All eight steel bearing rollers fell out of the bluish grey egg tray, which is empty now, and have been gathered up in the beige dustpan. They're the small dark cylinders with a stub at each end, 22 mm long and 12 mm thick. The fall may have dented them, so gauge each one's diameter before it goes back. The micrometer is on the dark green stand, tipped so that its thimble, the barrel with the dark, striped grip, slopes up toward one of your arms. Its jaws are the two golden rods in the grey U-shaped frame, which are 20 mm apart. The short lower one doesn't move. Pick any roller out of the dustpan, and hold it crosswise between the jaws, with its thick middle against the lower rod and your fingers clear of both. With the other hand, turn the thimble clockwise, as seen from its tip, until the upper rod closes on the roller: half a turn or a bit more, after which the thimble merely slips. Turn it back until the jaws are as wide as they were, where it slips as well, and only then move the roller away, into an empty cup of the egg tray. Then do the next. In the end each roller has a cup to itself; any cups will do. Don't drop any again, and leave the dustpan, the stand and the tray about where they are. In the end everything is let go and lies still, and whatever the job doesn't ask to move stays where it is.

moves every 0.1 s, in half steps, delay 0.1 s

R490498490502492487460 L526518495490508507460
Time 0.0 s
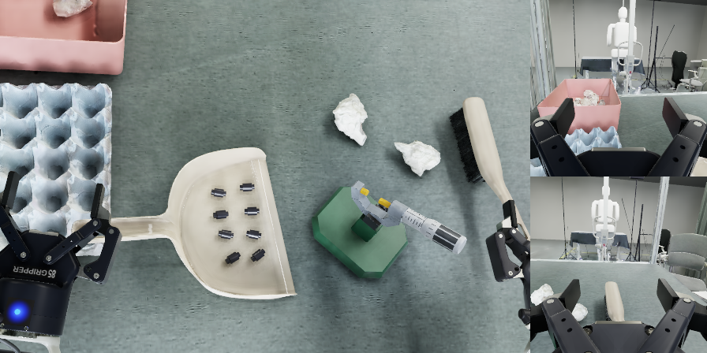C565 R618670324502497600600495498089e619657205 L468655318511487599401502511089e469652200

R482494478504484475460 L551534493478514515460
R486498483502488482466 L538524494484510509460
R486498483503486483485 L537522492486510508473
R479494478504482475494 L550534491477514514485
R489498483500488483500 L537522492486510511494
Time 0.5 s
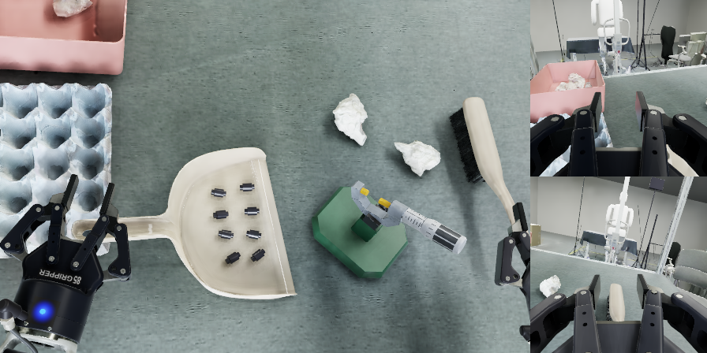C565 R614669320490495599597478509046e624655203 L478662316521504598402496521036e467651199

R486498483502488484500 L537522492487512510500
R479496478504482475500 L550536491477516514500
R486500483502486482500 L536522494484510509500
R486498483502488482500 L537518495487510510500
R481496477504482475500 L551532493480514514500
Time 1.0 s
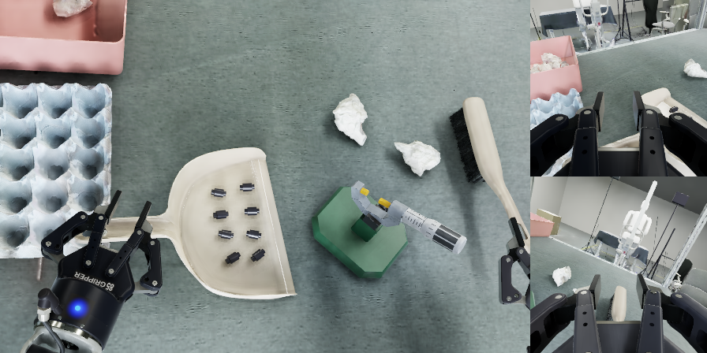C565 R611668316477495597590461519046e632652200 L488670314529521593406491532033e466651199

R488498484502488484500 L538518497487512510500
R486498483503488483500 L538518497487512510500
R478496477504482475500 L550534491478516515500
R488498484500488483500 L538520494487512510500
R488498484502488482500 L538518497487510510500
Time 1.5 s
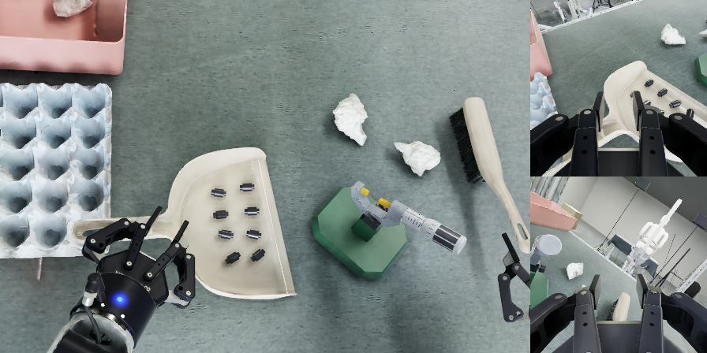C565 R607666311464498593578444528046e638649198 L499678312536540584411487544033e465651203

R481498477504482475500 L551532493478514515500
R486500483500486483500 L540518498487512507500
R486498483502486482500 L538518500488512508500
R479496478504482475500 L550534494478514515500
R488500484502488484500 L538520497486510508500
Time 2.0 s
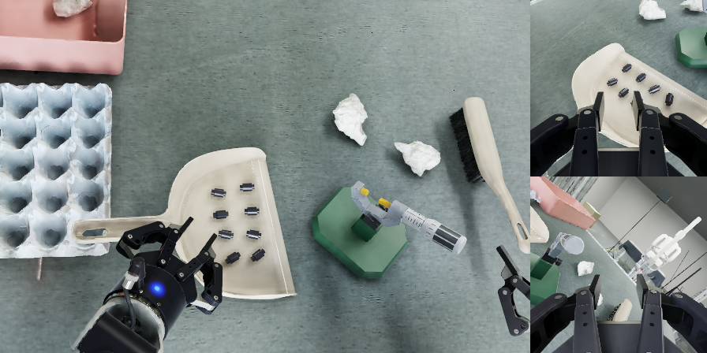C565 R603665308454502589564432535046e644646198 L508684311539554575417486554033e466652208

R488500484503488483500 L537520498486512508500
R481500480504482475500 L548538493477516514500
R486498485500488483500 L538520500488510508500
R488498487502488482500 L535522502488510508500
R482500481504482475500 L544542500477514514500
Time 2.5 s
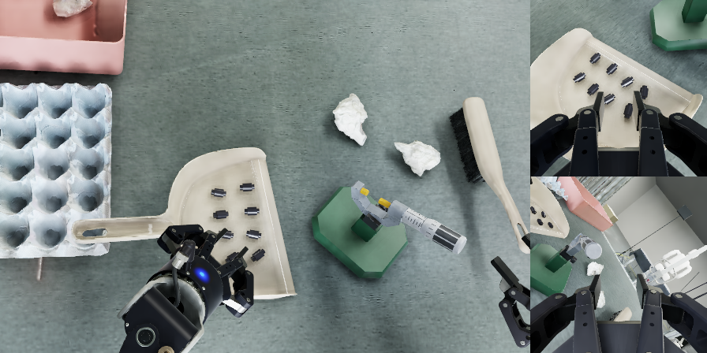C565 R599664303444510582544420540046e651642199 L519692309540570559425488565033e471653217

R481500483504482472500 L551544504477518514500
R482502487502484476500 L541538508481514512500
R485500490502486482500 L531532506484510509500
R485500495503484480500 L518514505493506504500
R480504497504482475500 L506502503
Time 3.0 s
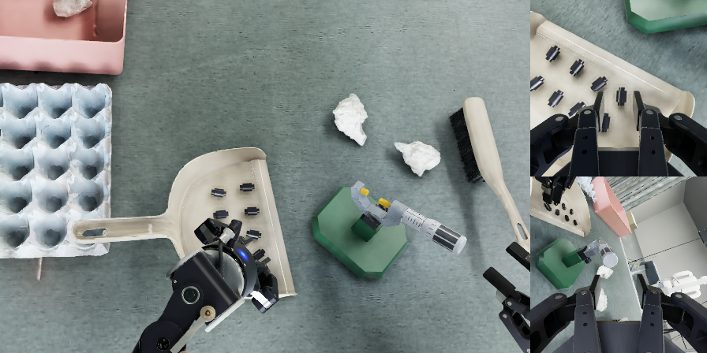C565 R595665300436521574520412542046e657638202 L529702310538583541434493575033e477654228

R479504504505482473500
R480504508505484476500
R486504508505488482500
R490504507503490486500
R490504507502492487500
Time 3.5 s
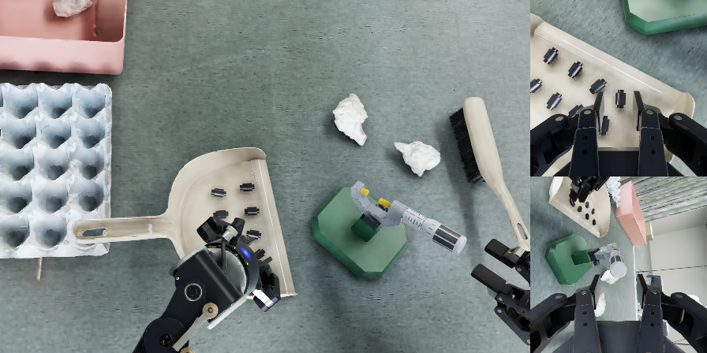C565 R590666301432532566496408540046e660637209 L529702310538583541435493575033e478654229

R488504508500492489500
R488504508500490489500
R491504508503490489500
R496504504502496493500
hold
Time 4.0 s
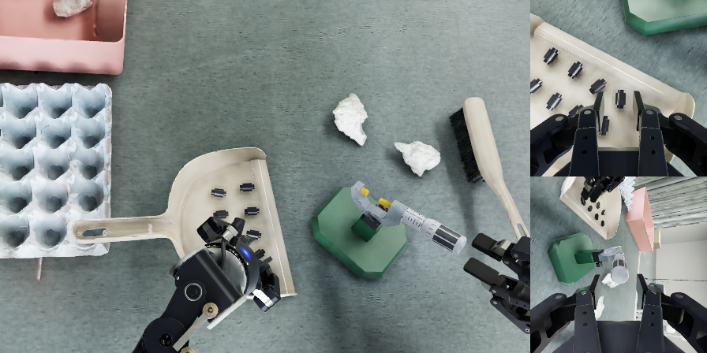C565 R588667303431537562485409538046e662637215 L529702310538583541435493575033e478654229

hold
hold
hold
Re519482517
Re536464535
Re540456545
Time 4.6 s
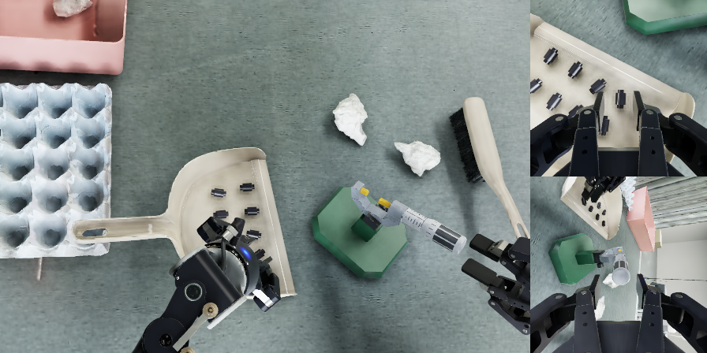C565 R587667303431538562485409538046e663635217 L529702310538583541435493575033e478654229

Re537452548
R504500502e538446555
R507502502e534446553
R510504502
R511504500
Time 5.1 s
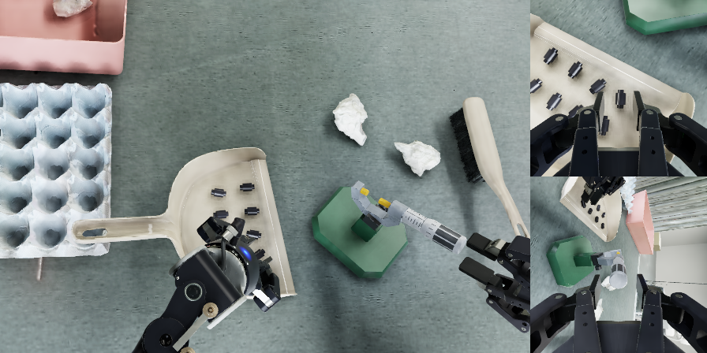C565 R586667303430537561484409537046e670627226 L529702310538583541435493575033e478654229

R510504499
R506502500
R503502500
hold
hold
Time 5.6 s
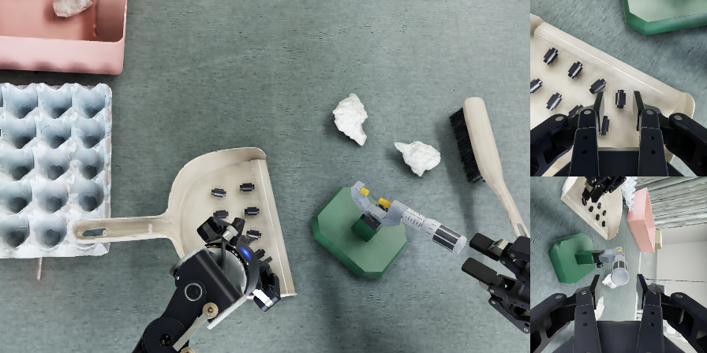C565 R587667303431538562484409538046e671624228 L529702310538583541435493575033e478654229

hold
hold
hold
R497502503 L500502500
R493504507 L501502501
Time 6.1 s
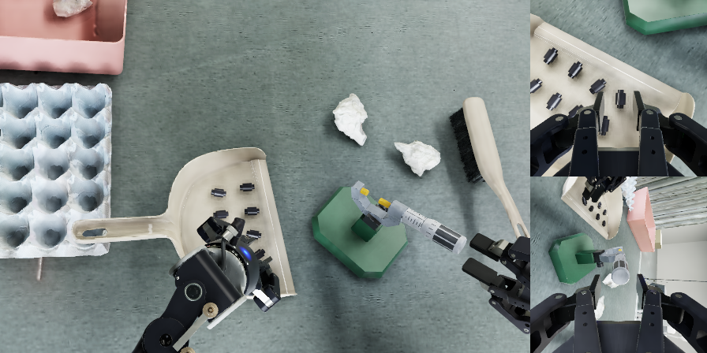C565 R588667303431538562484409538046e671624228 L529702310538583541435493575033e478654229

R491504508 L503504500
R490506507 L504504502
R490506507 L501506501
R489504505 L501504501
R489504505 L501504501
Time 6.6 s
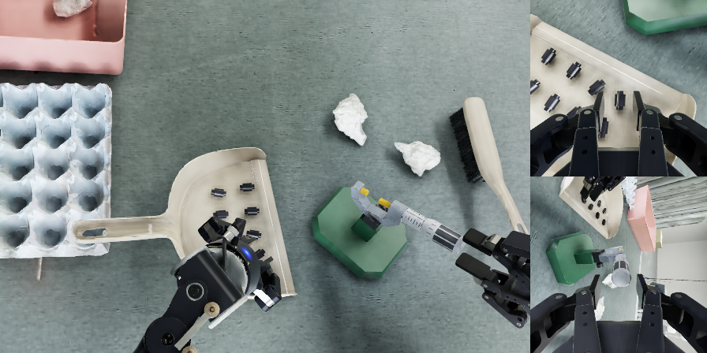C565 R586669305431538562484409538046e670626229 L529703310538583541435493575033e478654230

R489506505 L504504502
R490504507 L503504503
R490504507 L503506503
R489504505 L501506501
R489504505 L503504500
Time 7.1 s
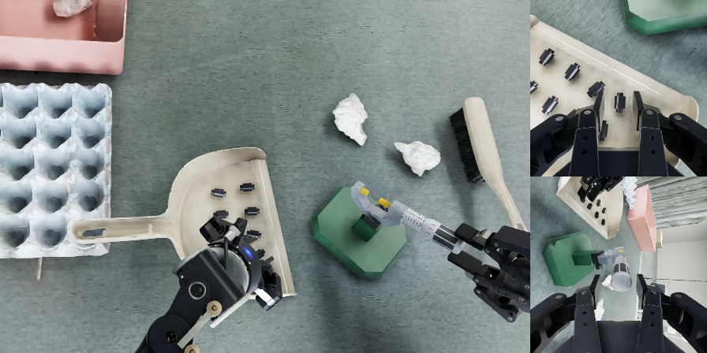C565 R584670307431538562484409538046e668629231 L530704310538583541435493575033e479654230

R489504505 L501504501
R489506505 L501506501
R489504505 L501504501
R490504507 L504504502
R488504508 L503506503
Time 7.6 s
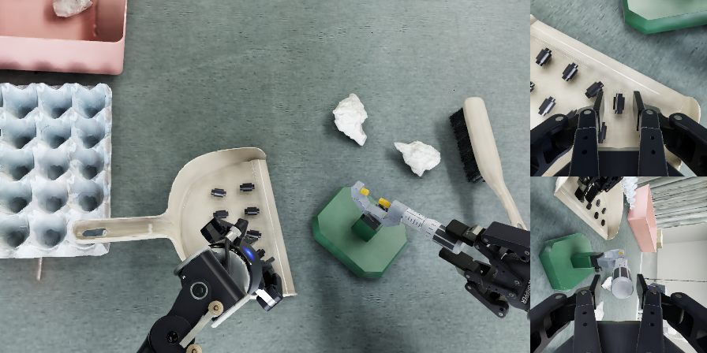C565 R582671308431538562484409538046e666631232 L530705311538583541435493576033e479654230

R489504505 L501506501
R491502503 L501504501
R497502500 L500506500
L500508500
R500500500 L500500500
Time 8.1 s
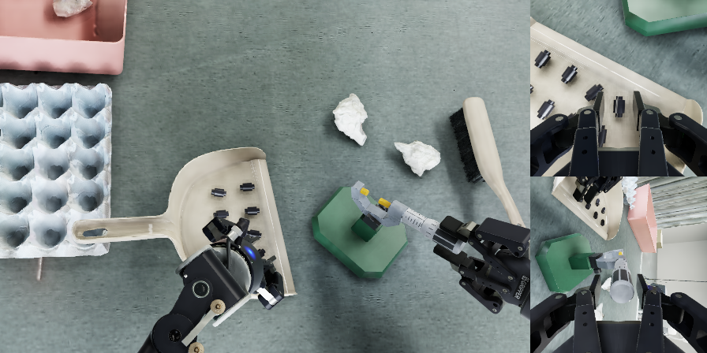C565 R581672310431538562484409538046e665632233 L531706311539583541435493575033e480654231

L500500500
hold
hold
hold
L500502500501500499467
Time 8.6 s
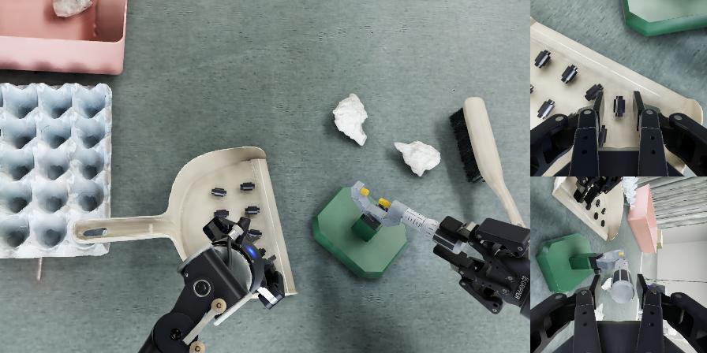C565 R581672310431538562484409538046e665632233 L531706311538583541435493576033e480654231

L500502500501500499467
L499502499500500500479
L499502499500500500489
L499502499500500500489
L499502499500500500489
L500498497500516500490
L502496496500530500490
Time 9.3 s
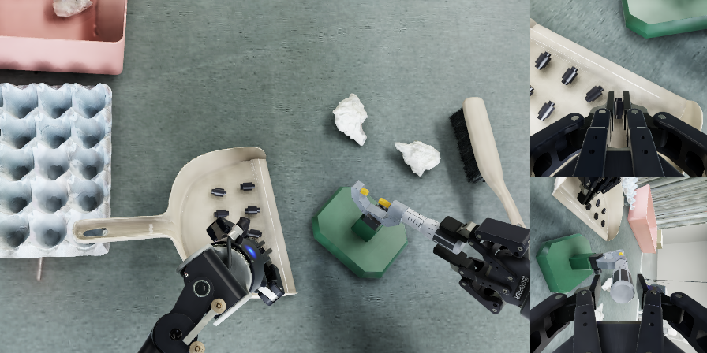C565 R581672310431538562484409538046e665632233 L531706311540582541437493577011e480653232

L500494497500534500490
L501492499500536500490
L501492501500536500490e459462553
L501490504503534500490e459456555
L494492506503526503490
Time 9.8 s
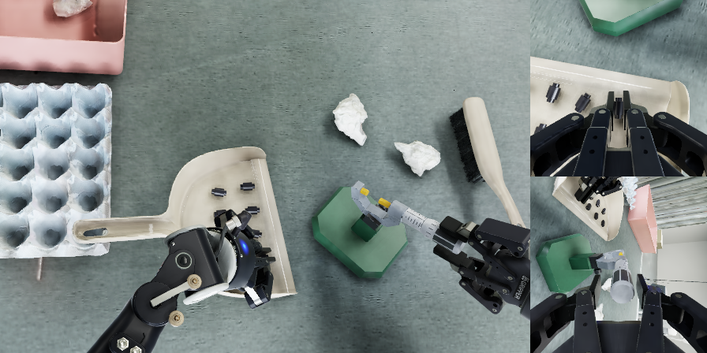C565 R581672310431538562484409538046e665632233 L532705309551582525464494593011e473648240

L500494503501520501490
L504496502501522499490
L503496503501526499490e480456549
L500498503501530501490e477436569
L497498506503534503490
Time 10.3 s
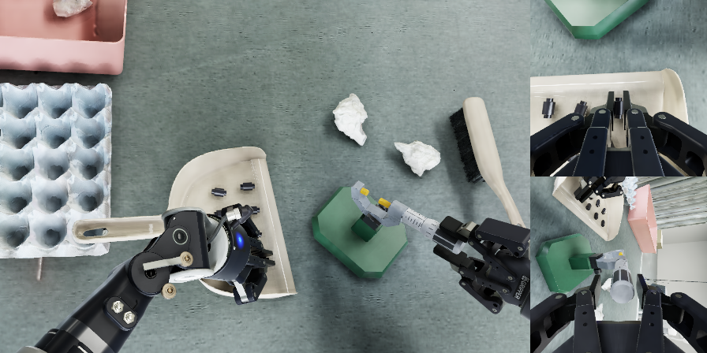C565 R581672310431538562484409538046e665632233 L533706308555582513486494599011e469640250

L497500506501536501490
L497500503501536501490
L497500506503522503490
L497500506503506503490
hold
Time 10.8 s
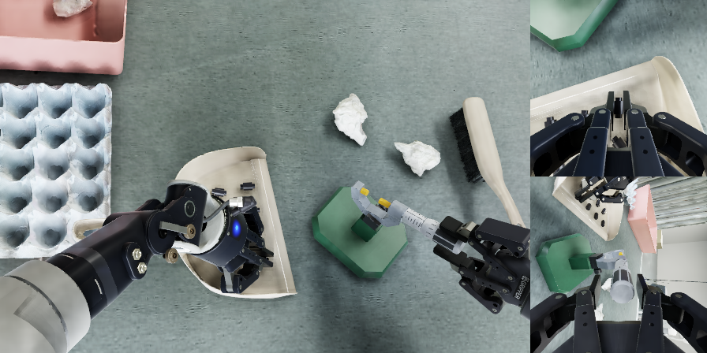C565 R581672310431538562484409538046e665632233 L533706308557582500511493599011e469626264

hold
hold
L501500501500500500522
L501500501500500500522
L501500501500500500518
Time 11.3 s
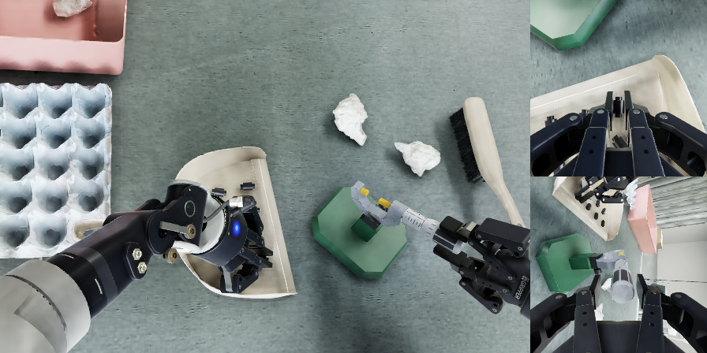C565 R581672310431538562484409538046e665632233 L532706308557583500511493599021e469626264

hold
hold
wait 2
L500494500500484500500
L500490500499468499500
L499490496497464497500
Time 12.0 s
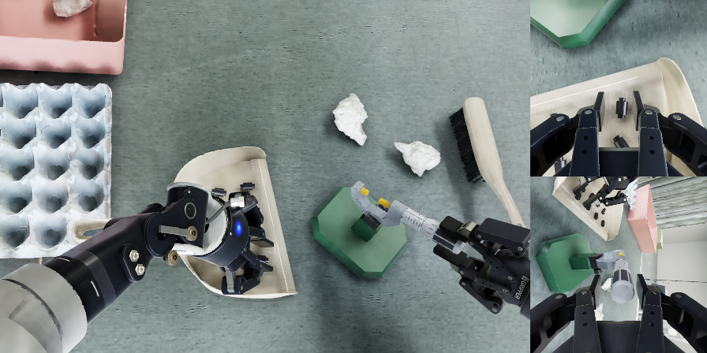C565 R581672310431538562484409538046e665632233 L533705308556583505503493600032e468627263

L499492499497464497500e471498481
L499492499499464499500e474498484
L496490498499464501500
L502490496497462497500
L502490496497464497500
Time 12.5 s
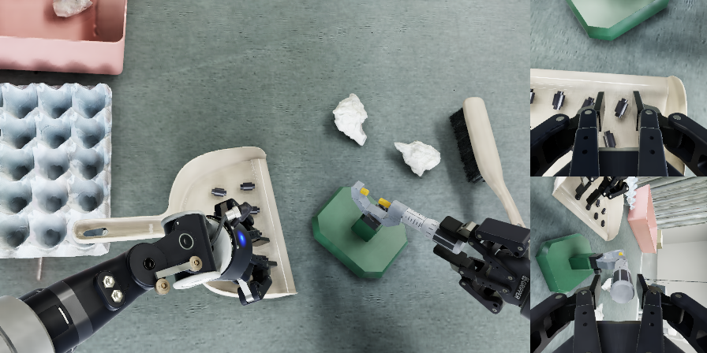C565 R581672310431538562484409538046e665632233 L532703309552582523468494595032e461629257

L499492496497464497500
L500490497497464497500
L499492496497462497500
L502490496499462499500
L502492496499464499500
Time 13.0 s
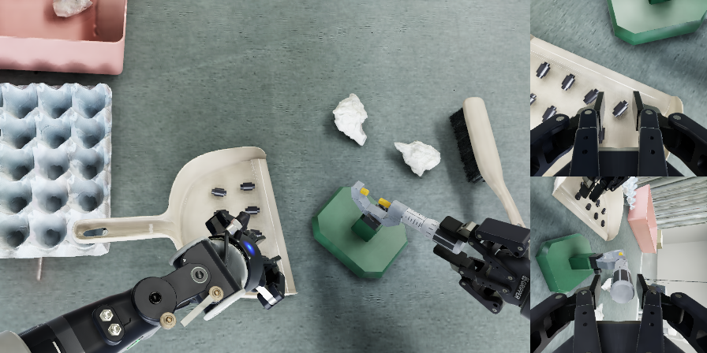C565 R581672310431538562484409538046e665632233 L532700310542582539438495578032e460633251

L504492496497464497500
L502496496497470497500
L504496496497480497500
L501498499499488499500
L503498497501494499500e506512489
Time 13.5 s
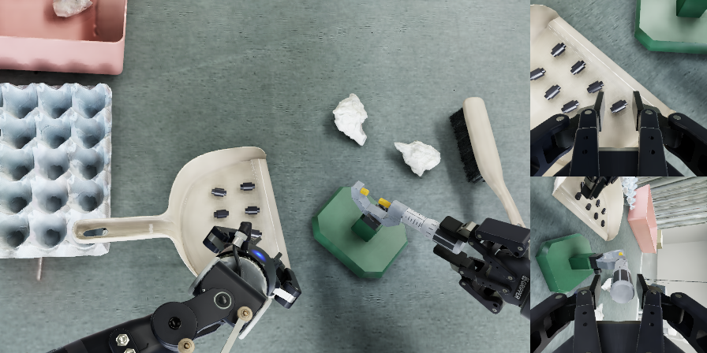C565 R581672310431538562484409538046e665632233 L532699310532582547420498559032e462637248

L500500497500496500500
L502502496499496499500
L500500500499488499500
L500502500499482499500
L501506499499472499500
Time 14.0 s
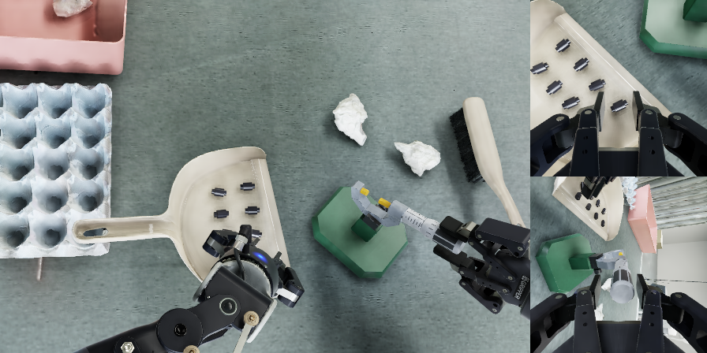C565 R581672310431538562484409538046e665632233 L531699310529582549415498553032e464639246

L500510497499466499500
L503510494499464499500
L502510496499462499500
L502512496497462497500
L500512497497462497500e550536472
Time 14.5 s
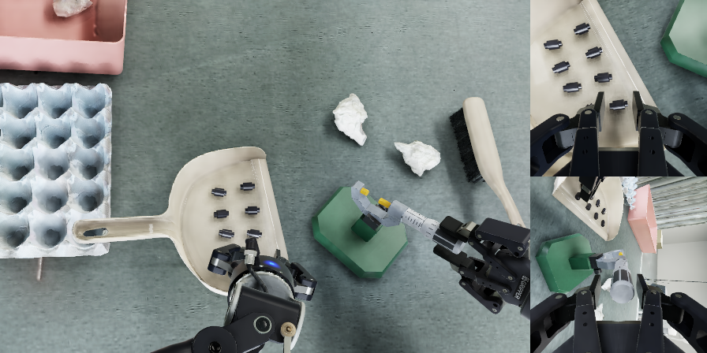C565 R581672310431538562484409538046e665632233 L531701310514582555404499527032e470644244

L501508499499478499500e535526475
L504506493497494497500
hold
hold
hold
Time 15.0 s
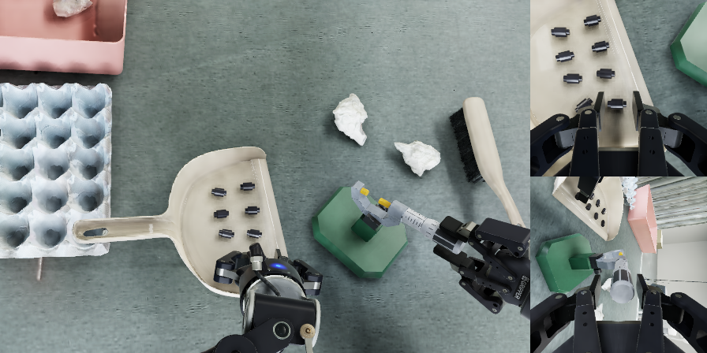C565 R581672310431538562484409538046e665632233 L531702310506583556401500511032e476649241

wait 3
L499506501
L500512503
L500510503
L501508501e518516478
L500510503e522518474
L502512496
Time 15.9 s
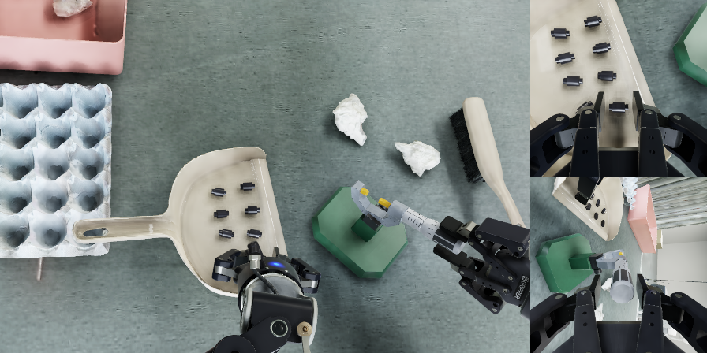C565 R581672310431538562484409538046e665632233 L531704310506583556401500512032e478650239

L501510501
L501512504
L500508503e516510485
L500506500e516512482
L502508496
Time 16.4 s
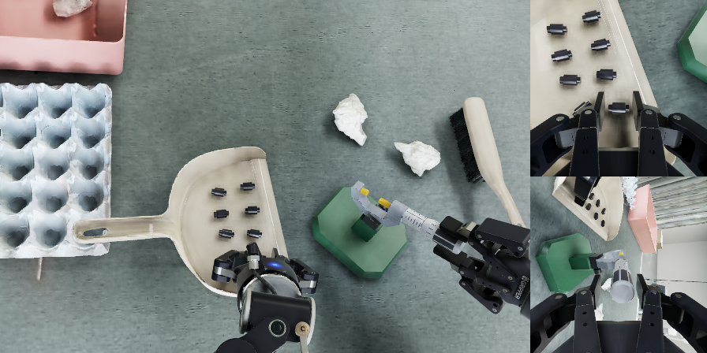C565 R581672310431538562484409538046e665632233 L530706311506583556401500512032e480652236

L500510497
L500500500
L500500500500500500500
L500498500
hold
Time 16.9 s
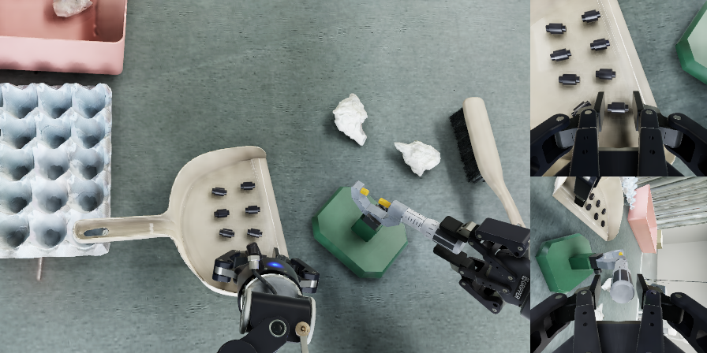C565 R581672310431538562484409538046e665632233 L531706311507582556401500511032e482653235

hold
hold
hold
R499498499500500500470 L500500500500500500477
R497496497501500499470 L500500500500500500477
R499498499501500499481 L500486500508512506484
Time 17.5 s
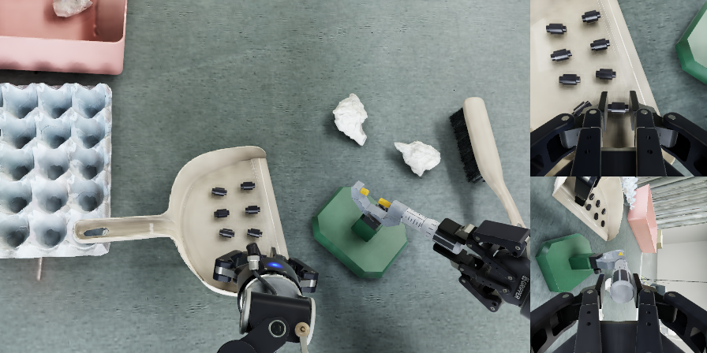C565 R581671310431538562484409538030e665632233 L531706311507582556401501511023e481653235

R500504497500500500492 L500470497517524512489
R499502496500500500492 L501464499521530513489e469494488
R499502496500500500492 L504464502521532513489e471494489
R500504497 L509470497519530512490
R500504497 L513470499521530513490
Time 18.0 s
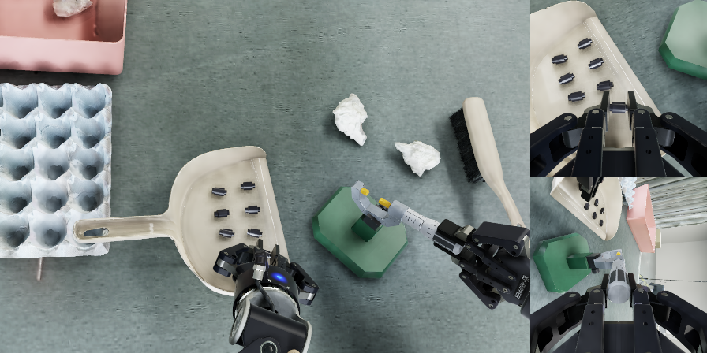C565 R581671310431537562484409537025e665632233 L532699311513574566406488532021e475651233

R500502497 L518470502521530513490
L521472505521530513490
L524474505521530513490
L525474504521530513490
L527474505521530513490
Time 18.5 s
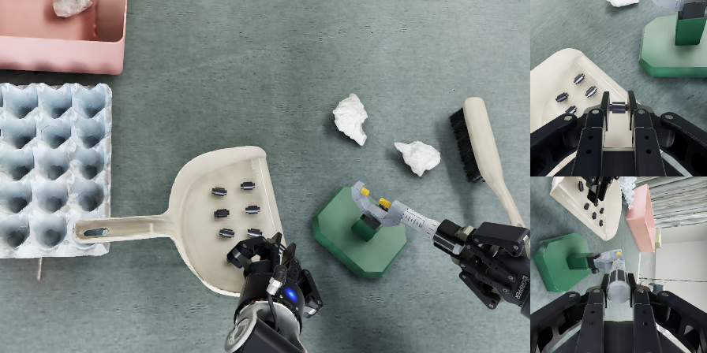C565 R581671310431537562484408537025e665632233 L537692311523563574420469552021e469648235

L527474505521530513490
L530474505521530513490
L530476505521532513490
L531476506521532513490
L530478508521530513490
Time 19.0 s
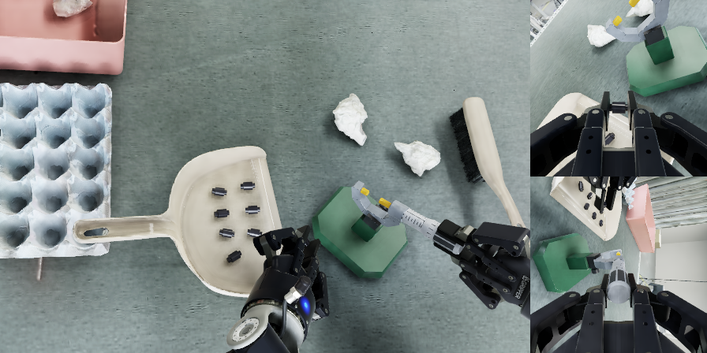C565 R581671310431537562484408537025e665632233 L544686311538552576441450564021e467645240

L530480508521530513490
L528480509521530513490
L527482511521528513490
L528484512521528513490
L529486514521530513490
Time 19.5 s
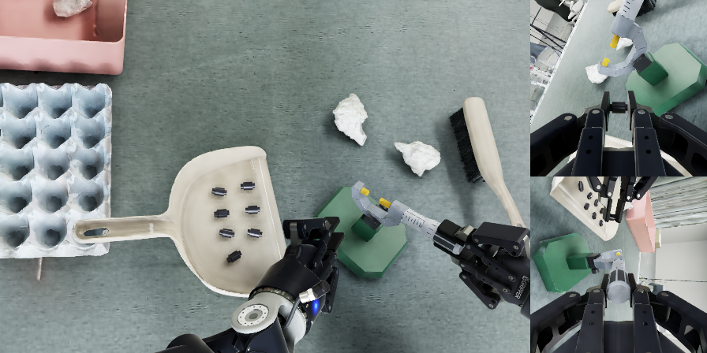C565 R581671310431537562484408537025e665632233 L552681313553543573465432565021e466641246

L531486515521530513490
L528490518518528513490
L524494516517524512490
L519496515514518509490e511496514
L513498507507510504490e508500506
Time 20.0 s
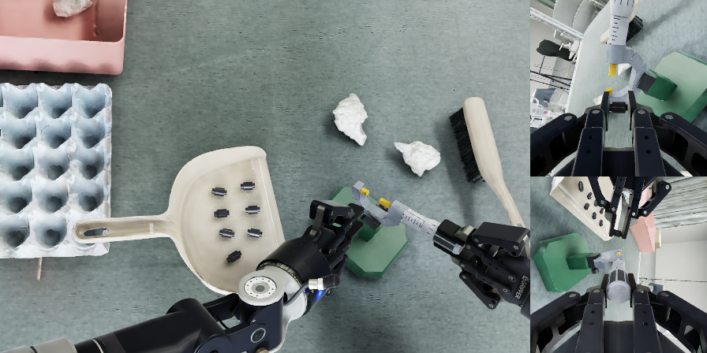C565 R581671310431537562484408537025e665632233 L558679316564538566487420559021e467637253

L510496507506508503490
L510498507507510504490
L511498509508510506490
L513500507508510506490
L513498507507512504490
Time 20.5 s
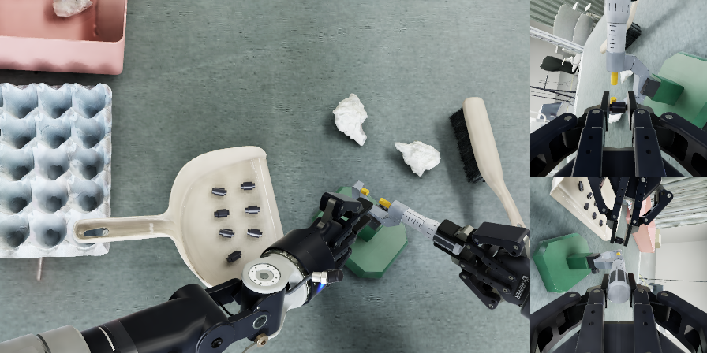C565 R581671310431537562484408537025e665632233 L561678318569537562496416554021e469636255

L510498507504510504490
L506498506503504503490
hold
hold
hold
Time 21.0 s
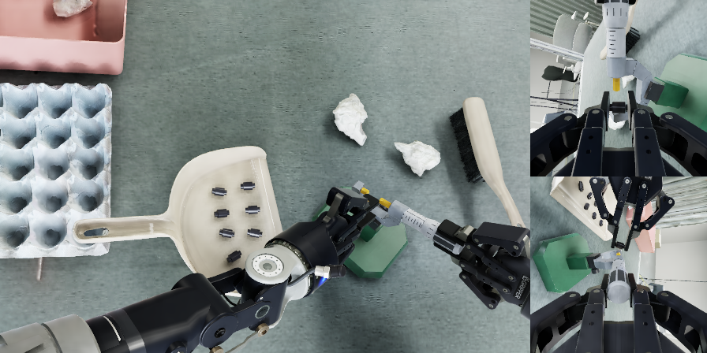C565 R581671310431537562484408537025e665632233 L563678319571536560501414551021e470635257

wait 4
L503502503
L508502506
L511500506
L510502507
L510504507
L510502507
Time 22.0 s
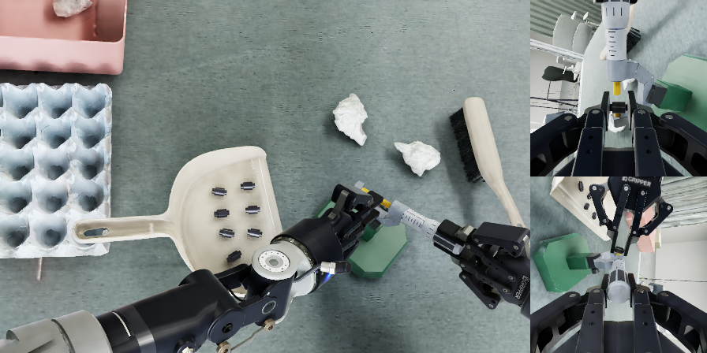C565 R581671310431537562484408537025e665632233 L564679320571536560501414551021e472635258

L510502507
L510504510
L507504507
L504502504
L501500504
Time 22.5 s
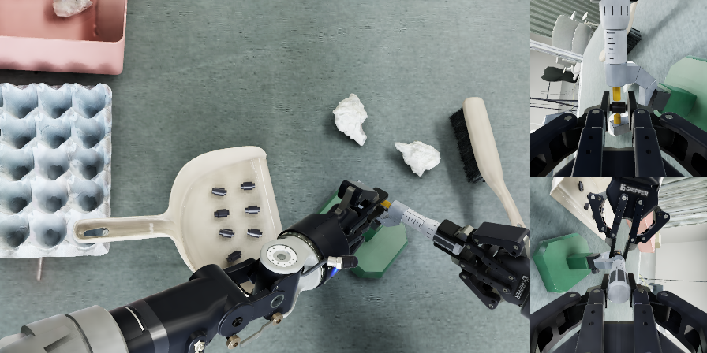C565 R581671310431537562484408537025e665632233 L566680322571537560501414551021e475636259

L498500504
L497500506
L496500504
L496500504
L496500504
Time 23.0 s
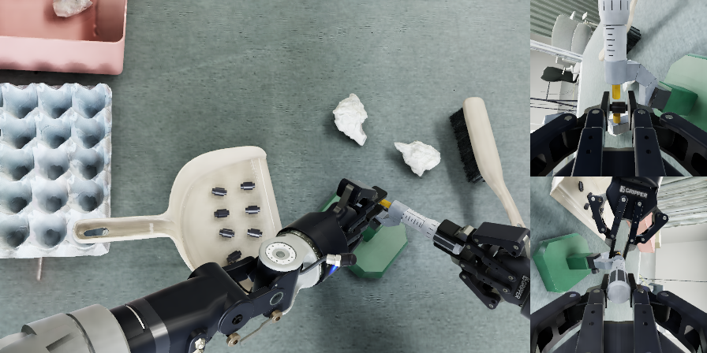C565 R581671310431537562484408537025e665632233 L566680322571537560501414551021e475636259

L494500506
L496500507
L497500506
L496500504
L496498504
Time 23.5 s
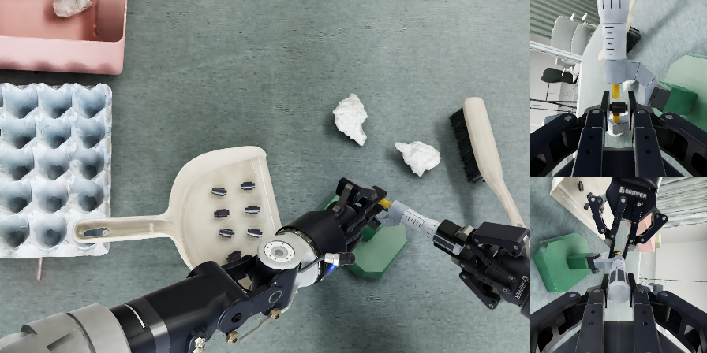C565 R581671310431537562484408537025e665632233 L566680323572537559501414551021e475636259

L496498504
L496500504
L496500504
L496500504
L500500500
hold
L501500499
L503500497
L504500496
L503500497
L503500497
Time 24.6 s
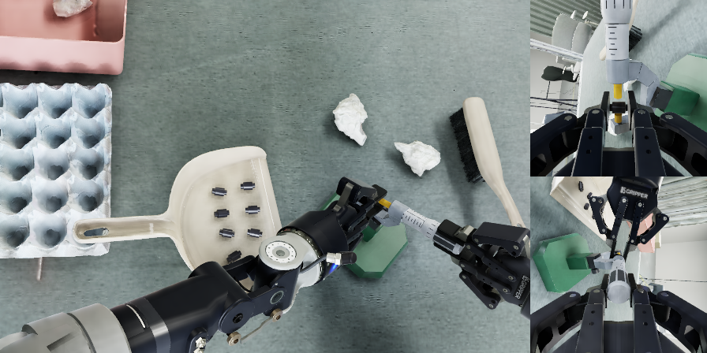C565 R581671310431537562484408537025e665632233 L566680323571537560501414551021e475636259

L503500497
R499502499467516529490 L503500497
R499502499433534558490 L503500497
R499502499423540567490 L503500497
R499500499425540566490 L503500497
R500500500425542566490
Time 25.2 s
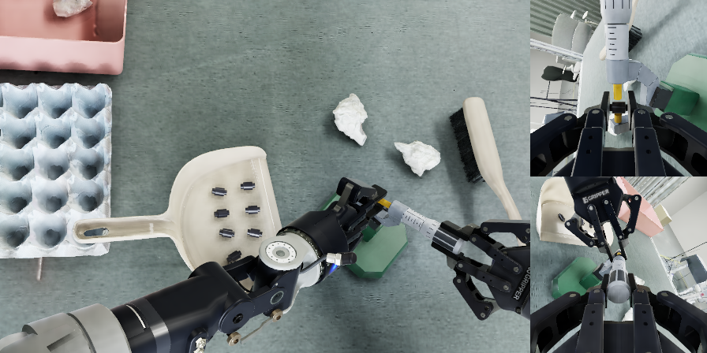C565 R581671309431538561530438573025e662636229 L566680323571537560501414551021e475636259

R500500500425542566490
R500500500426540567490
R501500501426542567490
R503498503425542566490
R503498503426542565490
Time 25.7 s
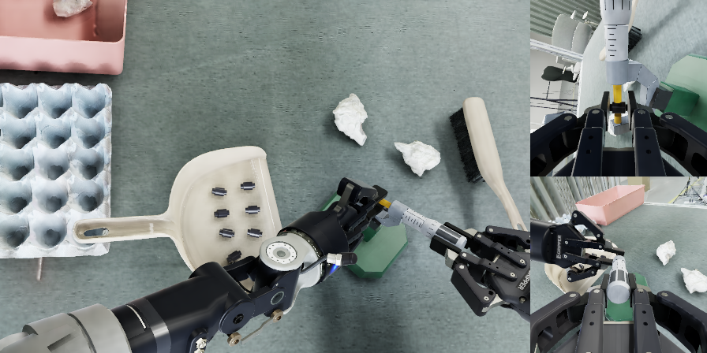C565 R580672309430538560569518570025e656642222 L566680323571537560501414551021e475636259

R503500503425542566490
R504500504425542566490
R504500504425542566490
R504500504425544566490
R506502506423544564490
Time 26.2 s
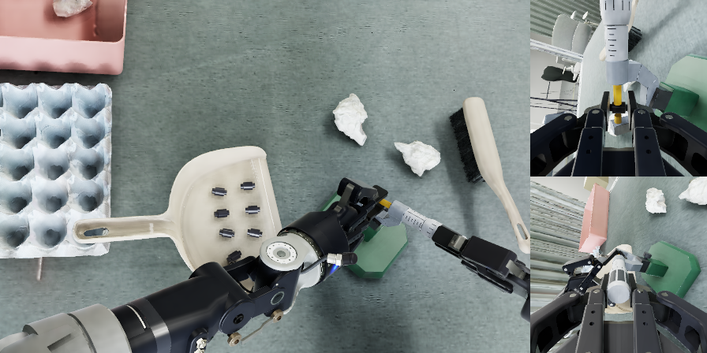C565 R579671308429537560543590496025e642651215 L566680323571537560501414551021e475636259

R506504506423544564490
R506504506423544564490
R507504504423544564490
R507506504455526537490
R506506503488510508490e486502500
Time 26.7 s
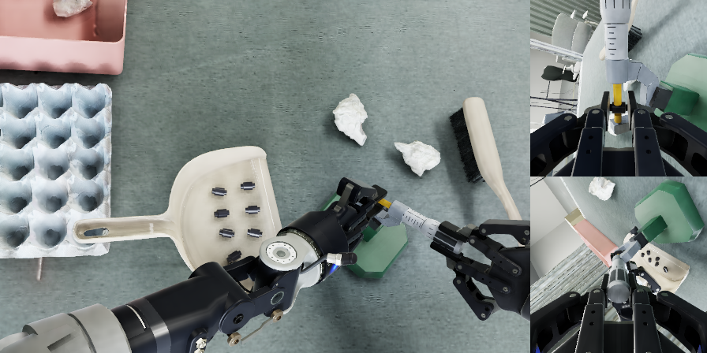C565 R579670308429536560482573435025e620658212 L566680323571537560501414551021e475636259

R506508503
R506508503
R506508503
R506508503
R506508503
R506508503
R506508503531484468490
R506508503564466439490
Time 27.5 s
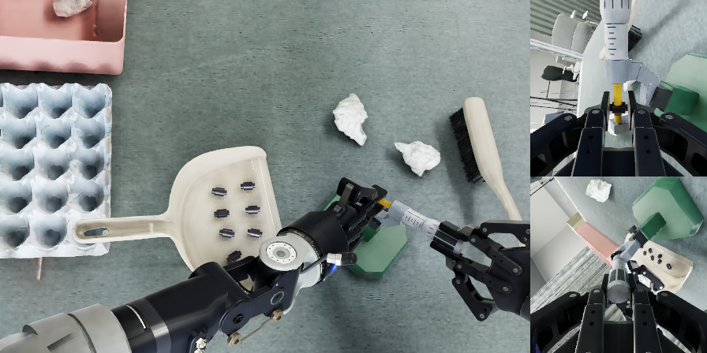C565 R579670308429535561480573435025e620657212 L566680323571537560501414551021e475636259

R507508499575458428490
R507508499577458430490
R504506499575460431490
R504504499573460431490
R506504500573460431490
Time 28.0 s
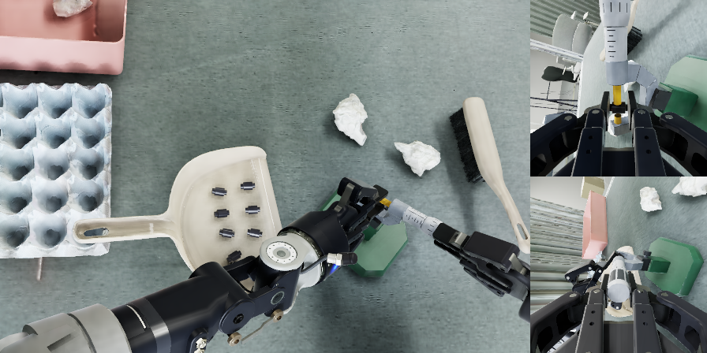C565 R580672308430536561547588502025e643650215 L567680323571536560501414551021e475636259

R504502502575458431490
R503500503575458431490
R503498503575458431490
R501498501575458434490
R501498501575458434490
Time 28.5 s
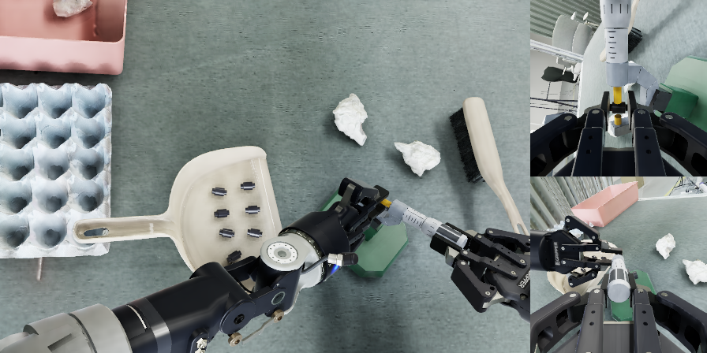C565 R581672309431538561571519568025e656642222 L567680323571536560501414551021e476636259

R499496501575458434490
R499496501575458434490
R497496500575458434490
R497498500575458434490
R497498497575458434490
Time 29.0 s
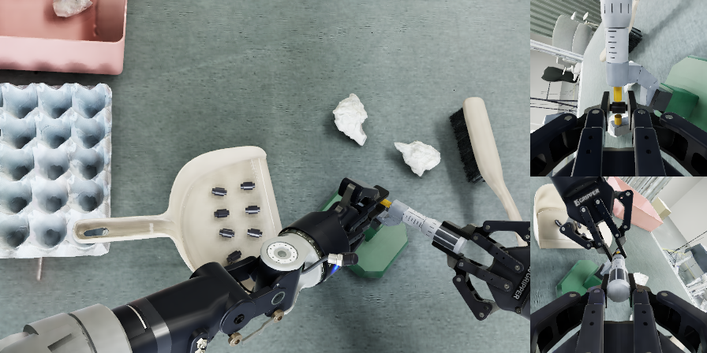C565 R581672310432538562525432569025e662636229 L567680323571536560501414551021e476636259

R497500497574458433490
R496500496541476461490
R496502496506492492490
R496502496
R497502497
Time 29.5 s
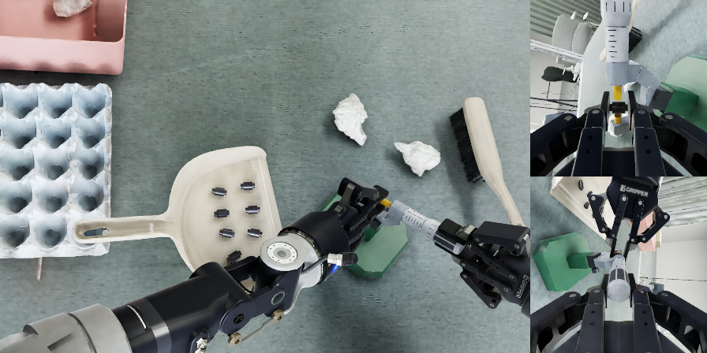C565 R581671310432538563484409538025e665631233 L567680323571536560501414551021e475636259

R497502497
R496502496
R496502496
R497502497
R497502497500500500514 L497498494
R496502496500500500512 L493494490
R497502497500498500509 L485488481
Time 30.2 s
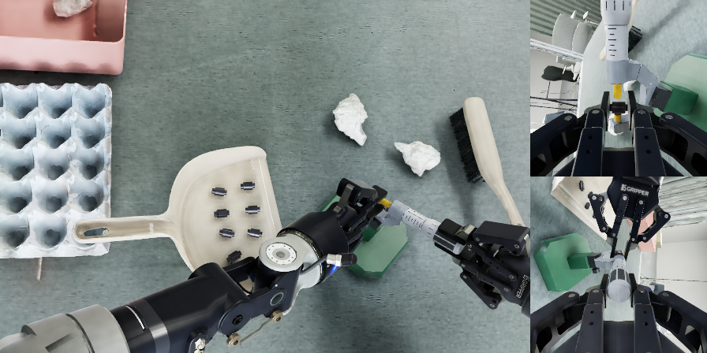C565 R581671310431538562484409538030e665631234 L566680322571536560501414551021e474636259

L475486474
R503498503 L458490479493488498490
L444494487485474495490
L441496496482470495490
L442498500482468495490
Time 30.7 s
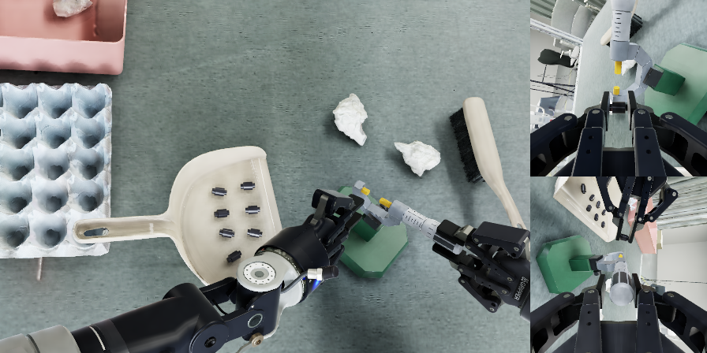C565 R580671309431538562484409538034e665631234 L556678318564540566493418557021e466635254

L443500501482468495490
L445502503482468495490
L445502506485468495490
L446502504485468495490
L445502503482468495490
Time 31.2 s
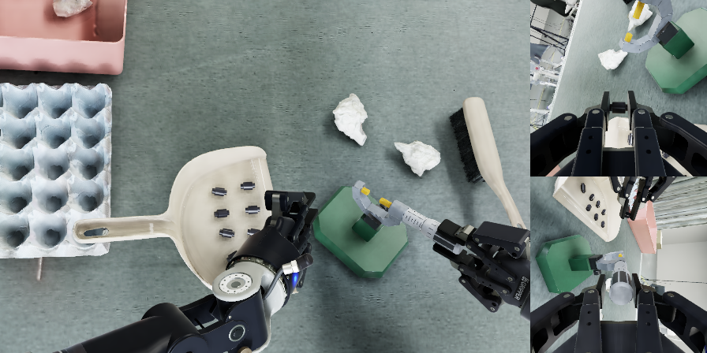C565 R581671309431538562484409538034e665631234 L541678319544550575473428564021e461636248

L445502506483468494490
L445502508483468494490e493510479
L445504506482468495490e496510482
L446504504482470495490
L446502507485468495490
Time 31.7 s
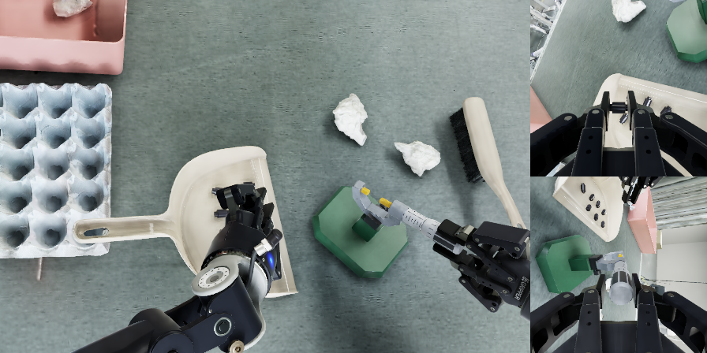C565 R581671309431538562484409538034e665631234 L526680321523562575451441564021e459637244

L445502508485468495490
L448502506483468494490
L445502506483468497490
L445504506483468497490
L445504508485468495490
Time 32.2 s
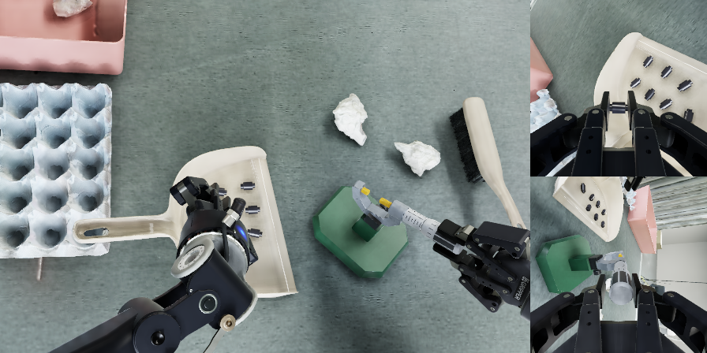C565 R581671309431538562484409538034e665631233 L511681322504573568432452555021e458637243

L445502511485468495490
L445502511485468495490
L446502510485468495490
L447504509483466497490
L447502511485466495490
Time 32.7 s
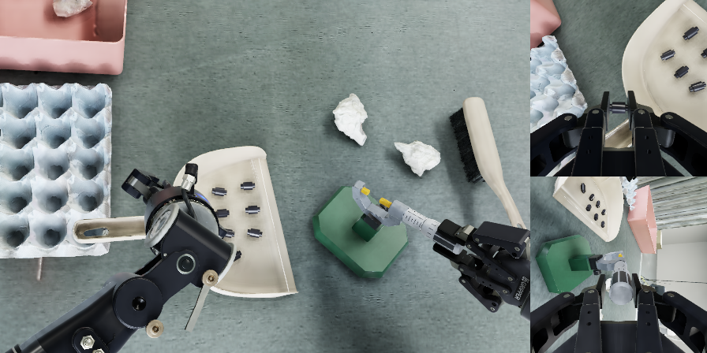C565 R581671309431538562484409538034e665631233 L496684324488583555416462539021e458636245

L447504511483468494490
L446506510485468495490
L449506510485468495490
L449508510483468497490
L447510511485468495490
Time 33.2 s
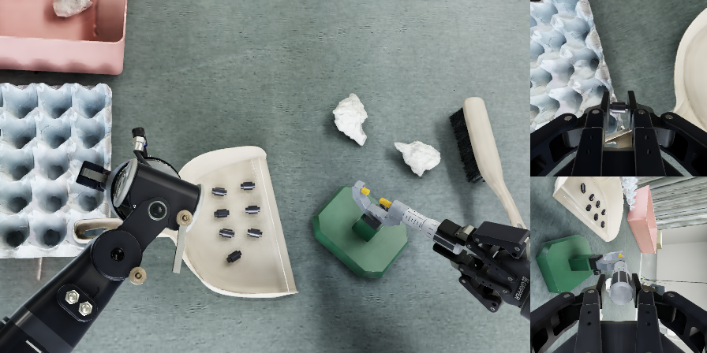C565 R581671309431538562484409538034e665631233 L482687325477591535406470518021e460635249

L449514510485466495490
L456522509486470497490
L469526508489476497490
L483516505493486496490
L494516506497494497490
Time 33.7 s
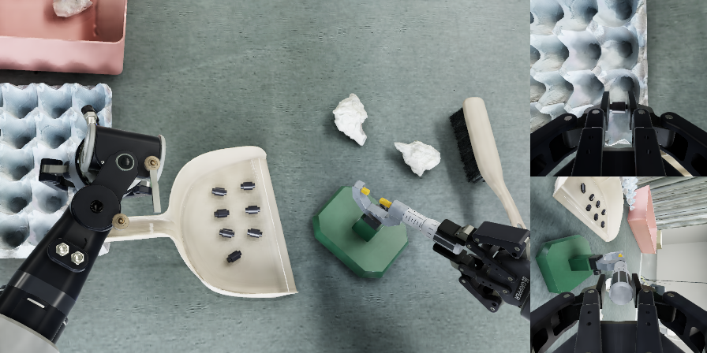C565 R581671309431538562484409538034e665631233 L470692326473595517404473499021e464633255

L500522506499496499490
L501522504e508494512
L501516504499498499490e504492510
L496510504
L500512503500496500490
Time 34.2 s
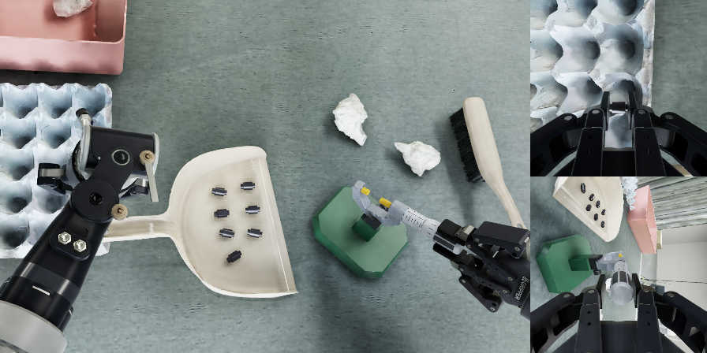C565 R581671309431538562484409538034e665631233 L469697327473595513404474495021e466633257

L503512503
L503512503
L503510503499498499490
L503506503
L504500504
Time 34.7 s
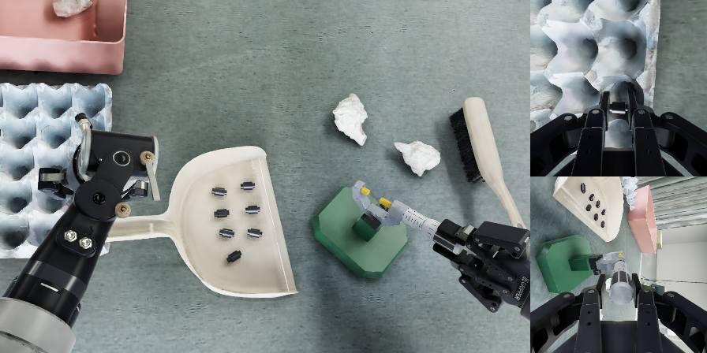C565 R581671309431538562484409538034e665631233 L468701327473596511404474493021e468633258

L503498503
L503498503
L503498503
L503498503
L503498503
hold
L501500501500500500514
L501500501500500500507
hold
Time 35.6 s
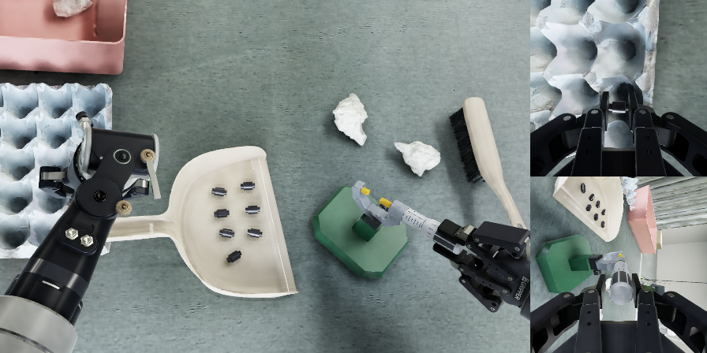C565 R581671309431538562484409538034e665631233 L469701327473596512404474493023e469633258

hold
hold
hold
L504476499
L506454497
L524436496510504496500
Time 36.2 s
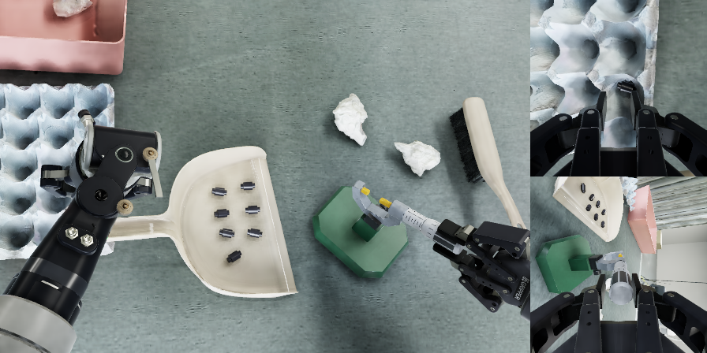C565 R581671309431538562484409538034e665631233 L470698327474596511404474493028e468633258

L545428493517508492500
L558452486517508492500
L563474485516508493500
L560486482511508495500e489500491
L560492482511506495500e493498496
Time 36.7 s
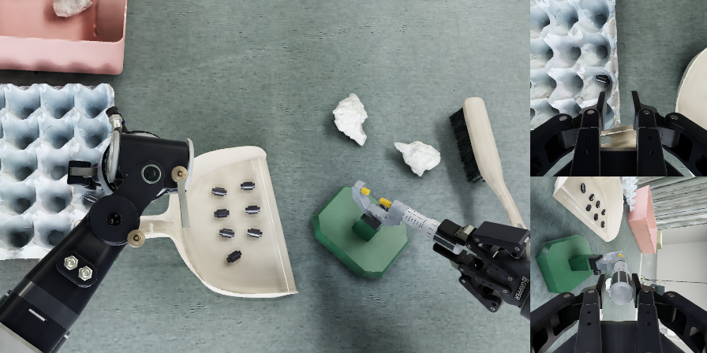C565 R581671309431538562484409538034e665631233 L481685326480595525402481496028e462633253

L563494485513506493500
L570498483513508493500
L543502487507506496500
L544504486507506496500
L560504485511506495500
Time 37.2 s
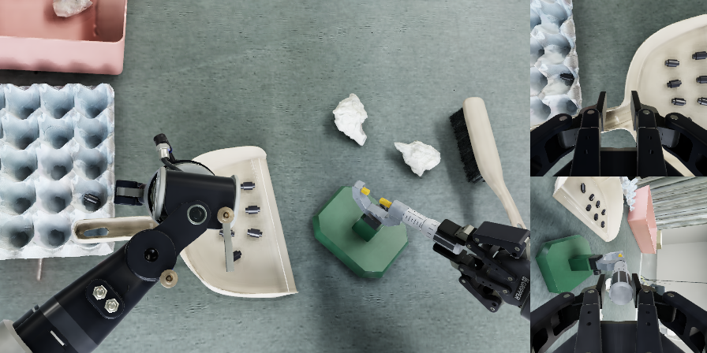C565 R581671309431538562484409538034e665631233 L497683322487592536401486500028e463635252

L575506481512508492500
L544506486506504494500
L543510487507504496500
L557514487513506493500
L574520482513508490500e546548464
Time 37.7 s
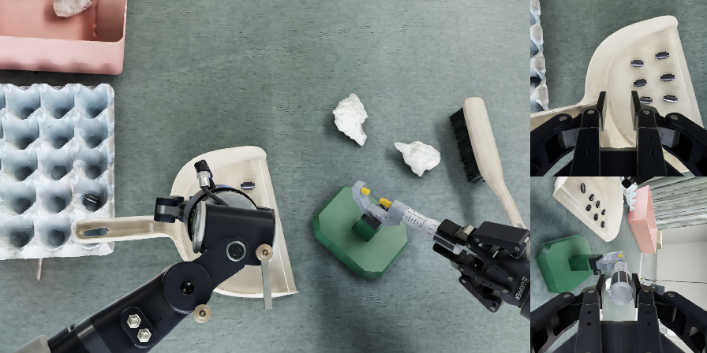C565 R581671309431538562484409538034e665631233 L511684319494589546400491504028e468640249

L564534486514508492500e552554453
L557548487513508490500
L536540488507504493500
L524536494504504496500
L514536500506504497500e526522470
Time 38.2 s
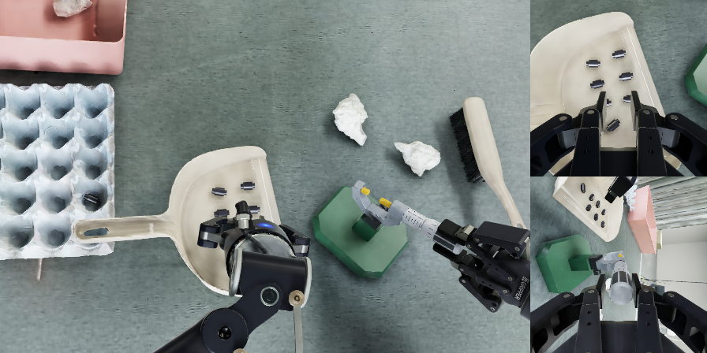C565 R581671309431538562484409538034e665631233 L525691318503583556401497510028e477649241

L510536499504502496500e523522469
L510532496
L507524496501502499500
L506518497503502497500
L504518499
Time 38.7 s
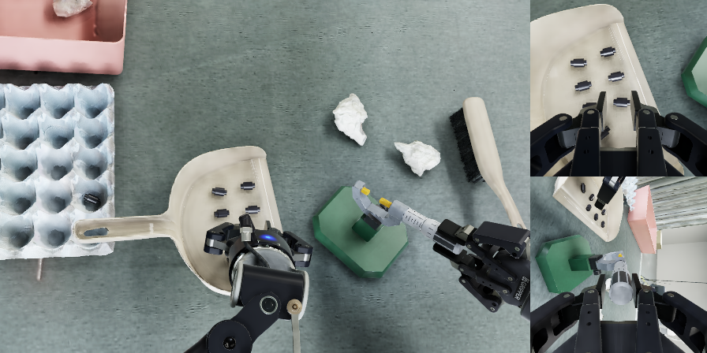C565 R581671309431538562484409538034e665631233 L527698318506580560401499512028e481652237

L504516499501500499500
L506514497
L504516496501502499500
L503512497
L500508497
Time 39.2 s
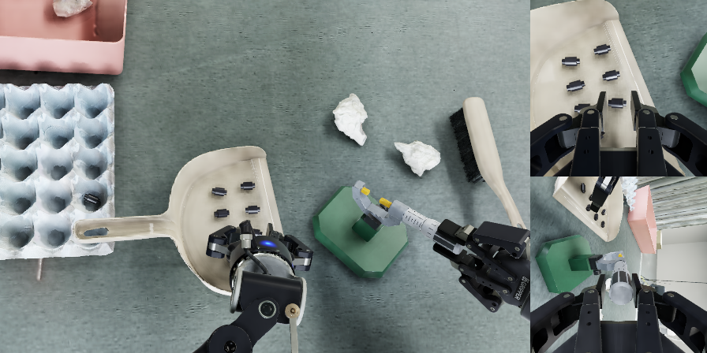C565 R581671309431538562484409538034e665631233 L528701319508579561401500513028e483653235

L500504497
hold
hold
L500506500500500500505
L501510504500500500505
L501508501
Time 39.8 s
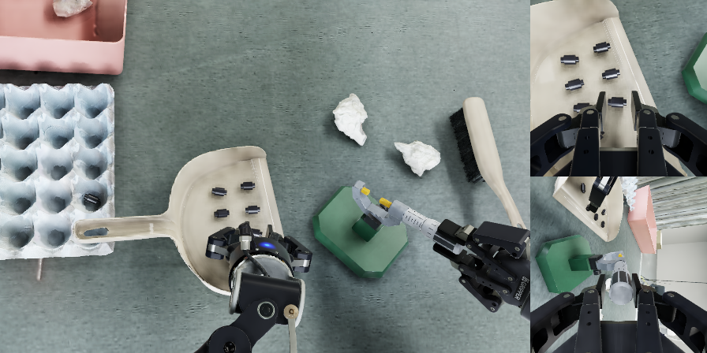C565 R581671309431538562484409538034e665631233 L529702319508579561401500513030e483653235

L503508503
L503510506
L501508504
L500506506
L500508506
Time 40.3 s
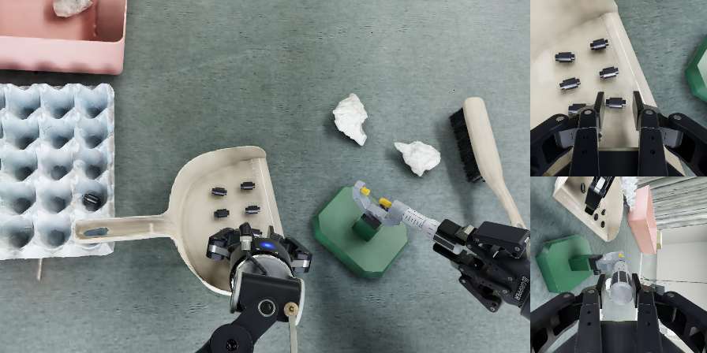C565 R581671309431538562484409538034e665631233 L529705319508579561401500513032e484654235

L501506504
L500504503
L500500500
L500500500
hold
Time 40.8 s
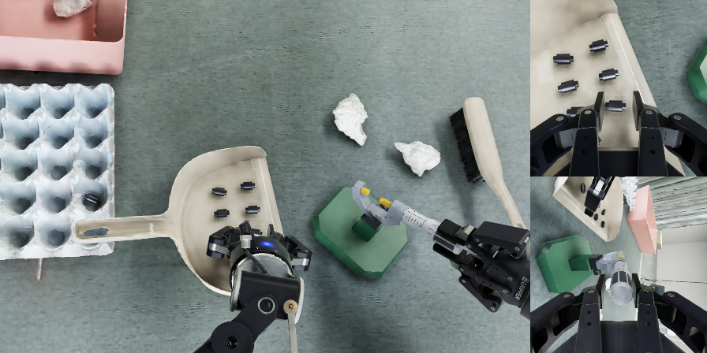C565 R581671309431538562484409538034e665631233 L529706320508578561401500513032e485654235

hold
R500500500500502500482 L500500500500500500477
R500500500500502500482 L500500500500500500477
R500500500500502500487 L499486499508512506484
R501504499500502500491 L500470497517524512489
R501504499500500500492 L500464497522530515489
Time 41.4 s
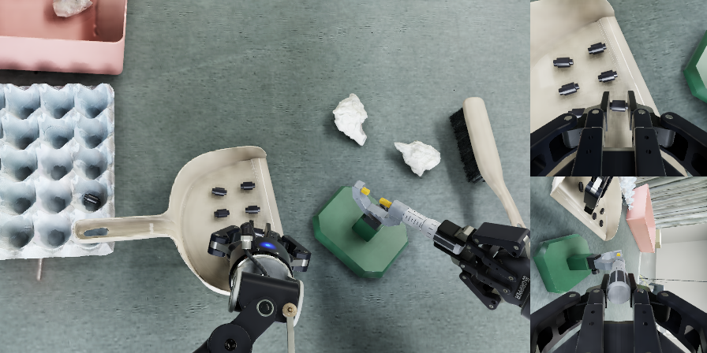C565 R581671310431537563484409537025e665631233 L529704320510576564402497519021e483653235

R499504499497500500492 L502466496522530515489
R500504500 L506470494521530513490
R501502499 L513472496519530515490
L518474496519530515490
L524476496521530513490
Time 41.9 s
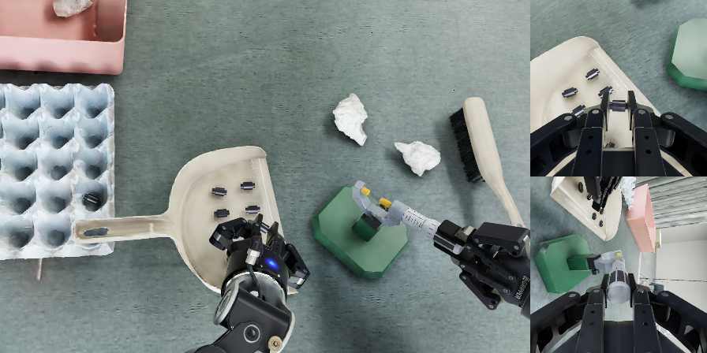C565 R581671310431537562485409538025e665631233 L531696319519565573412479542021e474651234

L528480495521530513490
L533482497521530513490
L534484498521530513490
L533484499521530513490
L531484498521530516490
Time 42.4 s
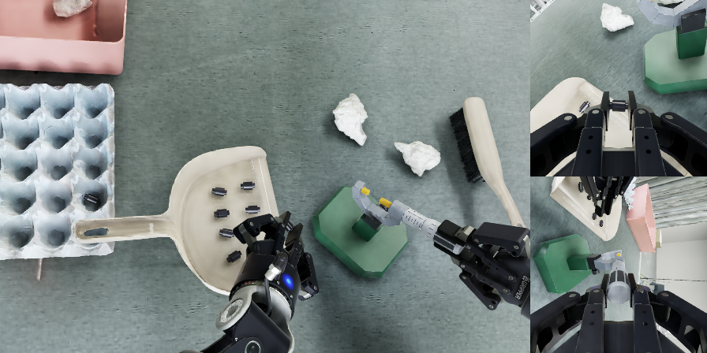C565 R581671310431538562485409538025e665631233 L540691318533554577429460558021e471648237

L531482501521530516490
L531482501521530513490
L530482502521530513490
L530482502519530515490
L530478505519528515490
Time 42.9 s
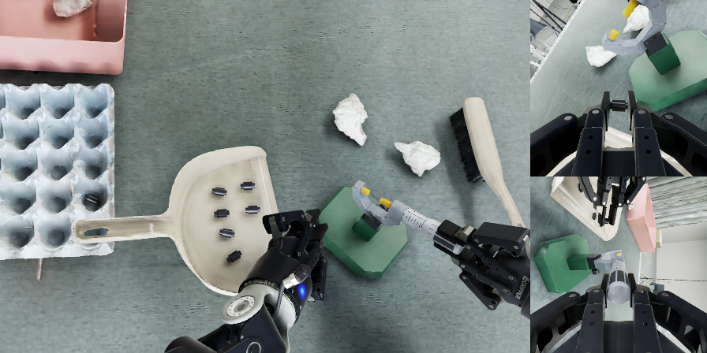C565 R581671310431538562484409538025e665631233 L548687317548545576453441565021e469645242

L530478505522528515490
L530478505522530515490
L530480505519530515490
L527480505519528512490e502488520
L517488503513518507490e503496509
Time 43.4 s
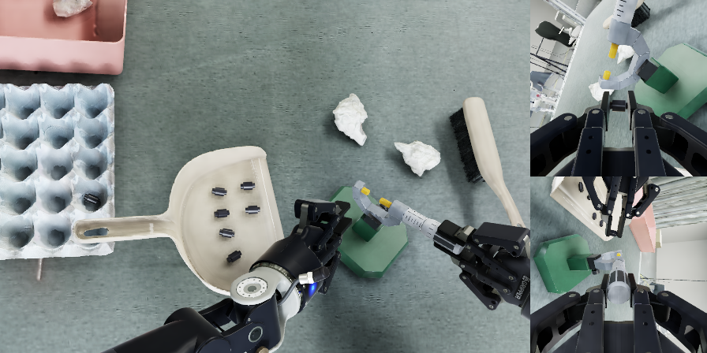C565 R581671310431538562484409538025e665631233 L556682318562538569478424561021e469641248

L514490503510514507490
L517486503511514509490
L516488502511514506490
L514490500510514505490
L508496500504508504490
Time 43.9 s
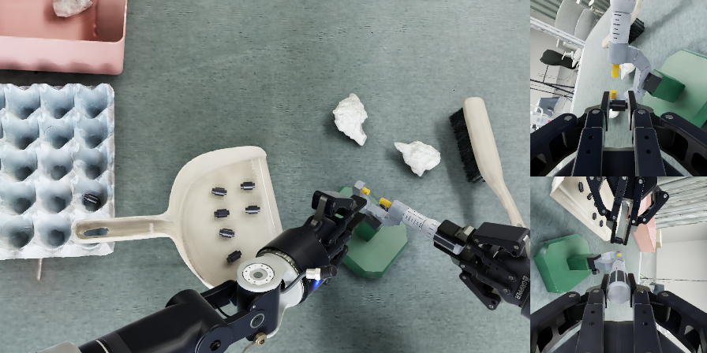C565 R581671310431538562484409538025e665631233 L559679319568536564491417556021e469639251

L508494500504508504490
L510494499507510504490
L511492500508510506490
L510494499506508503490
L506496500
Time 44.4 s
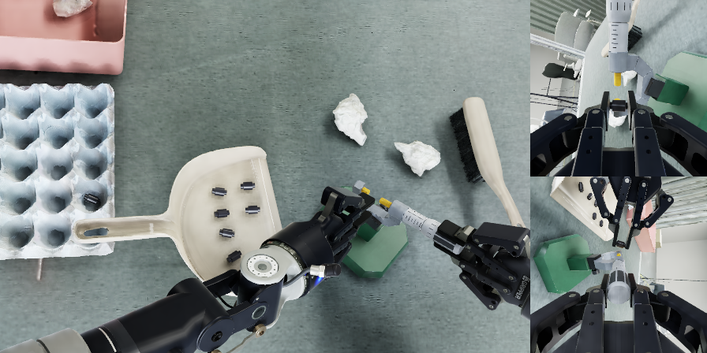C565 R581671310431538562484409538025e665631233 L562678319571535561498415552021e470638254

hold
hold
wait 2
L506502503
L508504506
L510504507
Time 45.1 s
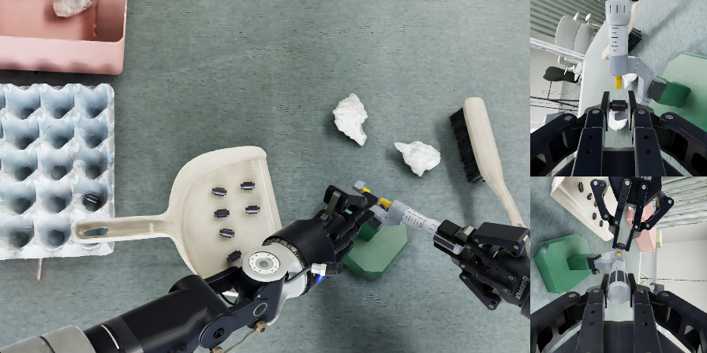C565 R581671310431538562484409538025e665631233 L562678319572535560499414551021e470637254

L510502507
L510502507
L510504507
L510504507
L510504507
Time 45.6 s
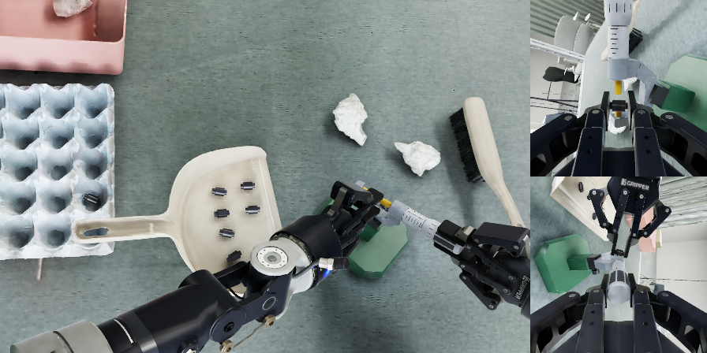C565 R581671310431538562484409538025e665631233 L565679321572535560499414551021e473638256

L507504507
L504502507
L501500504
L500500503
L497502503
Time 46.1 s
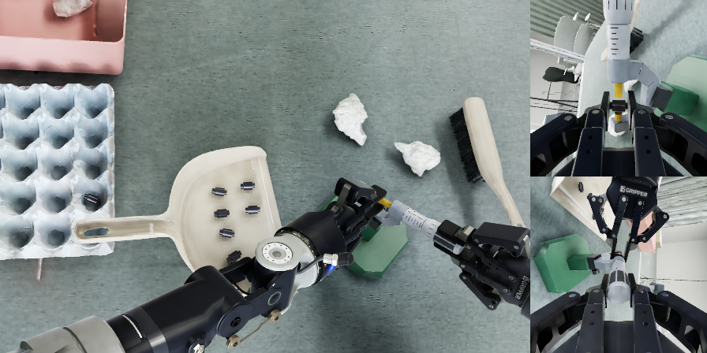C565 R581671310431538562484409538025e665631233 L566680323572535560499414551021e475638257

L496502504
L496502504
L494500506
L494502506
L494502506
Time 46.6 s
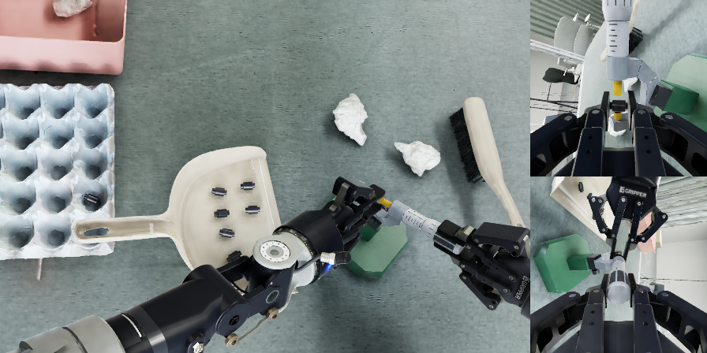C565 R581671310431538562484409538025e665631233 L566680323573535559499414551021e475638257

L496502504
L496502504
L496502504
L496502504
L496502504
L500500500
hold
L501500499
L503500497
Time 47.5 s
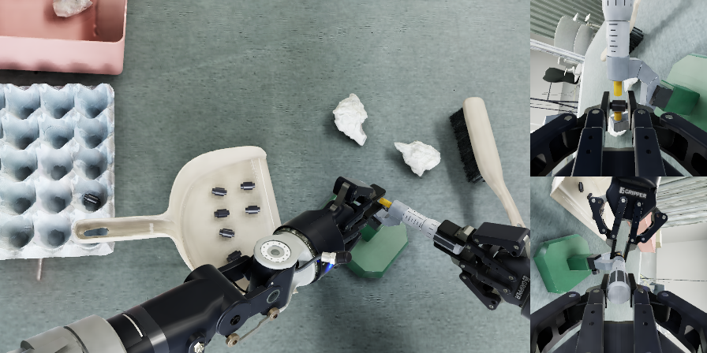C565 R581671310431538562484409538025e665631233 L566680323572535560499414551021e476638257

L502500496
L502500496
L502500496
R500502500468518527490 L502500496
R500502500436536558490 L502500496
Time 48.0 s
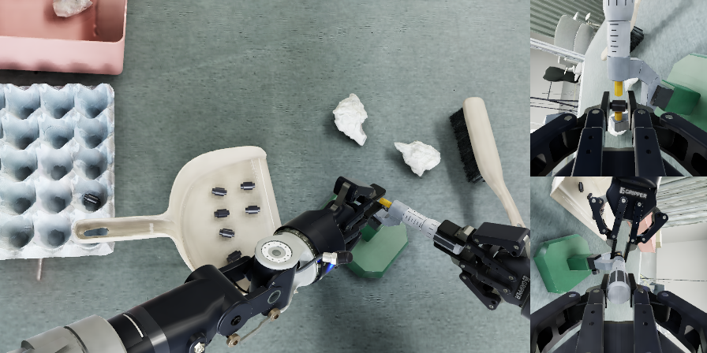C565 R581671310431538562489410543025e665632233 L566680323572535560499414551021e476638257

R499502499426542567490 L503500497
R500502500425542569490
R500500500426542567490
R500500500426542567490
R501500501426542567490
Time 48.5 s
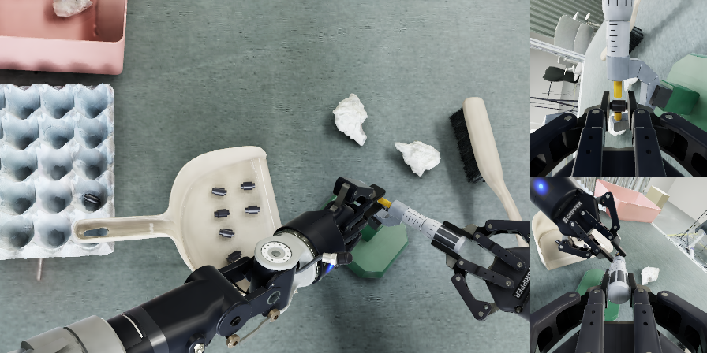C565 R581672309431538561554471579025e660638226 L566680323572535560499414551021e475638257

R501500501428542566490
R501500501425542566490
R503500503425542566490
R503500503425542566490
R503502503425544566490
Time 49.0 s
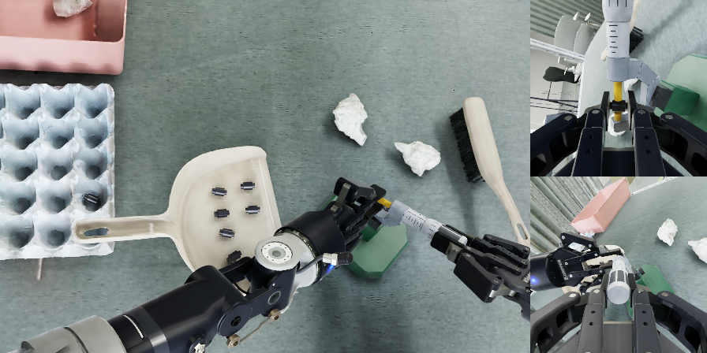C565 R580672308430538560570553549025e653644220 L566680323572535560499414551021e476638257

R504502504425544566490
R504502504425544566490
R504502504425544566490
R504504504425544566490
R504504504423544567490
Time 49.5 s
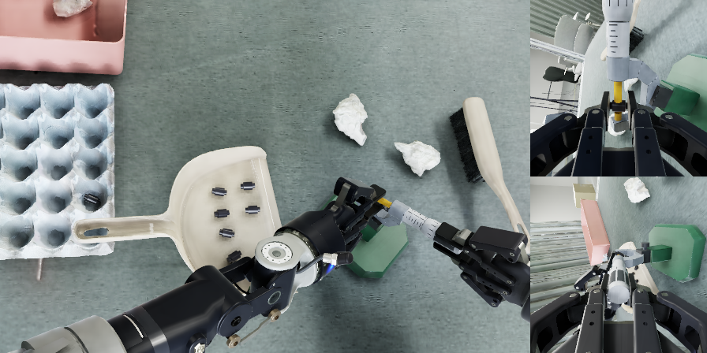C565 R579671308429536561517592465025e636653213 L566680323572535560499414551021e476638257

R506504503422544566490
R506506503455526537490
R506506503487510510490
R506508503
R504508502
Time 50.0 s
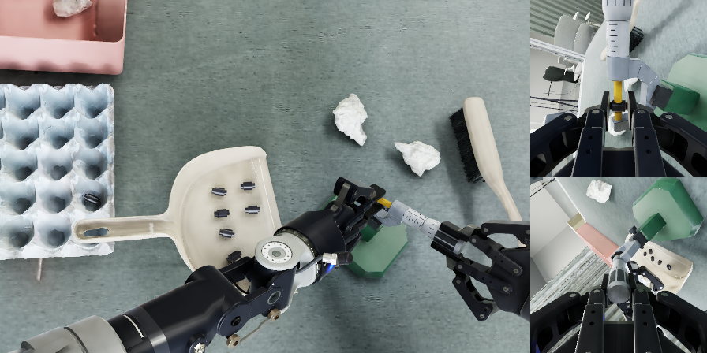C565 R579670308429535562476569432025e620657212 L566680323572535560499414551021e476638257

R504508502
R504508502
R504508502
R504508502
R504508502531484468490
R504508502564466439490
R506508497574458427490
R506508497573460428490
R504506499573460431490
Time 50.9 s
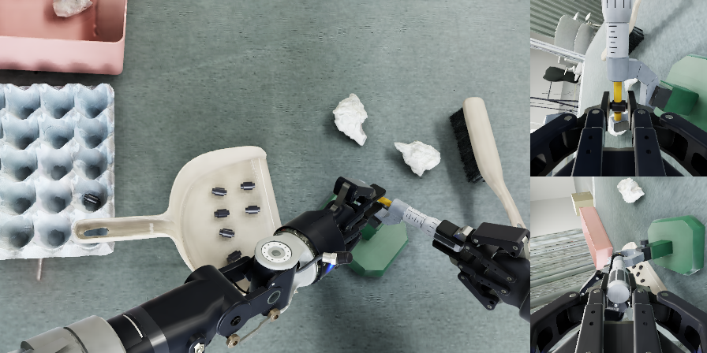C565 R580671309430536562521593470025e636653213 L566680323572535560499414551021e475638257

R504504499574458430490
R506504500574460430490
R504502502573460431490
R504502502573460431490
R501500501575458431490
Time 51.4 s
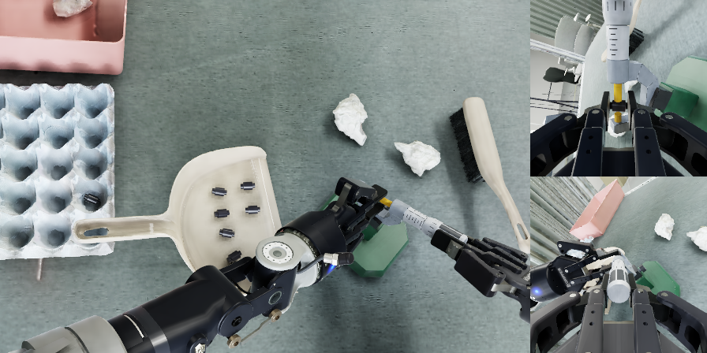C565 R580672309431538561570554546025e652645219 L566680323572535560499414551021e476638257

R501498501574458433490
R501498501574460433490
R500498500575460434490
R500498500575458434490
R499498501574458433490
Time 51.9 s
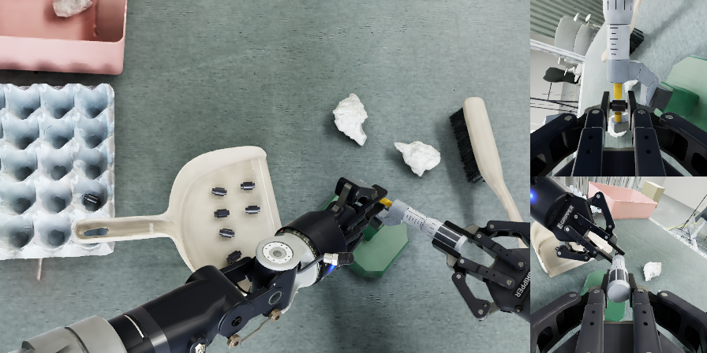C565 R581672309432538562551463578025e660638226 L566680323572535560499414551021e476638257

R497498500574458433490
R497498500574460433490
R497500497575458434490
R496500496542476463490
R496502496507494493490
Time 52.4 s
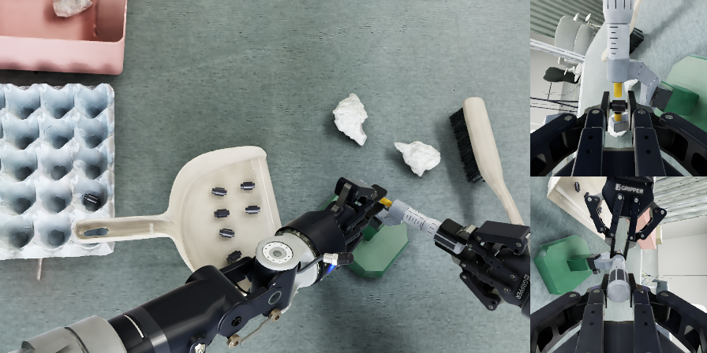C565 R581671310432537563486409539025e665632233 L566680323572535560499414551021e476638257

R496502496
R496502496
R496502496
R496502496
R496502496
R496502496
R496502496
R496502496 L499500501
R496502496
R496502496
R496502496
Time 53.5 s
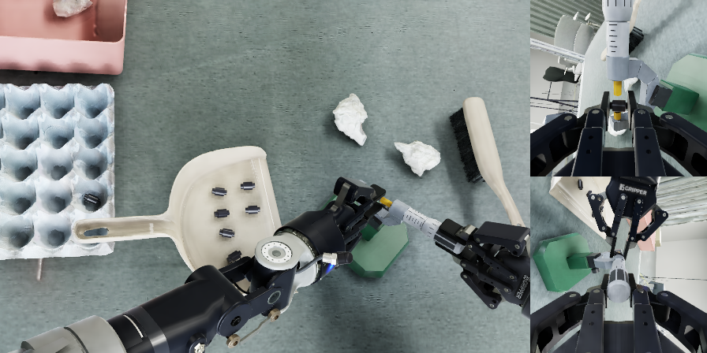C565 R581671310432537563485409538025e665631233 L566680323572535560499414551021e476638257

R496502496
R496502496
R496502496
R496502496
R496502496
R496502496
R496502496 L499502501
R496502496
R496502496
R496502496
R496502496
R496502496
R496502496
R496502496
R496502496
R496502496467516529490
R496502496435534559490
R497502497426540567490
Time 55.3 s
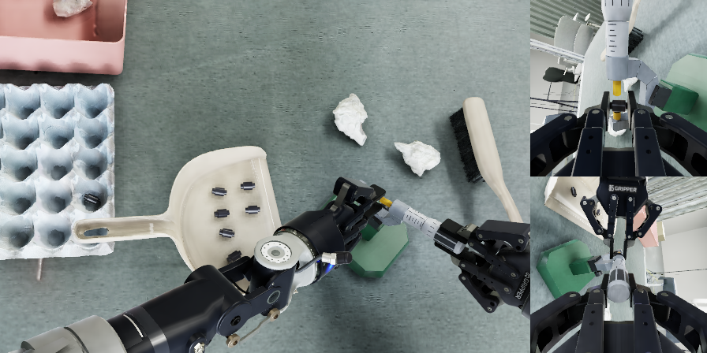C565 R581671310432538563502416554025e665632232 L566680323572535560499414551021e476638257

R497500497425540569490
R497498497425540569490
R497498500426542567490
R497498500428542566490
R499498501426542567490
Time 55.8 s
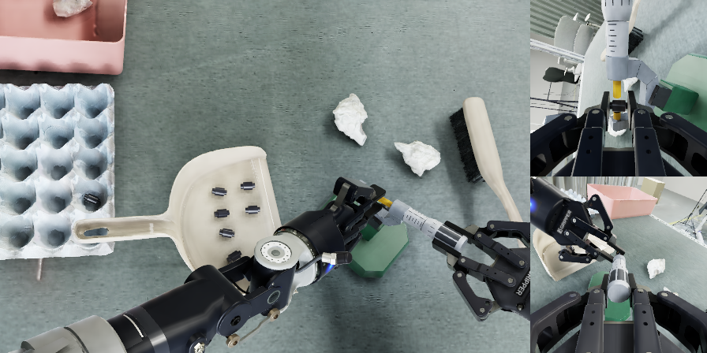C565 R581672309431539561562489578025e659639225 L566680323572535560499414551021e476638257

R500498503426542567490
R500498503426544567490
R500498503426544567490
R501498504426544567490
R504500504425544566490
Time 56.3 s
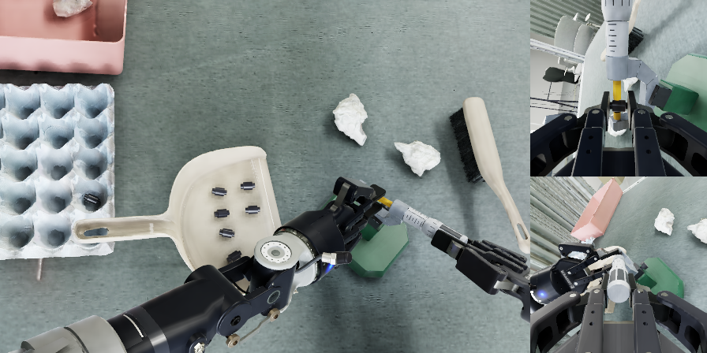C565 R580672308430538560563573527025e650646218 L566680323572535560499414551021e476638257

R504500504425544566490
R504502504425544566490
R504502504425544566490
R504504504423544567490
R506506503423544567490
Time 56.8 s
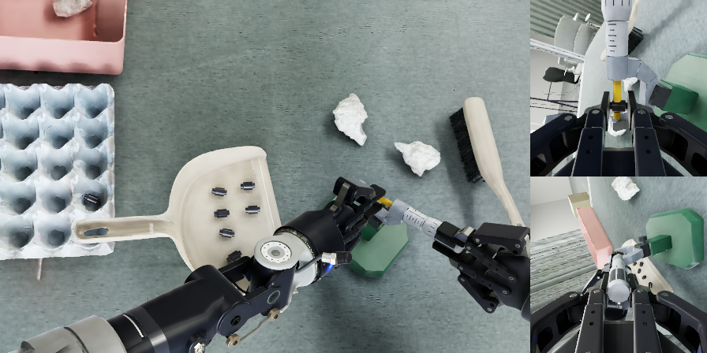C565 R579671308429536561503587451025e632654212 L566680323572535560499414551021e476638257

R506506503455526537490
R506508503487508510490
R506510500
R506510500
R506510500
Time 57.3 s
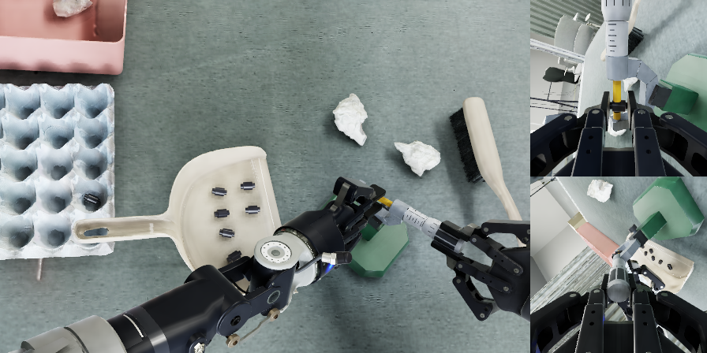C565 R579670308429535562475570433025e619658212 L566680323572535560499414551021e476638257

R506510500
R506510500
R506510500
R506510500531486468490
R506510500562468438490
R500500500500500500490
R500500500500500500490
R503500500509496492490
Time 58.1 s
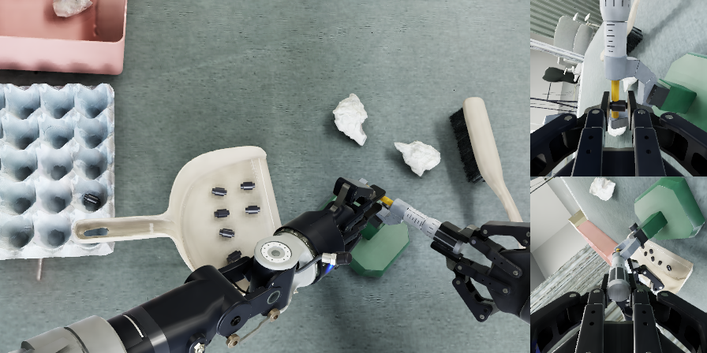C565 R579670308429534562479574436025e620657211 L566680323572535560499414551021e476638257

R502500496
hold
hold
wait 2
R500500497504496493490
R500500497512492486490
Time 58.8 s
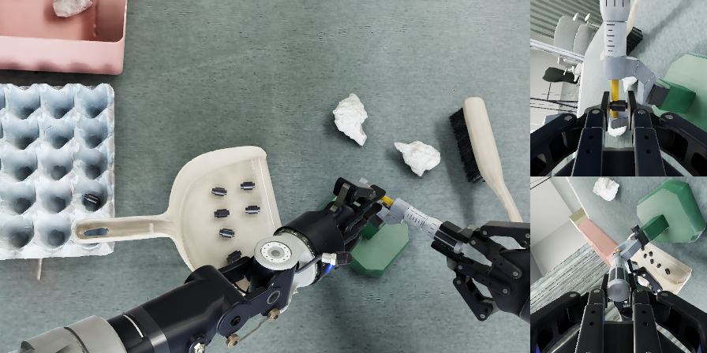C565 R579670308430534562482576438025e623657211 L566680323572535560499414551021e476638257

R500500497520490481490
R500500497526488478490
R500502497529484475490e555484503
R500502497530482471490e556484507 L501498501
R500502497533482468490
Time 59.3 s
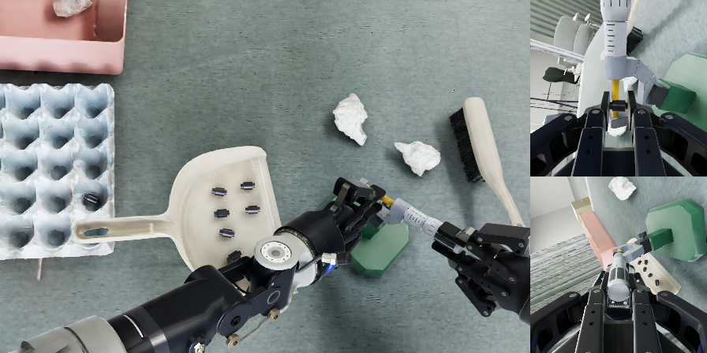C565 R579670308430534562504590456025e632655211 L566680323572535560499414551021e476638257

R501502499532484470490 L503498503
R501502499532484470490 L503498503
R501502499532482470490 L503498503
R501500499533482471490 L501498504
R500500500533484471490 L501498504
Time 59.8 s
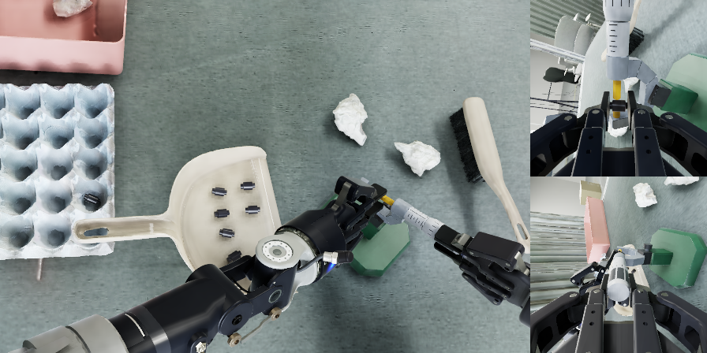C565 R580671307430535562535593487025e642651212 L566680323572535560499414551021e476638257

R501502501532484470490
R501502501532484470490
R501500501533484471490
R501500501533484471490
R501500501533484471490
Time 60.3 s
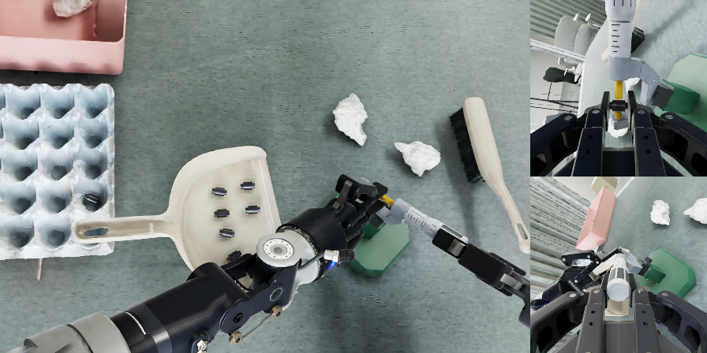C565 R580672308430535562558578522025e648647215 L567680324572535560499414551021e476638257

R501500501533482471490
R501500501532482470490
R501500501532484470490
R501500501533484471490
R501500501533484471490
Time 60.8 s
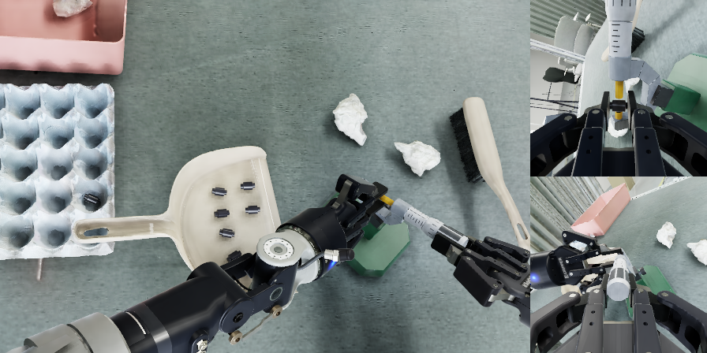C565 R581672308430535562571548552025e653644218 L567680324572535560499414551021e476638257

R501500501533484471490
R501500501532484470490
R500500503532484470490
R500498503533484471490
R500498503533484471490
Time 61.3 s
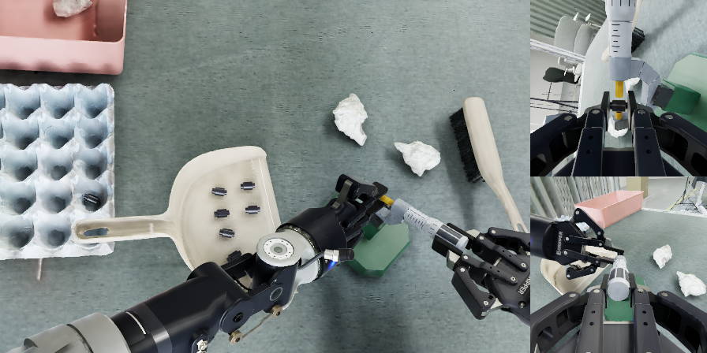C565 R581672309430535563569509572025e657641221 L567680324572535560499414551021e476638257

R500498503533484471490
R500498503533482471490
R500498503533482471490
R500498503533484471490
R500498503533484471490
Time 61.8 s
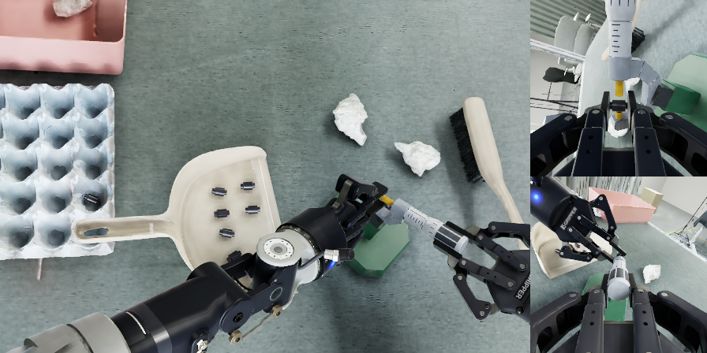C565 R582672309430535563554468578025e660638225 L567680324572535560499414551021e476638257

R500498503533484471490
R500498503532484473490
R499498501533484471490
R499498501533484471490
R499496501533484471490
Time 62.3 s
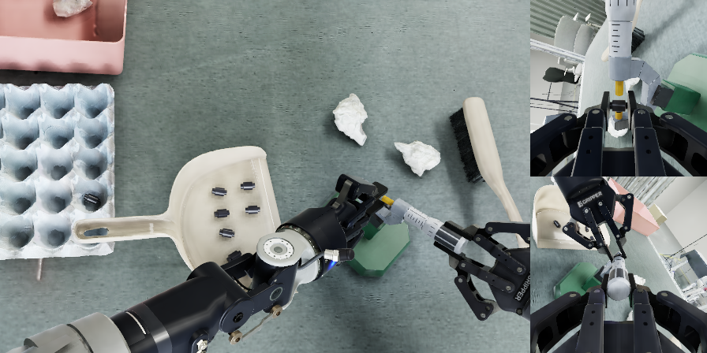C565 R582672310430534563529433569025e662636228 L567680324572535560499414551021e476638257

R499496501533484471490
R499496501533484471490
R499496501532484473490
R499496501532484473490
R499496501533484471490
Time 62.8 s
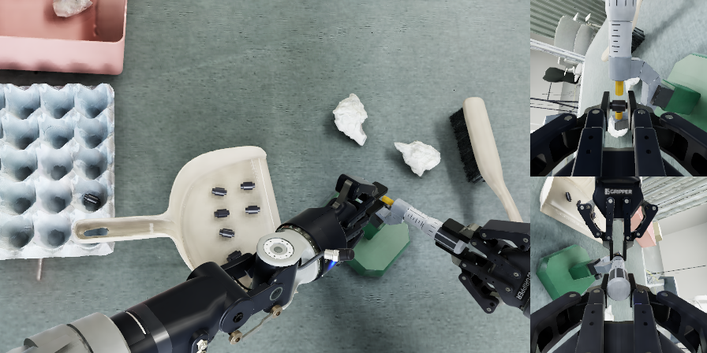C565 R582671310430535563498412547025e664633231 L567680324572535560499414551021e476638257

R499498501520490484490
R499498501506498497490
hold
hold
R499498501501500501514 L499496496
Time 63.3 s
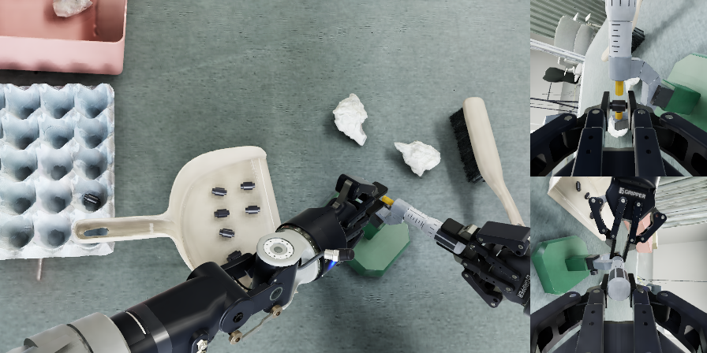C565 R582671310430535563486408536025e665632232 L567680324572535560499414551021e476638257

R499498501501500501512 L495494491
R499498501501500501509 L484490480
R497496500 L475486471
L458490476490490495490
L444494487482478490490
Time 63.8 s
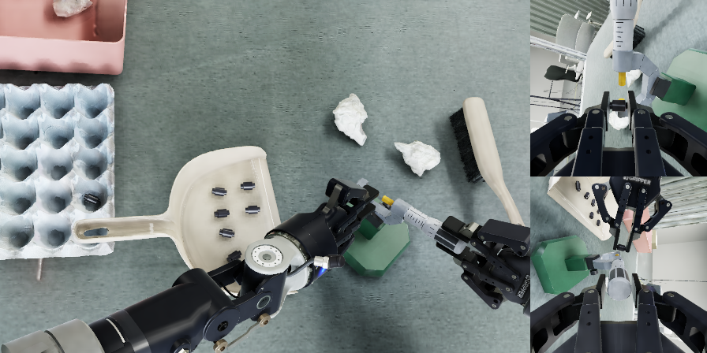C565 R582671310430534563487408536034e665632232 L561677321571535561498414552021e471637255

L441500496479474490490
L442502500479472490490
L445502503481472488490
L446504504481472488490
L445504506481472488490
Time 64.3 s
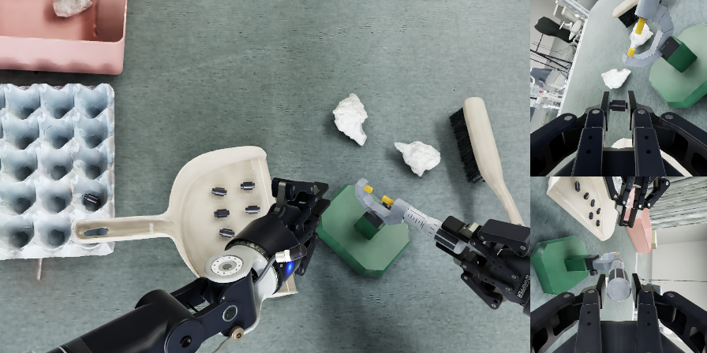C565 R582671310430534563487407536034e665632232 L545677323557542571476426563021e462637248

L446502507481470488490
L446504507479470490490
L448504506481472488490
L445504508481472488490e492508477
L445506508479472490490e495508480
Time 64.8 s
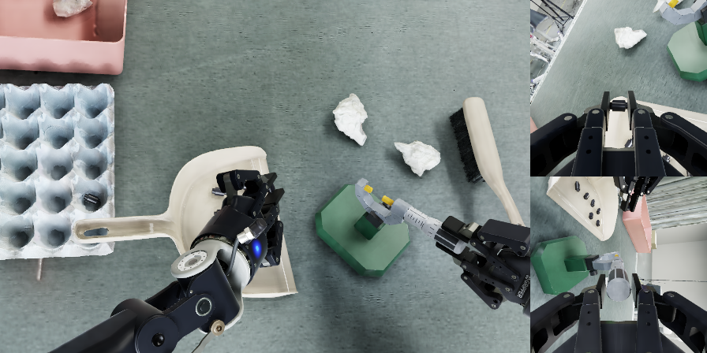C565 R581671310430534563487407536034e665632232 L529679326540552576451442565021e459638243

L447506509479472490490
L447504509482472490490
L446504510482470490490
L446506510481470488490
L447506511481470488490
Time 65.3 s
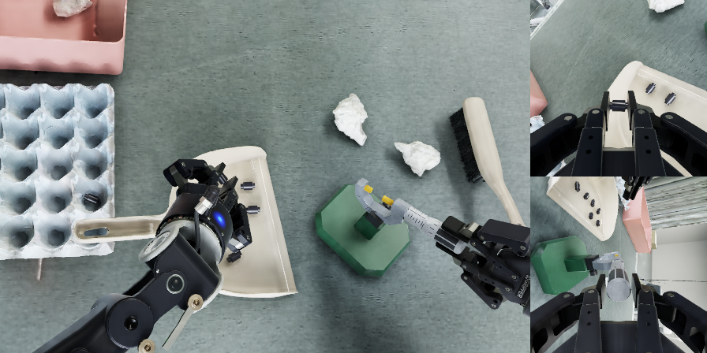C565 R581671310430534563487407536034e665632232 L514680329524563574429459558021e457638240

L445506511480470491490
L445506511482472490490
L444504514482472490490
L444506514482470490490
L446504516482470490490
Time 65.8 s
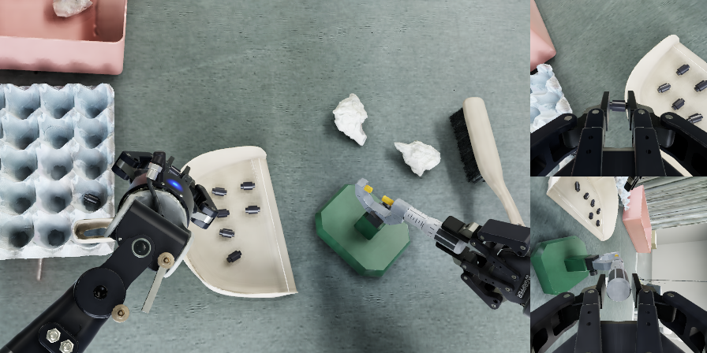C565 R581671310430534563487407536034e665632232 L498683332510575565412476542021e457637241

L449506516482470490490
L447506517482470490490
L449510516482470490490
L449510516482470490490
L450514514482470490490
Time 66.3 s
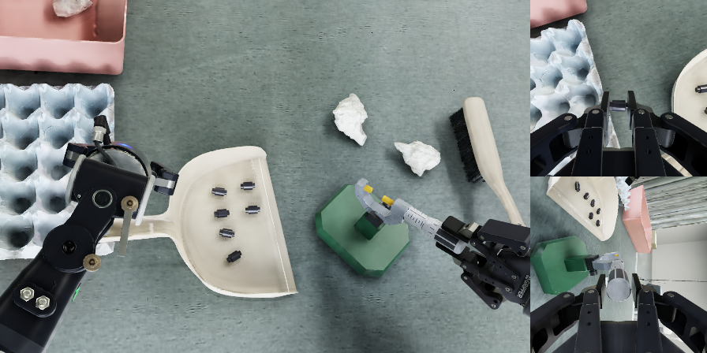C565 R581671310430534563487407536034e665632232 L482686336501586552402490518021e458635246

L450516517480470491490
L457526516483474491490
L470526515487480493490
L486518508493488496490
L498518507497494497490
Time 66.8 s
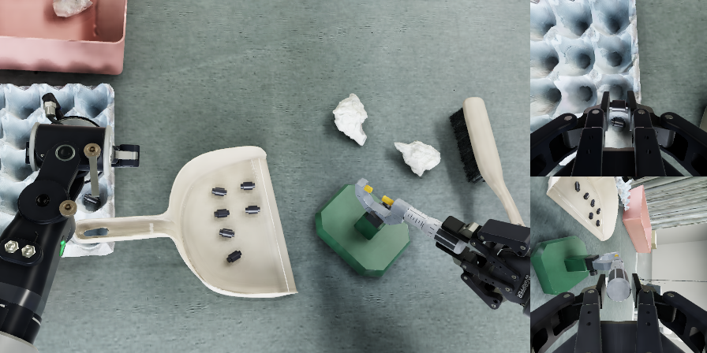C565 R581671310430534563487407536034e665632232 L470692339497593537400498496021e462633253

L503524506
L506524503499500499490
L506518503499498499490
L506516503
L507514504
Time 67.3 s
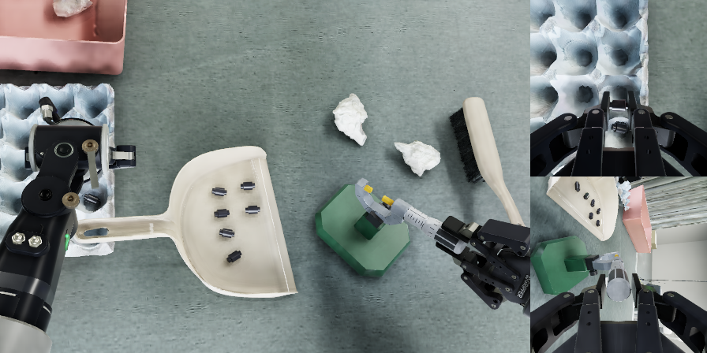C565 R581671310430534563487407536034e665632232 L469697339496594535400499492021e465633255

L506512503500500500490
L506512503
L506512503499500499490
L506508503
L506504503
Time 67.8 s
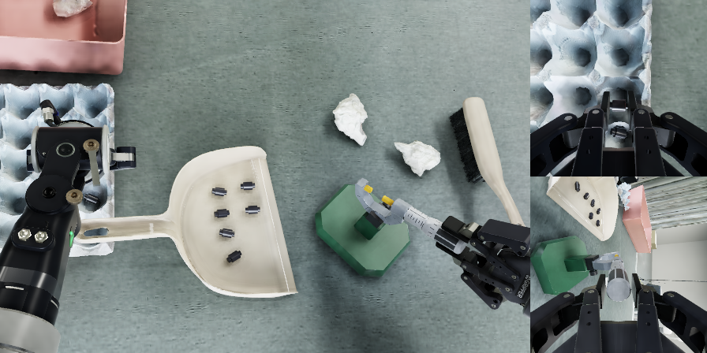C565 R581671310430534563487407536034e665632232 L469700340496594534400500491021e467634257

L506500503
L507500502
L507500502
L507500502
L504502502
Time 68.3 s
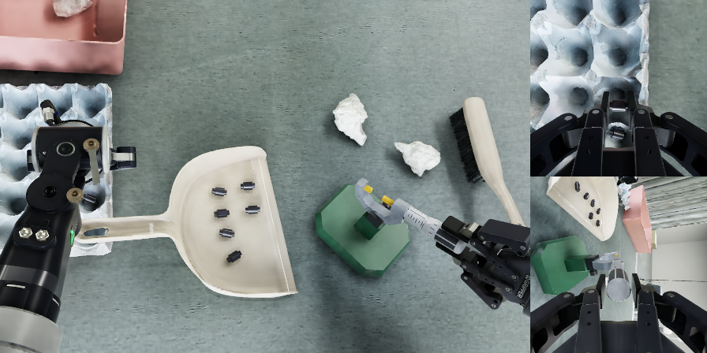C565 R581671310430534563487407536034e665632232 L469700340497594534400500491021e467633257

hold
hold
hold
hold
R499502499499502499500 L501500499500500500514
R500502497497504497500 L500500500500500500507
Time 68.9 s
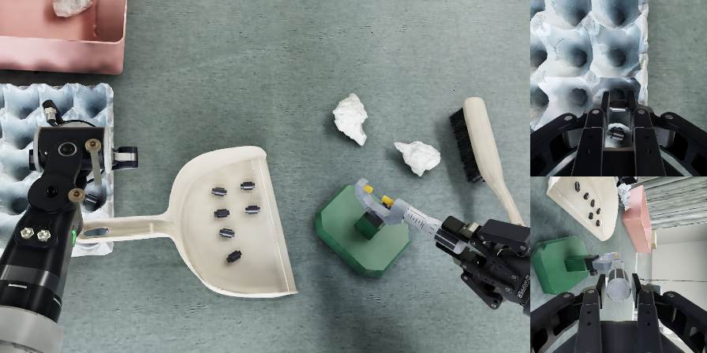C565 R581671310430534563487408536034e665632232 L469700340497594534400500491022e467633257

R500504494496506496500 L499478496
R500504494496506496500 L499456490
R499502496 L513442488503502500500
L530440485503504500500
L527456488
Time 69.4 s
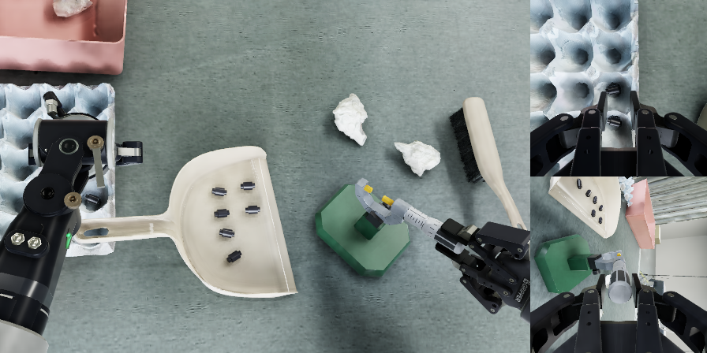C565 R581671309433537565486409538034e665632232 L472691338498594534400500493026e464633254

L534468484500504500500
L550476474499506501500
L546482479
L546490479500504500500
L557494473500504500500
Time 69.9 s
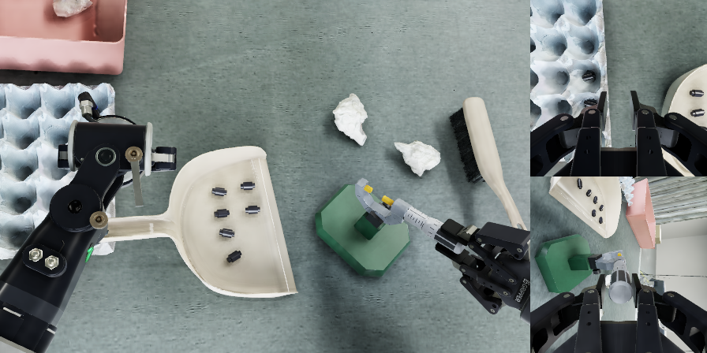C565 R581671309433537565486409538034e665632232 L483684333499594534400500497026e462634252

L563496471500506500500
L563500471501506499500
L564502469500506500500
L564504469500506500500
L564510472500506500500
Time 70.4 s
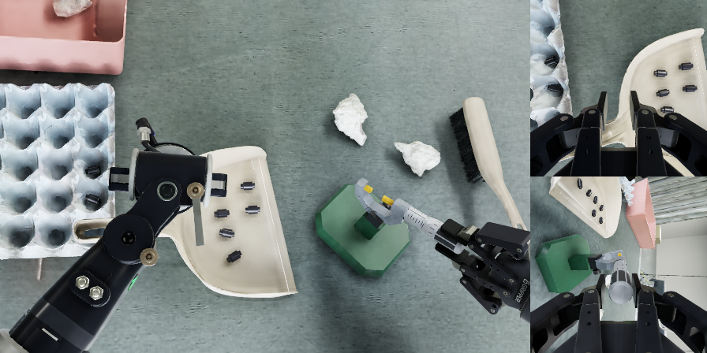C565 R581671309433537565486409538034e665632232 L499684326500594535400499502026e466638250

L563520471499506499500
L556520475499506499500
L547532480500506500500e518512499
L540542487500506500500e520512498
L526536489
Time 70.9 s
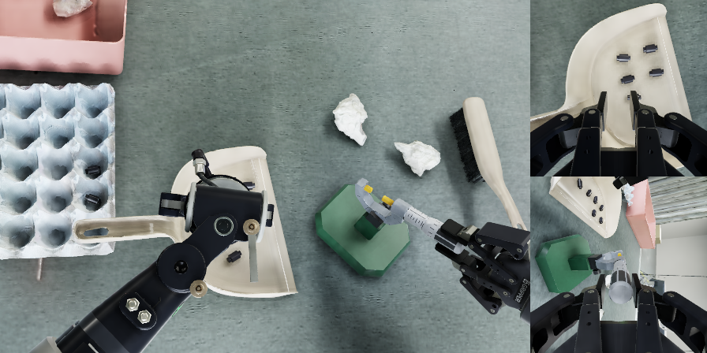C565 R581671309433537565486409538034e665632232 L513689320502594535400500508026e471642250

L516532493
L510534499500502500500
L509532497
L506526497500502500500
L506520497
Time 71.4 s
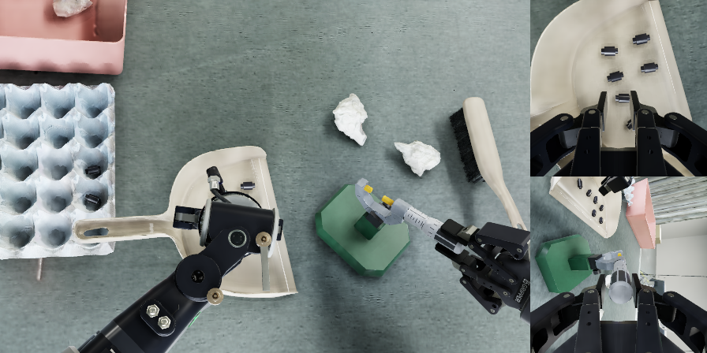C565 R581671309433537565486409538034e665632232 L517697319503594535400500510026e475644249

L503516497
L504514499499502499500
L504514499
L501514499
L501512499
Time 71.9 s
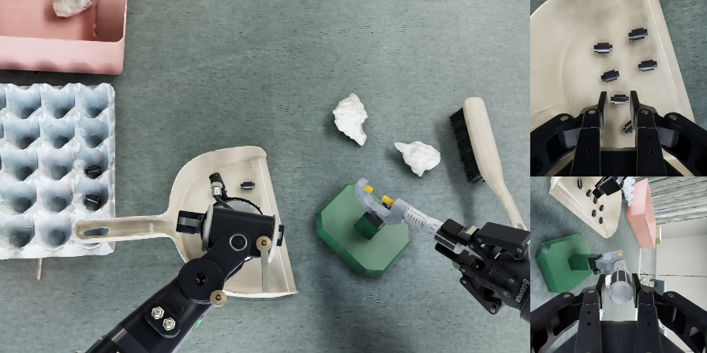C565 R581671309433537565486409538034e665632232 L518702319504594534401500511026e477645248

L501508499
L501504499
hold
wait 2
L501506501500502500506
L500510503500502500506
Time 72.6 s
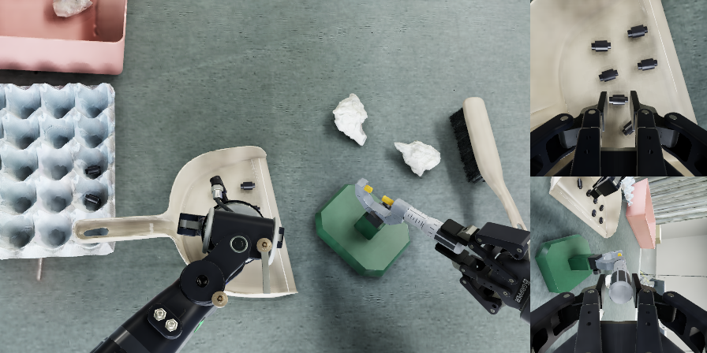C565 R581671309433537565486409538034e665632232 L518703319504594534401500512027e477646248

L500512503
L500512503
L503512503
L503512503
L501510501
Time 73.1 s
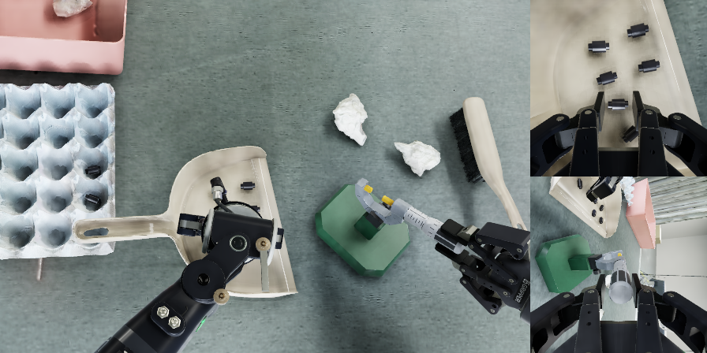C565 R581671309433537565486409538034e665632232 L519706320504594534401500512032e479646248

L499508501
L500506500
L499508499
L500500500
L500500500500500500500
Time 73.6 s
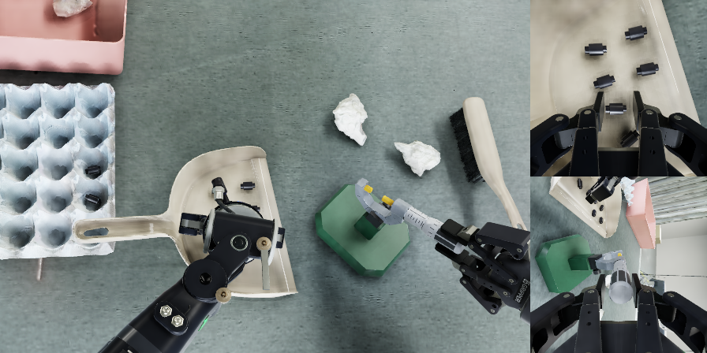C565 R581671309433537565486409538034e665632232 L519707321505593535401500513033e480646248

hold
hold
hold
hold
L499500499500500500476
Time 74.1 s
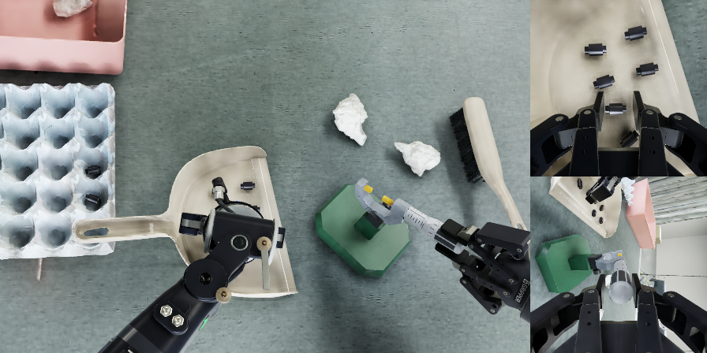C565 R581671309433537565486409538034e665632232 L519707321505593535401500513033e480646248

L499500499500500500476
L500502500500500500484
L500502500500500500489
L500500500500500500489
L500500500500500500489
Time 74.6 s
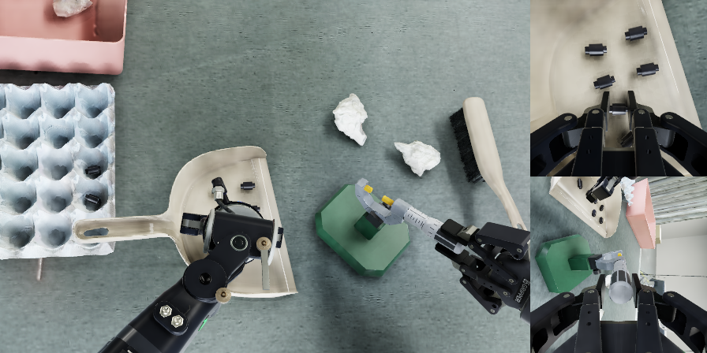C565 R581671309433537565486409538034e665632232 L519707321505593535401500513021e480646248

hold
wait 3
R500500500500500500481
R500500500500500500481
R500500500500500500487
R501504499500500500492
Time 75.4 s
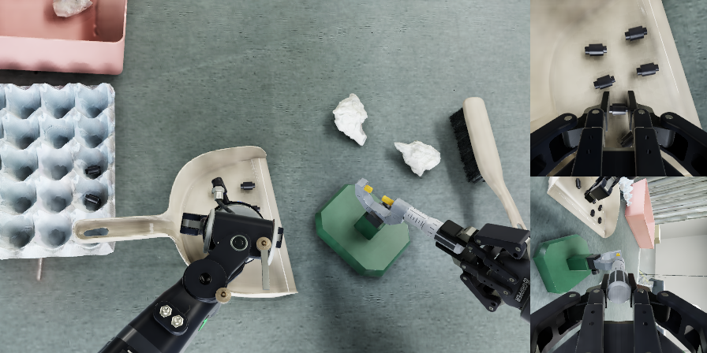C565 R581670310433537565486408538025e665632232 L519707321505593535401500513021e480646248

R501504499500500500492
R501504499500500500491
L500484497508512503490
L500466497518524508490
L503460500524530508490
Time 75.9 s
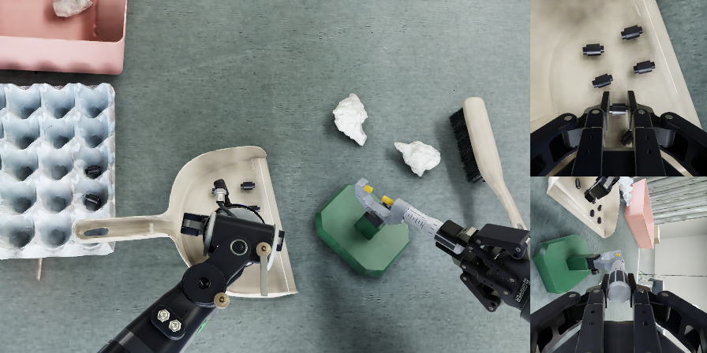C565 R581670310433536565486408538025e665632232 L519705320505592539402498518021e478646247

L506460500524530508490
L513466499524530508490
L518468499524530508490
L524472496522530509490
L527472496522530509490
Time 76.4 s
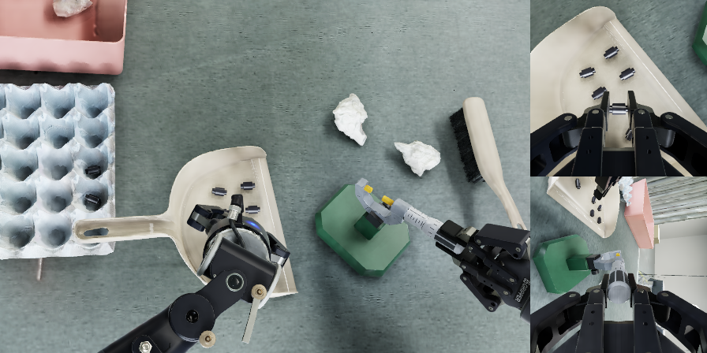C565 R581670310433536565486408538025e665632232 L523697319512583555411485543021e470645244

L531472498524530508490
L533472499524530508490
L534474498524530508490
L534474498524530508490
L535474497524530508490
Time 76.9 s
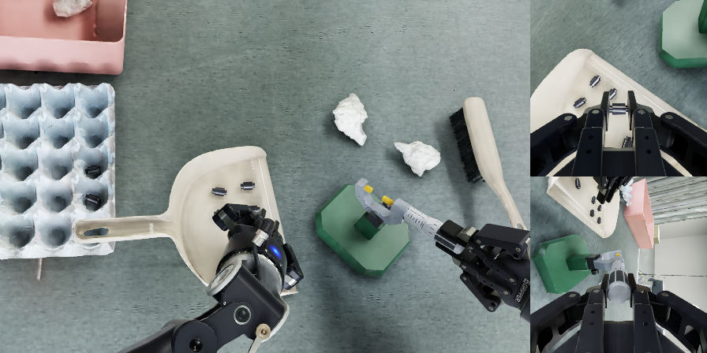C565 R581670310433536565487408538025e665632232 L531691318523572566427468560021e466643243

L537474498524530508490
L537474498524532508490
L535474500524530508490
L535474500524530508490
L538476500524530508490
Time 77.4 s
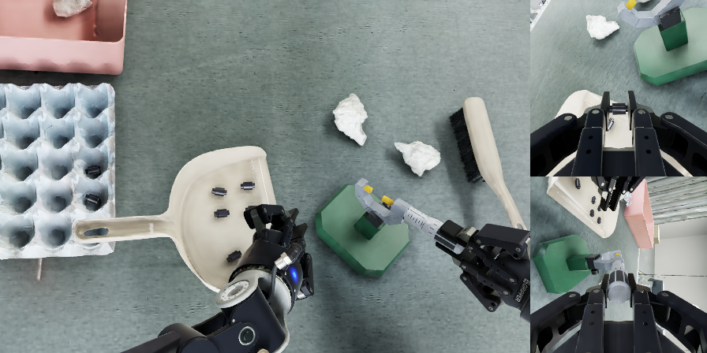C565 R581670310433536565487408538025e665632232 L541686316538559571448450569021e465641245

L537476501524530508490
L537478501524530508490
L537478504524530508490e505496511
L537478504522530509490e507496513
L537478507522528506490
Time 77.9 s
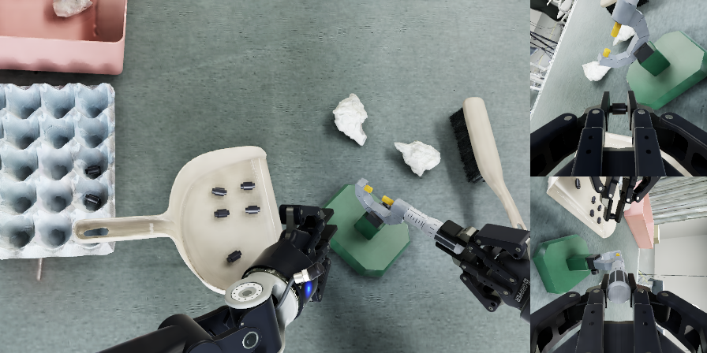C565 R581670310433536565487408537025e665632232 L550681315554548569472433569021e465639248

L537480509524528508490
L535486511522528506490
L531486512518524505490
L524490513515518505490
L514492509508510503490
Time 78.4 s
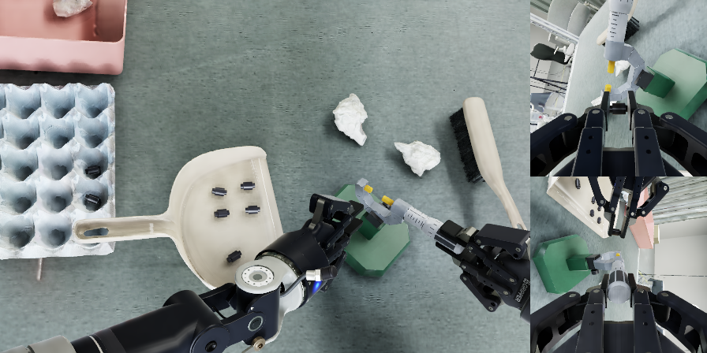C565 R581670310433536565487408537025e665632232 L559679317567540563491420560021e467637253

L510494507508508503490
L513492507508510503490
L514492509510510502490
L514492509510510502490
L514492509508510503490
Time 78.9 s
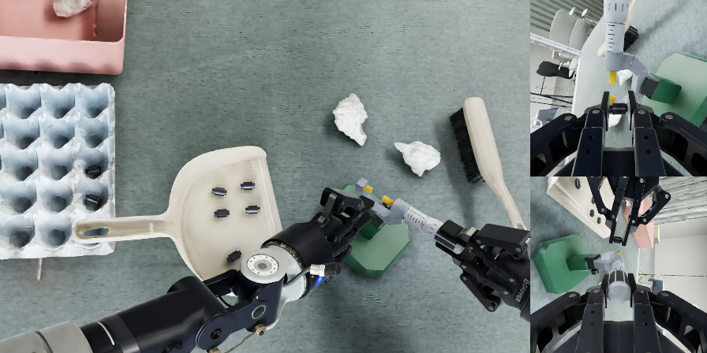C565 R581670310433536565487408537025e665632232 L561678318571538559498416555021e469636255

L514490512508510503490
L510492507506506500490
L504494504
L501494501
L501494501
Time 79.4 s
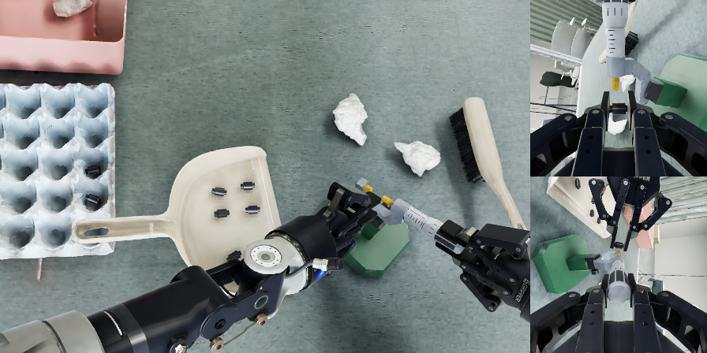C565 R581670310433536565487408537025e665632232 L563678319574536557502415552021e471635257

L501494501
L501494501
L501496501
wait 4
L504500504
L508502506
L511502509
L511504509
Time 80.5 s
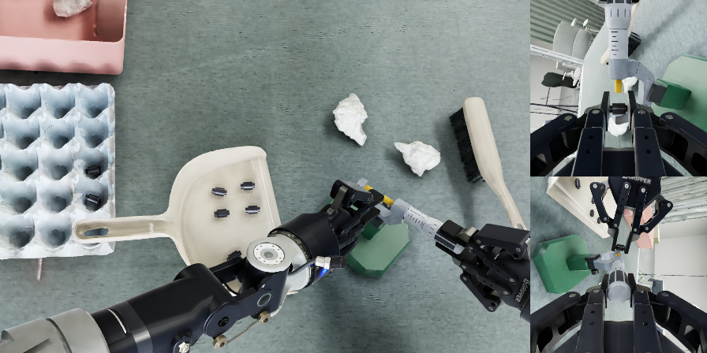C565 R581670310433536565487408537025e665632232 L564678320574536557502414551021e472635258

L511504509
L510504507
L510504507
L510504507
L508504509
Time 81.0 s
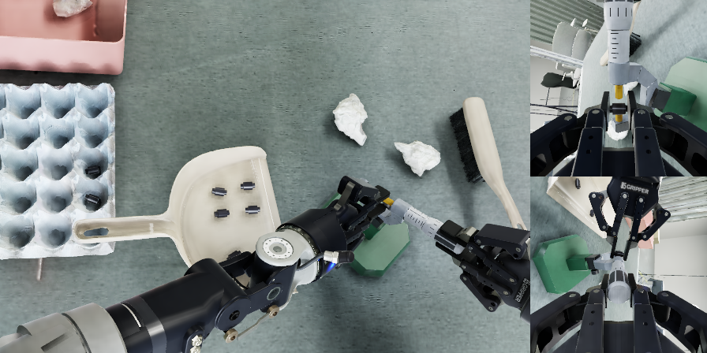C565 R581670310433536565487408537025e665632232 L567679322574536557502414551021e475636259

L504504507
L501502504
L498502504
L498502504
L497502506
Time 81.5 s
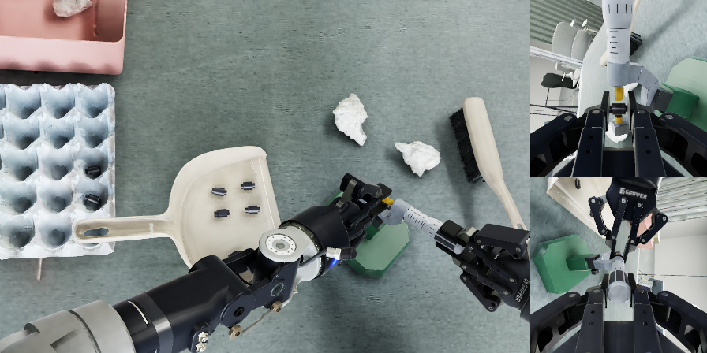C565 R581670310433536565487408537025e665632232 L568680323574536557502414551021e476636260

L496500504
L494500506
L494502506
L494502506
L496502504
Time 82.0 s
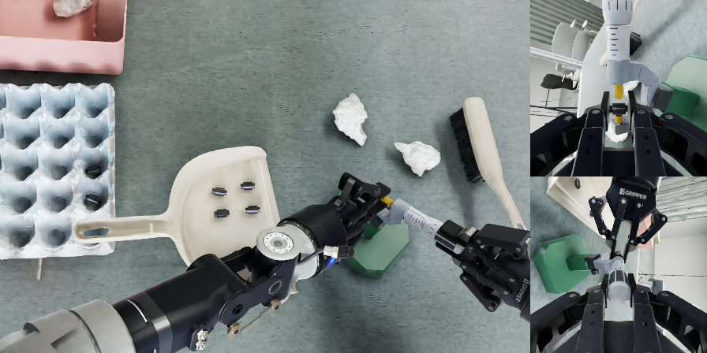C565 R581670310433536565487408537025e665632232 L567680324575535556502414551021e476636260

L496502504
L494502506
L496502504
L500500500
hold
L501500499
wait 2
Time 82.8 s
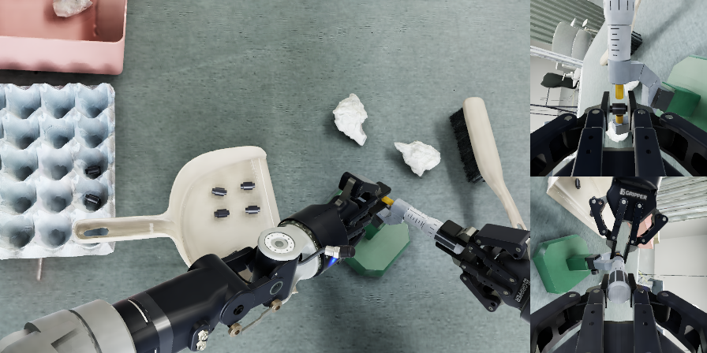C565 R581670310433536565487408537025e665633231 L568679324574536557502414551021e476636260

hold
R501502499467518529490
R501502499435534559490 L499502499
R501502499426540570490
R501502499426542570490
R501500499427542569490
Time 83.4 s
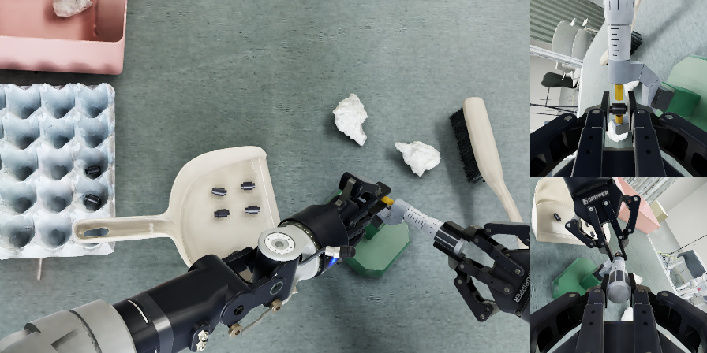C565 R581671309433537564534439571025e662636227 L567680324574536557502414551021e476636260

R501500499427542569490
R503500500427542569490
R503500500427542569490
R501500501426542570490
R503500500426542570490
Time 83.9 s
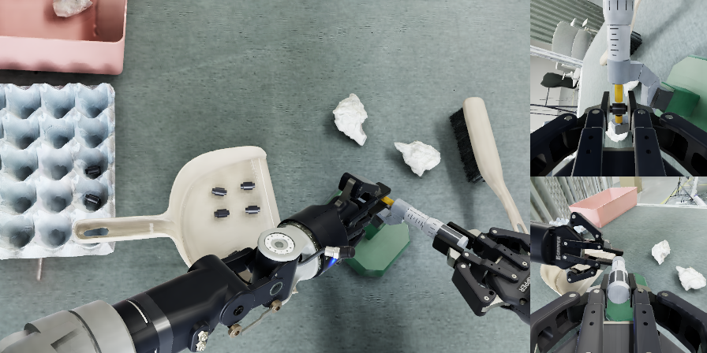C565 R581672309433538564574528561025e654643219 L567680324574536557502414551021e476636260

R503500500427542569490
R504500502427542569490
R504500502426544570490
R504500502426544570490
R504500502429540565490
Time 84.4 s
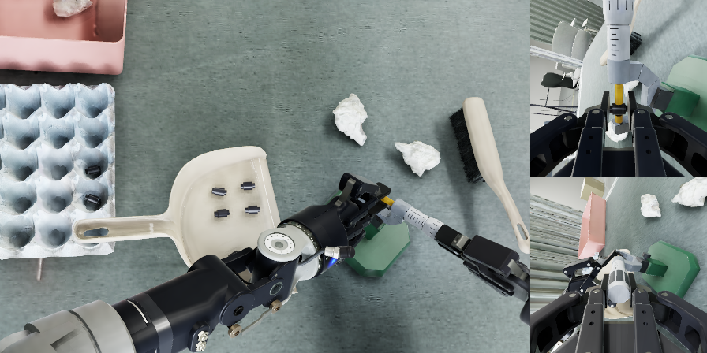C565 R580671308432537564541591491025e640651212 L567680324574536557502414551021e476636260

R506502503432538562490
R506502503443534554490
R506502503451530547490
R507502502458524537490
R507504502467520529490
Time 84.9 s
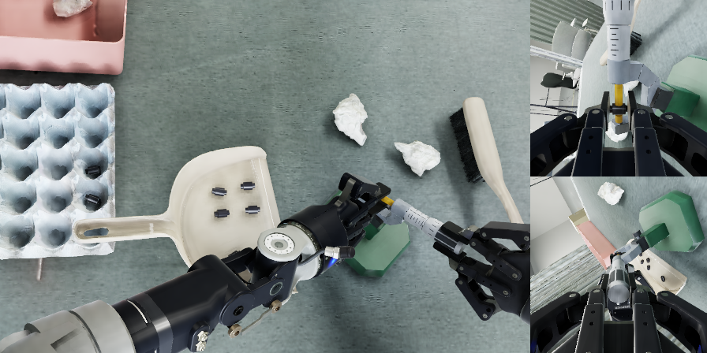C565 R580670308432536564485578439025e621657210 L567680324574536557502414551021e476636260

R506504500483512514490
R506504500494504503490e506500500
R506504500e517498500
R506506500
R506504500
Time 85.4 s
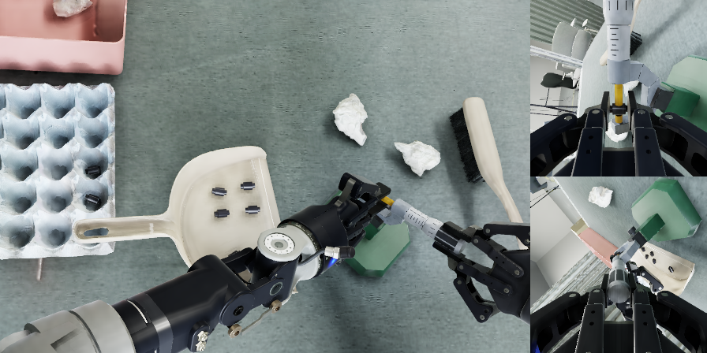C565 R580670308432536564473569433025e616658210 L567680324574536557502414551021e476636260

R506504500
R506504500
R506504500
R506504500507496490490
R506504500515492483490
R506504500526486472490
R506504500534482463490e582482502
R506504500544476453490e595476507
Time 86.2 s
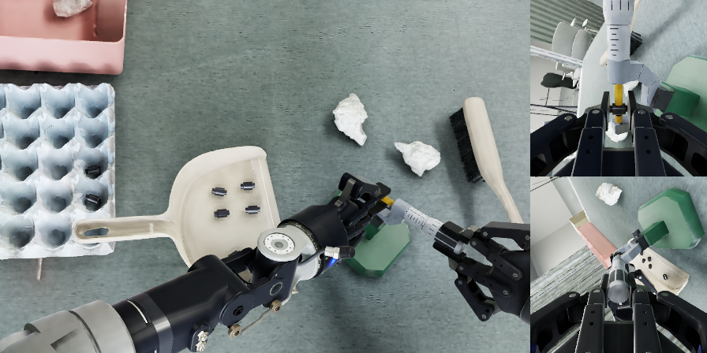C565 R580670308432536564489581442025e624656210 L567680324574536557502414551021e476636260

R506504500554470446490
R504504502561464439490
R504504502565462432490
R504502502567462431490
R504502502568462432490
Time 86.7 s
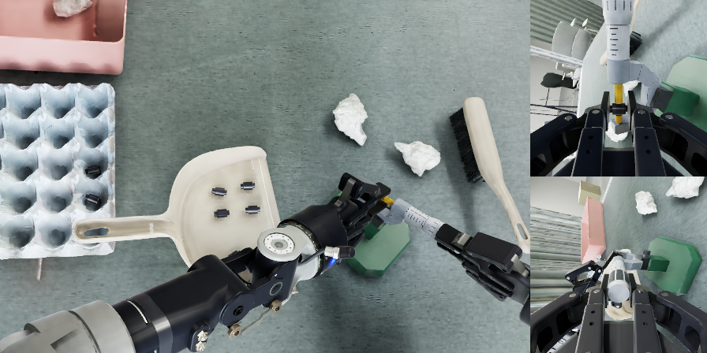C565 R581671308433537564547588497025e645649214 L567680324574536557502414551021e476636260

R504500502567462434490
R503500503567462434490
R501500501567460434490
R501498501567460434490
R501498501568462435490
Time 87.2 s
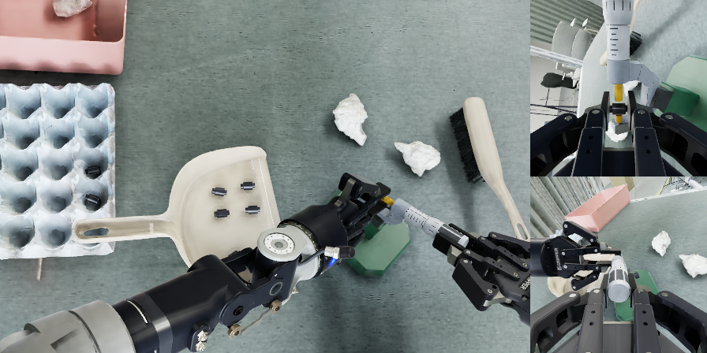C565 R581672309434538564575527561025e657641222 L567680324574536557502414551021e476636260

R500498503568462435490
R499498501567460434490
R499498501567460434490
R497498500567462437490
R497498500567462437490
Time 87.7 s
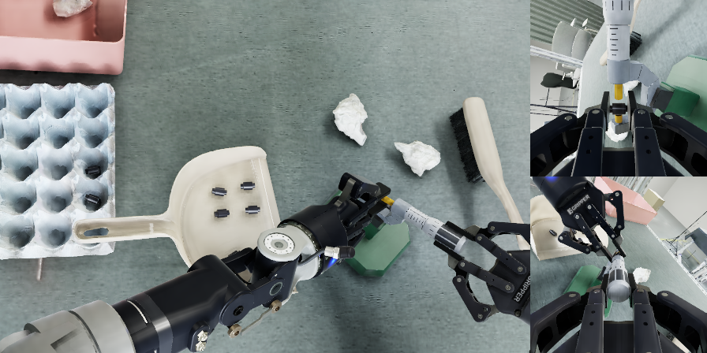C565 R582671309434537565539442572025e663635229 L567680324574536557502414551021e476636260

R497500500567460434490
R497500497567460434490
R497502497536478463490
R497502497506494492490
R497502497
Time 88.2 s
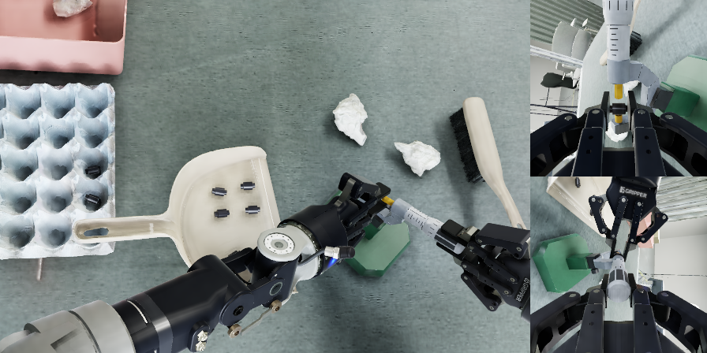C565 R582671310434536565486408537025e666630234 L567680324574536557502414551021e476636260

R497502497
R497502497
R497502497
R497502497
R497502497
R497502497500500500514 L497496497
R497502497500500500511 L495494491
R497502497500500500508 L482488481
R500496503 L474486472
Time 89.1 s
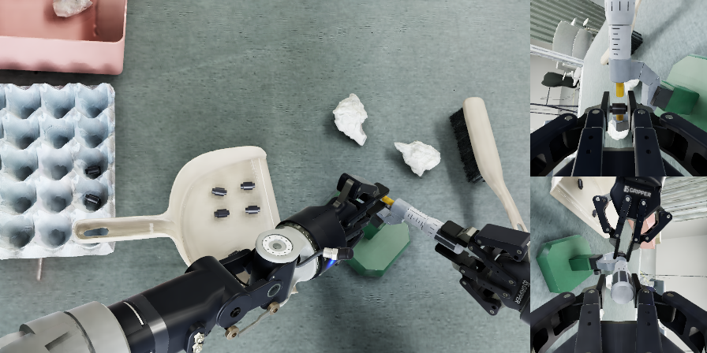C565 R581671309433537565486409538034e666630234 L566679323574536557502414551021e474635259

R499496501 L457486478493500501490
L441488484486496505490
L432486493487494507490
L435488498487494507490
L433494502486492508490
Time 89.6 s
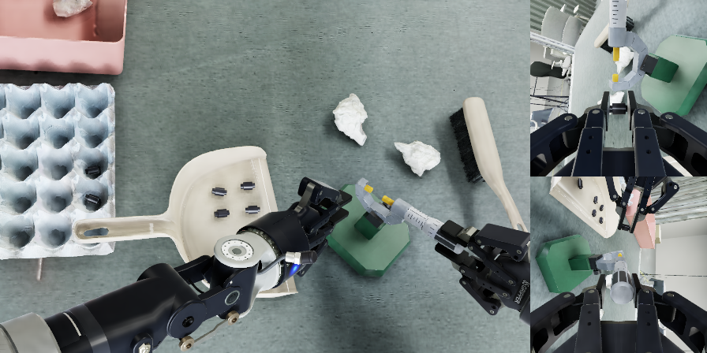C565 R581671309434537565486409538034e666630234 L551677319569544557503419559021e462631255

L433494502486492508490
L433496502484494507490
L432498504484494507490
L433496505487492507490e469482482
L433498505486492508490e472482482
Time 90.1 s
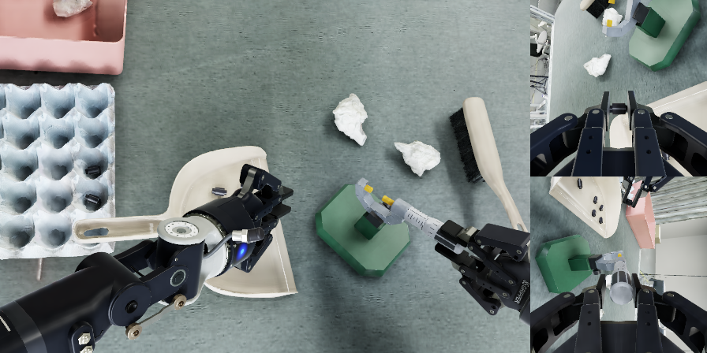C565 R581671309434537565486409538034e666630234 L532678320561558555504429570021e452624252

L433502502484492507490
L433500505484492507490
L432498507484492507490
L432500507486492508490
L433500505486492508490
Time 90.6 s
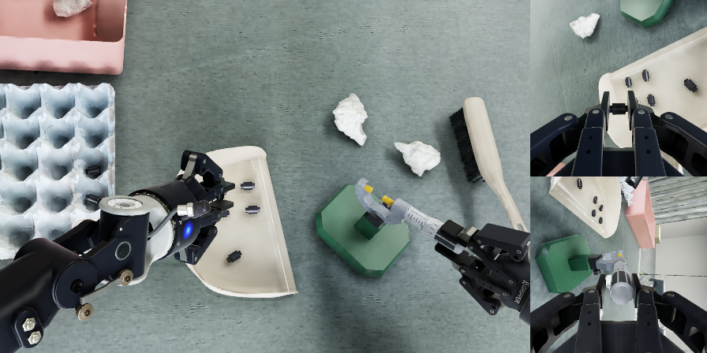C565 R581671309434537565486409538034e666630234 L516679321552569550503439580021e446619249

L435500507486494508490
L433500508486492508490
L433500508484492507490
L433502508484492507490
L433502508486492508490
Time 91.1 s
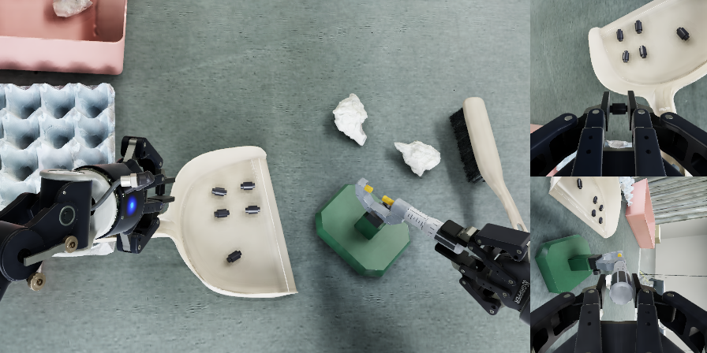C565 R581671309434537565486408538034e666630234 L495681323541581543501453588021e442612249

L436504505484492507490e495464515
L436506505484492507490e498462521
L432506510486494508490
L436508508486494508490
L439514508486492508490
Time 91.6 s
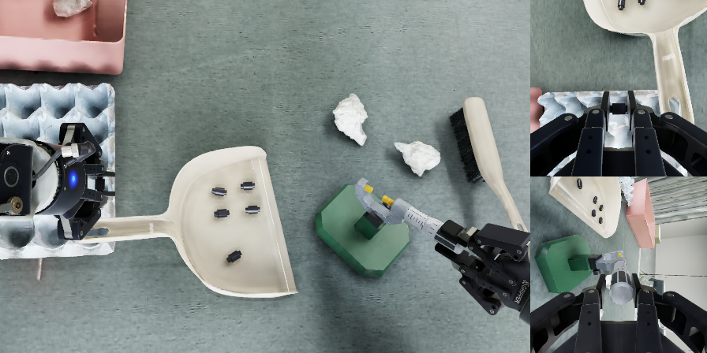C565 R581671309434537565486408538034e666630234 L476683324531589533496466594021e442606252

L440518507484492507490e519476534
L440520507484494507490e526468545
L453524511490496507490
L470530512494496506490
L491524503
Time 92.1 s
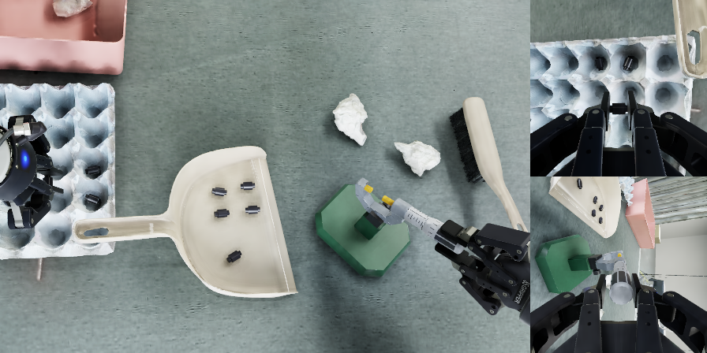C565 R581671309434537565486408538034e666630234 L460689326523594524491477597021e446602259

L503526497
L507528499e523504522
L507530499e525502523
L504518504
L507516502499502499490
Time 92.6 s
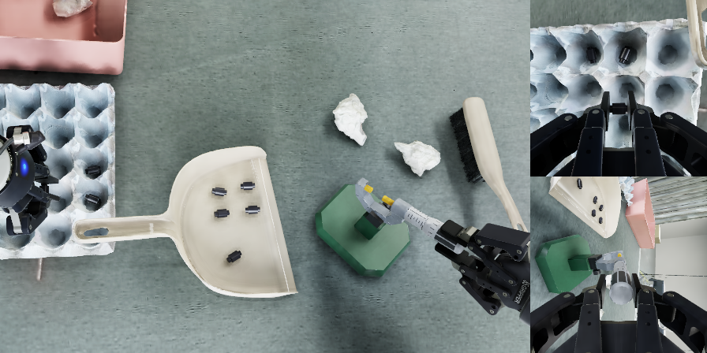C565 R581671309434537565486408538034e666630234 L459696326522595523491478597021e451605263

L508516500
L507516499
L509516497
L509516497e515502513
L508512500e517498515
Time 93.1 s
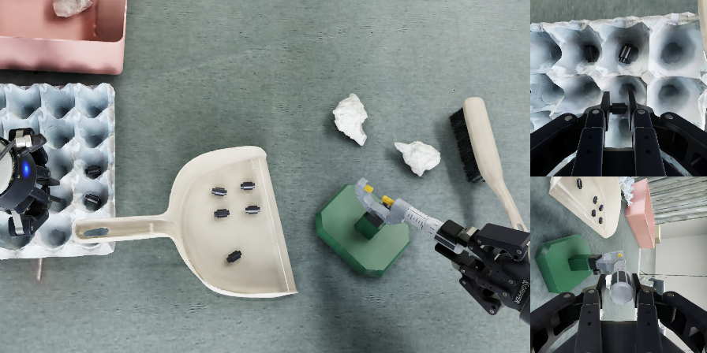C565 R581671309434537565486408538034e666630234 L459699326522595523491479597021e454607265

L506502503
L508498503
L510498502
L508500500
L508500500
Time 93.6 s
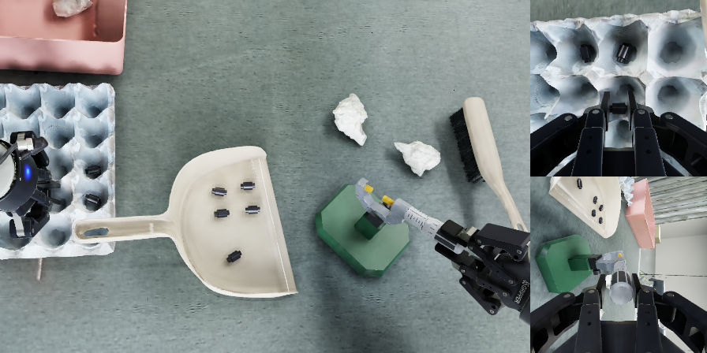C565 R581671309434537565486408538034e666630234 L459700326522595522491479597021e456607266

L506500500
L506500500
hold
hold
hold
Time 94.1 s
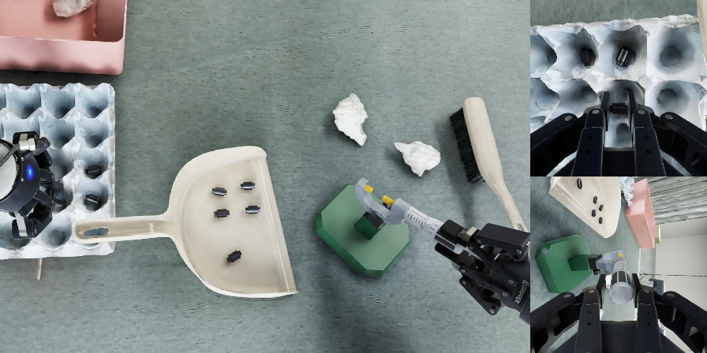C565 R581671309434537565486408538034e666630234 L459700326523595522491479597021e456607266

hold
L500500500499500501514
L500500500499500501507
hold
hold
hold
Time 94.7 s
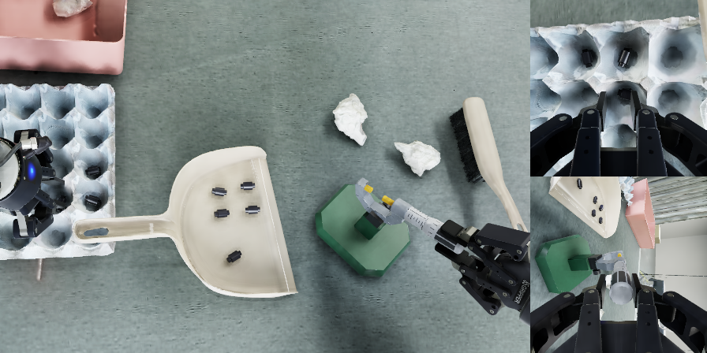C565 R581671309434537565486408538034e666630234 L460700327523595522492479597028e456607267

hold
L497476497
L494454494
L508436514504486493500
L527434532509472486500
L544444529510468485500
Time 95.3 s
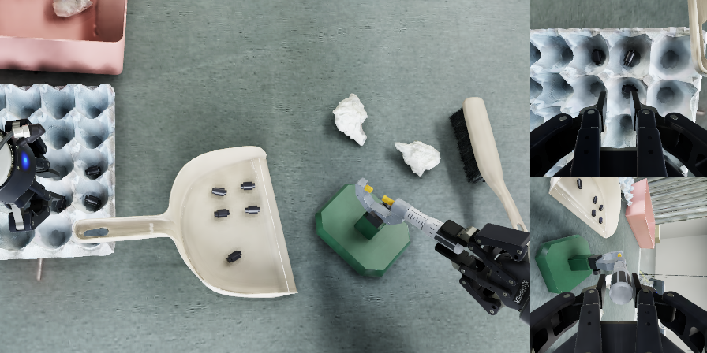C565 R581671309434537565486408538034e666630234 L461691327523594524484479596028e451600264

L548456521509470486500e482468490
L558470511507470485500e486478491
L562480507509470486500
L571488499507470485500
L574496493507470485500
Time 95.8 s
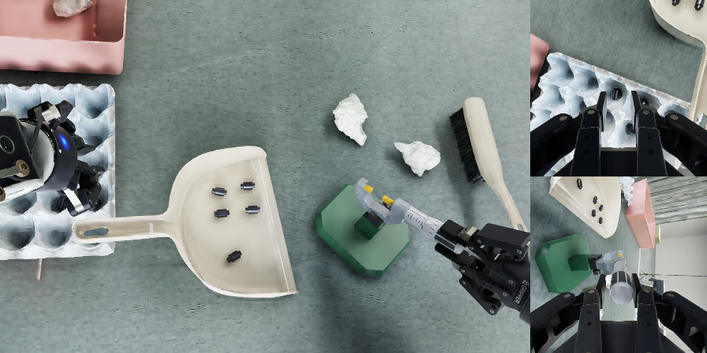C565 R581671309434537565486408538034e666630234 L475683332526588539454476585028e446595261

L547498494505482490500
L545502493505482490500
L560500496507472487500
L554502490503482489500
L554504493503484492500
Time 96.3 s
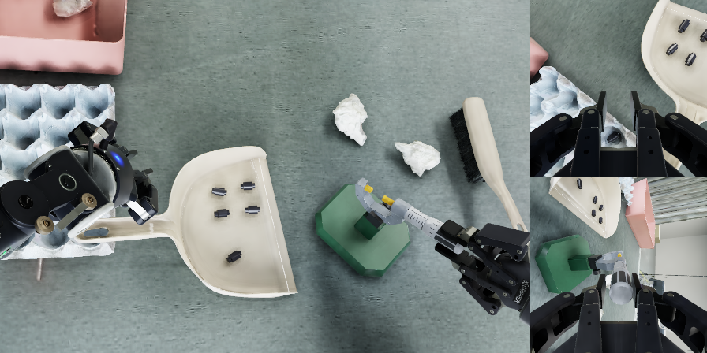C565 R581671309434537565486408538034e666630234 L489682331525583550434477571028e446599260

L562504496506474489500
L557504490503482489500e511532500
L554506490503482489500e514538500
L562508493507472487500
L555508489505482490500
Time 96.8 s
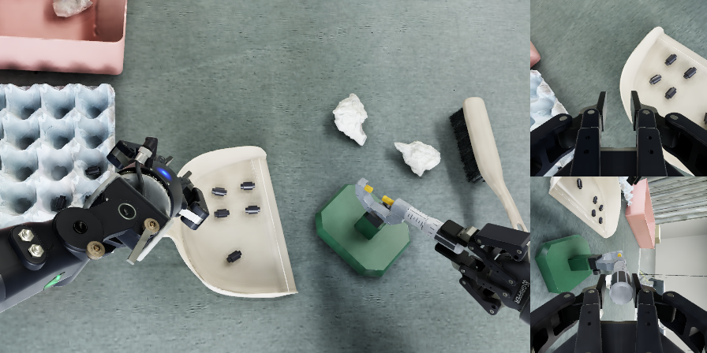C565 R581671309434537565486408538034e666630234 L501683331520579559419480555028e449605261

L553512489503482489500
L560514493506472486500
L553512489503484489500
L547518491505482490500
L551524496507470487500
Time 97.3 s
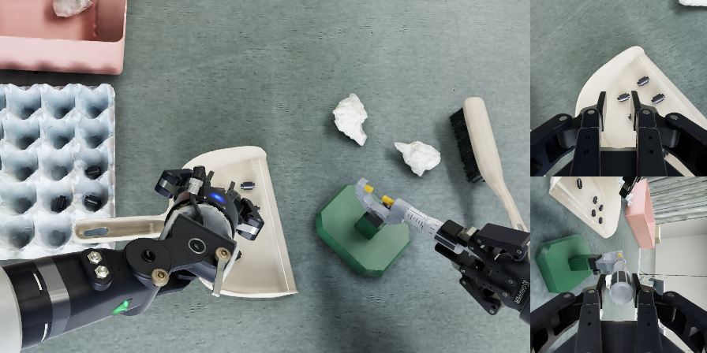C565 R581671309434537565486408538034e666630234 L514685329516574565408486538028e457616263

L560542487505472485500
L543544490505474487500e550578474
L527540491505480490500e542566471
L521536491502484490500
L513528496502486493500
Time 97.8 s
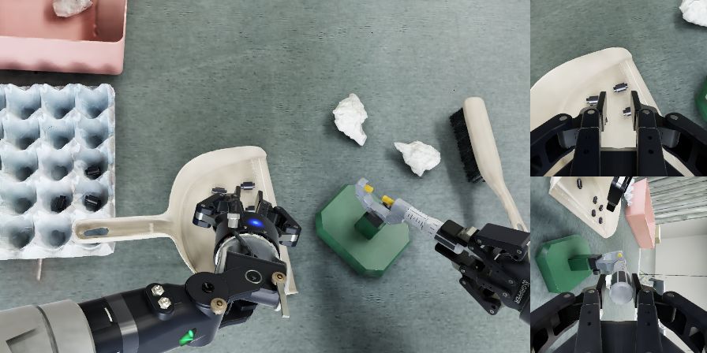C565 R581671309434537565486408538034e666630234 L524694328508569572401495516028e468631259

L510524496502488496500
L507520496502490496500
L506516497502494496500
L504514499500494497500
L506514497500494497500e516526479
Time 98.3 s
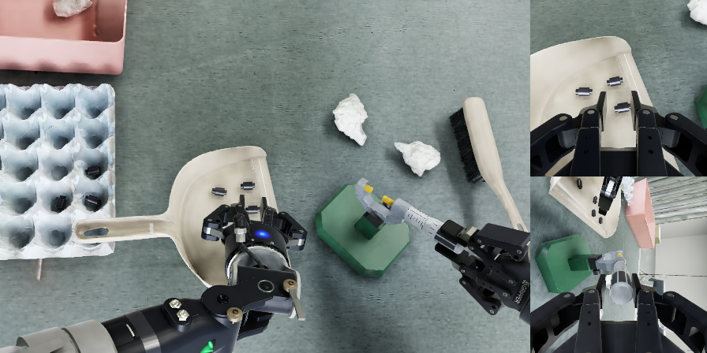C565 R581671309434537565486408538034e666630234 L526699327505567574400498508028e474638256

L507512499503494497500e519528476
L506516494500494497500
L504508499
hold
hold
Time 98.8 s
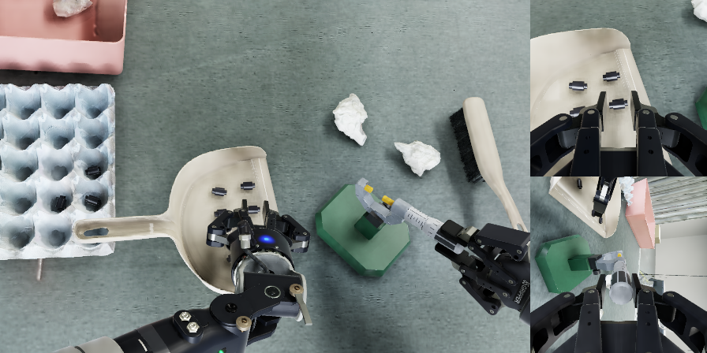C565 R581671309434537565486408538034e666630234 L527701327503567574400500504028e477642253

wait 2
L500504503500500500505
L501508504500500500505
L501508504
L501508504
L500510506
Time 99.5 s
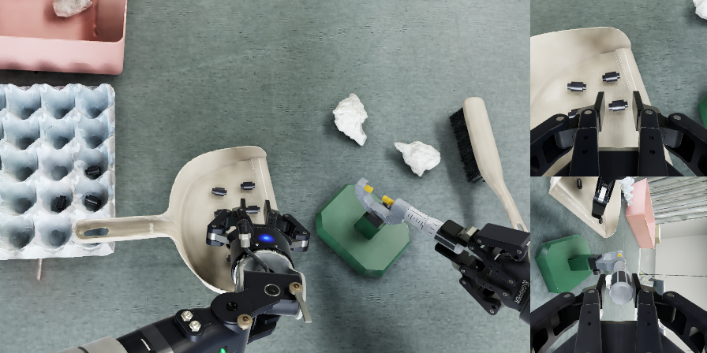C565 R581671309434537565486408538034e666630234 L527703328503567574400500504032e478642253

L501508504e510512488
L501508504e512514486
L501514501
L500510503
L501506501
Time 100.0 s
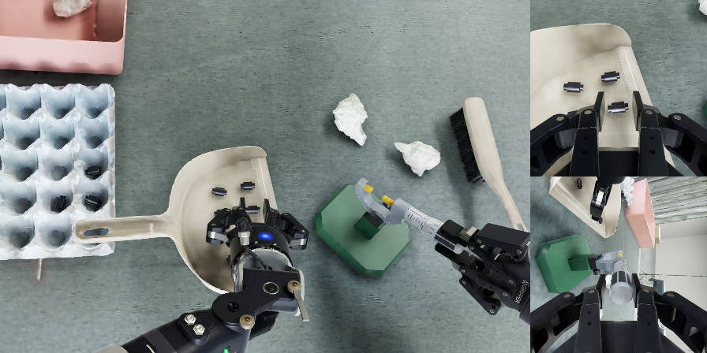C565 R581671309434537565486408538034e666630234 L527705329503567574400500504032e480644252

L501504501
L501506499
L500508497
L500500500
hold
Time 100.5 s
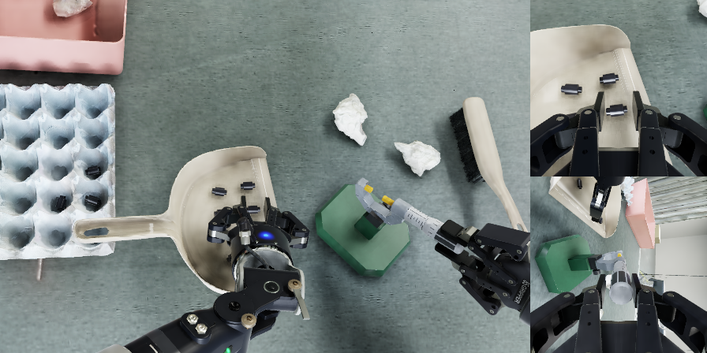C565 R581671309434537565486408538034e666630234 L528705330503566575400500504032e481644251

L500498500
hold
hold
hold
R500500500500500500482 L499500499503500500477
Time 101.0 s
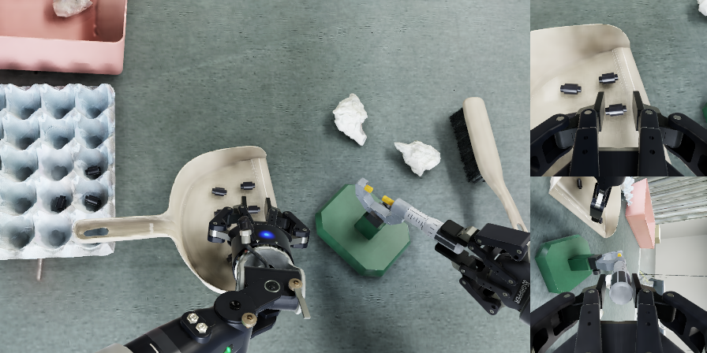C565 R581671309434537565486408538034e666630234 L528705330503567574400500504032e481644252

R500500500500500500482 L499500499503500500477
R500502500499500499487 L499502499500500500485
R501504499497500500491 L500502500500500500489
R501504499497498500491 L500500500500500500489
R500504500499498499491 L500500500500500500489
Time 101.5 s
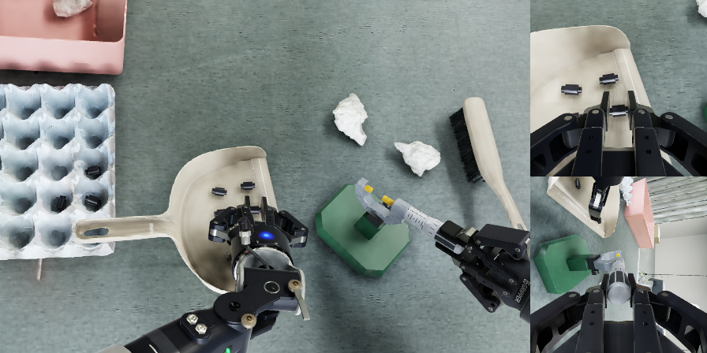C565 R581670309433537565487408538025e666630234 L528705330503566575400500504021e481644251

L492486500512502510490
L484470498523506522490
L482466495528508523490
L483464497529508525490
L485464495529508525490
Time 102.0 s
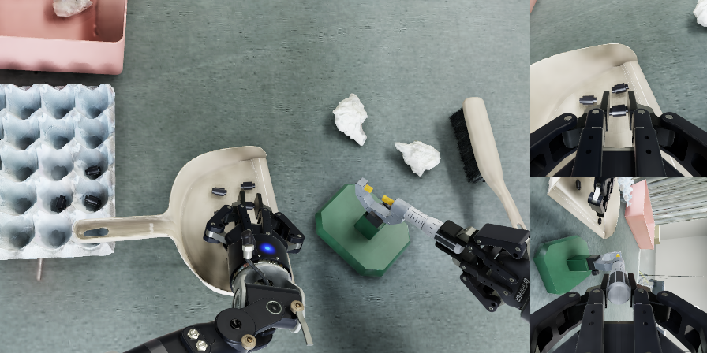C565 R581670309433537564486409538025e666630235 L525700330497553585401485506021e479644250

L490464495528510523490e495522463
L492470488525508523490
L498472486525510523490
L507472485526512525490
L513474482525512526490
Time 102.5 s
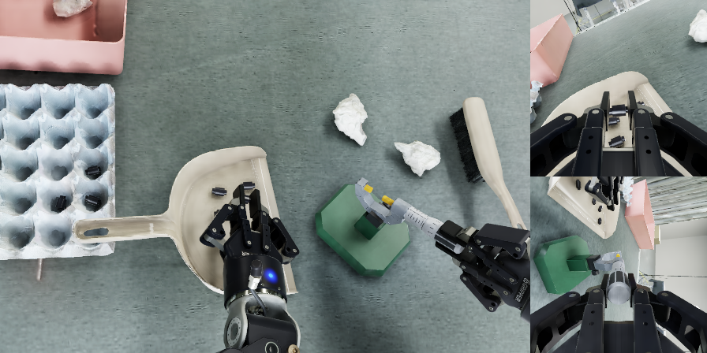C565 R581670309433537564486409538025e666630235 L523691328496531595408463509021e477648244

L526478475522514523490
L536478471522516523490
L549480467521518525490
L558484465519520526490
L560484468516522526490
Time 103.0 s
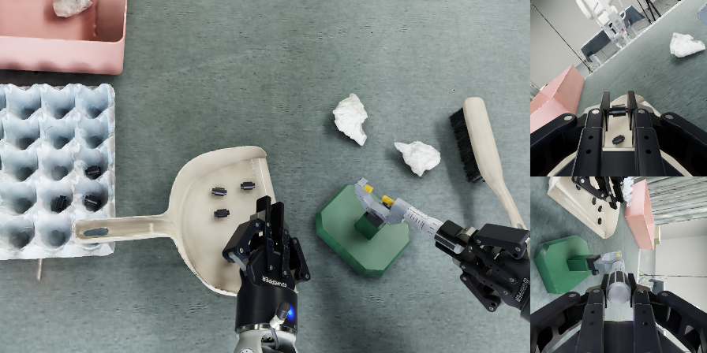C565 R581670309433537564486409538025e666630235 L532684321507508599422438510021e479651238

L557486470512524524490e503510480
L556484480509528524490e495508477
L547490483504528524490
L540488493501528524490
L538486500499530523490
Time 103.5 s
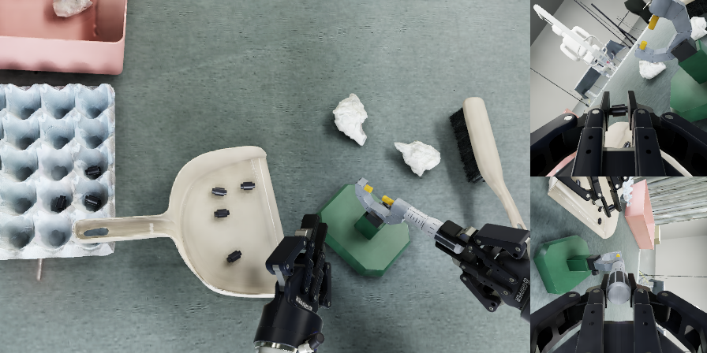C565 R581670309433537564486409538025e666630235 L546681314529505596442421521021e478651237

L534486504497532523490e473480520
L532488505497532523490e473478523
L525488509497530523490
L527490511494530522490
L524488513494530522490
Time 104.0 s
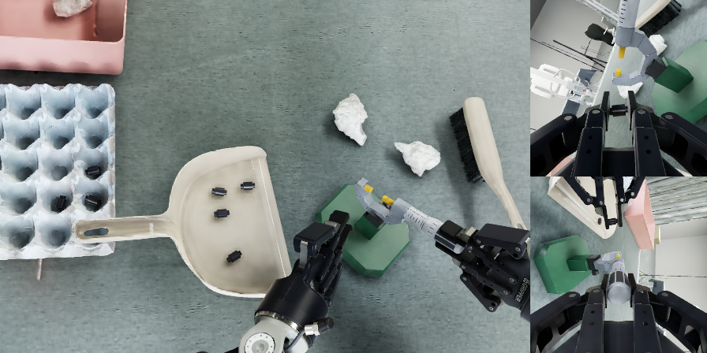C565 R581670309433537564486409538025e666630235 L554680315550516585466413537021e472646243

L525488515494532522490
L522488515495532521490
L521490513495528521490
L514492509498518513490
L513490507498516510490
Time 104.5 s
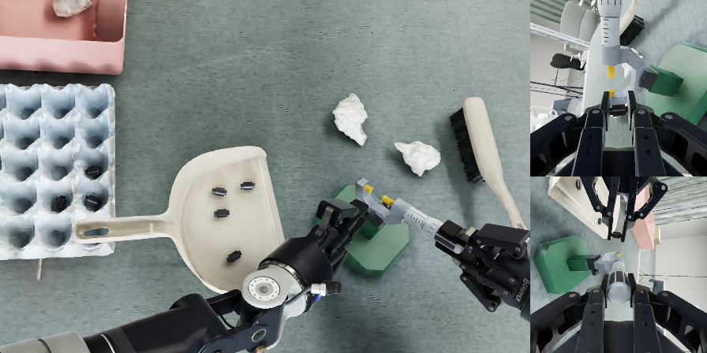C565 R581670309433537564486409538025e666630235 L560679318566534567497412548021e469636255

L513498505495516513490
L512494510497516511490
L513496507498514510490
L510494507498514510490
L513494505497516511490
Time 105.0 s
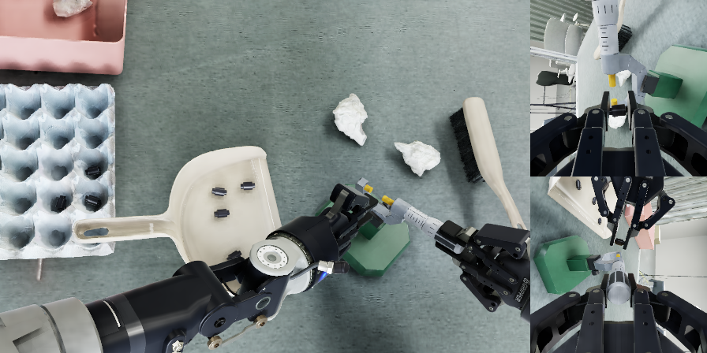C565 R581670309433537564486409538025e666630235 L562678319571543556512415551021e469631260

L510494507500512508490
L507496504500506503490
hold
hold
hold
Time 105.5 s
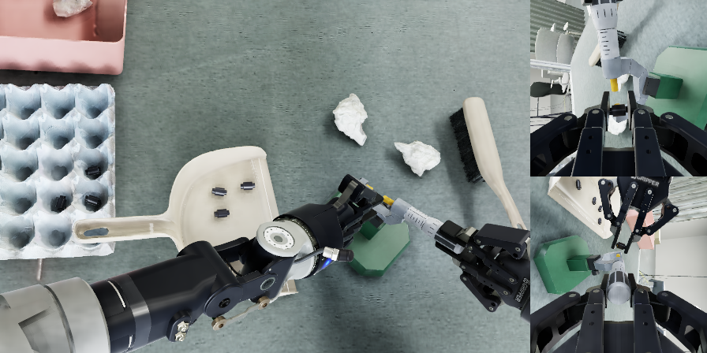C565 R581670309433537564486409538025e666630235 L564678320572547551519416551021e471629263

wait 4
L504502502501500499490
L508504506500498497490
L510504507500498494490
L511504506
L510504507502498496490
L511502509500496494490
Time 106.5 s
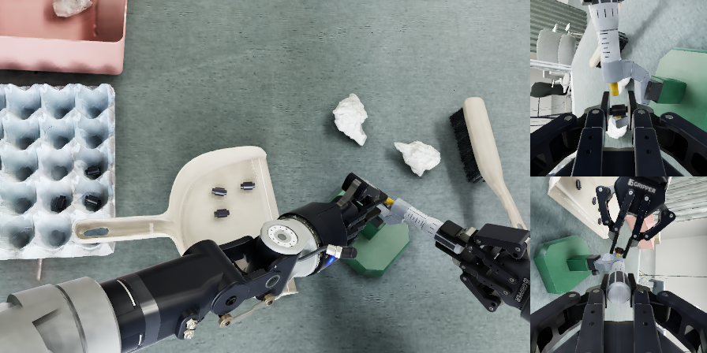C565 R581670309433537564486409538025e666630235 L565679321573545551517415551021e473630264

L510504507
L510502507500498494490
L508502506
L504504504
L503502503
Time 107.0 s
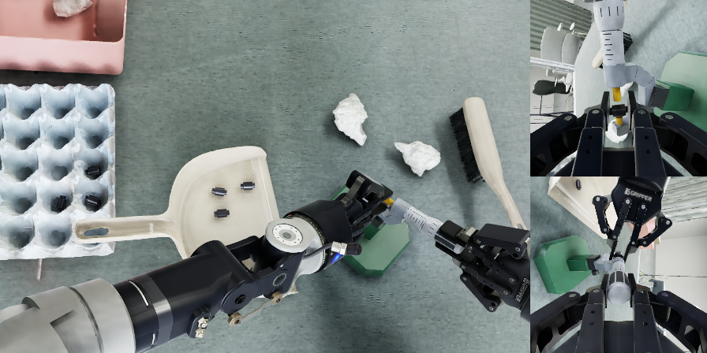C565 R581670309433537564486409538025e666630235 L568680323574543553513415551021e476631264

L498500504
L498500504
L497500506
L497500506
L494500506
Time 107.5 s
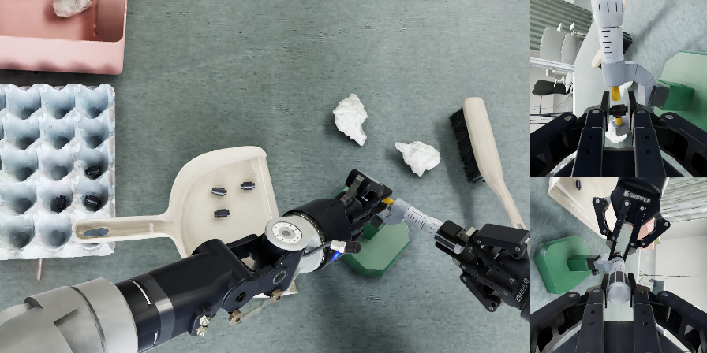C565 R581670309433537564486409538025e666630235 L568680323574543552513415551021e476631264

L493502507
L494502506
L494500506
L494500506
L494500506
L494500506
L500500500500500500490
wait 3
R501502499468518530490
R501502499436536561490
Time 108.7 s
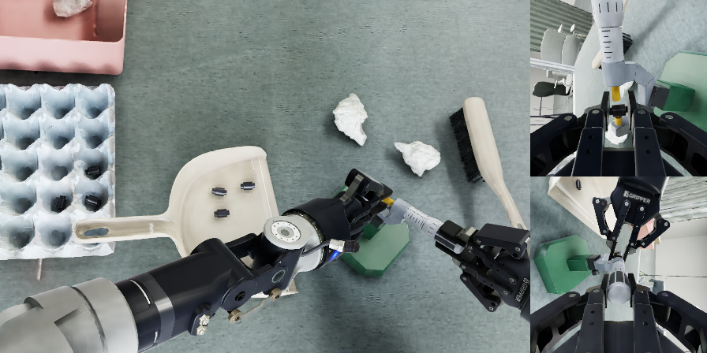C565 R581671309433537564491410543025e666630234 L568680323575542552513415551021e476631264

R501502499427542569490
R501502499426542570490
R501502499427542569490
R501502499426542570490
R501502499426542570490
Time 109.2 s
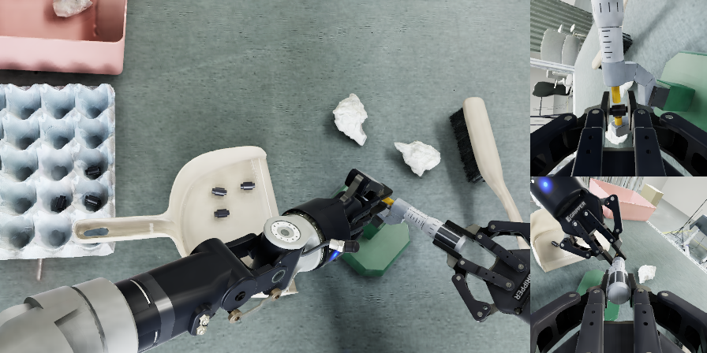C565 R581671309433538564552463576025e662636228 L568680323575542552513415551021e476631264

R501502499427542569490
R501502499427542569490
R501500499427542569490
R501500499426542570490
R503502500426542570490
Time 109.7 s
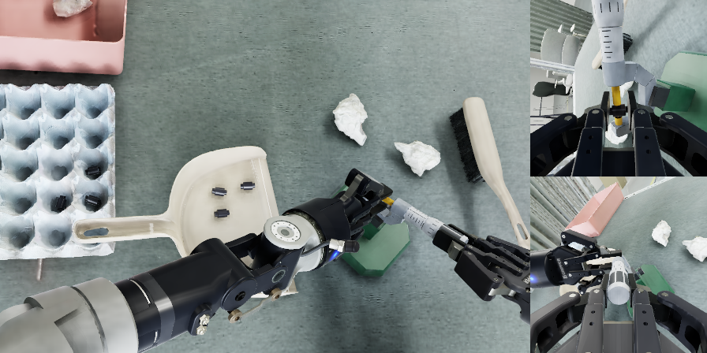C565 R581671309433538564570561537025e653644219 L568680323575542552513415551021e476631264

R503502500426542570490
R503500500426544570490
R503500500430542566490
R503500500435538562490
R503502500443534554490
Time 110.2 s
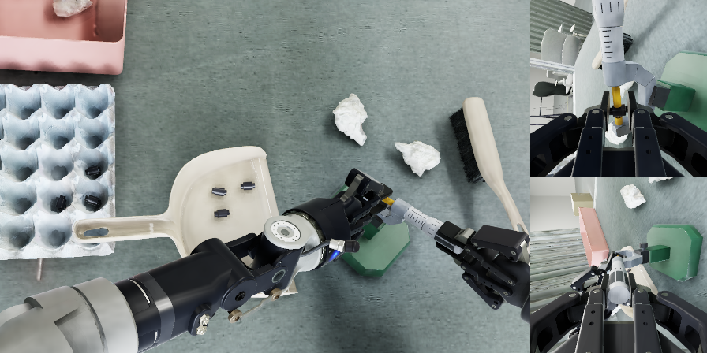C565 R580671308432538563516591462025e637653212 L568680323575542552513415551021e476631264

R503502500451530547490
R503502500461524537490
R503502500468518530490
R503502500483510517490e484504501
R503502500494504506490e507498499
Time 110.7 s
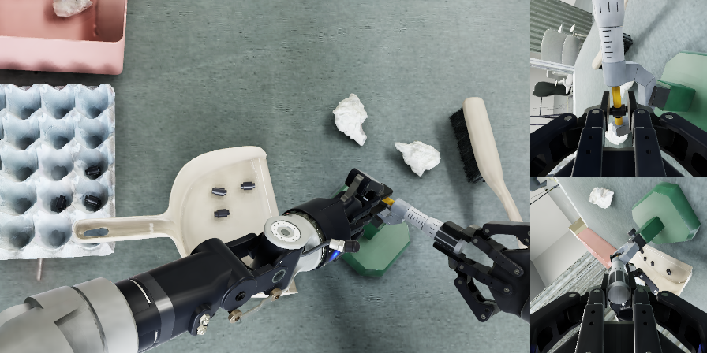C565 R580671308433537564475570433025e621657211 L568680323575542552513415551021e476631264

R503502500
hold
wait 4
R503502500509496492490
R503502500517492483490
R501502499526484472490
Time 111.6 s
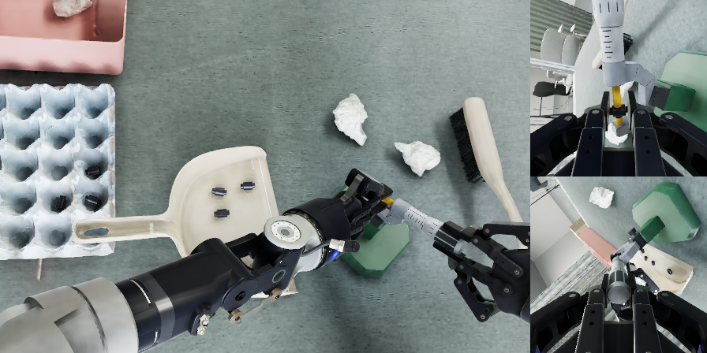C565 R580671308432537564477572435025e624656211 L568680323575542552513415551021e476631264

R501502499533480466490e579478508
R503502500545474455490e587472514
R501502499554470446490
R501502499561466439490
R503502500565462435490
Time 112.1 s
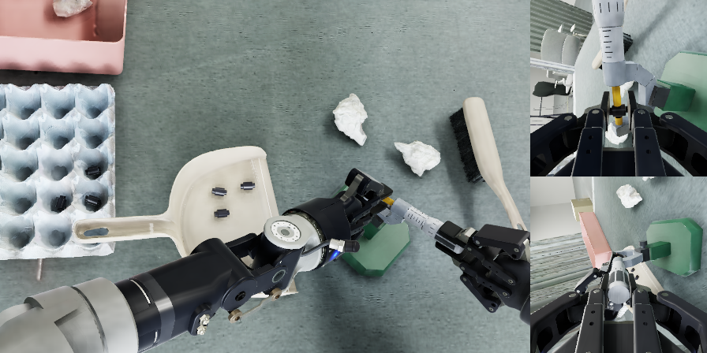C565 R580671308433537564522593469025e641651213 L568680323575542552513415551021e476631264

R501502499567460434490
R503502500568460432490
R503502500568462432490
R501500501567462434490
R501500501567462434490
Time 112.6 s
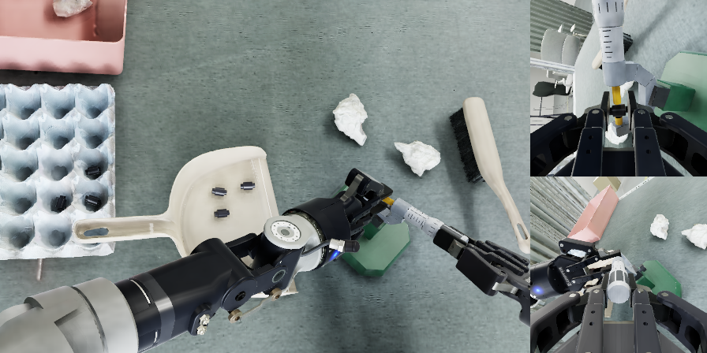C565 R581671309433537565571558539025e656642221 L568680323575542552513415551021e476631264

R501500501567462434490
R500500500567462434490
R500500500567460434490
R500500500567460434490
R500500500567462437490
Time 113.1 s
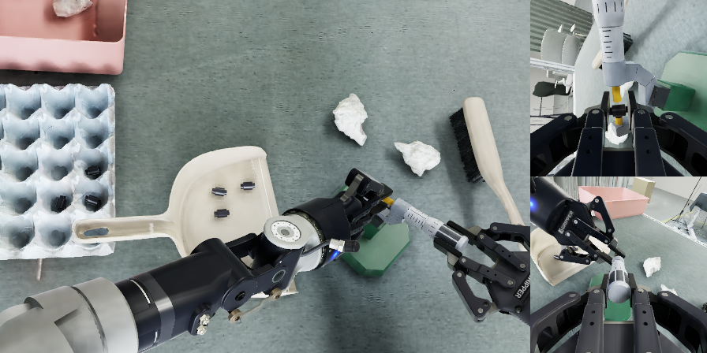C565 R582671309434538565560474576025e663635229 L568680323575542552513415551021e476631264

R500500500567462437490
R499500499565462435490
R499500499567460434490
R499502499567460434490
R499502499536478463490
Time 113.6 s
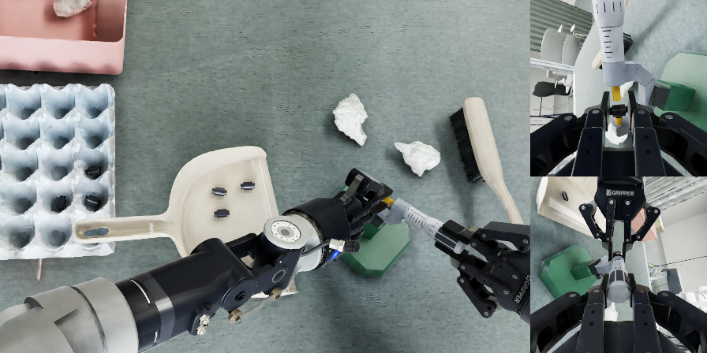C565 R582671310434537565498412547025e666630235 L568680323575542552513415551021e476631264

R499502499506496492490
hold
hold
hold
R499502499500498500514 L496498496
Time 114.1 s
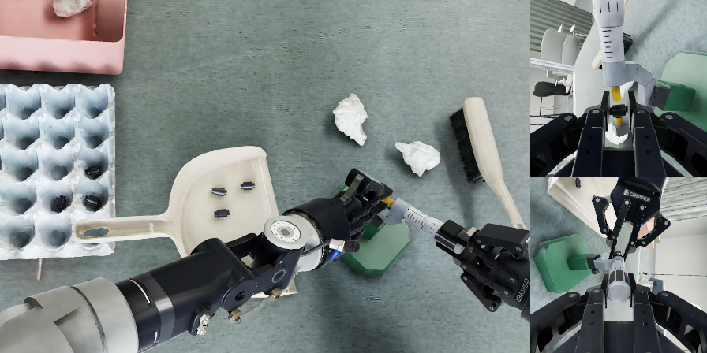C565 R581670310434537565486408538025e667628236 L568680323575542552513415551021e476631264

R499502499500498500511 L492494491
R499500499500500500508 L482490481
L475486474
L458488479490488495490
L442492489483476491490
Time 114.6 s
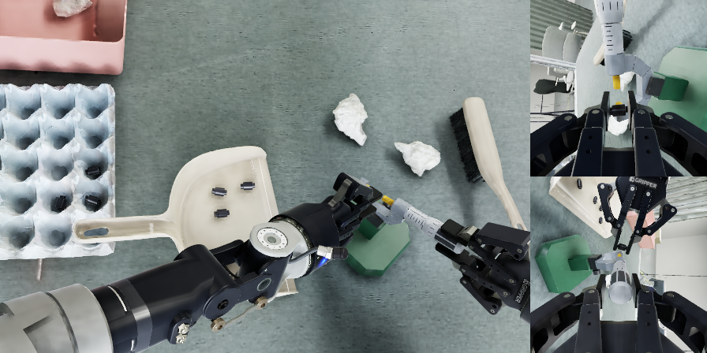C565 R581671309434537565486409538034e667628236 L562678321573542554511415552021e470630261

L436498494482472490490
L439498500482470490490
L440500504481470488490
L442500506481472488490
L442502506482472490490
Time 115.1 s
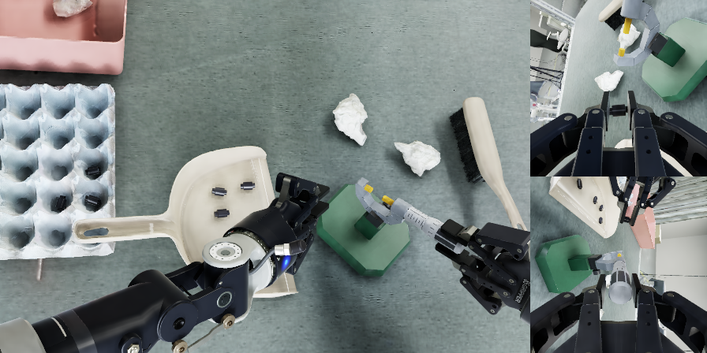C565 R581671309433537565486409538034e667628236 L545678322560547564488425566021e460631254

L442502506482470490490e478508468
L442502506482470490490e481510468
L443504507482470490490
L442504508482470490490
L442502508483470488490
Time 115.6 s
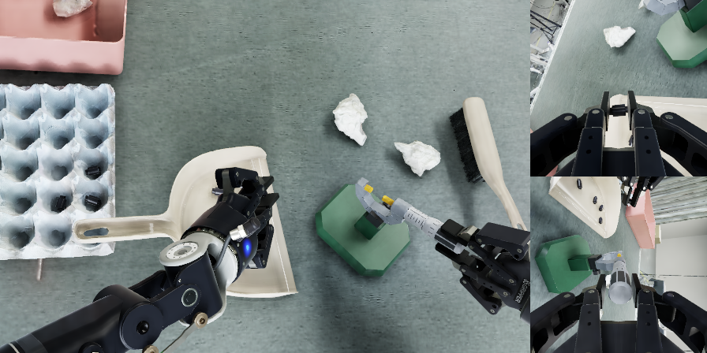C565 R581671309433537565486409538034e667628236 L530679324546554571466437570021e455632247

L443502510483470488490
L445502508482470490490
L443502510482470490490
L443502510483472488490
L442504511482470490490
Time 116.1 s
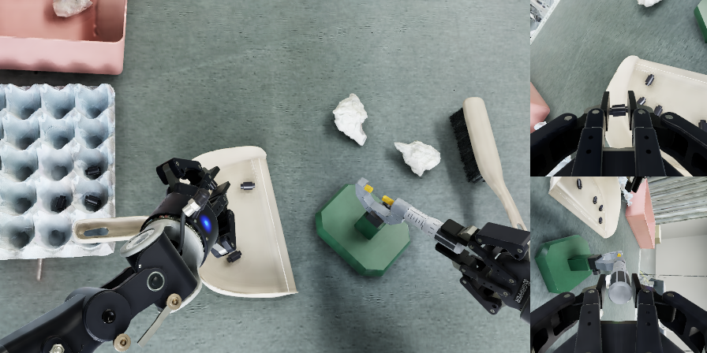C565 R581671309433537565486409538034e667628236 L511680328529564571439455565021e451630243

L439504511482470490490
L442502511483470488490
L440504513482468490490
L443506513482470490490
L442504514483470491490
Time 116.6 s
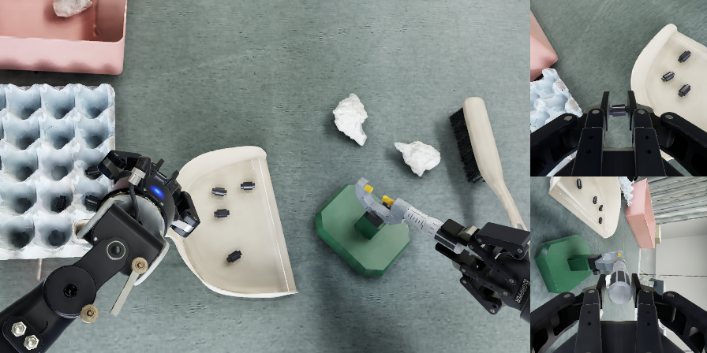C565 R581671309433537565486409538034e667628236 L494682330515574565419472551021e449629242

L440502515483470491490
L443502515485470490490e507504504
L443504515485470490490e510506507
L447510511482470490490
L446510513482470490490
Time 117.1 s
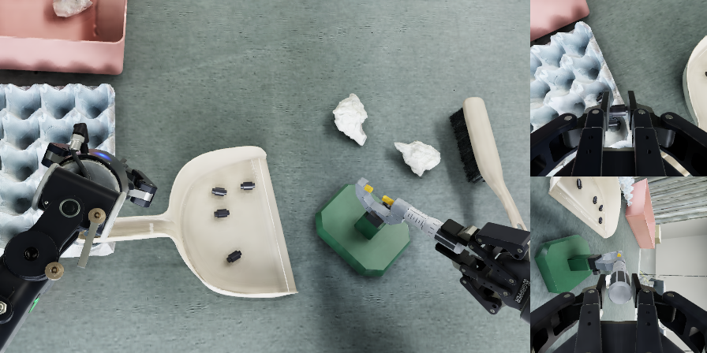C565 R581671309433537565486409538034e667628236 L477685333504584554406485529021e450629244

L446508518485468490490
L447514517485468490490
L450516517485470490490
L473508512492484494490
L484514512493488496490
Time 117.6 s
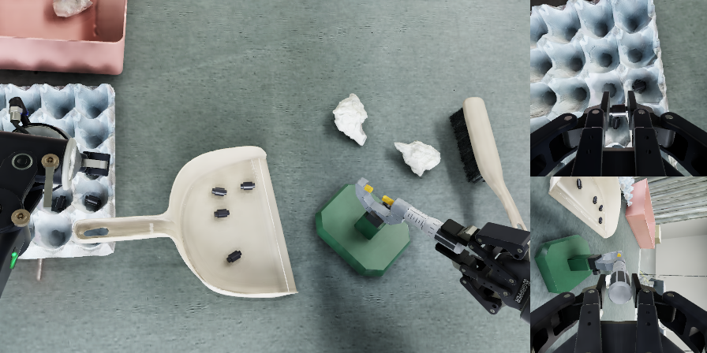C565 R581671309433537565486409538034e667628236 L462689336497591541400495504021e453627250

L483524511490484493490
L490518510494488494490
L500516508499496496490
L507522507500498497490
L507522507499498499490
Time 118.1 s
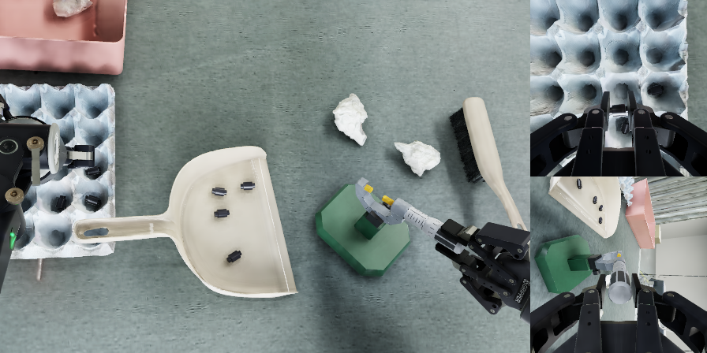C565 R581671309433537565486409538034e667628236 L457694337496594535400498495021e456627254

L508518506
L508512506500500497490
L508512506
L508510506501498499490
L508510506
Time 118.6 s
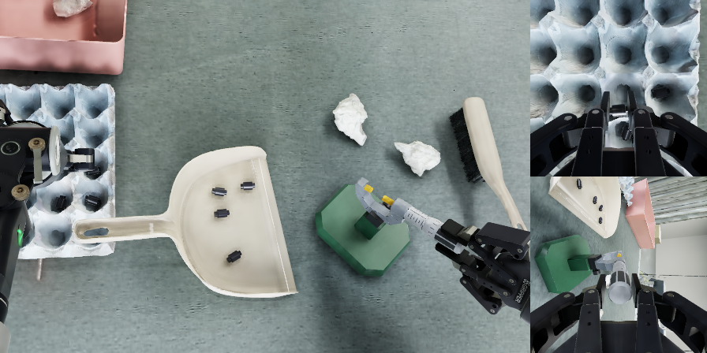C565 R581671309433537565486409538034e667628236 L456699338497594534400499492021e460628256

L508512506499500499490
L508506506
L508504503
L508504500
L508504500
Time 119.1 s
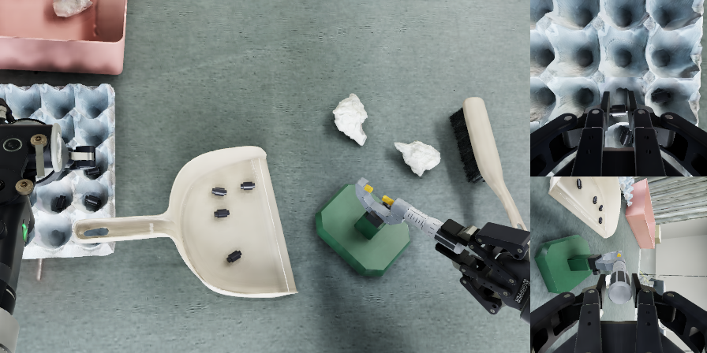C565 R581671309433537565486409538034e667628236 L456699339497594533400500491021e461628257

L508504500
L508504500
L508504500
L508504500
L508504500500502500514
L508504500500502500507
L507504499
L504504499
L504504499
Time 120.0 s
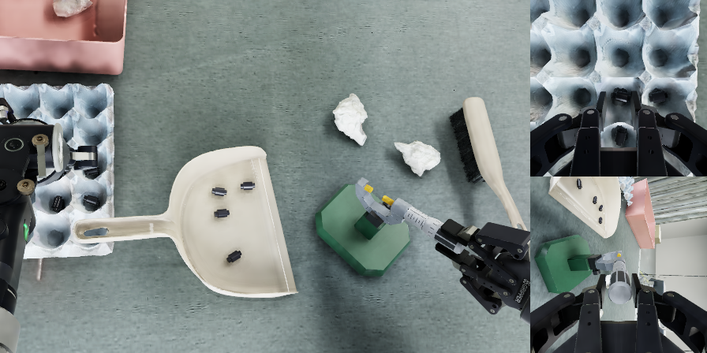C565 R581671309433537565486409538034e667628236 L457700339497594533400500491028e461628257

L504504499
L506480494
L506456492
L524432494508500500500
L543422493514500503500
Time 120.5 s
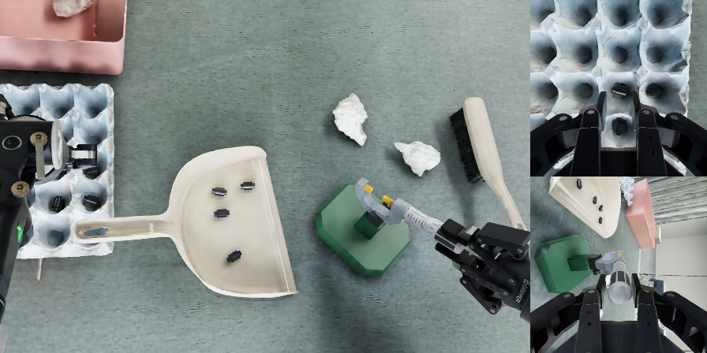C565 R581671309433537565486409538034e667628236 L458694337496594533400499491028e458628255

L560444487514502503500
L565468485513502502500
L560482485510502502500
L561490483510500502500
L571496482510500502500
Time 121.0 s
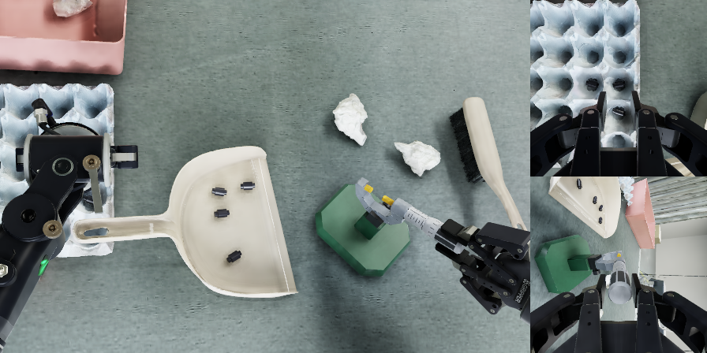C565 R581671309433537565486409538034e667628236 L471683334493590543401497490028e454629248

L580498479510502502500
L554498487506502500500
L556502486506502500500
L565502485510502502500
L583504480511504500500e540540490
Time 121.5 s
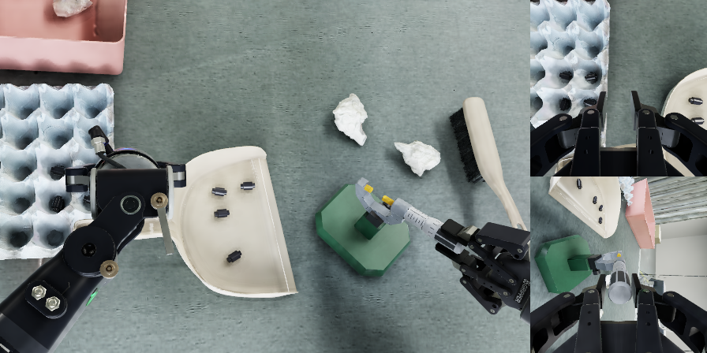C565 R581671309433537565486409538034e667628236 L485682330491586550401495489028e457634247

L554502487507502499500e534534490
L557510485506500497500
L564510486510500502500
L581516481510502502500
L555508489508502500500e549538481
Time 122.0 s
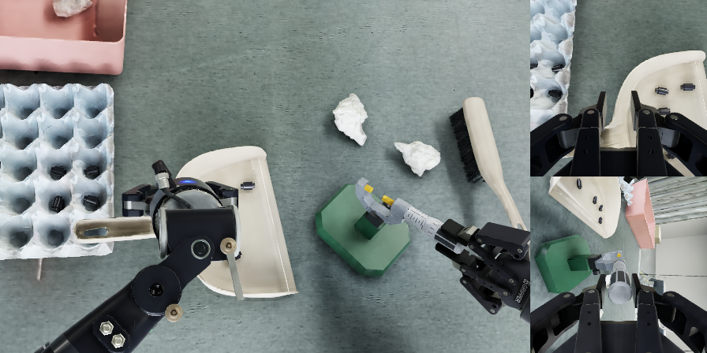C565 R581671309433537565486409538034e667628236 L500684326489582556401494489028e466642245

L551522493508502500500e557546470
L553538491508500500500
L551536490507500499500
L533532497506500500500e550530472
L520534501506500500500e548528469
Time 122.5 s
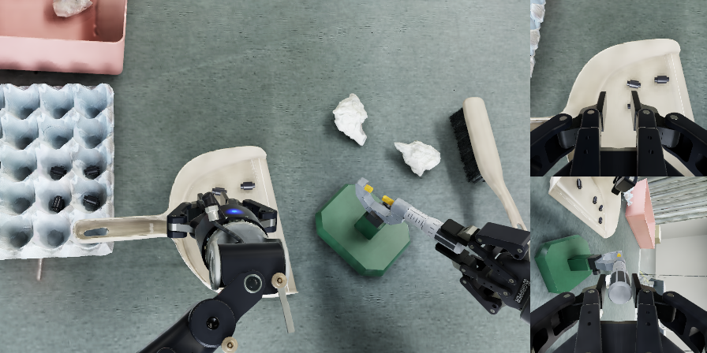C565 R581671309433537565486409538034e667628236 L512691325488577563401493489028e478650240

L517536498
L513526502503500500500
L514518503
Re500500500 L511510500e513506493
L508508500503502497500e514508489
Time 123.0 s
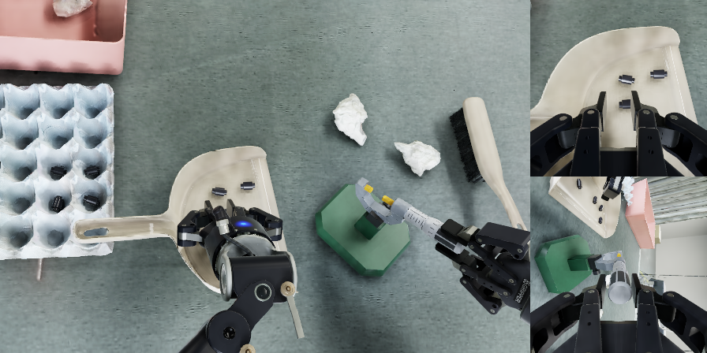C565 R581671309433537565486409538034e667628236 L514698325487575564401492489028e485653236

Re500500500 L504504502e504502496
L506506500
Re500500500 L506502503e497496508
L508504503503500500500
Re500500500 L504500504e501498504
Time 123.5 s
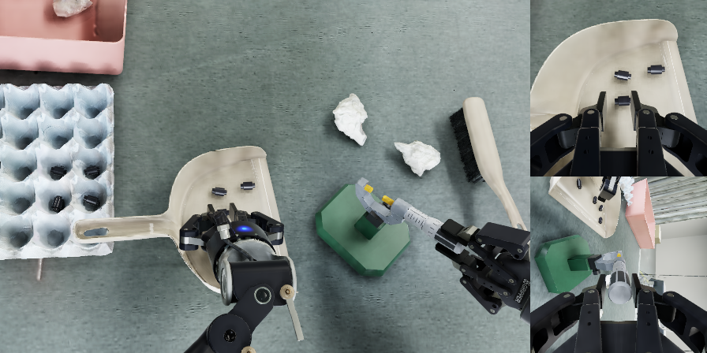C565 R581671309433537565486409538034e667628236 L515700325488575565401493489028e486654236

L506504503
Re500500500 L506500503e498498507
L508502503503500500500
Re500500500 L506498506e501498504
L506500503
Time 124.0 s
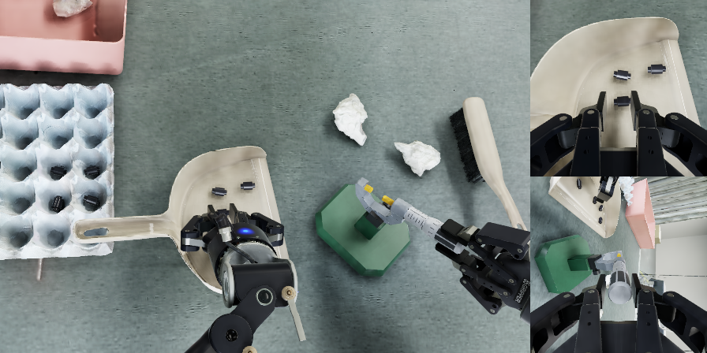C565 R581671309433537565486409538034e667628236 L515702325487574566401492489028e485653236

L506498503
L506498503
L506496503
L506496503
L506496503
L506496503
L504496502
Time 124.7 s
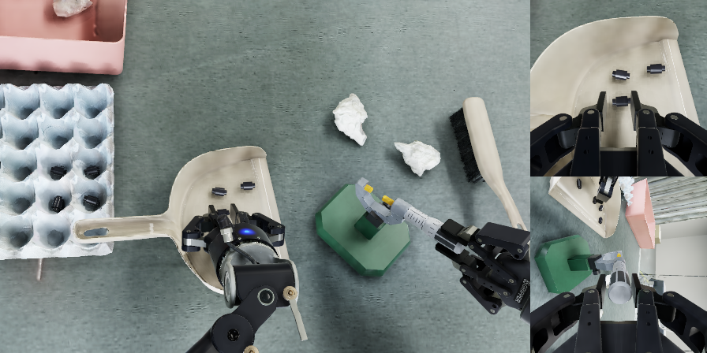C565 R581671309433537565486409538034e667628236 L516702325487574566401492489028e486653237

hold
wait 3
L500504503500500500505
Re500500500 L500506503500500500505e500498506
L500508503
L497506503
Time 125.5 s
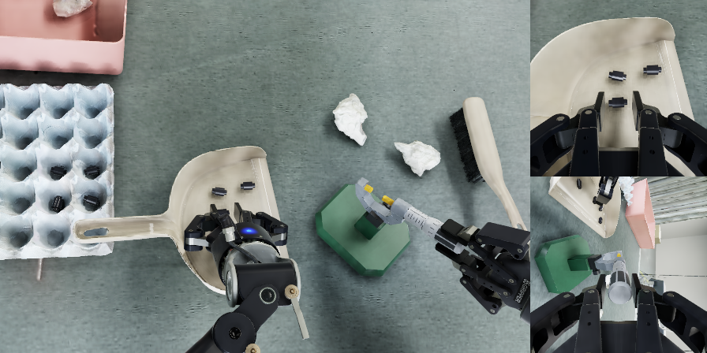C565 R581671309433537565486409538034e667628236 L516702326487574567401493489032e486653237

Re500500500 L499504501e496496507
L501506504
Re500500500 L496504504e498498504
L497508503
L500506503
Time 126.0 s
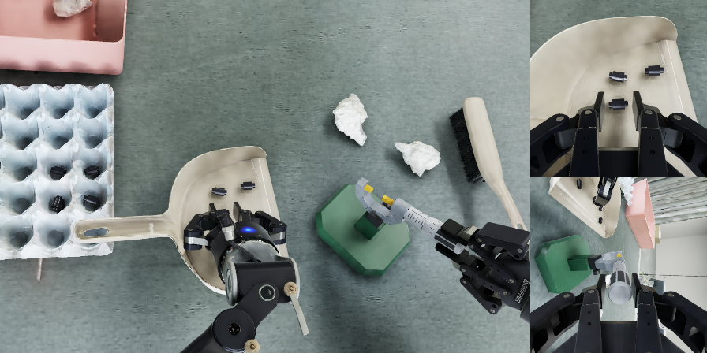C565 R581671309433537565486409538034e667628236 L516703326487573567401493489032e486653239

Re500500500 L501504501e497496506
L500506503
Re500500500 L496506504e498498504
L498508504
L500506503
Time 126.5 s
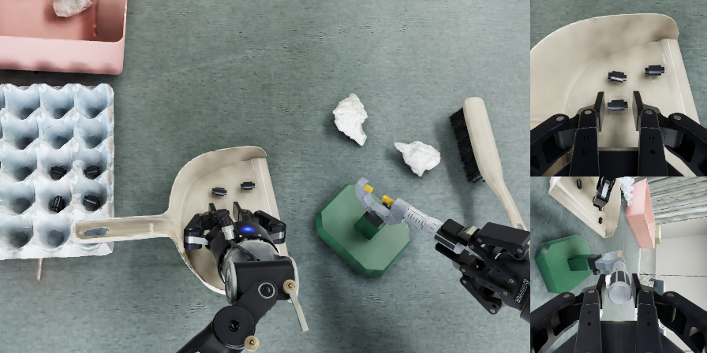C565 R581671309433537565486409538034e667628236 L516705327487573567401493488032e486652240

L500506500
Re500500500 L500504500e496498504
L500506500
Re500500500 L496504501e497498503
L496506498
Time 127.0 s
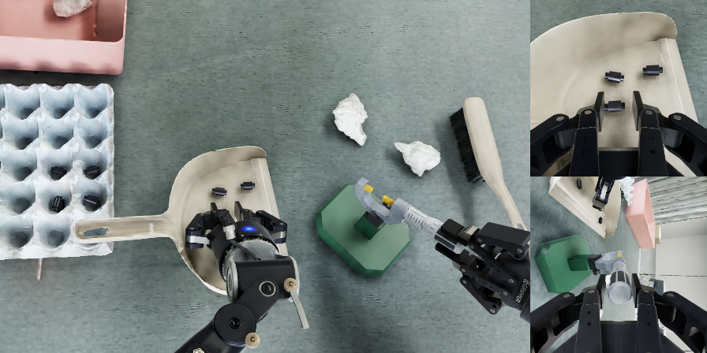C565 R581671309433537565486409538034e667628236 L517706327487573567401493489032e486652240

L497506500
Re500500500 L497504500e500500500
L497506500
Re500500500 L499504499e499498501
L499506499
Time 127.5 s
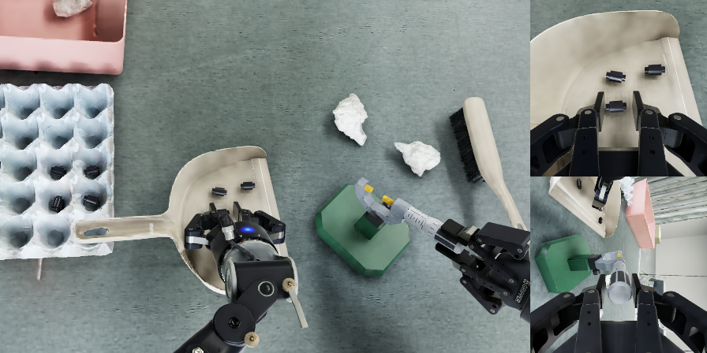C565 R581671309433537565486409538034e667628236 L516706328487573567401493489032e486652240

L500500500
hold
hold
hold
hold
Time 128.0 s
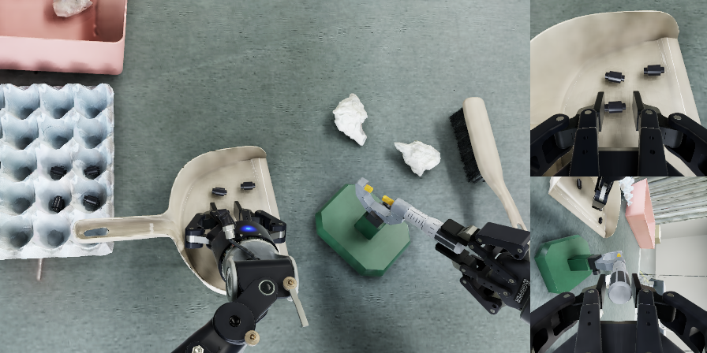C565 R581671309433537565486409538034e667628236 L517706328487573567401493489032e486652241

R500500500500500500482 L500500500500500500477
R500500500500500500482 L500500500500500500477
R500500500500500500487 L500500500500500500484
R500502500500500500491 L500500500501500499489
R500502500500500500491 L500500500501500499489
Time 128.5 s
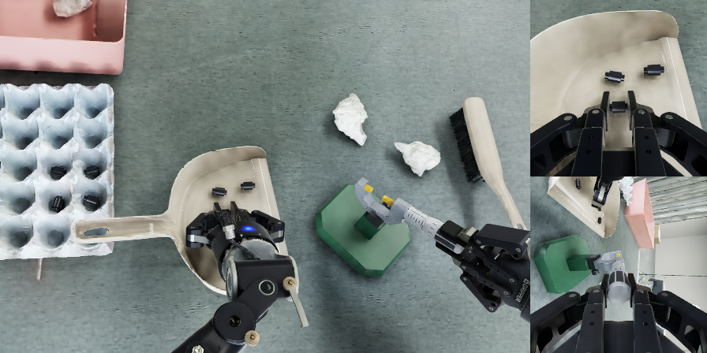C565 R581670309433537565486408538025e667628236 L517706328487573567401493489021e486652241

R500502500500500500491 L500502500500500500489
L501484499507512507490
L501466499512526513490
L502460496515532516490
L502462496517530517490e462498481
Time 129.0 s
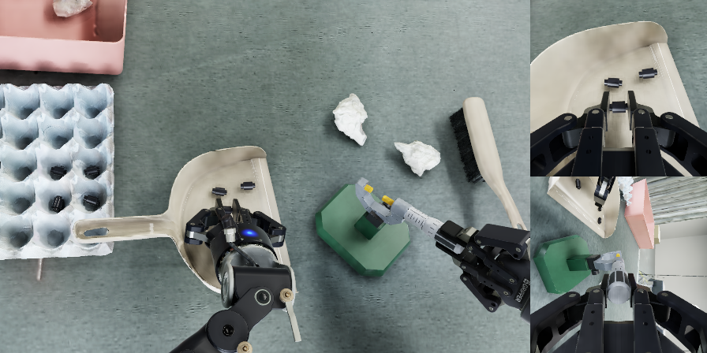C565 R581670309433537565486408538025e667628236 L517702327491568572401487500021e481651240

L509464495515530516490e469498479
L513472490514530515490
L517474492515530516490
L523478492515530516490
L528478492515532516490
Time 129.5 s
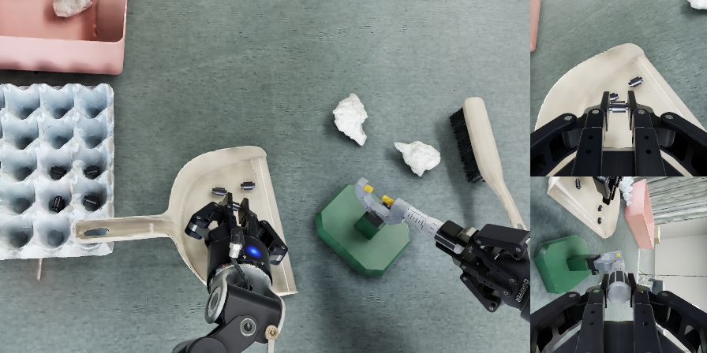C565 R581670309433537565486408538025e667628236 L521694326503557582407471524021e473649237

L530480494517532515490
L531480492517530515490
L534482492515530516490
L538484491515532516490
L538486491515532516490
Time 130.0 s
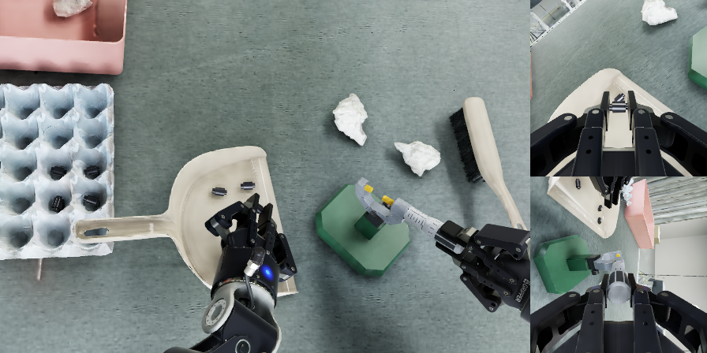C565 R581670309433537565486408538025e667628236 L528690323518548586420456541021e469647238

L540486490517530515490
L541486491517530515490
L541488491515530516490
L537488492515530516490
L538488494515532516490
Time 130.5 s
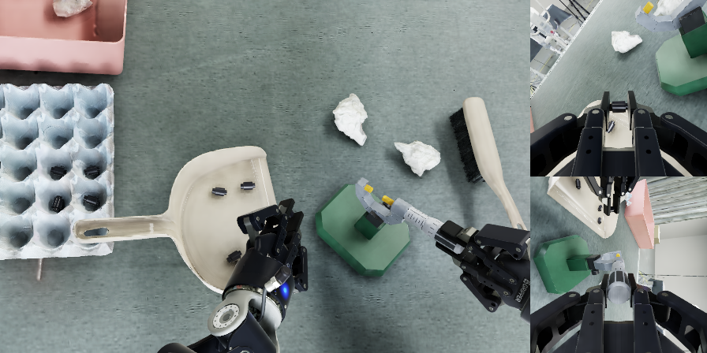C565 R581670309433537565486408538025e667628236 L539686320537539584443438554021e467644242

L537488495515532516490
L538486497517530515490e501492516
L538486497517530517490e504492516
L540486498515530516490
L540482501517530515490
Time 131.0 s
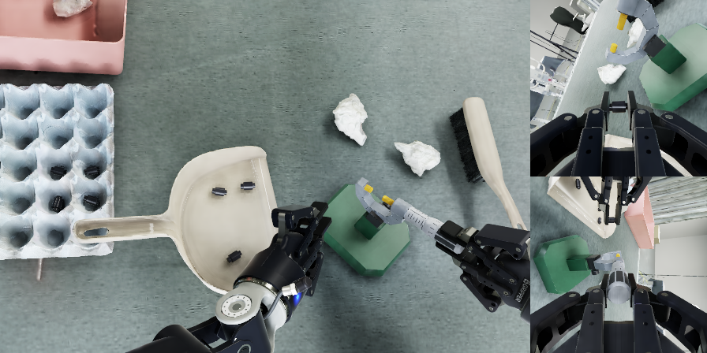C565 R581670309433537565486408538025e667628236 L549683318554535576470423557021e467641246

L540484504515530516490
L538484505514530515490
L524488505511518509490
L518490505508514506490
L521492502507516507490
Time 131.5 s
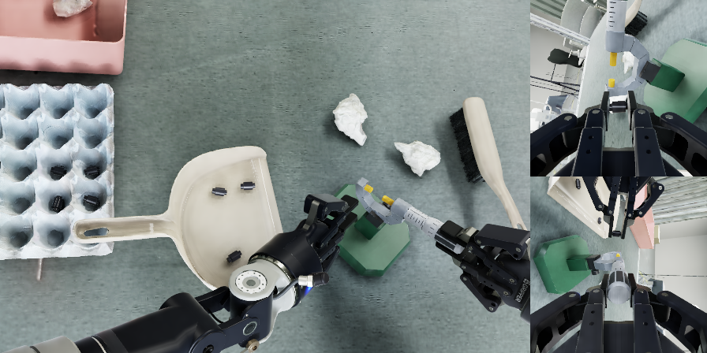C565 R581670309433537565486408538025e667628236 L557680319567534567491415552021e468637253

L521490505508516509490
L517492503507514507490
L511494503504508504490
L510496502504508504490
L514496500504510504490
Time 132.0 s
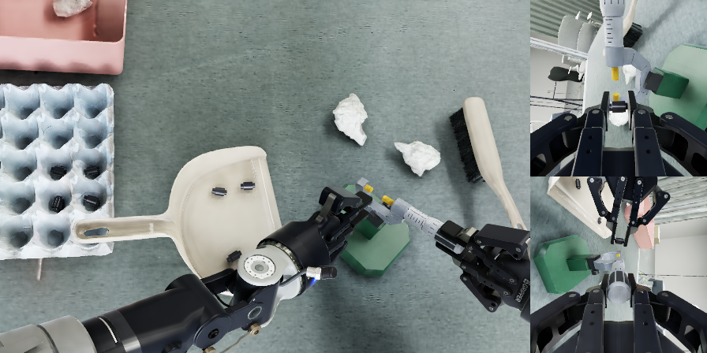C565 R581670309433537565486408538025e667628236 L561678320571534561501412548021e469635257

L514494503504510504490
L513494502504510504490
L507496502503506503490
hold
hold
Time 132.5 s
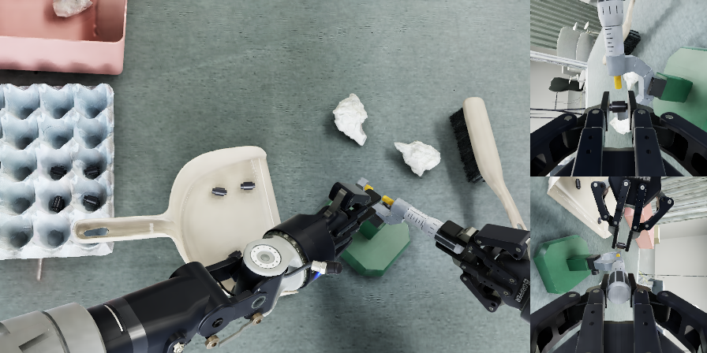C565 R581670309433537565486408538025e667628236 L563677320574535557507411545021e470633259

hold
L507502502
L510504505
L511504506499500499490
L510504507
L510504507499498499490
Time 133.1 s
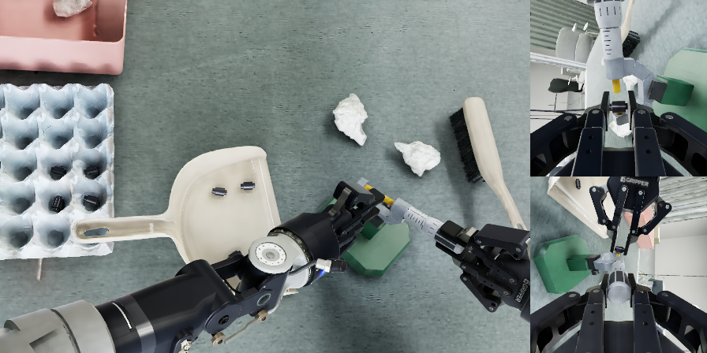C565 R581670309433537565486408538025e667628236 L565679321574535557507411545021e472634260

L510502507
L511502509497498497490
L510502510
L507502507
L504502504
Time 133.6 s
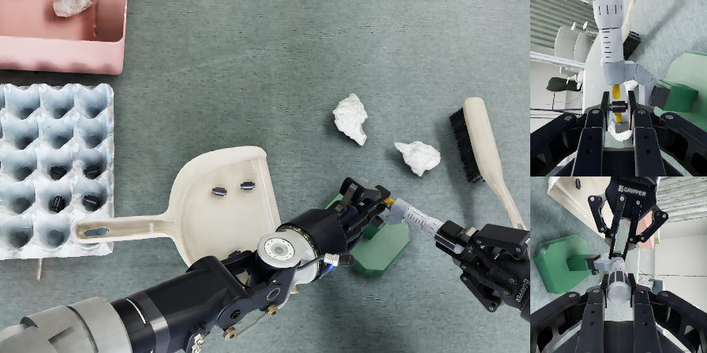C565 R581670309433537565486408538025e667628236 L567680323574535557506412546021e475635260

L503500506
L500500506
L497498506
L497498506
L496498507
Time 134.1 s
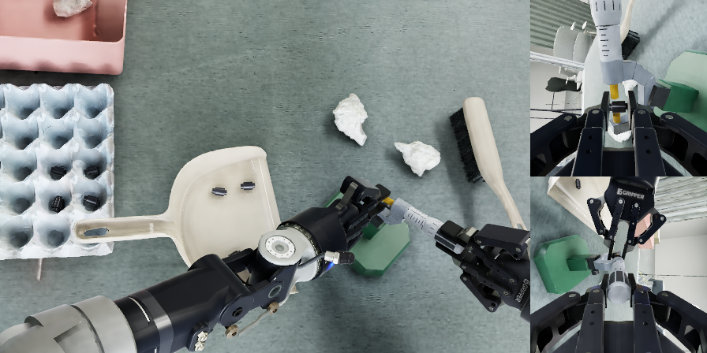C565 R581670309433537565486408538025e667628236 L567680323574535557507412547021e476635261

L494500506
L494498506
L496498504
L497498506
L497498506
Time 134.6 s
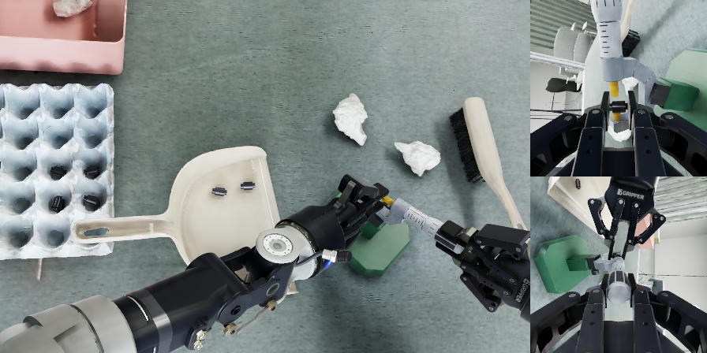C565 R581670309433537565486408538025e667628236 L567680324575535557506412546021e476635261

L497498506
L496498504
L497500503
L497500503
L500500500
hold
L501500499
L503500497
L503500494
L503500494
L503500494
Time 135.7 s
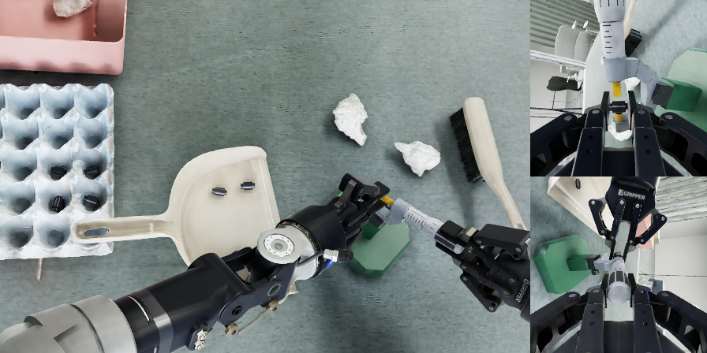C565 R581670309433537565486408538025e667628236 L567680324574535557506412546021e476635261

L503502494
R500502500467518529490 L502502496
R500502500435536562490 L502502496
R500502497426540570490 L503502494
R500502497427540569490 L503502497
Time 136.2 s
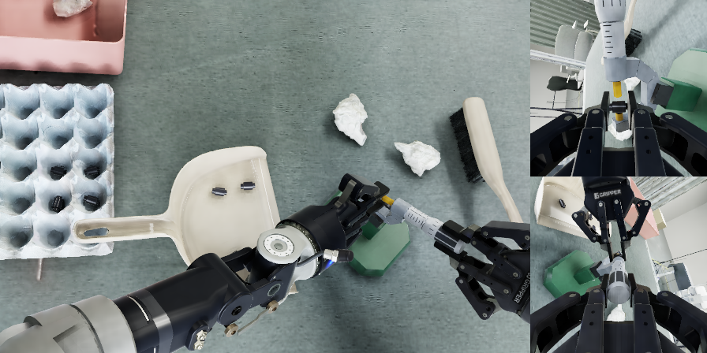C565 R581671309433537564520426564025e666630234 L567680324574535558506412546021e476635261

R500502500427542569490
R501502499426542570490
R501500499426542570490
R501500499427542569490
R501500499427542569490
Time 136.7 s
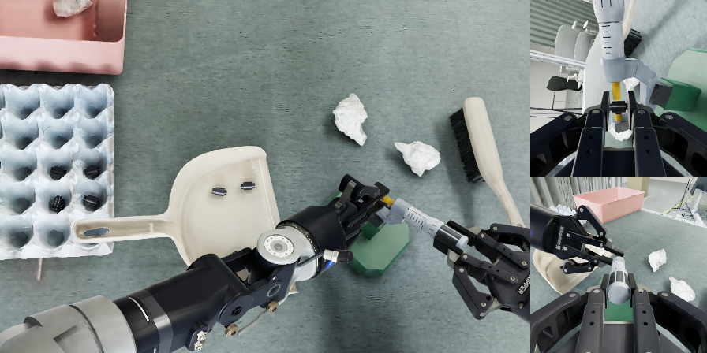C565 R581671309433538564569500572025e662636227 L567680324574535557506412546021e476635261

R501500499426542570490
R500500500426542570490
R501500501427542569490
R501500499427542572490
R503500500427544572490
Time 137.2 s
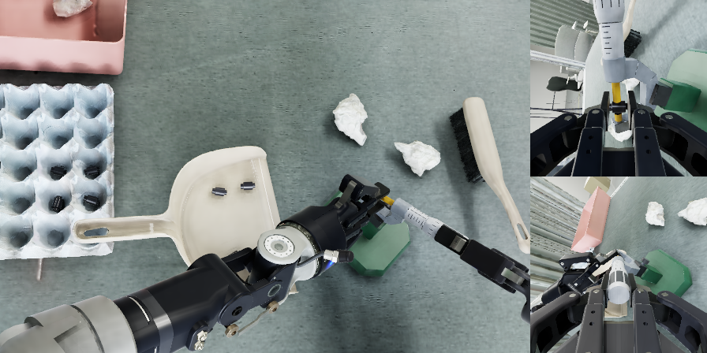C565 R581671308433538563554584506025e651645218 L567680324574535557506412546021e476635261

R503500500430542566490
R503500500435538562490
R501500501443532554490
R501502501451528547490
R503502500461524537490
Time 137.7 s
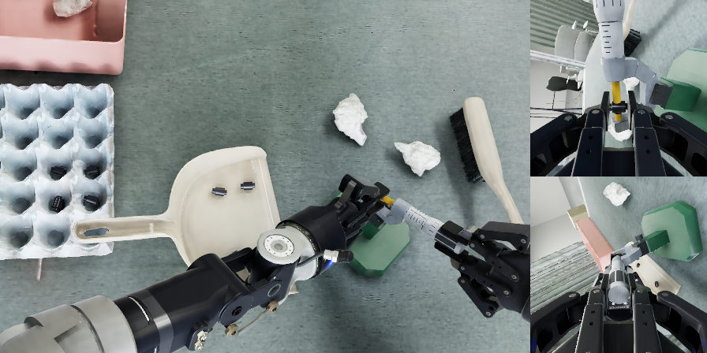C565 R580671308432538563494583444025e634654212 L567680324574535557506412546021e476635261

R503502500468520530490
R501502501483510517490e484504498
R501502501496504504490e510498502
hold
hold
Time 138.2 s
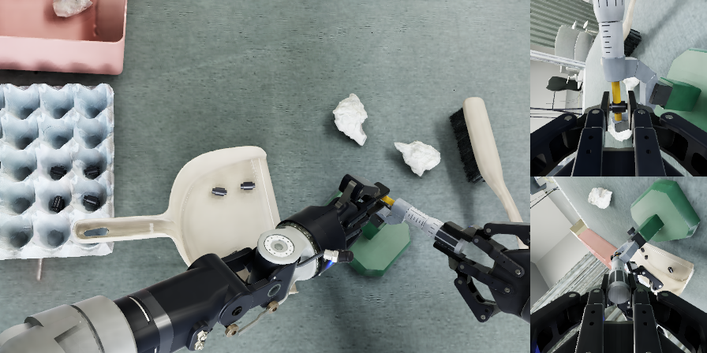C565 R580670308432537564473568432025e626656211 L567680324574535557506412546021e476635261

hold
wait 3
R503502500507496490490
R503502500515490483490
R503502500526484472490
R503502500535480464490e572476512
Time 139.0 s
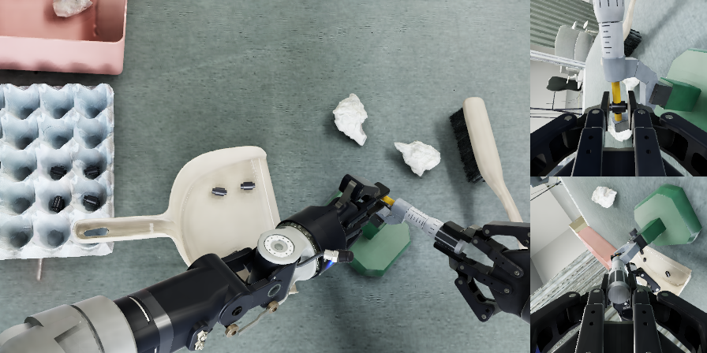C565 R580671308432537564482576437025e631655211 L567680324574535557506412546021e476635261

R501502499545474455490e580470518
R501502499554470446490
R501502499561464439490
R501502499565460435490
R501502501567460434490
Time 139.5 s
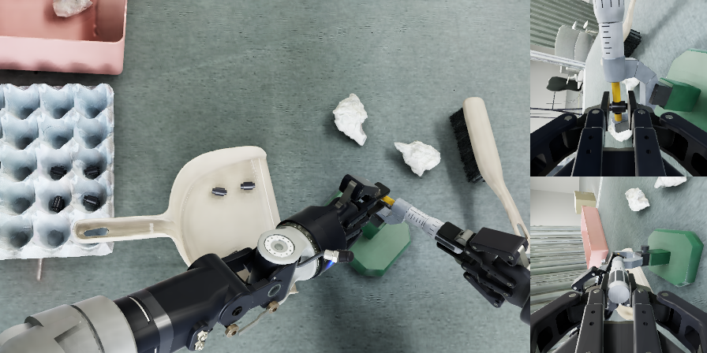C565 R581671308433537564535592482025e648647216 L567680324574535557506412546021e476635261

R501502501567462434490
R501500501568462432490
R501500501567460434490
R501500501567460434490
R501500501570460434490
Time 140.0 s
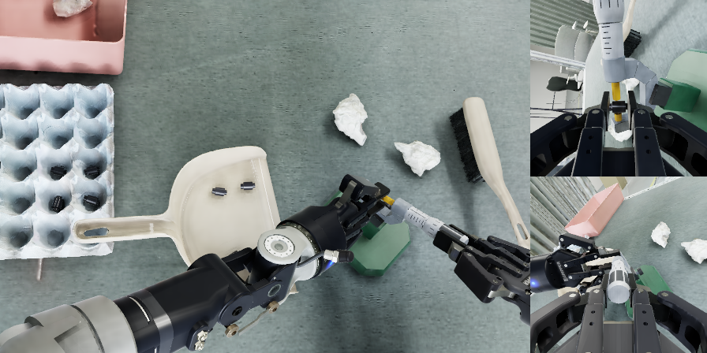C565 R581672309434538564574544551025e660639225 L567680324574535557506412546021e476635261

R500500500568462435490
R500500500567462434490
R500500500567460434490
R500500500565460435490
R500500500567460434490
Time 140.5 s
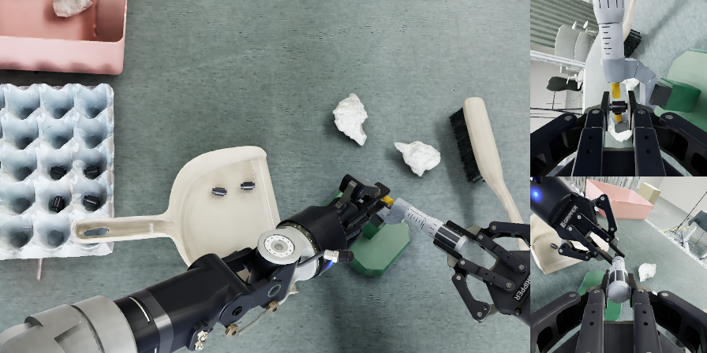C565 R582671309434537565550458575025e665632232 L567680324574535557506412546021e476635261

R500500500568460435490
R499500499567462437490
R499500499567462434490
R499502499536478463490
R499502499506494492490
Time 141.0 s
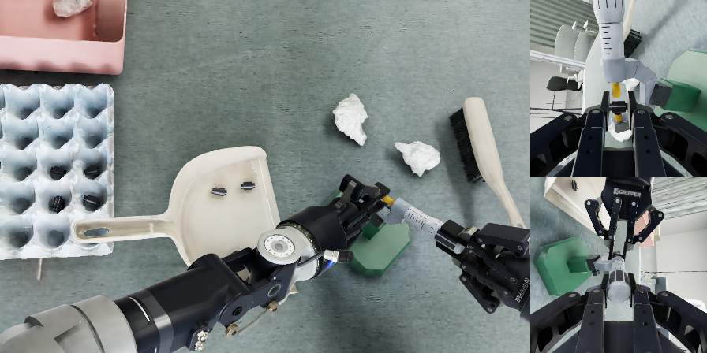C565 R581670310434537565489409539025e667627237 L567680324574535557506412546021e476635261

hold
hold
R499502499500500500514 L497498494
R499502499500500500511 L493494490
R499502499500500500508 L481490483
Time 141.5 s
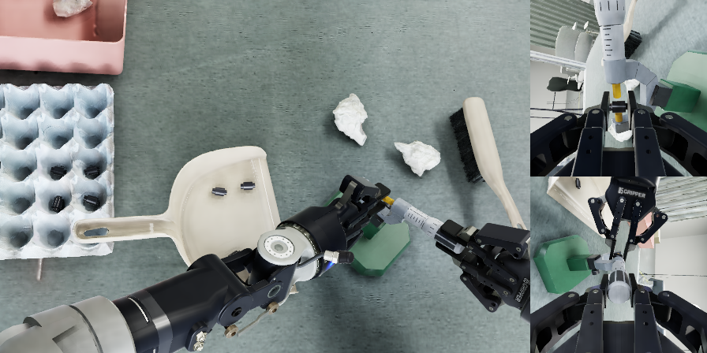C565 R581671310433537565487408538030e667627238 L567680323574534557505411546021e475634260

L471488475
L448494480496496504490
L432498490490492507490
L425498494487490510490
L426498498487488510490
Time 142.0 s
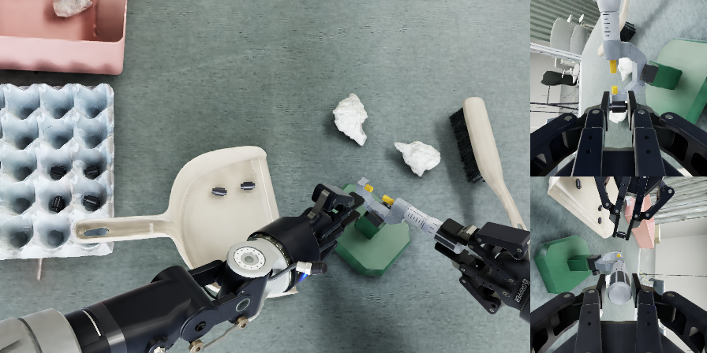C565 R581671309433537565486408538034e667627238 L556678319571540558507414551021e465631257

L426500504490488510490
L426502507490488510490
L425502505488488508490
L425500505488488508490
L426502507488488511490
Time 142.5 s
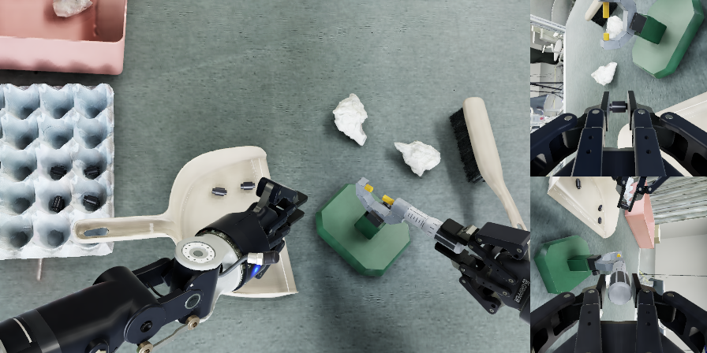C565 R581671309433537565486408538034e667627238 L537679319561552560508421561021e454625253

L425502508488488511490e468484478
L425502508488488508490e469484477
L426506504488488508490
L426506504487488510490
L426502507490488510490
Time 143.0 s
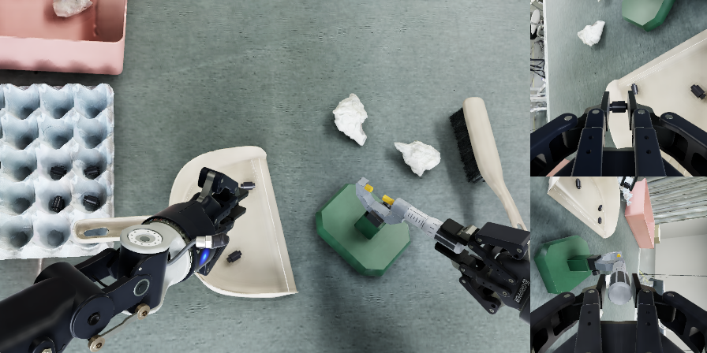C565 R581671309433537565486408538034e667627238 L518680320550563559508429570021e446620248

L425502508490488510490
L423504506487488510490
L423502509488488511490
L423502509490488510490
L425502508490488510490
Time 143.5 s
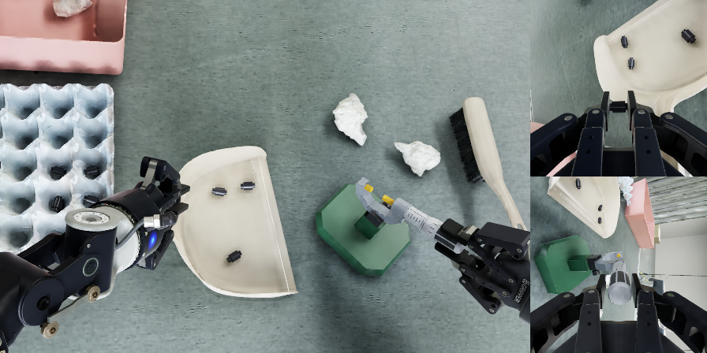C565 R581671309433537565486408538034e667627238 L500682321539573556506438578021e441614245

L425504508487488510490
L425504508487486510490
L425502508490486510490
L425504508490488510490
L425506508490488510490
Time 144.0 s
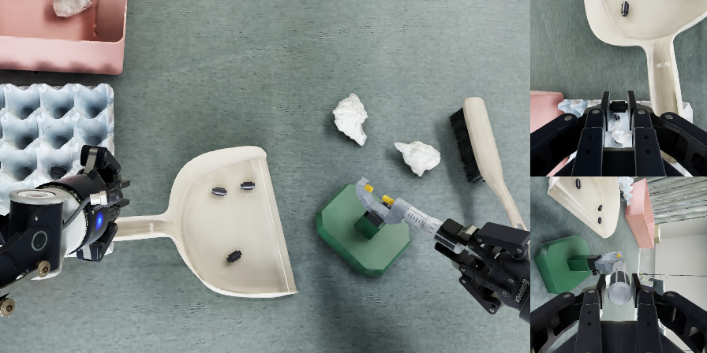C565 R581671309433537565486408538034e667627238 L481683322526582551502447585021e438610244

L426506507488488508490
L428508505487488510490
L426510507488488511490
L429514507488488508490
L432518507488488508490
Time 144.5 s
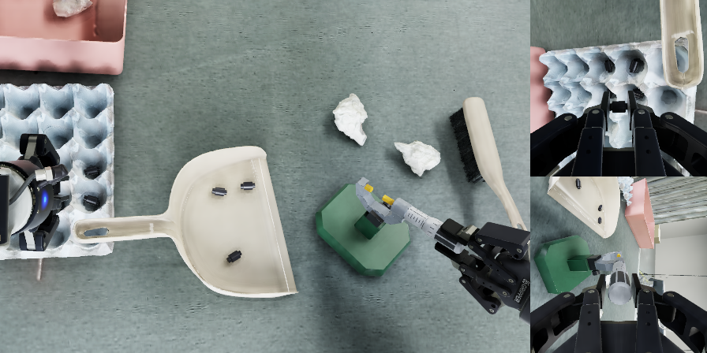C565 R581671309433537565486408538034e667627238 L462686324514589544497456590021e438607245

L433518505490490510490e511484526
L462510503494494506490e508480523
L470512509496496504490
L473522509496496504490
L476522504496496504490
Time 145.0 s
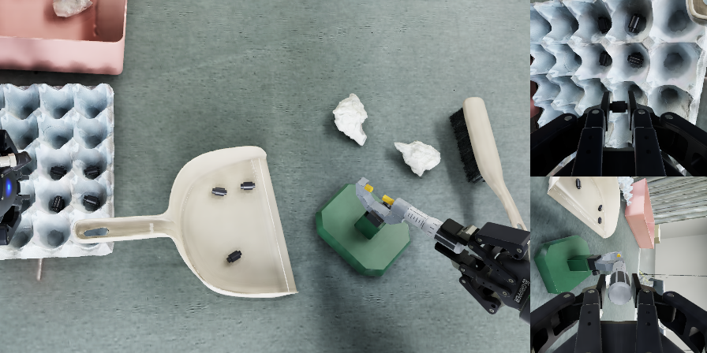C565 R581671309433537565486408538034e667627238 L449691325506592538493463592021e440606250

L490522501
L496526498e512500516
L499526499e512498519
L497514506
L498512504
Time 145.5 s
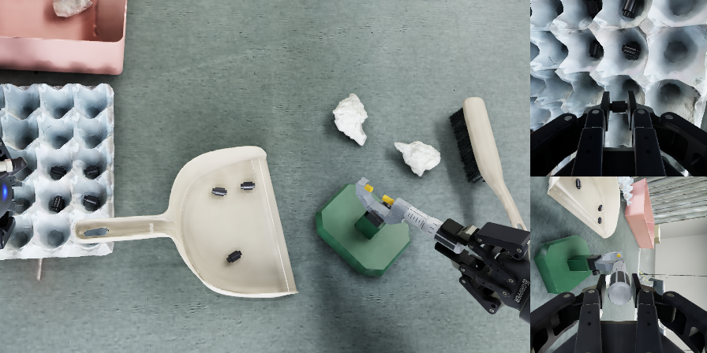C565 R581671309433537565486408538034e667627238 L447697325505593536492464593021e443607253

L500512503
L497514500
L499514501
L500514500
L500508500
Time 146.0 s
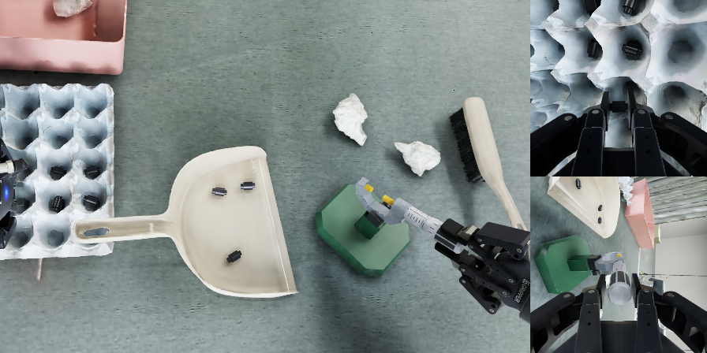C565 R581671309433537565486408538034e667627238 L447699326505593537492464593021e445609255

Le503492509
Le503492509
hold
hold
hold
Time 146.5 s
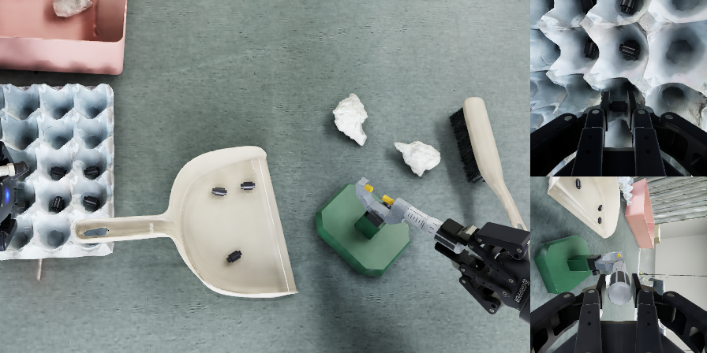C565 R581671309433537565486408538034e667627238 L447700325505593536492464593021e446608256

hold
hold
L500500500499498501514
L500500500500498500507
hold
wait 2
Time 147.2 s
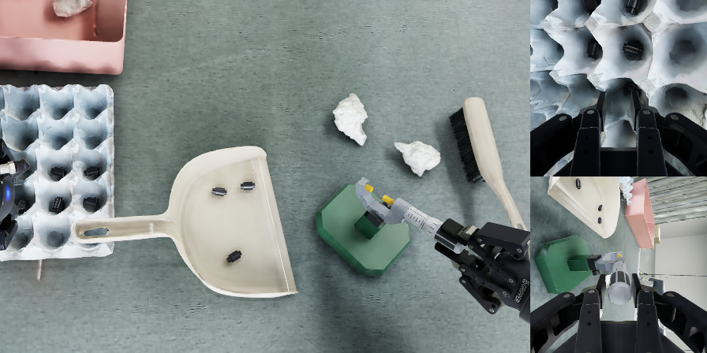C565 R581671309433537565486408538034e667627238 L447700326504593536492464593028e445608256

hold
L500478494
L499454490
L513436499504488493500
L531432506507474485500
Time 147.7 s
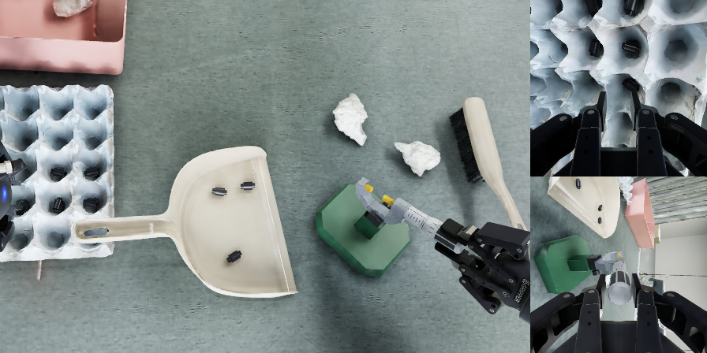C565 R581671309433537565486408538034e667627238 L447695324504593536490464593028e442605253

L548444507508470482500
L552456508509470483500
L564472506509472483500
L569484503509470483500
L574492502508470482500
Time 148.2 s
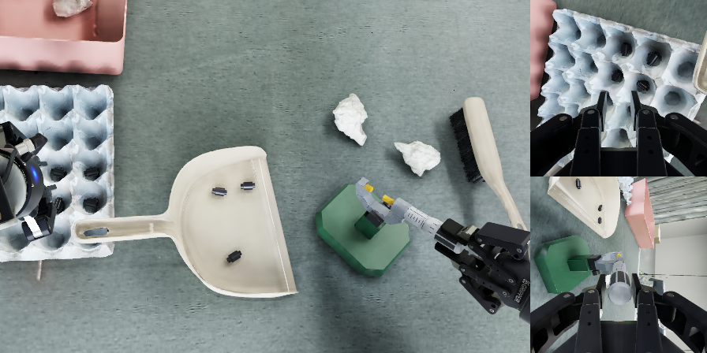C565 R581671309433537565486408538034e667627238 L460683326506589545459461583028e438602248

L574496502506472483500
L548500501503484489500
L551502501505484487500
L562500504506474486500
L555502500503484489500
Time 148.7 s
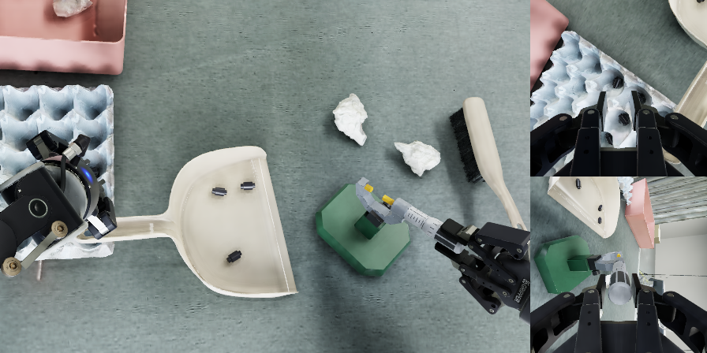C565 R581671309433537565486408538034e667627238 L475682327506585552437463568028e440606249

L554504501505484487500
L562504504506474486500
L557504499503484489500
L555506500505484487500
L561508503507474485500
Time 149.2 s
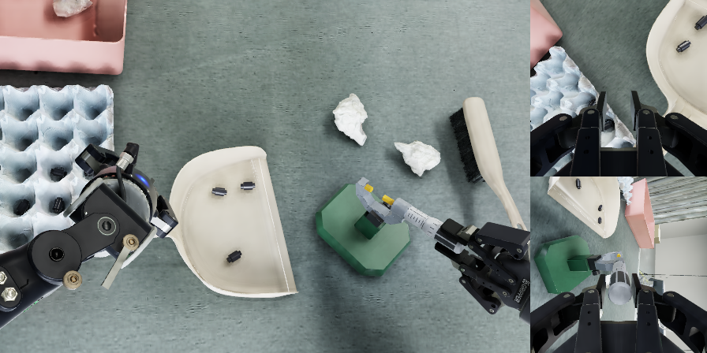C565 R581671309433537565486408538034e667627238 L488682328505582557422468554028e445613252

L552508500503484489500
L550512500503482489500
L559514507507472485500
L573526505506472480500
L565532507506470480500
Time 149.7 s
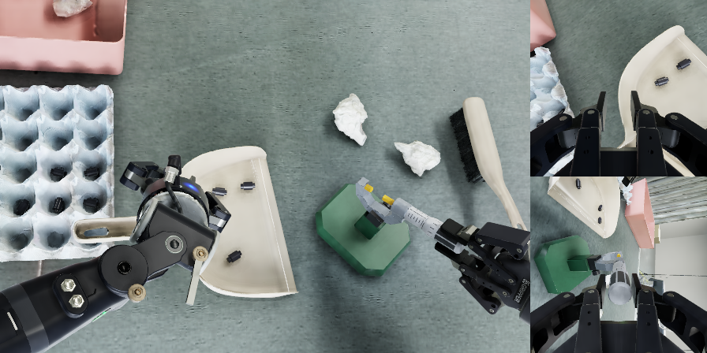C565 R581671309433537565486408538034e667627238 L500684329502578562410474536028e452621255

L551542507506470483500e564570492
L539544507506476486500e558566483
L527542502503480489500
L518532505503484492500
L513528505503488492500
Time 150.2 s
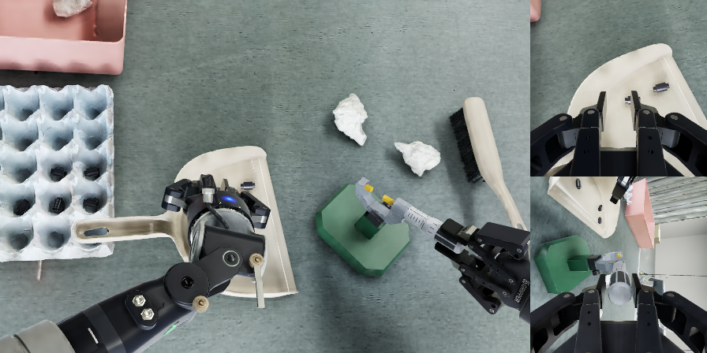C565 R581671309433537565486408538034e667627238 L512694332497574567402486511028e467636254

L508524503502490493500
L507520502500492494500
L508516503502494496500e525526482
L506514503500494497500e526526481
L507518499499494496500
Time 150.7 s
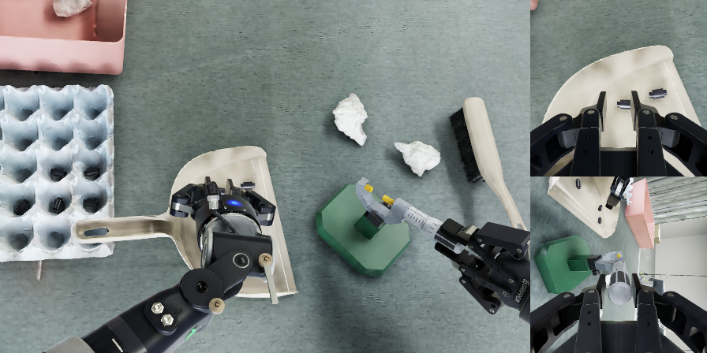C565 R581671309433537565486408538034e667627238 L514699333495573568400491503028e473641251

L506514503502494496500
L507514502
L504508499
hold
hold
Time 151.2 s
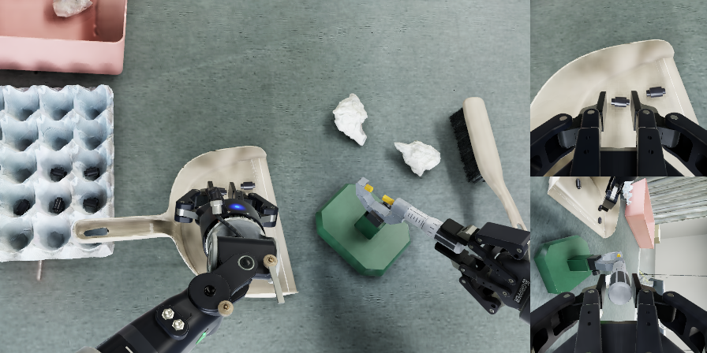C565 R581671309433537565486408538034e667627238 L515701333494573568400492500028e477644250

hold
L501506504500500500505
L503510506500500500505
L501508504
L503506506
L503510506
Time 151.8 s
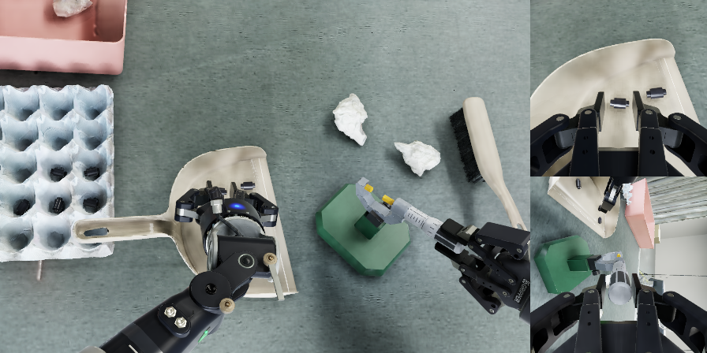C565 R581671309433537565486408538034e667627238 L515703334494573568400492500032e478645250

L503508506e516510491
L501506507e516512491
L503512503
L503508503
L501506501
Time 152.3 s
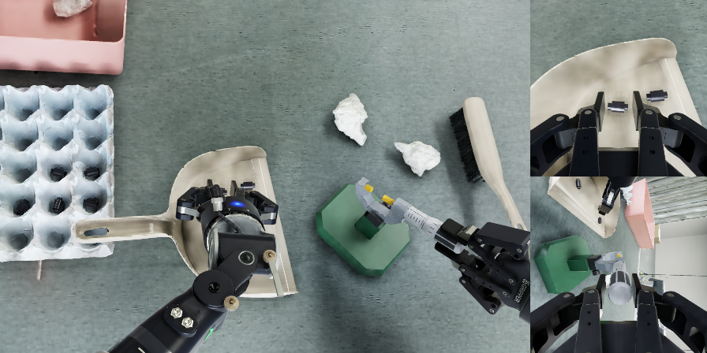C565 R581671309433537565486408538034e667627238 L515705336494573568400493500032e481646249

L500506500
L500508500
L500508500
L500506500
L501508499
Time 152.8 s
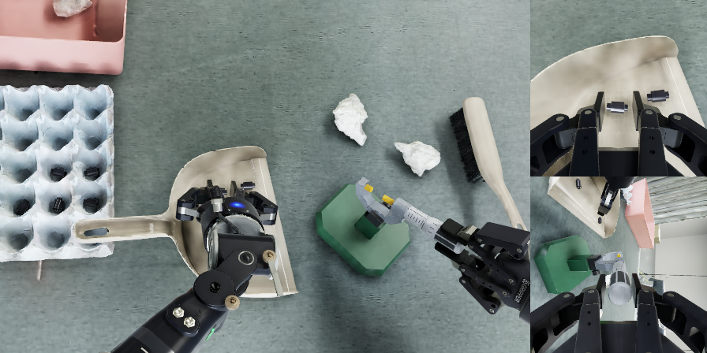C565 R581671309433537565486408538034e667627238 L515706336494572569400492500032e482646249

L500500500
L500500500
hold
hold
hold
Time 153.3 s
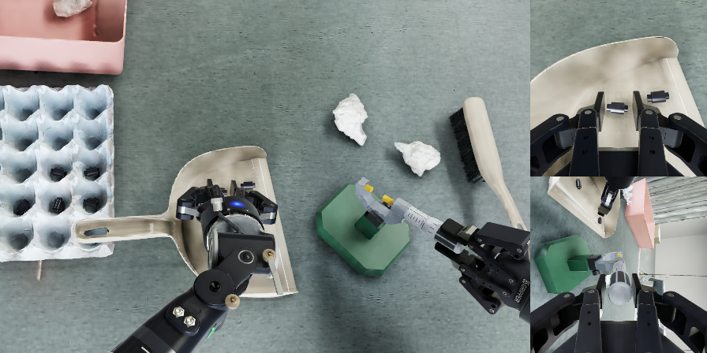C565 R581671309433537565486408538034e667627238 L515706336494573569400493500032e482646249

R500500500500500500482 L500502500501500501477
R500500500500500500482 L500502500501500501477
R500500500500500500487 L500500500500500500484
R501502499499500499491 L500500500500500500489
R501502499499500499491 L500500500500500500489
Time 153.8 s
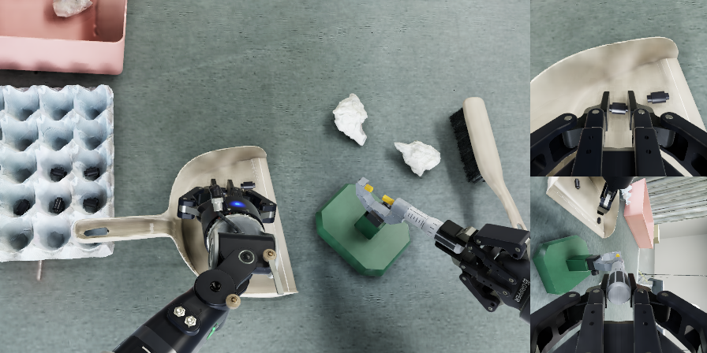C565 R581670310433536565487408538025e667627238 L515706336494572569400492500021e482646249

R501502499499498499491 L500500500500500500489
L500480497507514507490
L502460496514528512490
L502454496517532515490
L504456496515532516490
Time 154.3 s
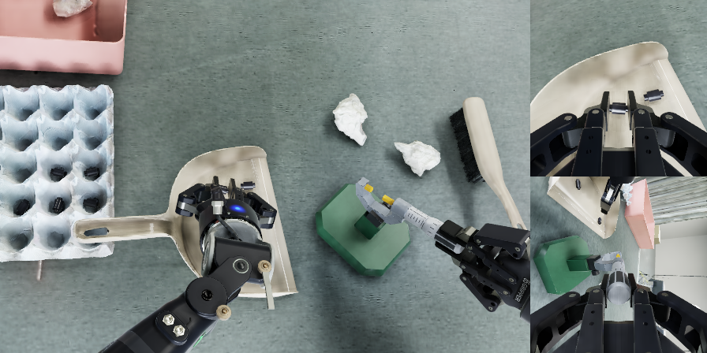C565 R581670309433537565486408538025e667627238 L516703336498569572401488509021e478645248

L513460496515532516490
L516464493517532515490
L526468489517534515490
L527472488517532515490
L534476487517532515490
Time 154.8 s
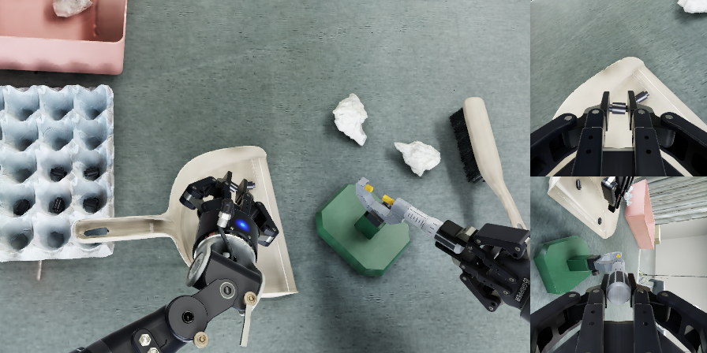C565 R581670309433537565486409538025e667627238 L520693333513558580412470536021e468641248

L536478485517532515490
L539480485517534515490
L540482484517534515490
L543482484517532515490e496496501
L543482484517532515490e497496503
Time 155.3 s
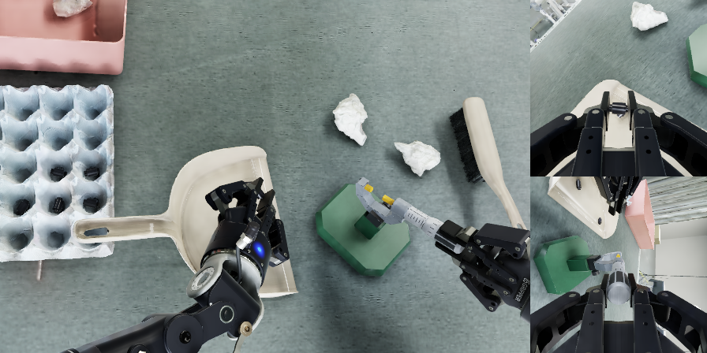C565 R581670309433537565486409538025e667627238 L530689328530549582431452554021e464638249

L543486481514532515490
L544486483515532516490
L544482486517532515490
L546482484517534515490
L546482487517534515490
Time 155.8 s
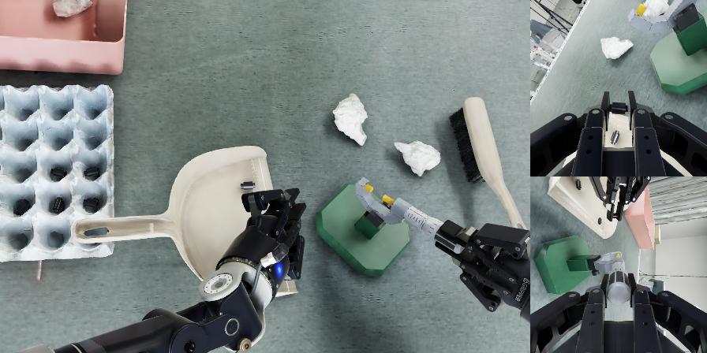C565 R581670309433537565486409538025e667627238 L541686323546544577456436563021e464636251

L544482488517532515490
L546482490517532515490
L544482491517534515490
L545480496517534515490
L541480500515530513490
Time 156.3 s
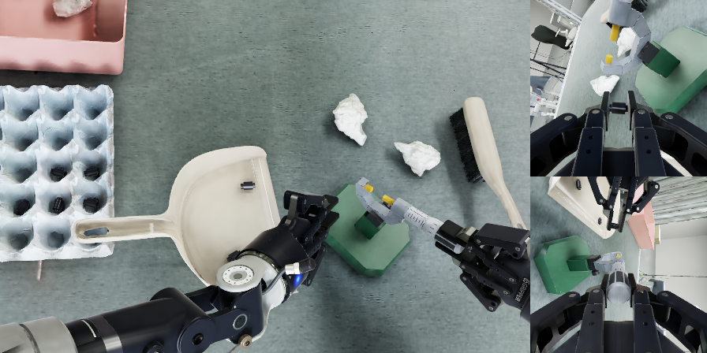C565 R581670309433537565486409538025e667627238 L552682320562541567485423562021e465632257

L528484501510518507490
L523488503507516507490
L524488502508518509490
L523486503510516507490
L520490501506514506490
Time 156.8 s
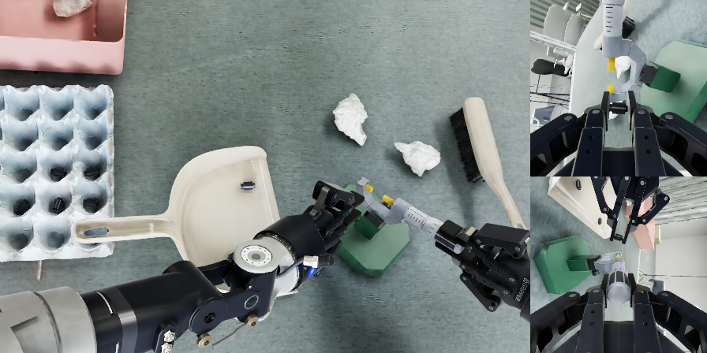C565 R581670309433537565486409538025e667627238 L559679320570541559502417556021e468628262

L513492502504510504490
L511492503506508503490e504500502
L513494502506508503490e506502503
L514492500503508503490
L514492500504510504490
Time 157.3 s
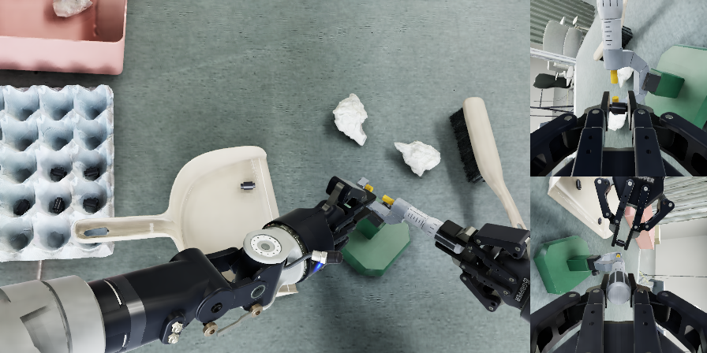C565 R581670309433537565486409538025e667627238 L562678320573542554510415552021e470627264

L511492500506508503490
L506496500
hold
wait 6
L506502503
L508504506497500500490
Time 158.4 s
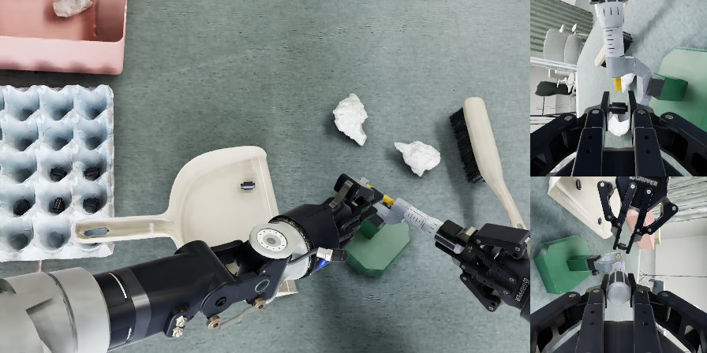C565 R581670309433537565486409538025e667627238 L564677320574542552513414550021e471626265

L511502506
L510502507
L511504509499498499490
L510504507
L510504507497498497490
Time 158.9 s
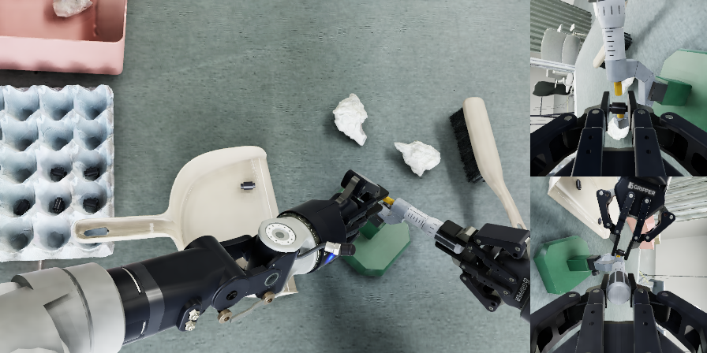C565 R581670309433537565486409538025e667627238 L566678322574543552514415551021e474627266

L508506506
L507506504
L506504503
L503502503
L498502504
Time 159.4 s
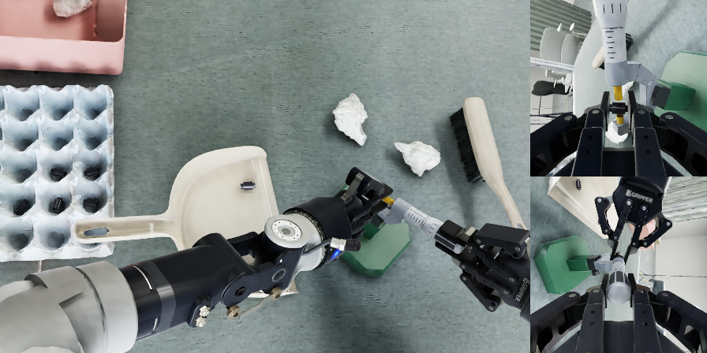C565 R581670309433537565486409538025e667627238 L568680323574543552513415551021e476627267

L496502504
L496502504
L496502504
L496502504
L494502506
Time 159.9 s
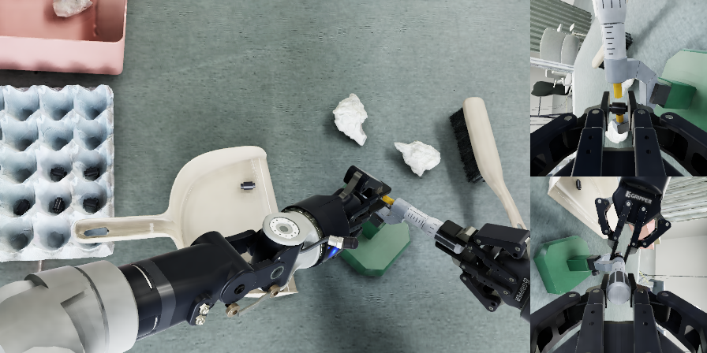C565 R581670309433537565486409538025e667627238 L567680324574543551513415551021e476627267

L496502504
L496502504
L496502504
L496500504
L496500504
L500500500
hold
L501500499
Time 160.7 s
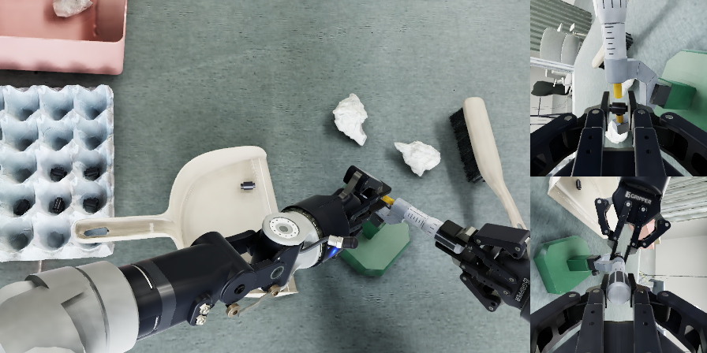C565 R581670309433537565486409538025e667627238 L568680324574542552512415552021e476628267

hold
hold
hold
R500500500468518530490
R500500500436536561490 L500500500
R501500499427542572490
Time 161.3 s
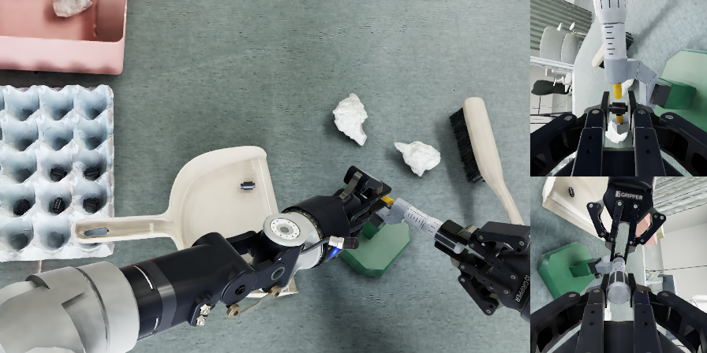C565 R581671309433538564504416554025e667628237 L568680324574542552512415552021e476628267

R501500499429542570490
R500500500427542569490
R500500500426544570490
R500500500426544570490
R501500501427542569490
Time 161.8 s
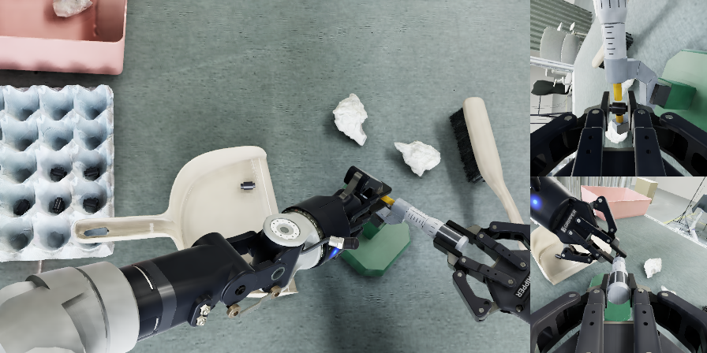C565 R581671309433538564566491575025e664634230 L568680324574542552512415552021e476628267

R501500501427542569490
R501500501427544569490
R503500500427544569490
R503500500426544570490
R501500501426542570490
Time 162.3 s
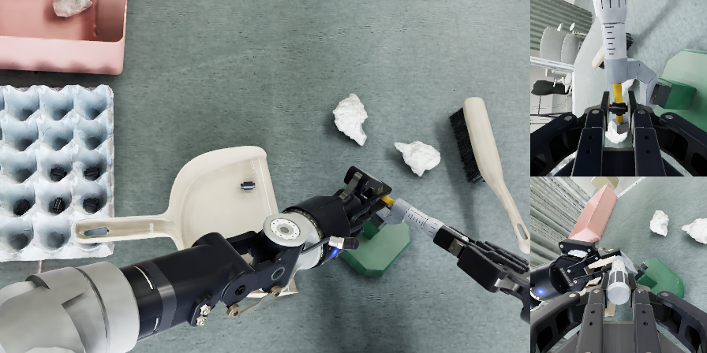C565 R581671308433538563567568529025e658640223 L568680324574542552512415552021e476628267

R501500501426542570490
R501500501430542566490
R503500503435540562490
R503500503443534554490
R501500501451530547490e426530480
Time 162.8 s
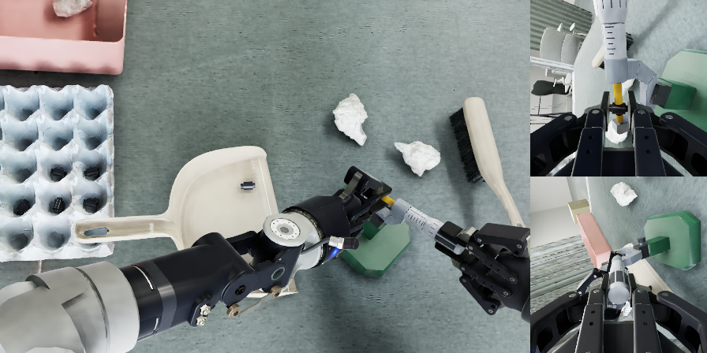C565 R580671308432538563504588452025e642651214 L568680324574542552512415552021e476628267

R501502501461524537490
R501502501468520530490
R503502500483510517490
R503502500496504504490e501500501
Re510498502
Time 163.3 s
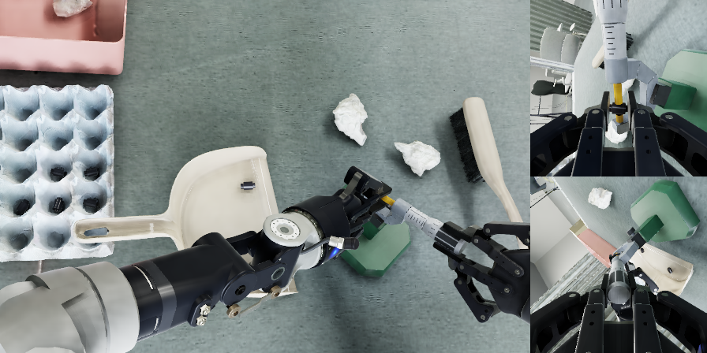C565 R580670308433537564474569432025e629655211 L568680324574542552512415552021e476628267

hold
hold
hold
R501502501506496492490
R501502501515490483490
R503502500526484472490
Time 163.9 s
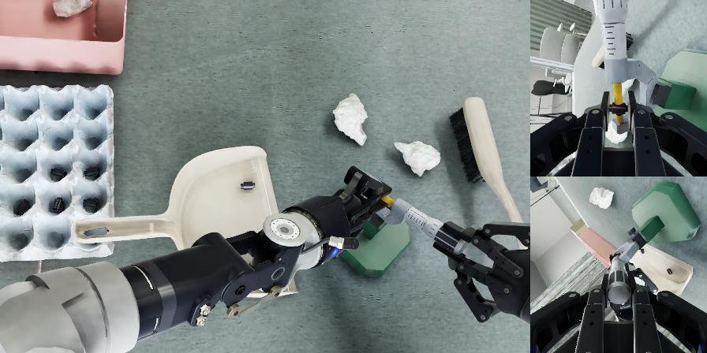C565 R580671308433537564477572434025e633654211 L568680324574542552512415552021e476628267

R503502500535480467490e563476514
R503502500546474456490e572470520
R503502500554470446490
R503502500560466438490
R501502501565462435490
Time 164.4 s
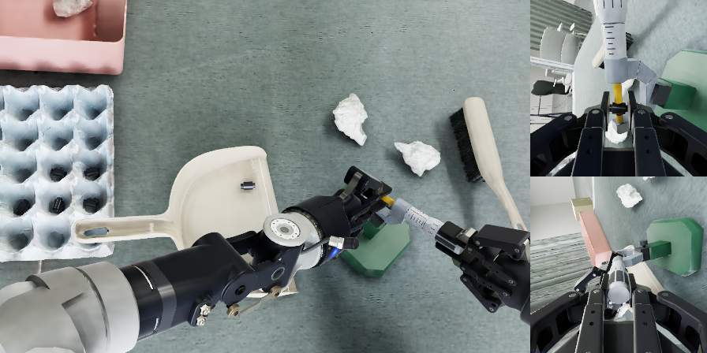C565 R580671308433537564522593469025e647648216 L568680324574542552512415552021e476628267

R501502501567460434490
R501502501567462434490
R501500501567462434490
R501500501567462434490
R501500501568462435490
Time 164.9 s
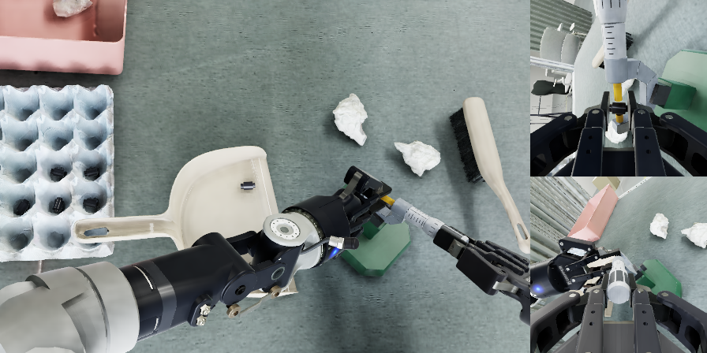C565 R581672308433538564571559539025e659639224 L568680324574542552512415552021e476628267

R501500501568460435490
R501500501567460434490
R500500500567462434490
R499498501567462437490
R499500501567462437490
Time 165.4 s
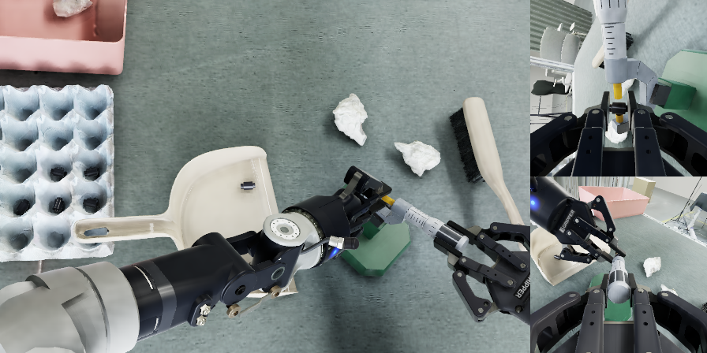C565 R582671309434538565560474576025e665632232 L568680324574542552512415552021e476628267

R499500501565462435490
R500500500567462434490
R500500500567460434490
R499500499565462435490
R499500499538478464490
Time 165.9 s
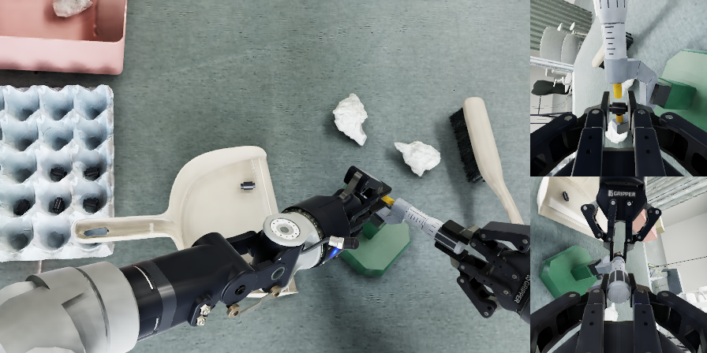C565 R581671309434537565497412547025e667627238 L568680324574542552512415552021e476628267

R499502499507494493490
hold
hold
hold
R499502499499500499514 L496496496
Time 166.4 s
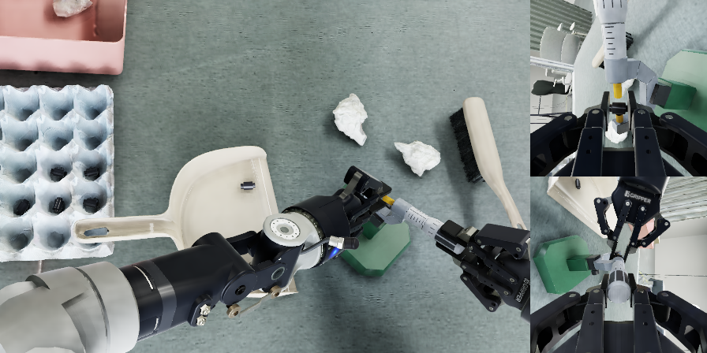C565 R581670310433536565487408538025e668626239 L568680324574542552512415552021e476628267

R499502499499500499511 L493492490
R499500499500500500508 L483486483
L475482477
L457476478494500503490
L444474482490496507490
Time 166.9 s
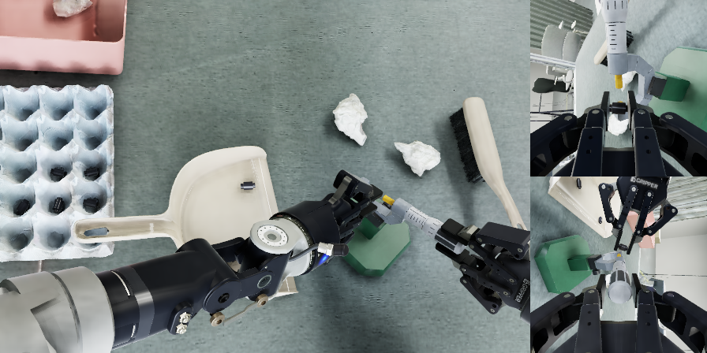C565 R581671309434537565486409538034e668626239 L562677321573543552512416553021e470626265

L441472487490492507490
L439478488490492507490
L434488491490492507490
L431492491487490507490
L461494493493494504490
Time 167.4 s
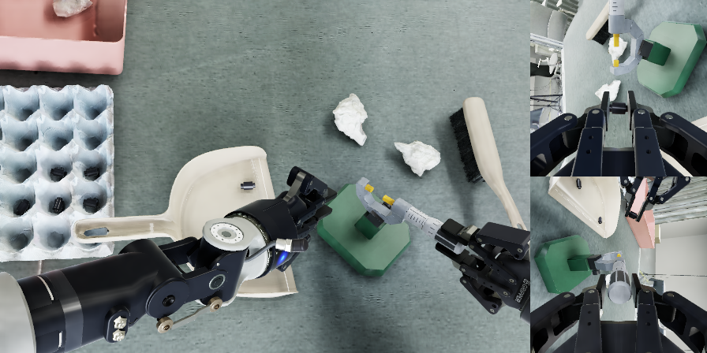C565 R581671309434537565486409538034e668626239 L545674318566554553513423562021e457618261

L460494496493496504490
L446496493490494507490
L431496494488490508490e460484469
L461496493493494504490e477496478
L459500492491494503490
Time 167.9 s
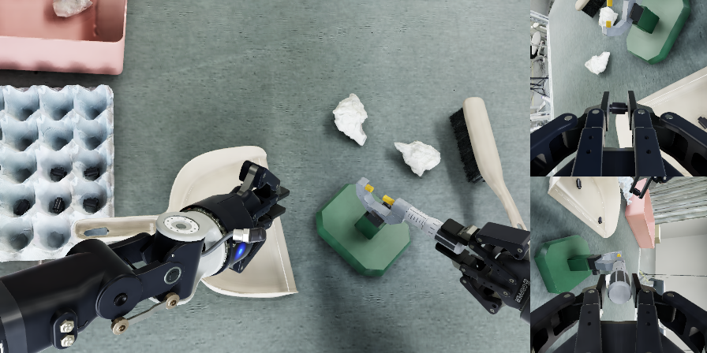C565 R581671309434537565486409538034e668626239 L532673318558561553513428569021e449614257

L447502490489494505490
L431500494488492508490
L463496496493496504490
L462496495493494504490
L446500493489492505490
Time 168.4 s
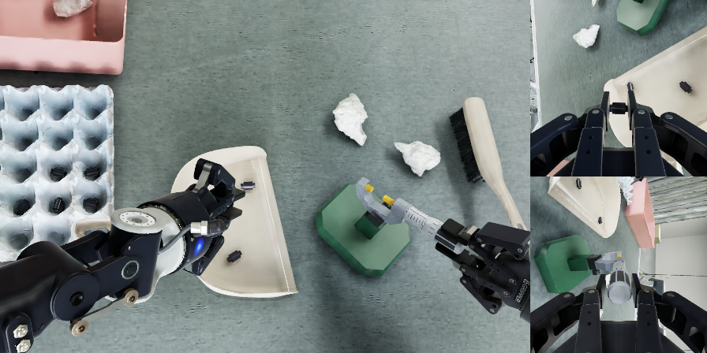C565 R581671309434537565486409538034e668626239 L517674316551569551511436576021e443610251

L431500494488490508490
L460498496493494504490
L460498496493494504490
L445500494490494507490
L428500497488490508490
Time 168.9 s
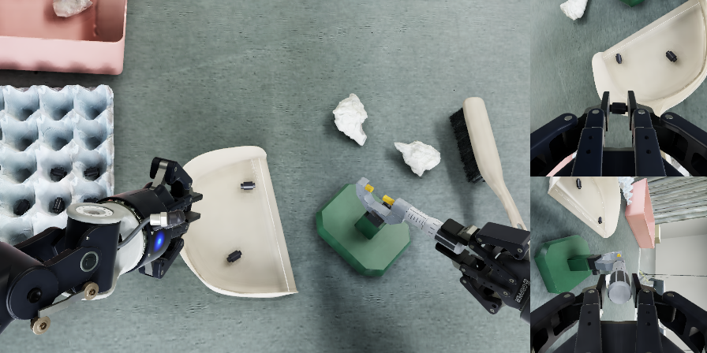C565 R581671309434537565486409538034e668626239 L503674315543576548508443582021e438605247

L459500497493494504490
L460502496493494504490
L446504493489494505490
L429504495487490507490
L460500496493494504490
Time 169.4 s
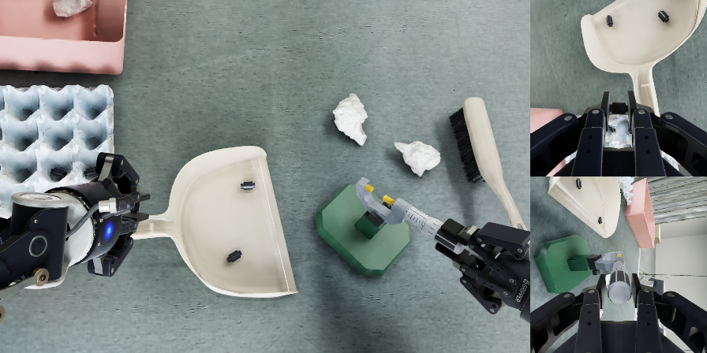C565 R581671309434537565486409538034e668626239 L488675314534583544505451587021e435601243

L460502496493494504490
L446508493487494507490
L429508495487490510490
L462502498493494504490
L462506498493494504490
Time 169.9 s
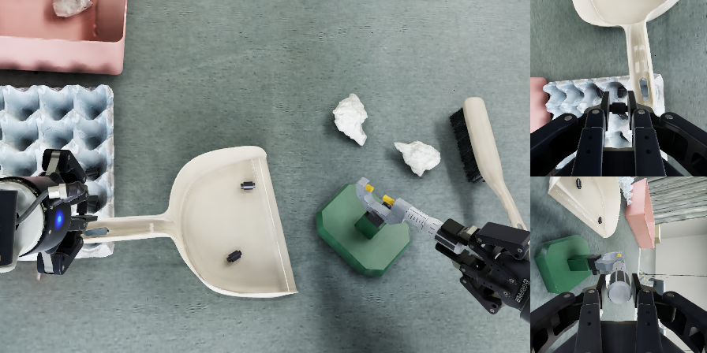C565 R581671309434537565486409538034e668626239 L473676314526588539501459591021e433598241

L448512494489492505490
L434514494487490507490
L463508496493496504490e501480510
L463514496493496504490e502482514
L449520499491494505490
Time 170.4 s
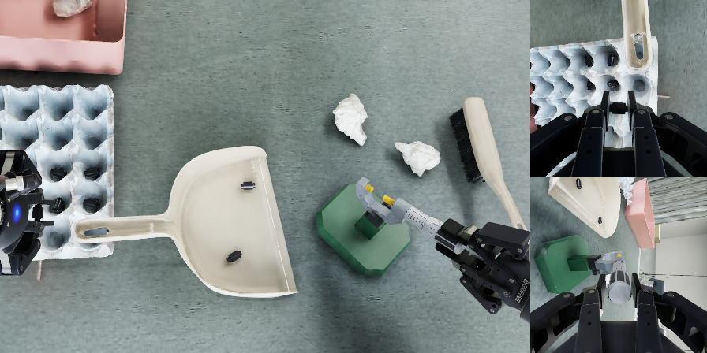C565 R581671309434537565486409538034e668626239 L460679313518592533496467594021e433596242

L439528497488490508490
L456542497490494507490
L473552498491496503490
L490538495
L500534497e514500523
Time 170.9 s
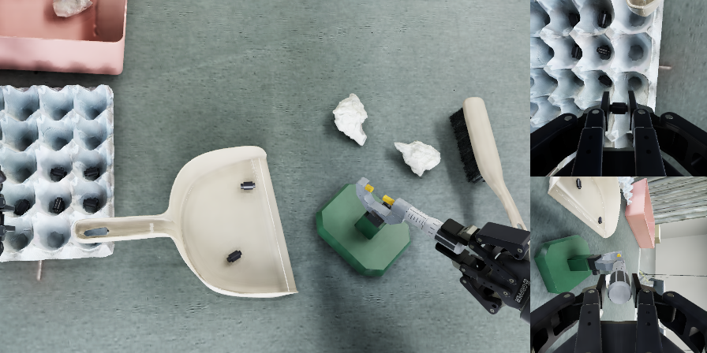C565 R581671309434537565486409538034e668626239 L448687313512595528491473596021e435598245

L504536499e515502524
L506530503
L507526502
L506526497
L506522497
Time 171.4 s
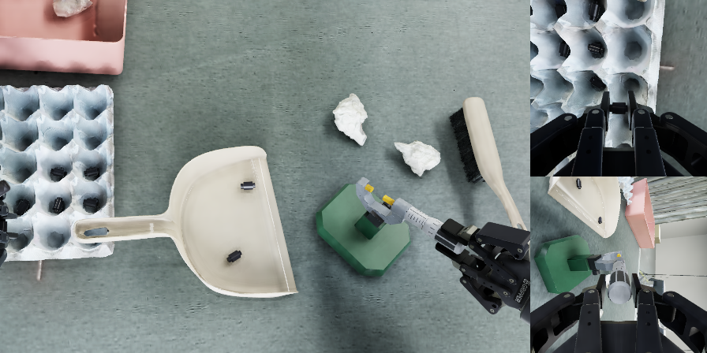C565 R581671309434537565486409538034e668626239 L447695313511596527491474596021e438600250

L507518499
L507516499e509498516
L507516499e511496517
L506512503
L507508502
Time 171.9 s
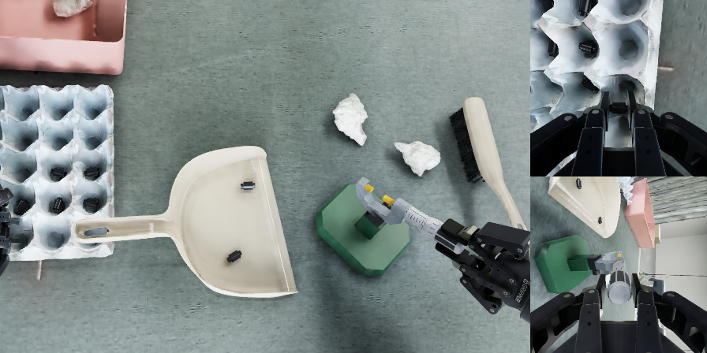C565 R581671309434537565486409538034e668626239 L447699312511596527491474596021e440601252

L507506499
L506504497
L507502499
L507502499
L507502499
L507502499
L504502499
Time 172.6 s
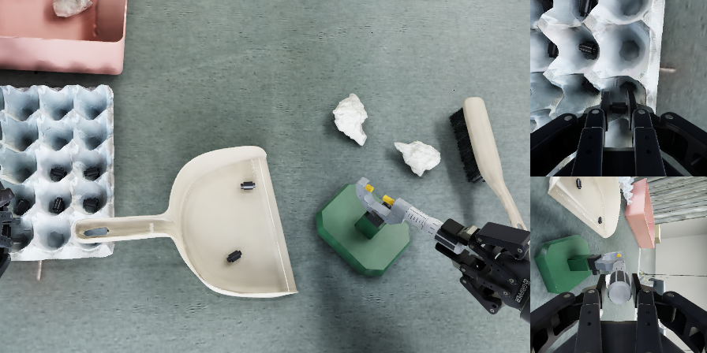C565 R581671309434537565486409538034e668626239 L448700313511596527491474596021e441602253

hold
hold
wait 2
L500500500500500500514
L500500500500500500507
hold
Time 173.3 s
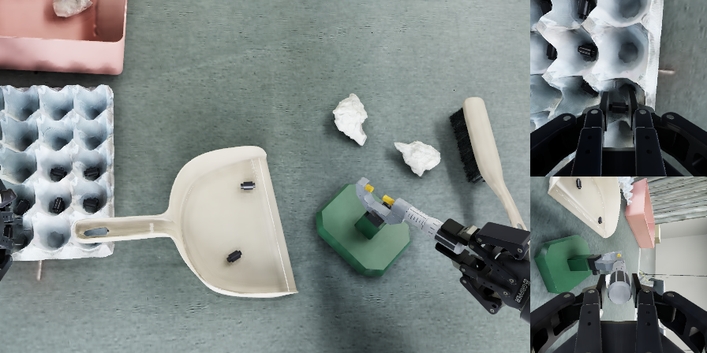C565 R581671309434537565486409538034e668626239 L448700313512596527491474596026e441602253

hold
hold
hold
hold
L499476496
L497452494
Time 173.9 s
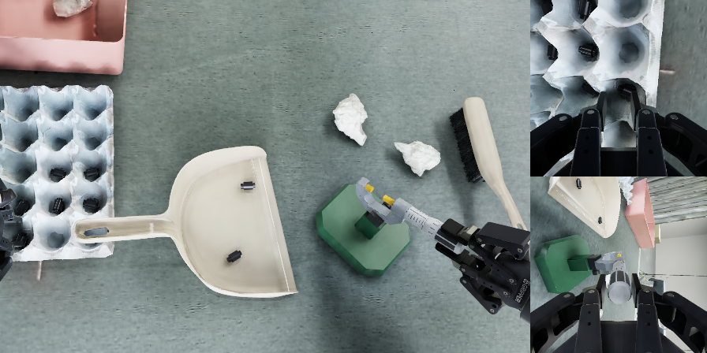C565 R581671309434537565486409538034e668626239 L448700313512596527491474596028e441602253

L515432522503486492500
L538424549506474483500
L557440551508474482500
L558460538507476485500
L549476525505482487500
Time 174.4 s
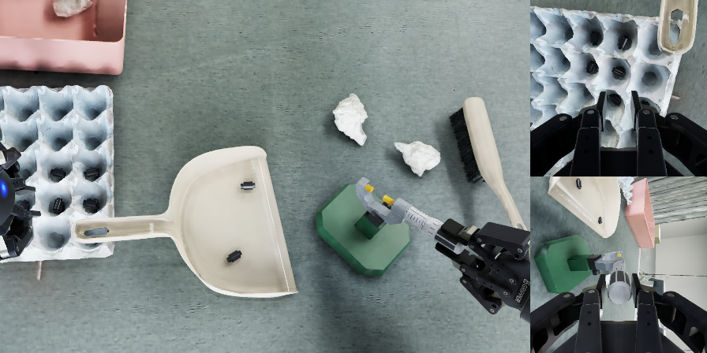C565 R581671309434537565486409538034e668626239 L456686319517593532473473592028e438595251

L553486521505482487500
L563490523505480487500e510502513
L567494519505482487500e511504514
L565494519505482487500
L567496519503480486500
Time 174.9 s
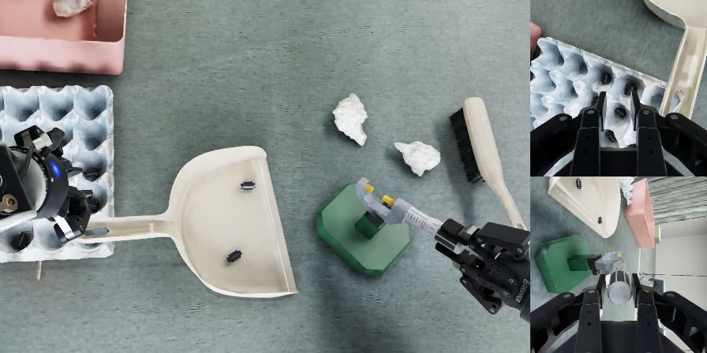C565 R581671309434537565486409538034e668626239 L471682325521590539453474585028e440597254

L572498517503480486500
L572500515505482487500
L572502515505482487500
L573504513503480486500
L575506515505480485500
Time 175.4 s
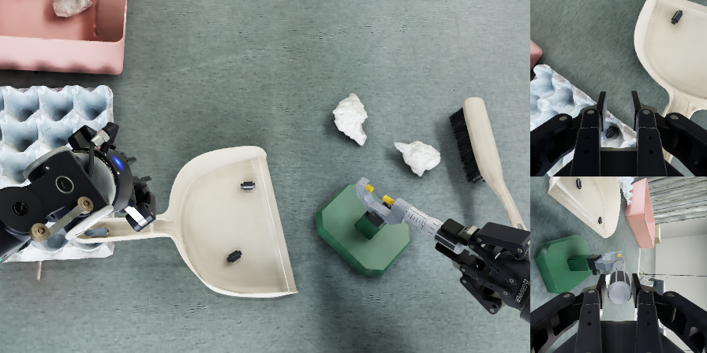C565 R581671309434537565486409538034e668626239 L489682329524585547435478573028e445601258

L573508513505480485500e528542512
L570508513503480486500e529544511
L570514510502480484500
L572516512503478483500
L565516510503480486500
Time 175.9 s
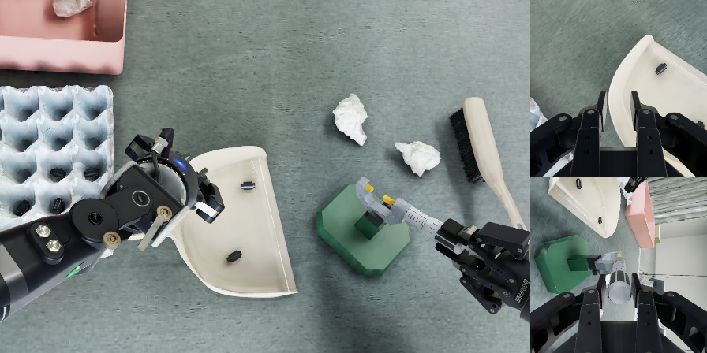C565 R581671309434537565486409538034e668626239 L507684333525580555420485558028e452611261

L559528510503480486500
L556538510505478485500
L549538506502482487500
L534536501502486490500
L520532503503486492500
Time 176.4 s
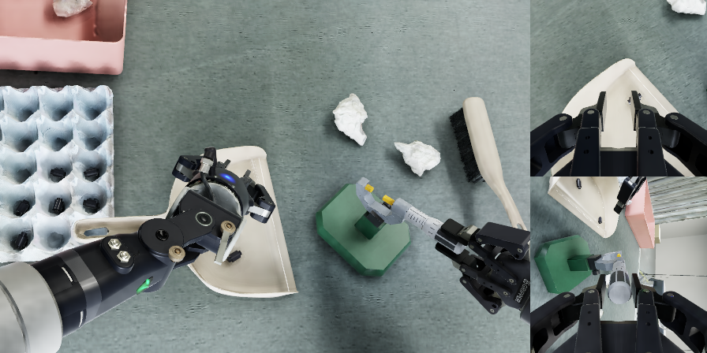C565 R581671309434537565486409538034e668626239 L520692336524575562410494543028e463622263

L516532499502490493500
L513524502502492496500
L508518500500492497500
L507514502500494497500
L507512502500496497500
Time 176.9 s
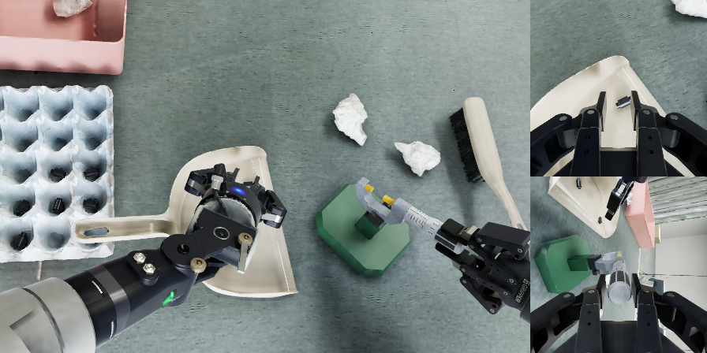C565 R581671309434537565486409538034e668626239 L524698336522573565407497536028e468628262

L507512502502496496500
L507512502502496496500e510518490
L506512500500496497500
L503508500
hold
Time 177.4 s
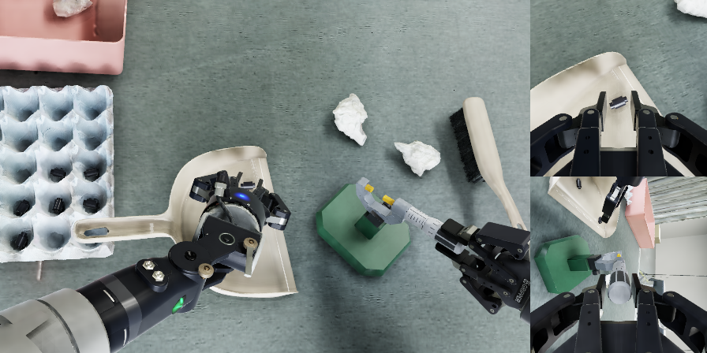C565 R581671309434537565486409538034e668626239 L526701336522572566405500532028e471632261

hold
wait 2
L501504504500498500505
L503510506500498500505
L504508504
L503508503
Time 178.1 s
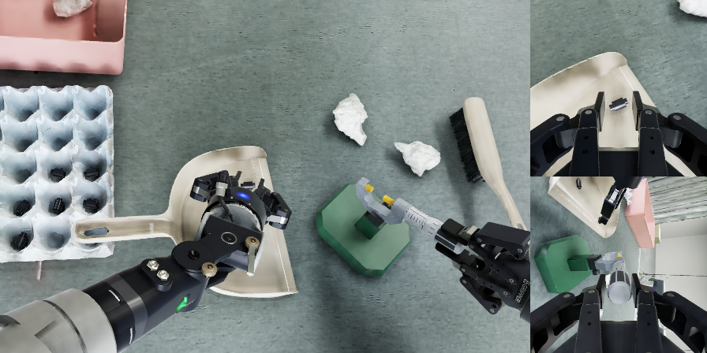C565 R581671309434537565486409538034e668626239 L526702337521572566405499531032e473633261

L503510506
L501508504
L503508503
L503510506
L504508504
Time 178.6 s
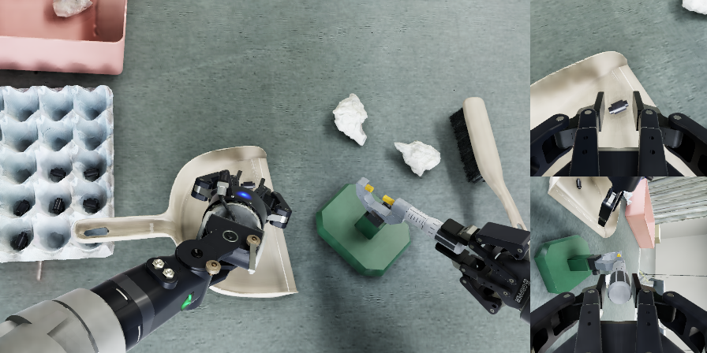C565 R581671309434537565486409538034e668626239 L526704338521572566405499531032e475633261

L501504501
L500506500
L500506500
L499508499
L500510497
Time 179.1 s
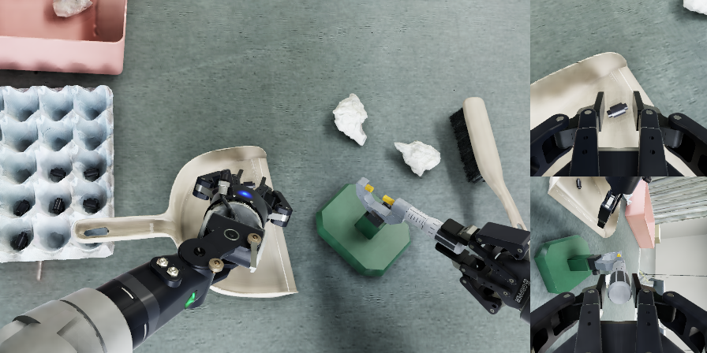C565 R581671309434537565486409538034e668626239 L527705339522571567405500531032e477634261

L500500500
L500500500500500500500
L500500500
hold
hold
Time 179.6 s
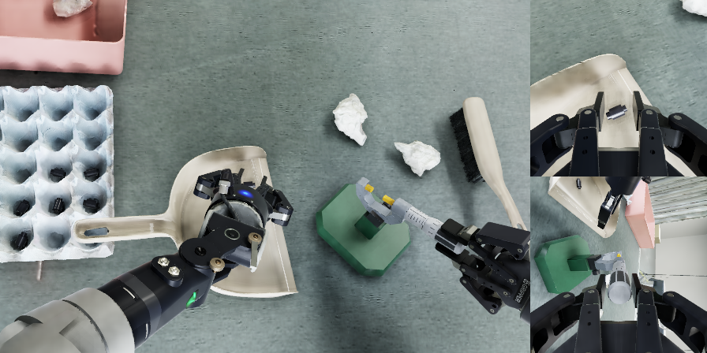C565 R581671309434537565486409538034e668626239 L527705340522571567405500531032e477634262

hold
L499500499500500500476
L499500499500500500477
L497500500500500500485
L500500500500500500490
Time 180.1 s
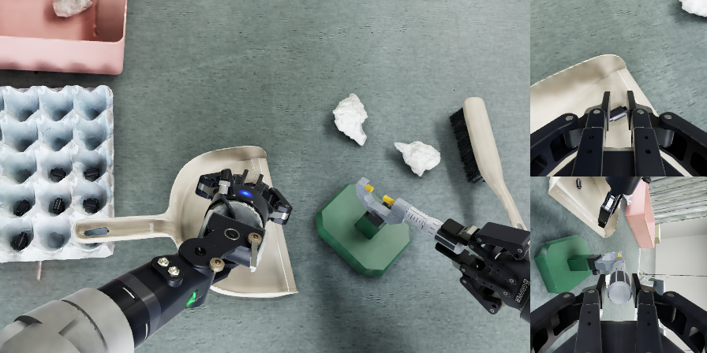C565 R581671309434537565486409538034e668626239 L527705340522571567405500531019e477634262

L500500500500500500490
L500500500500500500490
L502496493500512500490
L503492486500526500490
L500490483500528500490
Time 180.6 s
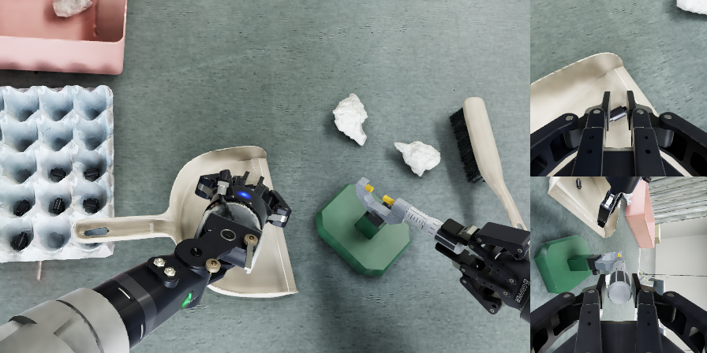C565 R581671309434537565486409538034e668626239 L528705338526571565407500537019e475633261

L500490486501526501490
L502494487501526501490
L502498490501524501490
L499498496501516501490
L499500496500514500490
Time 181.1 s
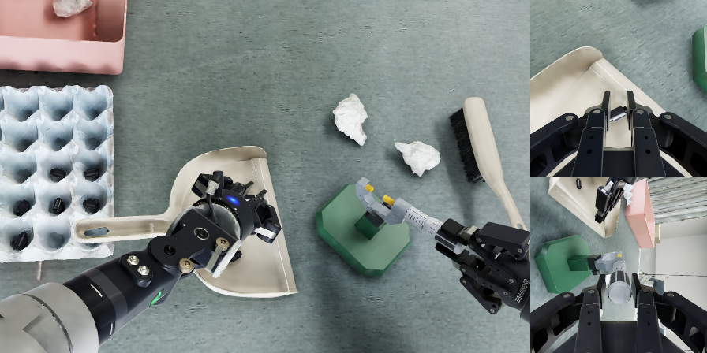C565 R581671309434537565486409538034e668626239 L528705334540571557418500557019e470630262

L502502493501518499490
L499504493503520500490
L499502496501512501490
hold
hold
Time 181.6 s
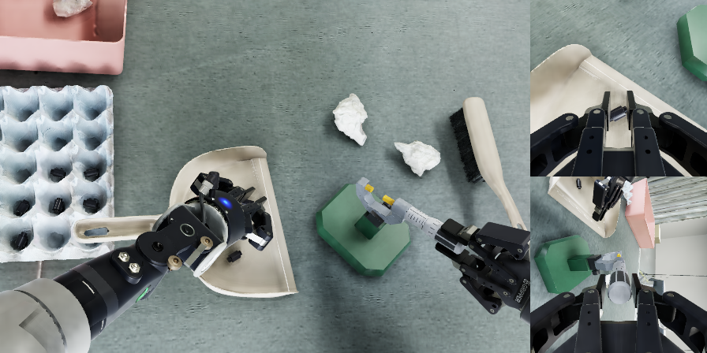C565 R581671309434537565486409538034e668626239 L529705332547571552426500567019e469629262

hold
hold
L499498501500500500514
L499498501500500500514
L501498501500500500511
hold
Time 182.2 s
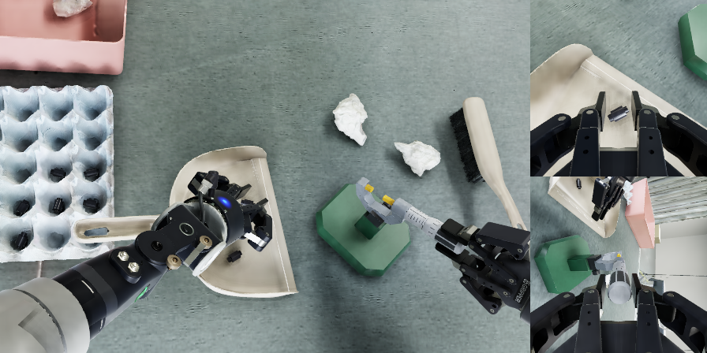C565 R581671309434537565486409538034e668626239 L528705332547571552426500567030e469629262

hold
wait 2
L499496501499484501500
L497494503496470501500
L500496497494472500500
L499500496496476501500
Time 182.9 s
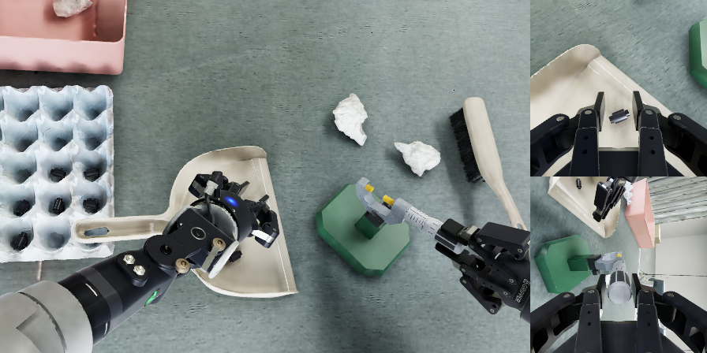C565 R581671309434537565486409538034e668626239 L528704333539573557418500557032e469629262

L500500497497484500500
L502502496497492500500
hold
L501502499500494500500
L497504500499486501500
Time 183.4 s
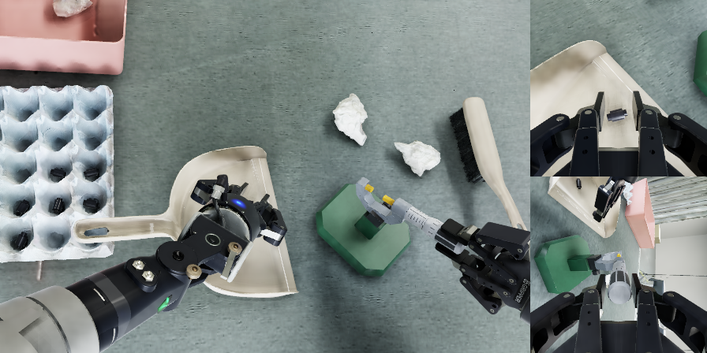C565 R581671309434537565486409538034e668626239 L528704332533574559413500549032e470630261

L499504499497482500500
L499506496496474501500
L499510496494468503500
L503510494494480500500
L500508497499494499500
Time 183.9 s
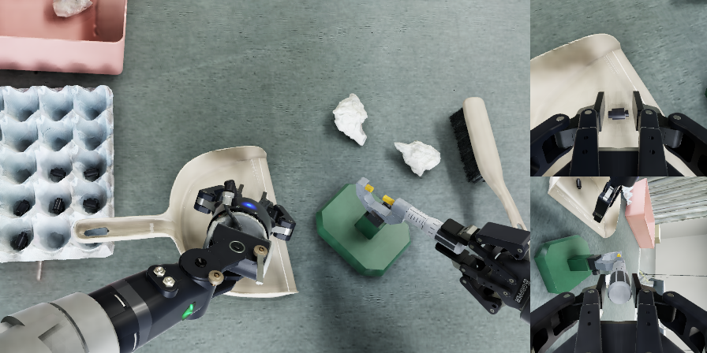C565 R581671309434537565486409538034e668626239 L527705333519576562405500530032e473633261

L492510500
L496510498
L499508499
L499510499
L500500500
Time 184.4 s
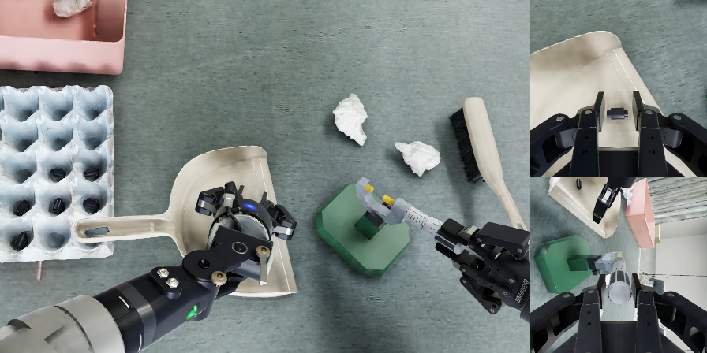C565 R581671309434537565486409538034e668626239 L527706333518575563404500528032e474634260

L500500500
hold
hold
hold
R500500500500500500482 L497502500501500499477
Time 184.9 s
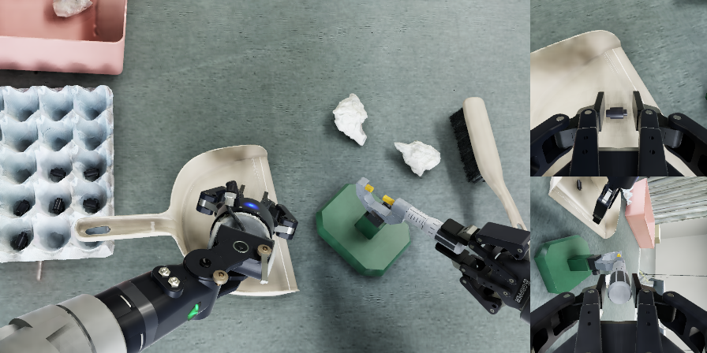C565 R581671309434537565486409538034e668626239 L528706333518576563404500528032e474634260

R500500500500502500482 L497502500501500499477
R500500500500502500487 L499486499500514492484
R500502500500500500491 L500470497500528486489
R500502500500500500491 L493460501502532484489
R500502500500500500491 L496458501502534482489
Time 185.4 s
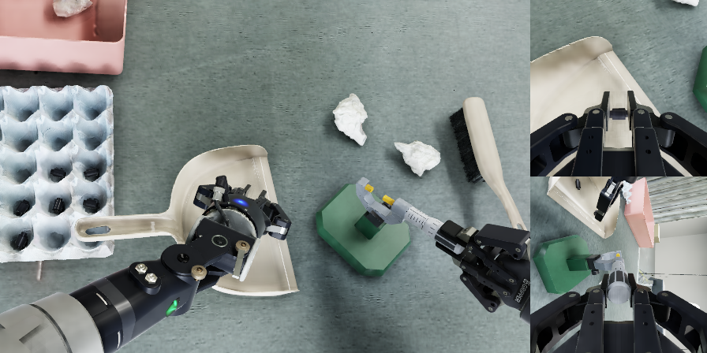C565 R581670309434537565487408538025e668626239 L528702332532574559409507541021e469631260

L497458500503534483490
L496458501505532485490
L500460500506532486490
L500462500507534487490
L504464496513534490490
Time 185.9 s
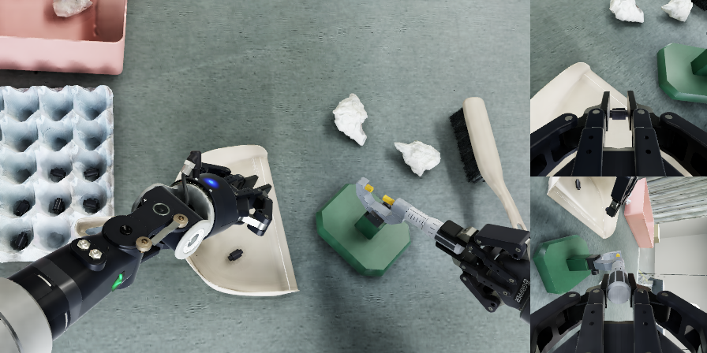C565 R581670309434537565487408538025e668626239 L529692331560566546428518567021e462625261

L507466493517532492490
L514472489521532496490
L516476488523530501490
L519478485524528502490
L522480485527526502490
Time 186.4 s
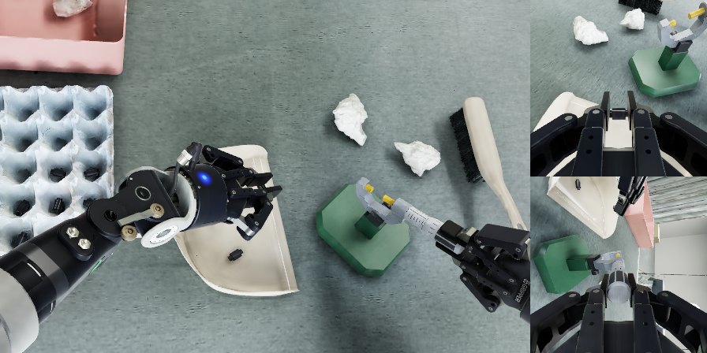C565 R581670309434537565487408538025e668626239 L532685328574557537452506587021e460621262

L526484481530526502490e496504496
L525486479531524504490
L526488478528522504490
L526488481530522505490
L529488481531522506490
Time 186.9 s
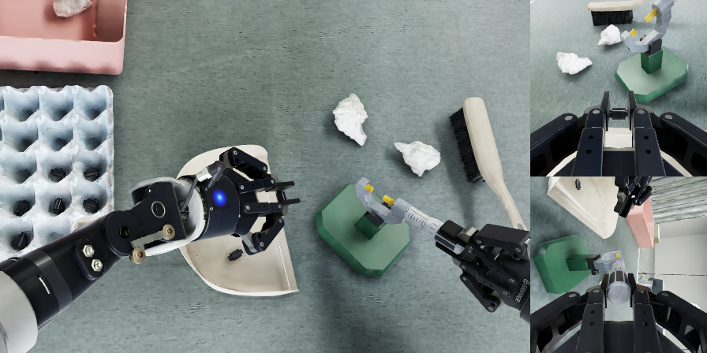C565 R581670309434537565487408538025e668626239 L537682324579551534470483594021e460621262

L530488482531520506490
L533488482532520505490
L536488483532520505490
L537488484532520508490
L540488487532518508490
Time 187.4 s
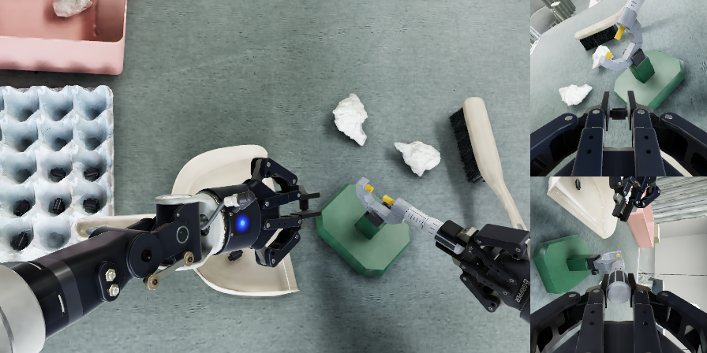C565 R581670309434537565487408538025e668626239 L544680320582547534489454588021e460621262

L545488493534514509490
L551490496534512509490
L534492495520508503490
L528492498514504503490e513512499
L528494504518502505490
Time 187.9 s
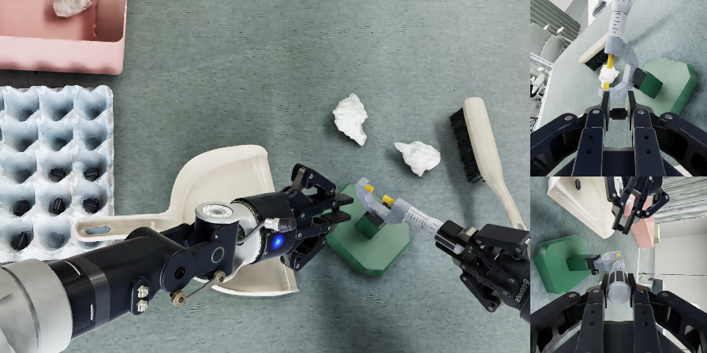C565 R581670309434537565487408538025e668626239 L555678319582544538504431572021e465622265

L534494501517502503490
L527496499514502503490
L518496496508504503490
L514498498507502502490
L514498500507502502490
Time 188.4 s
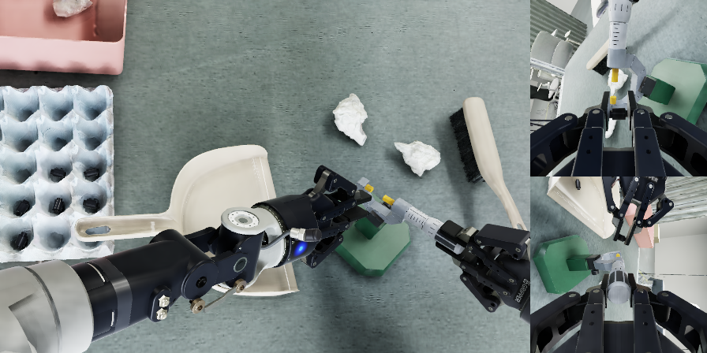C565 R581670309434537565487408538025e668626239 L560677320580542543507423563021e468624266

L516498499507502502490
L514498500508502503490
L514496500510502502490
L514496500507502502490
L507500499
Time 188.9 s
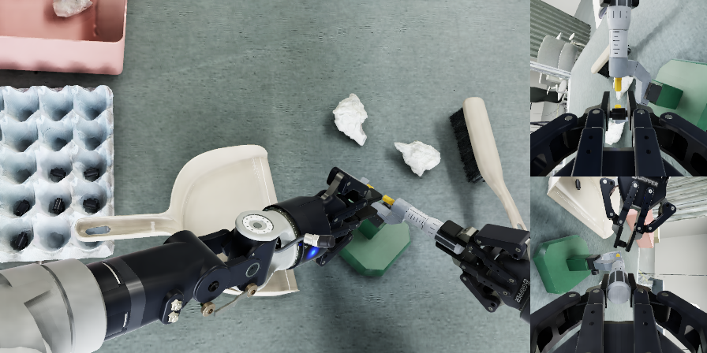C565 R581670309434537565487408538025e668626239 L564677320580541545509419557021e470624266

hold
hold
hold
L506500500
L510502505
L510502505
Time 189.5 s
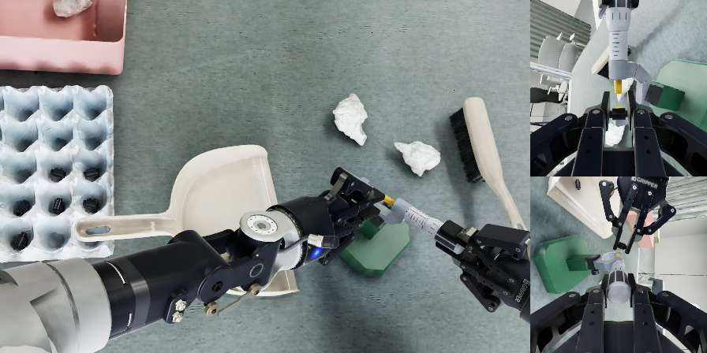C565 R581670309434537565487408538025e668626239 L565677320580541545510418557021e471624267

L510502505
L511502503
L510502502
L510504505
L510506505
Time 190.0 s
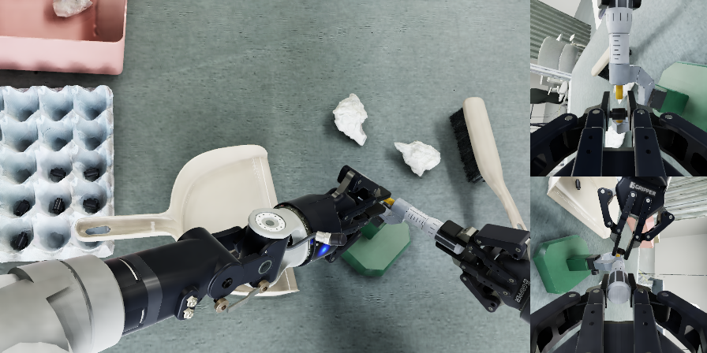C565 R581670309434537565487408538025e668626239 L567678321580541545510418556021e474625268

L508504503
L508504503
L510504505
L507504502
L503504500
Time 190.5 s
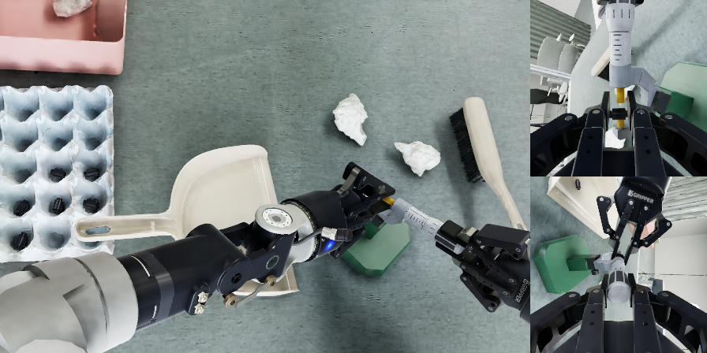C565 R581670309434537565487408538025e668626239 L569679323580541545510418556021e476626268

L499502501
L499502501
L497502503
L496502504
L494504506
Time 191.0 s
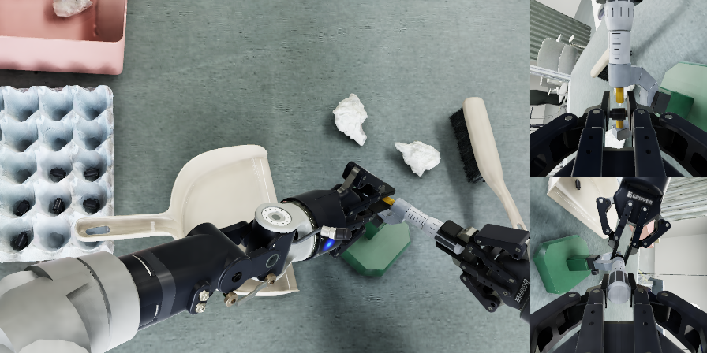C565 R581670309434537565487408538025e668626239 L569679323580540544510418556021e477626268

L494504506
L500500500500500500490
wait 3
R501502499467518532490
R501500499435536562490
R500502497427542569490
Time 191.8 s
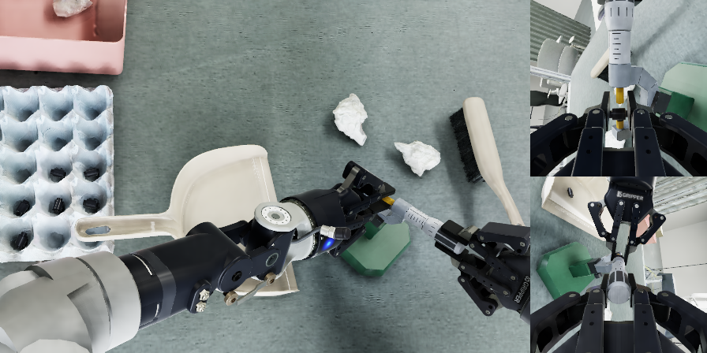C565 R581671309434537565505416554025e667627238 L569679323580540544510418556021e477626268

R501500499427542569490
R501500499427542572490
R500500500429542570490
R500500500429542570490
R501500499429542570490
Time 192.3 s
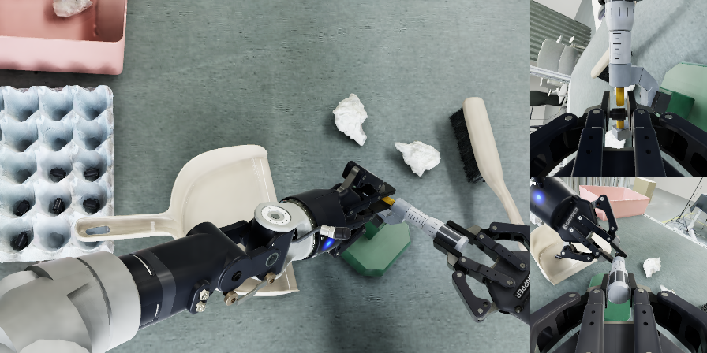C565 R581671309434538565567491574025e664633231 L569679323580540544510418556021e477626268

R501500499427542572490
R501500499427542572490
R503500500427542569490
R503500500426542570490
R503500500427542572490
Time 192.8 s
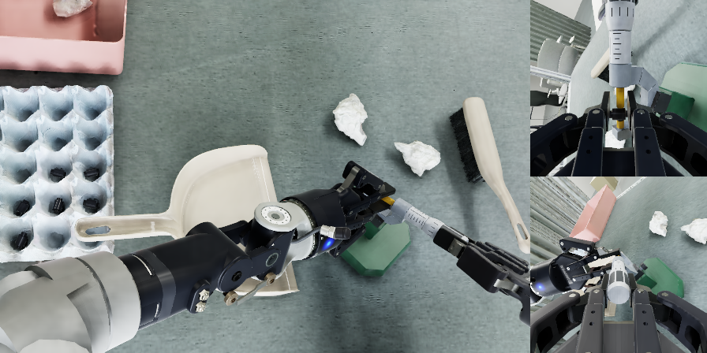C565 R581671308433538564563575521025e657640223 L569679323580540544510418556021e477626268

R503500500429542570490
R503500500432540565490e430544459
R501500501433538563490e420544463
R503500500443534556490
R503500500453530547490
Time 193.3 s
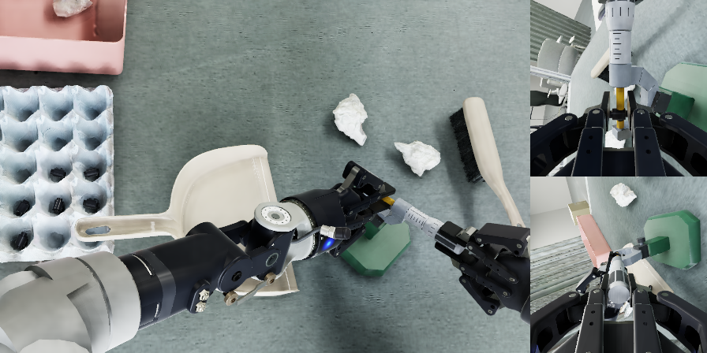C565 R580671308433538564503587452025e642650214 L569679323580540544510418556021e477626268

R503500500461524537490
R503502500468518530490
R503502500483510517490e487504498
R503502500496504504490e508498500
hold
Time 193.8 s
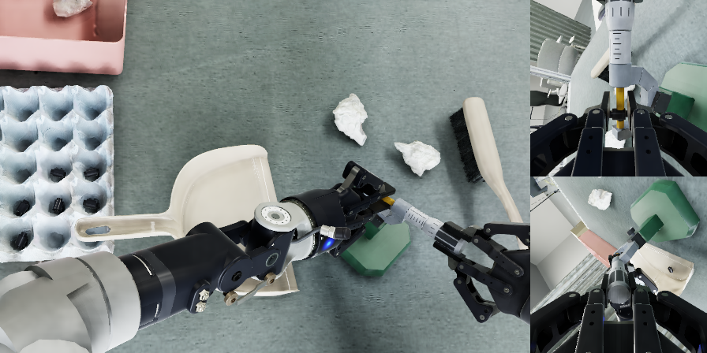C565 R580670308433537564472568432025e631655211 L569679323580540544510418556021e477626268

hold
hold
R503502500509494492490
R503502500515490483490
R501502499526484472490
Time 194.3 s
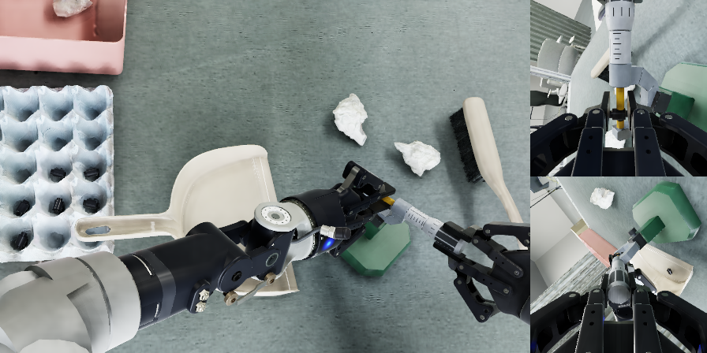C565 R580670308433537564477572435025e634654211 L569679323580540544510418556021e477626268

R503502500535480464490
R503502500545474455490
R503502500552470448490
R503502500560466441490
R501502501564462434490
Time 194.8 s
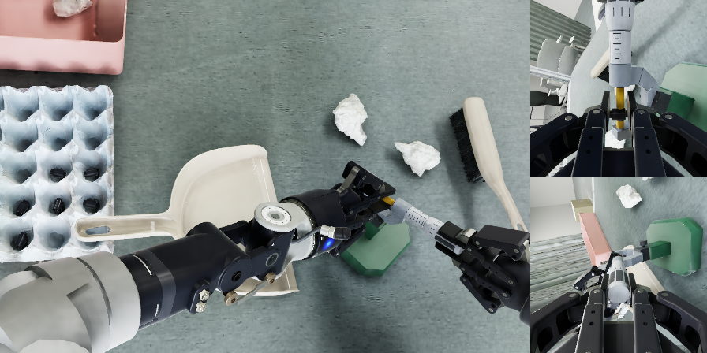C565 R580671308433537565521593469025e647648216 L569679323580540544510418556021e477626268

R501502501567462431490
R501500501568462432490
R501500501567462434490
R501500501565460432490
R501500501565460432490
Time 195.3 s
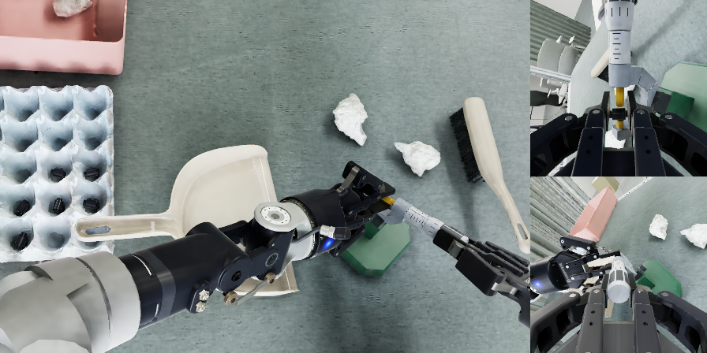C565 R581672308434538565571558538025e659639224 L569679323580540544510418556021e477626268

R501498501567462434490
R501498501567462434490
R500498503565462435490
R499498501567460434490
R499498501567460434490
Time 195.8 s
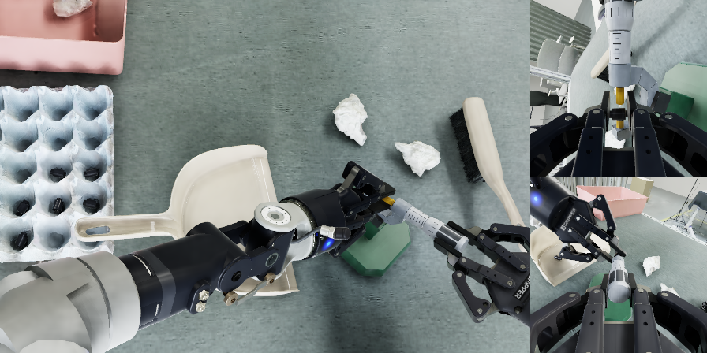C565 R582671309435538566565483574025e665632232 L569679323580540544510418556021e477626268

R499498501565462435490
R499498501565462435490
R497500500567462434490
R497500500567462434490
R497500500536478466490
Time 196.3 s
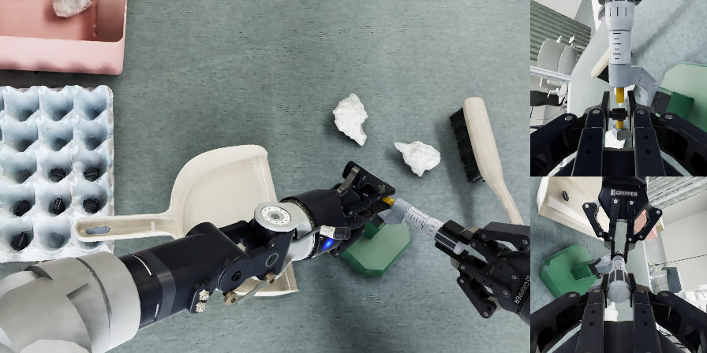C565 R582671309435537566498412547025e667627238 L569679323580540544510418556021e477626268

R499500499507494493490
hold
hold
R499500499500500500514 L497498497
R499500499500500500511 L493494493
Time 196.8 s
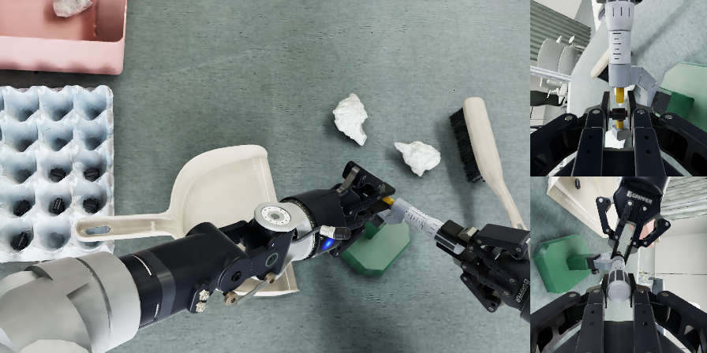C565 R582671309434537566487408538026e668626240 L569679323580540544510418556021e476626268

R499500499500500500508 L482486484
L474480478
L458472479493490498490
L445468483486478497490
L458472488490482495490
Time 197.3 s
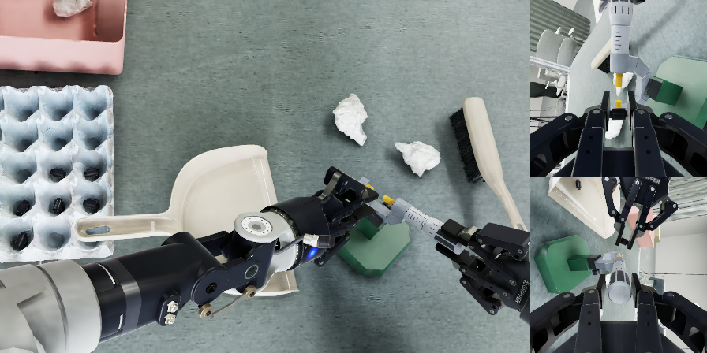C565 R581671309434537565487409538034e668626240 L560676320577542548507420560021e468624265

L458484488489482497490
L445486489485476495490
L459488492490484495490
L459492492489482497490
L446492493485474495490
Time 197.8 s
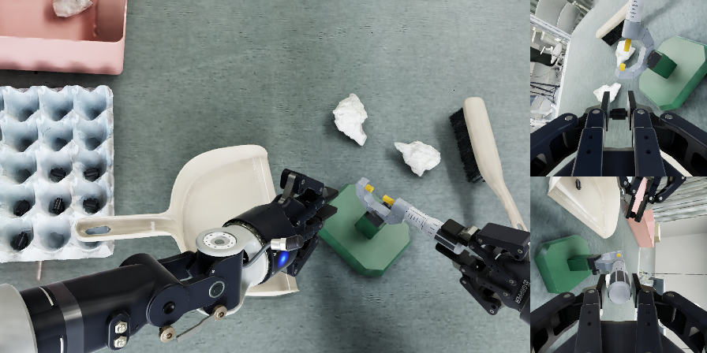C565 R581671309434537566487408538034e668626240 L547673318567548557494427568021e457621259

L462494495490482495490e474504472
L461494493490482495490e475506471
L447496490485476495490
L461496493489482497490
L462494495490482495490
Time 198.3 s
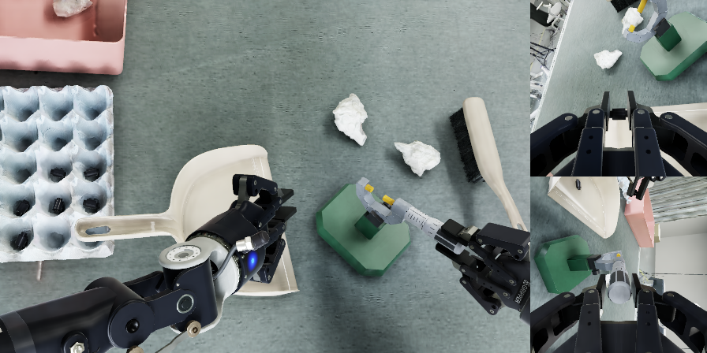C565 R581671309434537566487408538034e668626240 L533673318555554564477436574021e450621252

L446494496486474494490
L460496496490482498490
L462496495489482497490
L446496493485474495490
L460496496492482497490
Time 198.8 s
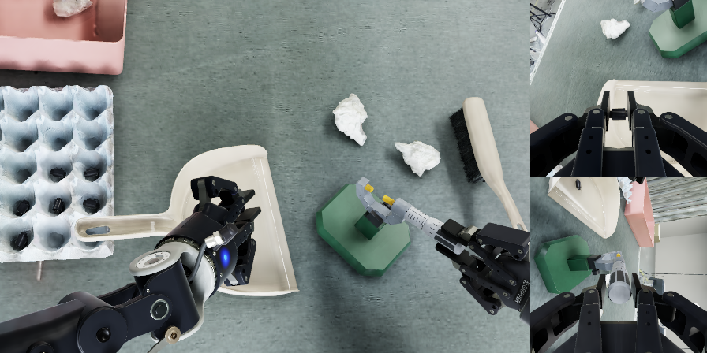C565 R581671309434537566487408538034e668626240 L521673317543561567461446575021e445618248

L463496496492484497490
L446496496486474494490
L459496497490482495490
L460496496492482497490
L446498496486474497490e486496477
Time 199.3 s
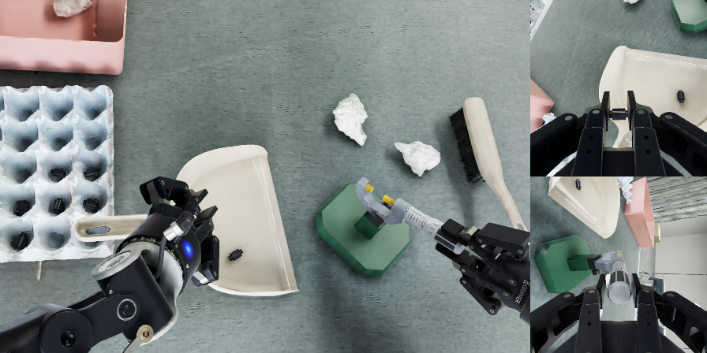C565 R581671309434537566487408538034e668626240 L508673316531567567447454571021e440616243

L462498498490482498490e491500481
L463498496490482495490
L446500493485474495490
L459496497492482497490
L460496499492482497490
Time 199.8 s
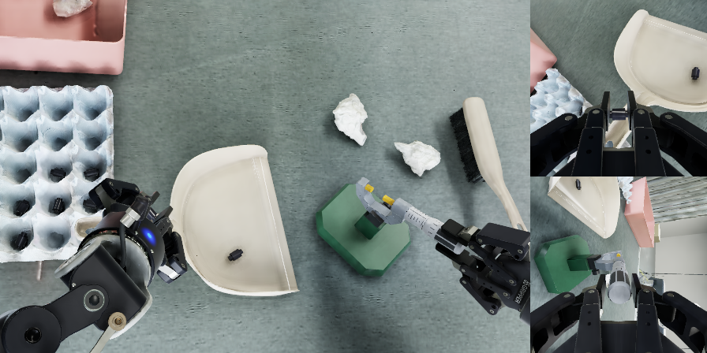C565 R581671309434537566487408538034e668626240 L494674315518575563432463563021e437614239

L445500497486474497490
L459498500490482498490
L462498500492482497490
L443500498486474497490
L458498502492480497490
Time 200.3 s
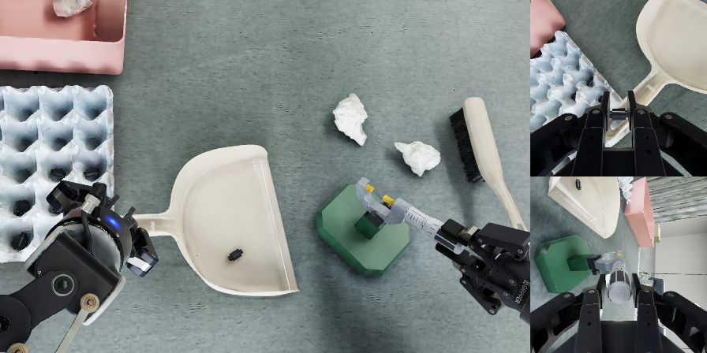C565 R581671309434537566487408538034e668626240 L482675314508582556420471553021e435611237

L459496503493480498490
L446500499486474497490
L459498503492482497490
L459498503493482498490
L445504500486474497490
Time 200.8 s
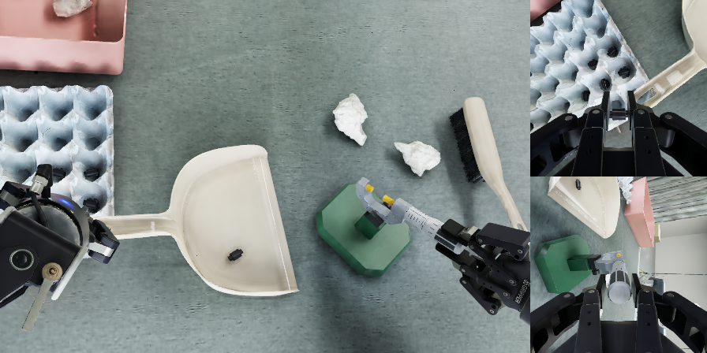C565 R581671309434537566487408538034e668626240 L469676313499588548411477539021e434609235

L459500503492480500490
L460500505493482498490e501506499
L445506500486474497490e503508500
L462506498490482498490
L466508502492482497490
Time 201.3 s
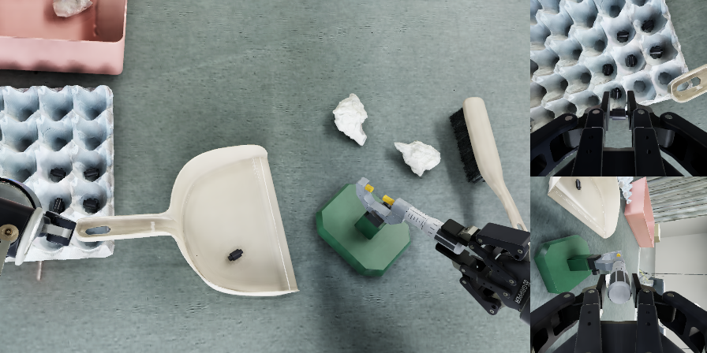C565 R581671309434537566487408538034e668626240 L454677313490593536404482522021e434609235

L449514499486474497490
L463506502493482498490
L466512505493482498490
L452524502486474497490
L466518505492482497490
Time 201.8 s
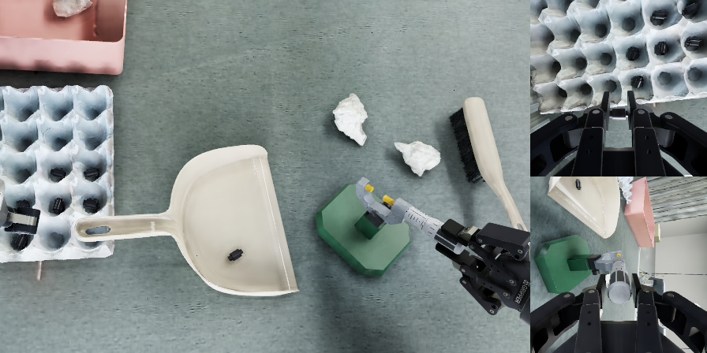C565 R581671309434537566487408538034e668626240 L442682311486596522401484505021e435610237

L479526507494488497490
L479542504493486498490
L487532504496490498490
L500530506499496499490
L503532506
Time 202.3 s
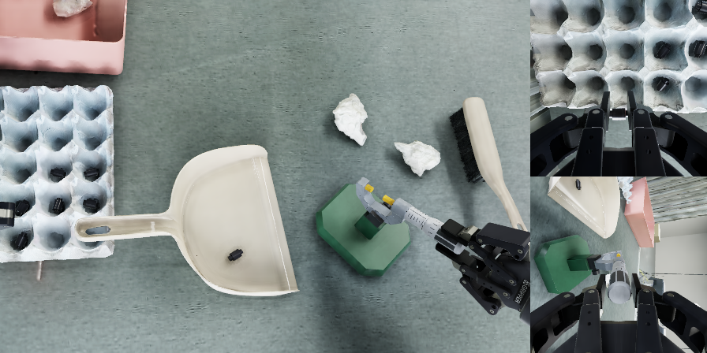C565 R581671309434537566487408538034e668626240 L435689311484598514401485493021e438613241

L508534503499498499490
L506528503
L507524504
L506518503500500500490
L506516503
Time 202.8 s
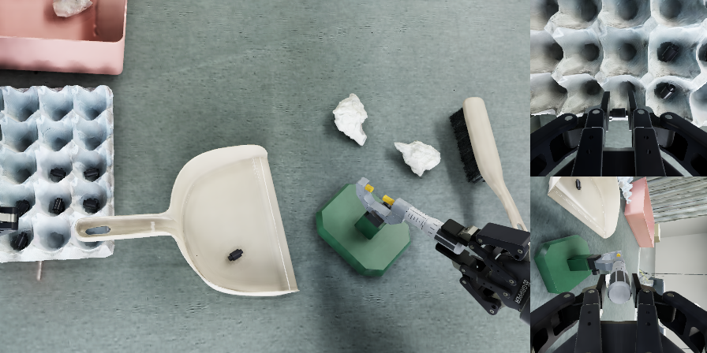C565 R581671309434537566487408538034e668626240 L435696311485598512401486491021e441617244

L504514504
L506514503500500500490
L506514503
L507512504
L507506504
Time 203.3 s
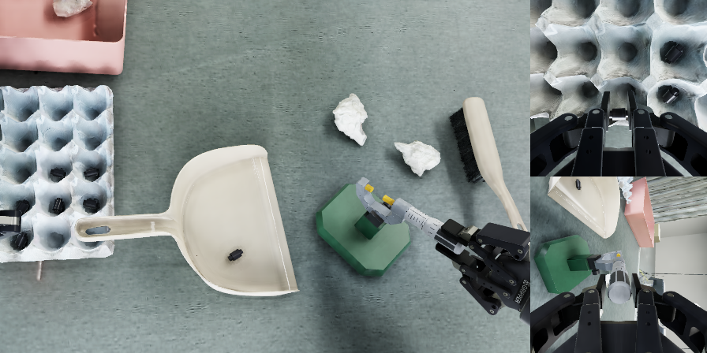C565 R581671309434537566487408538034e668626240 L434699311484598511402485490021e443618245

L507502504
L504502504
L504502504
L507500504
L506500503
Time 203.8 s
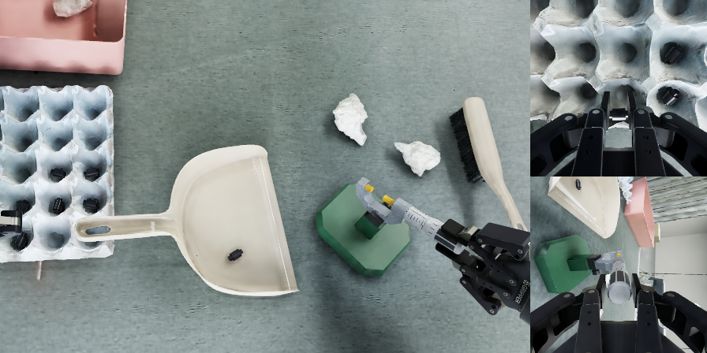C565 R581671309434537566487408538034e668626240 L435700312484598512402485490021e443619245

hold
hold
hold
hold
L500500500500500500514
L500500500499500499507
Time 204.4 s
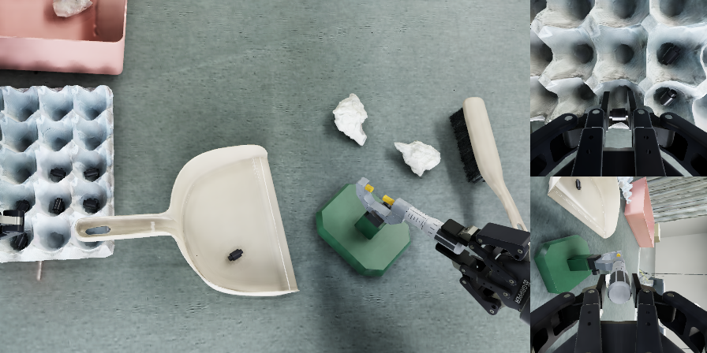C565 R581671309434537566487408538034e668626240 L435700312484598512402485491021e443619245

R499500499 L501476499
L506452497
L516436502504508499500
L530434502504516496500
L534436501504520493500
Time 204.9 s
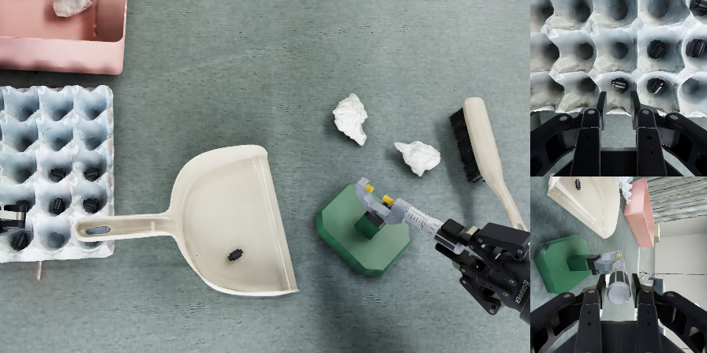C565 R581670309434537566487408538034e668626240 L438691311486598513401487495027e440615243

L547448503506522494500
L558460500504522496500
L558470500504520496500
L558478500504520496500
L565486499503520494500
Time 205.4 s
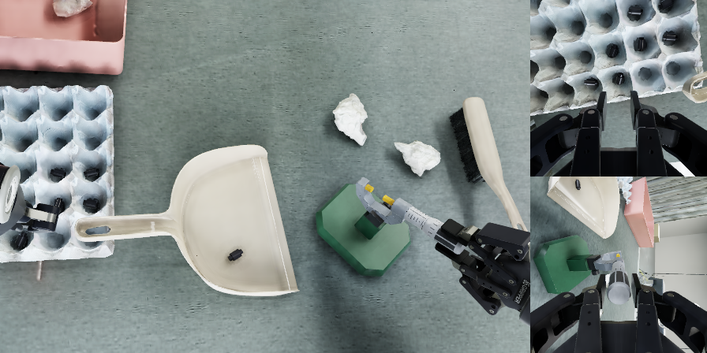C565 R581670309434537566487408538034e668626240 L452681311494598518401491513027e436610240

L571490499503522494500
L547494500503514497500
L547496500503514497500
L559498499504518496500
L575498498503522494500e514522509
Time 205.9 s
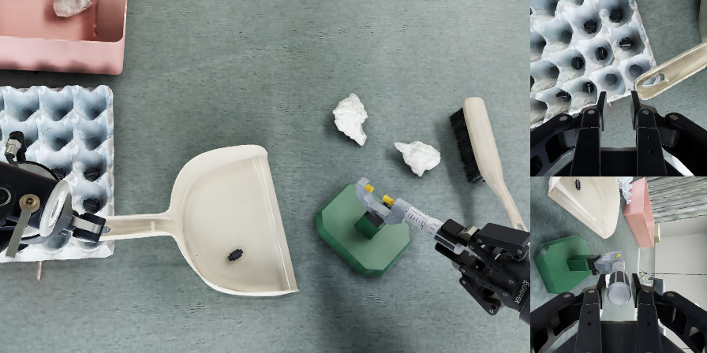C565 R581671309434537566487408538034e668626240 L466679311500598522404494528027e437611241

L548498498502514496500e511520506
L550502497502512496500
L561504497503516497500
L576504496503522494500
L548502498502514496500
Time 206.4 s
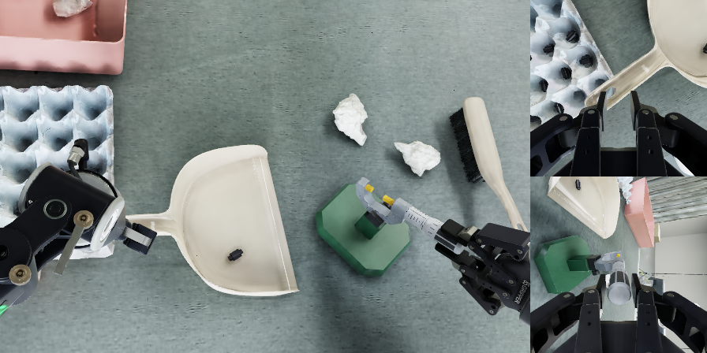C565 R581671309434537566487408538034e668626240 L482679310507597524409496542027e441616243

L547504500502514496500
L561506500504518496500
L576508499504522496500
L548504498502514496500
L547508500502516496500
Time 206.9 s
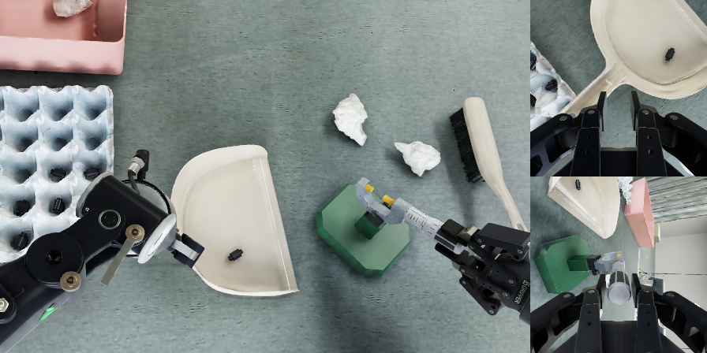C565 R581671309434537566487408538034e668626240 L497681310514596525416498555027e445620247

L558518500504520496500
L571522499503524494500
L542514498502514496500
L537526501503514497500
L542544501503520497500
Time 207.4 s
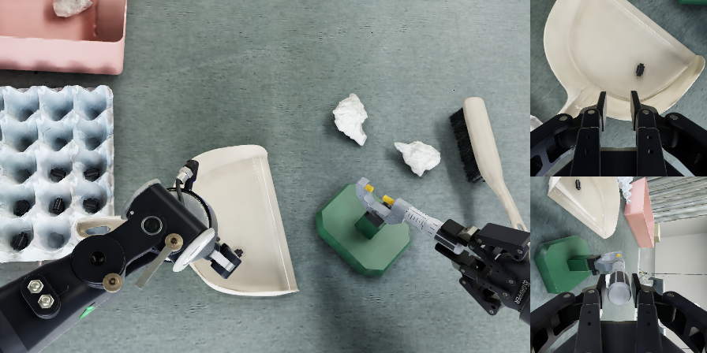C565 R581671309434537566487408538034e668626240 L510685310522594525426499567027e451624251

L550552497502522496500
L530534499500514497500
L518530499500510497500
L514532500503510497500e516520496
L514534498501510499500e516520496
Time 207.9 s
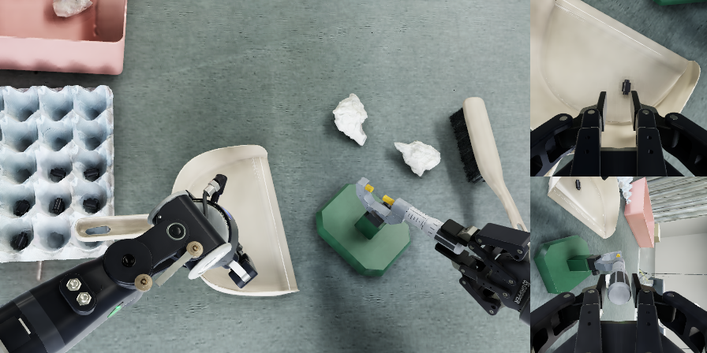C565 R581671309434537566487408538034e668626240 L518694310528593524436499577027e456628253

L511528497499508499500
L508520500499506499500
L506516500501506499500
L506514500
L504514499500504500500
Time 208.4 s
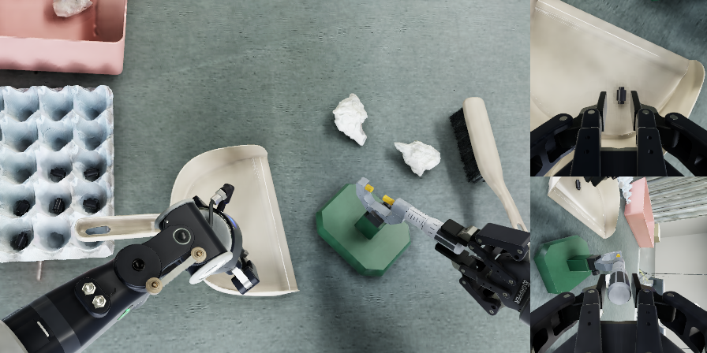C565 R581671309434537566487408538034e668626240 L521700310531592523441499581027e459631253

L504514499
L504514499499504499500
L504512499
L501506499
hold
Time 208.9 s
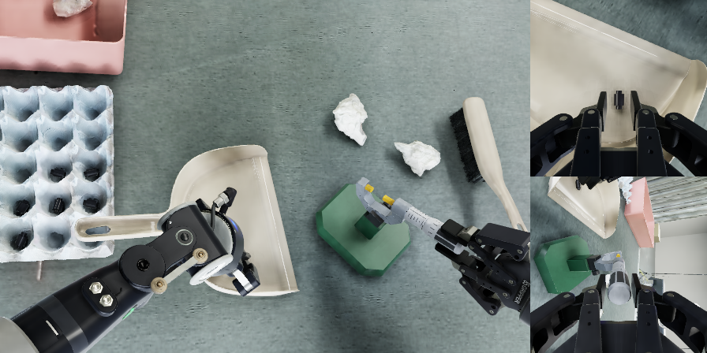C565 R581671309434537566487408538034e668626240 L522702310532592522443500582027e461632253

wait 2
L500506500500502500505
L503512500500502500505
L503514500
L503514500
L504514502
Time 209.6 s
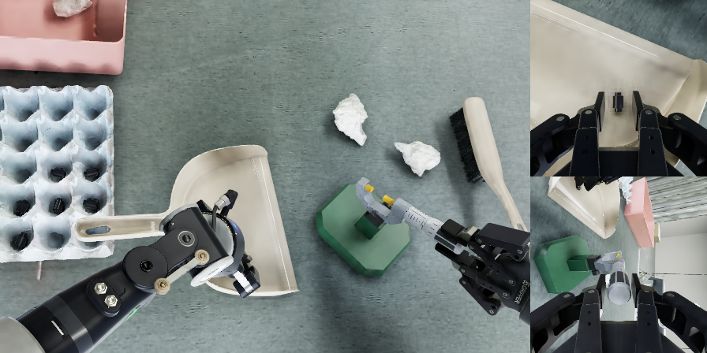C565 R581671309434537566487408538034e668626240 L522704310532592522444500583031e462632253

L504514502
L503510500
L500508500
L500506500
L499506499
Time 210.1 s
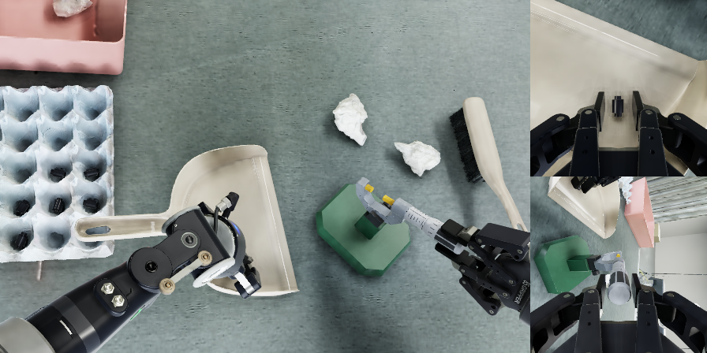C565 R581671309434537566487408538034e668626240 L523707311532592522444500583031e463633254

L499506499
L499508499
L499508499
L500500500500500500500
L500500500
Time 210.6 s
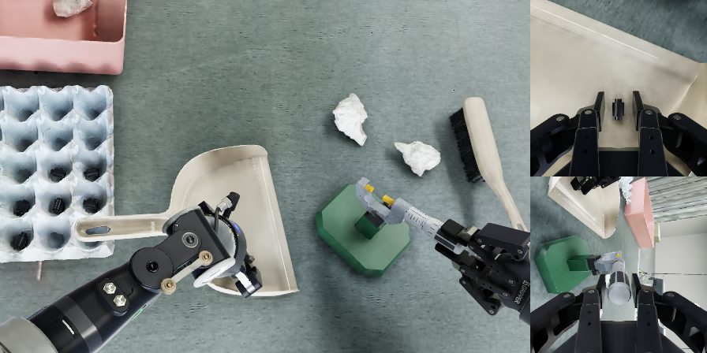C565 R581671309434537566487408538034e668626240 L524707311533592522444500583032e464634254

L500498500
hold
L499500499500500500468
L500500500500500500468
L497500500500500500479
L497500500500500500489
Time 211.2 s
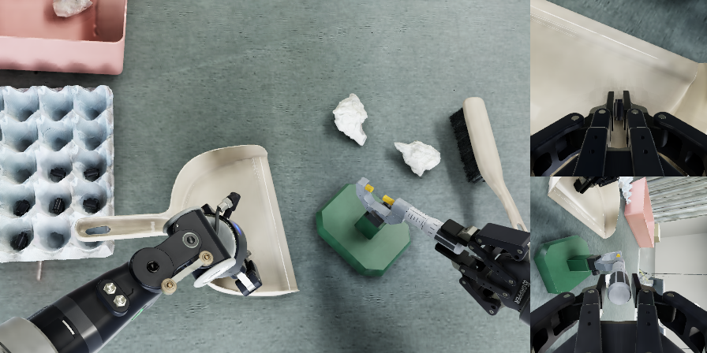C565 R581671309434537566487408538034e668626240 L524707311533592522444500583012e464634254

L500500500500500500489
L500500500500500500489
L501498501500484500490
L504496502500468500490
L510494499499462499490
L513492499499462499490
L511494500500464497490
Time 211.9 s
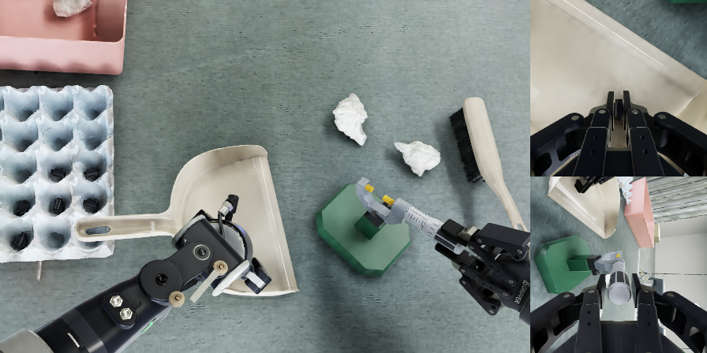C565 R581671309434537566487408538034e668626240 L524707312526592529427499568012e465636252

L511496500501464499490
L510496502500462500490
L513496502499462499490
L513498502500464497490
L511502500501464499490
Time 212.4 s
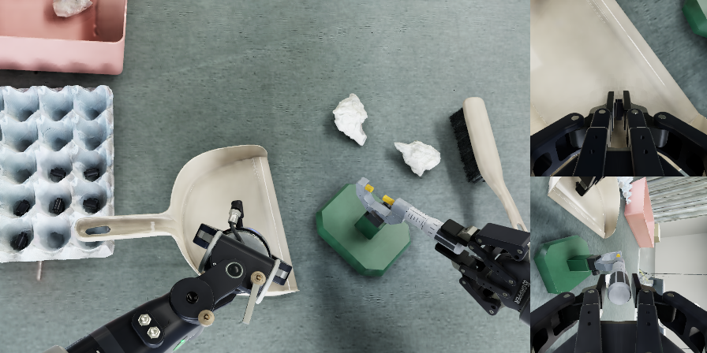C565 R581671309434537566487408538034e668626240 L525706312515592536408499539012e470641249

L511504500500462500490
L511504500499462499490
L510504502501462499490
L510504502500462500490e551528482
L508502500499480499490e537522484
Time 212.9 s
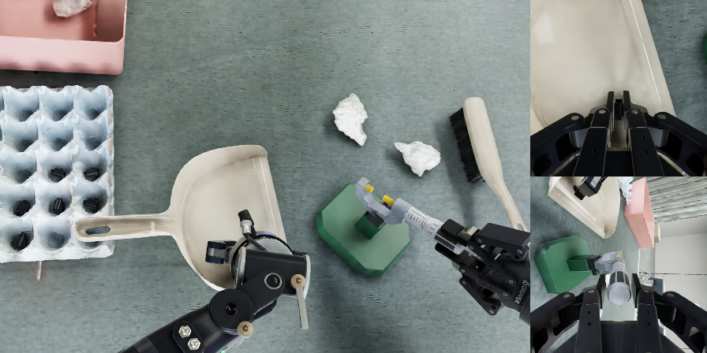C565 R581671309434537566487408538034e668626240 L527707313501592540400499506012e479646248

L507504496499494496490
hold
hold
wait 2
L500500500500500500522
L500500500500500500522
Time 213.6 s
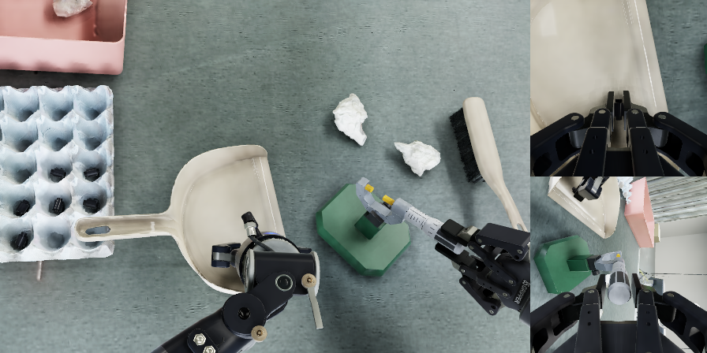C565 R581671309434537566487408538034e668626240 L528707313500592540400500500013e483648246

L500500500500500500518
hold
hold
hold
hold
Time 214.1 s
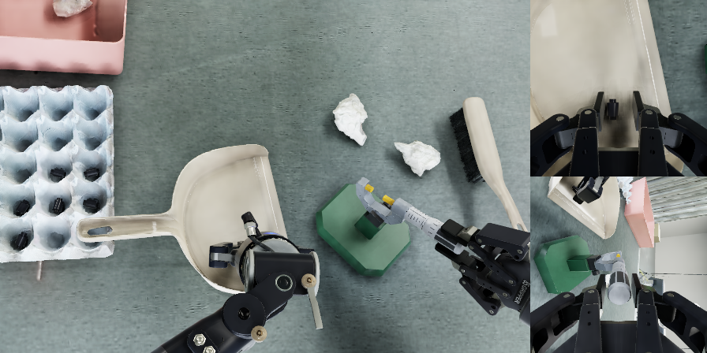C565 R581671309434537566487408538034e668626240 L528707313500592540400500500032e482648246

L500496500500516500500
L503490500500532500500
L499486501503538500500
L498486504503538500500
L497486503501536499500
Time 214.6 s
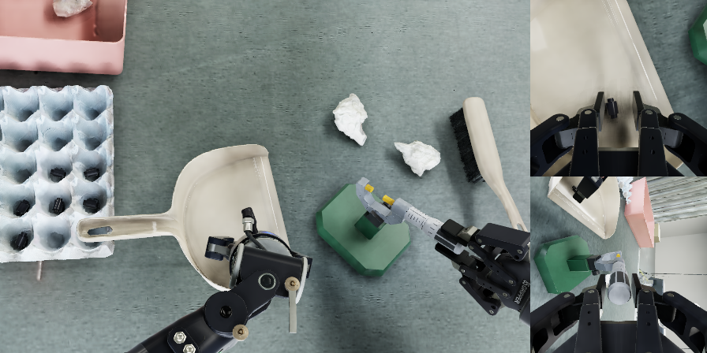C565 R581671309434537566487408538034e668626240 L528706312509592539403501522032e477646246

L498484504501536499500e472486502
L498486504503538500500e474486502
L498486504503536500500
L498484504504536499500
L500484503504538499500
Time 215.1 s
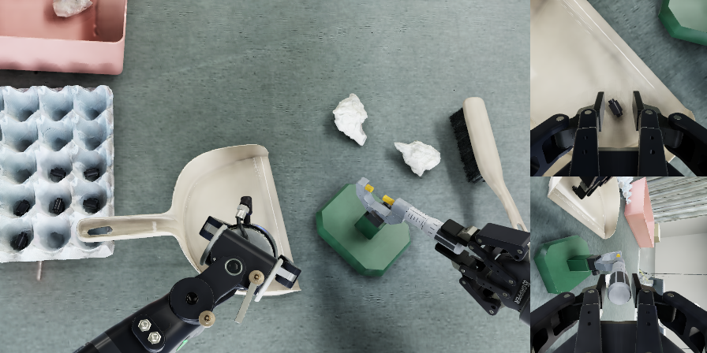C565 R581671309434537566487408538034e668626240 L529703312523591534416501554032e470642248

L499486501501538499500
L497488503501536499500
L496490501503534500500
L497492500503534500500
L497494500501526501500
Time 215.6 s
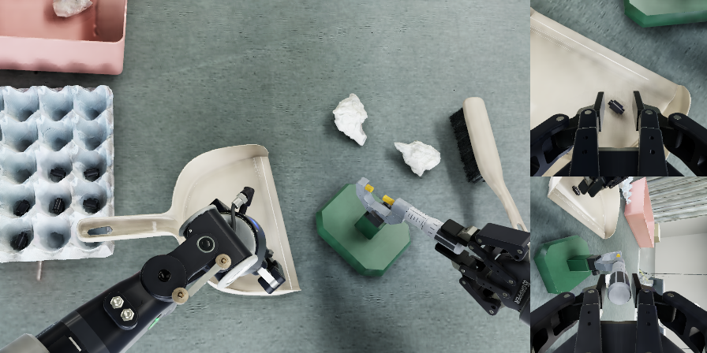C565 R581671309434537566487408538034e668626240 L529700311535590525439502579032e465637251

L497496500501518501500
L499498499501520499500
L497500497501526499500
L496502498501528501500
L497502500503528500500
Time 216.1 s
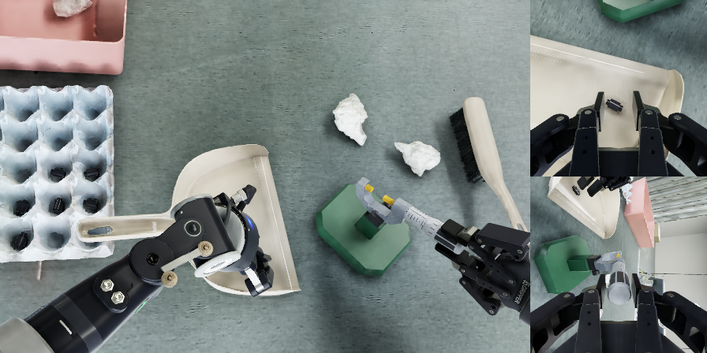C565 R581671309434537566487408538034e668626240 L529700309540590517458501591032e464634254

L499504501501532499500
L499508501503536500500
L501508504503536500500
L503508503501536499500
L501504504501520501500e509474530
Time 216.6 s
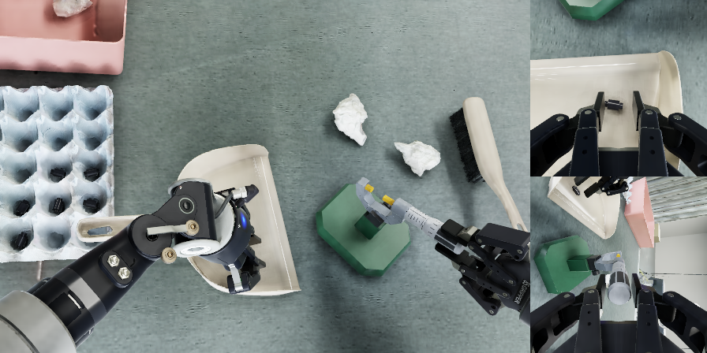C565 R581671309434537566487408538034e668626240 L529702308545589505488501599032e466630259

L497500506501506501500e502482517
L498496504
L497498503
hold
hold
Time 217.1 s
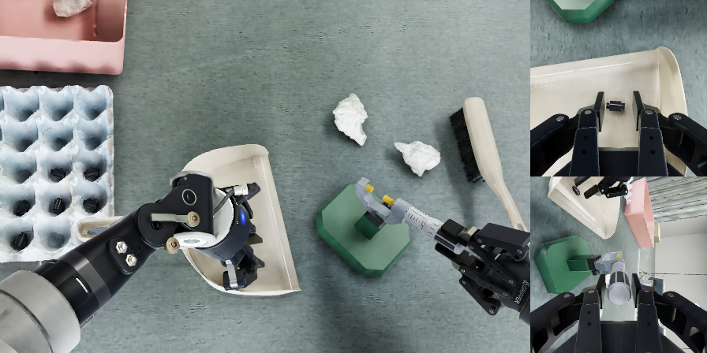C565 R581671309434537566487408538034e668626240 L529702309545589502494500600032e467627262

hold
L501506501
L500512503
L501512501
L501514499e504482516
L500516497e504478518
L496510504
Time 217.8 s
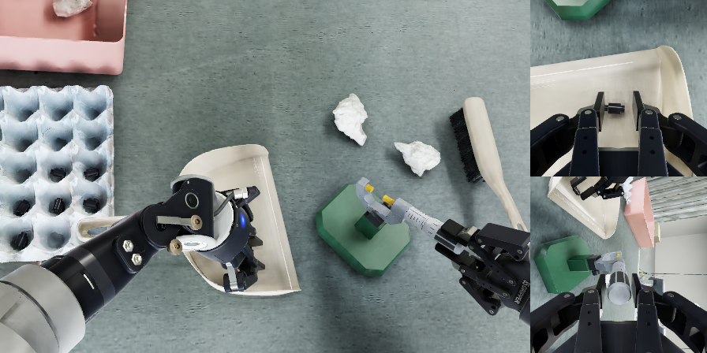C565 R581671309434537566487408538034e668626240 L529705309545589502495500600032e468626264

L500508503
L501506501
L501508501e505482514
L501508501e507478519
L497504506
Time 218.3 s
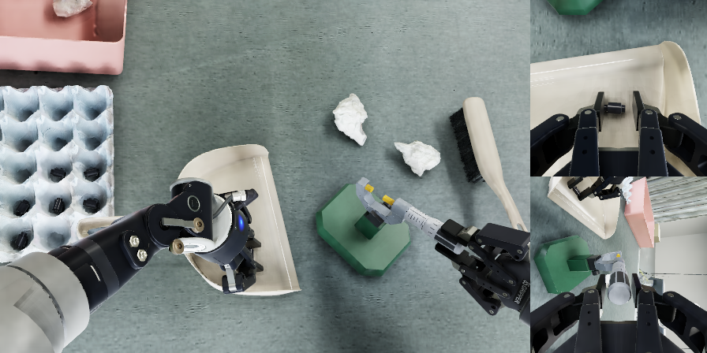C565 R581671309434537566487408538034e668626240 L529707309546589502494501600032e469624266

L500500500
hold
hold
hold
hold
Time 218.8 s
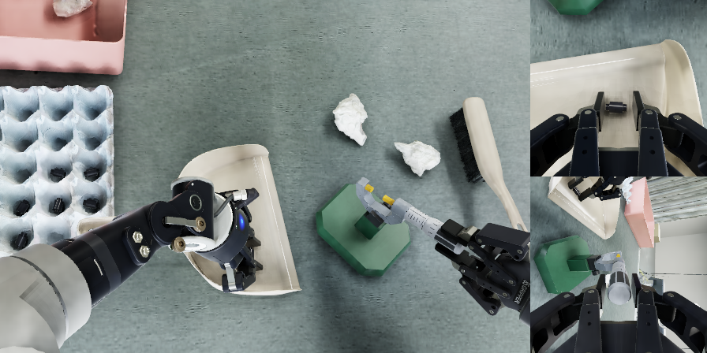C565 R581671309434537566487408538034e668626240 L529707309545589502495500600032e469623267

R500500500500500500482 L500500500500500500477
R500500500500500500482 L500500500500500500477
R500500500500500500487 L500502500500500500484
R500502500499500499491 L500502500500500500489
R500502500499500499491 L500500500500500500489
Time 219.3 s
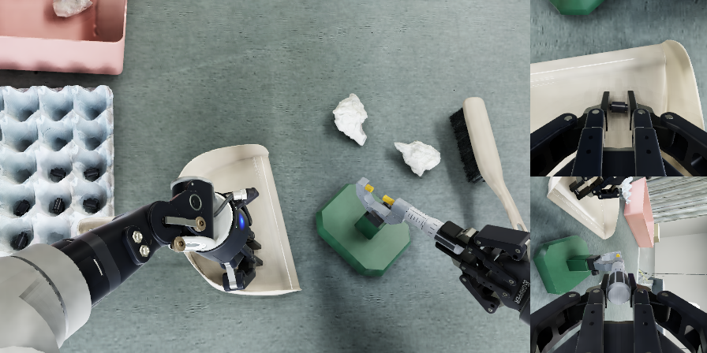C565 R581670309434537566487408538025e668626240 L529707309545589503495500600021e469622267

R500502500500500500491 L500500500500500500489
L500480503514506495490
L500460503527510491490
L500450503531510490490
L506446506534510490490
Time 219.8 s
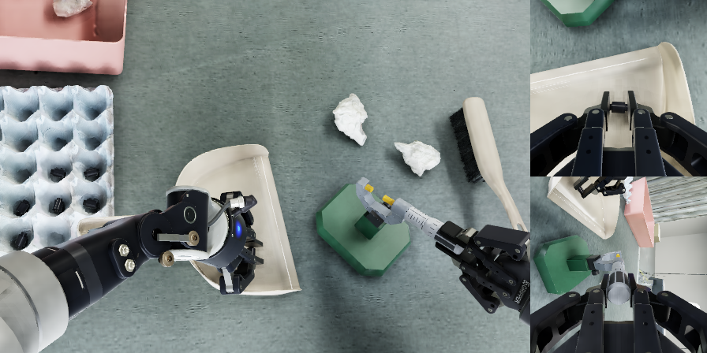C565 R581670309434537566487408538025e668626240 L529703309549587511499488599021e464621265

L518448508534510490490e466478488
L527450508533510488490e478484491
L544454508534512490490
L555456509534510490490
L538474502519506493490
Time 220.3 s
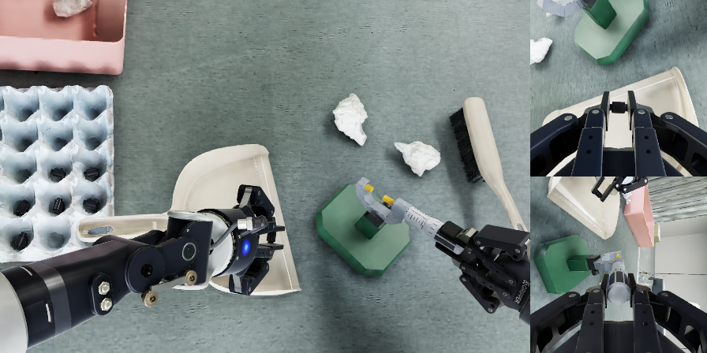C565 R581670309434537566487408538025e668626240 L536690312558575532506457590021e457618262

L541478505516504493490
L556472513526506492490
L549476506520508492490
L546478511520508492490
L552474520526508492490
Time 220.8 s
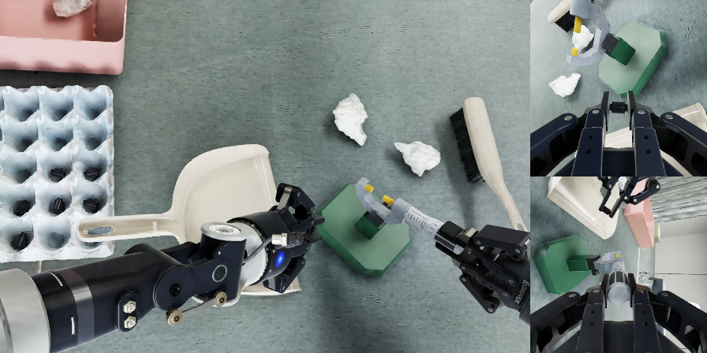C565 R581670309434537566487408538025e668626240 L547684314564564542507440580021e461620263

L544482511519506493490
L534486512516506493490e520518501
L534486515517506495490
L534486515516504493490
L527488513513504493490
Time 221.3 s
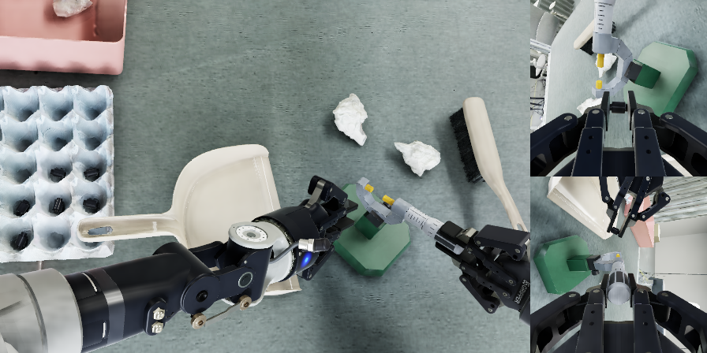C565 R581670309434537566487408538025e668626240 L557680318570552548508427568021e466624264

L517492509509502497490
L514494506507502499490
L514494506509502497490
L513494507507502496490
L513496505506502497490
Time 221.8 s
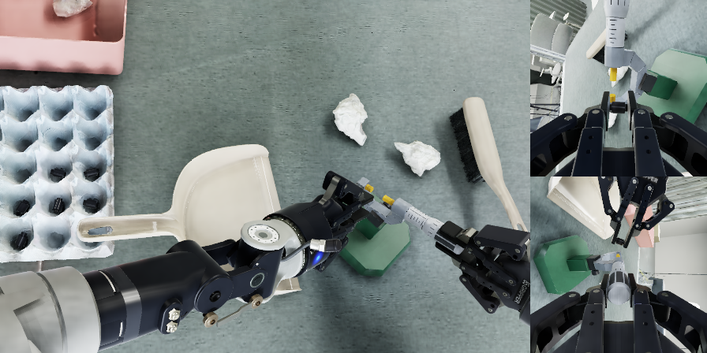C565 R581670309434537566487408538025e668626240 L561678320573546551507421561021e469625265

L511494506506502497490
L513494505506502497490
L508496503
L504498502
hold
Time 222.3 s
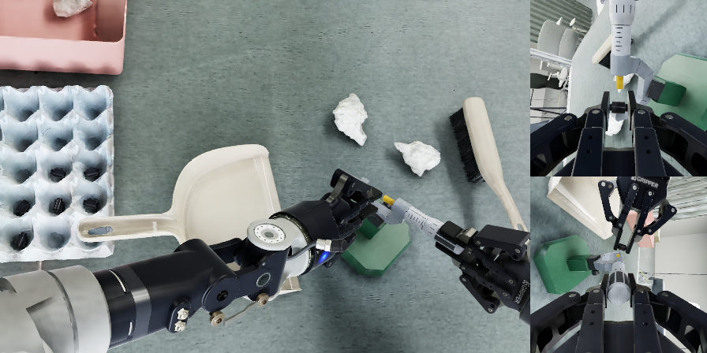C565 R581670309434537566487408538025e668626240 L563677321574543552507419558021e471626266

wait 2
L506500503
L511502506
L511504506
L511504506
L511506506
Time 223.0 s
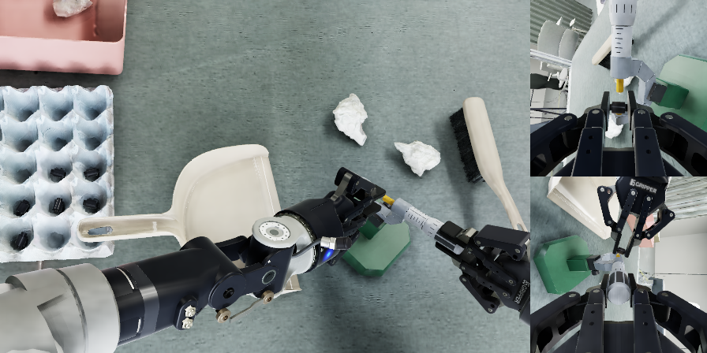C565 R581670309434537566487408538025e668626240 L565678322574543552507419558021e473626266

L511504506
L510504507
L510506507
L508504506
L504502504
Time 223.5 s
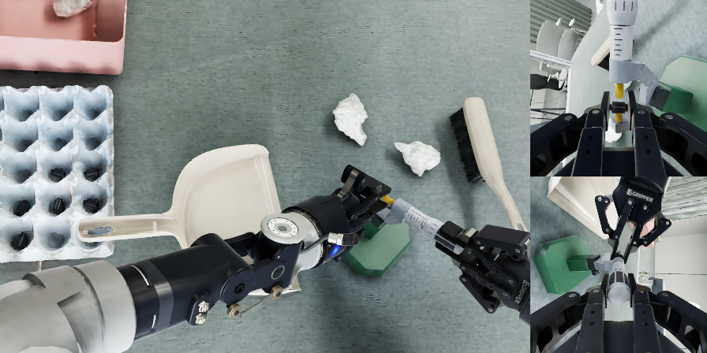C565 R581670309434537566487408538025e668626240 L568679324574543552507419558021e476627267

L501502504
L498502504
L498500504
L498500504
L496500504
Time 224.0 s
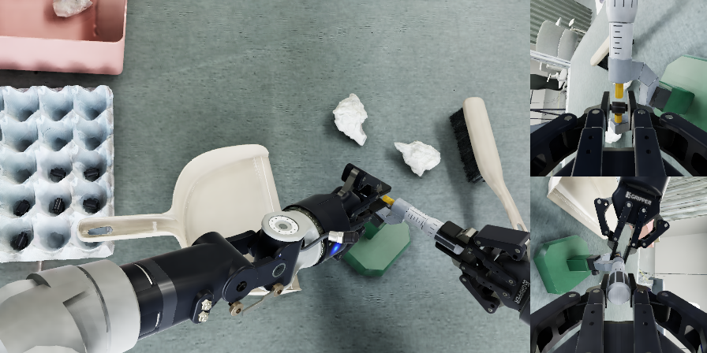C565 R581670309434537566487408538025e668626240 L568680324574543551507419558021e477627267

L494502506
L493502507
L494502506
L494502506
L494502506
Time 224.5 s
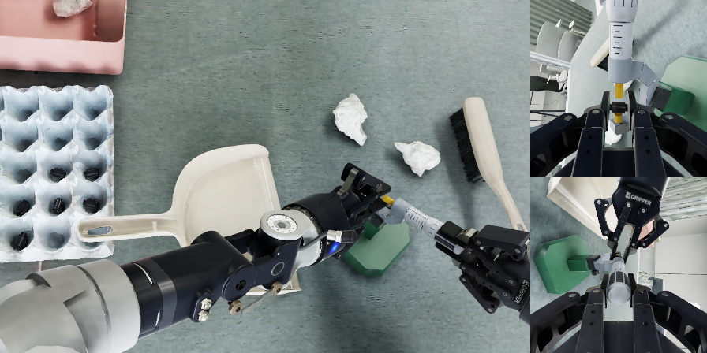C565 R581670309434537566487408538025e668626239 L568680324575543551507419558021e477627267

L494502506
L494502506
L500500500500500500490
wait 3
R500500500468518530490
R500500500436536561490
R500502500427542572490
R500502500429542570490
R500502500427542572490
R500500500427542572490
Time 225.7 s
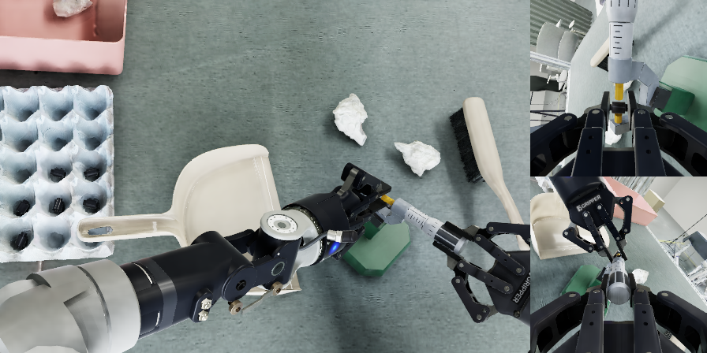C565 R581671309434538565548454575025e666630235 L568680324575542551507419558021e477627267

R500500500429542570490
R500500497429542570490
R500500497429542570490
R501502499427542572490
R501502499427542572490
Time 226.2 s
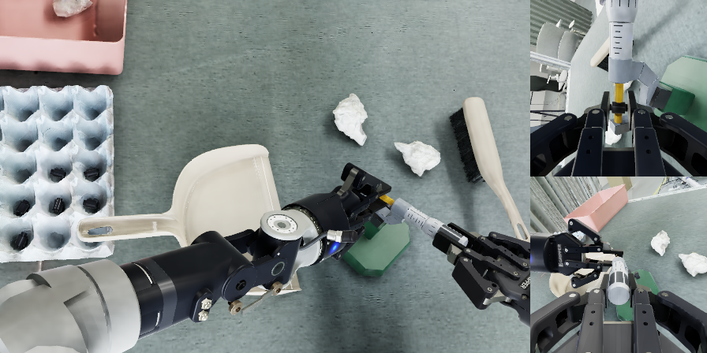C565 R581671309434538565575546548025e661637227 L568680324575542551507419558021e477627267

R501500499427542572490
R501500499427542572490
R501500499429540570490
R501500499432540568490
R500500500435538565490e425544461
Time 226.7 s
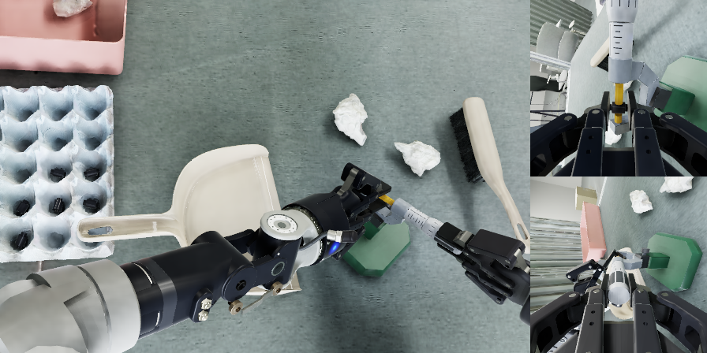C565 R581671308434538564529593475025e650646218 L568680324575542551507419558021e477627267

R500500500443532556490e423538468
R500500500452528548490
R500500500461522537490
R500500500468518530490
R500500500483510517490
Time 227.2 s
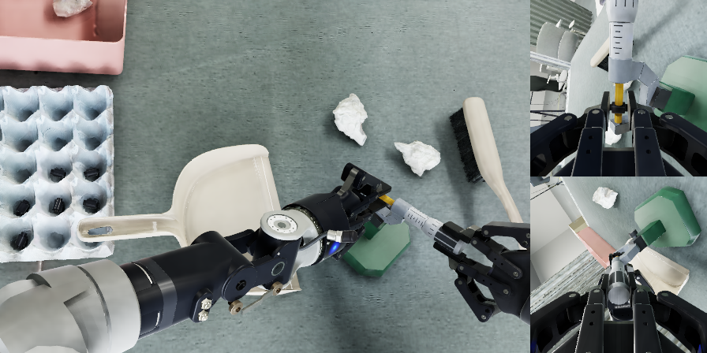C565 R580671308433538564478572435025e635654212 L568680324575542551507419558021e477627267

R500500500496504504490e507498499
Re517494500
hold
hold
hold
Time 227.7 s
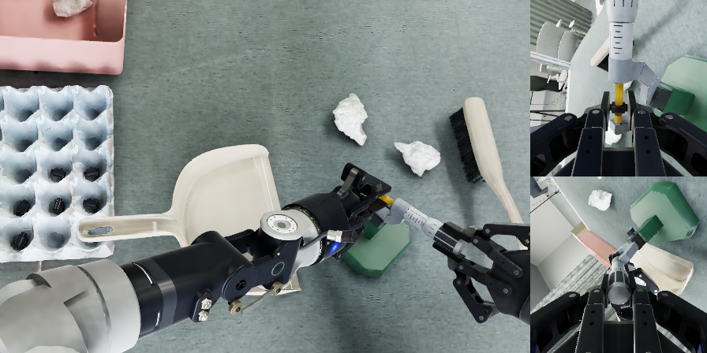C565 R580671308434537565472568432025e634654211 L568680324575542551507419558021e477627267

R501500499509494492490
R501500499516490485490
R501500499526484475490
R503502500533480466490
R503502500545474455490
R500500500554470446490
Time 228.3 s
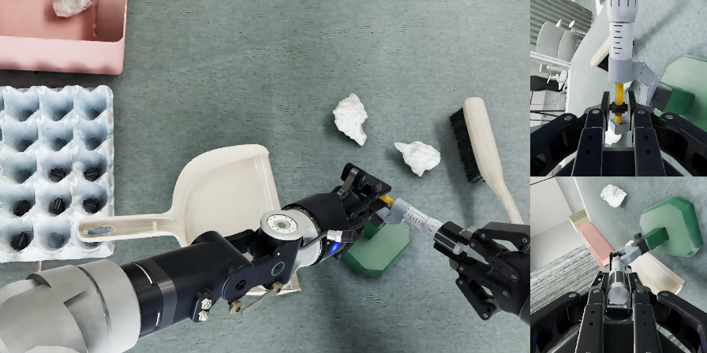C565 R580671308433537565498586448025e642651214 L568680324575542551507419558021e477627267

R500500500561466439490
R501500501565462435490
R501502501567460434490
R501500501568460432490
R500500500567462434490
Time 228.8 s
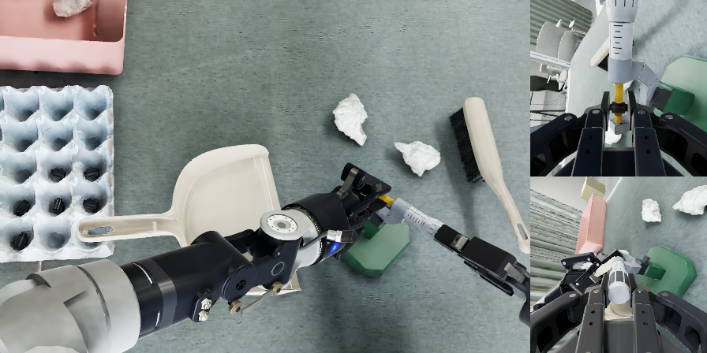C565 R581671308434538565557581511025e656642221 L568680324575543551507419558021e477627267

R500500500567462434490
R500500500567462434490
R500500500565462432490
R500500500565462432490
R500500500567460434490
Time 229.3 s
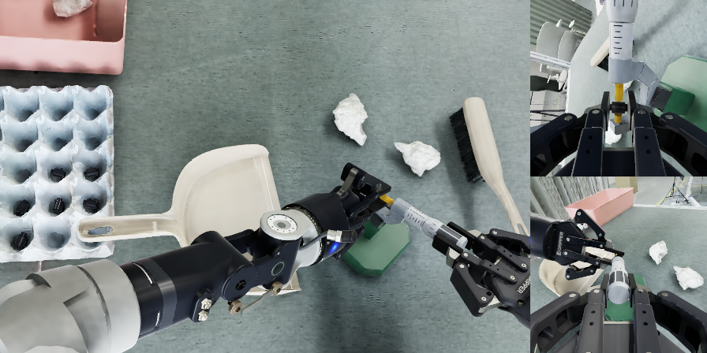C565 R581671309435538566574509567025e663634230 L568680324575543551507419558021e477627267

R500500500565460435490
R500500500565460435490
R500500500565462432490
R500500500565462432490
R500502500565462435490
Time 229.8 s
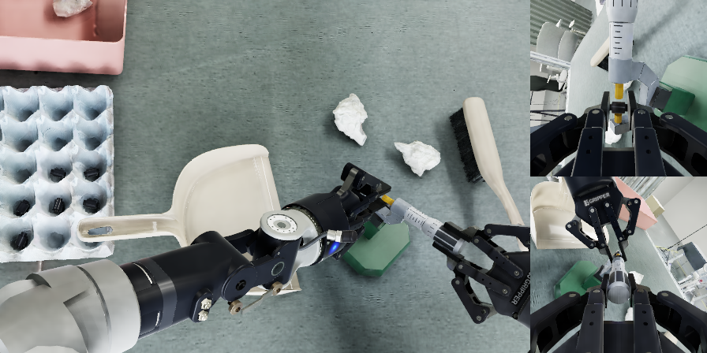C565 R581671309435537566527429566025e667628237 L568680324575543551507419558021e477627267

R500502500565460435490
R500502500535478461490
R500502500507496490490
hold
hold
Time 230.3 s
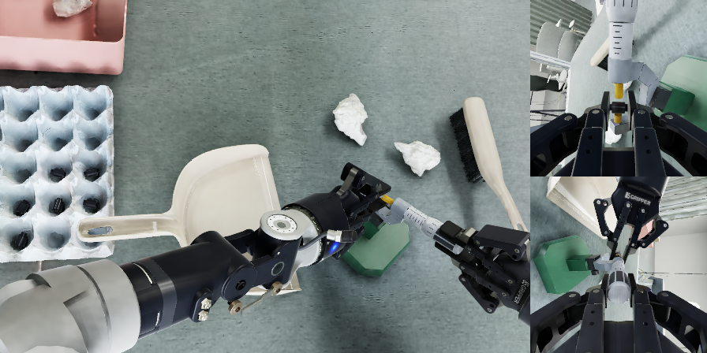C565 R581670309434536566487408538025e668625240 L568680324575543551507419558021e477627267

hold
hold
R500502500499500499524 L496496496
R500502500499500499524 L493494493
R500500500500500500519 L482488484
R500500500500500500505 L474482478
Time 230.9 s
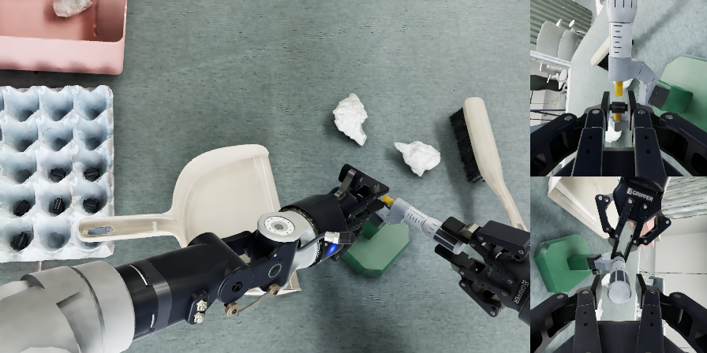C565 R581671309435537566487408538045e668625240 L566679323575543551507419558021e474627267

R507496493 L452482482497498503490
R512494486 L437484488493494507490
R519494485 L429488492491492508490
R519492485 L432490495494492508490
R519492485 L429496498493490510490
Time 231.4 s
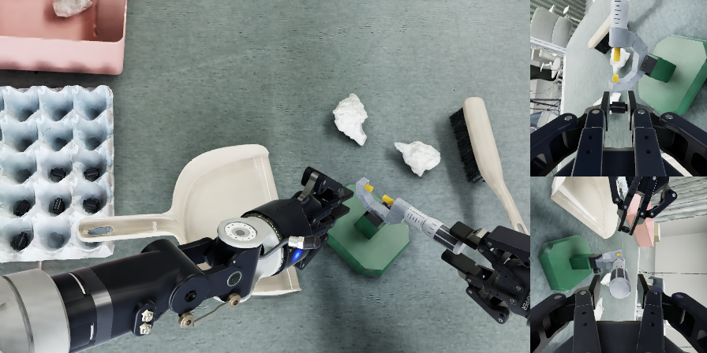C565 R583669307434537566487408538047e670623239 L552676320570549553508422562021e462622263

R517492486 L429498498491490508490
R512494492 L460496499496496504490
R513494493 L459498500496496504490
R516492491 L443500498493494507490e469490477
R517492486 L428500502491490508490e463486472
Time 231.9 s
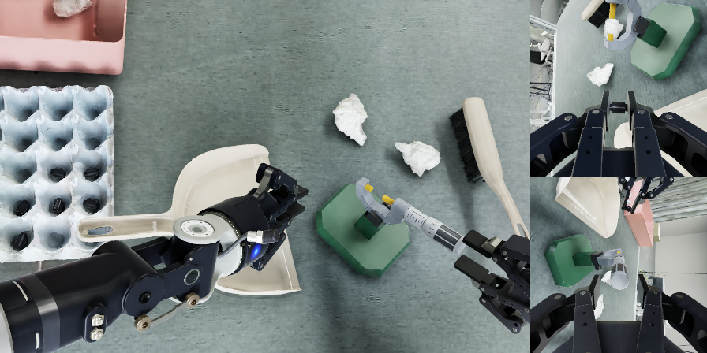C565 R586668304434537566487408538047e672620236 L537676320562556554508427568021e454617259

R512494492 L460500499494494506490
R513494490 L460502499494496506490
R516492488 L445500497493494507490
R517492486 L426502501491490508490
R517490486 L429502501491490508490
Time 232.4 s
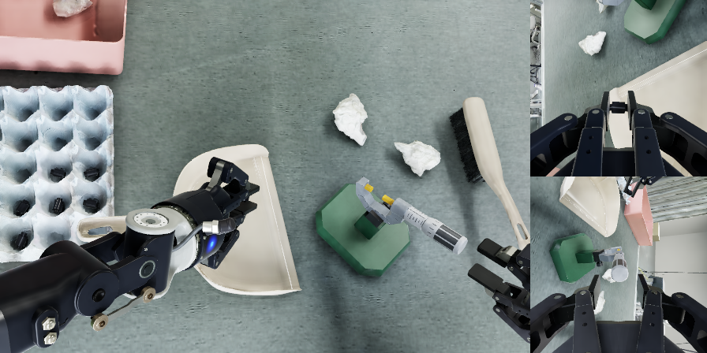C565 R589666301435537566487409538047e675616234 L521678320554564554507432573021e447613254

R517490486 L431502502493492510490
R519492485 L431500502493492510490
R510494490 L428502502491490508490
R504498496 L428504502491490508490
L429504501491490508490
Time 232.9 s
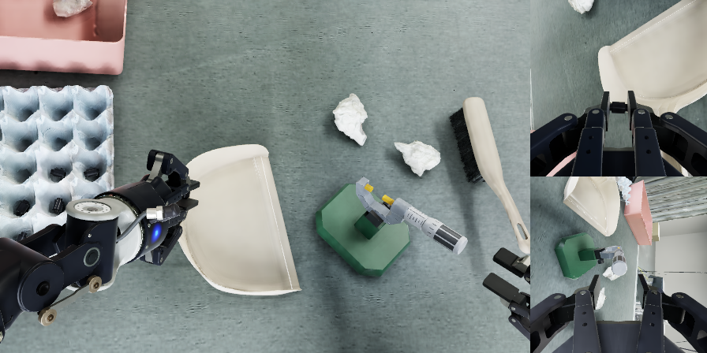C565 R592664298434537566487409538047e677612233 L503678321543572554505438579021e441608249

L459500500494496506490e489498486
L459502500494496506490e492500486
L445506500493492507490
L428506499491490508490
L459500500496494504490
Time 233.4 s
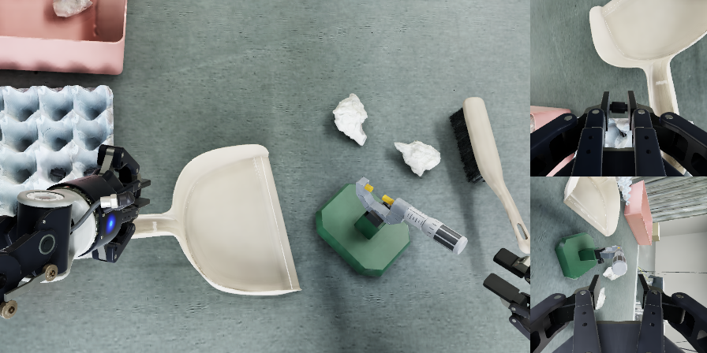C565 R593664298435537566487409538047e677612233 L489680321535578552504444583021e438606246

L458500502494494506490
L443504501493492507490
L428504502491490508490
L459504500494496506490
L460504502494496506490
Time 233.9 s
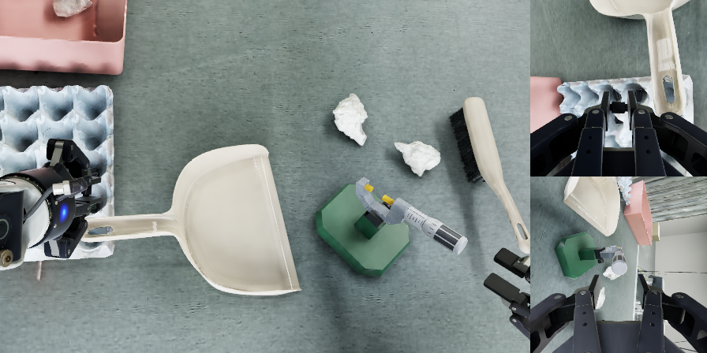C565 R593664298435537566487409538047e677612232 L473681322526583549501450586021e436603244

L445508500493494507490
L429506504491490508490
L458504502494494506490
L460504502496494504490
L445510500493494507490
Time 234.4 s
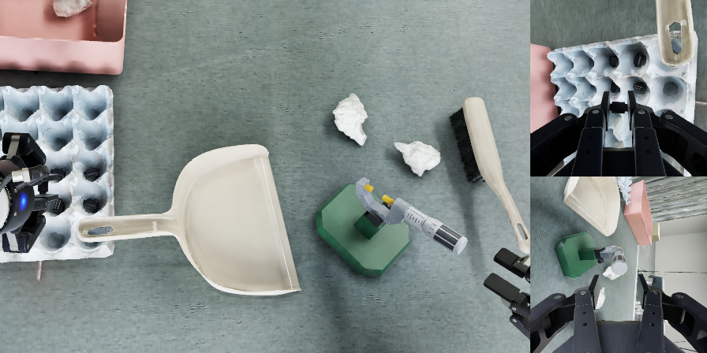C565 R593664298435537566487409538047e677612232 L460682322518587545498455589021e435601244

L431512502491492511490e504486516
L463506502494496506490e504484516
L464508506496496504490
L448516506494492506490
L433522502491490508490
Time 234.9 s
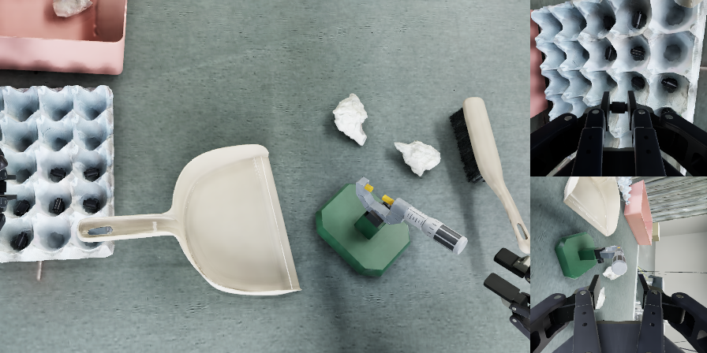C565 R593664298435537566487409538047e677612232 L446685322510591541494460591021e436600247

L465514500494496506490
L477522502496498504490
L476532501496498504490
L482528498e516504523
L494528500e516504523
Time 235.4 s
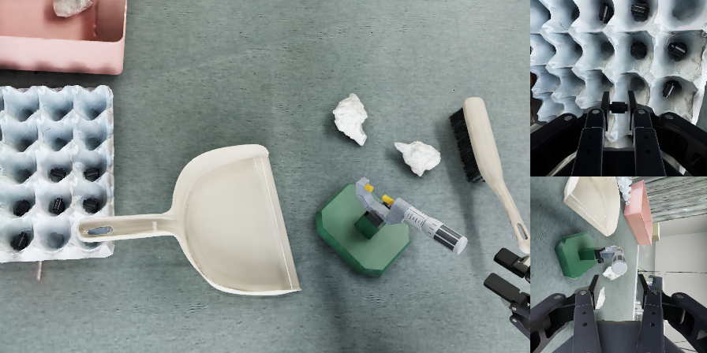C565 R593664298435537566487409538047e677612232 L436691323503593537491464593021e440603250

L500526506
L504526504
L504524499
L504520499
L504518499
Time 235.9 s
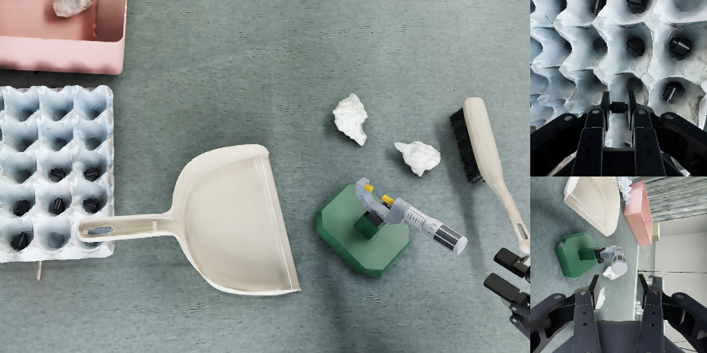C565 R593664298435537566487409538047e677612232 L434696323503593537491463593021e443605254

L503516500
L503516500
L503516500
L504512499
L504506499e507496510
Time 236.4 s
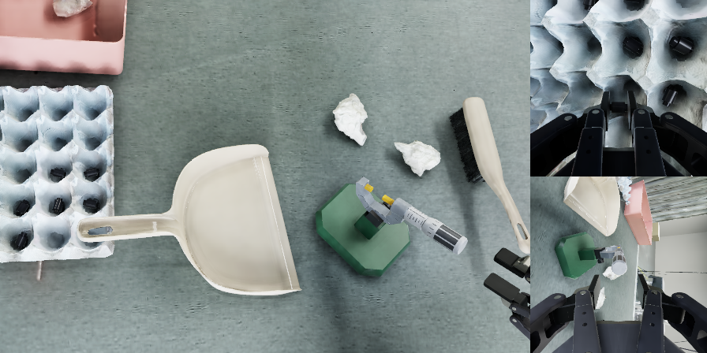C565 R593664298435537566487409538047e677612232 L434700324503593537491463593021e445608255

L504504499e505494509
L504500502
L504500502
L504500502
hold
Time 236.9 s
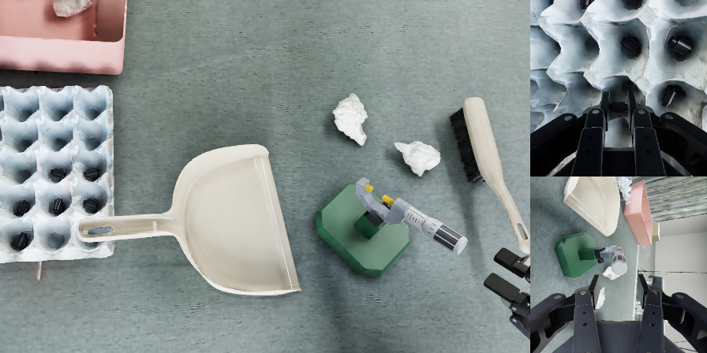C565 R593664298435537566487409538047e677612232 L434700323503593537492464593021e445607256

hold
hold
hold
hold
L501500501500498500514
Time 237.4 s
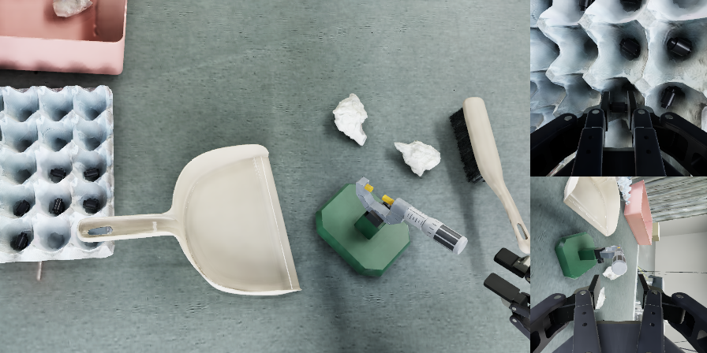C565 R593664298435537566487409538047e677612232 L435701323503593537492464593021e446607256

L501500501500498500507
hold
hold
hold
hold
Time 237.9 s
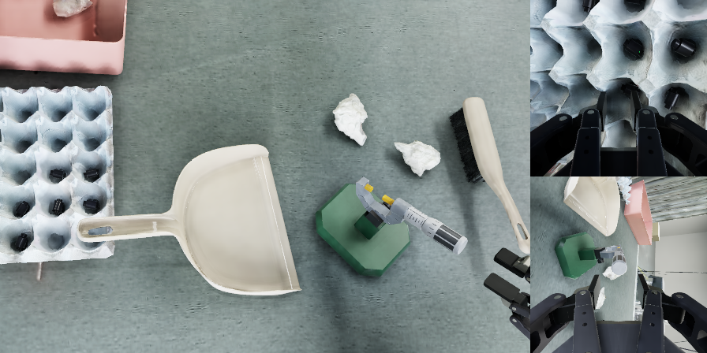C565 R593664298435537566487409538047e677612232 L435700324503593537491463593028e445607256

L499478493
L499454490
L495416491
L496394490
L493390490
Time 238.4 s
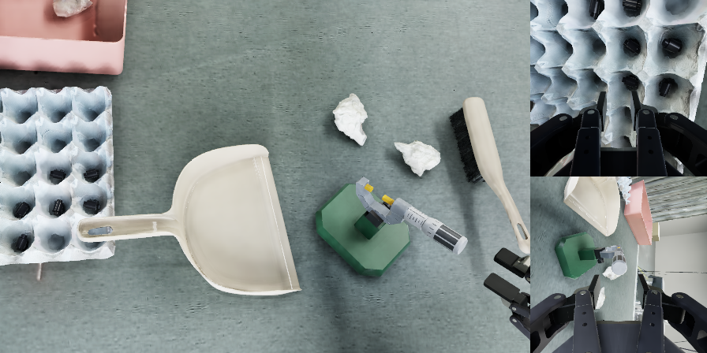C565 R593664298435537566487409538047e677612232 L435690321503594535492465593028e440599252

L495396489
L496438496
L497476503e497482497
L500496503e503490506
L501496504
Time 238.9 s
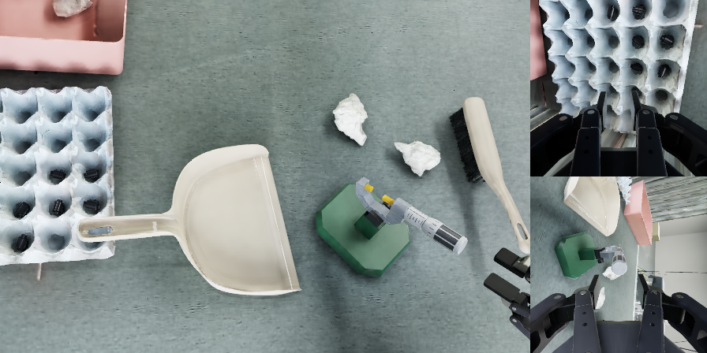C565 R593664298435537566487409538047e677612232 L434674318503593536491464593028e434589245

L500496503
hold
hold
hold
hold
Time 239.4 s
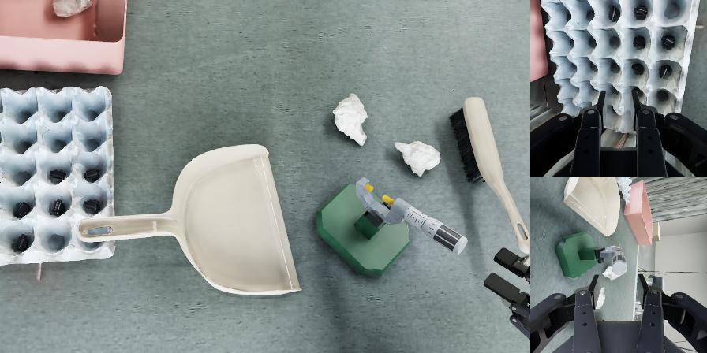C565 R593664298435537566487409538047e677612232 L434674319503593536491464593028e434588245

hold
hold
hold
hold
hold
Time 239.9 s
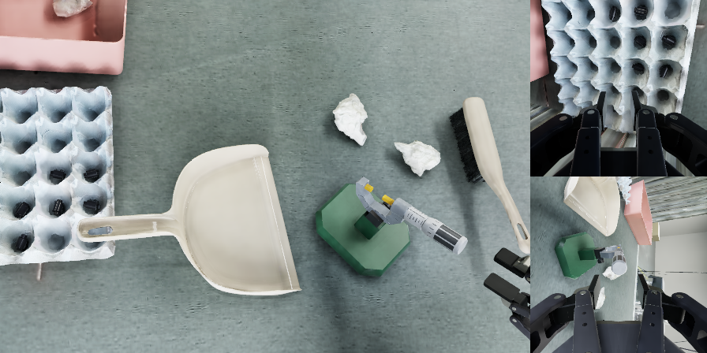C565 R593664298435537566487409538047e677612232 L434674319503593537491464593028e434588245

hold
hold
hold
hold
hold
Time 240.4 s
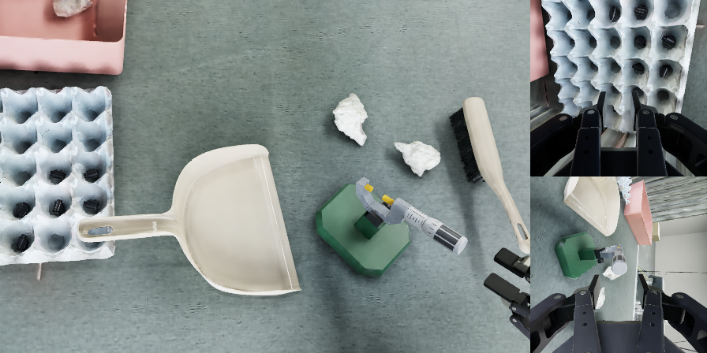C565 R593664298435537566487409538047e677612232 L434674319503593537491464593028e434588245

done
